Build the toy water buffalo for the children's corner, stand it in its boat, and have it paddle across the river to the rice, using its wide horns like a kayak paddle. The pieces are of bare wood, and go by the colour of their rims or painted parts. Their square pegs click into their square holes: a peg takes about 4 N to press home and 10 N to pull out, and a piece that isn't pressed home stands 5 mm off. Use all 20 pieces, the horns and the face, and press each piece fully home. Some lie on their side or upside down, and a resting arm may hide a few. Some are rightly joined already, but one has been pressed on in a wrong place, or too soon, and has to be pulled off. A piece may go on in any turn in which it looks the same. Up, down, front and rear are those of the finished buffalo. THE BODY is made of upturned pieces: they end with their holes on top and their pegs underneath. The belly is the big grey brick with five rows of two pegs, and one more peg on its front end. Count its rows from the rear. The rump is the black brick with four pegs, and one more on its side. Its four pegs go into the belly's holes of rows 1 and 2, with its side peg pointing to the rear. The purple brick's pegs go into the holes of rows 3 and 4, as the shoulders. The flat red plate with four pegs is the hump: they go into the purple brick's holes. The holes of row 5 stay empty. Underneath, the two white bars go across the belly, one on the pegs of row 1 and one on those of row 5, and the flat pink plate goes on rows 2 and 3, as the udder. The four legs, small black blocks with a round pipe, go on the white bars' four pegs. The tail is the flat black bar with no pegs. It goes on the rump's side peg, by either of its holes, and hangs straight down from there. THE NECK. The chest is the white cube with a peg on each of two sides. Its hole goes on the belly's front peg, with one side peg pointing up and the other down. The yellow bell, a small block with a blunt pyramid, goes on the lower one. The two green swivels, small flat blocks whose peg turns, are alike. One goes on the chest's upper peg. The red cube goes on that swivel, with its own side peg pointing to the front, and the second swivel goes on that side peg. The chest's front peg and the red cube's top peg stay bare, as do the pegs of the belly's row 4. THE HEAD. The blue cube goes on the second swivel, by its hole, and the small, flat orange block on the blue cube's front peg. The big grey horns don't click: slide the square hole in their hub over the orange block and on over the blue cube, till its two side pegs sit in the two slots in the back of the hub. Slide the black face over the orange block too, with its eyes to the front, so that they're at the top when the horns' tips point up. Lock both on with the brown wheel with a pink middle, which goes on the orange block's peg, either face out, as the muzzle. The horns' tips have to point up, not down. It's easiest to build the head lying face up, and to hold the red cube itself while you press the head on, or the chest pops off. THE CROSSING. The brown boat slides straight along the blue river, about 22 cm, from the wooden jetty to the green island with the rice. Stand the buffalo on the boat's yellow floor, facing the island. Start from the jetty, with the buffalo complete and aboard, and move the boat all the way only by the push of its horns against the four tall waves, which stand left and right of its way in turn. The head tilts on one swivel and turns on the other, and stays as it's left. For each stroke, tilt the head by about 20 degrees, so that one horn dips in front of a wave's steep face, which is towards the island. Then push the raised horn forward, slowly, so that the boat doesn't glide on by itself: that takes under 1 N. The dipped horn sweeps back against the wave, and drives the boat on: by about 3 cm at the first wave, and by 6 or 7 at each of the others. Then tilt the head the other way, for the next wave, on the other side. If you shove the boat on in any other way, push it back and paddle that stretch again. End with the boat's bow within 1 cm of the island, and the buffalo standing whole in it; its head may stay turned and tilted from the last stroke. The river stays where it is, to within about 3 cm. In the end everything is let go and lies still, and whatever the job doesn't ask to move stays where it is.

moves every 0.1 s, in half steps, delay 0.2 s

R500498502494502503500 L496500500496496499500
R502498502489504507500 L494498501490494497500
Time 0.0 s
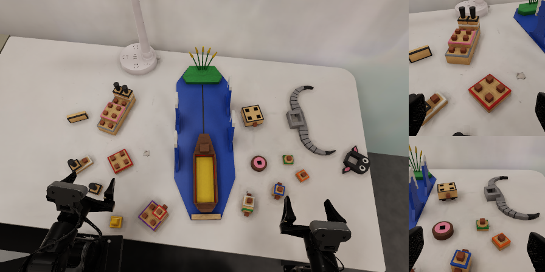C564 R574678294503527596600507495100 L433683310511542590599506485100

R505492507476508515500 L486496504477486491500
R508486513465512523500 L483490506466480486500
R509484523457518529491 L475490513459472481500
R512488529454522532491 L472492518457468481500
R514494534451524530490 L473498524457466481500
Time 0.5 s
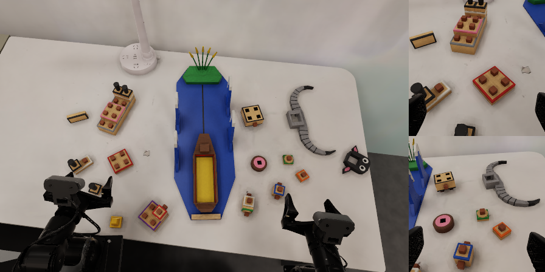C564 R575677295505544589598515487096 L429683311504557582600500495100

R515498538451526530494 L471502528457464481500
R517504542451530530489 L466508532456462483495
R522510546451530526492 L464512537456462485495
R524518547451532524487 L463520539458462485495
R526524549451532524490 L461528539458460487500
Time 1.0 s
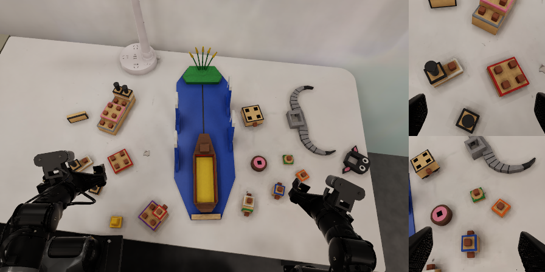C564 R577676303506574567587528461079 L424684317495580560597490521096

R528536551452536522485 L457538540458460489500
R530544551450536520490 L455546540459460491500
R530556551450538518495 L454558538459460491500
R534562548450538516500 L456566534461462493500
R535572542451536514500 L463570527469470496500
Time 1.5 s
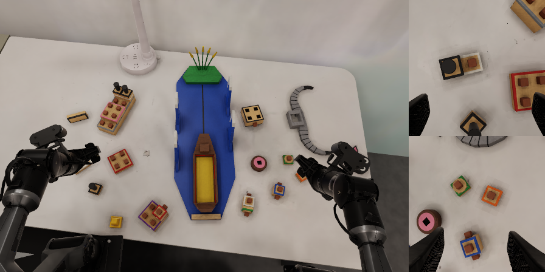C564 R582685314504594534570522432060 L416693325490595531587493549093

R535580538453536512500 L468570520475476497500
R529582527461530509500 L477556513486486500500
R522580517468524506500 L485542512496492500500
R515564506482514502500 L491522511
R510548503492506501500 L495514505
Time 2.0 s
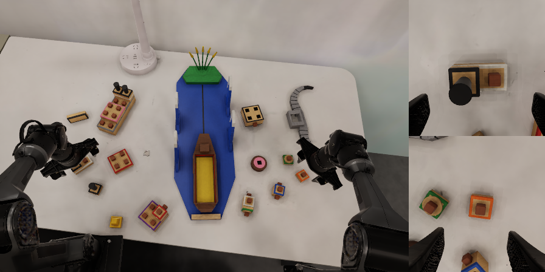C564 R587701322500600504550504414060 L410705328489599513578500563093

R508526501 L496508500
R506516499 L498506498
R504510498 L498506498
R504508498 L498506498
R504508498 L498506498
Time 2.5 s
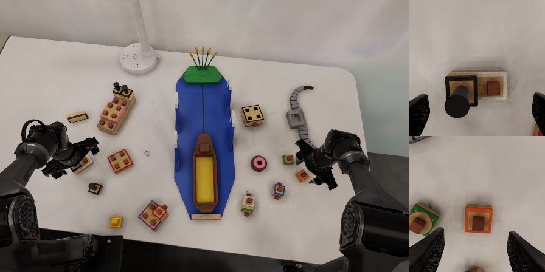C564 R588706322499600501548502412060 L410706329489598514578499563093

R504508498 L498506498
R504508498 L498506498
R504508498
R502506498
R502504498
hold
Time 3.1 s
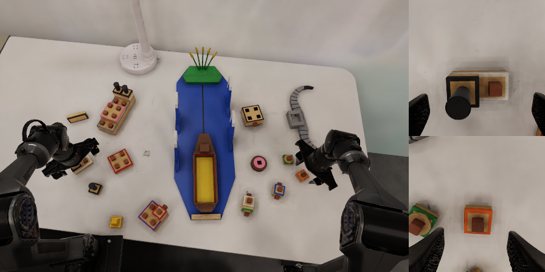C564 R588706322499600501548501412060 L410707329489598514577500563093

hold
R502510498498498498500 L496508502
R502520498 L495516507
R502530498 L495526505498500500500
R500536498498498498500 L496532500
R500534498 L496532500
R498530500 L496528502
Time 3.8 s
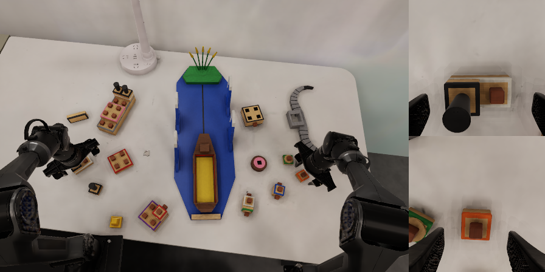C564 R588711321499600499548500412060 L409711330489599513577501563093

R498522500 L499520504
R498516500 L499514504
R498510500 L498508502
R498508500 L498506500
R498504500500500500460 L500502500500500498460
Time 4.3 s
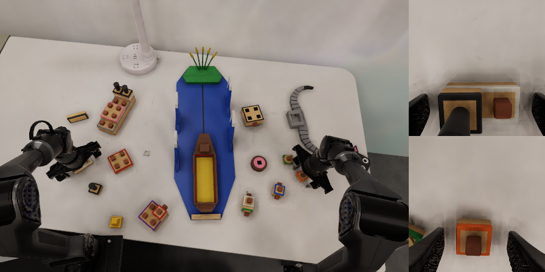C564 R589715321500600499548499412060 L409715330489599513577501563093

R498502500498500500460 L500502500500500498460
R498502498498498500472 L500500500500500500472
R496500499498498500487 L502500502500500500488
R496500499500498500487 L502500502500500500488
R496500500500498500487 L502500500500500500488
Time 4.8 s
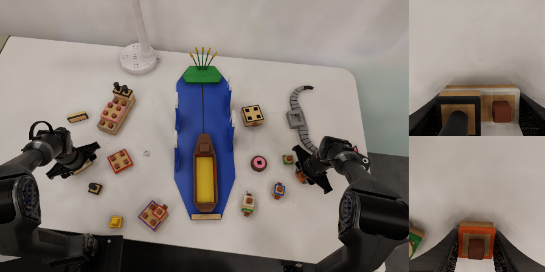C564 R589716321500600499548499412031 L408716330489599513577501564063

hold
R496500499
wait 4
R498488500 L500488502
R500476502 L499476504
R490452497502492500490 L504454516502510500490
R479426497506482501490 L508434529504520501490
R452412484516454502490 L522428560509546505490
R428412469523430505490 L534432580511566509490
R409428451527412505490 L549436601514586512490
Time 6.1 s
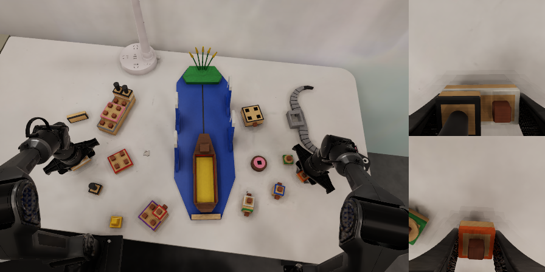C564 R587707320500600502556502417031 L409709334488598515583502556063

R401444436529404504490 L558440610516596516490
R416476444527418503490 L566448607515598520490
R434500456526432501490 L567454604517596522490
R461518481518460502490 L559474589517580520490
R481524496512480501490 L550494576514566516490
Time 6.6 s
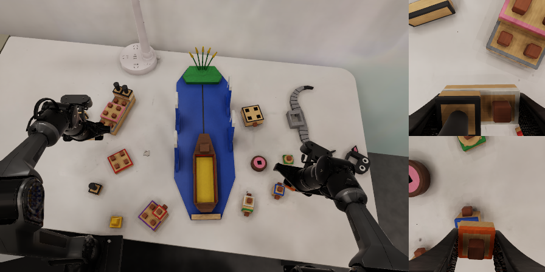C564 R570699308491598516592515463031 L419699354492595530599510495063

R493512507508494501490 L532512546509538511490
R495502509506498501490 L517518526507520505490
R495498507 L508508515506506501490
R495498507 L505502507
R495498505 L505496505
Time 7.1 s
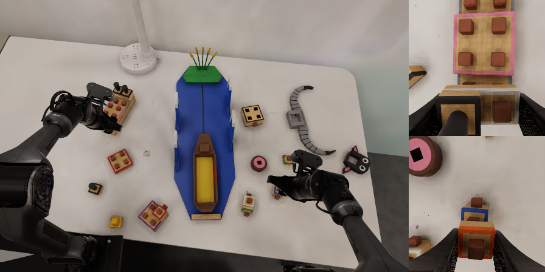C564 R568702307489597520595516472031 L425702362495593536594517469063

R495496505 L505494505
R495498505 L505494505
R497498504 L505494505
R495496505 L505494505
R495498505 L503494506
R497498504 L502496504
R497496504 L500496504
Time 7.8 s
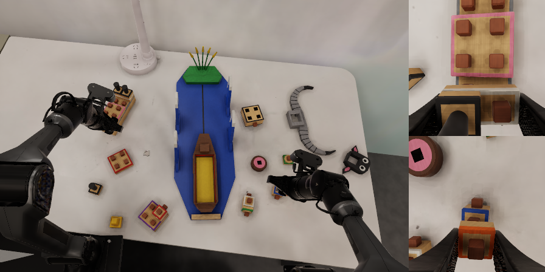C564 R568702307489597520595516472031 L426702363496593537593517468063

R495498505 L500496504
R497498504 L500496502
R497498504 L500496502
R497498504 L500496504
R497498504 L500496504
R497498504 L500496504
R497498504 L500496502
R498498502 L500496502
L500496502
L500496504
L500496502
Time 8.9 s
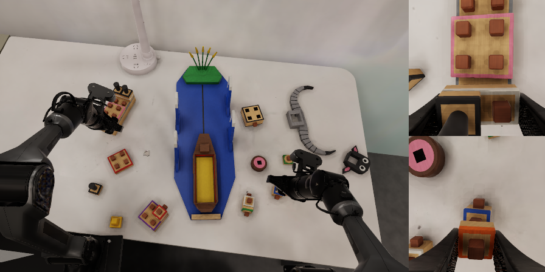C564 R567702307489597521594517472031 L426702363496593537593517468063

L500496502
L500496502
L500496502
R499506504 L502502502500502500490
R497514506502498500490 L502510502
R497516504 L502514500
R498516500 L502518498
R498514496 L501518494
R498510496 L500514496
R500508496 L500510496
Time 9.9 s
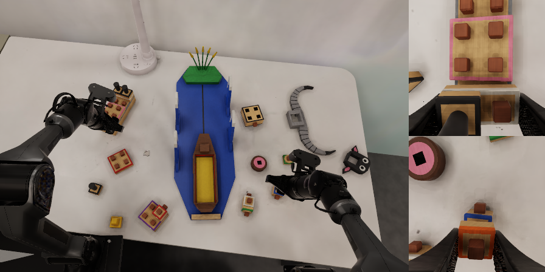C564 R567704308489597522595517473031 L426703363496592538593517468063

R500506498 L500508496
R500506496 L500508496
R500504496 L500508496
R500504496 L500508496
R500504498 L500508496
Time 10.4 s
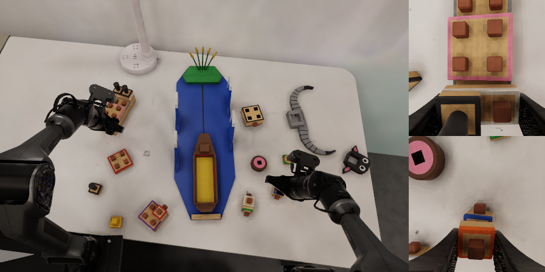C564 R567705308489597522595517473031 L426704363496592538593517468063

R500504498 L500508496
R500504496 L500508496
R500504496 L500508496
R500504498 L500506496
L500504498
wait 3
R500500498 L500498502
R500498500 L500496502
R498498500 L499494506
R498498502 L497494508
R497498504 L497500504
R497496508 L496506499496500502490
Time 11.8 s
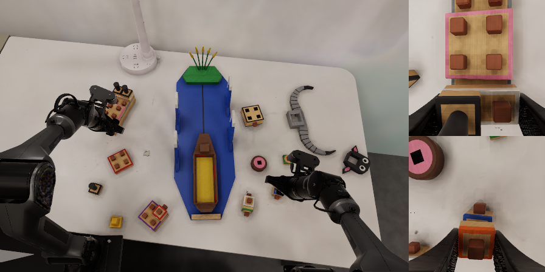C564 R567705308489597522595517473031 L426704363496593537593517468063

R495496511 L496506500
R497496510 L494504503
R497498508500500498490 L495504505
R497498506498500498490 L493504505
R499500506493500495490 L493498505500498500490
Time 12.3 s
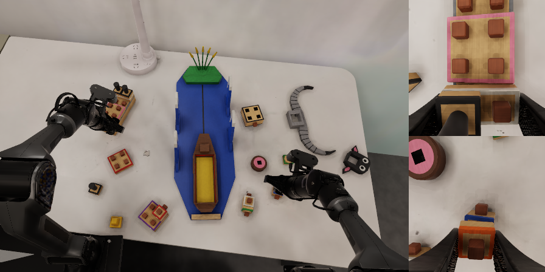C564 R566706309488597521595517473031 L426705364495593537593518467063

R501500506489500491490 L493498507
R502500502483500490490 L495498507498500498490
R502502500480500488490 L497498508498500496490
R502502500480500488490 L495502507491500495490
R504504500480500488490 L497504504487498492490
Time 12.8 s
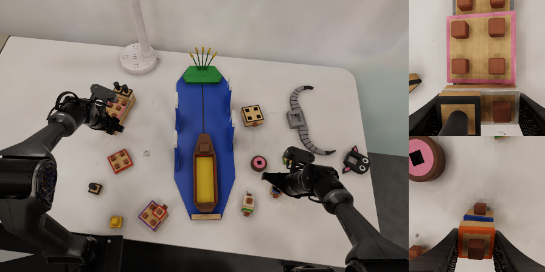C564 R566706310492599513595511472031 L425705364496593536592518466063

R504504498478502489490 L498506500481498490490
R504504498478500487490 L498508496476498489490
R504506498487500490490 L499510492474498487490
R504508498493500493490 L501510490472498487490
R504514500 L502510488476500489490
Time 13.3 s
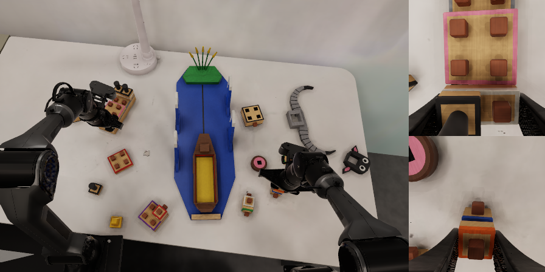C564 R566707310499600501596501471031 L425706365501597526593509465063

R502520500 L504508485481500490490
R502520500 L502510488487500494490
R502520500500500498490 L503514490491498495490
R502520500 L502528486492498497490
R502518502 L502542482488498498490
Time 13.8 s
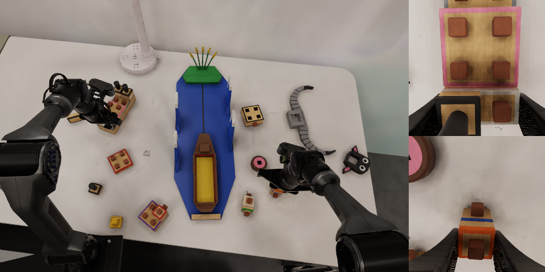C564 R566708310500600500596500471031 L425706365504598518594502465063

R504514500 L501552478486498498490
R504508498 L499560474484498498490
R506504497 L499556474486498498490
R505498495 L499550474486498498490
R505498495 L500534480490500497490
R505500495 L502518484492500497490
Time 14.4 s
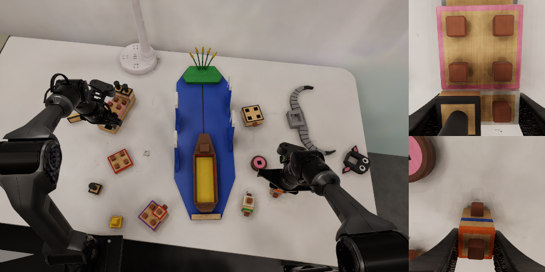C564 R566708310500600501596500471031 L425708365505598517594502465063

R505500495 L502506488496500497490
R505500495 L503494492498500496490
R505500495 L503496492
R503500496 L503498490
R503500496 L503498490
R503500496 L503498492
R503500496 L503498492
R503500496 L503498490
R503500496 L503498490
R503500496 L503498490
R501500496 L503498492
R502500498 L503498492
L503498492
L503498492
L503498492
R502490498 L503498492496500499528
R500480500 L503498492496500499528
R509464505500488500490 L501498494498500498518
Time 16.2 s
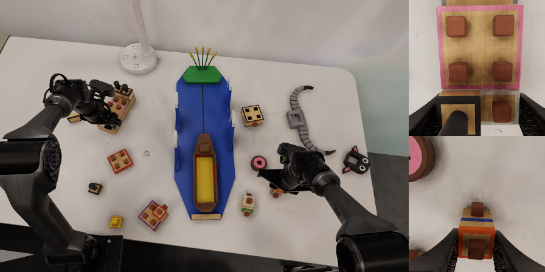C564 R566708310500600501596500471031 L425708365505598517594501465071

R516448512502478500490 L501496496
R531448524504452500490 L502496498
R546456529502434500490 L500496498
R560466529502416500490 L498488502502498500500
R568472528500406502490 L497480506
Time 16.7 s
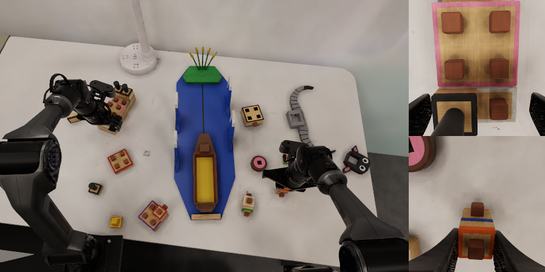C564 R571702310501600499600499492031 L426708364506599516594500465089

R572482525500400502490 L496458499
R573488523500398502490 L495434491
R573490519500398502490 L494430450496498502494
R575492517500400504490 L496436416490496503494
R574496513500402504490 L497460377483494506482
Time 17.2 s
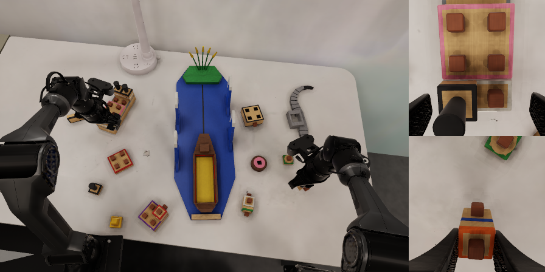C564 R587699313502600498582499558031 L425701362506599516594500465087

R574500511502404504490 L496484353479492507485
R562514508502418504490 L491502344477492509484
R551524508503434506490 L493510344477492509490
R528528513504460503490 L492518352477492509495
R512528517506482503490 L490526356479492509500
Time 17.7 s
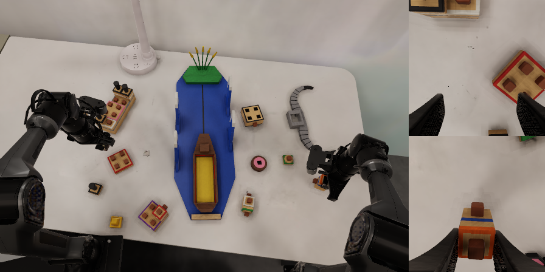C564 R601701312500600496531504595031 L425697334502600503595499470061

R502518518506496503490 L490538386483494508500
R499510512 L491548414487496508500
R499504510 L493542457495498505500
R497502510 L494534487
R497500510 L497518504
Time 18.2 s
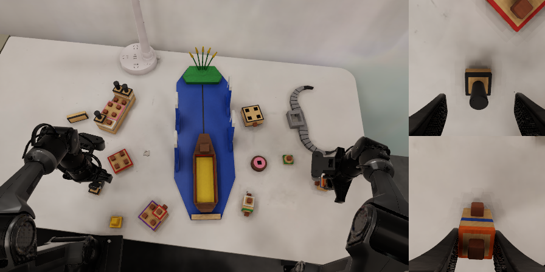C564 R603705313500600498523502597031 L424705310499599489597498475060

R497500508 L495508507
R497500508 L495504505
R497500510 L496504502
R497500510 L496504500
R497500510 L496502500
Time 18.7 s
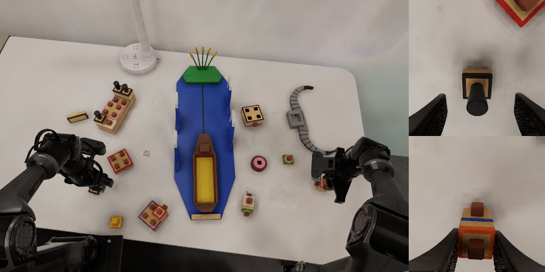C564 R603705313500600498523502597031 L424707310499600491597499475060

R497500510 L496502500
R499500510 L496502502
R499500510 L496502502
R499500508 L494502503
R499500508 L496502502
R499500508 L496502502
R499500508 L496502502
R499500508 L496502502
R499500508 L496502502
R501498506 L496502502
R501498506
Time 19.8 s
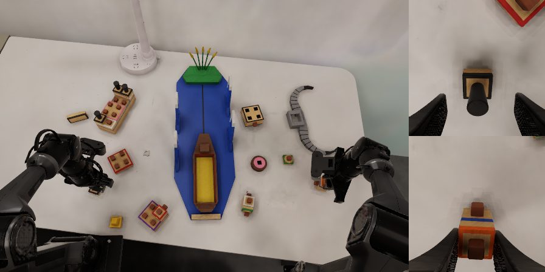C564 R603705314498600498524502597031 L424707310498600491597499475060

R503496506
R502496504
R502496504
R502496504
R507500509504500498490 L498510502500504500500
R510504513 L498518502500508500500
R507510509 L498526500500508500500
R504512503 L500532496
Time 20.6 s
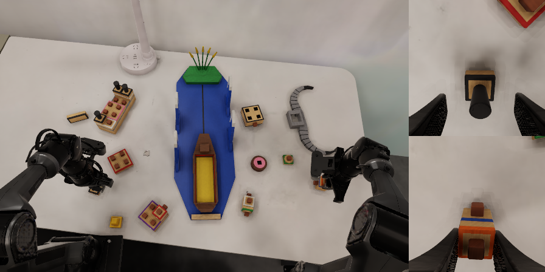C564 R603706314498600498524502597031 L423708311498600491596500474060

R502510502 L500530496
R500510498 L500528496
R500508498 L500522496
R498506498 L500516496
R498506496498500500527 L500510496
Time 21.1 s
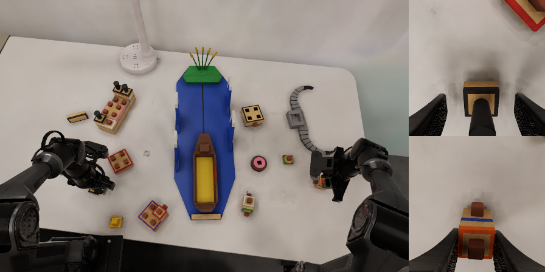C564 R603708315499600500524500597031 L423714310497600491596500471060

R498506496498500500527 L500506496
R498504496498500500518 L500504496500498500460
R498504496 L500502496498498500460
R498502496 L500502496498498500473
R498502496 L500502498498500500488
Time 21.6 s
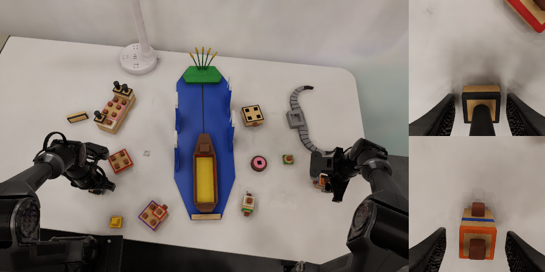C564 R603708315499600500524500597056 L423715310497600491596500471031

R498502496 L500500498500500500488
R498502496 L500500496500500500488
R498502496
hold
R500490500
R502478502
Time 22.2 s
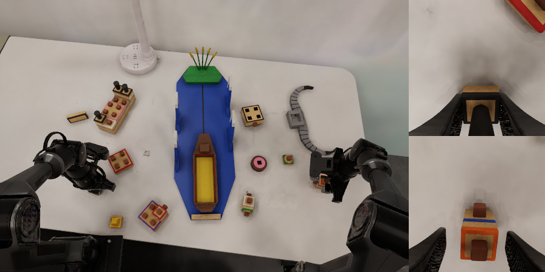C564 R603708315499600500524501597056 L423715310497600491596500472031

R501454508500504500500
R502430516502506500500
R499422559508532499505 L500490498
R498428595514556500505 L500480500
R490448630519580504509 L499460512500512500490
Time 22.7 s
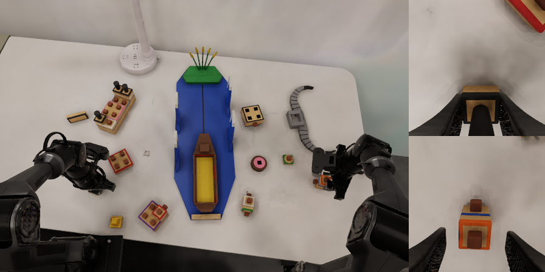C564 R604701318499600501530500595058 L423715310497600492596500472031

R480470648519592508507 L499442526502522502490
R467486657520598516508 L501436558506548503490
R457494658521600520505 L502440580508568503490
R448504652521598524500 L504444598511586507490
R442512646519596526500 L505450606509596509490
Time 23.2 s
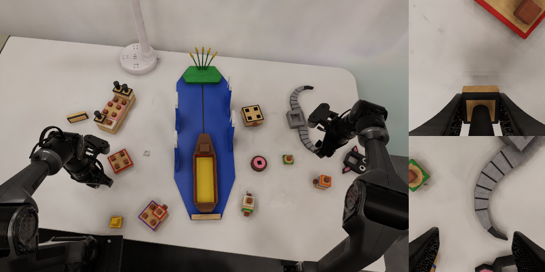C564 R601696349500599515580491560071 L423707318495600496588503452031

R448526617517576524500 L510456610508600513490
R457534594515558520500 L510458612506602517490
R475534558509532511500 L514460611507602521490
R488526536507514505500 L516460613507602523490
R497510521506504501500 L520464610507598525490
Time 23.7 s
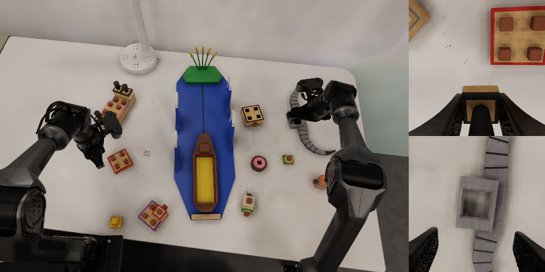C564 R590704370497598522599500513071 L425698340488599509537513408031

R498496516506502501500 L522468612509596525490
R498488512506500501500 L520484596509580523490
R499488510 L518498582507566521490
R499488510 L512514551506540513490
R499488510 L507522527503520506490
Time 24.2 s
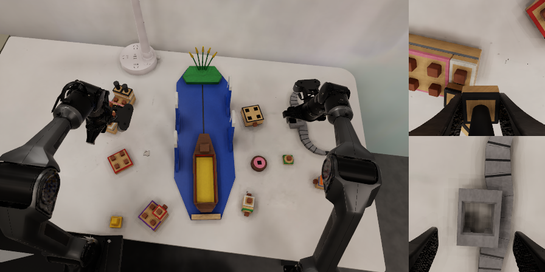C564 R590707371497597522599501511071 L428695359483596522474517405031

R499488510 L506514513502508502490
R499488510 L503508508
R501490510 L503502506
R501490510 L503498506
R501490510 L503498506
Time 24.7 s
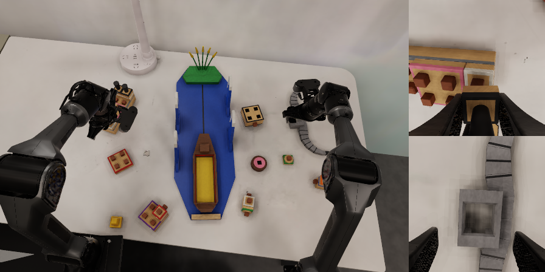C564 R590707371496597523599501511071 L429698362482595524466517408031

R501490508 L503498506
R501490508 L503498506
R501492506 L503498506
R501492506 L503498506
R501492506 L503496506
R501492506 L503496506
R501492506 L500496504
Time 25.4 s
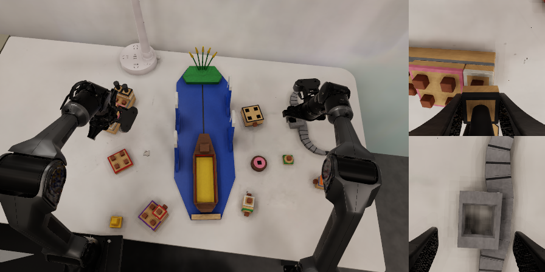C564 R590706372496597523599501511071 L429698362482595524465517408031

R501492506
R500494504
R500494504
R500494504
R500494504
R500494504
R500494504
R500494504
R500496502
hold
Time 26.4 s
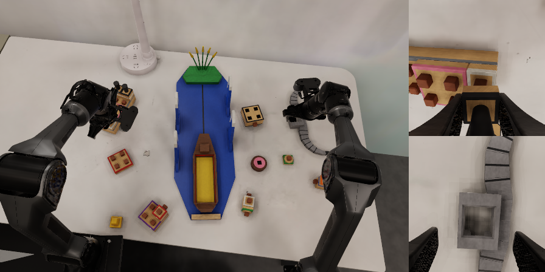C564 R590706372496597524599501511071 L429698363482595525465517408031

hold
R503504508502500498500
R504510514503498496500
R504520514
R501526512
R501528508
R501528506
R500522504
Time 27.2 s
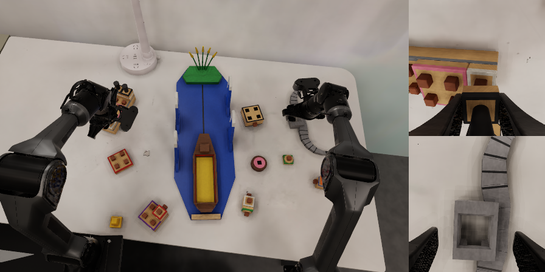C564 R591709374497596526599500511071 L429698363482595525465517408031

R498518502
R498512500
R498508500
R498506500500500500460
R500506500500500500460
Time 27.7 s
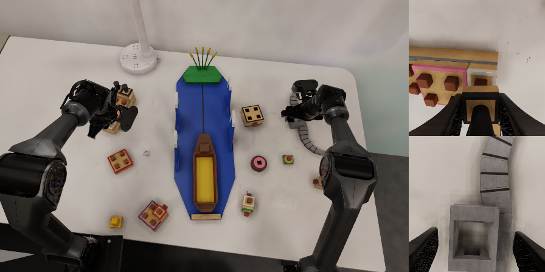C564 R591712375497596526599500511071 L429698363482595525465517408031

R500504500498498500473
R500506498498498498486
R498506498498498498486
R498506496498500500486
R500506496
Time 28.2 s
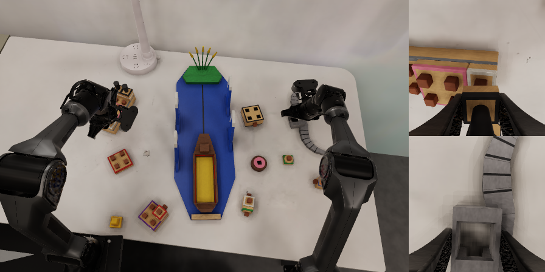C564 R591712376497596527599500511044 L429698363482595525465517408031

R500506496
R498506496
R498506496
R498504496
R498504498
R500504498
R500504496
R500504498
R500504498
R500504496
R500504496
R500504498
R500492498 L502508498500500498490
R502480500 L503516494498502496490
R505456489500510502490 L503518494
R508434481498518502490 L501520494
R516420454497544508490 L501520494
R523412427496564513490 L499516494
R532420401496586515490 L501514494
R538430386494596515490 L499512494
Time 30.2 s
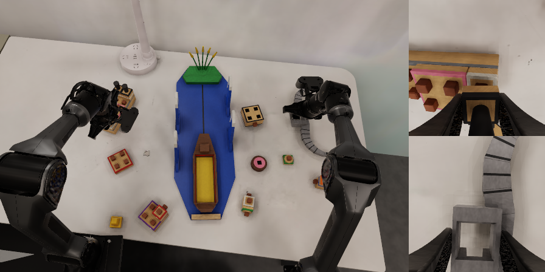C564 R591701370497597525600505492044 L429700363483595525463517409031

R538444380494602515490 L499510494
R537452378496604515490 L501510494
R537466376498604514490 L501510494
R537474375500604514490 L501510494
R537484376501606512490 L501510494
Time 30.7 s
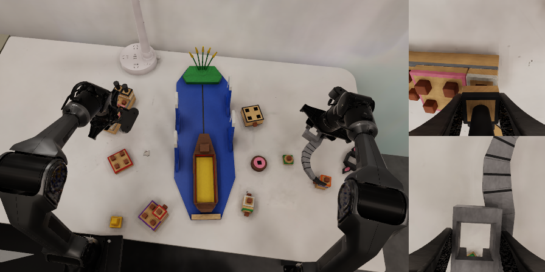C564 R597690347504598521570512429044 L429700363483595525463517409031

R536492381503606510490 L501510494
R534502385503602510490 L499508494
R531510389505600507490 L500504496
R523526408505582505490
R519540427504566501490
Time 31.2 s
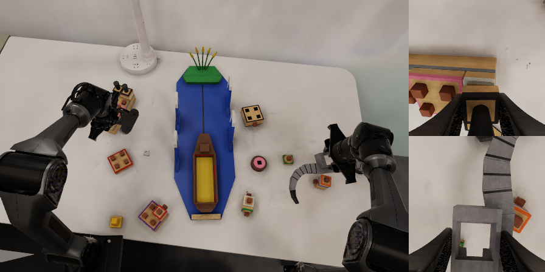C564 R602690322509599515503515401044 L429701362483596524463517409031

R513540458504538500490
R509534479502518498490
R509516493502506498490
R510504497
R507502495
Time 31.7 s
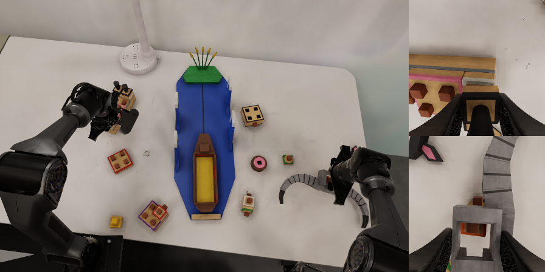C564 R603697313511598514475516405044 L429701362484596524463517408031

R507502493
R507502493
R505502493
R505502493
R505502493
R505502493
R505502493
R505502493
R505500495
R504500498
hold
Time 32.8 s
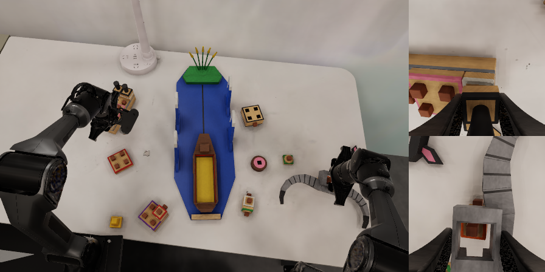C564 R604697313512598513475516405044 L429701362484596524464517408031

hold
R504504500500502498490 L500498502500498502490
R508508499498502496490 L502494502
R506512499 L500494504
R502514500 L499494508
R498514500 L497500506
R496512502 L499504504
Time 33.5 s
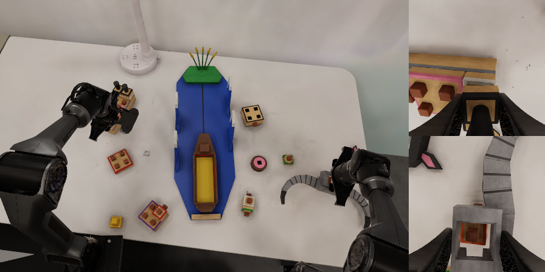C564 R605698313514598513474516405044 L429701362484596524466517408031

R495508509 L499504504
R496502513 L499502506
R494500513 L497502508
R494498515 L496502513
R494498513493498495490 L496502515
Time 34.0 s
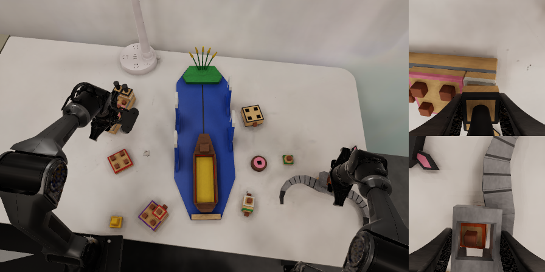C564 R605700313513598512473515405044 L430701362484596524466517408031

R494500513485498490490 L494500517502502502490
R493502511476500487490 L496502513498502502490
R493502507472502485490 L497502510496502500490
R495504505474502485490 L497500510492502499490
R496504502474500487490 L497502508487502496490
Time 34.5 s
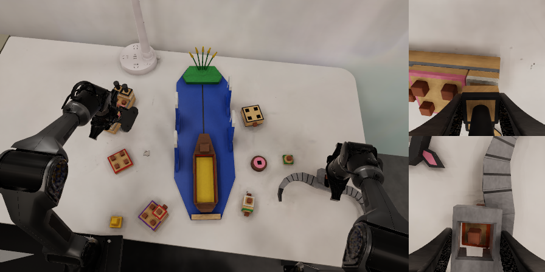C564 R604701316520598503474508404044 L429701364484596524466517408031

R498508498483500492490 L499504506481502494490
R498512496489500495490 L498506502477502491490
R498520498 L500508498475502491490
R496526499 L501508494474502489490
R496532499 L503508492477502493490
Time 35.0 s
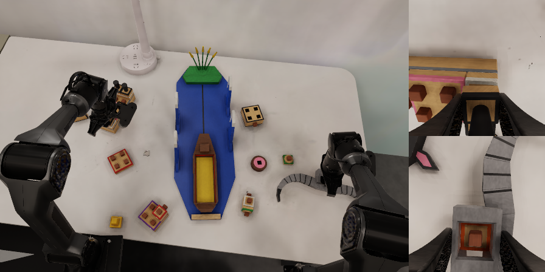C564 R603703316525597493474500403044 L429702364489599512466508406031

R496534499 L503506492483502494490
R496536500 L503508494490502497490
R496534500 L502510498494502499490
R498526498 L501520496494502501490
R498520498 L501532496492502501490
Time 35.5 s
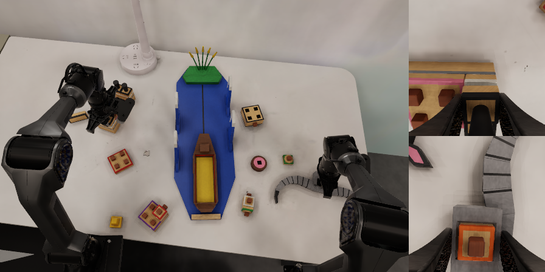C564 R603709316525596492474499404044 L429702365493600505468503405031

R496512499 L501538496492502501490
R496508499 L501542494490504501490
R496506499 L501540494490502501490
R496506499 L501538494492502501490
R496504497 L501524494494502501490
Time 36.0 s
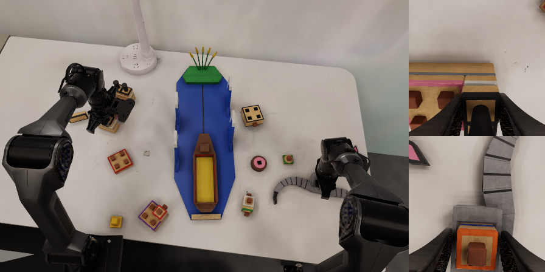C564 R603711316525596493474500404044 L429704365493600504467502406031

R496504497 L501512494
R496504499 L503504494
R496504499 L503496494496502500490
R496504497 L503498494
R496504497 L503498496
R496504497 L503498496
R496504497 L503498496
R496504499 L503498496
R496504499 L503498496
R498504498 L503498496
R498504498 L503498496
R498504498 L501498496
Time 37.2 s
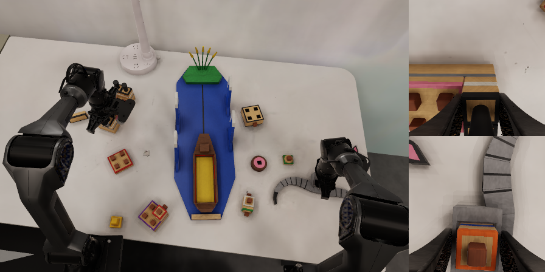C564 R603711316526596493474500403045 L429703365493600504467502406030

R498504498 L500498496
R498504498
R498502498
R498502498
R498502498498500500526 L502498500500500500514
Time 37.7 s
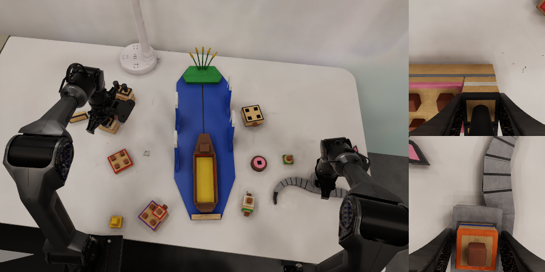C564 R603711316526596493474499403045 L429703364493600503466501406031

R498502498498500500526 L502498500500500500507
R498502498500500500518
hold
L500498504
L500498504
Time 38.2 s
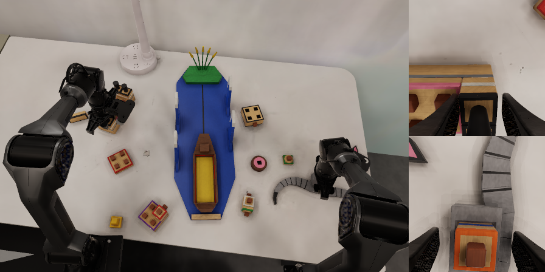C564 R603712316526596492475498403069 L429704363492600502466500406037

R500496502 L500498504
R500496502 L500498504
L500498504
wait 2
R500486504 L500490504
R499474506 L501480506504500500500
R495452509500496500500 L510460499506498499500
R491434511498490502500 L517440492506496499500
R498440516491464507500 L551432470507484495513
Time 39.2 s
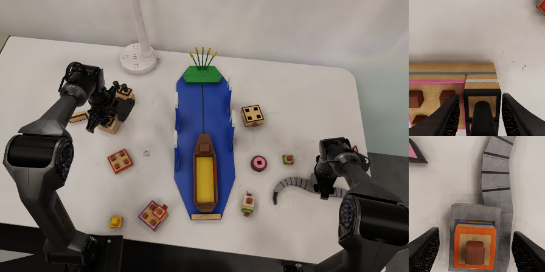C564 R603710316526596492475499403069 L429702364493600504467501406037

R506452519483440512500 L582436449507472491513
R519466524478418517500 L609450424504460487531
R527474525476408519500 L619464403500452486525
R533486524476404517507 L617474387498446484530
R535494524476400517507 L610480378498442484519
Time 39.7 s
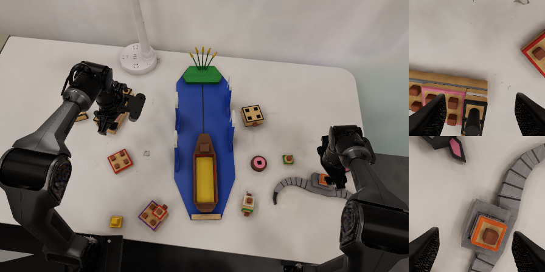C564 R605700322523597494518490402069 L445689355497600508485507401073

R539498523480400517508 L599488369496440484509
R543498523482398516505 L588494362496436484500
R545498523484398516506 L573502354494434487500
R547500522486398516500 L562506349494432487500
R549500520488398514507 L541518346493428489500
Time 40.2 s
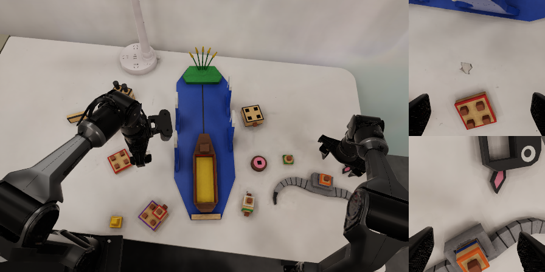C564 R613699327516599495579484440082 L467686328504600507527505404091

R551502518490398513505 L527526345491426489500
R553502518493396511500 L506548356491426495500
R555502517495396511500 L494566368492428499500
R556504515497396510500 L489580413493450505500
R558506515497396508500 L492586455495468507500
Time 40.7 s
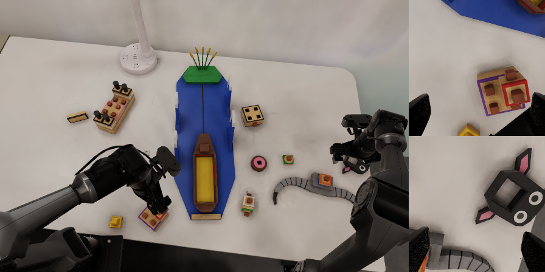C564 R624699330511599498599489510088 L471693296503600502570499428091

R558510513497398506500 L498568484499488504500
R556514511499400506500 L500554496499494504500
R547524508499416508500 L502532500
R539532505497432508500 L500518502
R521534503497460508500 L500510500
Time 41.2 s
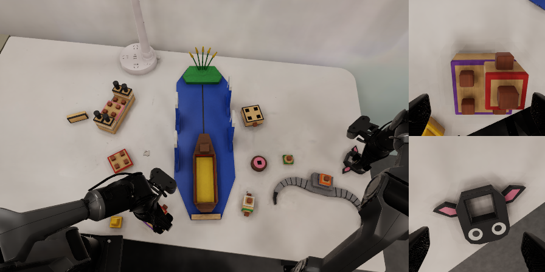C564 R636702333506600502568494573088 L470705290499600500579501439091

R506534503497482508500 L498508500
R500520504499494508500 L498508500
R500508504501500506500 L498508498
R502500504 L498508500
L498508500
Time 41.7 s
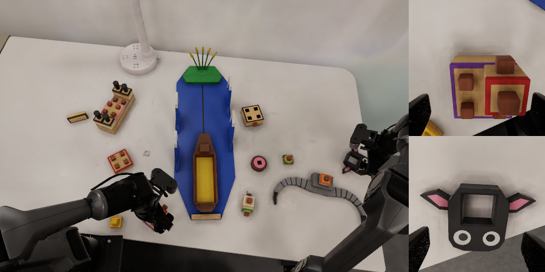C564 R639708333502600500555498584088 L470705290499600500579501439091

L498508500
L498508500
L498508500
L498506500
hold
hold
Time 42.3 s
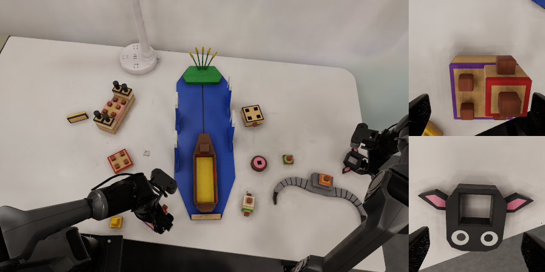C564 R639708333501600501555499583088 L470706290499600500579501439091

hold
hold
R500510500498498500500 L502510498
R500518498 L503518496500502500500
R498528498 L504526498
R498532500 L502530500
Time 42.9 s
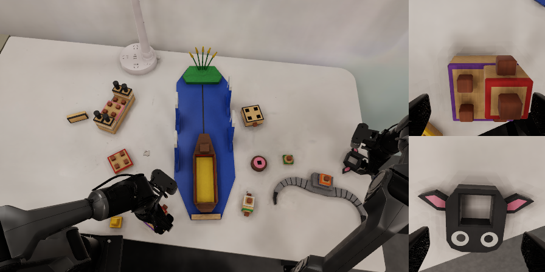C564 R639709333500600500555500583088 L470708289499600500579501439091

R496536500 L502528502
R496534502 L502526502
R496528502 L502520502
R496520502 L500514502
R496514502 L500508502
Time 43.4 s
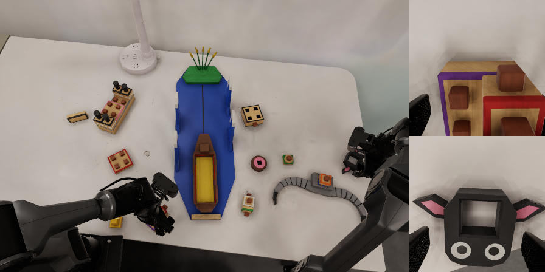C564 R639714333500600499555501583088 L470713289499600499579501439091

R494512503 L500504502
R494510503500498502460 L500502500502502500460
R494508503500498502460 L500502500500502500460
R496508502500498500474 L500500502500500500473
R498504502500498498487 L498500502500500500488
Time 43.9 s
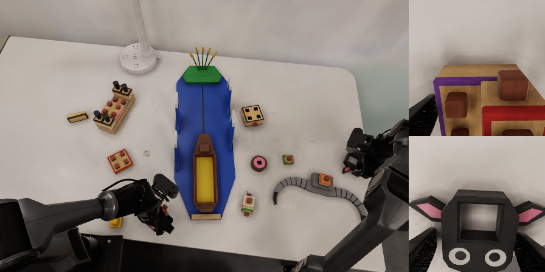C564 R639715333499600500555501583061 L470714289499600500579501438063

R498504502500500498487 L498500502500500500488
R499504504500500500487 L500500502500500500488
R499504504
R498504502
R498504502
R496504502
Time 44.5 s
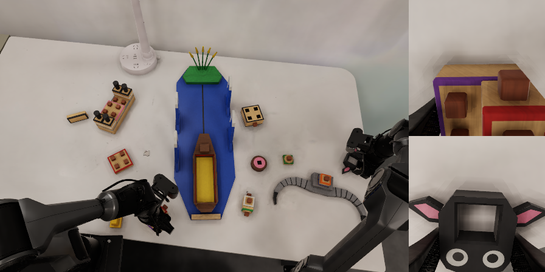C564 R639715333499600500555501584061 L470714289499600500579501438063

R496504502
R498504502
R500492502502500498490 L500488502
R502480502 L502478502
R488458499501510496490 L502460514502492498490
R475436497503518494490 L499442526503482496490
R446422489505544489490 L489438560507458491490
R421422480506564487490 L478442585508438487490
R401434466508582485490 L459450608510420485490
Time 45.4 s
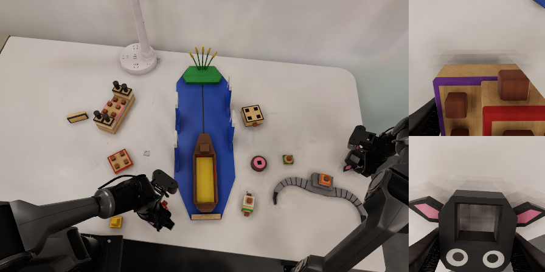C564 R636708332501600502564498577061 L470709293501600501584500445063

R396444458514590484490 L446454620512412482490
R399456450520594483490 L428458620514408482490
R402464444524596485490 L416460617514406482490
R412480440529592488490 L404464607516408484490
R420492437531588490490 L400468603518412484490
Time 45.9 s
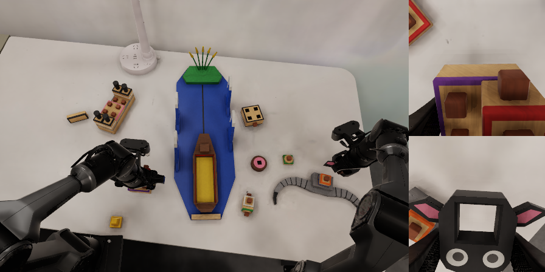C564 R614696322511599502596488525061 L457702316506599510600494504063

R439512447527572493490 L413488579517430488490
R455526459526556495490 L427506561515444490490
R477532479518532496490 L460516537509468493490
R491530495512514497490 L484522518505484495490
R499516504507502495490 L497514506504494498490
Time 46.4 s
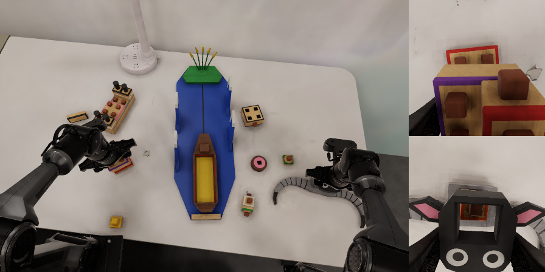C564 R600699310518598508595484474061 L439702331504598522587486548063

R501506506505498495490 L500504504504496498490
R500504504 L502498504
R500504504 L502496504
R500502502 L502496504
L502494504
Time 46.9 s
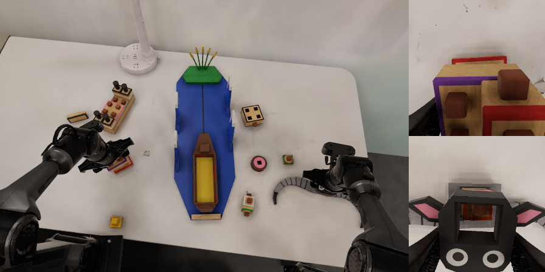C564 R600701310519598510595484472061 L439704331504597522586485549063

L504494503
L504494503
L502494504
L502494504
L502494504
L502494504
L502494504
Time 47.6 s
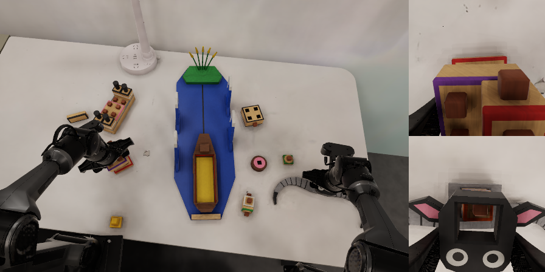C564 R600702310520597511595483473061 L439704331504597522586485549063

L502494504
R500506500 L504504500500498496490
R500514500498502502490 L506514497
R500516500 L505516495
R502518500 L501516496
R504518500 L502512498
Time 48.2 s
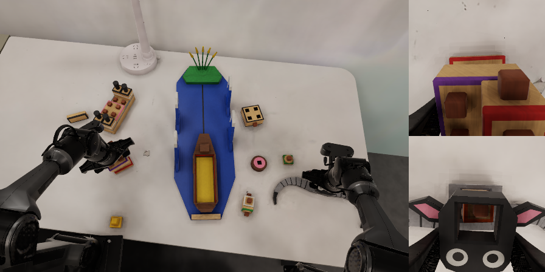C564 R600702310521597511595483473061 L439705331506597522585483551063

R504516500 L502510500
R506510503 L500506500
R509506507 L500504500
R511504507
R513500508500500500490
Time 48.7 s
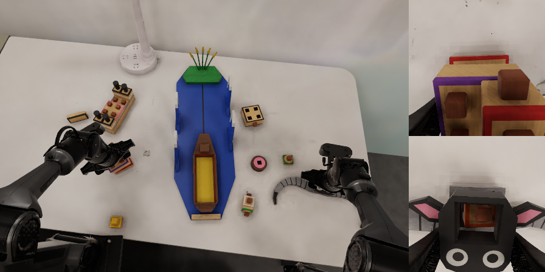C564 R600704311520597511595483473061 L439707331506597522585483551063

R513500506495500509490
R511502505490500517490
R506504501485500526490
R502506500483500528490
R500506500483500528490
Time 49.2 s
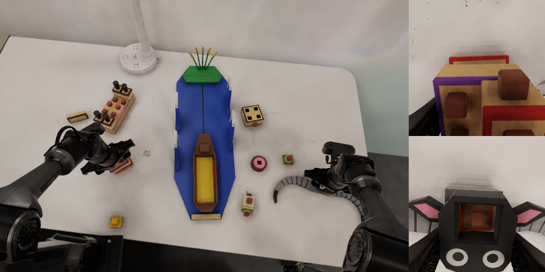C564 R603704312514599508596488474061 L440707331506597522585483551063

R498506498485500528490
R496510497488502520490
R494516497494500513490
R494518499497500506490
R496520500
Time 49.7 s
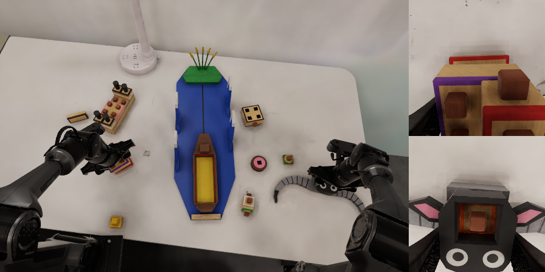C564 R603706312501600500597499475061 L440707331506597522585483551063

R496518499
R496518499
R496514499
R496512499
R496510499
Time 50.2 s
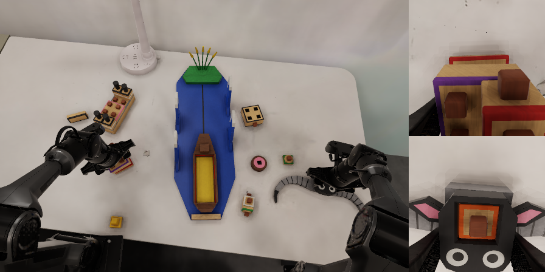C564 R603708312501600499597499475061 L440707331506597522585483551063

R496508499
R496508499
R496508499
R496508497
R496508497
R496508499
R496506499
R496506497
R496506497
R496506499
R496508497
R496508497
R496506499499502504527 L500498502500502500490
R496506497499502504527 L499496504500504502490
R496506497499502504518 L499496506
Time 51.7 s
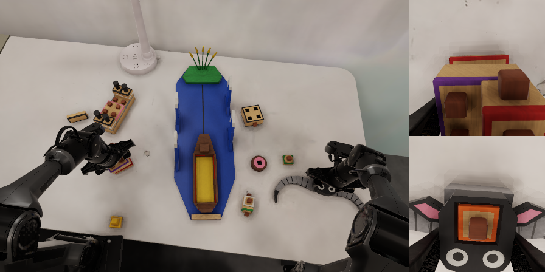C564 R603709312501600499597499475069 L440707331506597522585483550063

R496506499 L501494510
R496506499 L502496514
R496506499 L502496516
R498494500498500502500 L502496514
R500480502 L502498514
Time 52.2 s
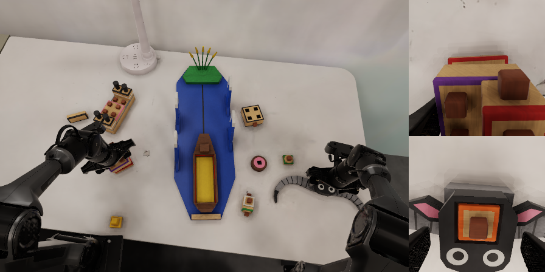C564 R603709312501600499597499475087 L440707332506597522585484550063

R497458504498498500500 L501498510
R493436509 L501496510498502500490
R462434531500492500500 L501498510492502503490
R430442551498484502500 L501500510488502503490
R395464565498478502494 L501502508484500504490
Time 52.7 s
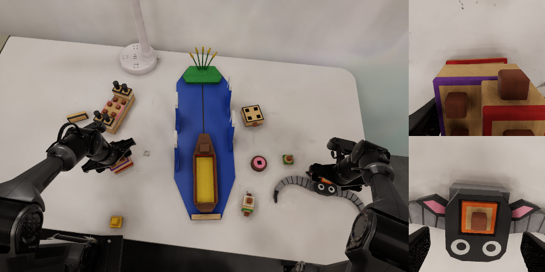C564 R601702314501600499597499477087 L440708333506598520586485550063

R378482570498476502494 L501504506481500506490
R365502561498476502494 L500506504479500507490
R360510554498476502500 L500506502479500507490
R360518540498478502500 L500506500479500507490
R363522533498480502500 L498504500479500509490
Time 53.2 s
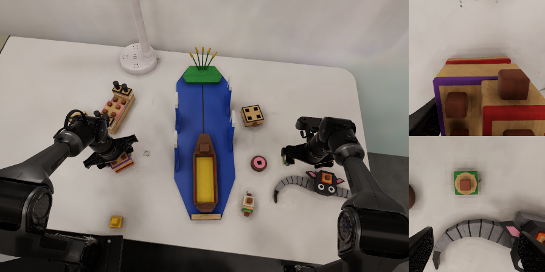C564 R576698328501600501600500495079 L440709334503600507586494551063

R392536520498484502500 L499510504487500506490
R419548512498488500500 L501518508495500505490
R455546510500494500500 L501526512500502502490
R483540506 L502536516502502502490
R496526502 L502546520504502501490
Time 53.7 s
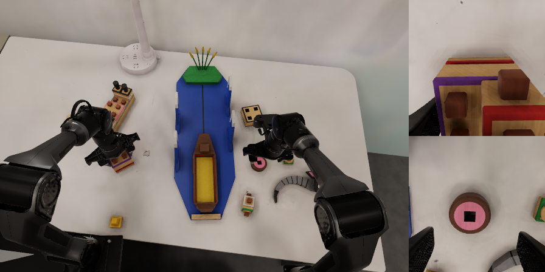C564 R554704332500600500600500508079 L440709334501600499586500551063

R502516498 L503552522
R502510498 L505554524508500499490
R500500500500500500500 L500500500500500500490
L500500500500500500490
L498496498
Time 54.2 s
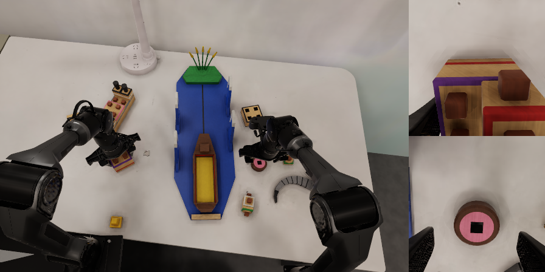C564 R554707332500600501600500508079 L441711334501600499586500551063

L498496498
L500498498
L500500500
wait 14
R500486500 L500500500500500500528
R502470500 L500500500500500500528
R502482500498502500500 L500500500500500500518
R500498500
R500510500
R498518500
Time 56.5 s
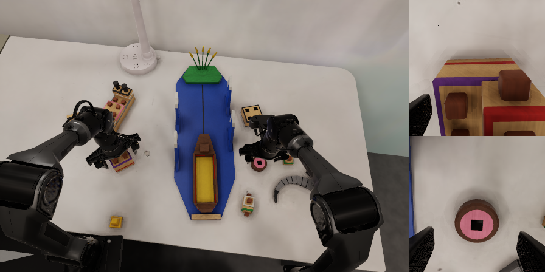C564 R553705332500600501600500508079 L441711334501600499586500551089

R500518498 L500492500
R500514500 L498486500
R500508500 L494460503
R500506498 L495434509
R498506498 L476410533508502501500
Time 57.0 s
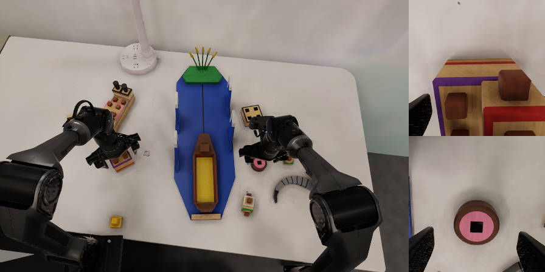C564 R554707332500600500600500508079 L441710334501600499586500551089

R498506498 L457402556514506500500
R500506500 L429404577523512503500
R500506500 L410408590527514505500
R500506500 L392416590527516509500
R500506500 L382426587524516513500
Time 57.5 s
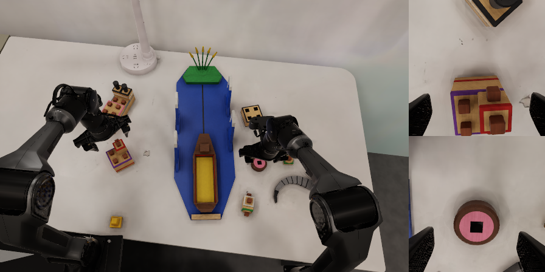C564 R554707332500600500600500508079 L432693348502599510588493547089

R500506500 L373456582516516516500
R498504498 L369482581508516517500
L384532573498514514500
L401568567489512511500
L431584547489508507500
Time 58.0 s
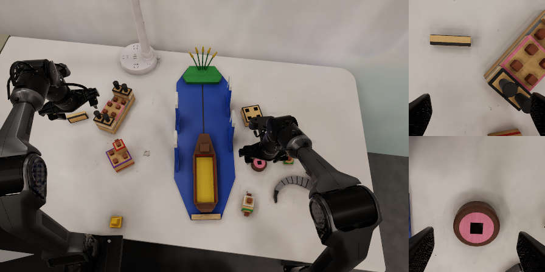C564 R554707332500600500600500508079 L407686366496598522593495537089

L454582536493506507500
L473556524499504506500
L482534518
L488510514504502503500
L491502507
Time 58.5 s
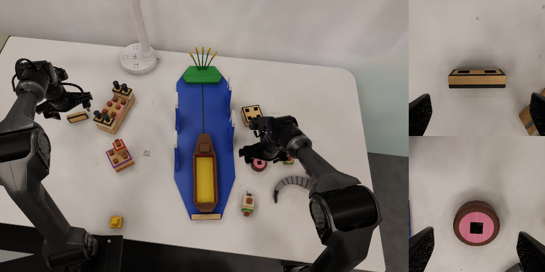C564 R554707332500600500600500507079 L399703372495599515594500534089

L494498503
L494496501
L494496501
L494496501
L494496501
L494496501
L494498501
L494498501
L496498500
L496496500
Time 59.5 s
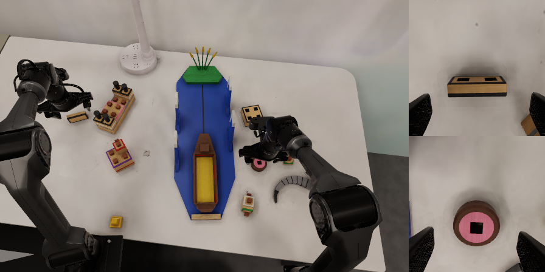C564 R554707332500600500600500507079 L398704373495599516594500533089

L496496500
R502510500 L494510501
R504520500498498502500 L492522503500498502500
R504528500 L491534505
R502532500 L493540505
R500530500 L493538505
R500528500 L493534507
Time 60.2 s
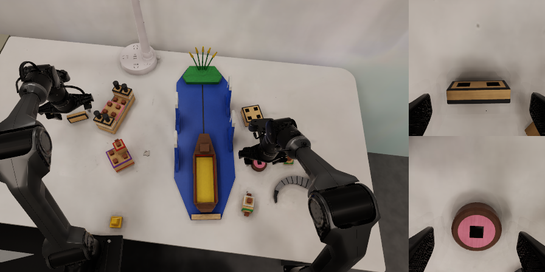C564 R554711332499600500600501508079 L398708374494599516594500533089

R500520500 L495524505
R500516502 L495518505
R500510502 L494510503
R500506500 L496506502
R500502500500498500460 L496504500502498502460
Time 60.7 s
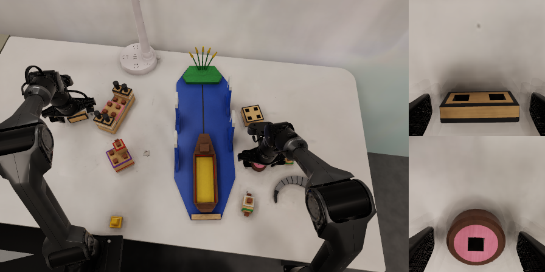C564 R554716332499600500600501507079 L397713375494599516594500533089

R500502500500498500460 L496502500502498502460
R500500500500498500473 L496500500500498500475
R500500500500498500486 L496498500500498500488
R500500500500498500486 L496496500500498500488
R500500500500498500486 L496496500500498500488
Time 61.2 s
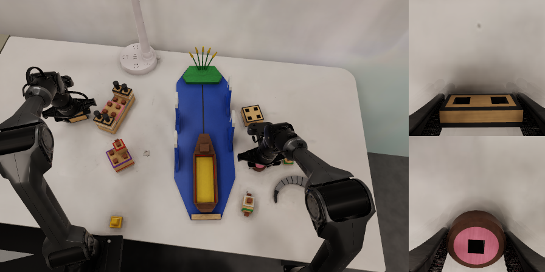C564 R554716332499600500600501507051 L397714375494599516594500533063

L496496500
L496496500
L496496500
L496498500
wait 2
R500490500 L502486502
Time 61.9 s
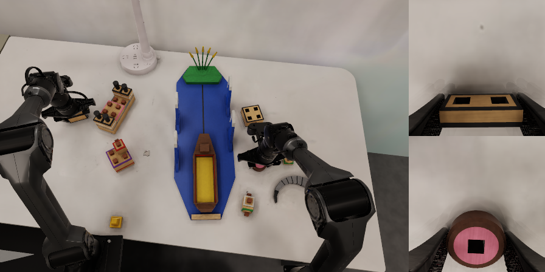C564 R554716332499600500600501508051 L397714375494598516594500533063

R500480502 L500474502
R510460503502502498490 L504464500501490496490
R521440505504504498490 L506456497503478490490
R557428503507512495490 L509462495505456477490
R591426499511518493490 L513470494508438469490
R620430491513522488490 L517482494507424461490
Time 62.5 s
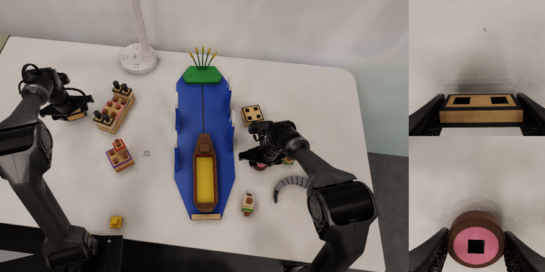C564 R556710332499600500600501506051 L397710375496599516590497543063

R636436477512524484490 L520488496506416455490
R642444462512526482490 L519494494504412451490
R641448454512526482490 L518494496502410449490
R636454443510526481490 L516492498500410450490
R629460438510526481490 L514490500498410450490
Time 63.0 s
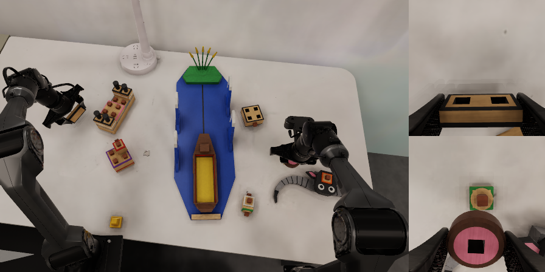C564 R582699327508599509599493488051 L398709374513597522547474584063

R606482445508522483490 L510488503496410450490
R583500455508518485490 L507486505494410448490
R547514476507510489490 L503484508494412448490
R523518491505504493490 L501486510493412446490
R510508501505502495490 L499488510491416447490
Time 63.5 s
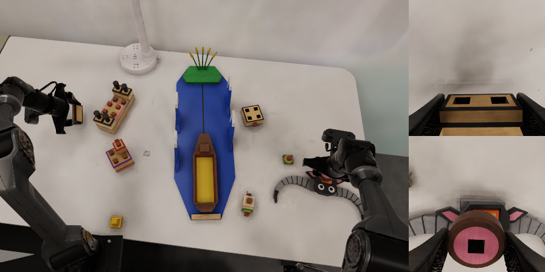C564 R601697316519598510595484473051 L399708374528591531478475594063

R508500503 L494490513492418449490
R508496503 L494502513493430457490
R508494503 L493516511493442463490
R508494501 L497526506495464476490
R508494501 L500532504498482486490
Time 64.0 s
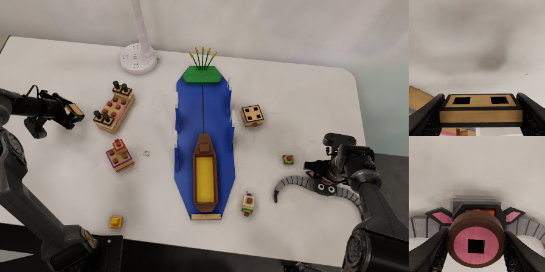C564 R602699316520597511595484473051 L397707376536583543428496569063

R508494501 L502524502499494494490
R508494501 L504512500
R508494501 L504506500
R506494501 L504504500
R504496501 L504504500
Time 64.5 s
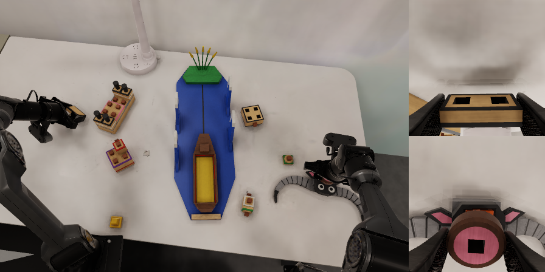C564 R602699316520597511595484473051 L397711377537581545423500563063

R502496502 L504502500
R502496502 L504504500
R502496502
R502496502
R500496502
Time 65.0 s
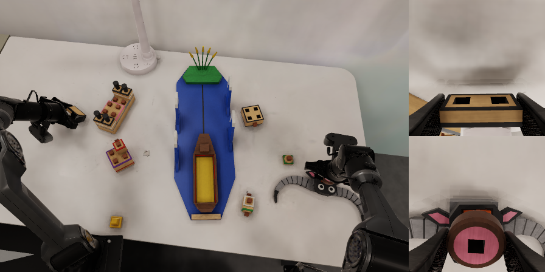C564 R603699316521597511595483472051 L397711377537581545423501563063

R500496502
R500496502
R500496502
R500496502
R500496502
R502500500 L502504504
R504506500502504500490 L505508507500500502490
R502512498 L505512505
R500516496 L505512505
R500516496 L504512503
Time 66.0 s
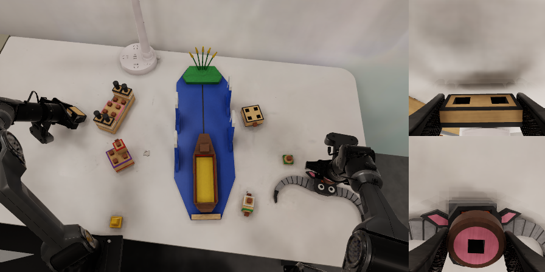C564 R603699317521597512594483471051 L397713377536581546422500562063

R500514496 L504510501
R500512496 L504508501
R500512496 L504506501
R498510496 L504502501
R498510496 L504502500
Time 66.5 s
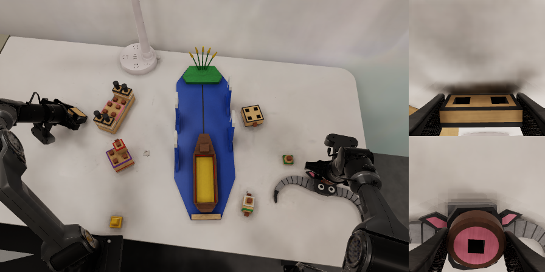C564 R603700317522597513594483470051 L397714377536581546422500562063

R500510496 L504504500
R497510494 L504502500
R498510496 L504502500
R498510496 L504502500
R498510496 L504502500
R498510496 L504502500
R498510496 L504502500
R498510496 L504502500
R498508496 L504502500
R500504498 L504502500
L504502500
L504502500
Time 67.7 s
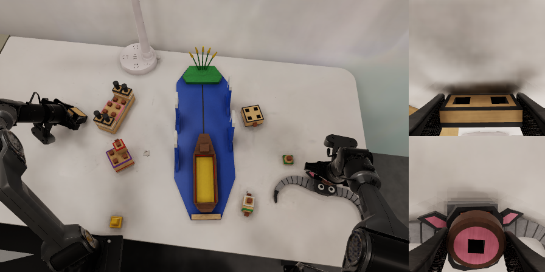C564 R603701316521597512594483470051 L397714377536581546422500562063

L504502500
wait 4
R500498502500496502490
R501496506
R501496506
R501496506
R503496508
R505496507
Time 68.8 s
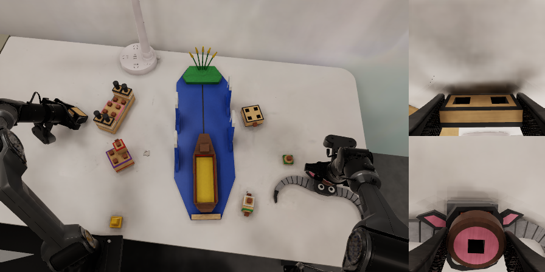C564 R603701316521597512595483472051 L397714377536581546422500563063

R505498507
R505498507
R505498505
R505498505500502504490
R505500505497502508490
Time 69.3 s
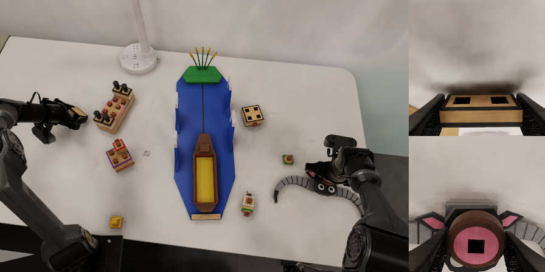C564 R604702317521597511595483472051 L397714377536581546422500563063

R504502503494502513490
R502502502492500517490
R500502502490500519490
R500504500491500521490
R500506500489502522490
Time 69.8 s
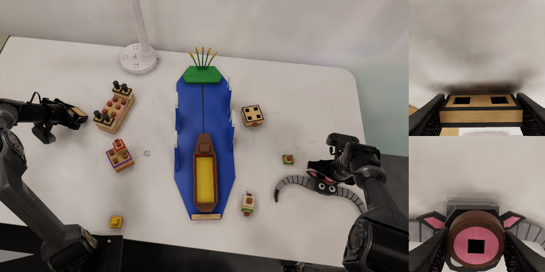C564 R604702317513599508596489473051 L397714377536581546422500563063

R500504500489502522490
R498504500489502522490
R498508500494500515490
R496512500497500508490
R496520499
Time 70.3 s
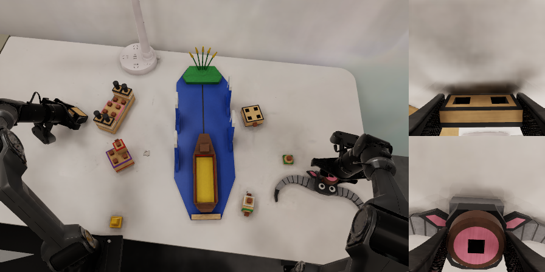C564 R605703317500600501596500473051 L397714377536581546422500563063

R498528496497502504490
R498532496495502505490
R497532494495502505490
R497530494495502505490
R497530494495502505490
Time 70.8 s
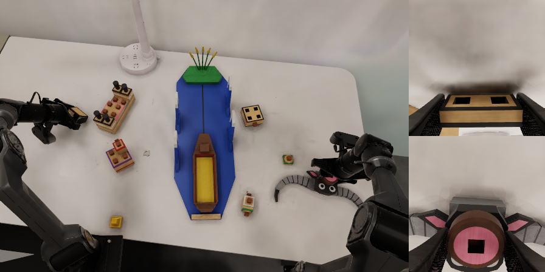C564 R605704317500600500597500474051 L397714377536581546422500563063

R498520496497502504490
R498512498498502502490
R496506500
R496498502500502502490
R496498502
R496500500
R496500500
R496500500
R496500500
R496500500
hold
R496500500500500502527 L500500500500500500528
R498500500500500502526 L500500500500500500528
R498500500500500502518 L496498500500500500518
L490494503
L488494503
L488494503
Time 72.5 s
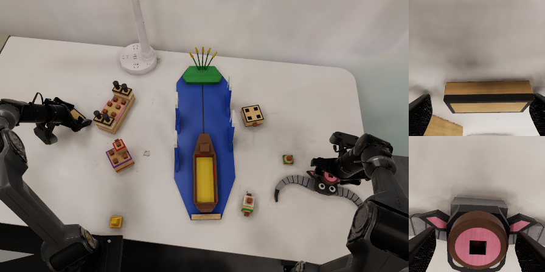C564 R604704317499600500596501473076 L399715377537581545423500564089

L488494503
L488494503
L488494503
L490494503
L492494503
R502490502 L492488497
R504480500500500498500 L487478494
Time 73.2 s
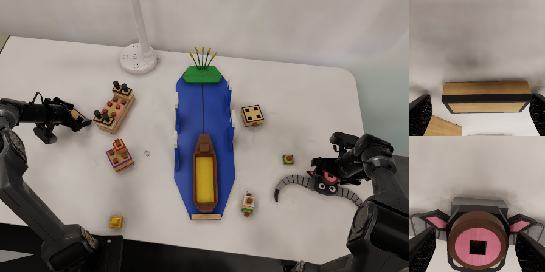C564 R604704317499600500596501474076 L399715377537581545423500563089

R496456502 L481460480502502502500
R488436503 L478440468
R444436505501500494500 L503422443506526513495
R404446506501498492500 L531416424509550523495
R365464499503496490488 L559426404510572533485
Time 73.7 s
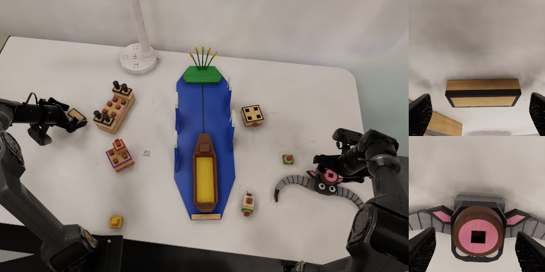C564 R602697318499600501596501473076 L395710373536582544424499565087

R349480486505498489488 L574438394513586537488
R347494469507498491488 L581452389513592537483
R350502458511498493494 L583462387510596535488
R358506447513498494500 L585470387510598533493
R366508442518496496500 L589476386510598531500
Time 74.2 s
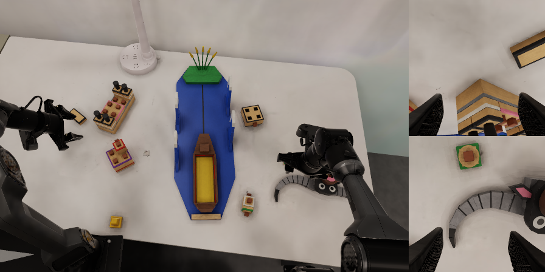C564 R571692315504600503597496477060 L408699352537589528472481594062

R379512434518496500500 L591484386507598527500
R390516429519496504500 L593488386505598526500
R418530440517496506500 L590494384505600522500
R440542451513498506500 L586498382504600520500
R469542476510498503500 L578506380502600520500
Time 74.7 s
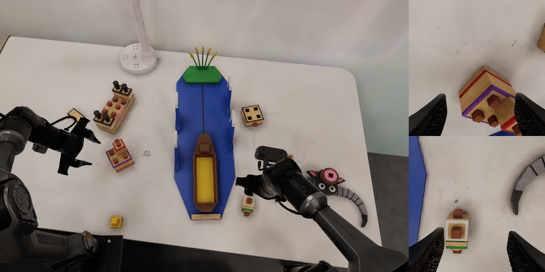C564 R545696301505599512598498481060 L427697329531595508542479588061

R487534496508500501500 L574510380502598518500
R497520504 L558516380502598518500
R500512504 L545520379500598516500
R502508500 L524528382492594515500
R502508500 L510536388486590516500
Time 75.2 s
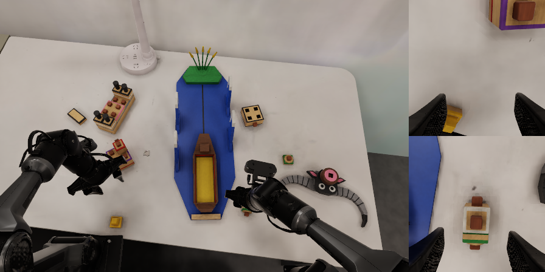C564 R542702298502599517598501480060 L442700304518598490591488539061

R502506500 L500536417478562515500
R502506500 L495532446473536511500
R502506500 L494522470477516509500
R502506500 L496516480482508504500
R502506500 L499506488490506501500
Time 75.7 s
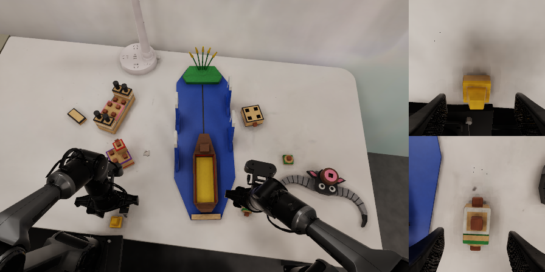C564 R542702298502599517598501480060 L443707288501596471600499501061

R502506500 L499502492496504500500
R502504498 L501498496
L501498496
L501498496
L500498496
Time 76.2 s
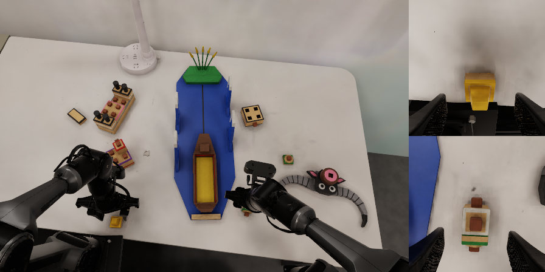C564 R542702298503598517598500481060 L443708287500595468600500499061

L500498496
L500498496
L500498496
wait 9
R500514502 L501508496498502500500
R500530504498502500500 L501514492494504501500
R501544508 L501524490
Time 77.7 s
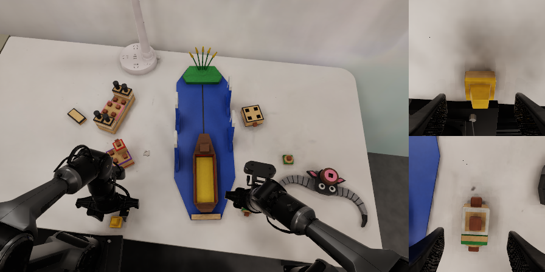C564 R542703298503598517598500481060 L443708287499594467600500499061

R503550510 L503532492
R503548510 L503534496
R505544511 L506532499
R503532510 L506526501
R503524508 L506520501
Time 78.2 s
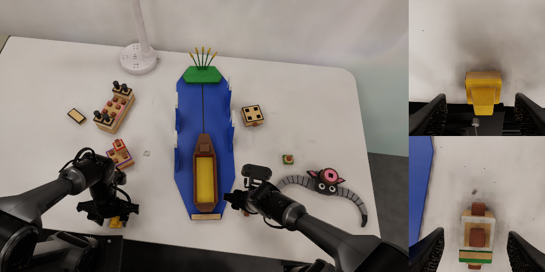C564 R542712299503599516598500482060 L442712284497593464600501496061

R505516505 L506514501
R504510503 L506512503
R504506503500502500460 L506508503502496498460
R504504503500502500460 L506508503502496498460
R506504501500502500472 L506506503502496498472
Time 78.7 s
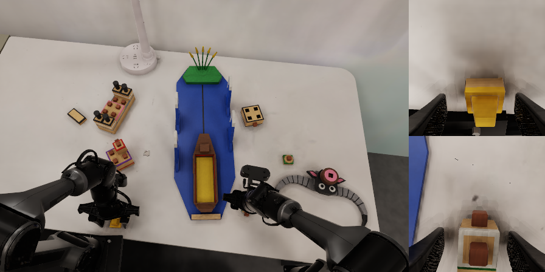C564 R542715300503599517598500482045 L442714283497594465600501496046

R506502501498502498487 L507506505502496498488
R506502501498502498487 L507506505502496498488
R506502501500502498487 L507506505502496498488
R506502501 L507506505
R506502501 L507506505
R506504501 L507506505
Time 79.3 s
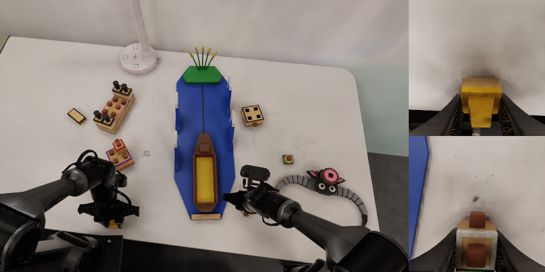C564 R542715300503598517598500481031 L442714283497594465600501496031

R504504500 L506504503
R504502500 L506504503
R504502500 L504504503
R502492500 L504498503
R502480502 L504490503502498498490
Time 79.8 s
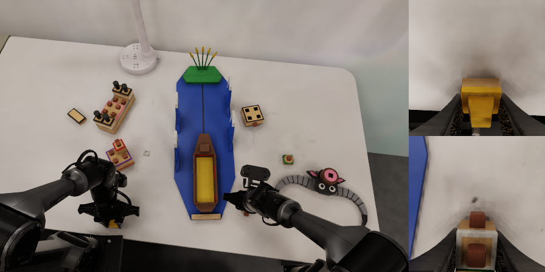C564 R542715300503598517598500481031 L442714283497594465600501496031

R496464500498490502490 L509472505505498493490
R486448502500480504490 L513456506509498491490
R470446504501458510490 L546438510510506469490
R458450503503442512490 L576428513510512448490
R448454502508422513490 L606420525515520428490
R440454505512414515490 L621416535520524417490
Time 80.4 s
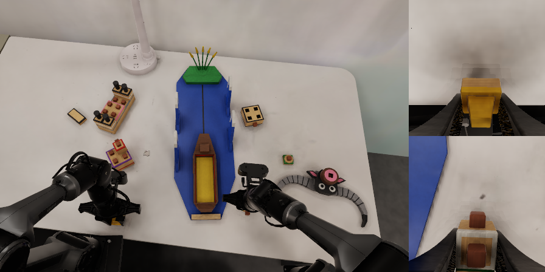C564 R539709299498599517600502502031 L449708285512595470599486495031

R437454510518408516490 L626412539526526414490
R435452516526408517490 L628408539530528414490
R436448522534410518490 L626404539534526413490
R439446526538412517490 L624400541537524411490
R441440531546414514490 L617402550540520414490
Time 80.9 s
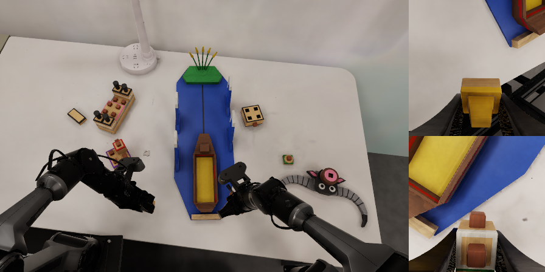C564 R529703299479596517578506562031 L474693293560577480573437476031

R444438533550416512490 L612406557540516418490
R446434537558418509490 L592434547527514438490
R448430539561422506490 L577458539515514458490
R452426538565426504490 L555476521507512475490
R454424538567430502490 L537484509504512483490
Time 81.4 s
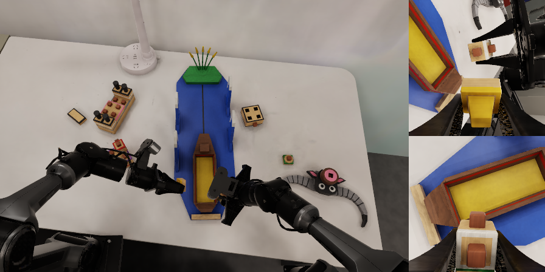C564 R519695303459588525527485595031 L494680304589544487535417456031

R458430533561442501490 L520484500503508490490
R461434529554452499490 L512484497503508494490
R466448520535472504490 L507482495501506494490
R467458510521486505490 L507482495501506494490
R475468507511496507490 L505482493501506494490
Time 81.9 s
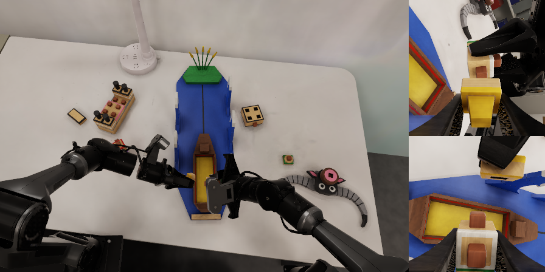C564 R512686309448578536487452587031 L498680306590541485530416455031

R483472506507500507490 L505482493503506494490
R491476507505502505490 L505482493503506496490
R491478509505502505490 L505482493501506496490
R491478509505502505490 L505482493501506496490
R491478507505502505490 L505482493501506496490
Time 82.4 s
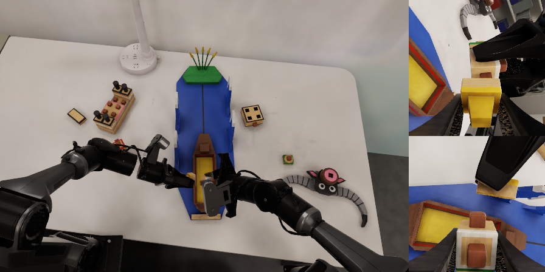C564 R510685308447577536486450585031 L498680306590540485530416455030

R491478507505502505490 L505482493501506496490
R493478509505500505490 L505482493501506496490
R493478509505500505490 L505482493503506496490
R493478509505500505490 L505482493503506496490
R493478507505502505490 L505482493503506496490
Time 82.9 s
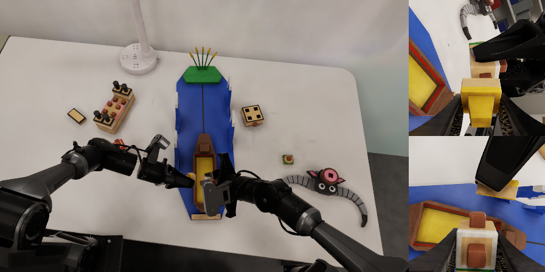C564 R510685308447577536485449585031 L498680306590540485530416455030

R493478507503502506490 L505482493503506494490
R493478509503502506490 L505482493503506496490
R493478509505502505490 L505482493503506496490
R493480507505502505490 L505482493501506496490
R493480507503502506490 L503484496501506496490
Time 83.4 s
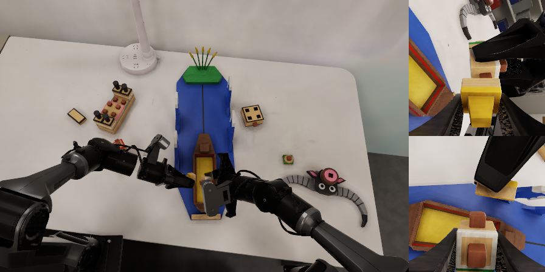C564 R510685308447576536486449585031 L499680306590540485530416455030

R493480507503502506490 L503482496501506496490
R495484505 L512490484501508492490
R497490504502500502490 L519498475499510488490
R497488504 L522498479501510490490
R497488504 L519494488501506492490
R495488505 L513490494501504494490
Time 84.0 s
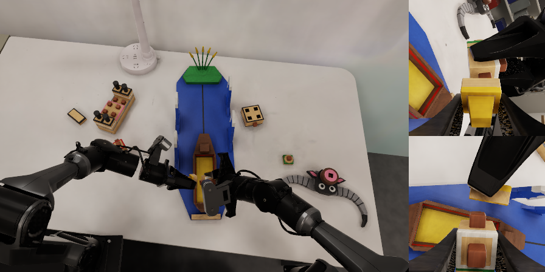C564 R510685309447576537486449585031 L500681304591538483527415455030

R494486503 L512490499501504496490
R494486503 L510492497502504498490
R494488503 L508490497504504498490
R494486503 L506486497503504496490
R494486503 L504486498501504496490
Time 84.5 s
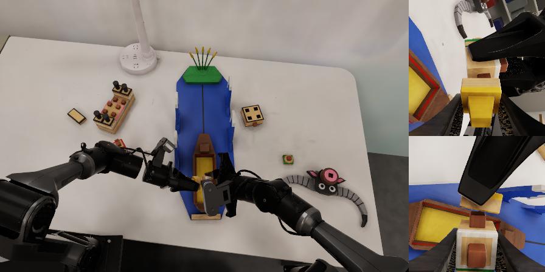C564 R510685309447577537485449585031 L502682304591538483527415455030

R494486503 L504486498501504496490
R494486503 L504486498503504496490
R494486503 L504486498503504496490
R494486503 L504486498501504496490
R494486503 L504486498501504496490
R494488503 L504486498501504496490
R494490503 L504486498501504496490
R496492502 L504486498501504496490
R496492502 L504486498501504496490
R496492500 L503488496501504496490
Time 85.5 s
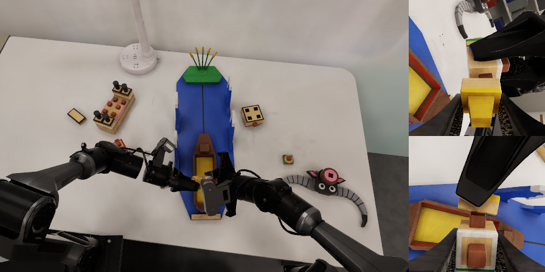C564 R510684309447576537486449585031 L502682305591538483527415454030

R496494500 L503490494
R498494500 L501494496
R498494500 L501496496
R498494500 L501496496
R498494500 L501496496
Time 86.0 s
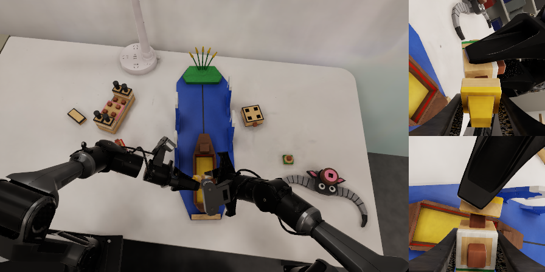C564 R510684309447576537486449585031 L502681304591537482525415454030

R496494500 L501496496
R498494500 L501496496
R498494500 L501496496
R498494500 L502496498
R498494500 L500498498
R498494500
R498494500
R496496500 L500500500
R496496499 L498500502502498502490
R496494500 L500500500
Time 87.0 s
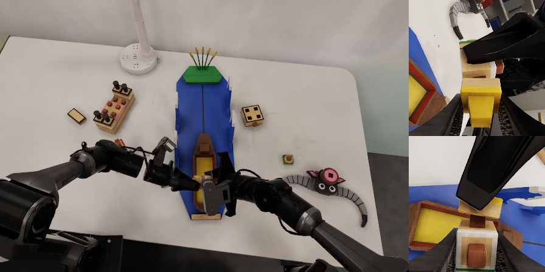C564 R509684309447576537486449585031 L503680304591536482525415454030

R496494502
R499494506502502502490 L500498496500500502490
R499494508 L501498492498502500490
R499492512504504503490 L502496486
R500490516506504503490 L504494481498506498490
R500492516506504503490 L503496479498504498490
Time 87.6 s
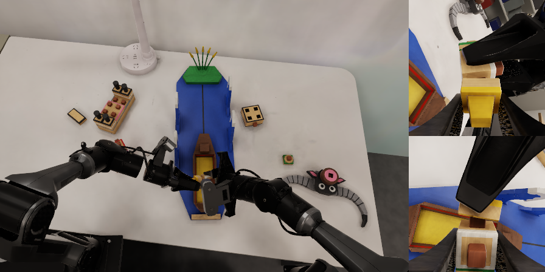C564 R509683309446576537486449585031 L503680304591536482525415453030

R500492516504506503490 L503498477496502500490
R500492514504506503490 L505498479498498502490
R500492514504506503490 L507498479498494502490
R499494512502504504490 L508500483499488504490
R499494510 L508502487500484504490
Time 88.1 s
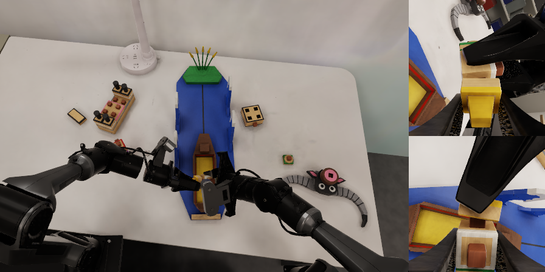C564 R509683309446576537485448584031 L503680304591538485527416453030

R497496504 L509504491501482506490
R496498500500502502490 L508506497501480506490
R496498500 L504506500501484506490
R496500499498500502490 L500506502501486506490
R496498499 L502506502500492502490
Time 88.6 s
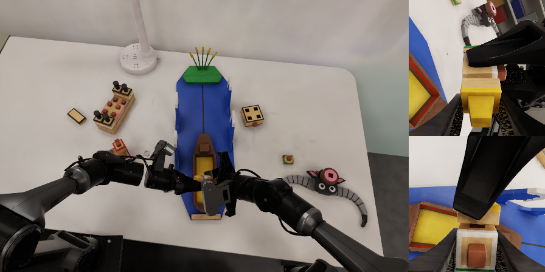C564 R509683309446576537486448584031 L504680304591541498536418456030

R494496499 L506504501
R488492498500502504490 L510500501498498498490
R483486496499500506490 L516496502500500498490
R477482495501500508490 L518492500500502496490
R473478495501498510490 L518488498499502494490
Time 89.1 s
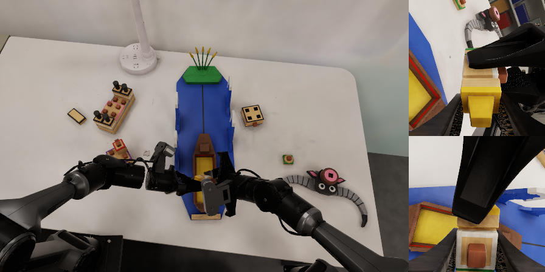C564 R509683309446576537486449585031 L505680304591542500538418457030

R475478495501500510490 L516486498499502494490
R475480495501500510490 L516488496499504494490
R481486496501500506490 L510494499500502498490
R490494499500500504490 L506500501500500500490
R496498500500502502490 L502504504
R502502504500502500490 L499506504500498502490
L499506504
L499506504
L499506504
L499506504
L499506504
L499506504
L499506504
L499506504
L498506502
L498506502
L498506502
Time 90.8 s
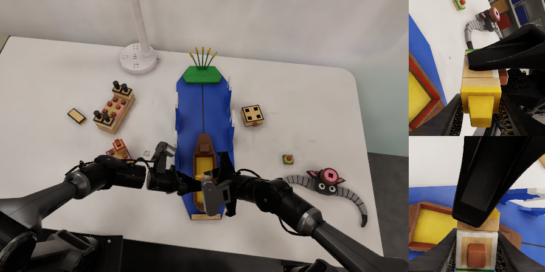C564 R509683309446576537485448584031 L505680304591542501538418456030

L498506502
L498506502
L498506502500500502528
L498506502500500502528
L498504502500500502519
R502504498
R502504498
R502504498
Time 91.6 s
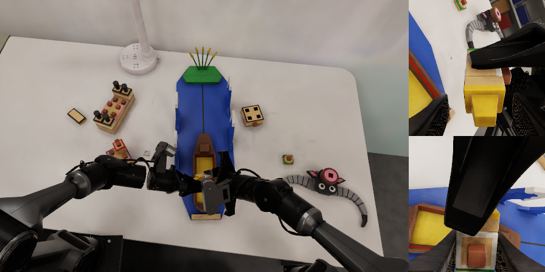C564 R509683309446575538488448585031 L505681305591542501538419456057

R502504498
R502504498 L492494501498500500500
L488486499498500498500
R502504498 L470476500
L456464499501502494500
R514504502500502500490 L436464520505506505500
R527504509498506500490 L423470542506510519500
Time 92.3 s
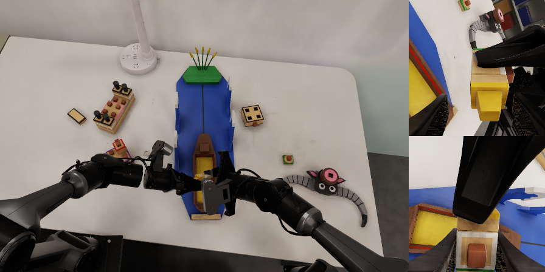C564 R509683309446575538488448585031 L501679306591542502539418458057

R558500531491532507490 L409482576508508535519
R585494552485556512490 L401492597512506547519
R604486562478574519490 L397506610510500551524
R615482564479582523490 L395512612509496553516
R622480559481586525490 L391514612506490552508
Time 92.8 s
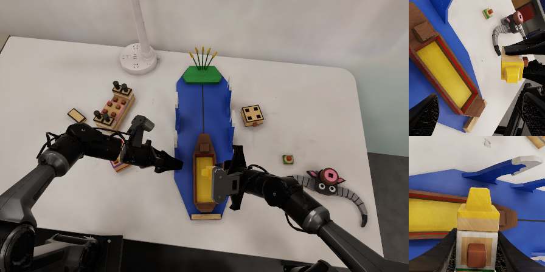C564 R521682317452575546514454588031 L483675324579562504555433449083

R624478555483586526490 L387514611506486550500
R627474547487586528490 L381516610506482548500
R630472540490586530490 L378518608504482548500
R631468532494586531490 L376524606502480548500
R632466526496586531490 L376530604502478548500
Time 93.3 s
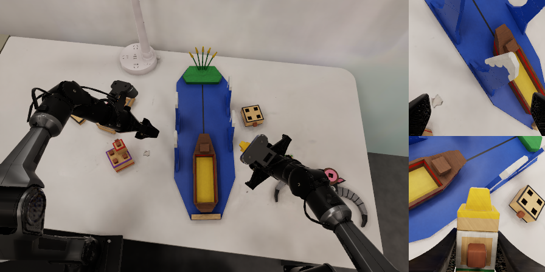C564 R547679329474575561572472564031 L461678349552584515578461451091

R631466516500584532490 L383548599500478546500
R630466510502582530490 L389564596497480545500
R613468502505570526490 L402584591495484541500
R597470498507560521490 L412592589497486541500
R568476496506542515490 L436588572500490530500
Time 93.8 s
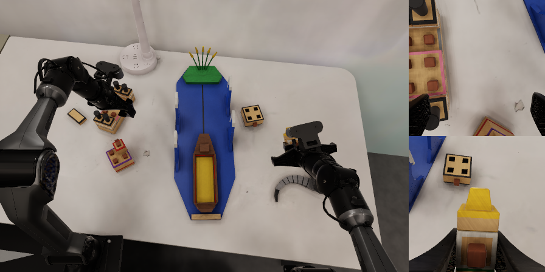C564 R573674333498572569599493510031 L439690369521596516591487461091

R546480496505528509490 L455580556503492522500
R526484497502514504490 L476556535503496512500
R514488496 L489536524505498505500
R508490497 L496514517504498503500
R506490497 L498502512506498503500
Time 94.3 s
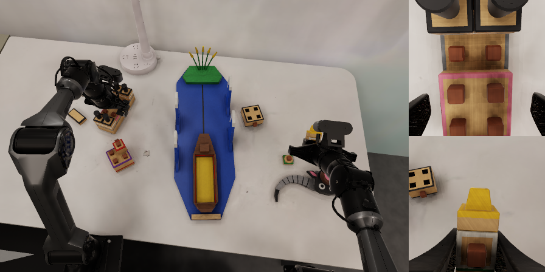C564 R582672333506571570599502490031 L430707378507599514594499465091

R504490498 L499498508
R504490498 L499496506
R504490500 L497496504
R504490500 L496496502
R504490498 L496494502
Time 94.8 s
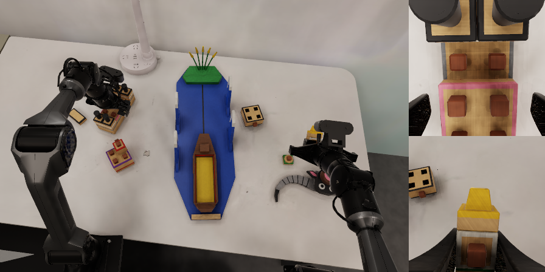C564 R582672333506571570599502489031 L430708379506599515594499465091

R504490498 L496496502
R504490498 L496496502
R504490500 L496496502
R504490500 L496496502
R504490500 L496494502
R504490498 L498494502
R504492498 L498494502
R504492498 L500492502
R504494500 L500492502
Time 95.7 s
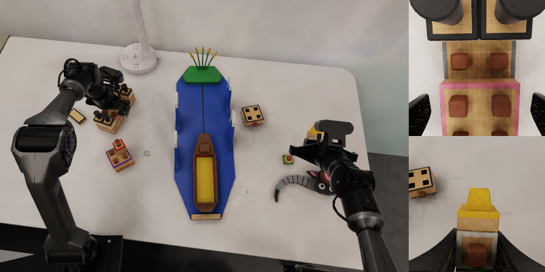C564 R582672333507571570599501490031 L430709379506599516594500466091

R504494500 L500492502
R504494500 L501500508
R504494500 L501510512
R504494500 L503520512
R502494500 L503530510
R502496498 L503530506
L502530504
L502526502
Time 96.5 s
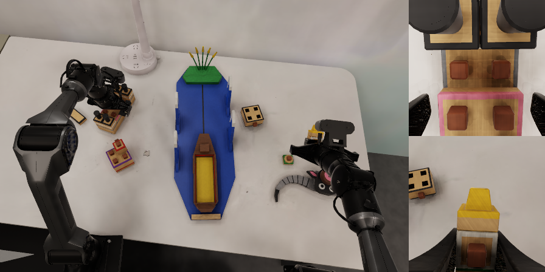C564 R582671333507571570599501489031 L430711380505598517594501466091

L502522502
L500516500
L500512500
L500510498498500498460
L500508498498500498460
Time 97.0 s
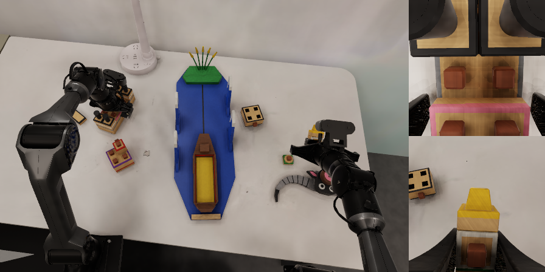C564 R582671333507571570599501489031 L431714381505598517594501466091

L500508498498500500473
L500506498498500500487
L500506498498500500487
L500508498498500500487
L500508498
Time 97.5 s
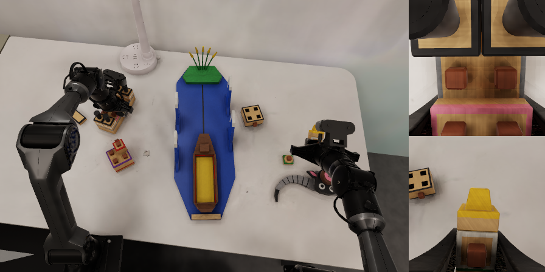C564 R582671333507571570599501489031 L431714381505598517594501466063

L500506498
L500506498
L500508498
L500506498
L500506500
R481498494505492493490 L500496500
R462496489511486489490 L498484500
R422486469526466479490 L505460495500504498490
R386474456539448471490 L511438491500510498490
R360464443551432472490 L532408478505524495490
R347458440556424477490 L555382471511538493490
R341454437556418483490 L577368454517552488490
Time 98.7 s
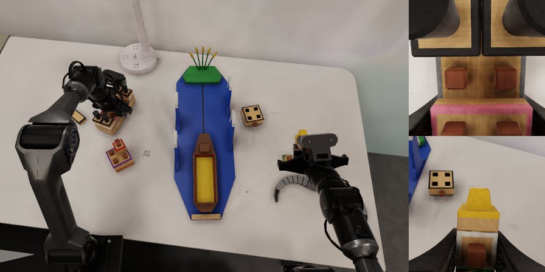C564 R567667325497556583598483514031 L431710378506599514592500462063

R337454434557414485490 L589368437516562486490
R338460425549410490490 L593376420516570486490
R341468417543408491490 L594384412519572488490
R346484408532410496490 L597394405523576487490
R344500398522410495490 L603402401527580487490
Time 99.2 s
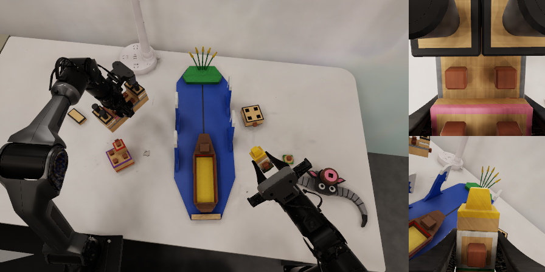C564 R535657313451526583572459555031 L447686366521596519568500427063

R381512432512438497490 L608414396531582486490
R418522472502466500490 L611424391534584484490
R453522498498488500490 L615440389538586483490
R473516507 L617450391544586482490
R485508506 L614462393548582482490
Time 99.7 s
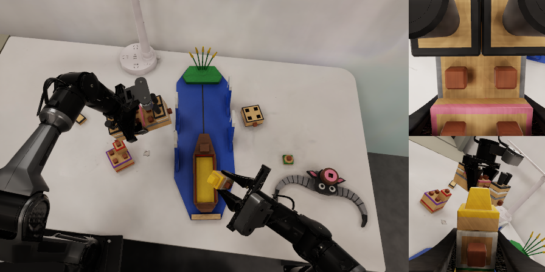C564 R513657301423519560544448573031 L468672343540590518517512402063

R488504503 L608470394548578480490
R490502499 L590480410542562481490
R492500499 L575486424536548483490
R492500499 L555492455525526487490
R492502499 L540496479515510490490
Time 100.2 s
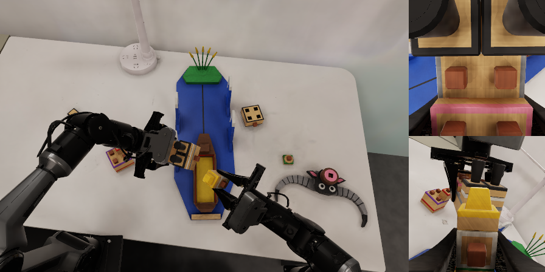C564 R513658302423519561545448573031 L487670321557581514468538413063

R492502499 L524490497507502491490
R492502499 L515482504505498491490
R492502499 L511478507505498491490
R492502499 L511480507503498492490
R492502499 L511480507503498492490
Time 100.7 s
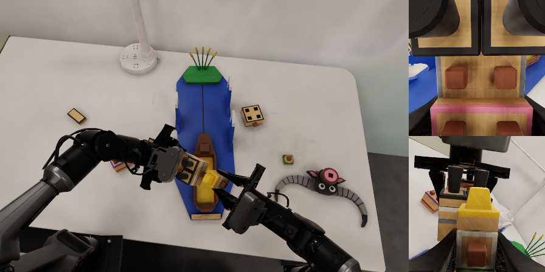C564 R513658302423519561545448573031 L490672317559579515463542417063

R492502499 L511480505503498492490
R494500499 L509480505503498494490
R496500499 L509480507503496494490
L509480507503496494490
L509480507503496494490
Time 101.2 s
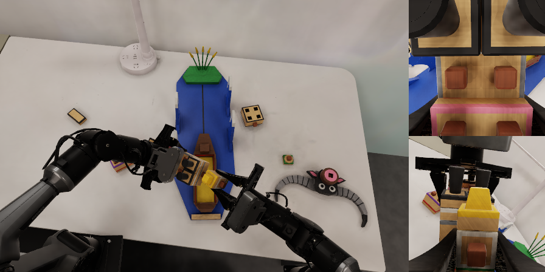C564 R512659302422520560545450574031 L491672317559579515463543417063

L509480507503498494490
L507480507503498494490
L507480507503498494490
L507480507503498494490
L509480505503498494490
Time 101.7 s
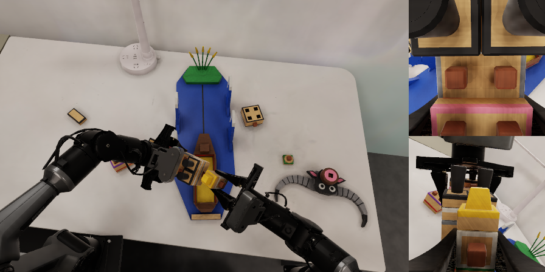C564 R511659302422520560545450575031 L491672317559579515464543417063

L509480505503498494490
R494520503496502502490 L507486505
R489538505493504505490 L502490504502498498490
R489532507497504504490 L502488504
R493524507 L505486505
R495512505 L507484505
R494506503 L507484505501498494490
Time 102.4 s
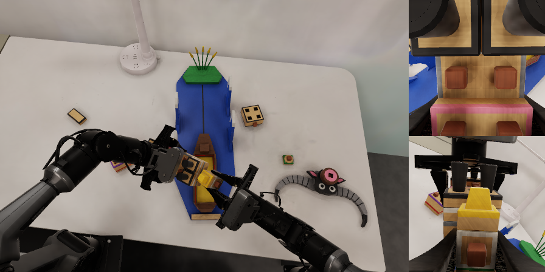C564 R509663304423519560547454575031 L490673317559580515463542417063

R498506502 L507484505501498494490
L507484505501498494490
L508484503
L508484503
L508484503
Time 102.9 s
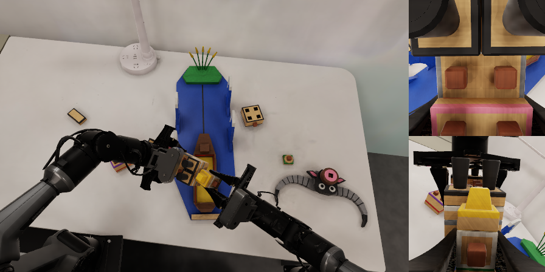C564 R508664304423520560547454575031 L490673317559580515463542417063

L508484503
L508484503
L508484503
L508484503
L506484503
L506486503
L506486503
L506486503
L506486503
L506486503
L506486503
R504502498 L506488501
R509504495500500502490 L504490501
R507506495 L504490501
R506504497 L504488503
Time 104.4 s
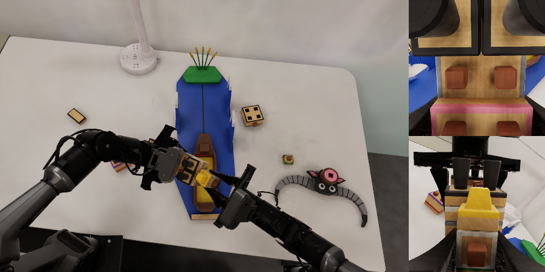C564 R508664304423519560547454575031 L491673317559579514464542417063

R500500500 L504486503
R494500503 L505486505
R496500500 L505486505
L505486505
L506486503
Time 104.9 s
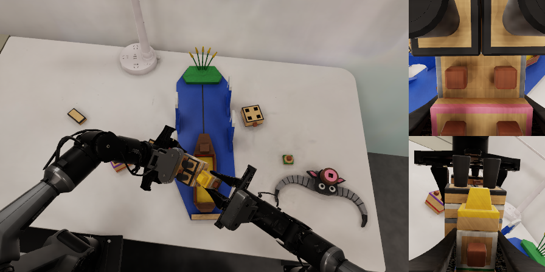C564 R509665304423519560547454575031 L490673317559579514463542417063

L506486503
L504488503
L504488503
L504488503
L504488503
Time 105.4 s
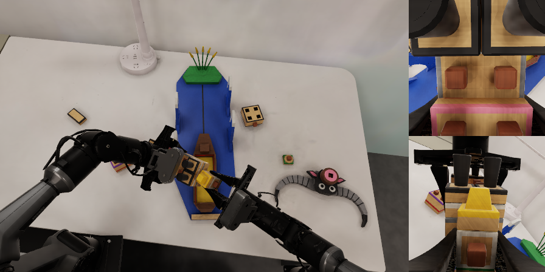C564 R509665304423519560547454575031 L491673317559579514464542417063

L504488503
L504488503
L504490503
L504492501
L504492501
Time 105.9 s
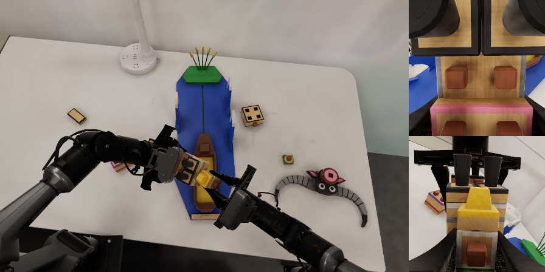C564 R509664304423519560547454575031 L491673317560579515464543417063

L504494501
L502494502
L502494502
L502494502
L504494501
L504494501
L504494501
L502494502
R498498502500500498490 L504494500
R499496504500498496490 L504494500
R501498506 L504494498500502500490
R503502506 L503496494
R505506507500500498490 L505496489498504500490
R509510509500502496490 L504498485496506500490
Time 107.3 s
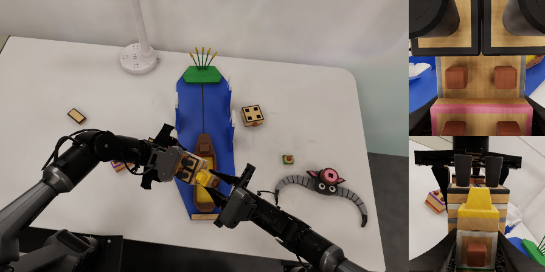C564 R508664304422520560546454576031 L490672318560578516465543417063

R509512511498504496490 L504498481496506502490
R509514511498504496490 L501500478494508503490
R509516509 L502500480494508503490
R509516509496500499490 L500502480496508502490
R507516511496496499490 L500502482496508502490
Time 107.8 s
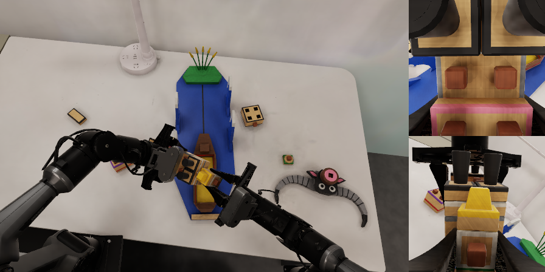C564 R509664305423520560546453575031 L491672317560578515465543417063

R507518511494492501490 L500502482496508502490
R505516509494488503490 L500502484496506502490
R503516508495486505490 L500500486496506502490
R501514506495484507490 L502500488498504500490
R498510502497482506490 L503498492
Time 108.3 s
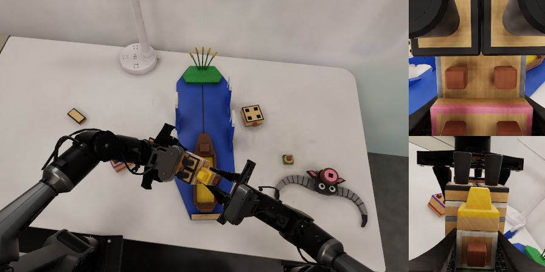C564 R509664306417518554542455579031 L491672318560578516465543417063

R498508498497484506490 L503498494498502500490
R495506495497486504490 L503498494
R493506495498490502490 L505498493
R491504495498492502490 L505498493
R488506498 L510494487496502497490
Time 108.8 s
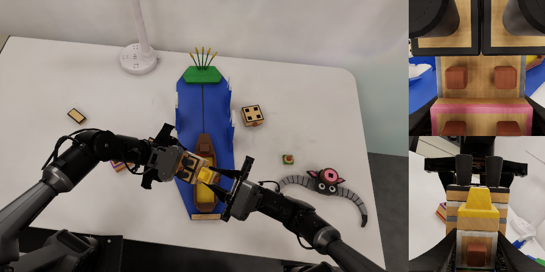C564 R508664306412514546536457583031 L491672318560578516465544417063

R486506498 L516490482493504495490
R485504496 L521488475491504493490
R487502496500494500490 L527484471491504491490
R489502495 L525484475491504491490
R491502495 L525486475491504491490
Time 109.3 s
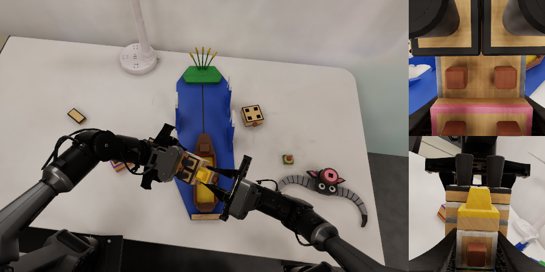C564 R507665306412514545536458583031 L491672318560578515465543417063

R493502495 L518490482493502495490
R496502497498496500490 L509494491496502497490
R498502498498498500490 L505498495498500498490
R502502500 L500500500500500502490
R502504498
R502504498
R500504496
R500504496
R500504496
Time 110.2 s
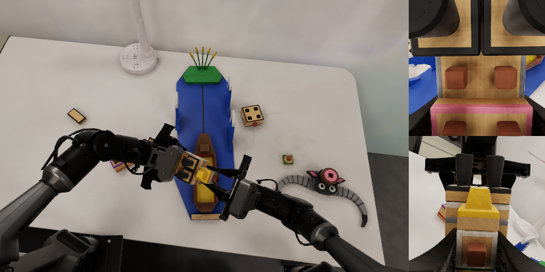C564 R507665306412514545536458583031 L491672318560578515465543417063

R500504496
R500504496
R500504496
R500504496
R500504498
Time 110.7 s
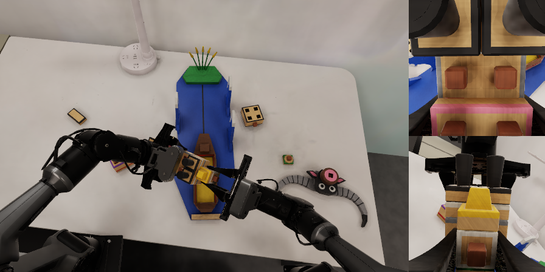C564 R507664306412514545535458583031 L491671318560578516465543417063

R500504498
R498504498
R498504498
R500504498500500500527
R500504498500500500527
R500504498500500500518
R500504498
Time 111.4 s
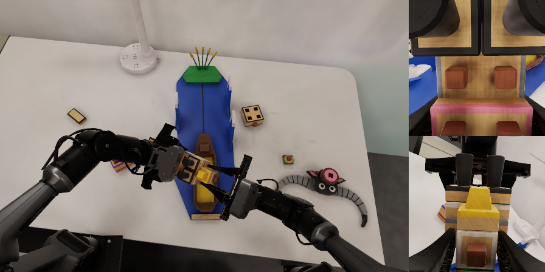C564 R507664306411514544535458584055 L491671317560578515465543417063

R500504498
R500504498
R500504498
R508498499
R516494498500502502500
R531490492
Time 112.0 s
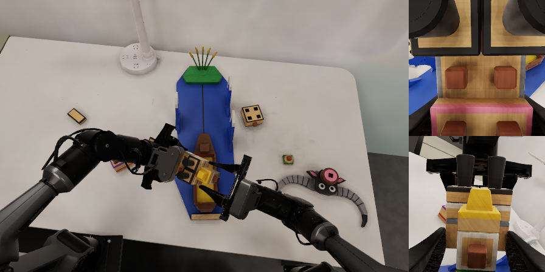C564 R507664306411514544535458584056 L491671317560578515464544417063

R544486482
R559470469512500499500 L487502508
R568456459520500496500 L476502515
R561420452543502489530 L478486515485480490490
R550392449560504482530 L487472510467460478490
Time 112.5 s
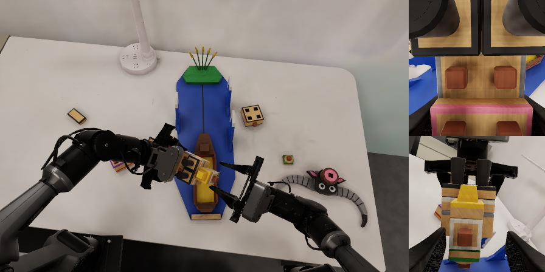C564 R517659304412510547537453580056 L489671318560578515464544417063

R530376446576506476521 L506454499449444466490
R515368444583506472506 L521440491442436459490
R490406465560498478500 L529430486438434457490
R470444488537488487500 L532428484436434456490
R470480506517490492500 L532426482432436456490
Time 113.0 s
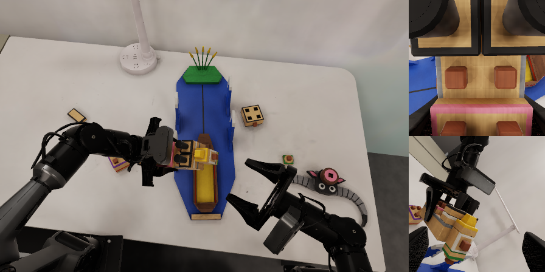C564 R522634293413497549529416546090 L490664319569571515503518402063

R480496517507496495500 L530426480430438456490
R492498519 L530424480426442457490
R500496516 L530424478426444457490
R504496514 L529426474424448457490
R503496512 L527426474422450457490
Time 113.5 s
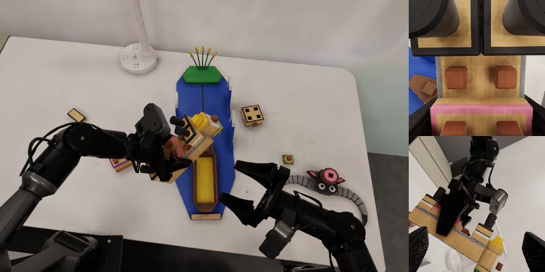C564 R517633292409497542522411541090 L496651316580558517544464418063

R503496512 L525428473420452460490
R505496511 L525430475420454460490
R505496511 L527434474418458460490
R505496511 L527438474418460460490
R505496511 L534450478419464462490
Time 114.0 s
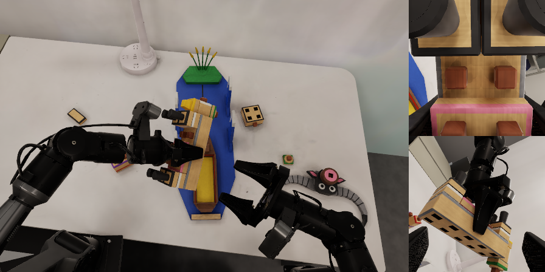C564 R517633292409497542521411541090 L501639311587546518549418471063

R505496511 L536458481419466464490
R505496511 L546484494430470470490
R505496511 L553510505440472475490
R503498508 L544524513458478485490
R500500504 L532528516471484492490
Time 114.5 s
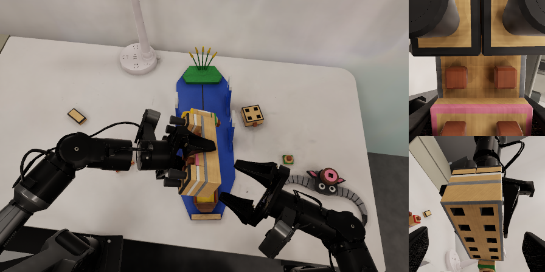C564 R517632293409497542522411541090 L510634307592535516530409529063

L516516512485490496490
R502500504 L507506509496494497490
L503502508
L501502506
L501502506
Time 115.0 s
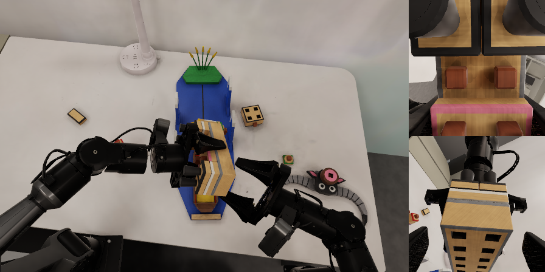C564 R517632293410497544523411541090 L514637308593534517524413543063

L501502506
L501502506
L501502506
L501502506
L501502506
L501502506
L500500504
hold
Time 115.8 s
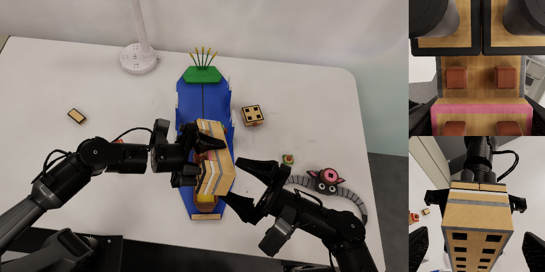C564 R518632294410497544523412541090 L514638308592534517524413543063

hold
hold
R493502507498500500500
R486504514494500501500
R478502517
R474500519
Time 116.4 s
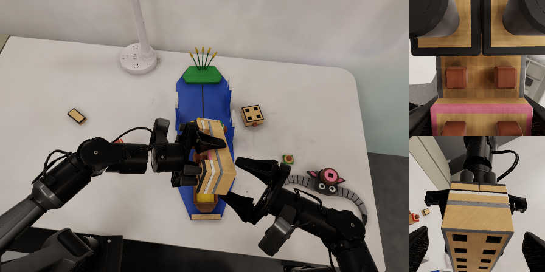C564 R516632294409497542523412543090 L514638309592534518523413543063

R476498517
R478498515
R483498510
R487500510504502500500
R493500507
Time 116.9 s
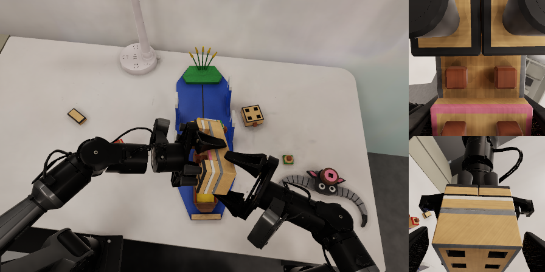C564 R512632297410498543523413544090 L514638309592534518524413543063

R495500505
R496500502502502498460
R498500502502500498460
R498500502502500498473
R500500500502500500487
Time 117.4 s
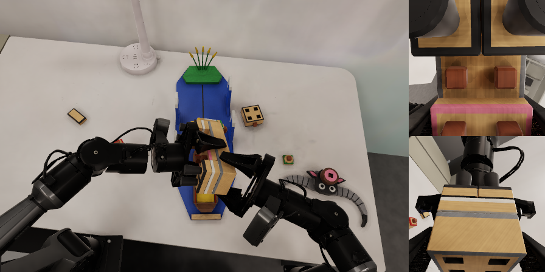C564 R511632298410498544523413543063 L514637309592534518523413543063

R498500498502500500486
R498500500502500498486
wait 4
L500502500500500500527
L500502500500500500527
L500502498500500500519
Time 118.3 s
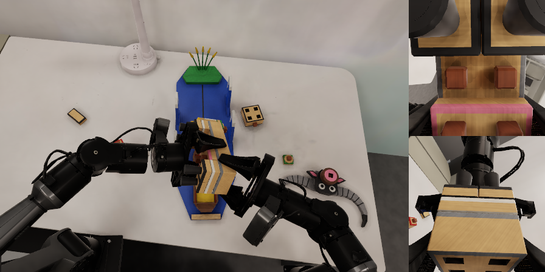C564 R511633298410498544523413543063 L514637309592533518523412542071

R499492494 L500504498
R499492494 L500504496
R499492494 L500504496
R499492494 L500504496
R499492494 L491502495
R499492494 L481500496
R500492496 L459492493
R501492496 L440488487
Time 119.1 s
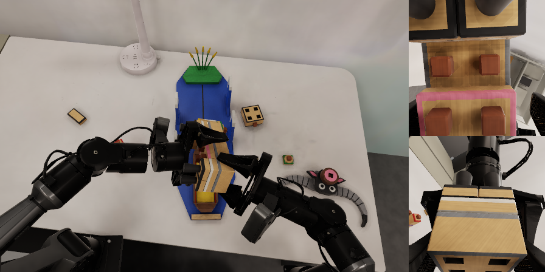C564 R510634299410500544522413545063 L513636310593532520522412541090

R510496497 L409504501510498519500
R520502500500498504490 L388520520523492535500
R522504499 L369540547533482554500
R520504496 L361554564536478566500
R509502493 L354560573535474570500
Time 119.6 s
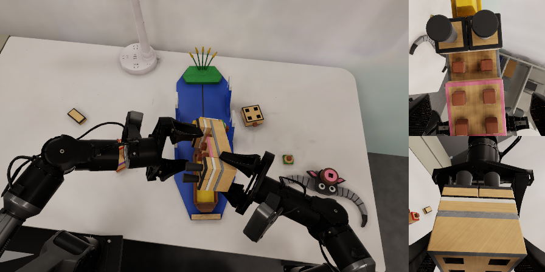C564 R513634300411500545522413544063 L495635313587541528532411532090

R503502492 L350560577531472571500
R501500492 L348560575527472569500
R501500494 L348560575523474568500
R501500494 L346558574523476568500
R499500494 L344560576521476568500
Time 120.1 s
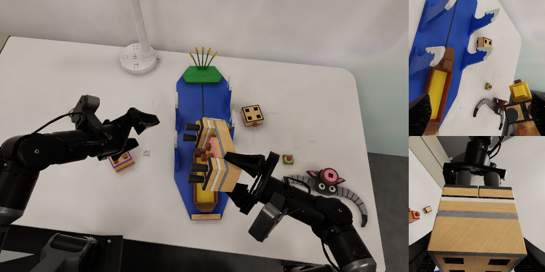C564 R514635300410499544522413544063 L466646328554565554565428522090

R499500494 L344572576517480568500
R499498494 L346582572513484569500
R499500494 L351588563509494571500
R499500494 L356590556507500574500
R499498494 L376580542504508568500
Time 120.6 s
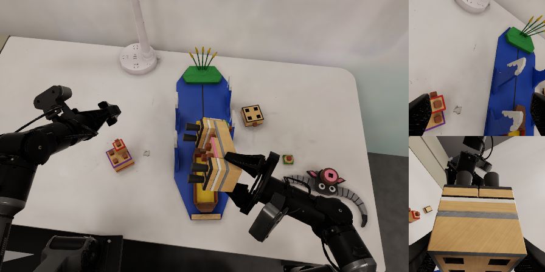C564 R514635300410499544522413544063 L437657343515572568589461522090

R501498494 L393570533502510562500
R501498494 L424552520500510546500
R499498494 L447540513498508532500
R499498494 L468528504498504518500
R499498494 L482522500497502510500
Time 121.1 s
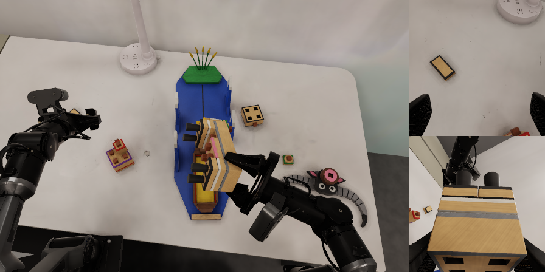C564 R514635300410499544522413544063 L418669350493570571599496514090

R499498494 L488518498497500506500
R499498494 L490516497
R499498494 L490516497
R499498494 L492516497
L492518497
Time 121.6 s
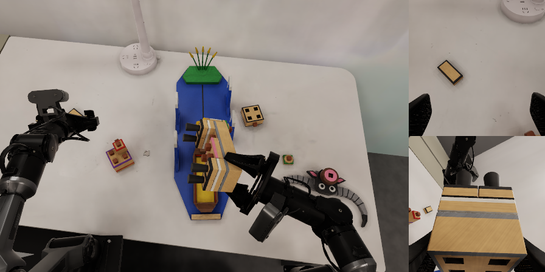C564 R514635299410499543522413544063 L417669350491569571599500512090

L492516497
L492516497
L492518497
L492518497
L492518497
L492518497
R501502512503506496490 L491518495
R501506522507512493490 L492514497
R502522550516526480490 L494508499
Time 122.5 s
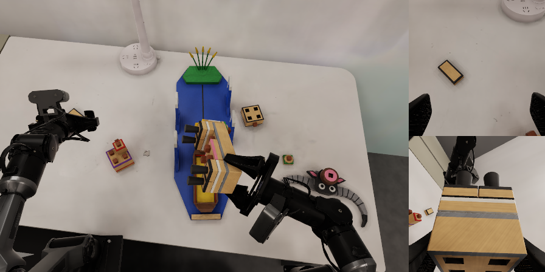C564 R514635299410499543522413545063 L417670350491570571599501512090

R505536574520538467490 L496504499
R510560583520544451490 L498504498
R516574583519546439490 L498504498
R522586566515540430490 L496504499
R526592549510534422490 L498504498
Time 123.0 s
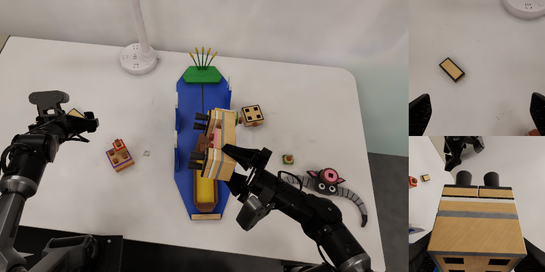C564 R515644311423513562509405531063 L416671350490570570599501513090

R529596527506524417490 L498504498
R533598510501516413490 L498504498
R539594491497506412490 L498504498
R544592478493498408490
R548586462489492409490
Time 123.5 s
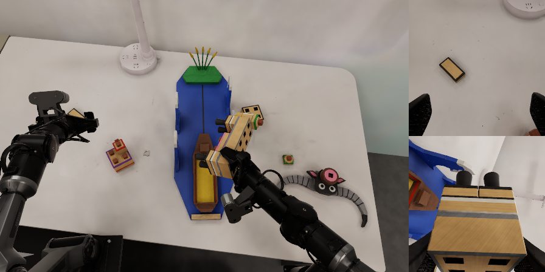C564 R522666315452549573462414533063 L416671350490570570599501513090

R550580451487486411490
R556570445485480413490
R559562442483476413490
R563554438481474416490
R567546437480474418490
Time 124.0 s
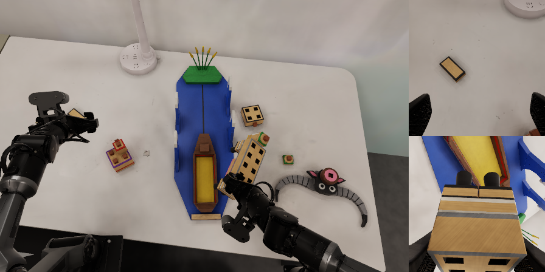C564 R532684303484578560418455536063 L416671349490571570599501513090

R560540450483478432490
R554538463489482443490
R536532483496488464490
R528528497501492478490
R523516503504496483490
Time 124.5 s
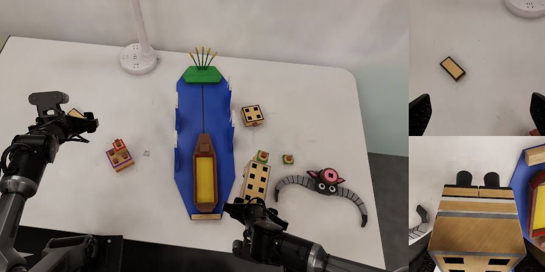C564 R539694292507588547404494526063 L416671349490571570599501513090

R515506508506496487490
R511498511507496489490
R512496513507496489490
R512496513507496489490
R514496512507496489490
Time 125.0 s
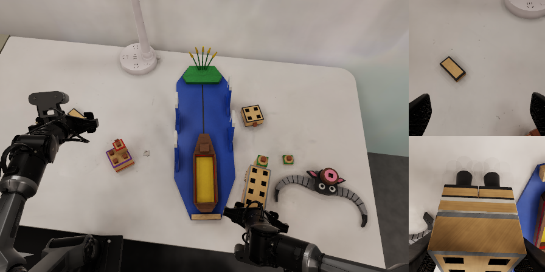C564 R541696290509589546404496526063 L416671349490571570599501513090

R514496512507496489490
R514496512507496489490
R514496512507496489490
R514496512507496489490
R511496511507498491490
R511498507505498493490
R508500503
R508500499
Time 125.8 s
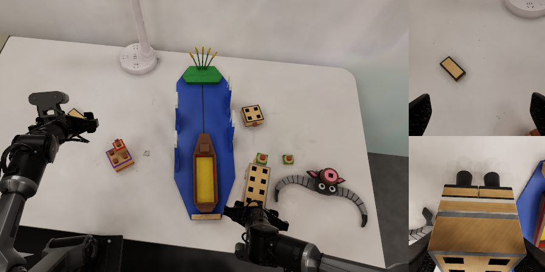C564 R541696292510587548403498524063 L416671349490571570599501513090

R506498499
R504498500
R504498500
R504498501
R506498501
R506498501
R504498501
R504498501
R506498501
R508506499501504496490
R510512497501504496490
R510516497
R506518497
R502514500
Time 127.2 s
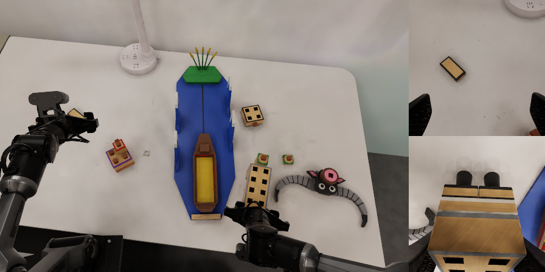C564 R543698291513587548403501525063 L416671349490571570599501513090

R498512500
R500512498
R501512496
R502510498
R502508498
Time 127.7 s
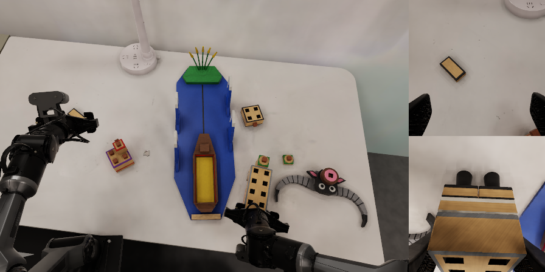C564 R543700291513586548403501525063 L416671349490571570599501513090

R504508498
R504508498
R504508498
R504508498
R504508498
R504508498
R504508498
R504508498
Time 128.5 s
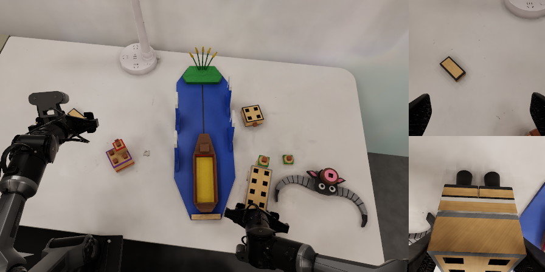C564 R543700291513586549403500525063 L416671349490571570599501513090

R504508498
R504508498
R504508498
R504508498498500498526 L493508507494494497500
R504508498498500498526 L486516514489488493500
R504506498498500498518 L474524535478474483487
R503506496 L466528553469462476487
R503506496 L461540563462452472482
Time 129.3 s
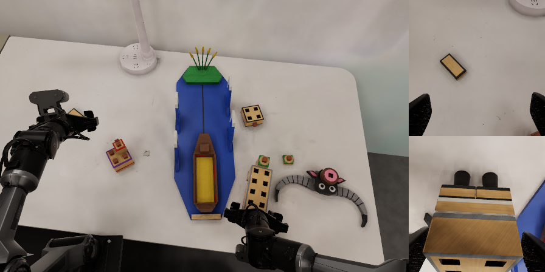C564 R542700291512586549403500524088 L414674352489575566598498519084

R505506495 L460550563460446471488
R501492494500502500500 L461564555458442473488
R497480492 L462574549459440475493
R494458481500504502500 L464584539459442477500
R490438471 L468590532459444481500
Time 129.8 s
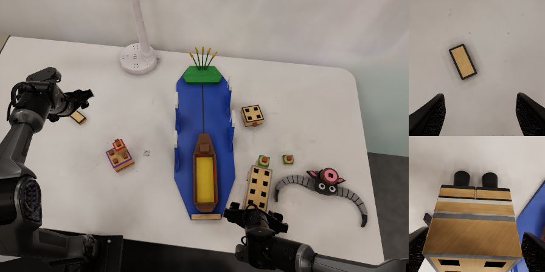C564 R542700291513586549403501524088 L406686367485591538584492554061

R496414482496518515500 L474588519466454486500
R502398500491532525500 L483584510474464489500
R500400532490554535506 L492560501485478494500
R497412555489568544506 L496540499491488495500
R489434570490580546506 L500514498496496497500
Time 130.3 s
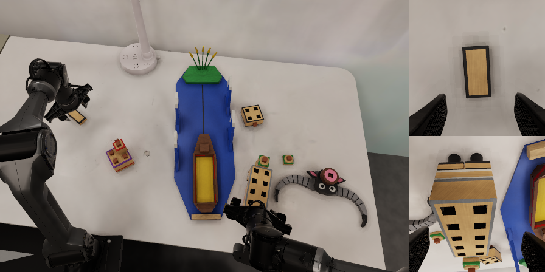C564 R540682292509587548408489538091 L400706373485598512563500577061

R483452575490584546500
R482470581490590546500 L504492501
R484478585490592546500 L504492501
R489486592492592545500 L504492501
R492490598492592545500 L504492501
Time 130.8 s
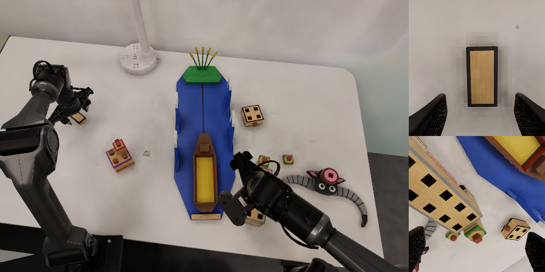C564 R537671310508591540452468582096 L399709372485598510562502578061

R501496603492592545500 L504492501
R505502606494592545500 L504492500
R516508611494592545500 L504492500
R522512614495594545500 L504494500
R535518617495594545500 L504494498
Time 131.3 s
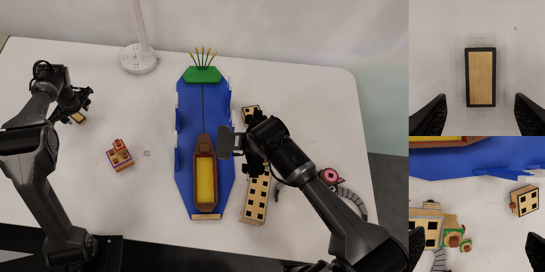C564 R539671334506594533521467592096 L399708373485598510562501578061

R541522616495594545500 L504494498
R551532615495592545500 L504496498
R556540614498592547500 L504496498
R545566603495584543500 L504496498
R530584595493578539500 L504496498
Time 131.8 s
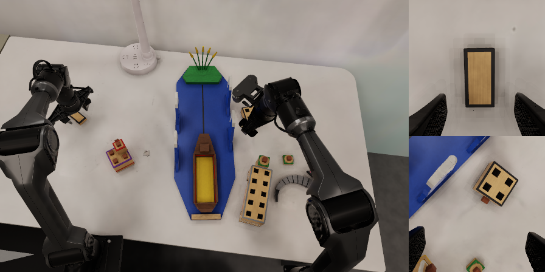C564 R550679359501596529580482557096 L399708373485598511562501578061

R509588571494554529500 L503496496
R496582553497536521500 L504496498
R490556533502518514500 L502496498
R487534524505508509500 L502496498
R490510515505504507500 L502496498
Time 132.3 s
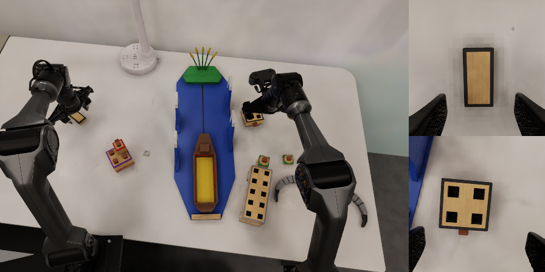C564 R555698372497597523597497524096 L399708373486598511562500579061

R491500507503502506500 L501498496
R490498503501502506500 L501498496
R490496503501502506500
R490496501503502506500
R490494503503502506500
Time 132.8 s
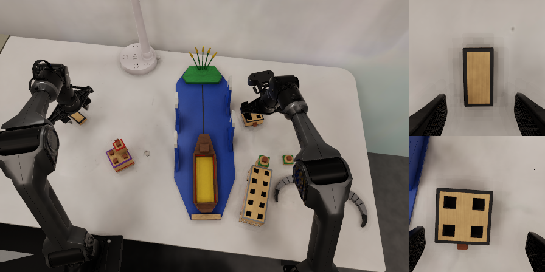C564 R555700373497597524597497523096 L399708373486598511562500579061

R490494503503502506500
R490492503503502506500
R490494501501502506500
R490494501503502506500
R490492503503502506500
R490494503503502506500
R490492501503502506500
R490492501501502506500
R489506507503502508500 L498508498
R485518512503504510500 L496518499
R482534514503502510500 L494526501
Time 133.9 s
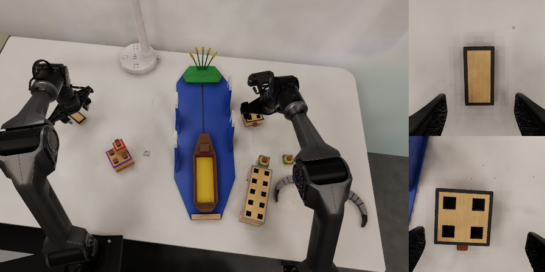C564 R555701373497597525597497523096 L400708372486598510562501579061

R482546514501502508500 L493532507
R483546512499502506500 L493534511
R485540512 L493536511
R485526512503502506500 L495532509
R485512512505502505500 L495526509
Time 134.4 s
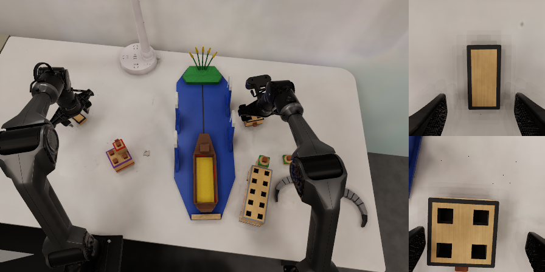C564 R554710375496597524598499522096 L399712372486599509562501579061

R487504510505502505500 L495520509
R487502506503502506500 L495518509
R488500503501500506460 L497514506502500502460
R488500501501500506460 L497512506502500502460
R488498503501500506467 L497512506502500502473
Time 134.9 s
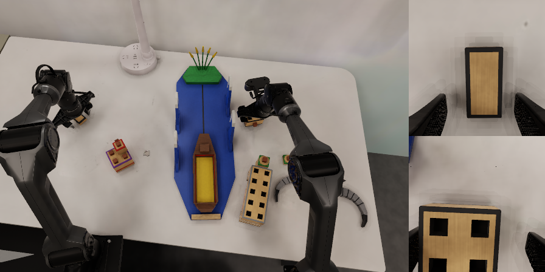C564 R554712377495597525598499522082 L399714372487599509562501579046

R488496503501502506486 L497510506502500502488
R488496503500500504486 L497510506502500502488
R488496503500500504487 L497510506502500502488
R488496501 L497510506
R488496501 L497510506
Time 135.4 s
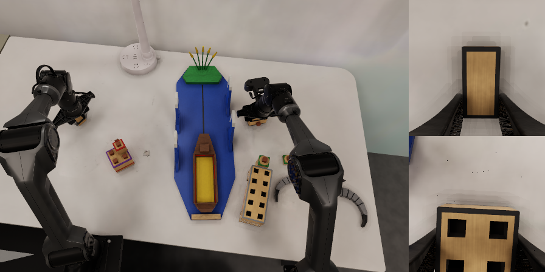C564 R554712377495597525598499521063 L399714372487599509562501579030

R488496501 L497510506
R490496501 L497510506
R490496501 L497508506
R490496501 L497508506
R490496501 L499508504
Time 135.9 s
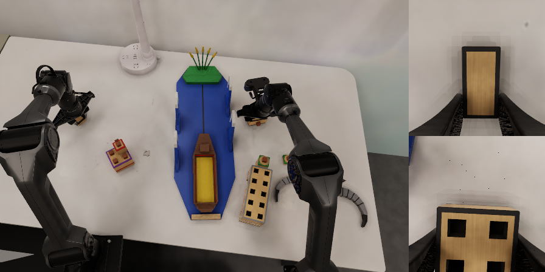C564 R554712377495597525598499521063 L399714372486599510562501579030

R490496501 L498508502
R490496501 L498508502
R492496501 L500508502
R492498501 L500508502
R494498501 L500508502
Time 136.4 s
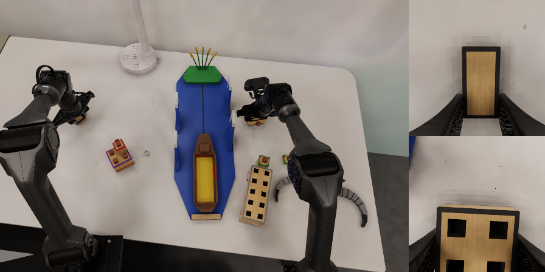C564 R553712377495597525598500521063 L399714372486598510562500579030

R494498501 L498508502
R494498501 L498508500
R494498501 L500508500
R494498501 L500508500
R496498502 L500508500
L500508500
L500508500
R500488500 L500496502
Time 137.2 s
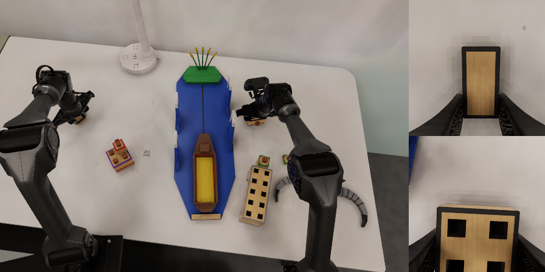C564 R553712377494597525598501521063 L398714373486598511562500579030

R502476502502502500490 L502484502
R501452496500504502490 L514464500498512502490
R499428492500506504490 L526444497497522504490
R484400472500520516490 L551426488493546511490
R470380453499532528490 L574410481492566517490
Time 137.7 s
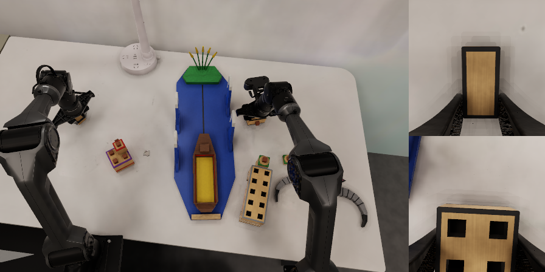C564 R552709376493597523598502520063 L399714373486598511565501576030

R457370427495546541490 L591406471489584524490
R448374408490552548490 L598412460487592526490
R444384392484556552490 L595418450483596528490
R444388386481558555490 L590422446484596530490
R443396378477558555490 L581424442486596532490
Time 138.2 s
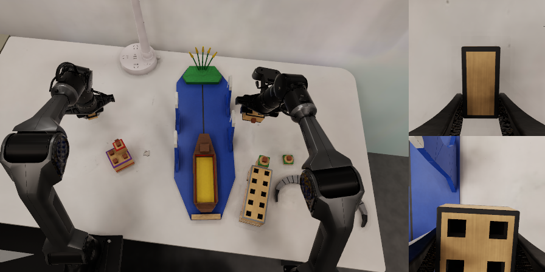C564 R543685363475594525595528489063 L417701370479597515595516529030

R442402372473558558490 L575426438486594532490
R439414366469556560490 L567430435486592534490
R437422363465554563490 L563432436486592536490
R429450368460550567490 L554436435487592538490
R424474374456546570490 L550440435487592540490
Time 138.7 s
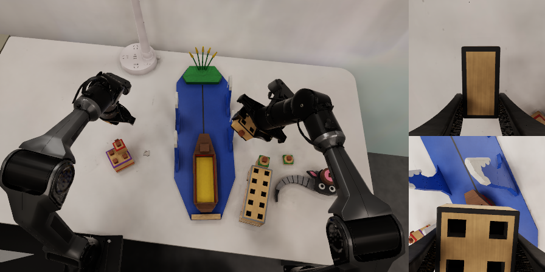C564 R531665337450583524564554446063 L435692360473593524585535460030

R430536420463536557490 L545444438489590542490
R439586463471528542490 L543446440491588543490
R459622493484520520490 L539448445492588545490
R476640505493516505490 L536450449494588545490
R481618490497512494490 L535454453496586547490
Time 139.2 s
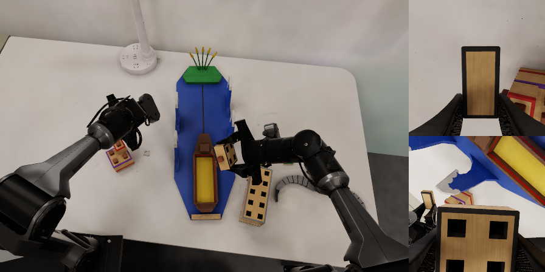C564 R517673321428566520527554420063 L447685349468587537528546416030

R481588474499508490490 L535456457498586549490
R480542470499506494490 L540460463500586550490
R482514470 L542460467502586550490
R492502481 L544462468504584550490
R499496490 L546462468506584550490
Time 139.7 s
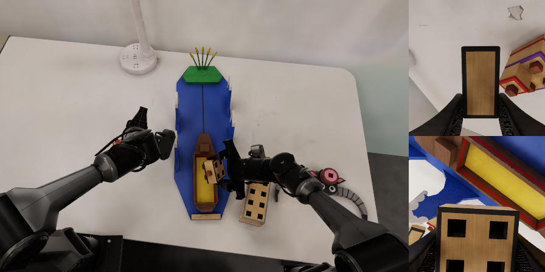C564 R512690317432569522524551417063 L457681340470579554457539419030

R501496496 L551464470508584551490
R503496496 L553466469511584553490
R503496496 L557468469513582553490
R503496496 L560470466517582552490
R501496496 L562472462519580552490
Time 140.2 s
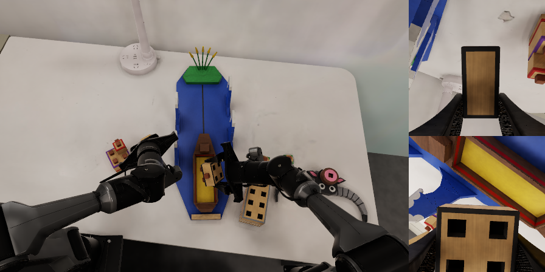C564 R512690316432569523524551417063 L470679334485569571408515465030

R501496496 L566474460521582552490
R501498496 L567474453525582551490
R503500496 L568474449526582549490
R503500496 L568476443530580549490
R501500496 L567476439534580546490
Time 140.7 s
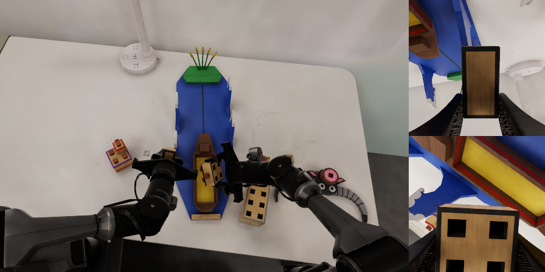C564 R512690316432569523524551417063 L486679324509560580406479526030

L563478436536578544490
L560478434537576542490
L551480443534564534490
L544480452531554526490
L530480478524534515490
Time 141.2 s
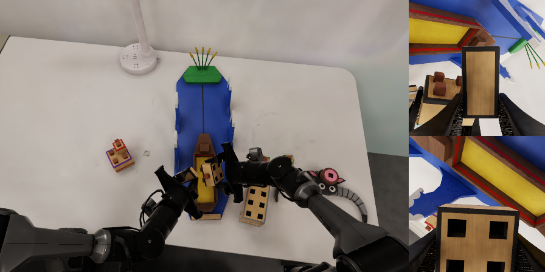C564 R512690316432569523524551417063 L500682309538553576447446565030

L520480502517518508490
L510478513512504501490
L502478514510500499490
L498474514508496497490
L496474515508494497490
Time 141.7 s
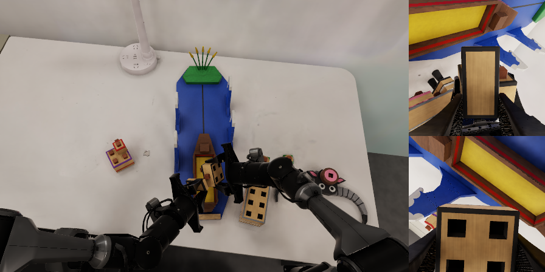C564 R512690316432569523524551417063 L506683305548551571464437569030

L494474515508494497490
L496472515507494495490
L494472515507494495490
L494472515507494495490
L494472515507494495490
L494472515507494495490
L494472515507494495490
L496474515507494495490
L496476513508494497490
L499482508506496497490
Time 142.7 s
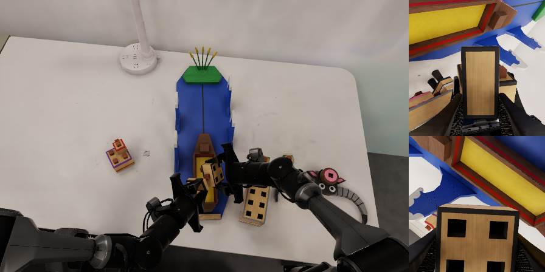C564 R512690316432569523524551417063 L505682305547551572463437568030

L501484506
L500486504
L502488504
L502488504
L500488504
L500488504
L500488504
L500488504
L500488504
L502488502
L502490502
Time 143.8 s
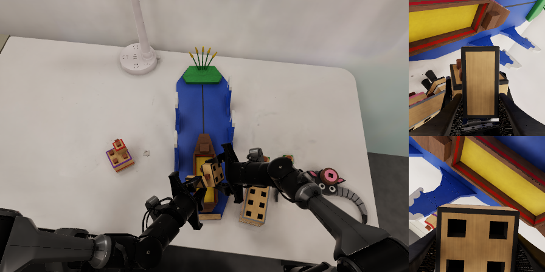C564 R512690316432569523524551417063 L505681306546549574462435566030

L502494500
hold
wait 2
R496498500502498498490
R492498499
R492494499
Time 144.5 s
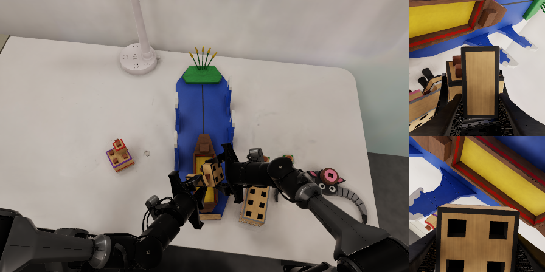C564 R512690315432569523524551417063 L505680307546548575461435566030

R494492499
R496490499
R496490500
R496492500
R496492502
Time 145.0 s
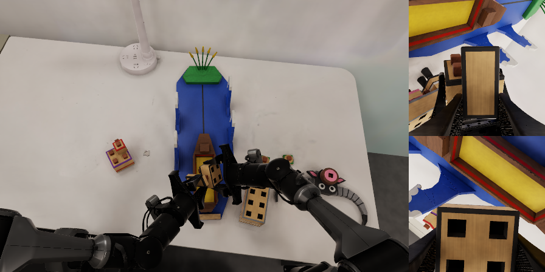C564 R511689314432570523524551417063 L505679307546548575461435566030

R498494502
R498494502
R498494502
R496494502
R496494502
R498496502
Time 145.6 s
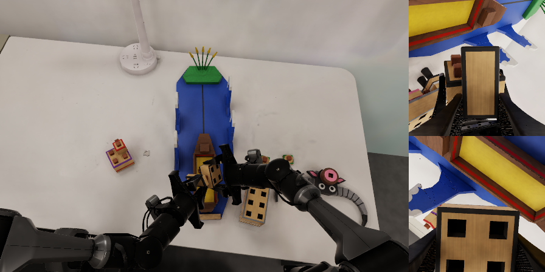C564 R511689314432570523524551417063 L505679307546548575461435566030

R498496502
R498496502
R498494502
R498496502
R498496502
R498496502
R498496502
R494494497500496502490
R491492491500494502490
R491492491500494502490
R491494493
R491496489498494502490 L500500502
R488498487498494500490 L500498502
R490504485498492500490 L500494504502500500490
R490508481496492500490 L500490504
R489512479496492500490 L503486506504500498490
R489514477496492499490 L503484508506500497490
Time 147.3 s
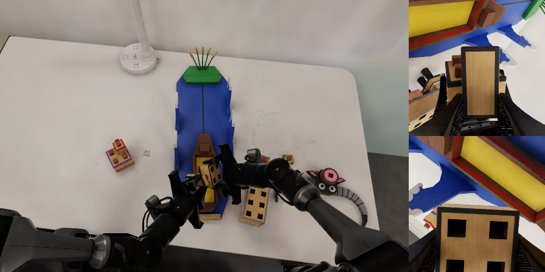C564 R510689314432570523525552418063 L505679307546548575462435566031

R491512477498492496490 L503484508505498495490
R493512477499492494490 L503482508505498495490
R495508476505492489490 L503484508506500497490
R498506480510492485490 L501486508
R500502484516494480490 L503488506504500498490
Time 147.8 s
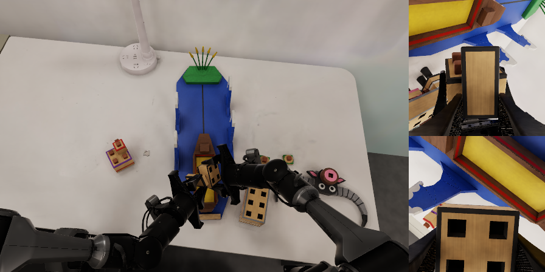C564 R510688314434571525526553420063 L505679307546548575461435565031

R500498486521494477490 L503492506
R501494490525496475490 L502496504502500500490
R501490494527496474490 L500500502
R500490496522498481490 L500504502500500500490
R500490500517500488490 L500506500
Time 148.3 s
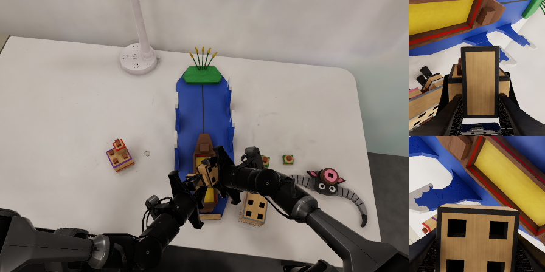C564 R510686315445574538536562430063 L505679306547548575461435566031

R498494496509498493490 L500506502498500500490
R495494495 L502506500
R489492489502498500490 L504506500500502502490
R484490484500496502490 L506506499
R482488484 L506506499498504502490
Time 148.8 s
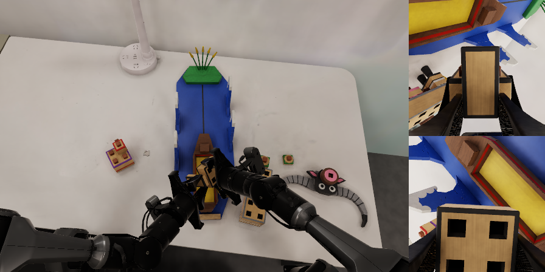C564 R510685315450575543539564434063 L505679306547548574461436566031

R482488482500494504490 L508508499
R484490486 L508508499
R486490488 L508508499
R489492491 L504506500
R494496497500498500490 L502506502500502502490
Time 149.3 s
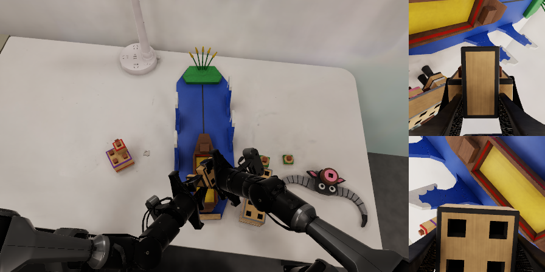C564 R510685314449575543540564434063 L505679306547548574461436566031

R498498500 L500506502
R502500504500502500490 L498506502500500500490
R502498504 L498506502
R502498504 L498506502
L498506502
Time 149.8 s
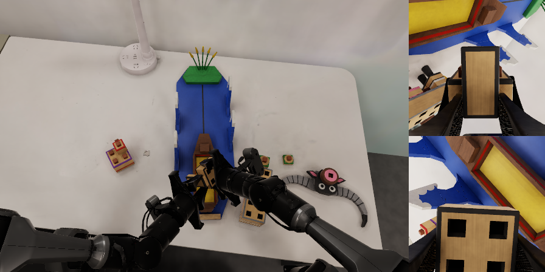C564 R510685314449575542540564434063 L505679306547548574461436566031

L498506502
L498506502
L498504502
L498504502
L498504502
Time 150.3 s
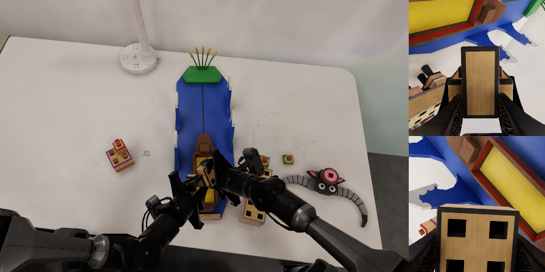C564 R510685314449575543540564434063 L505679306548547574461436566031

L498504500
L498504500
L498504500
L498504500
L498504500
L498504500498500502528
L498504500498500502528
L500504498498500502518
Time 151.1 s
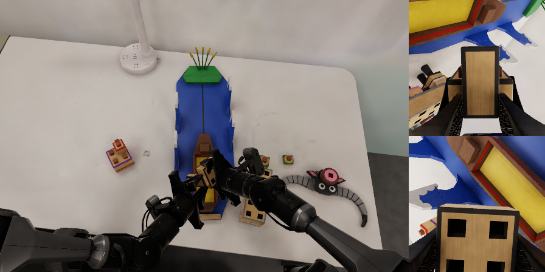C564 R510685314449575543539564434063 L505679307547547574461436566039

L501504496
L503504496
L503502496
L503502494
L502494488500502500500
L500486480502502498500
L488474465
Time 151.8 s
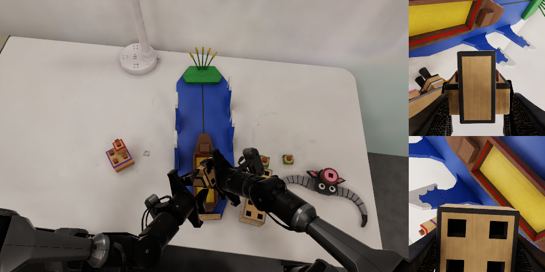C564 R510685314449575542539564434063 L505679307546548575461435565057

L476460453501500494500
R505502507502498498490 L441460481491474489500
R512504513 L409464511480450484500
R542492485504474481490 L391474546471428477500
R569480453504454465490 L387480562468418472500
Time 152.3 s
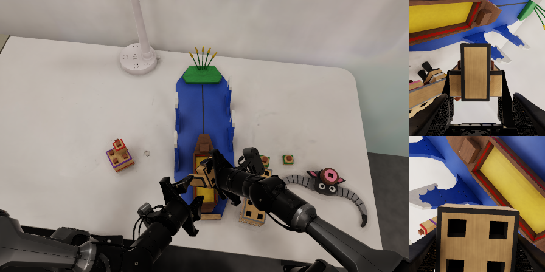C564 R511685315449575543541565436063 L497674303540548578451440563057

R592472414502438447490 L389494566468412466500
R603472390502432437490 L393504564469410464500
R615474389503442427490 L399516561473410461505
R624476396505454423490 L403526560475410459505
R612496426506472433490 L405540562481412458500
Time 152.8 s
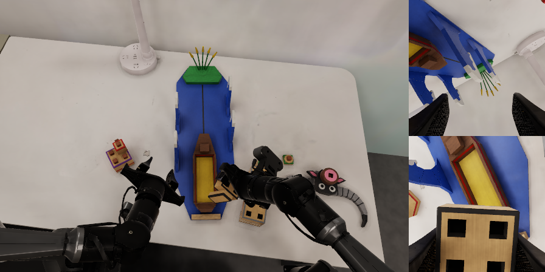C564 R528678300462588529580547462063 L473673317500561579411465528059

R597516452507486445490 L409550564484412456500
R560530476504496467490 L415560561488416455500
R533540486498500482490 L419564560493420457500
R515532492495502491490 L436564552496438464500
R507520495497502494490 L451562546499456472500
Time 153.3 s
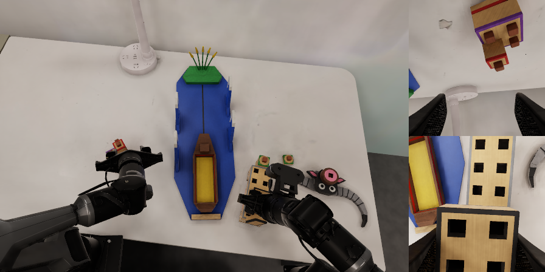C564 R544678290489595530595519476063 L450684331470572562406489467061

R504512498 L478552533500478482500
R504512498 L495542523501492490500
R504512498 L506524513501500494500
R504512498 L511510507501502496500
R504512498 L511504505
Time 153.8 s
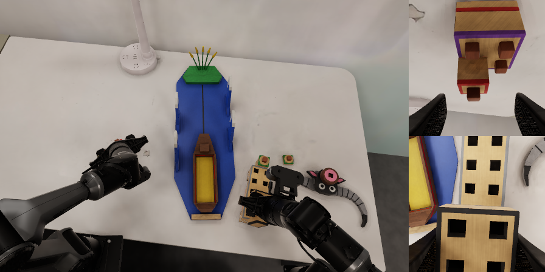C564 R544679290490595530596518476063 L442693337465577554415498447061

R502510498 L510502503
R502508498 L510502503
R500504500 L510502503
R500504500 L510502503
L510502503
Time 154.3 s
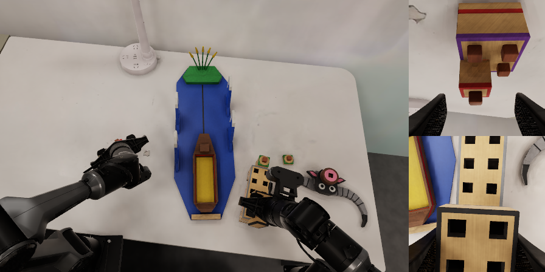C564 R545680290490595529596517476063 L442694337465576554415499447061

L508502503
L506502501
L504500500
hold
hold
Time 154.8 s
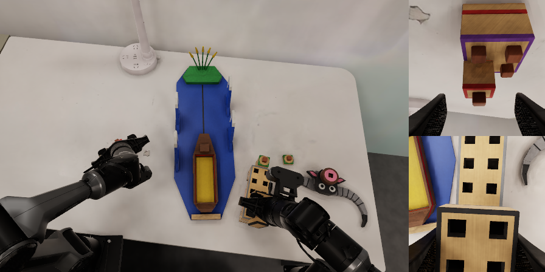C564 R545680290491595529596517476063 L443694338466577555415500448061

R498510500 L500508504500504498500
R496516500 L499516508
R496520500 L498524512
R496518502 L492526515
R499518504 L492524515
R499516506 L492520515
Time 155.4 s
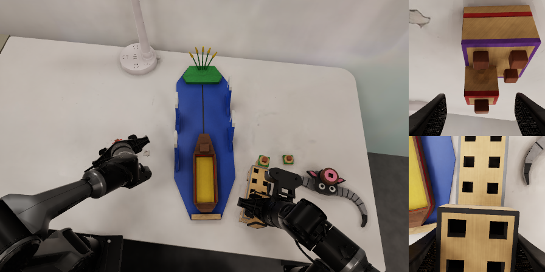C564 R544683290490595530596517476063 L442697339468577555414500450061

R501518508 L494514513
R501518508 L495512509
R500516504 L497508504
R498512502 L498506502
R500510502 L498502502500500500460
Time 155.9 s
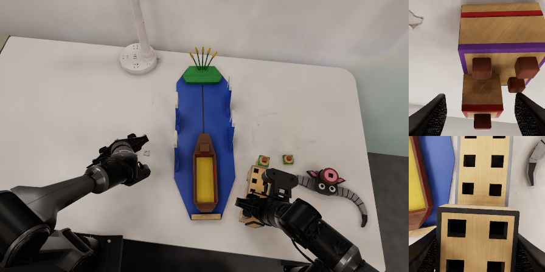C564 R543687291491595529596517476063 L441700342468577555414500450061

R500506502 L500502500500500500460
R500504502 L500502500500500500471
R500502502 L500502500500500500488
R502502502 L500502500500500500488
L500502500498500500488
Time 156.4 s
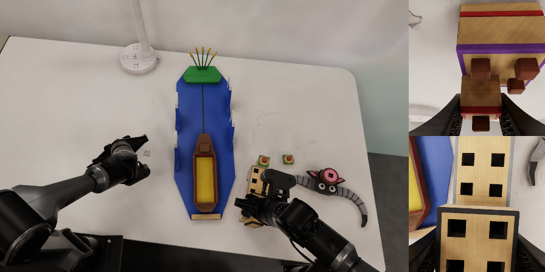C564 R543688291491595529596516476063 L441700342468577556414501450031

hold
hold
hold
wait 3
R500498500
R502494500
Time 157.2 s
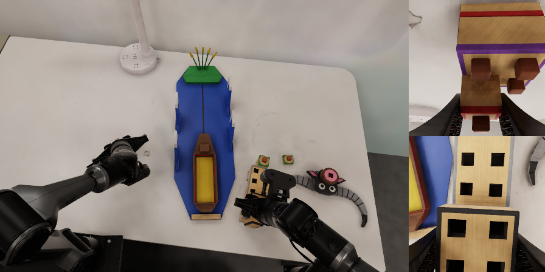C564 R543688291491595529596516476063 L441700342468577555413500450031

R504496500
R506496499
R506502497498500500490
R505506493496500499490
R507506493
R509506493
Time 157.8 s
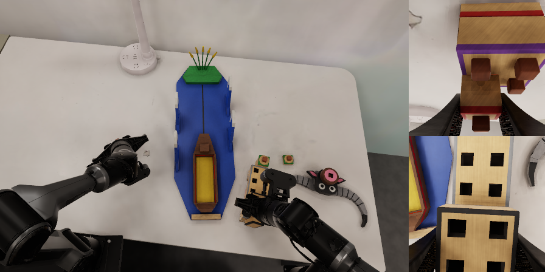C564 R544688291491595529596516476063 L441700342468577555413500450031

R511506493
R513508490
R515508490496502497490
R517510490495502495490
R517510492495502493490
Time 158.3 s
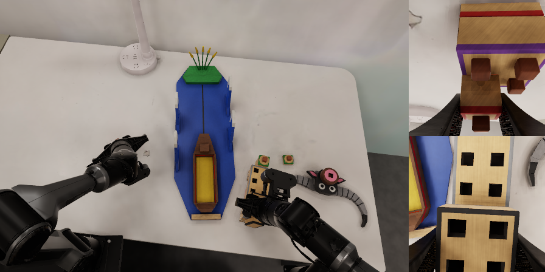C564 R544688291490595529596517477063 L441700342468577555413500450031

R517510492495502491490
R515510492492502487490
R513512492492502483490
R507508493494502483490
R501504496494504483490
R498504496494504483490
R496504497494504483490
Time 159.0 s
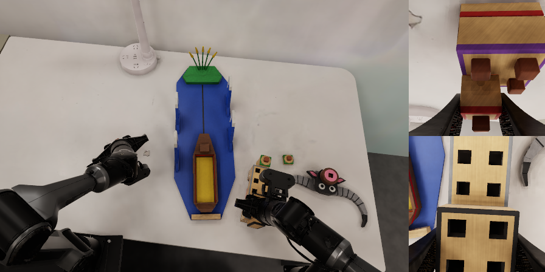C564 R544689291497596527597509477063 L441700342468577555413500450031

R498502496494502485490
R498502496497502488490
R497508494497502494490
R498516496
R497526492494502499490
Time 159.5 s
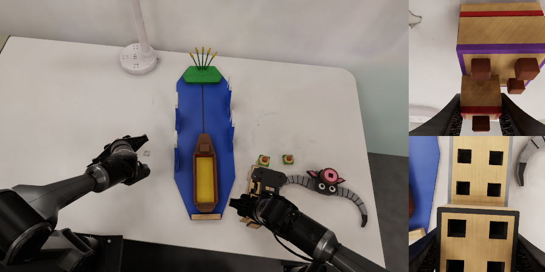C564 R544690291506597525597500477063 L441700342468577555413500450031

R497534490492502497490
R498544486490502497490
R498552484488502498490
R502556482487502496490
R502558480487502496490
R501552478485504496490
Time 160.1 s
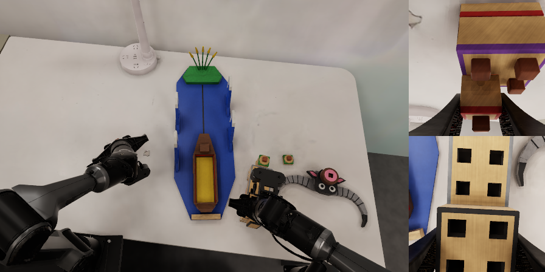C564 R543691291507597524597499477063 L441700342468577555413500450031

R502548480488504498490
R500538484490504499490
R499526488494502499490
R497516492496502500490
R498504496498502502490
R500498496500502502490
R500490498502502502490
R500494498
R500496496
R500496496
R500496498
R500496498
R500496496
R500496496
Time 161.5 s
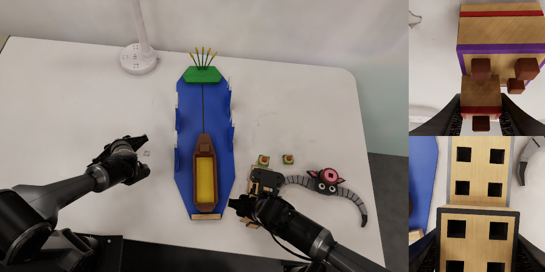C564 R543691291507597524597499476063 L441700342468577555413500450031

R500496498
R500496498
R500496496
R500496496
R500496498
R500496498
R500496496500502500526 L500490500
R500496496500502500526 L500480502
R500496498500502500518 L504456503503494494490
R500496498 L506430503504488487490
R500496498 L523400505508472467490
R502496498 L535382506508460453490
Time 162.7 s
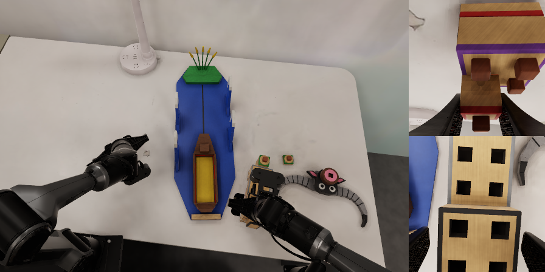C564 R543691291507597524597499476088 L442698341469579553415502448031

R500488496500500502500 L558372497506454433490
R498482496502498504500 L575366485501454423490
R495456491503500510500 L588362475498462418490
R492432487504502516500 L595360468496472418490
R486416482498520531500 L597360456492484422490
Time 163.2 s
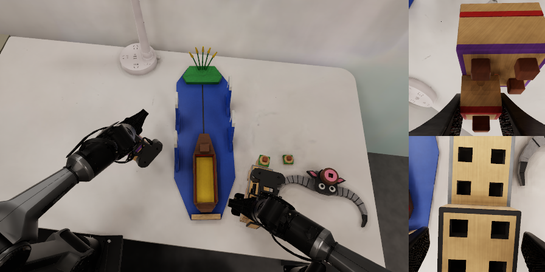C564 R543690291505596526597501476088 L456676342491588546443534425031

R481414478488536546500 L601358449492492422490
R472414487481552559500 L601362439491502427490
R464416498478558567500 L600362431491510429490
R457410509481560573500 L603370421489520429490
R453404514481560577500 L606374412487526427490
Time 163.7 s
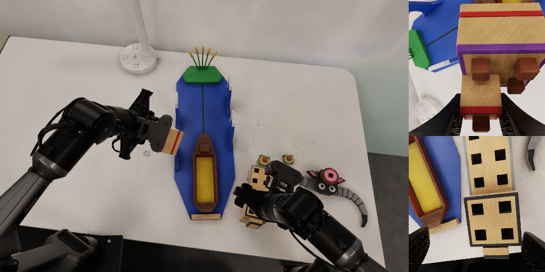C564 R538674291482596523583527452088 L477653333534586538471548417031

R450396518482556581500 L606410414481528428490
R448392519482554583500 L607444420475528429490
R448386521480548585500 L585476441476520436490
R448382521479544587500 L564492464479510444490
R451378524481538589500 L540490485487500459490
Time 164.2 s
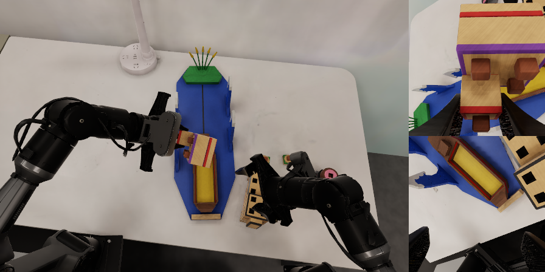C564 R530656297445579528533551420088 L498642318574566514478543412031

R455376528481534589500 L526484495492496471490
R449398528483518573500 L512478501498496482490
R445422529485506560500 L506478499501498490490
R450454522491496537500 L502478500503498494490
R459478513493492521500 L502478498503498494490
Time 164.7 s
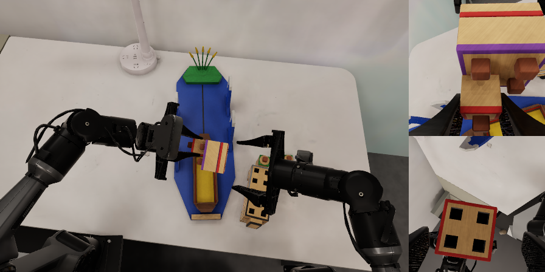C564 R521636304419546536487545412088 L503644316584553509485539409031

R472486503497492510500 L502478498503498494490
R481484496501494506500 L502478498503498494490
R487482496503496506500 L501478496503498494490
R489482495503496506500 L501480496503498496490
R491484495501496506500 L500482496
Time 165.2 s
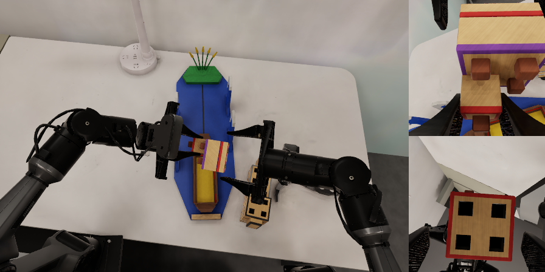C564 R517636307415542532486540410088 L503643317584553509486539409031

R491484495501496506500 L500482496
R491484495501496506500 L499482494
R491482495501496506500 L499482494
R491482493503496506500 L499482494
R491482493503496506500 L499482494
R491484493501496506500 L499482494
R491484493501498506500 L499482494
R491484493501498506500 L499484494
R491484493501498506500 L500486496
R493484493501496506500 L500492500
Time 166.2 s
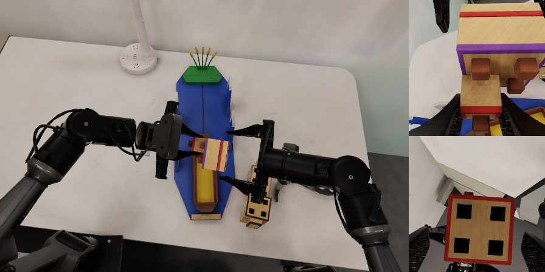C564 R517636308415542532486541410088 L503642316585552510487540409031

R493484491501496506500 L500492500
R493486493 L500492500
R493488493 L500494500
R495488493 L502494500
R495488493 L502494500
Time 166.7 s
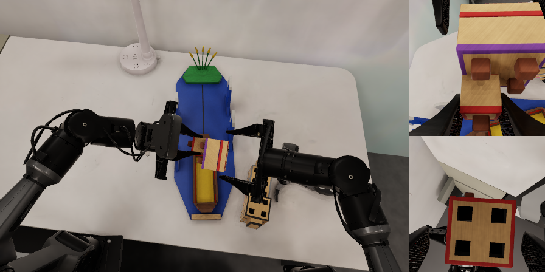C564 R517636308415541532485540410088 L503642316585552510487540409031

R495488493 L500494500
R495488493 L500494500
R495488493 L500494500
R495490495 L500494500
R497492494 L500494500
R498496496 L500494500
R498498496 L500494500
R498498496 L500496502
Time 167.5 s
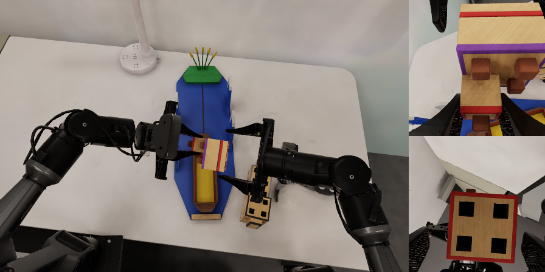C564 R516635308414540532485541410088 L503642316585551511487540409031

R500498496 L500496502
R498498496 L500496502
R498498496
R500498496
R498498496
R498498496
R500498496
R500498496
R498498496
R490506497498498500500
R484514498498496502500
R476518503
R473522511
R474524515
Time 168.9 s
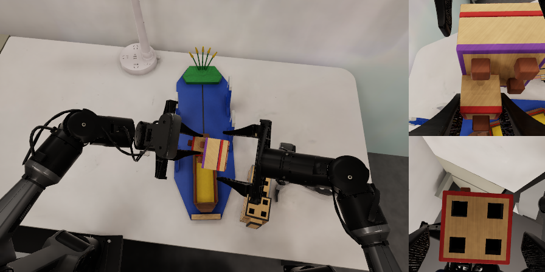C564 R514635307413539530488541410088 L503641316585551511487541409031

R476522515
R483518510
R487516508
R493514507
R495514505
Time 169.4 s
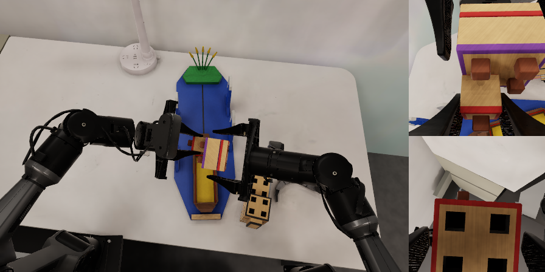C564 R509637308413539530488541410088 L503641316585551511487541409031

R497514504496502499461
R498512502496502499461
R498512502496502499475
R500512502498502498487
R500512502496502499487
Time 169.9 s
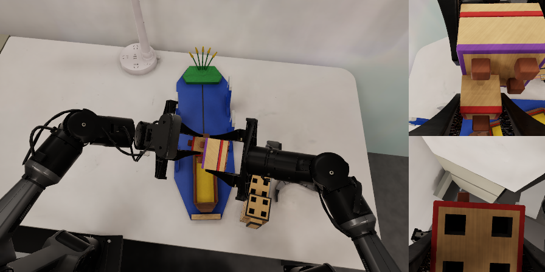C564 R509637309413539530487541410063 L503641316585551511487541410031

R500512502496502499487
R500512502
R500512502
R500512502
R500510502
R500510502
R500510502
R500510502
R500510502
R500510502
R500508500
R500508500
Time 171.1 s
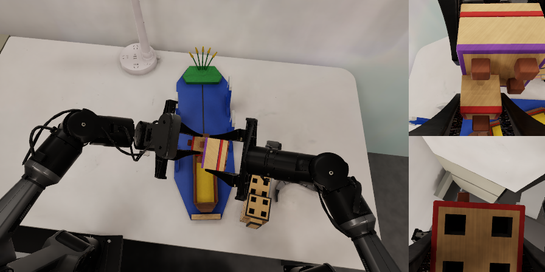C564 R509637309413539530487541410063 L503641317585551511487541410031

R500508500
R500508500
R500508500
R500508500
R502506500
R502506500
R500506500
R500506500
R502506500
R502506500
R507504505500504498490 L493502509502498502490
R514504512501508496490 L486506520504494503490
R521506520503512494490 L481510527509492507490
R527508525503514494490 L474512535511488509490
R533510526504508487490 L469518540512492515490
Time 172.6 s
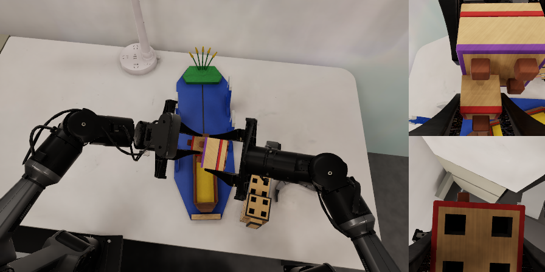C564 R508638309413539531486540410063 L503642317585552511487541409031

R540512527504504483490 L462524547515498520490
R539512525504502483490 L463524543515500520490
R537510520504502483490 L463520539514500518490
R535504522509520493490 L466512536513482506490
R514484514513532510490 L484504518509472493490
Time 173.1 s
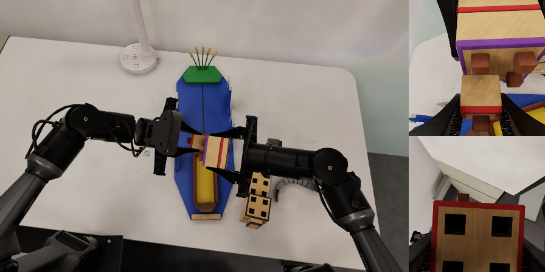C564 R512641312417545531488540409063 L500643321582556514486542411031

R505468509516530516490 L491508509505474493490
R503458506516520514490 L495508507503482496490
R504462498508494503490 L494516501503508510490
R503472490501472492490 L494524497503528522490
R500472486501470492490 L495526493503532522490
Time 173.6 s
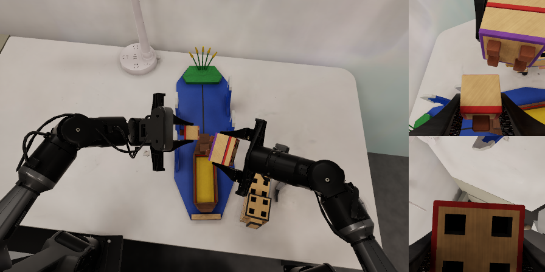C564 R514644315421544544474542413063 L498642324582551526501545411031

R500476486503476494490 L491530491500524520490
R495472489509494505490 L497522488499508508490
R487464492512508513490 L504514485498496498490
R484462488512506515490 L510510481495496495490
R482456482510500515490 L513506478495502495490
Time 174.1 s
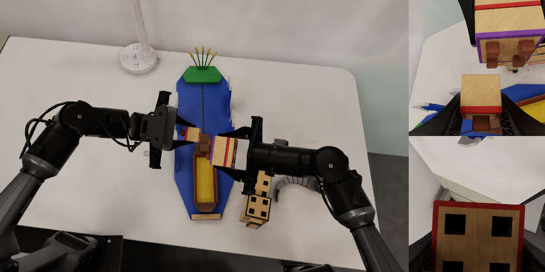C564 R514644313419548533486538409063 L499642323582555517489544411031

R488456485510496513490 L508508485
R493460489509496509490 L501512492
R497464490509498507490 L497516494503502506490
R497466490509498505490 L495518495503502506490
R497466490509498505490 L495518495503502506490
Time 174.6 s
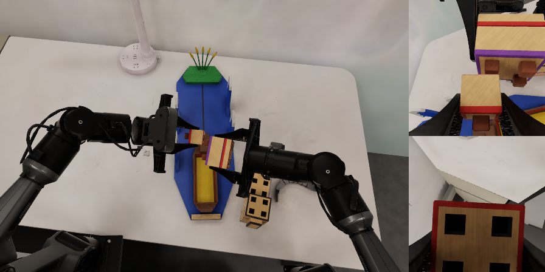C564 R512643312417544534483538409063 L501641320585551516492542410031

R497466492509498505490 L496518497503502508490
R499466492511498505490 L496516499503502506490
R499466492511498505490 L494516499503502506490
R499466492511498505490 L494516499505502507490
R499466492511498505490 L494516499505502507490
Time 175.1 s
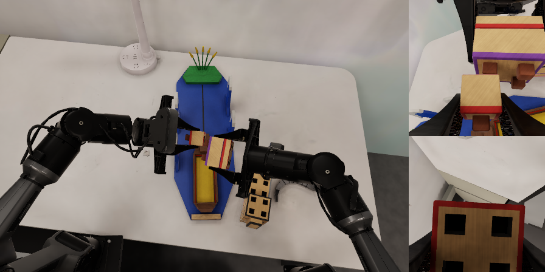C564 R511643312417544533483537409063 L502641320585551516492541409031

R499466492511498505490 L494516501505502505490
R499470494509498505490 L494516501505502505490
R500476496506498503490 L492516501505502507490
R498484498 L494516501505502507490
R498488500 L494516501503502506490
R500490500 L492516501503502506490
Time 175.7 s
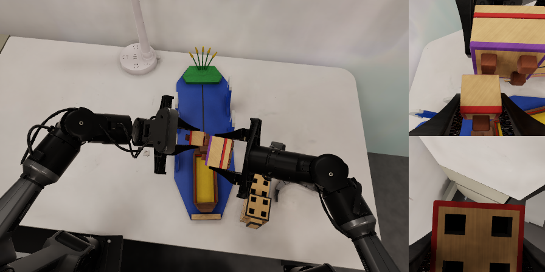C564 R511640311416542535483540410063 L502641320585551515492541409031

R500492500 L492516501505502507490
R500492500 L494516499505502507490
R500492500 L494516499503502508490
R500492500 L492516501503502506490
R500492500 L494516501505502505490
R500492500 L494518499505502507490
R500494500 L494516499505502507490
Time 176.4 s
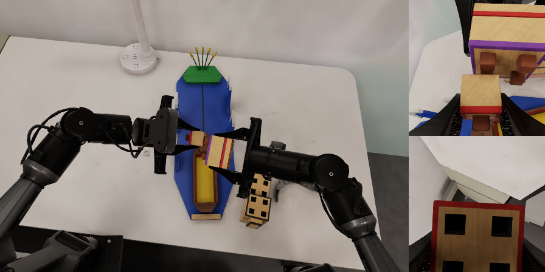C564 R511639311416542535483540410063 L502641320585551515492541409031

L494516501505502507490
L494518501505502507490
L494516501505502507490
R514502496502500498490 L482512504500500504490
R525504493501498496490 L473508509496496500490
R538540479512486468490 L440536534483474508490
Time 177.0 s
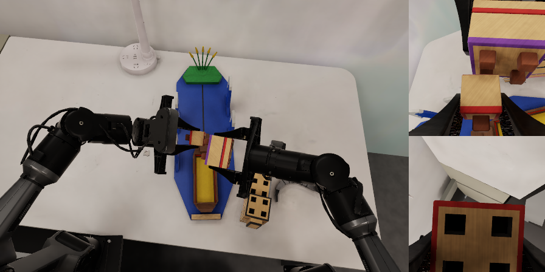C564 R511639311416541534484541410063 L502641320585551516492541409031

R542580467523472443490 L412566553470454518490
R552608463531462422490 L385592567461434523490
R562618466536456413490 L370604575457422526490
R573614473535452411490 L356600576460412521490
R582606480537450409490 L348594573464408519490
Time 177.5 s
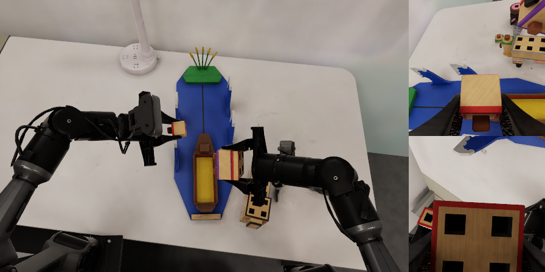C564 R520651306429564528517555418063 L486650331573561531523521405031

R591590489535446409490 L339584566471404514490
R596578496535446409490 L334574559477402513490
R600564508535446411490 L327562550485402510490
R601556516534446413490 L322554544491402507490
R587550519529454426490 L323542532498404502490
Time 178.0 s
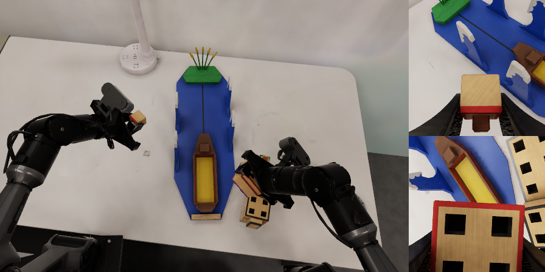C564 R537667303466590527575544450063 L455665344538574555580503440031

R571548521525460438490 L326532524504406501490
R544544517515476462490 L349520515510420501490
R524540513510488481490 L370512508512434502490
R509526509507494491490 L408506503510456503490
R505516507505496493490 L436504500509472505490
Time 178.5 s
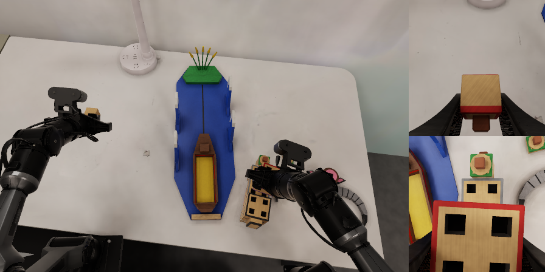C564 R549676305492594534595518474063 L424671350500573568600498502031

R505508507505496495490 L464502498505490507490
R505508507503498496490 L480504498503498510490
R505508505 L488504498501504512490
R505506505 L492504497499504512490
R507508505 L492504497499506512490
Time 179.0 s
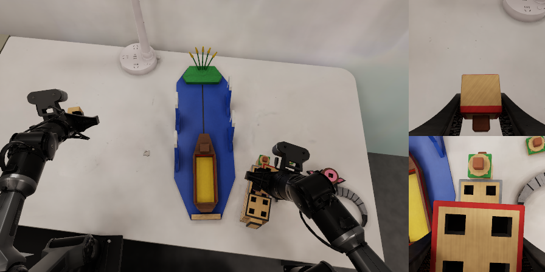C564 R549677305492594534595518475063 L417671350492571570599495516031

R507508505 L492504497499506512490
R505508505 L494504497499506512490
R505508505 L494504497499506510490
R505506505 L494504497499508510490
R505508505 L494504497499508512490
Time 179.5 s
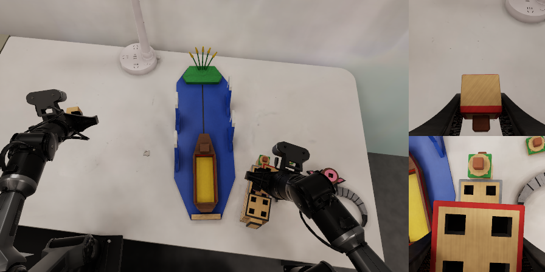C564 R549677305492594534595518475063 L416671350491571570598496517031

R505508505 L496504497499508512490
R507506505 L494504497499506510490
R505508505 L494504497499506510490
R505508505 L494504497499506510490
R505514507503498496490 L494504497499506510490
R503522512505498493490 L494504497499506510490
R501526512505498493490 L494504497499506510490
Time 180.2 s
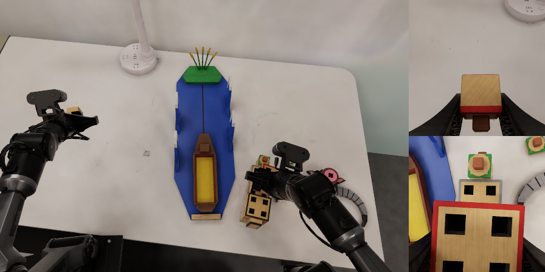C564 R549677305492594534595518475063 L417671350491571570599496516031

R501528510503498496490 L494504497499506510490
R501528508 L496504497499506510490
R501530506 L496504499499506510490
R500530504 L496502499499504508490
R498530502 L496502499499504506490
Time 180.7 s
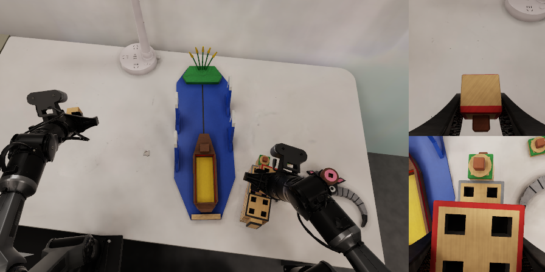C564 R549680306492593536596518476063 L416671350491571570599497516031

R500528502 L496502499501504506490
R500528502501498494490
R500528502
R500528502
R502524502
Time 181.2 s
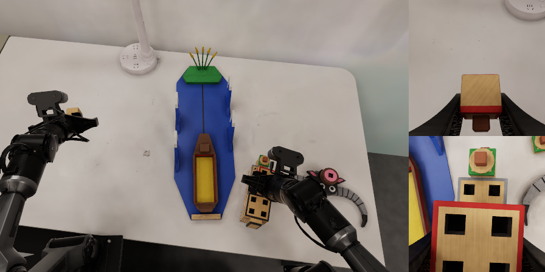C564 R548684305492593536596517477063 L416671350490570570599499515031

R502522502
R504520501
R504518501
R504516501
R504514501
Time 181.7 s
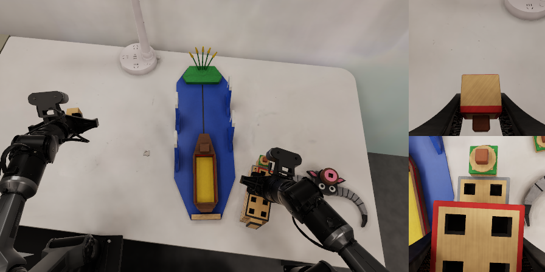C564 R547685306492593537596518476063 L416671350490570570599500513031

R504516501
R504512501
R502510502
R502508502
R504508501
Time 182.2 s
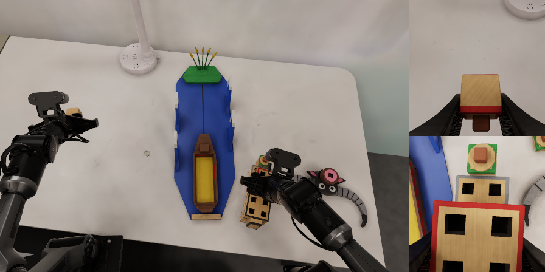C564 R548686305493593536596516477063 L416671350490570570599501513031

R502508502
R502508502
R502508502
R504508501
R504508501
R502506502
R502506502
R502506502
R502506502
R502504502
R502504502
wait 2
R502508498498502500490
R505512493496504500490
R505510491
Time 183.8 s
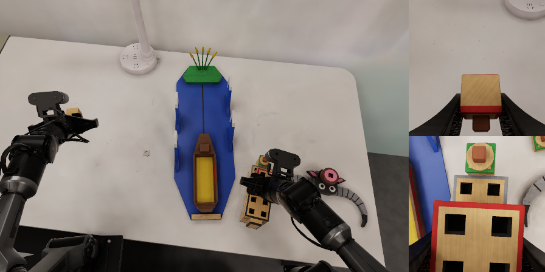C564 R548687305494593536596515477063 L416671350490570570599501513031

R507508491
R509506489496502499490
R512506486
R512508484494502497490
R514510482494502497490
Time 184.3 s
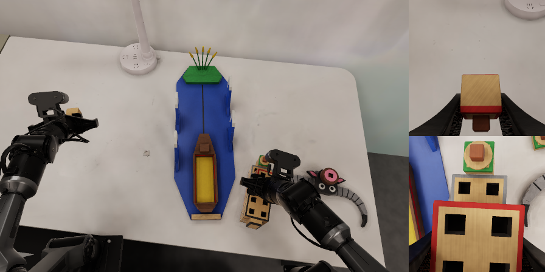C564 R548688305494593536596516476063 L416671350490570570599501513031

R514510482491502495490
R514510482491500493490
R512512482491502489490
R508510487490502485490
R507512489492502481490
R505514491489502479490
R503512494491502479490
R501510496492502481490
R500508496492502485490
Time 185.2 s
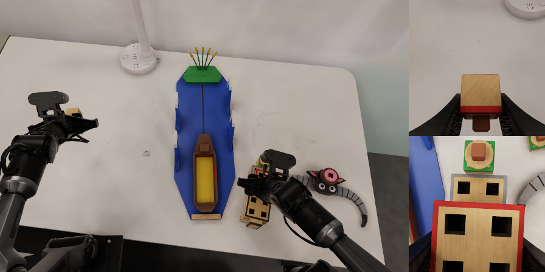C564 R548688305502594534597506476063 L416671350490570570599501513031

R500506498495502489490
R501514496495502493490
R501520494494502497490
R503534490489502495490
R504548483485502494490
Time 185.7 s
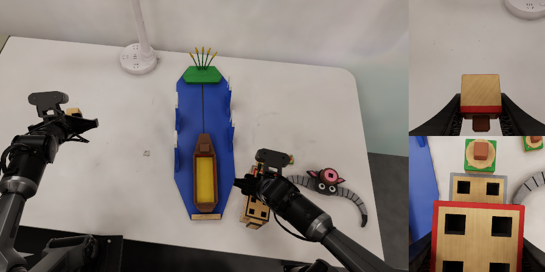C564 R547689305508594533597500476063 L416671350490570570599501513031

R505554477483502494490
R509566473481504492490
R512572466477504493490
R513576462477504491490
R514568464479502493490
R500500500500500500490
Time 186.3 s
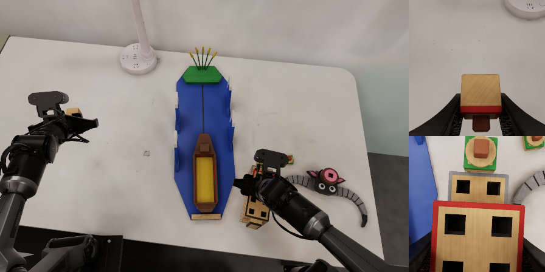C564 R547690306509594532597499476063 L416671350490570570599501513031

R500500500500500500490
R503514494
R503516494494500497490
R501512496496500499490
R500504498498500500490
R500500500500500500490
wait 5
R500488500
R500474500
R500452500
R500430502
R498430502
R498440502505502505490
R498458502505502505490
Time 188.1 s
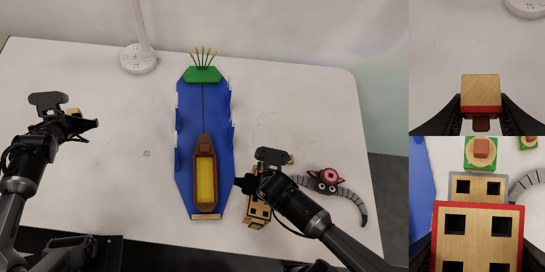C564 R548685305511595530597496477063 L416671350490570570599501513031

R498468502505502505490
R498474502504500503490
R499474504507500505490
R499474504507500505490
R499474504507500505490
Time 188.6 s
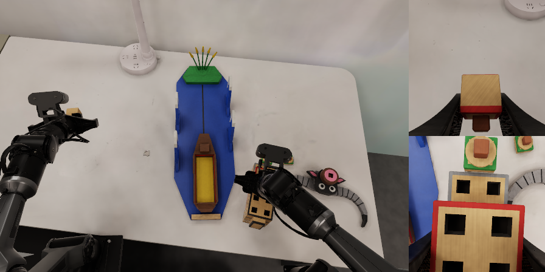C564 R548683305511595529597496476063 L416671350490570571599501513031

R499476504507500505490
R499476504505500505490
R499476504504500503490
R497476504504500503490
R497476504507502505490
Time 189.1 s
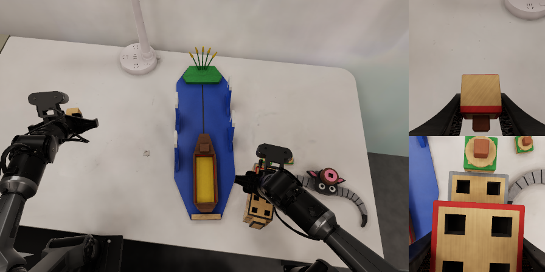C564 R547682305511595529597496477063 L416671350490570570599501513031

R499476506507502505490
R499478506507502505490
R499478506506502503490
R499478506506502503490
R499476506507502505490
R489478509504498503490
R480480517504496501490
R454468532504490503490
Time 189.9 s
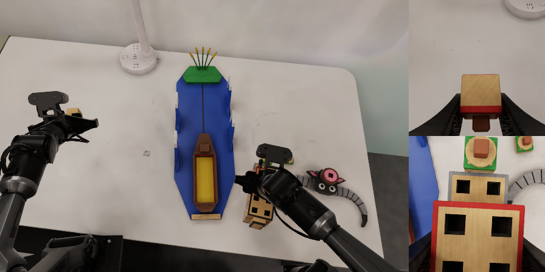C564 R547682305511595529597496476063 L416671350490570571599501513031

R431458545507486505490
R414450551509482507490
R404448552509480507490
R397452549507480507490
R395454545507480507490
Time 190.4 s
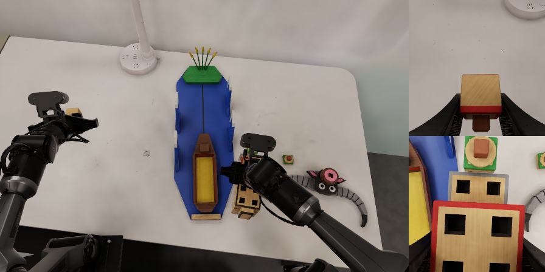C564 R534678313506594532599498486063 L416671350490570571599501513031

R394464537505480507490
R395470533505480505490
R416488524502484504490
R437502516502490502490
R467506508
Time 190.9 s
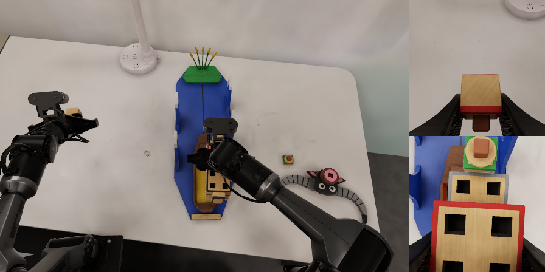C564 R513676321501594534600499500063 L416671350490570571599501513031

R482502504502498502490
R491488507505500505490
R495480507505500505490
R497478506505500505490
R497478506505500505490
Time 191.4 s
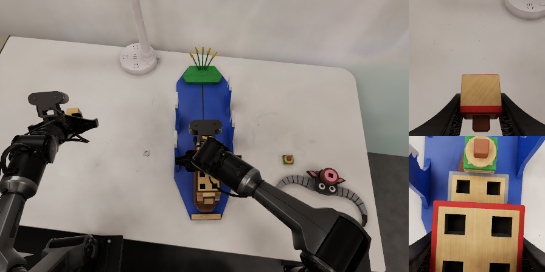C564 R509681321502595532600497503063 L416671350490570571599501513031

R497478506505500505490
R497476506505500505490
R497476506505502505490
R497476506505502505490
R497476506505500505490
R497476506505500505490
R497474506505500505490
R497474506505502505490
R497474506505502505490
R497482508507502509490
R495486511509502511490
R495488511509502509490
R497484508507502507490
R497476510507500507490
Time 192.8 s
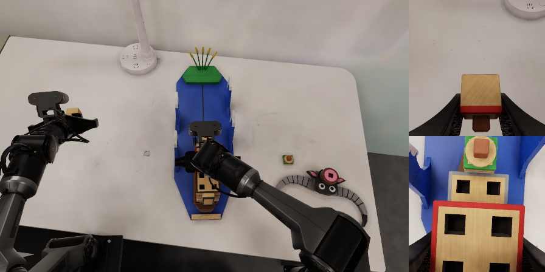C564 R509684321501595532600498502063 L416671350490570571599501513031

R499474510509500507490
R499474510509500507490
R499474508507500505490
R499470510507500505490
R499468510507500505490
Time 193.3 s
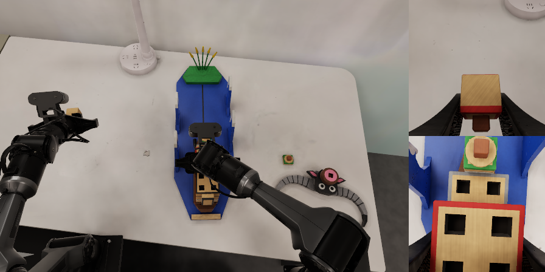C564 R509685321501595532600498503063 L416671350490570571599501513031

R499468510507502505490
R499468508507502507490
R499468508507502507490
R499470510507500505490
R497470508507500505490
R497468508507500505490
R497468508507502507490
R499468510507502507490
R498452512511502509490
R498434514513500510490
R498438514513500508490
R498442512511500509490
R499456510509502507490
R501468508509502505490
R501468508509502505490
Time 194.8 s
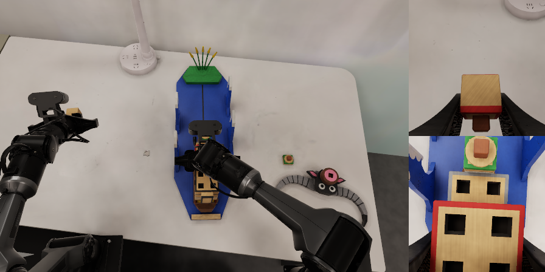C564 R508682322499594534600500502063 L416671350490570571599501513031

R501468508509500505490
R501468508507500507490
R501468506507500507490
R501468506507500507490
R499468506507500507490
R499468506507500507490
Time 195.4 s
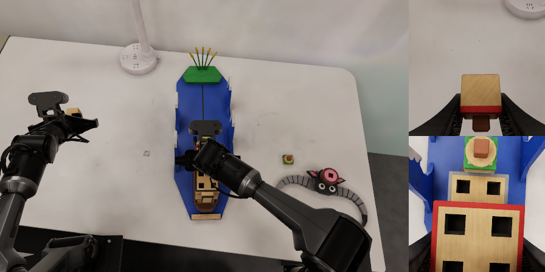C564 R509682322500594534600499502063 L416671350490570571599501513031

R499466506507500507490
R499466506507500507490
R499466506507500507490
R499466506507500507490
R499466508507500507490
R497470506507500507490
R497478504505500505490
R497482506504500503490
R497484506
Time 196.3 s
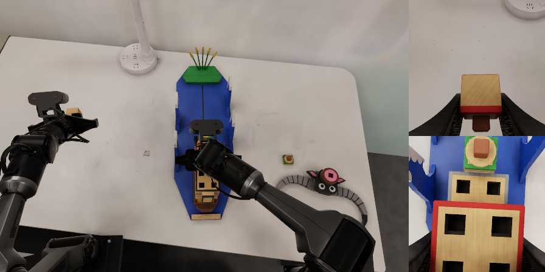C564 R509680322499594535600500502063 L416671350490570571599501513031

R497484506
R497484506
R497484506
R497484504
R497484504
R499488504
R499490504
R500492504
R500492502
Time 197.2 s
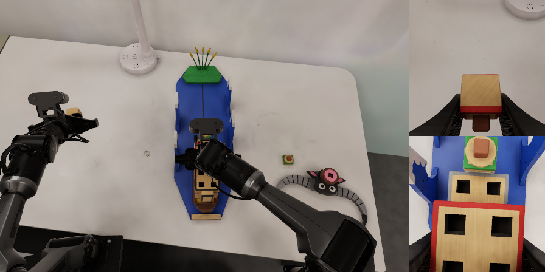C564 R508679322498593536600501502063 L416671350490570571599501513031

R498492502
R498492502
R500494502
R500494504
R500494504
R500494502
R500494502
R500494502
R500502500498500498490
R501512496493500495490
R501518496496500497490
R501526496496500497490
R501526496496500497490
R502524498
R500520498
R500516498
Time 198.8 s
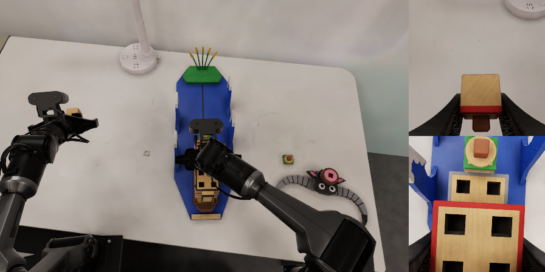C564 R509680322498594535600501503063 L416671350490570571599501513031

R500516498
R500516498
R500516498
R500516498
R502516498
R502514498
R502508498
R500504498
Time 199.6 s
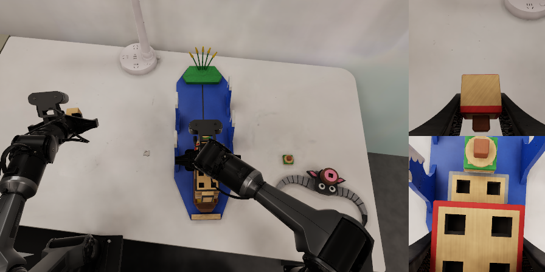C564 R509681322499594535600500503063 L416671350490570571599501513031

R500504500
R500504500
R500504498
R500504498
R500504500
R500504500
R500504498
R500504498
R500504500
R500510498498502498490
R500516498496502499490
R502522500
R502524500
R500526500
R502526500
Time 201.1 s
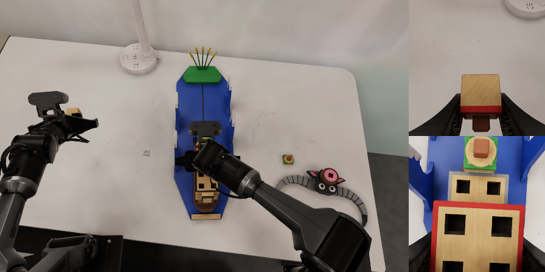C564 R509684322500594534600499503063 L416671350490570571599501513031

R502522500
R502518500
R505524495496502497490
R511532493493502495490
R511526493493502495490
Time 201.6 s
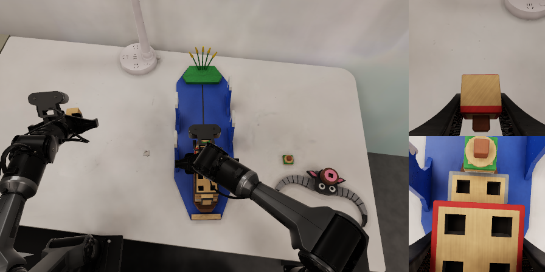C564 R508687322500594533600499503063 L416671350490570571599501513031

R509522493495502495490
R509522493493502495490
R509522493493502495490
R509522491493502495490
R509522491493502495490
R509522491493502495490
R509522493493502495490
R509522493493502495490
R509520493495502495490
R509520493495502495490
R509520493493502495490
R509520493493502495490
R509520493495502495527
R509520493495502495527
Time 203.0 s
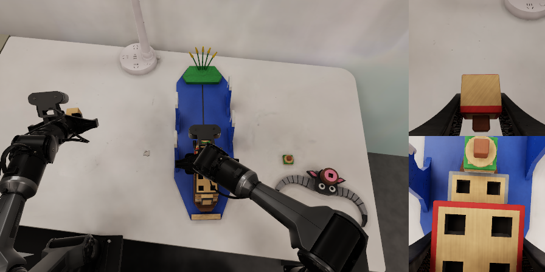C564 R508688322500594533600499503063 L416671350490570571599501513031

R509520493493502495518
R509520493493502495500
R509520493495502495500
R509520493495502495500
R509520493493502495500
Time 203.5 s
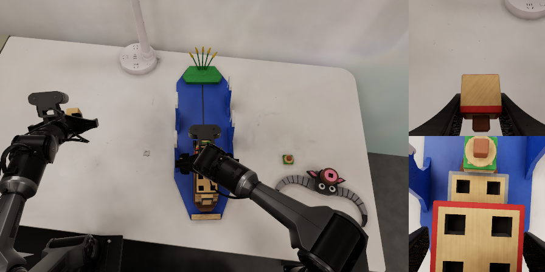C564 R508688322500594533600499502089 L416671350490570571599501513031

R501498494498500498500
R495476495502498502500
R496456486504496503500
R500438480505498505500
R525424477502498502495
R548416480500498500495
R593446503491500493484
R624478525484502488487
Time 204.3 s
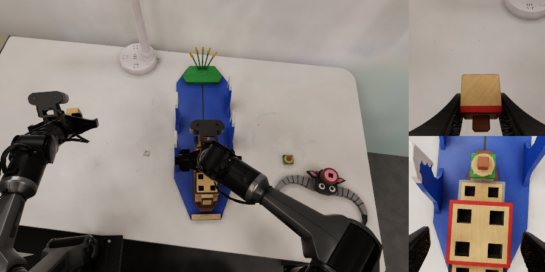C564 R510674321494592538600504504085 L416671350490570571599501513031

R644512537480502484482
R647530534478502485487
R648542524474500487493
R647550516472500489500
R644556510469500494500
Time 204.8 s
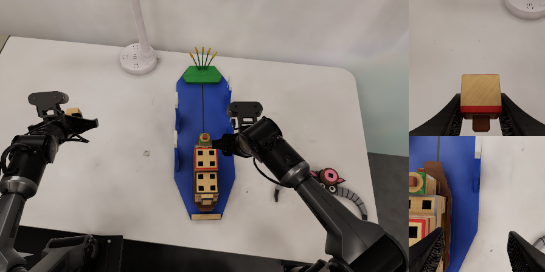C564 R538672330502595531600498501059 L416671350490570571599501513031

R640564509467502496500
R630582510464502500500
R622596511462502505500
R602612510465500508500
R586618508471500510500
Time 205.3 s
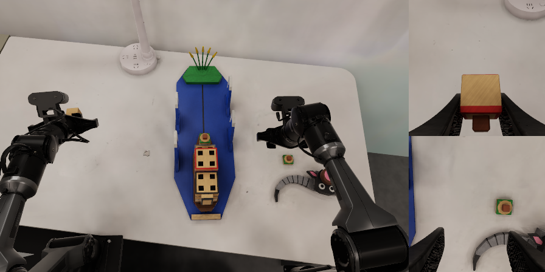C564 R568683335505599514600495499059 L416671350490570571599501513031

R549612504481500508500
R522606499487500508500
R503584492491500505500
R495564489493500505500
R495540489493500505500
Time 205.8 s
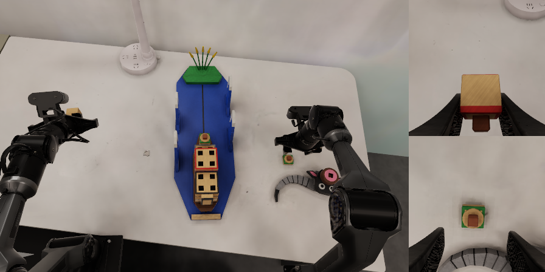C564 R580703337502600503600498499059 L416671350490570571599501513031

R495526489493500505500
R494518487493502505500
R494516487492502503500
R494516487492502503500
R496516486492502503500
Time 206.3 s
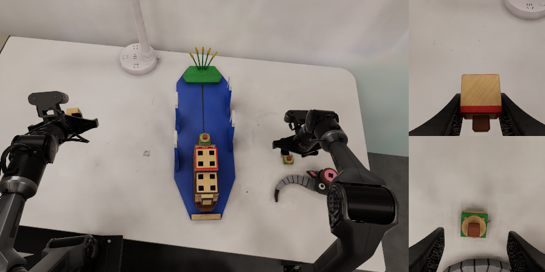C564 R579706337502600503600498500059 L416671350490570571599501513031

R494516487492502503500
R494516487492502503500
R494516487493502505500
R494516487493502505500
R496516486494502503500
R494516487494502503500
R494516487492502503500
R494516487492502503500
R494514487492502503500
R494522483491502505500
R494528481489504505500
R494540481489504505500
R492552481491504505500
R492554483493502505500
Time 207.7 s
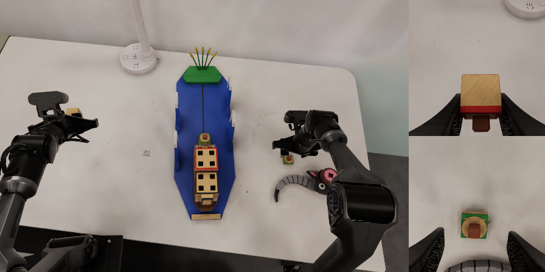C564 R579707337501600502600499500059 L416671350490570571599501513031

R492552485492502503500
R492542487492502503500
R492536485492502503500
R494528485492502503500
R494524485492502503500
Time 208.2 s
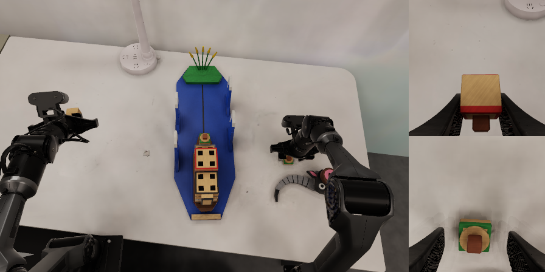C564 R579714337501600501600499499059 L416671350490570571599501513031

R492520485492502503460
R492520483492502503460
R492518483492502503473
R494518483492502503487
R494518483492502503487
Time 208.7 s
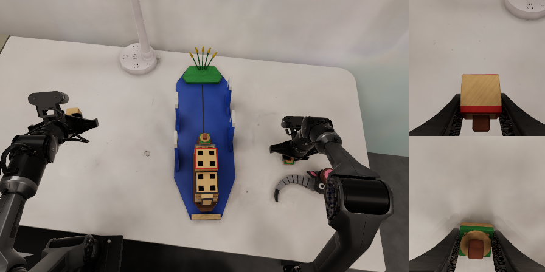C564 R579714337501600502600499499030 L416671350490570571599501513031

R492518483492502503487
R492518483492500503490
R492518483492502503490
R494518483492502503490
R494518483492502503490
R492518483492502503490
R492518483492502503490
R494508483492502503490 L518496496501498492490
R496498484492502503490 L533492492502498484490
R488474483495502507490 L578480478503492455490
R482448484497500508490 L617472465502488431490
R459418479504496516490 L647464451495488412490
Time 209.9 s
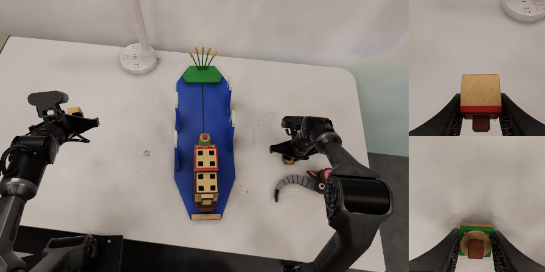C564 R579714337501600501600499499030 L420669349494569572599493515031

R438402473509492523490 L661456446490490406490
R415392464514486533490 L666450441484496405490
R400388454517482538490 L668444441482500407490
R390390445519476542490 L668440439477506410490
R386392442521474542490 L667436437473508411490
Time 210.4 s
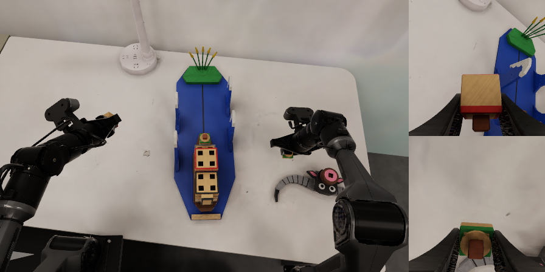C564 R569692335487598514599513504030 L451661339531565569575438524031

R384394440523470541490 L665434433465512412490
R382394442526470543490 L663432431459512414490
R382394442528468543490 L654430428451512417490
R384394442528466543490 L648434427446512422490
R386392442529464541490 L623444438450510436490
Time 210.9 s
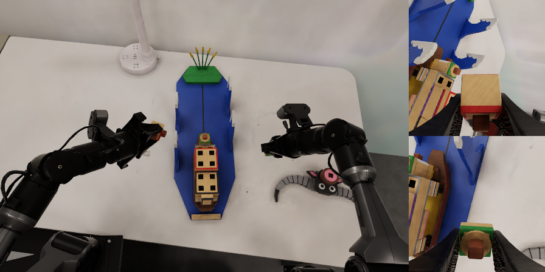C564 R548667326458586530590535527030 L484648325570548553529413540031

R388388439529464541490 L602452449457506449490
R391390437529464539490 L569466469474504469490
R395392436529464539490 L545478486486502484490
R403418452522470532490 L526488497495500495490
R411440467515476524490 L514494500
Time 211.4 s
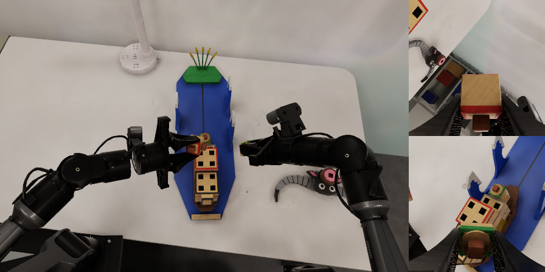C564 R527644316431563535570545555030 L503640315585535539504421561031

R434468486506486515490 L510496501
R453486498501492510490 L506498501
R472496503499496506490 L506498501
R482502504497498504490 L506498501
R488504503495498505490 L506498501
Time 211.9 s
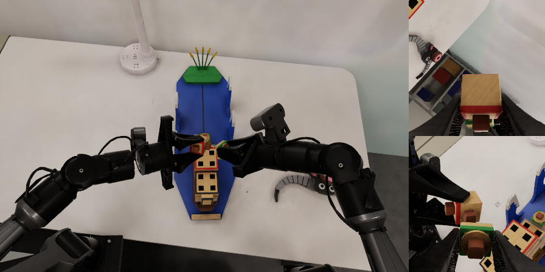C564 R515637312422554533560546566030 L504640315585534539503421562031

R488504501495498505490 L506498501
R490504501495498505490 L506498501
R490504501494498503490 L506500501
R490504501494498503490 L504502500
R490504501495498505490
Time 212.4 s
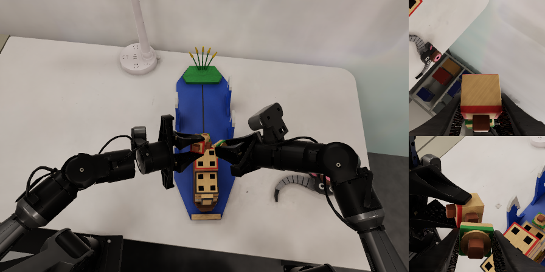C564 R515637312422553533560546566030 L504639315585534539503421562031

R490504501494498503490
R492506501494498503490
R492506501494498503490
R492506501496498502490
R492506501496498502490
R487504508497494504490
R481502512497492508490
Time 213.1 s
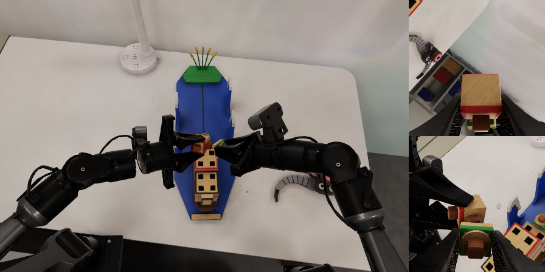C564 R515636312422553533560546566030 L505640315585534539503421561031

R479502513497494506490
R479504509497496506490
R483504506497498504490
R482504504
R484506504496498502490
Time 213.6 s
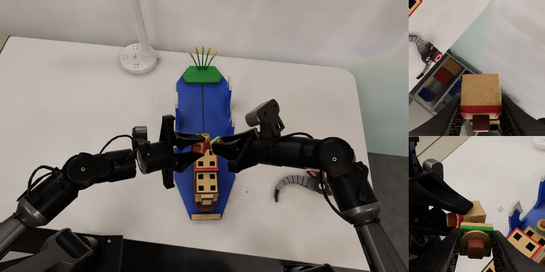C564 R513636314421552532558547567030 L505640315586534539504421561031

R488504503494498503490
R490504501494498503490
R492506501494498503490
R492506501494496503490
R492506501494496503490
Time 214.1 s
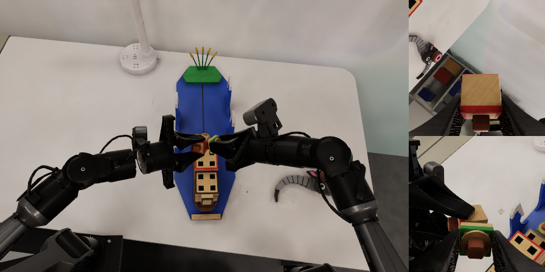C564 R512636315420551532558547567030 L505640315585534539504421561031

R492506501
R492506499
R492506497
R494506497
R494506497
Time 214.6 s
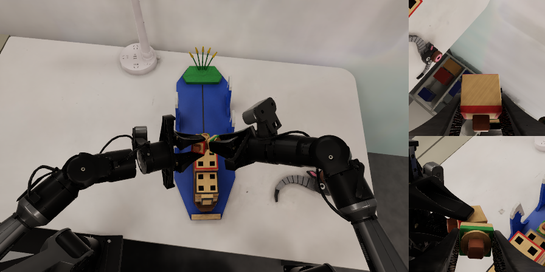C564 R511636315420551532557548567030 L505640315585534539504421561031

R494504497
R494506497
R494506497
R496504497
R496504497
R494506497
R494506497
R494504497
R499506492
R504508485
R502508486496496502490
R500506486496496502490
R495504489
R491506493
R493504493
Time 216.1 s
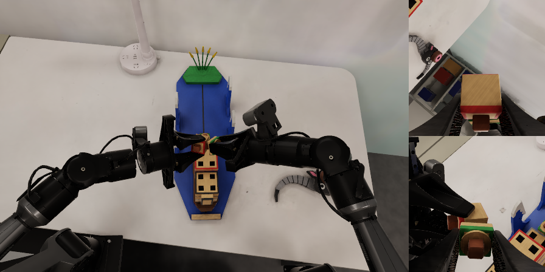C564 R512637314420551531557548567030 L505640315585534539504421561031

R495504495
R495504495
R495504495
R495504495
R495504495
R495504495
R498502496
hold
R498502498
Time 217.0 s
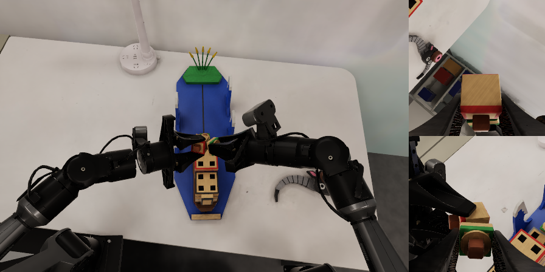C564 R511637314419551530556549567030 L505640315585534539503421561031

hold
R498502498
hold
R498502498
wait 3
L502500498
R496500499502500502490
R498502498 L502498498
R500506498500500500490 L501496496
R502510500 L501492496502502498490
R502512500498500496490 L501486496
R504514501 L502482498503502496490
R504518501 L502478500503500494490
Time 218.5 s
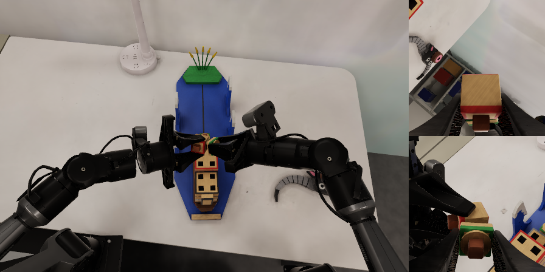C564 R511638314419550531556549567030 L504640316585534539504421561031

R504518501 L502478500503500494490
R506520501498498500490 L502478498503500494490
R506518501501498510490 L502478498503500494490
R504518501502496516490 L502476498
R502516502505494524490 L504478498501500496490
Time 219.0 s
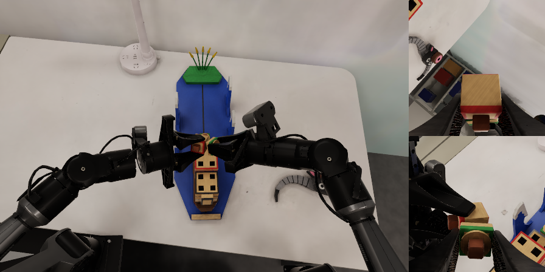C564 R511638314417547531554550567030 L504640316585534539504421561031

R500516502506494530490 L503482496
R498512500508492533490 L505486493500502496490
R498506498508492535490 L505488491500504498490
R498502498507492527490 L505492491
R500498496505492522490 L505496491
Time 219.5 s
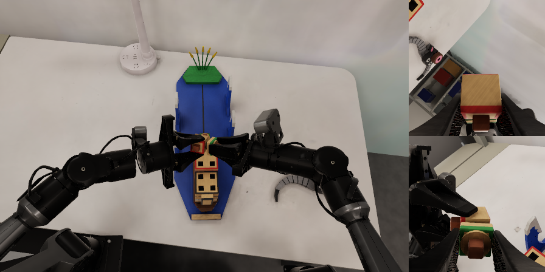C564 R510639315409525531540557572030 L504640316585535539503421562031

R496498497501494512490 L505494491
R491498493501494506490 L505494491
R487500490498492502490 L510494485498508498490
R480502486498488502490 L513492476498510498490
R480502482498486502490 L516492470496514499490
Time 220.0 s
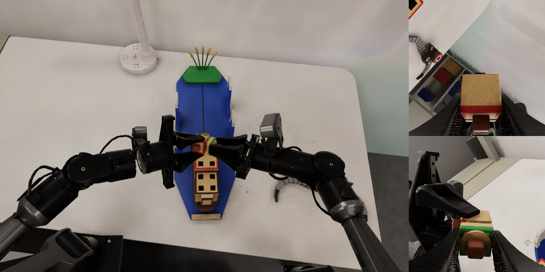C564 R510639315406517531535558574030 L504640316585534539503421562031

R479502478498484502490 L520490465496514497490
R481500480498486502490 L518488468496514497490
R483500480498486500490 L518490470496514497490
R486500486500490500490 L514490480498508498490
R491498493500494500490 L507492491500504498490
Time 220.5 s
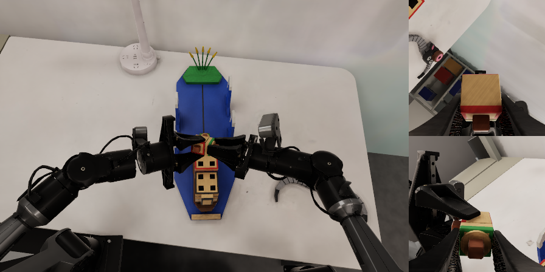C564 R509639315406516530533559574030 L504640315586534538504422562031

R498498498500498500490 L504494498500500500490
R502496504502500500490 L499496506502498500490
R502498504 L500496502
R502498504
R502498502 L500496502
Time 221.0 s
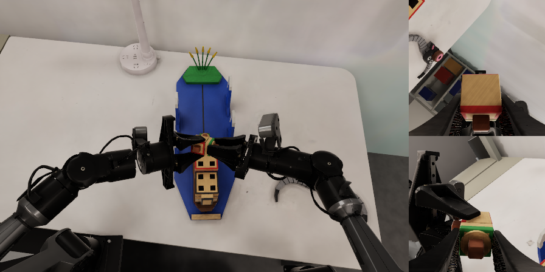C564 R509639315406516530533559574030 L504640315586535538504422562031

R502498502
R502498504
R502498504
hold
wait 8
R500500498500500500527
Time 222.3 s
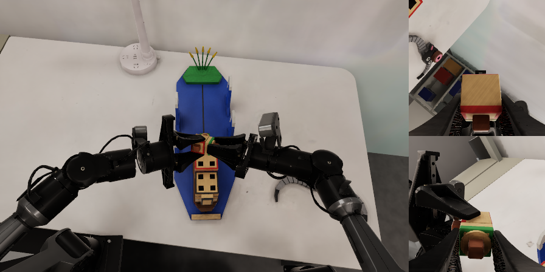C564 R509639315406516529533558574030 L504640315586534539504421561031

R500500498500500500527
R500500498500500500519
L500504500
L500506500
L500504500
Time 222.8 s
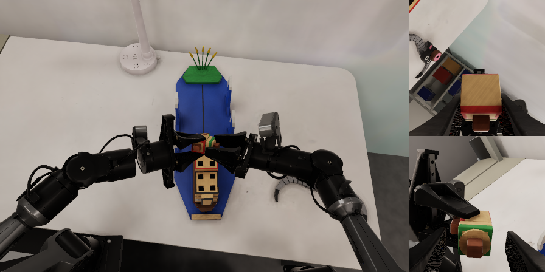C564 R509639315406516529533558574057 L505639315586534539503421561031

L498504500
R508500499500502498500 L498504500
R518498498500504498500 L498504500
R541496493500512496500 L498504500
R561492484499516494500 L498506500
R587518485490524481505 L485508508502500504490
R603546489480530468505 L473512513505498505490
R619576499469536458512 L434532534524496527490
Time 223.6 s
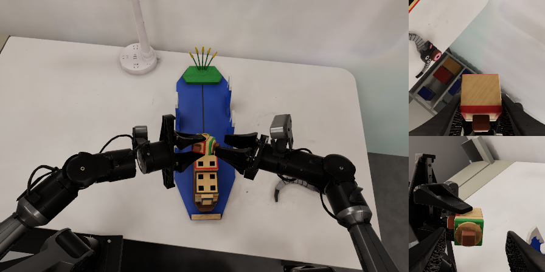C564 R519638314409520537541556571059 L505639315586534539504421561031

R630594506460540453510 L402550553540494547490
R638600507456546451512 L370564560551492568490
R642596507456548451508 L355570562552492580490
R646588504460550455500 L344572558547492585490
R650582506462552456500 L340572556539492588490
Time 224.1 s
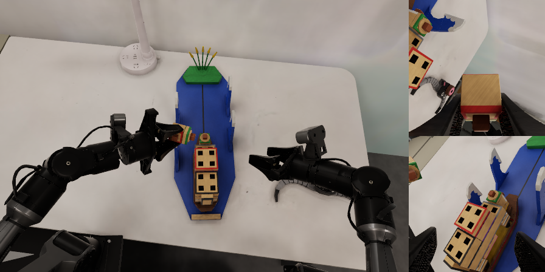C564 R545656315434557548575553540078 L485646327571546554526412541031

R654582505464554456500 L337570552531492589490
R658582505466554456500 L337566552525494590490
R658582505470552455500 L335562551519496590490
R660580504472550455500 L333562553515498591490
R656578505476546455500 L333560553509504592490
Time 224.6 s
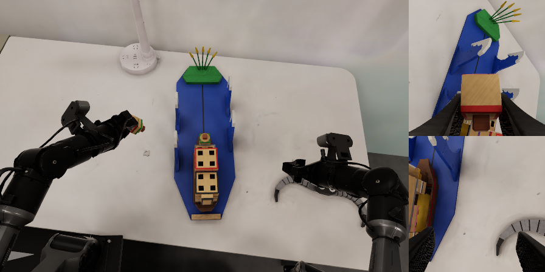C564 R574674314471585544595532500078 L453658339534564569572435524031

R652578505480540454500 L337556550505508592490
R620576509487530463500 L358546540502512582490
R592574511493522473500 L379538531499512573490
R554560511498512484500 L414526521498510553490
R530544512501506490500 L439520512498508536490
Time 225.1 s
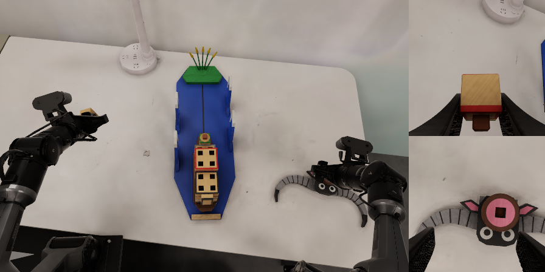C564 R599690314505594533597504474078 L424669348499571571597485517031

R515524510503504494500 L465512506498504520490
R509512507 L480510502499502510490
R507504505 L488506501
R506504503 L490504501
R506504503 L492506499
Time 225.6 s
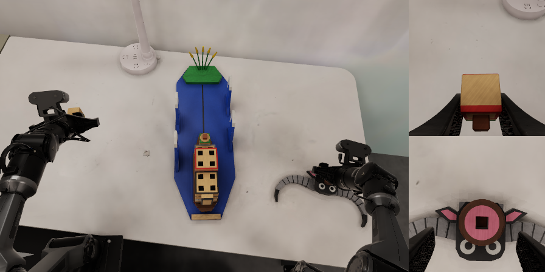C564 R603696315508594532596501472078 L417671349491571570599499514031

R506502503 L494504501
R506502503 L494504501
R506504503 L494506501
R506502503 L494506499
R504502503 L494506501
R504504503 L494506501
R506504503 L494506501
R506502503 L494506499
R511508507501498496500 L494506499
R515516510501496496500 L494504499
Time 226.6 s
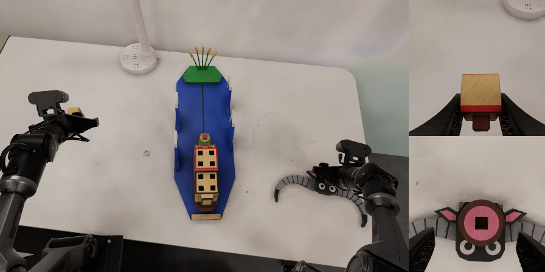C564 R603696315508594532596501472078 L417671350491571570599499513031

R514524514501496496500 L494504501
R510530517 L494502501
R508530517 L496502500
R506528515 L496502500
R506522513 L494502501
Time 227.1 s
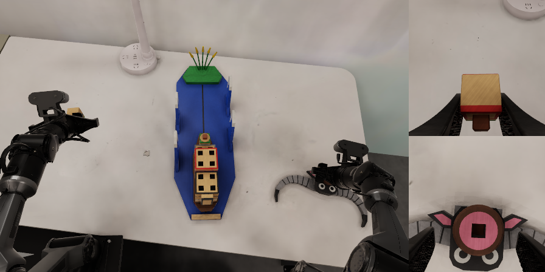C564 R604700317509595531597499475078 L417671349491571570599500513031

R503518512 L494502499
R501512510 L496502500
R501508508 L496502500
R501504506504500500460 L496502500
R501504506504500500460 L496502500
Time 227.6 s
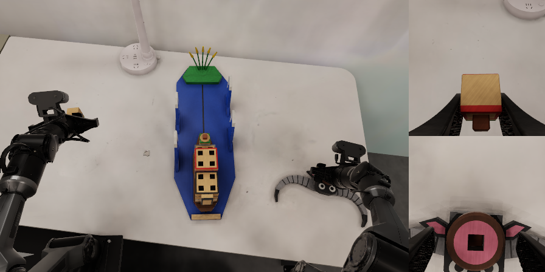C564 R605703318509595531597499474078 L416671349491571570599500513031

R501504506504500500473 L496502500
R500504504504502500486 L496502500
R500504504504504500486 L496502500
R502504504504504500486 L496502500
R502504504 L496502499
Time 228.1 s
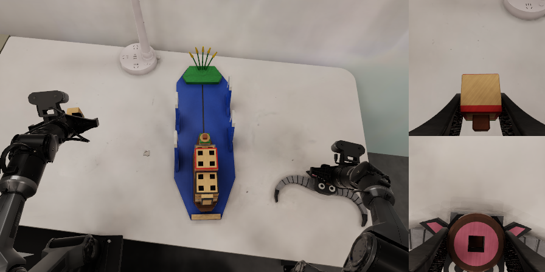C564 R605703318509594532597499476051 L416671350491571570599500513031

R502504504 L498504498
R500504504 L498504498
R502504504
R502504504
R502504504
R502494504 L511512493495496491490
R504482503 L526520485491492479490
R490460501505512505490 L560544466480482454490
R474440499508516513490 L590566446469474431490
R437426494512534533490 L620574429457470415490
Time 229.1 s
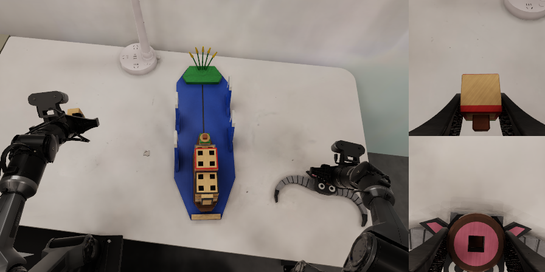C564 R604702318507595531597501475051 L419673348494573568598492518031

R402426488516546550490 L637570418452468407490
R365428483517556570490 L653550415448470406490
R344430479516558583490 L658534412446470406490
R334432480511554589490 L662508411442474406490
R331432485507550592490 L662490411440476405490
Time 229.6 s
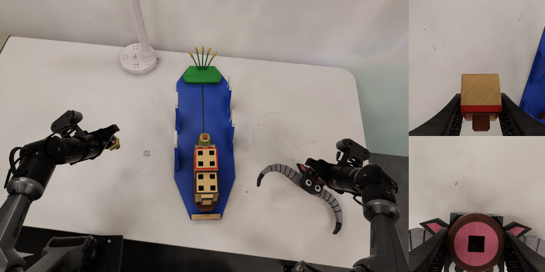C564 R584688314485591539579535449051 L445684334529583547571448548031

R333430484501544593490 L661464414438480405490
R335428484496540595490 L659444416438482405490
R336426476484536597490 L650422423438486407490
R339424472476532600490 L640408428438490409490
R350426462466528597490 L620412441448498424490
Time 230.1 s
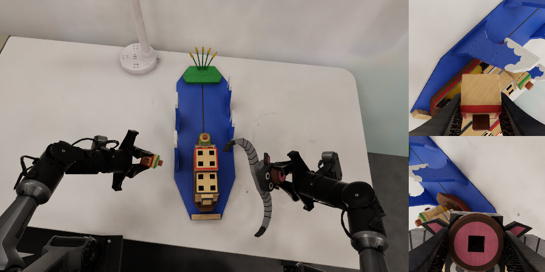C564 R550675311447569549525568431051 L475679319571565527522444580031

R364428458459524594490 L602420449458504437490
R395440467461520575490 L574444461475508459490
R418452476467518559490 L553466469485510476490
R451470492480514535490 L532480478492508485490
R472484503490510517490 L518486484495506491490
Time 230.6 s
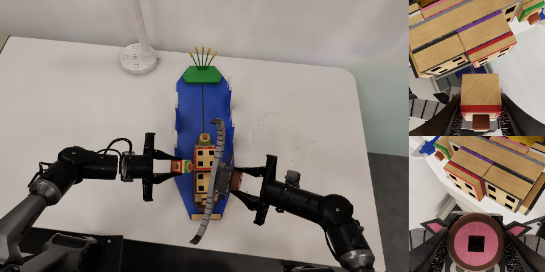C564 R522663302420542543480549415051 L493667312590541515502461592031

R489492507497508508490 L510486487497506492490
R497496506499506504490 L509488489497504494490
R501498506499506504490 L509488489497504494490
R501500506 L509488489497504494490
R500500504 L507488489499504494490
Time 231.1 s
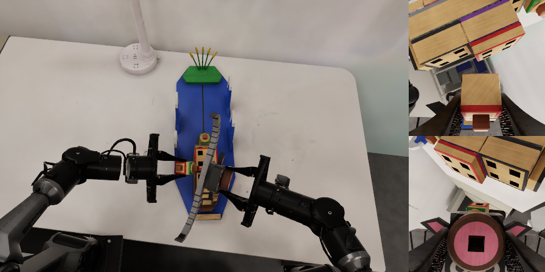C564 R519661302419538544474544414051 L494667311591540514502462593031

R500500504 L507488491499504494490
R502500504 L507488491499504494490
R502500504 L507488491499504494490
R502500504 L507488489499504494490
R502500504 L507488491499504494490
R502500504 L507490491499504494490
R502500504 L507490489499506494490
L507490489499506494490
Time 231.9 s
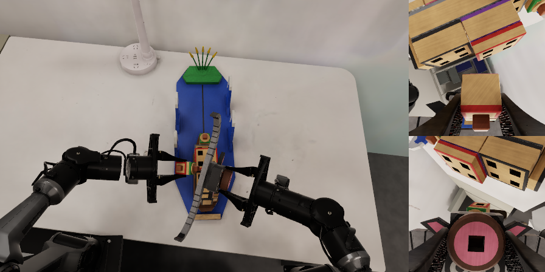C564 R519661302419538545473544414051 L494666311591540514502463593031

L507490489499506494490
L505490491499504494490
L505490491499504494490
L507490489499504494490
L507490489500504496490
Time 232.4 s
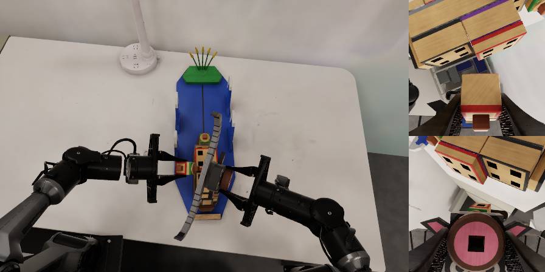C564 R519661303419538545472544414051 L494666311591539513502463593031

L505490491500504496490
L505492489500504496490
L511490489501508492490
L515488488502510488490
L517486488503510490490
L517484488503508492490
L517482488501506494490
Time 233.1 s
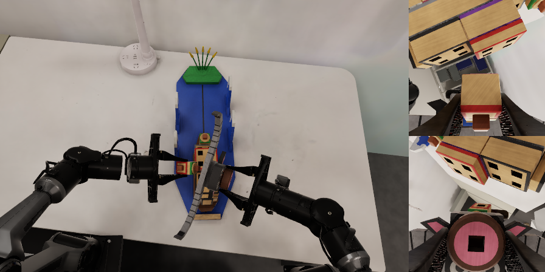C564 R519661303419538546472544415051 L495666311592537512503462592031

L515482490501504494490
L511482495501502494490
L508484499
L506486499
L504486500
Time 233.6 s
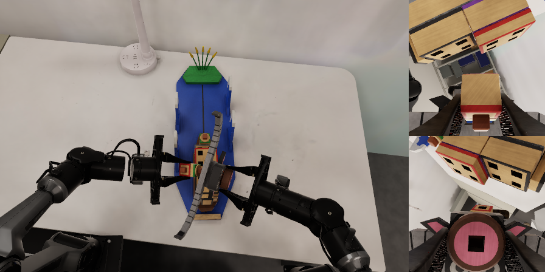C564 R519661303419538546472543414051 L497666310593536511504462592031

L504486500
L504486498
L504486500
L504486500
L504486498
L504486498
L504486498
L504486500
L504486500
R498500500 L508486497502504498490
R498500498 L510484497500506498490
L508486497
L505492495
R498498498 L505496491
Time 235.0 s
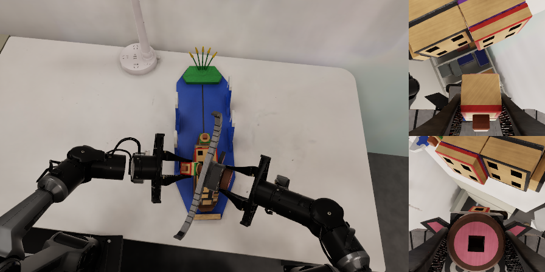C564 R519661303420538546471544415051 L498664311593535511504462592031

R498496498 L505500489
R500494500 L504504487
R500490502502500502490 L504510487498504500490
R499486504 L504514485498504502490
R499484504504500503490 L504516485
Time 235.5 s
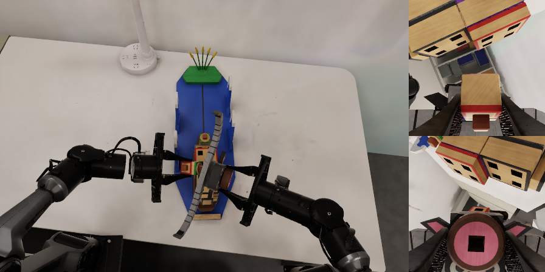C564 R519661303420538546471542414051 L498664310593536510504462592031

R499484504 L504508487500506504490
R499482504 L503504490503506508490
R499482504 L503500490506510515490
R498484502 L503496490509512521490
R496486500 L502492488511514527490
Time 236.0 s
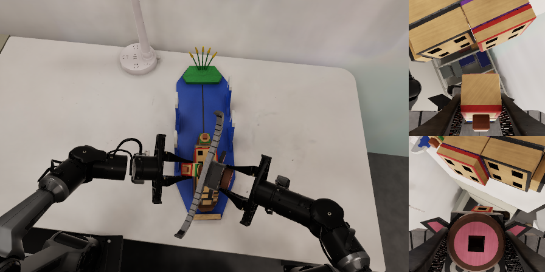C564 R519661303420538547470543415051 L498665310592538510506462592031

R496488500502498502490 L504488487514516531490
R496492499 L505486489514516533490
R496494497500496500490 L507484491514516533490
R495498495 L505484491511512525490
R495500495500494500490 L505484493508508515490
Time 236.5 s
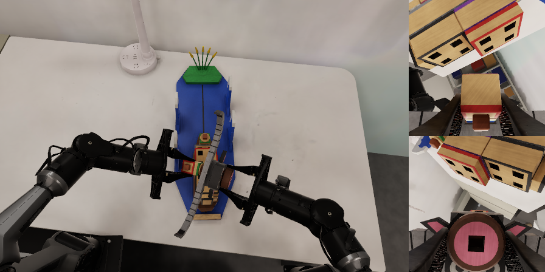C564 R519661303420538547470543415051 L499663311582556507522457587031

R495500495502494498490 L507488493505506507490
R495498495502494500490 L509490495
R491496491502492500490 L515488488500504498490
R488494487502490502490 L520486481498506496490
R486492484500488502490 L521484477497508494490
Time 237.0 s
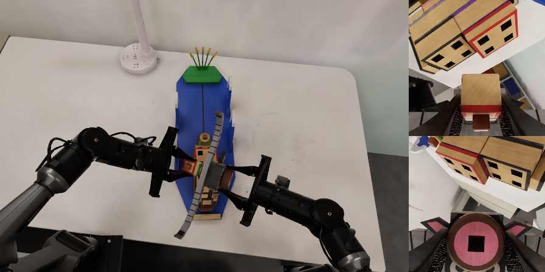C564 R519661303420538546471543414051 L499662310578562507528456585031

R482490482500486504490 L521482475497510492490
R484490484500488504490 L518484480497508494490
R484490484500488504490 L518484480497508494490
R489494489500492502490 L512486486500506496490
R493498495500494500490 L509490495502504498490
R498500498502496498490 L506492501502502498490
R502502502502500498490 L501494508504500500490
L501494506
L502494504
L502494504
L502494504
L502494504
L502494504
L502494504
L502494502
L500494502
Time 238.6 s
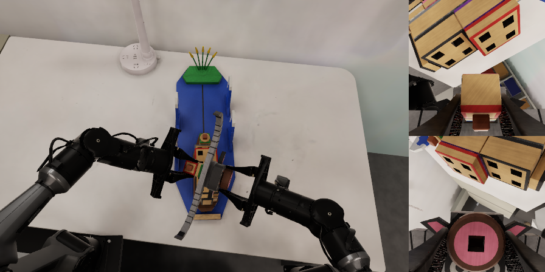C564 R519661303420538546471543415051 L500662310578562506528456585031

L500496502
L500496502
L502496500
L502496500
R498500500500498500526 L502496500
R500500500500498500526 L500496502
R498500500500498500518 L500496502
hold
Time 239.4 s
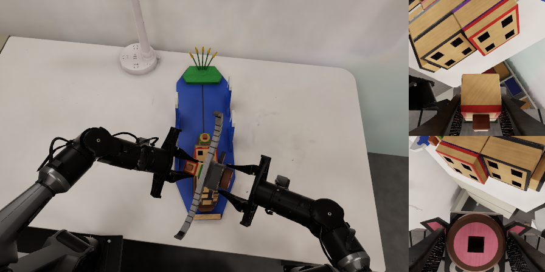C564 R519661302419537546472544415074 L500661310578562506529455585031

hold
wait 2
R504496500498502500500
R510494499500502502500
R522488495
R529480488502502504500
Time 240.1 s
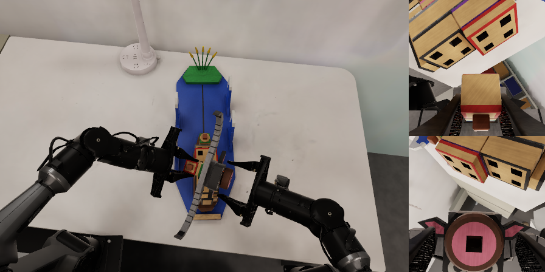C564 R519661303419538546472544414076 L500661310578562506529455585031

R540478481512498497500 L496498502504504500490
R545478476519494490500 L491498505510510501490
R542486481541482475500 L493490511533528508490
R535492490562472460500 L498482514552544514490
R526496501577468452500 L500478518567556520490
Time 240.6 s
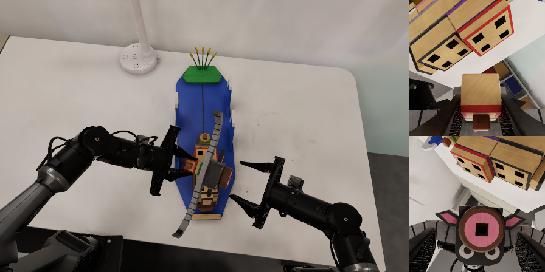C564 R527658301420537548476553419076 L500660312578562508533449580031

R521498507583466451500 L502478520575562523490
R518500514585468451500 L504478518578566525490
R516500516584468449500 L504478518578566525490
R515502520583468451500 L502476520578566527490
R513504525581470452500 L503474524578566529490
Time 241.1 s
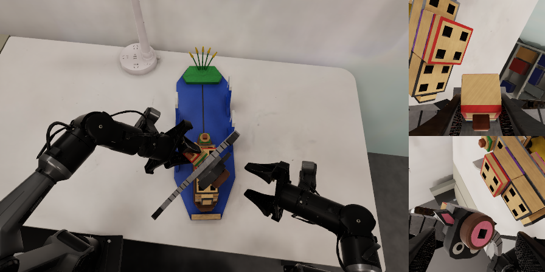C564 R532657302421537550518590461076 L501653317574567510563427525031

R513502527581470452500 L501474524578566531490
R515502526581470452500 L501478524577566533490
R518504530580472450500 L499484526577566535490
R518504530582472449500 L499488528575566537490
R518504530580472448500 L498496531573566539490
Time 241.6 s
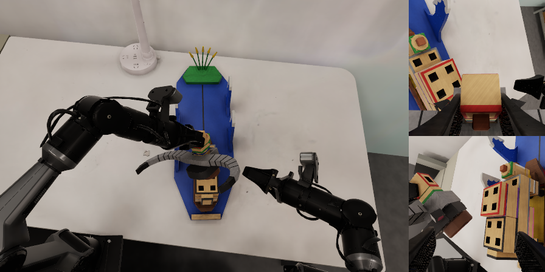C564 R535659306422537551553582521076 L502647322567573516570446454031

R520504530580474448500 L498500532572566541490
R520506530578476448500 L496510535568568544490
R522506532576478448500 L496514537568568546490
R520506530565482456500 L497522539565570550490
R519506526556486463500 L499524540565570552490
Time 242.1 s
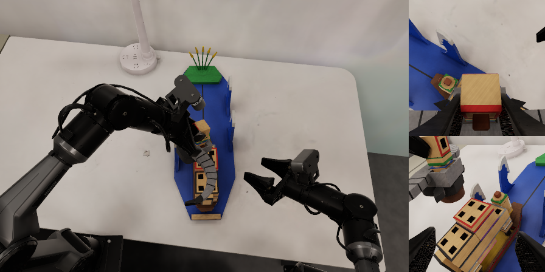C564 R538661310424536555565533568076 L503646328556580523542497409031

R515504520539492475500 L499530544561570553490
R512502517526496483500 L499534544559572553490
R509502511513500492500 L499538544555572556490
R507500509506504497500 L501542542554574558490
R507500509 L503542542552576558490
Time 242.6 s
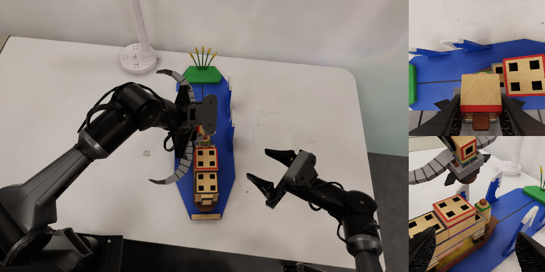C564 R540662313425535557561501580076 L503654334539587530484538409031

R505500507 L505542542550576558490
R505498505 L505542542548576559490
R505498505 L507544539546578561490
R505500505 L507548537542576561490
R505500505 L508548535540574562490
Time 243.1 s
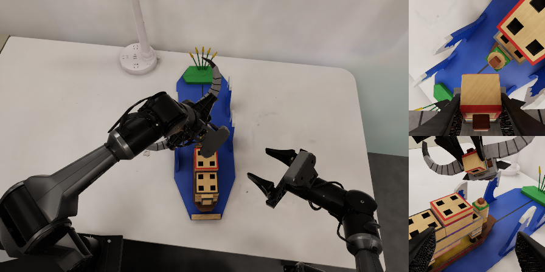C564 R540662314426535557561500579076 L505663340524589539425543449031

R505498505 L510550529533564552490
R505498505 L509550525528554543490
R505500505 L504544518519532526490
R505498505 L501538512512516513490
R505498505 L499522508509506505490
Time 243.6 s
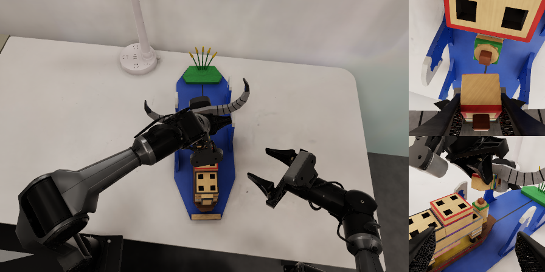C564 R540662314426535557561500579076 L507674344514587547402520493031

R505500505 L499510508506504503490
R505500505 L499502508504502503490
R505498505 L499500506
R505498505 L499498506
R505500505 L499496506
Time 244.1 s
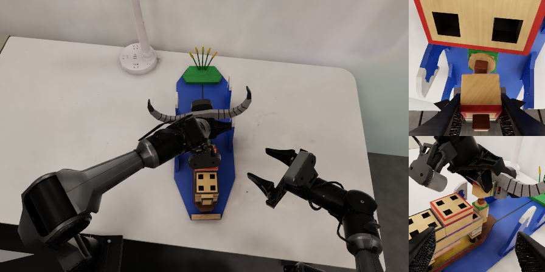C564 R540662314426535557561500579076 L507677345514587548402518495031

R505500505 L499496506
R505498505 L499496506
R505498505 L499496506
R505500505 L499496506
R505500505 L499496504
R505498505
R505498505
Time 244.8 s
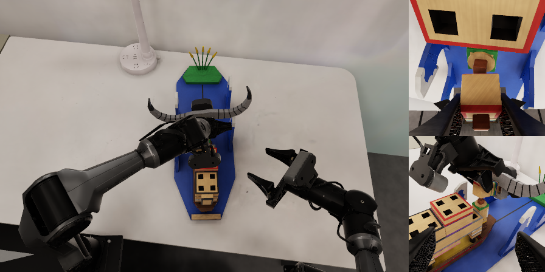C564 R540662314426535557561500579076 L506677345513586549402517496031

R505500505
R505500505 L498504500502500500490
R505498505 L498508498
R505498505 L498514498
R505500505 L500516498
R505500505 L500512498
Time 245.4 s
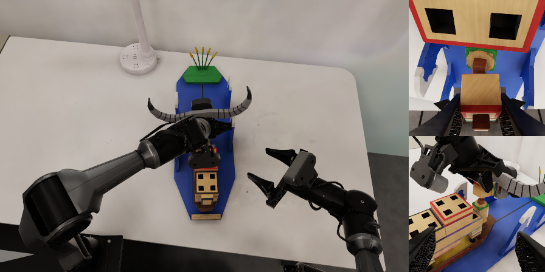C564 R540662314426535557561500579076 L506678345513586550401517496031

R505498505 L500510498
R505498505 L500508498
R505500505 L500508498
R505500505 L500506498
R505498505 L500506498
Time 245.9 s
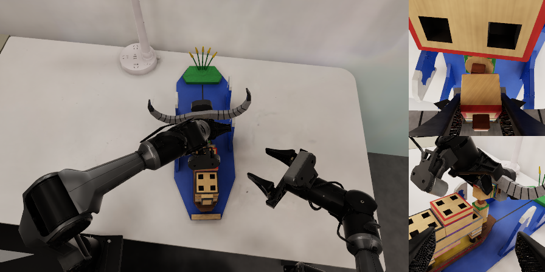C564 R540662314426535557561500579076 L506679345513586550402517496031

R505498505 L498506498
R505500505 L498506500
R505500505 L498506500
R505498505 L498506498
R505498505 L498506498
R505500505 L498506498
R505498505 L498506500
R505498505 L498506500
R505500505
R505498505
R505498505
R505498505
R505500505
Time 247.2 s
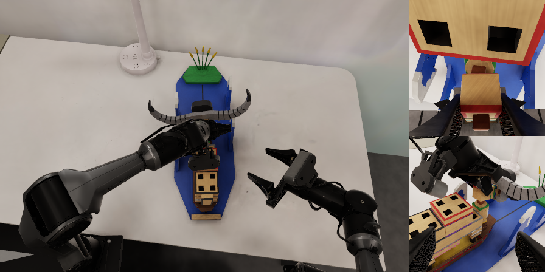C564 R540662314426535557561500579076 L506679345513586550402517497031

R505500505
R503500506
R502500504
R502500504
hold
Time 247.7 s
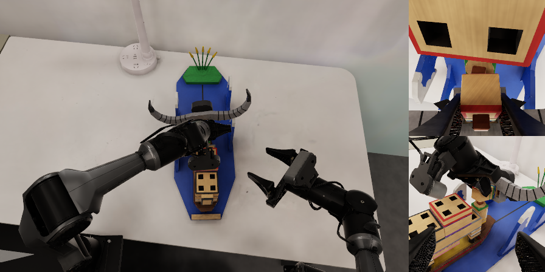C564 R540662314426535558561500579076 L506679345514585550402518497031

hold
L498502498500506500490
L498506496498512500490
L499506494498510500490
L501506492496506500490
L503506490
L506506487
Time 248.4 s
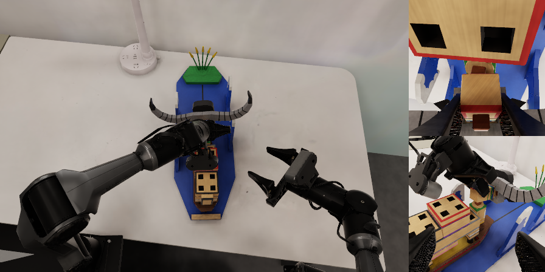C564 R541662314427534559562500578076 L507679345516585550402517502031

L508506487
L508506487
L508508487
L508510485498500502490
L508512485503500506490
L506514485505498511490
L502518488510498515490
L501520490512498519490
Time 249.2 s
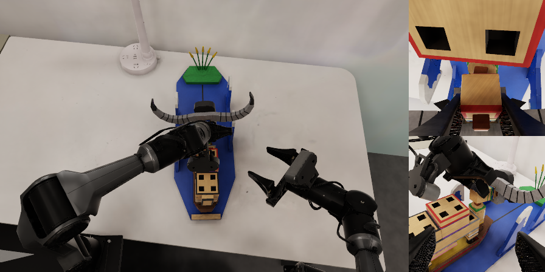C564 R541662314427534559562500578076 L508679344515584553401516503031

L497520492515498520490
L493516495515498522490
L492514497510496519490
L488512498508496515490
L490512499503496510490
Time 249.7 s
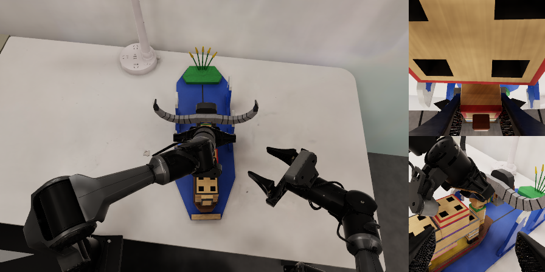C564 R541662314427534559562500578076 L508680343506578562400505504031

L492512501501498506490
L492524497497498506490
L487538494495496509490
L483544492493496511490
L481550490492494513490
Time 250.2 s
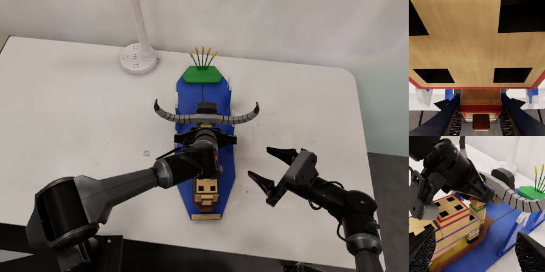C564 R541662314427534559562500578076 L508680344505577564400503504031

L481546490491494511490
L483540490491494511490
L489528493493496507490
L492516497497498504490
L494506499499498504490
L496496500500498502490
L496498500
L496500500
L496500500
L496500500
L494500501
L494500501
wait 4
L498500500500498502528
L498500500500498502528
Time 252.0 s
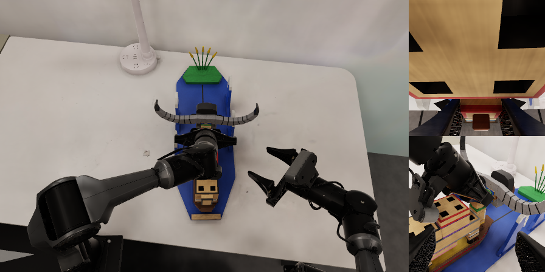C564 R541662314427534559562500578076 L508681344505577564400502504031

L498500500500500500518
hold
hold
hold
hold
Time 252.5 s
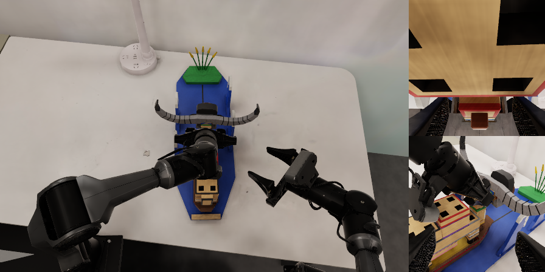C564 R541662314427534559562500578076 L508681344504577564400502504057

L499494494
L501486488
L499464476500498498500
L498442464499494494500
L492440467493472477500
L489450475489452459500
L486468484483434446500
L486478488482424438500
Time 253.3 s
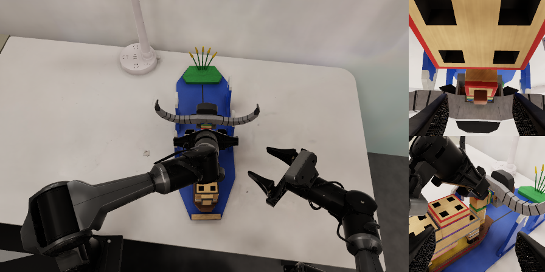C564 R541662314427534559562500578076 L508673339504577563401511493057

L487484496482420434500
L488486499482416434500
L490486503482416434500
L491486505484416434500
L491486507484414434500
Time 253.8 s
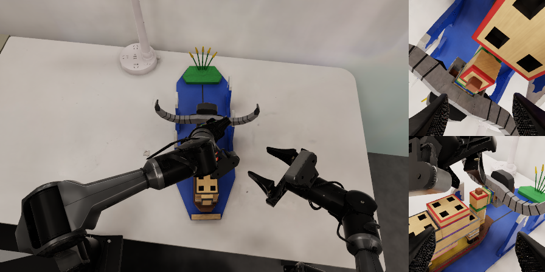C564 R541662314427534559562500578076 L506671338505582557431544442057

L493486509484414434500
L493484511484414434500
L493484511486414435500
L492484513486412435500
L492482515486412435500
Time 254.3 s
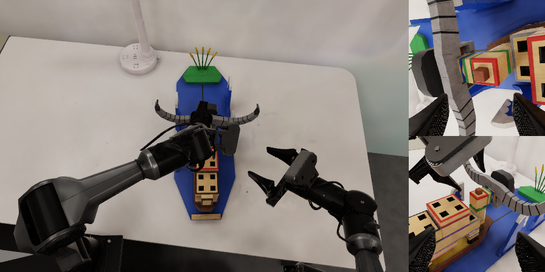C564 R541662314427534559562500578076 L504671340508585552498553415057

L492482517486412437500
L492482519486412437500
L490482519486410437500
L488484520486410439500
L486484520486410439500
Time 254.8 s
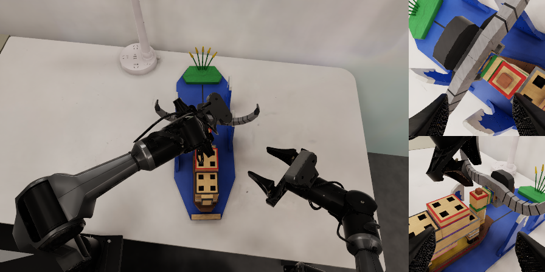C564 R541662314427534559562500578076 L502669344510585551566533432057

L484484520487410441500
L484484520487410441500
L482484518487408441500
L480486519487408443500
L480486519487408443500
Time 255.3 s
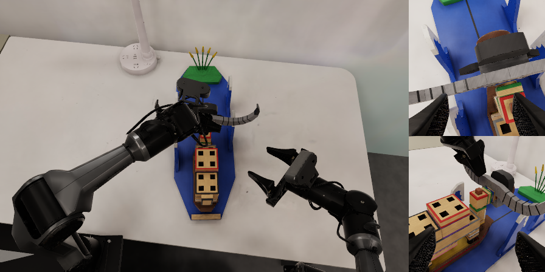C564 R541662314427534559562500578076 L499667348511585551599496486057

L478486517487408443500
L478488517487410445500
L478490515487412447500
L477490513487412447500
L481492508488424455500
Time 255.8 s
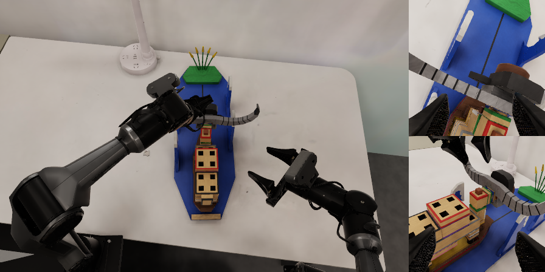C564 R541662314427534559562500578076 L494665352508586551580463548057

L483492506489434461500
L488492503493454473500
L492492503494468481500
L498492502497484488500
L500494500497492492500
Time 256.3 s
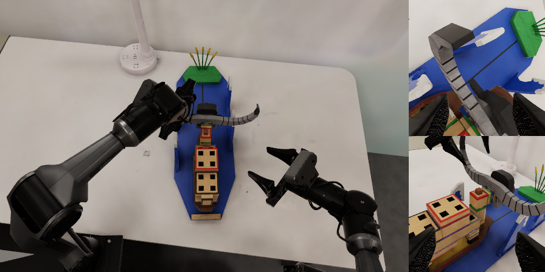C564 R541662314427534559562500578076 L490665353506587549542453577057

hold
hold
hold
hold
hold
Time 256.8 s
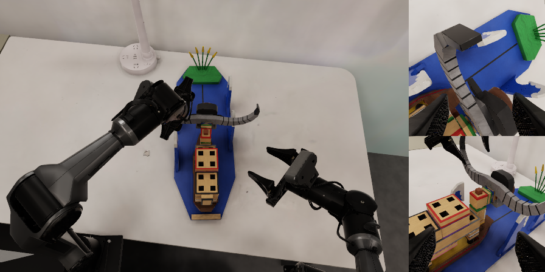C564 R541662314427534559562500578076 L490665353507587549539453579057

hold
hold
hold
hold
R500502514492504503485 L497516504502500500460
R497504527485510506485 L495532507502500500460
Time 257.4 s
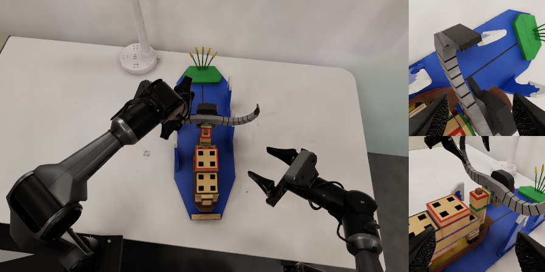C564 R541662314427534559562500578076 L490664353507587548538453579057

R492510562469522510460 L493540507502500500460
R485512593455530514460 L495536507504502500477
R472512612450540518460 L495532507504502500494
R462516620448546523471 L495528507
R458512602460542519485 L491528507
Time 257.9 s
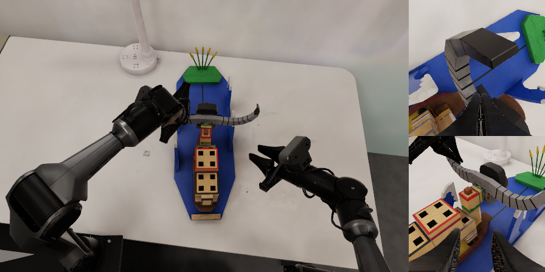C564 R538665326432543560572522566015 L489672353507588547538454580000

R460508586470536518500 L489530507506502499500
R469502558481526510500 L487532508506502499500
R477500539489518507500 L489534507
R487496524496510502500 L491536507
R494498513 L495536507
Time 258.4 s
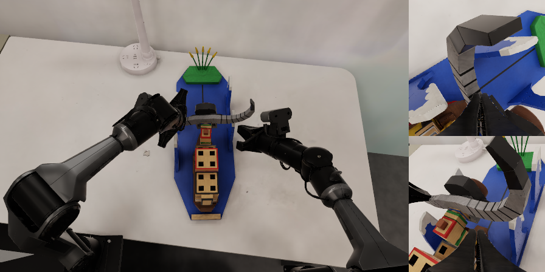C564 R530667342442550564581544539000 L486679354507588547538454580000

R497496508 L497522506
R499496508 L499512506
R499496506 L501506506
R497494506 L500504504
R499494506 L500504504
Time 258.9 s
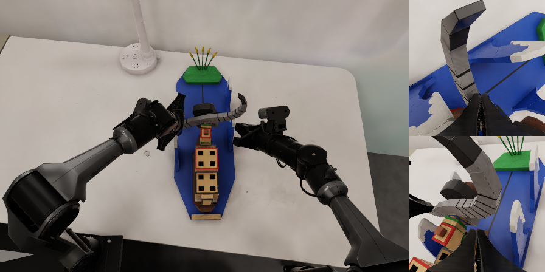C564 R530668342443550565582544537000 L486683354507587548537453580000

R499494506 L500504504
R497494506 L499504504
R499494506 L500504504
R499494506 L500504504
R499494506 L500504504
R499494506 L500504504
R499494506 L500504504
R499494506 L500504502
R499494506
R499496506
R499500504
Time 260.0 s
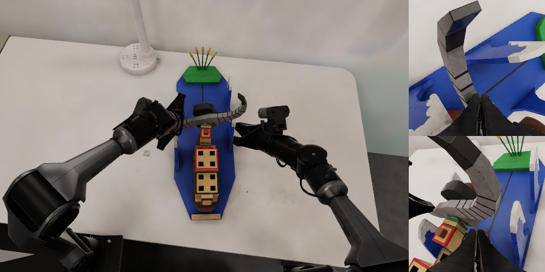C564 R530667343443550565582544537000 L486683354507587549538452579000

hold
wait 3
R499498510 L509492489500504496500
R498496516 L515482478499508492500
R499494522 L553468455506528471500
R499494522 L591454436512544450500
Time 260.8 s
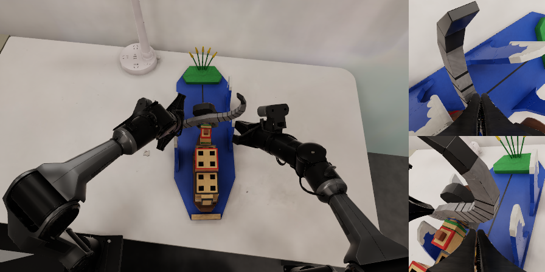C564 R529667345443550565582543538000 L486684354508587549538452579000

R495496523498498500500 L597428440532546434500
R493498521 L585404451549538427500
R489500526 L542388483565514438500
R488498530 L505382509572494449500
R486498532 L494400517560486462500
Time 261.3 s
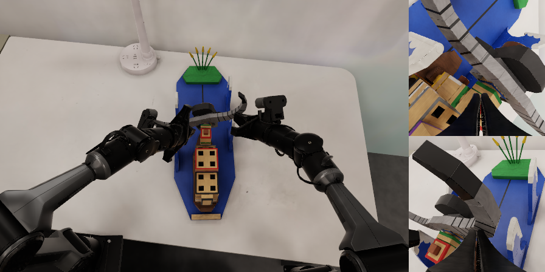C564 R529666350444551565582542538000 L500672343552563558531423556000

R490498519 L480430519544480480500
R495500507 L480460515526480495500
R493500511 L460466521528466501500
R493498521 L459486513528458513500
R489498528 L463502507525452523500
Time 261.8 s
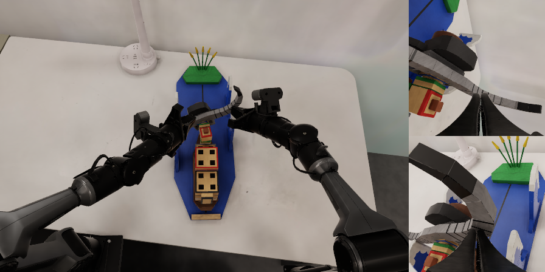C564 R527666355443551565582543538000 L497661346551535579514406532000

R490498530500500502500 L465526492512454535500
R489498528 L464544482501458540500
R490498530 L469534480498470532500
R490496530 L476526483497480525500
R489496528 L487512490498490512500
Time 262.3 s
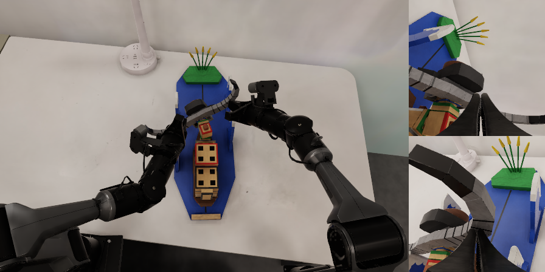C564 R525666361443550565582543539000 L491665344520533592526407527000

R491498523 L498504496499496506500
R492498517
R494498513 L504498500
R497498506 L504498500
L504498500
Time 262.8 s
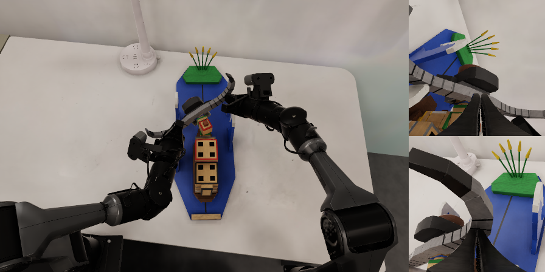C564 R523666366443550564581543539000 L488667343514534593530409529000

L504498500
L504498501
L504498501
hold
hold
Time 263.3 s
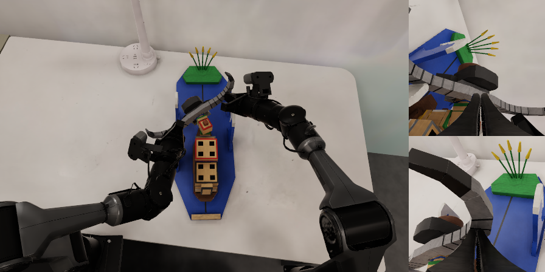C564 R523666366443550564581543539000 L489666343514534593530409529000

hold
R499500492498502500500
R500500484492500503500
R488498481479506509500
R477494479467510514500
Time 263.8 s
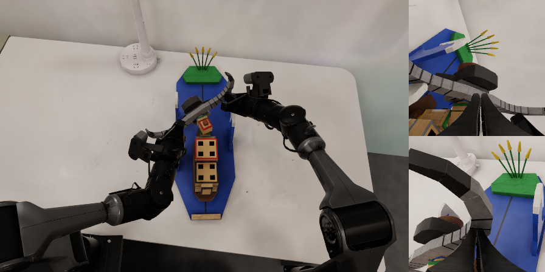C564 R523667366443551564582544538000 L489666343514535593530409529000

R473488481462518515500
R474488485458524515500
R483494492459534513500
R489500495459540513500
R494506499463546513500
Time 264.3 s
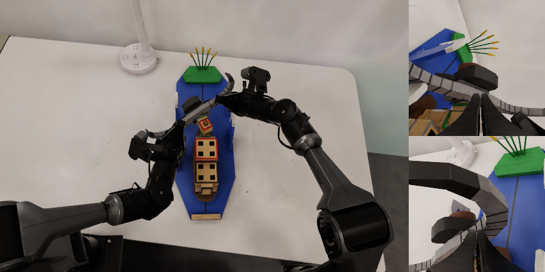C564 R518665363446561558580559513000 L489666343514535593530409529000

R496506500467550512500
R496502502476554515500
R495498505482556516500
R491492505491556521500
R485482510497554525500
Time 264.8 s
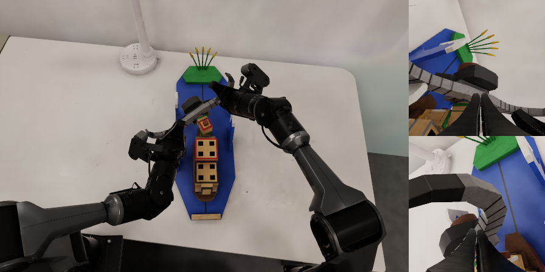C564 R517665363461570559572564472000 L489666343514535593530409529000

R485478510503544524500
R485478510505536524500
R493488511506524517500
R501498510505514511500
R507512511505506505500
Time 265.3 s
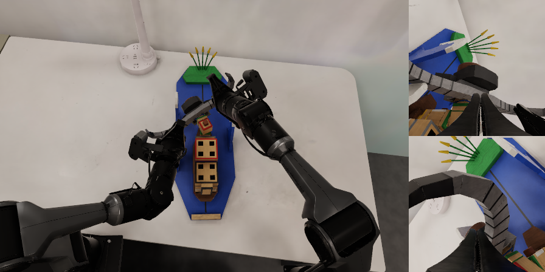C564 R514663364472566569549572451000 L489666343514535593530409529000

R513526508
R522534511
R528536515
R532540516
R530540514
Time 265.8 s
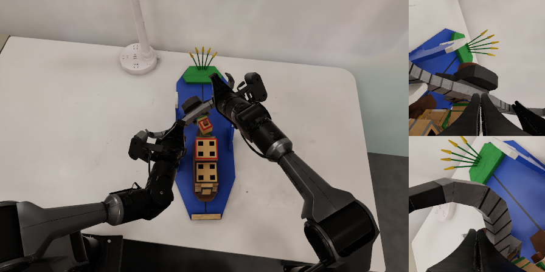C564 R516666366472564571547574452000 L489666343514535593530409529000

R526542513
R526544513
R522544511
R521544509
R517544508
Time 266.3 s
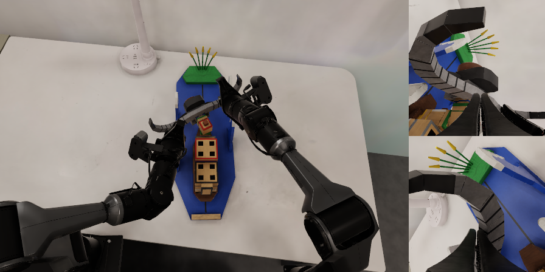C564 R521673369472564571547574452000 L489666343514535593530409529000

R517544506
R515544504
R513546504
R510534503
R508520501
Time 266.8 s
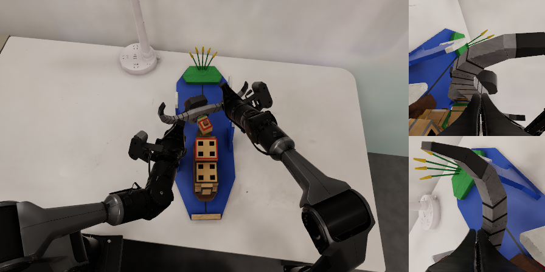C564 R523681370472564571547574452000 L489666343514535593530409529000

R508510501
R508506501
R508506499
R506506499
R506506499
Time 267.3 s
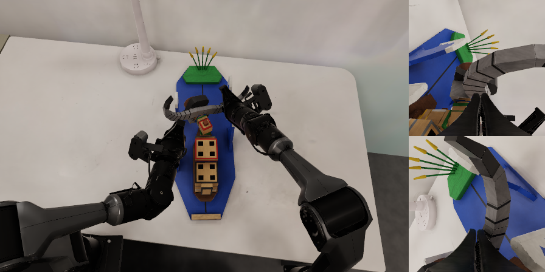C564 R523683370472564571547574452000 L489666343514535593530409529000

R506506499
R506506499
R506506499
R506506499
R506506499
R506506499
R507496491504500500500 L495500507
R508484483506500501500 L492500515
R507466477523498509500 L490500519
R503448475542498517500 L491500521
R505434473555498521500 L497502525
R508428471561500523500 L501502526
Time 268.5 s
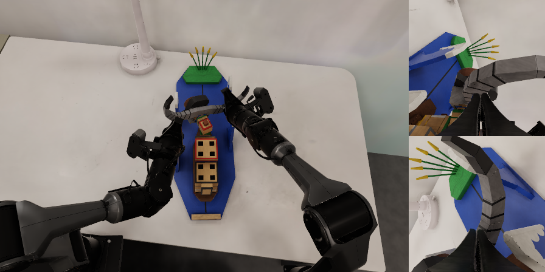C564 R524680367469557576544579458000 L487666345512534593530409530000

R512430466555500521500 L502502532
R514434464549502518500 L504500536
R512448470536502514500 L505498538
R511458476527502509500 L507498537
R508472485517502504500 L507500537
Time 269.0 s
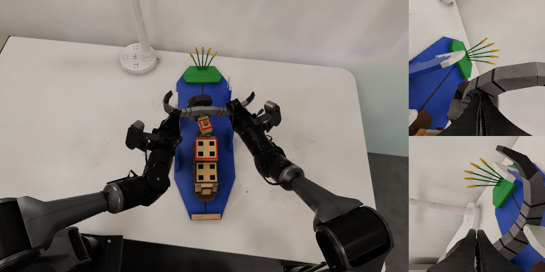C564 R526670362464525590532594487000 L486666352513535593530409530000

R505482489508500501500 L507500537
R503488494 L507498537
R505490493 L507498537
R505492493 L507498537
R505492493 L507498537
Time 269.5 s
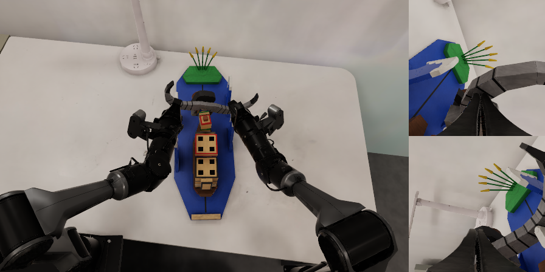C564 R526667361464519591531595492000 L486666359513535593530409530000

R503492494 L507498537
R503494494 L507498537
R505494493 L507498537
R505494493 L507498537
R505494493 L509498539
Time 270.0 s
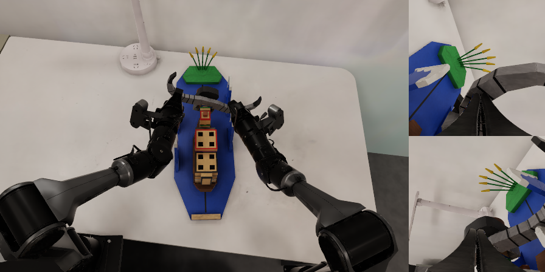C564 R526667361464519591531595492000 L487667367513535593529409530000

R503494494 L509498539
R503494494 L511498537
R503494496 L508498535
R503494496 L510498535
R503494496 L510498533
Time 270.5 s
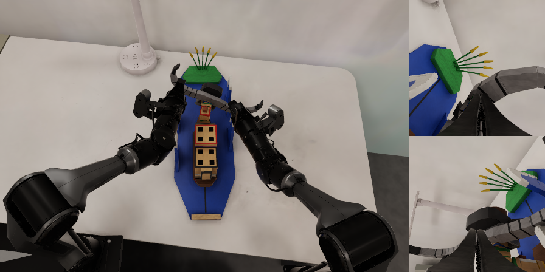C564 R527667361464519591531595492000 L489667374513535593529409530000

R503494496 L510498533
R503496496 L510498533
R503496496 L510498529
R503496496 L509498527
R503496496 L507498521
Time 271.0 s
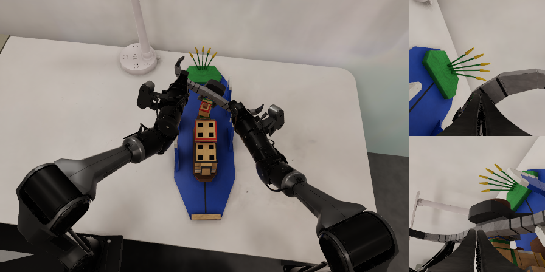C564 R527667361464519591531595492000 L490667381513535593530409529000

R501494496 L506498517
R502494498 L503498510
R500496500 L503498506
hold
hold
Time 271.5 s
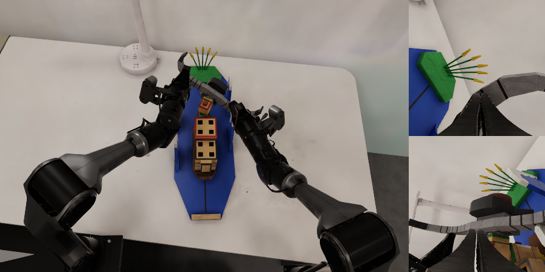C564 R527667360464519591531595493000 L491667384513535593531410530000

hold
L499492494501504496500
L496484486503504496500
L516452486506522485500
L539420489509538477500
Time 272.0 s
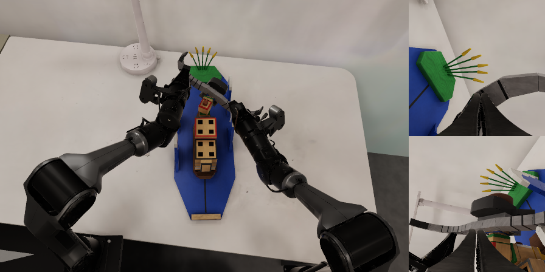C564 R527666360464518592530595493000 L491667384514535593530409529000

L575416485501554474500
L604428475491562479500
L595458472479554495500
L577482468471546508500
L526520481463522523500
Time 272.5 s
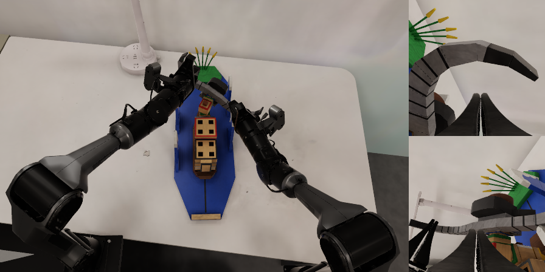C564 R527666360464518592530595493000 L506653382549531581524405522000

L483546494458502537500
L449552508465482543500
L434548516471468542500
L451538514484464532500
L473532509495466525500
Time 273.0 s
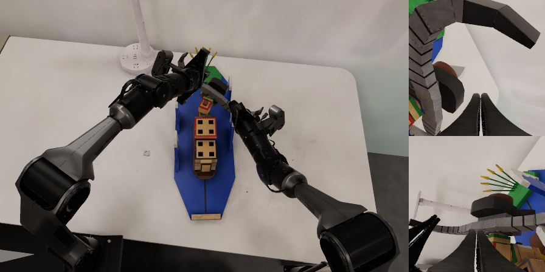C564 R527666360464518592531595493000 L505658381542560568543421543000

L491526505502478514500
L491522505503486506500
L487520506502494502500
L483524508
L479526511
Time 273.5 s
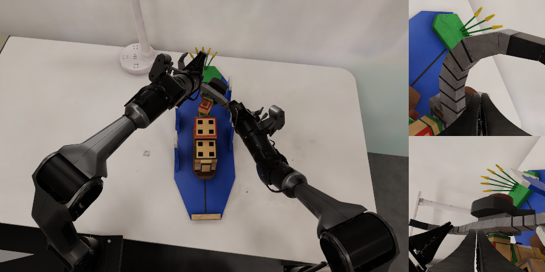C564 R527666360464518592531595493000 L501664382524565572544427552000

L474526515
L474530515
L475532513
L477534511
L479534511
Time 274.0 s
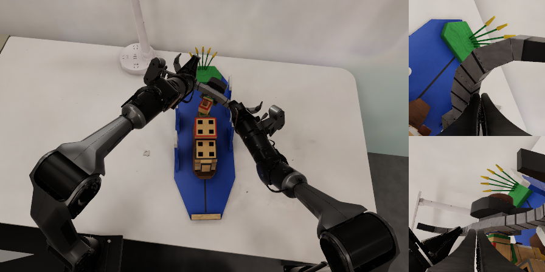C564 R527666360464518592531595493000 L496670385524565572544427552000

L483536510
L487536508
L489538505
L491538505
L493540505
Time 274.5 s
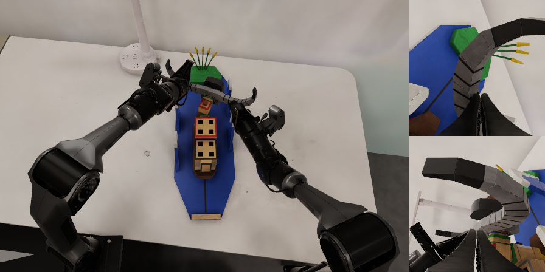C564 R527666360464518592531595493000 L492677386524565572544427552000

L495540505
L496528502
L498514502
hold
hold
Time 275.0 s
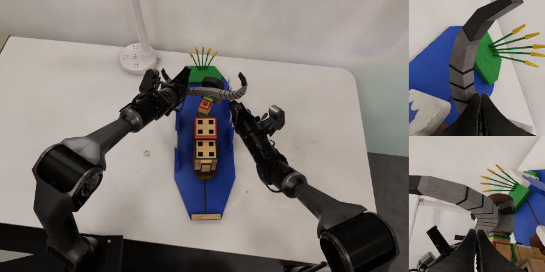C564 R527666360464518592531595493000 L491683387524565572544427552000

hold
R503498510 L499486488504504498500
R508496519 L499472474503506494500
R509494527500502502500 L505426463524514479500
R510494531 L515380458542520463500
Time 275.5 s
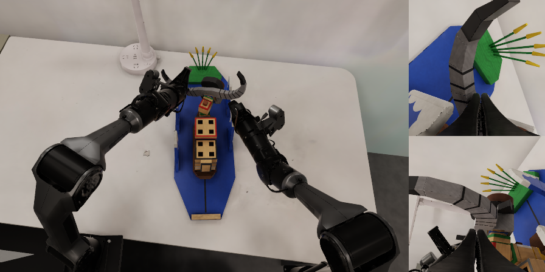C564 R527666361464518591531595494000 L491684386525565572545427551000

R508500531 L528392462548520462500
R505506524 L515420478543508474500
R503508524 L510444483548496480500
R504510532 L488466485547484490500
R503508542 L472478485546476496500
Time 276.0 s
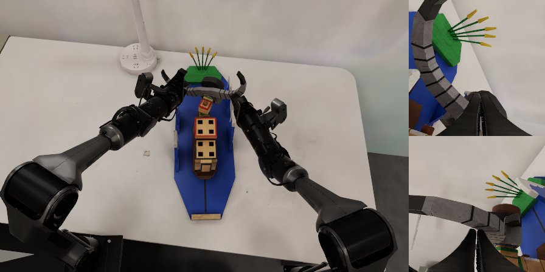C564 R528664365464516592530595495000 L494669380543538582532409526000

R503508544 L469482490534478502500
R501508544 L471486494525482503500
R501508542 L483492496512488502500
R501508542 L492498497504494501500
R501508542
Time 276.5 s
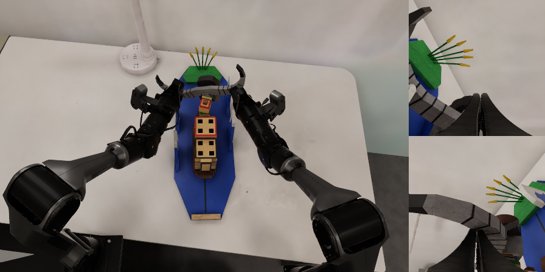C564 R528664372464516592530595495000 L489666378532518593529405509000

R501508542
R501508542
R501508542498502500500
R501508542
R501508542
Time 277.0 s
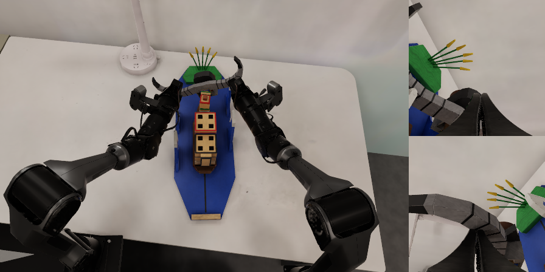C564 R527664379464516592530595495000 L488666378531518593530405509000

R501508542
R501506542
R499506542
R499506542
R499506542
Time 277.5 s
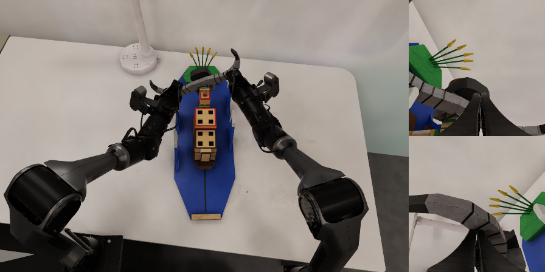C564 R525664387464516592530595496000 L488666377531518593530405509000

R499506540
R499506540
R497508541
R497508539
R495508539
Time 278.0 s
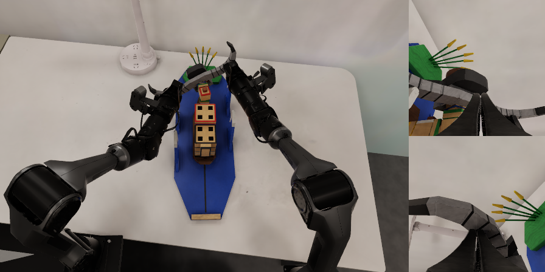C564 R523664394464516592530595496000 L488666377531518593530405509000

R494506535
R496506531
R495508523496500500500
R496508519
R498508514
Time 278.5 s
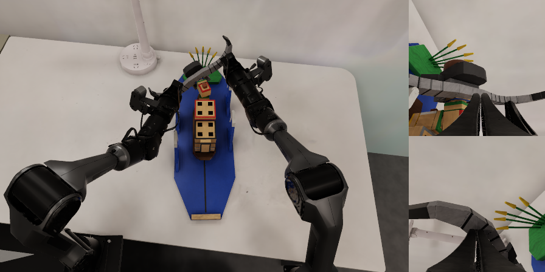C564 R522664400464516592530595495000 L488666377531518593530405509000

R501508510
R503508508
R503510506
R503510506
R503510508
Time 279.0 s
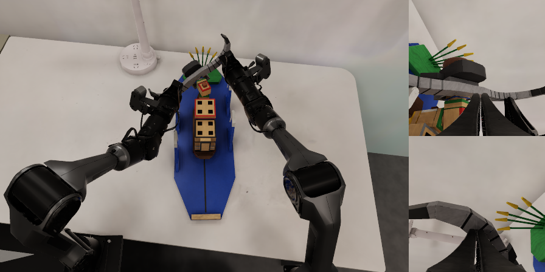C564 R521664401463516592530595495000 L488666377531518593530405509000

R503508508
R503508506
R503508506
R503508506
R503508506
R503508506
R503508506
R503508506
R502508504
R502504502
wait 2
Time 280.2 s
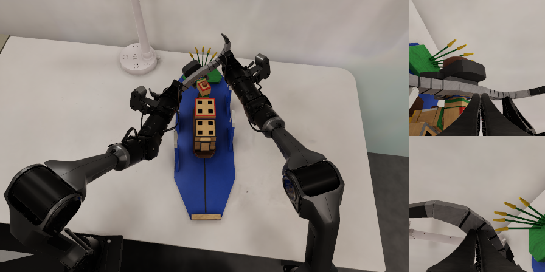C564 R521665401464517592530595494000 L488666377531518593530405509000

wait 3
R499492492
R498484482496500499500
R484462484485504496500
R468438488475506493500
R453450492467512490500
R444472491463516491500
R456500489465520492500
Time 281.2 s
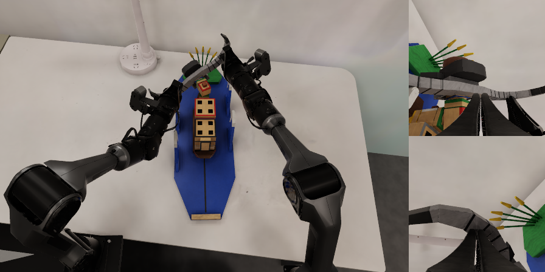C564 R519660401469531590534592481000 L488666377531518593530405509000

R470530490466520488500
R489544493475516491500
R502540498483512494500
R510532503494506497500
R515526506
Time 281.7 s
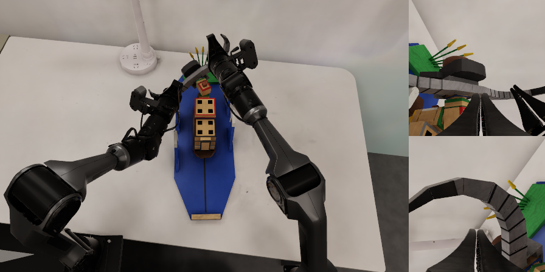C564 R513662400481549585535584459000 L488666377531518593530405509000

R521528509
R528530513
R528534515
R526536515
R524540513
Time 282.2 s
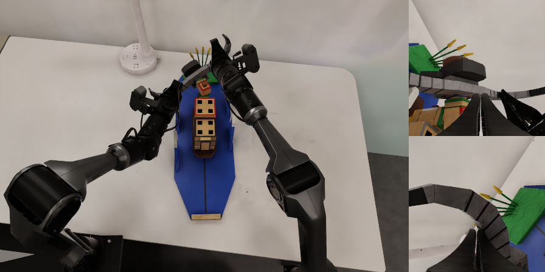C564 R517667402483550585534584458000 L488666377531518593530405509000

R522544511
R517544510
R515544508
R513544506
R511544505
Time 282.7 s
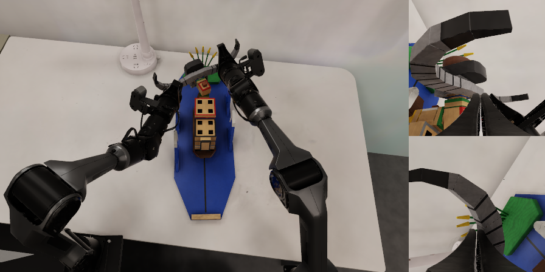C564 R522674404483550585534584458000 L488666377531518593530405509000

R506544503
R504546501
R502534500
R500520500
R500510498
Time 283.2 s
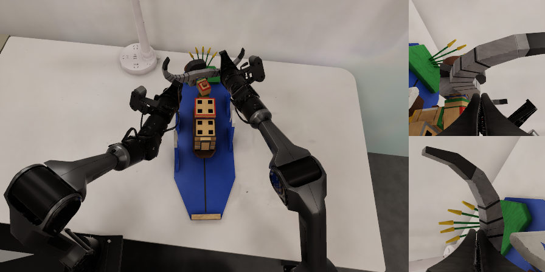C564 R524682405483549585534584458000 L488666377531518593530405509000

R498506498
R498506498
R498506498
R500506498
R498506498
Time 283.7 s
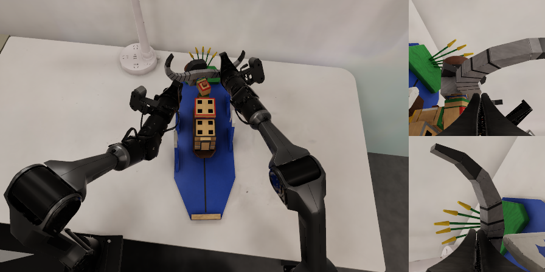C564 R524683405483549585534584458000 L488666377531518593530405509000

R498506498
R498506498
R498506498
R498506498
R498506498
R501500492 L495502509
R502494486 L490502519
R529482474499498490514 L489502524
R554464467500496480511 L488504530
R574452461501494472524 L494508531
R583452457500494468517 L496510533
R587462451498494468525 L499510538
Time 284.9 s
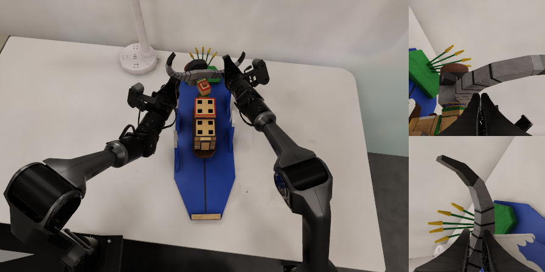C564 R531680401486552584542580458019 L486665381530516594529405507000

R584468447496494466518 L499510544
R581472442494494467524 L499510544
R579472438494492467516 L499510544
R576474434492490467507 L501510544
R574478430492490467500 L501510544
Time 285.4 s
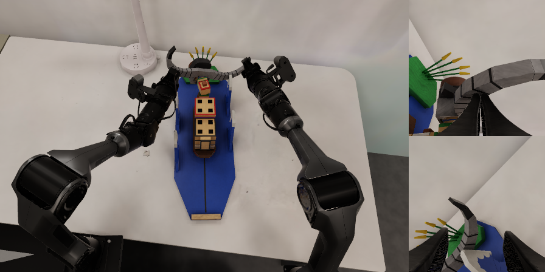C564 R548673391495556583562567458059 L486665388531517594529405507000

R571482425492488467500 L501512544
R569486423492488467500 L501512544
R565490419490486467500 L501512544
R560492416490484467500 L501510544
R556494412490484469500 L501510544
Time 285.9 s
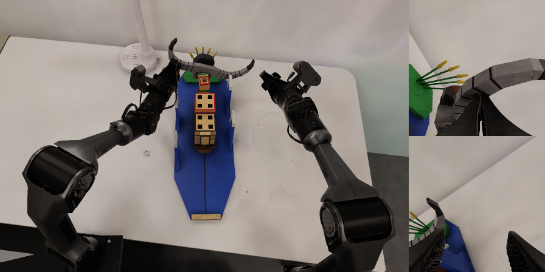C564 R563669376502561579579548461059 L487665396531517594529405507000

R553496411490484469500 L501510544
R549500409490482469500 L501510544
R545504406488480469500 L501510544
R539508405488480471500 L501510544
R534512403489478473500 L501510542
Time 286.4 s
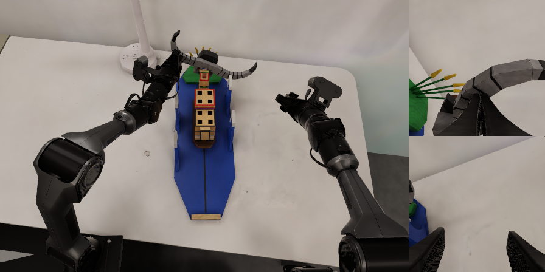C564 R575667359506566575592526470059 L488665404531517593529405507000

R528516404489478473500 L503510540
R522518405491478473500 L502512536
R514518418491480479500 L500510530
R511518428494482481500 L499512524
R506514449495488489500 L498512518
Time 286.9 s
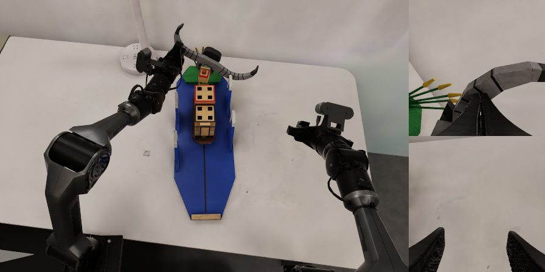C564 R582669340508570571598506483059 L489666411531517593529405508000

R502510464497492492500 L498512512
R500506480 L495510509
R499504488 L495510507
R497504492 L495510507
R497502492 L497510506
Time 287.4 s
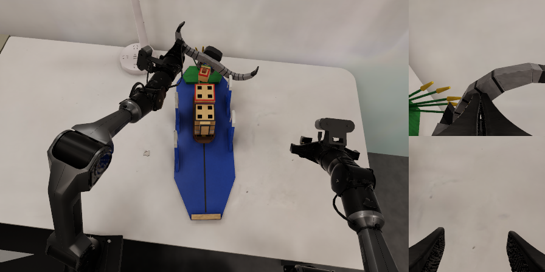C564 R583671333508571570599499489059 L490666412531517593529405508000

R497502492 L497510506
R497502492 L495510507
R497504492 L495510507
R497504494 L497510506
R498502496 L497510506
R498502496 L495510507
R498502496 L495510507
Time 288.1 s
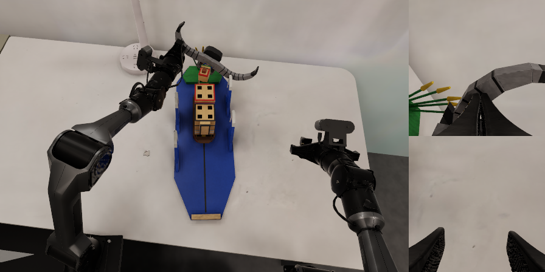C564 R583671333508571570599499489059 L490666412531517593529405508000

R498502496 L495510507
R498502496 L495510507
R498502496 L497510506
L497508506
L499506504
L498506502
L498504502
L498504502
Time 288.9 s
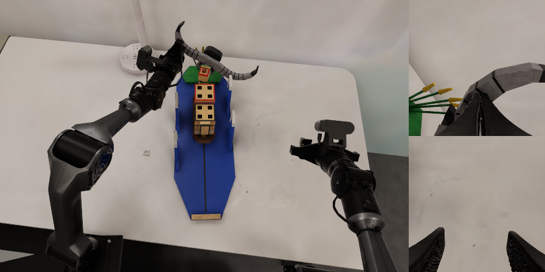C564 R582671332508571570599500489059 L489666413531518593529405509000

L498504502
L498504502
L498504502
L498504502
L498504502
L498504502
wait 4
L499500494
L498498486
L490500469
L484498452
L453486431502502516516
L427476418504502530516
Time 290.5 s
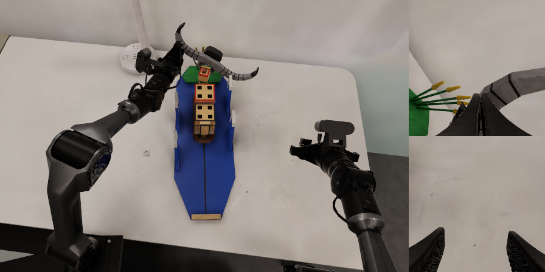C564 R582671332508571570599500489059 L487670410531522593531406512000

L396474410502504548540
L378482406497506561533
L371498401492508567540
L372510397487510572526
L374518393483512573512
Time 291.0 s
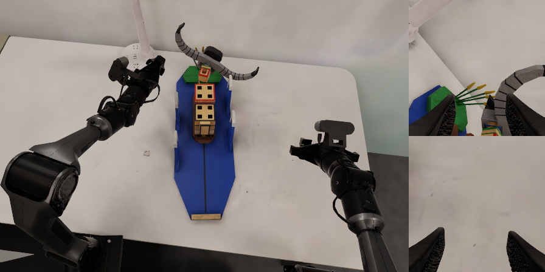C564 R582671332508571570599500489059 L466666392525532591558420512058

L374520393481512573500
L374522393477512571500
L372520393474512570500
L376520391472510566500
L382518390469510562500
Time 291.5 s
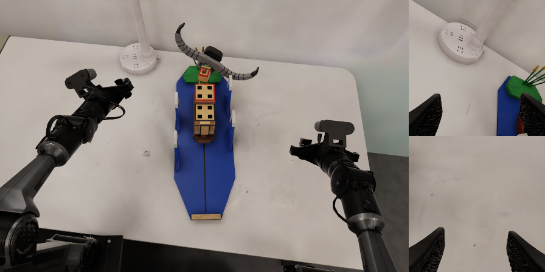C564 R582671332508571570599500489059 L438669371510554584590460515070

L401516401472506552500
L419514413473506544500
L446512436479504529500
L466510454486504518500
L484508472493502509500
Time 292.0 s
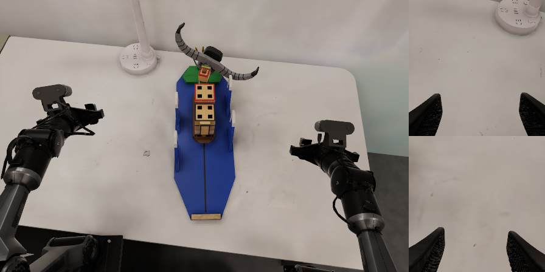C564 R582671332508571570599500489059 L418670353492569572599496515070

L496506484
L503504490
L503502492
L503502494
L503502494
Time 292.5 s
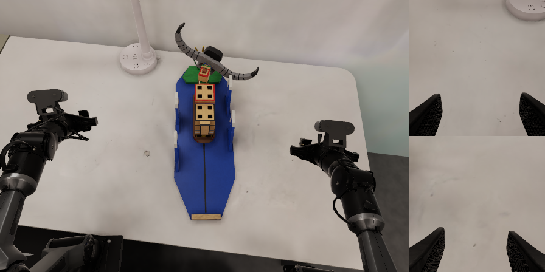C564 R582671332508571570599500489059 L415671350490570570599501514070

L505502493
L505504493
L505502493
L503502494
L503502494
L503502494
L505502493
L505502493
L505502493
L505502493
L505502493
L503502494
L503502494
L503504496
L505504495
L503502496
L503502496
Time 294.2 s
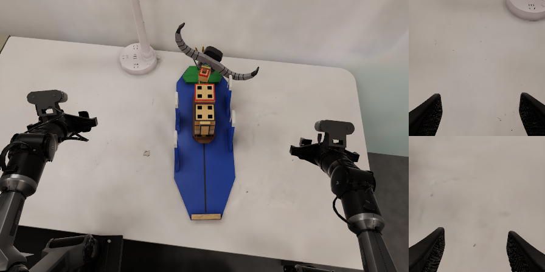C564 R582671332508571570599500489059 L415671350490571570599501514070

done
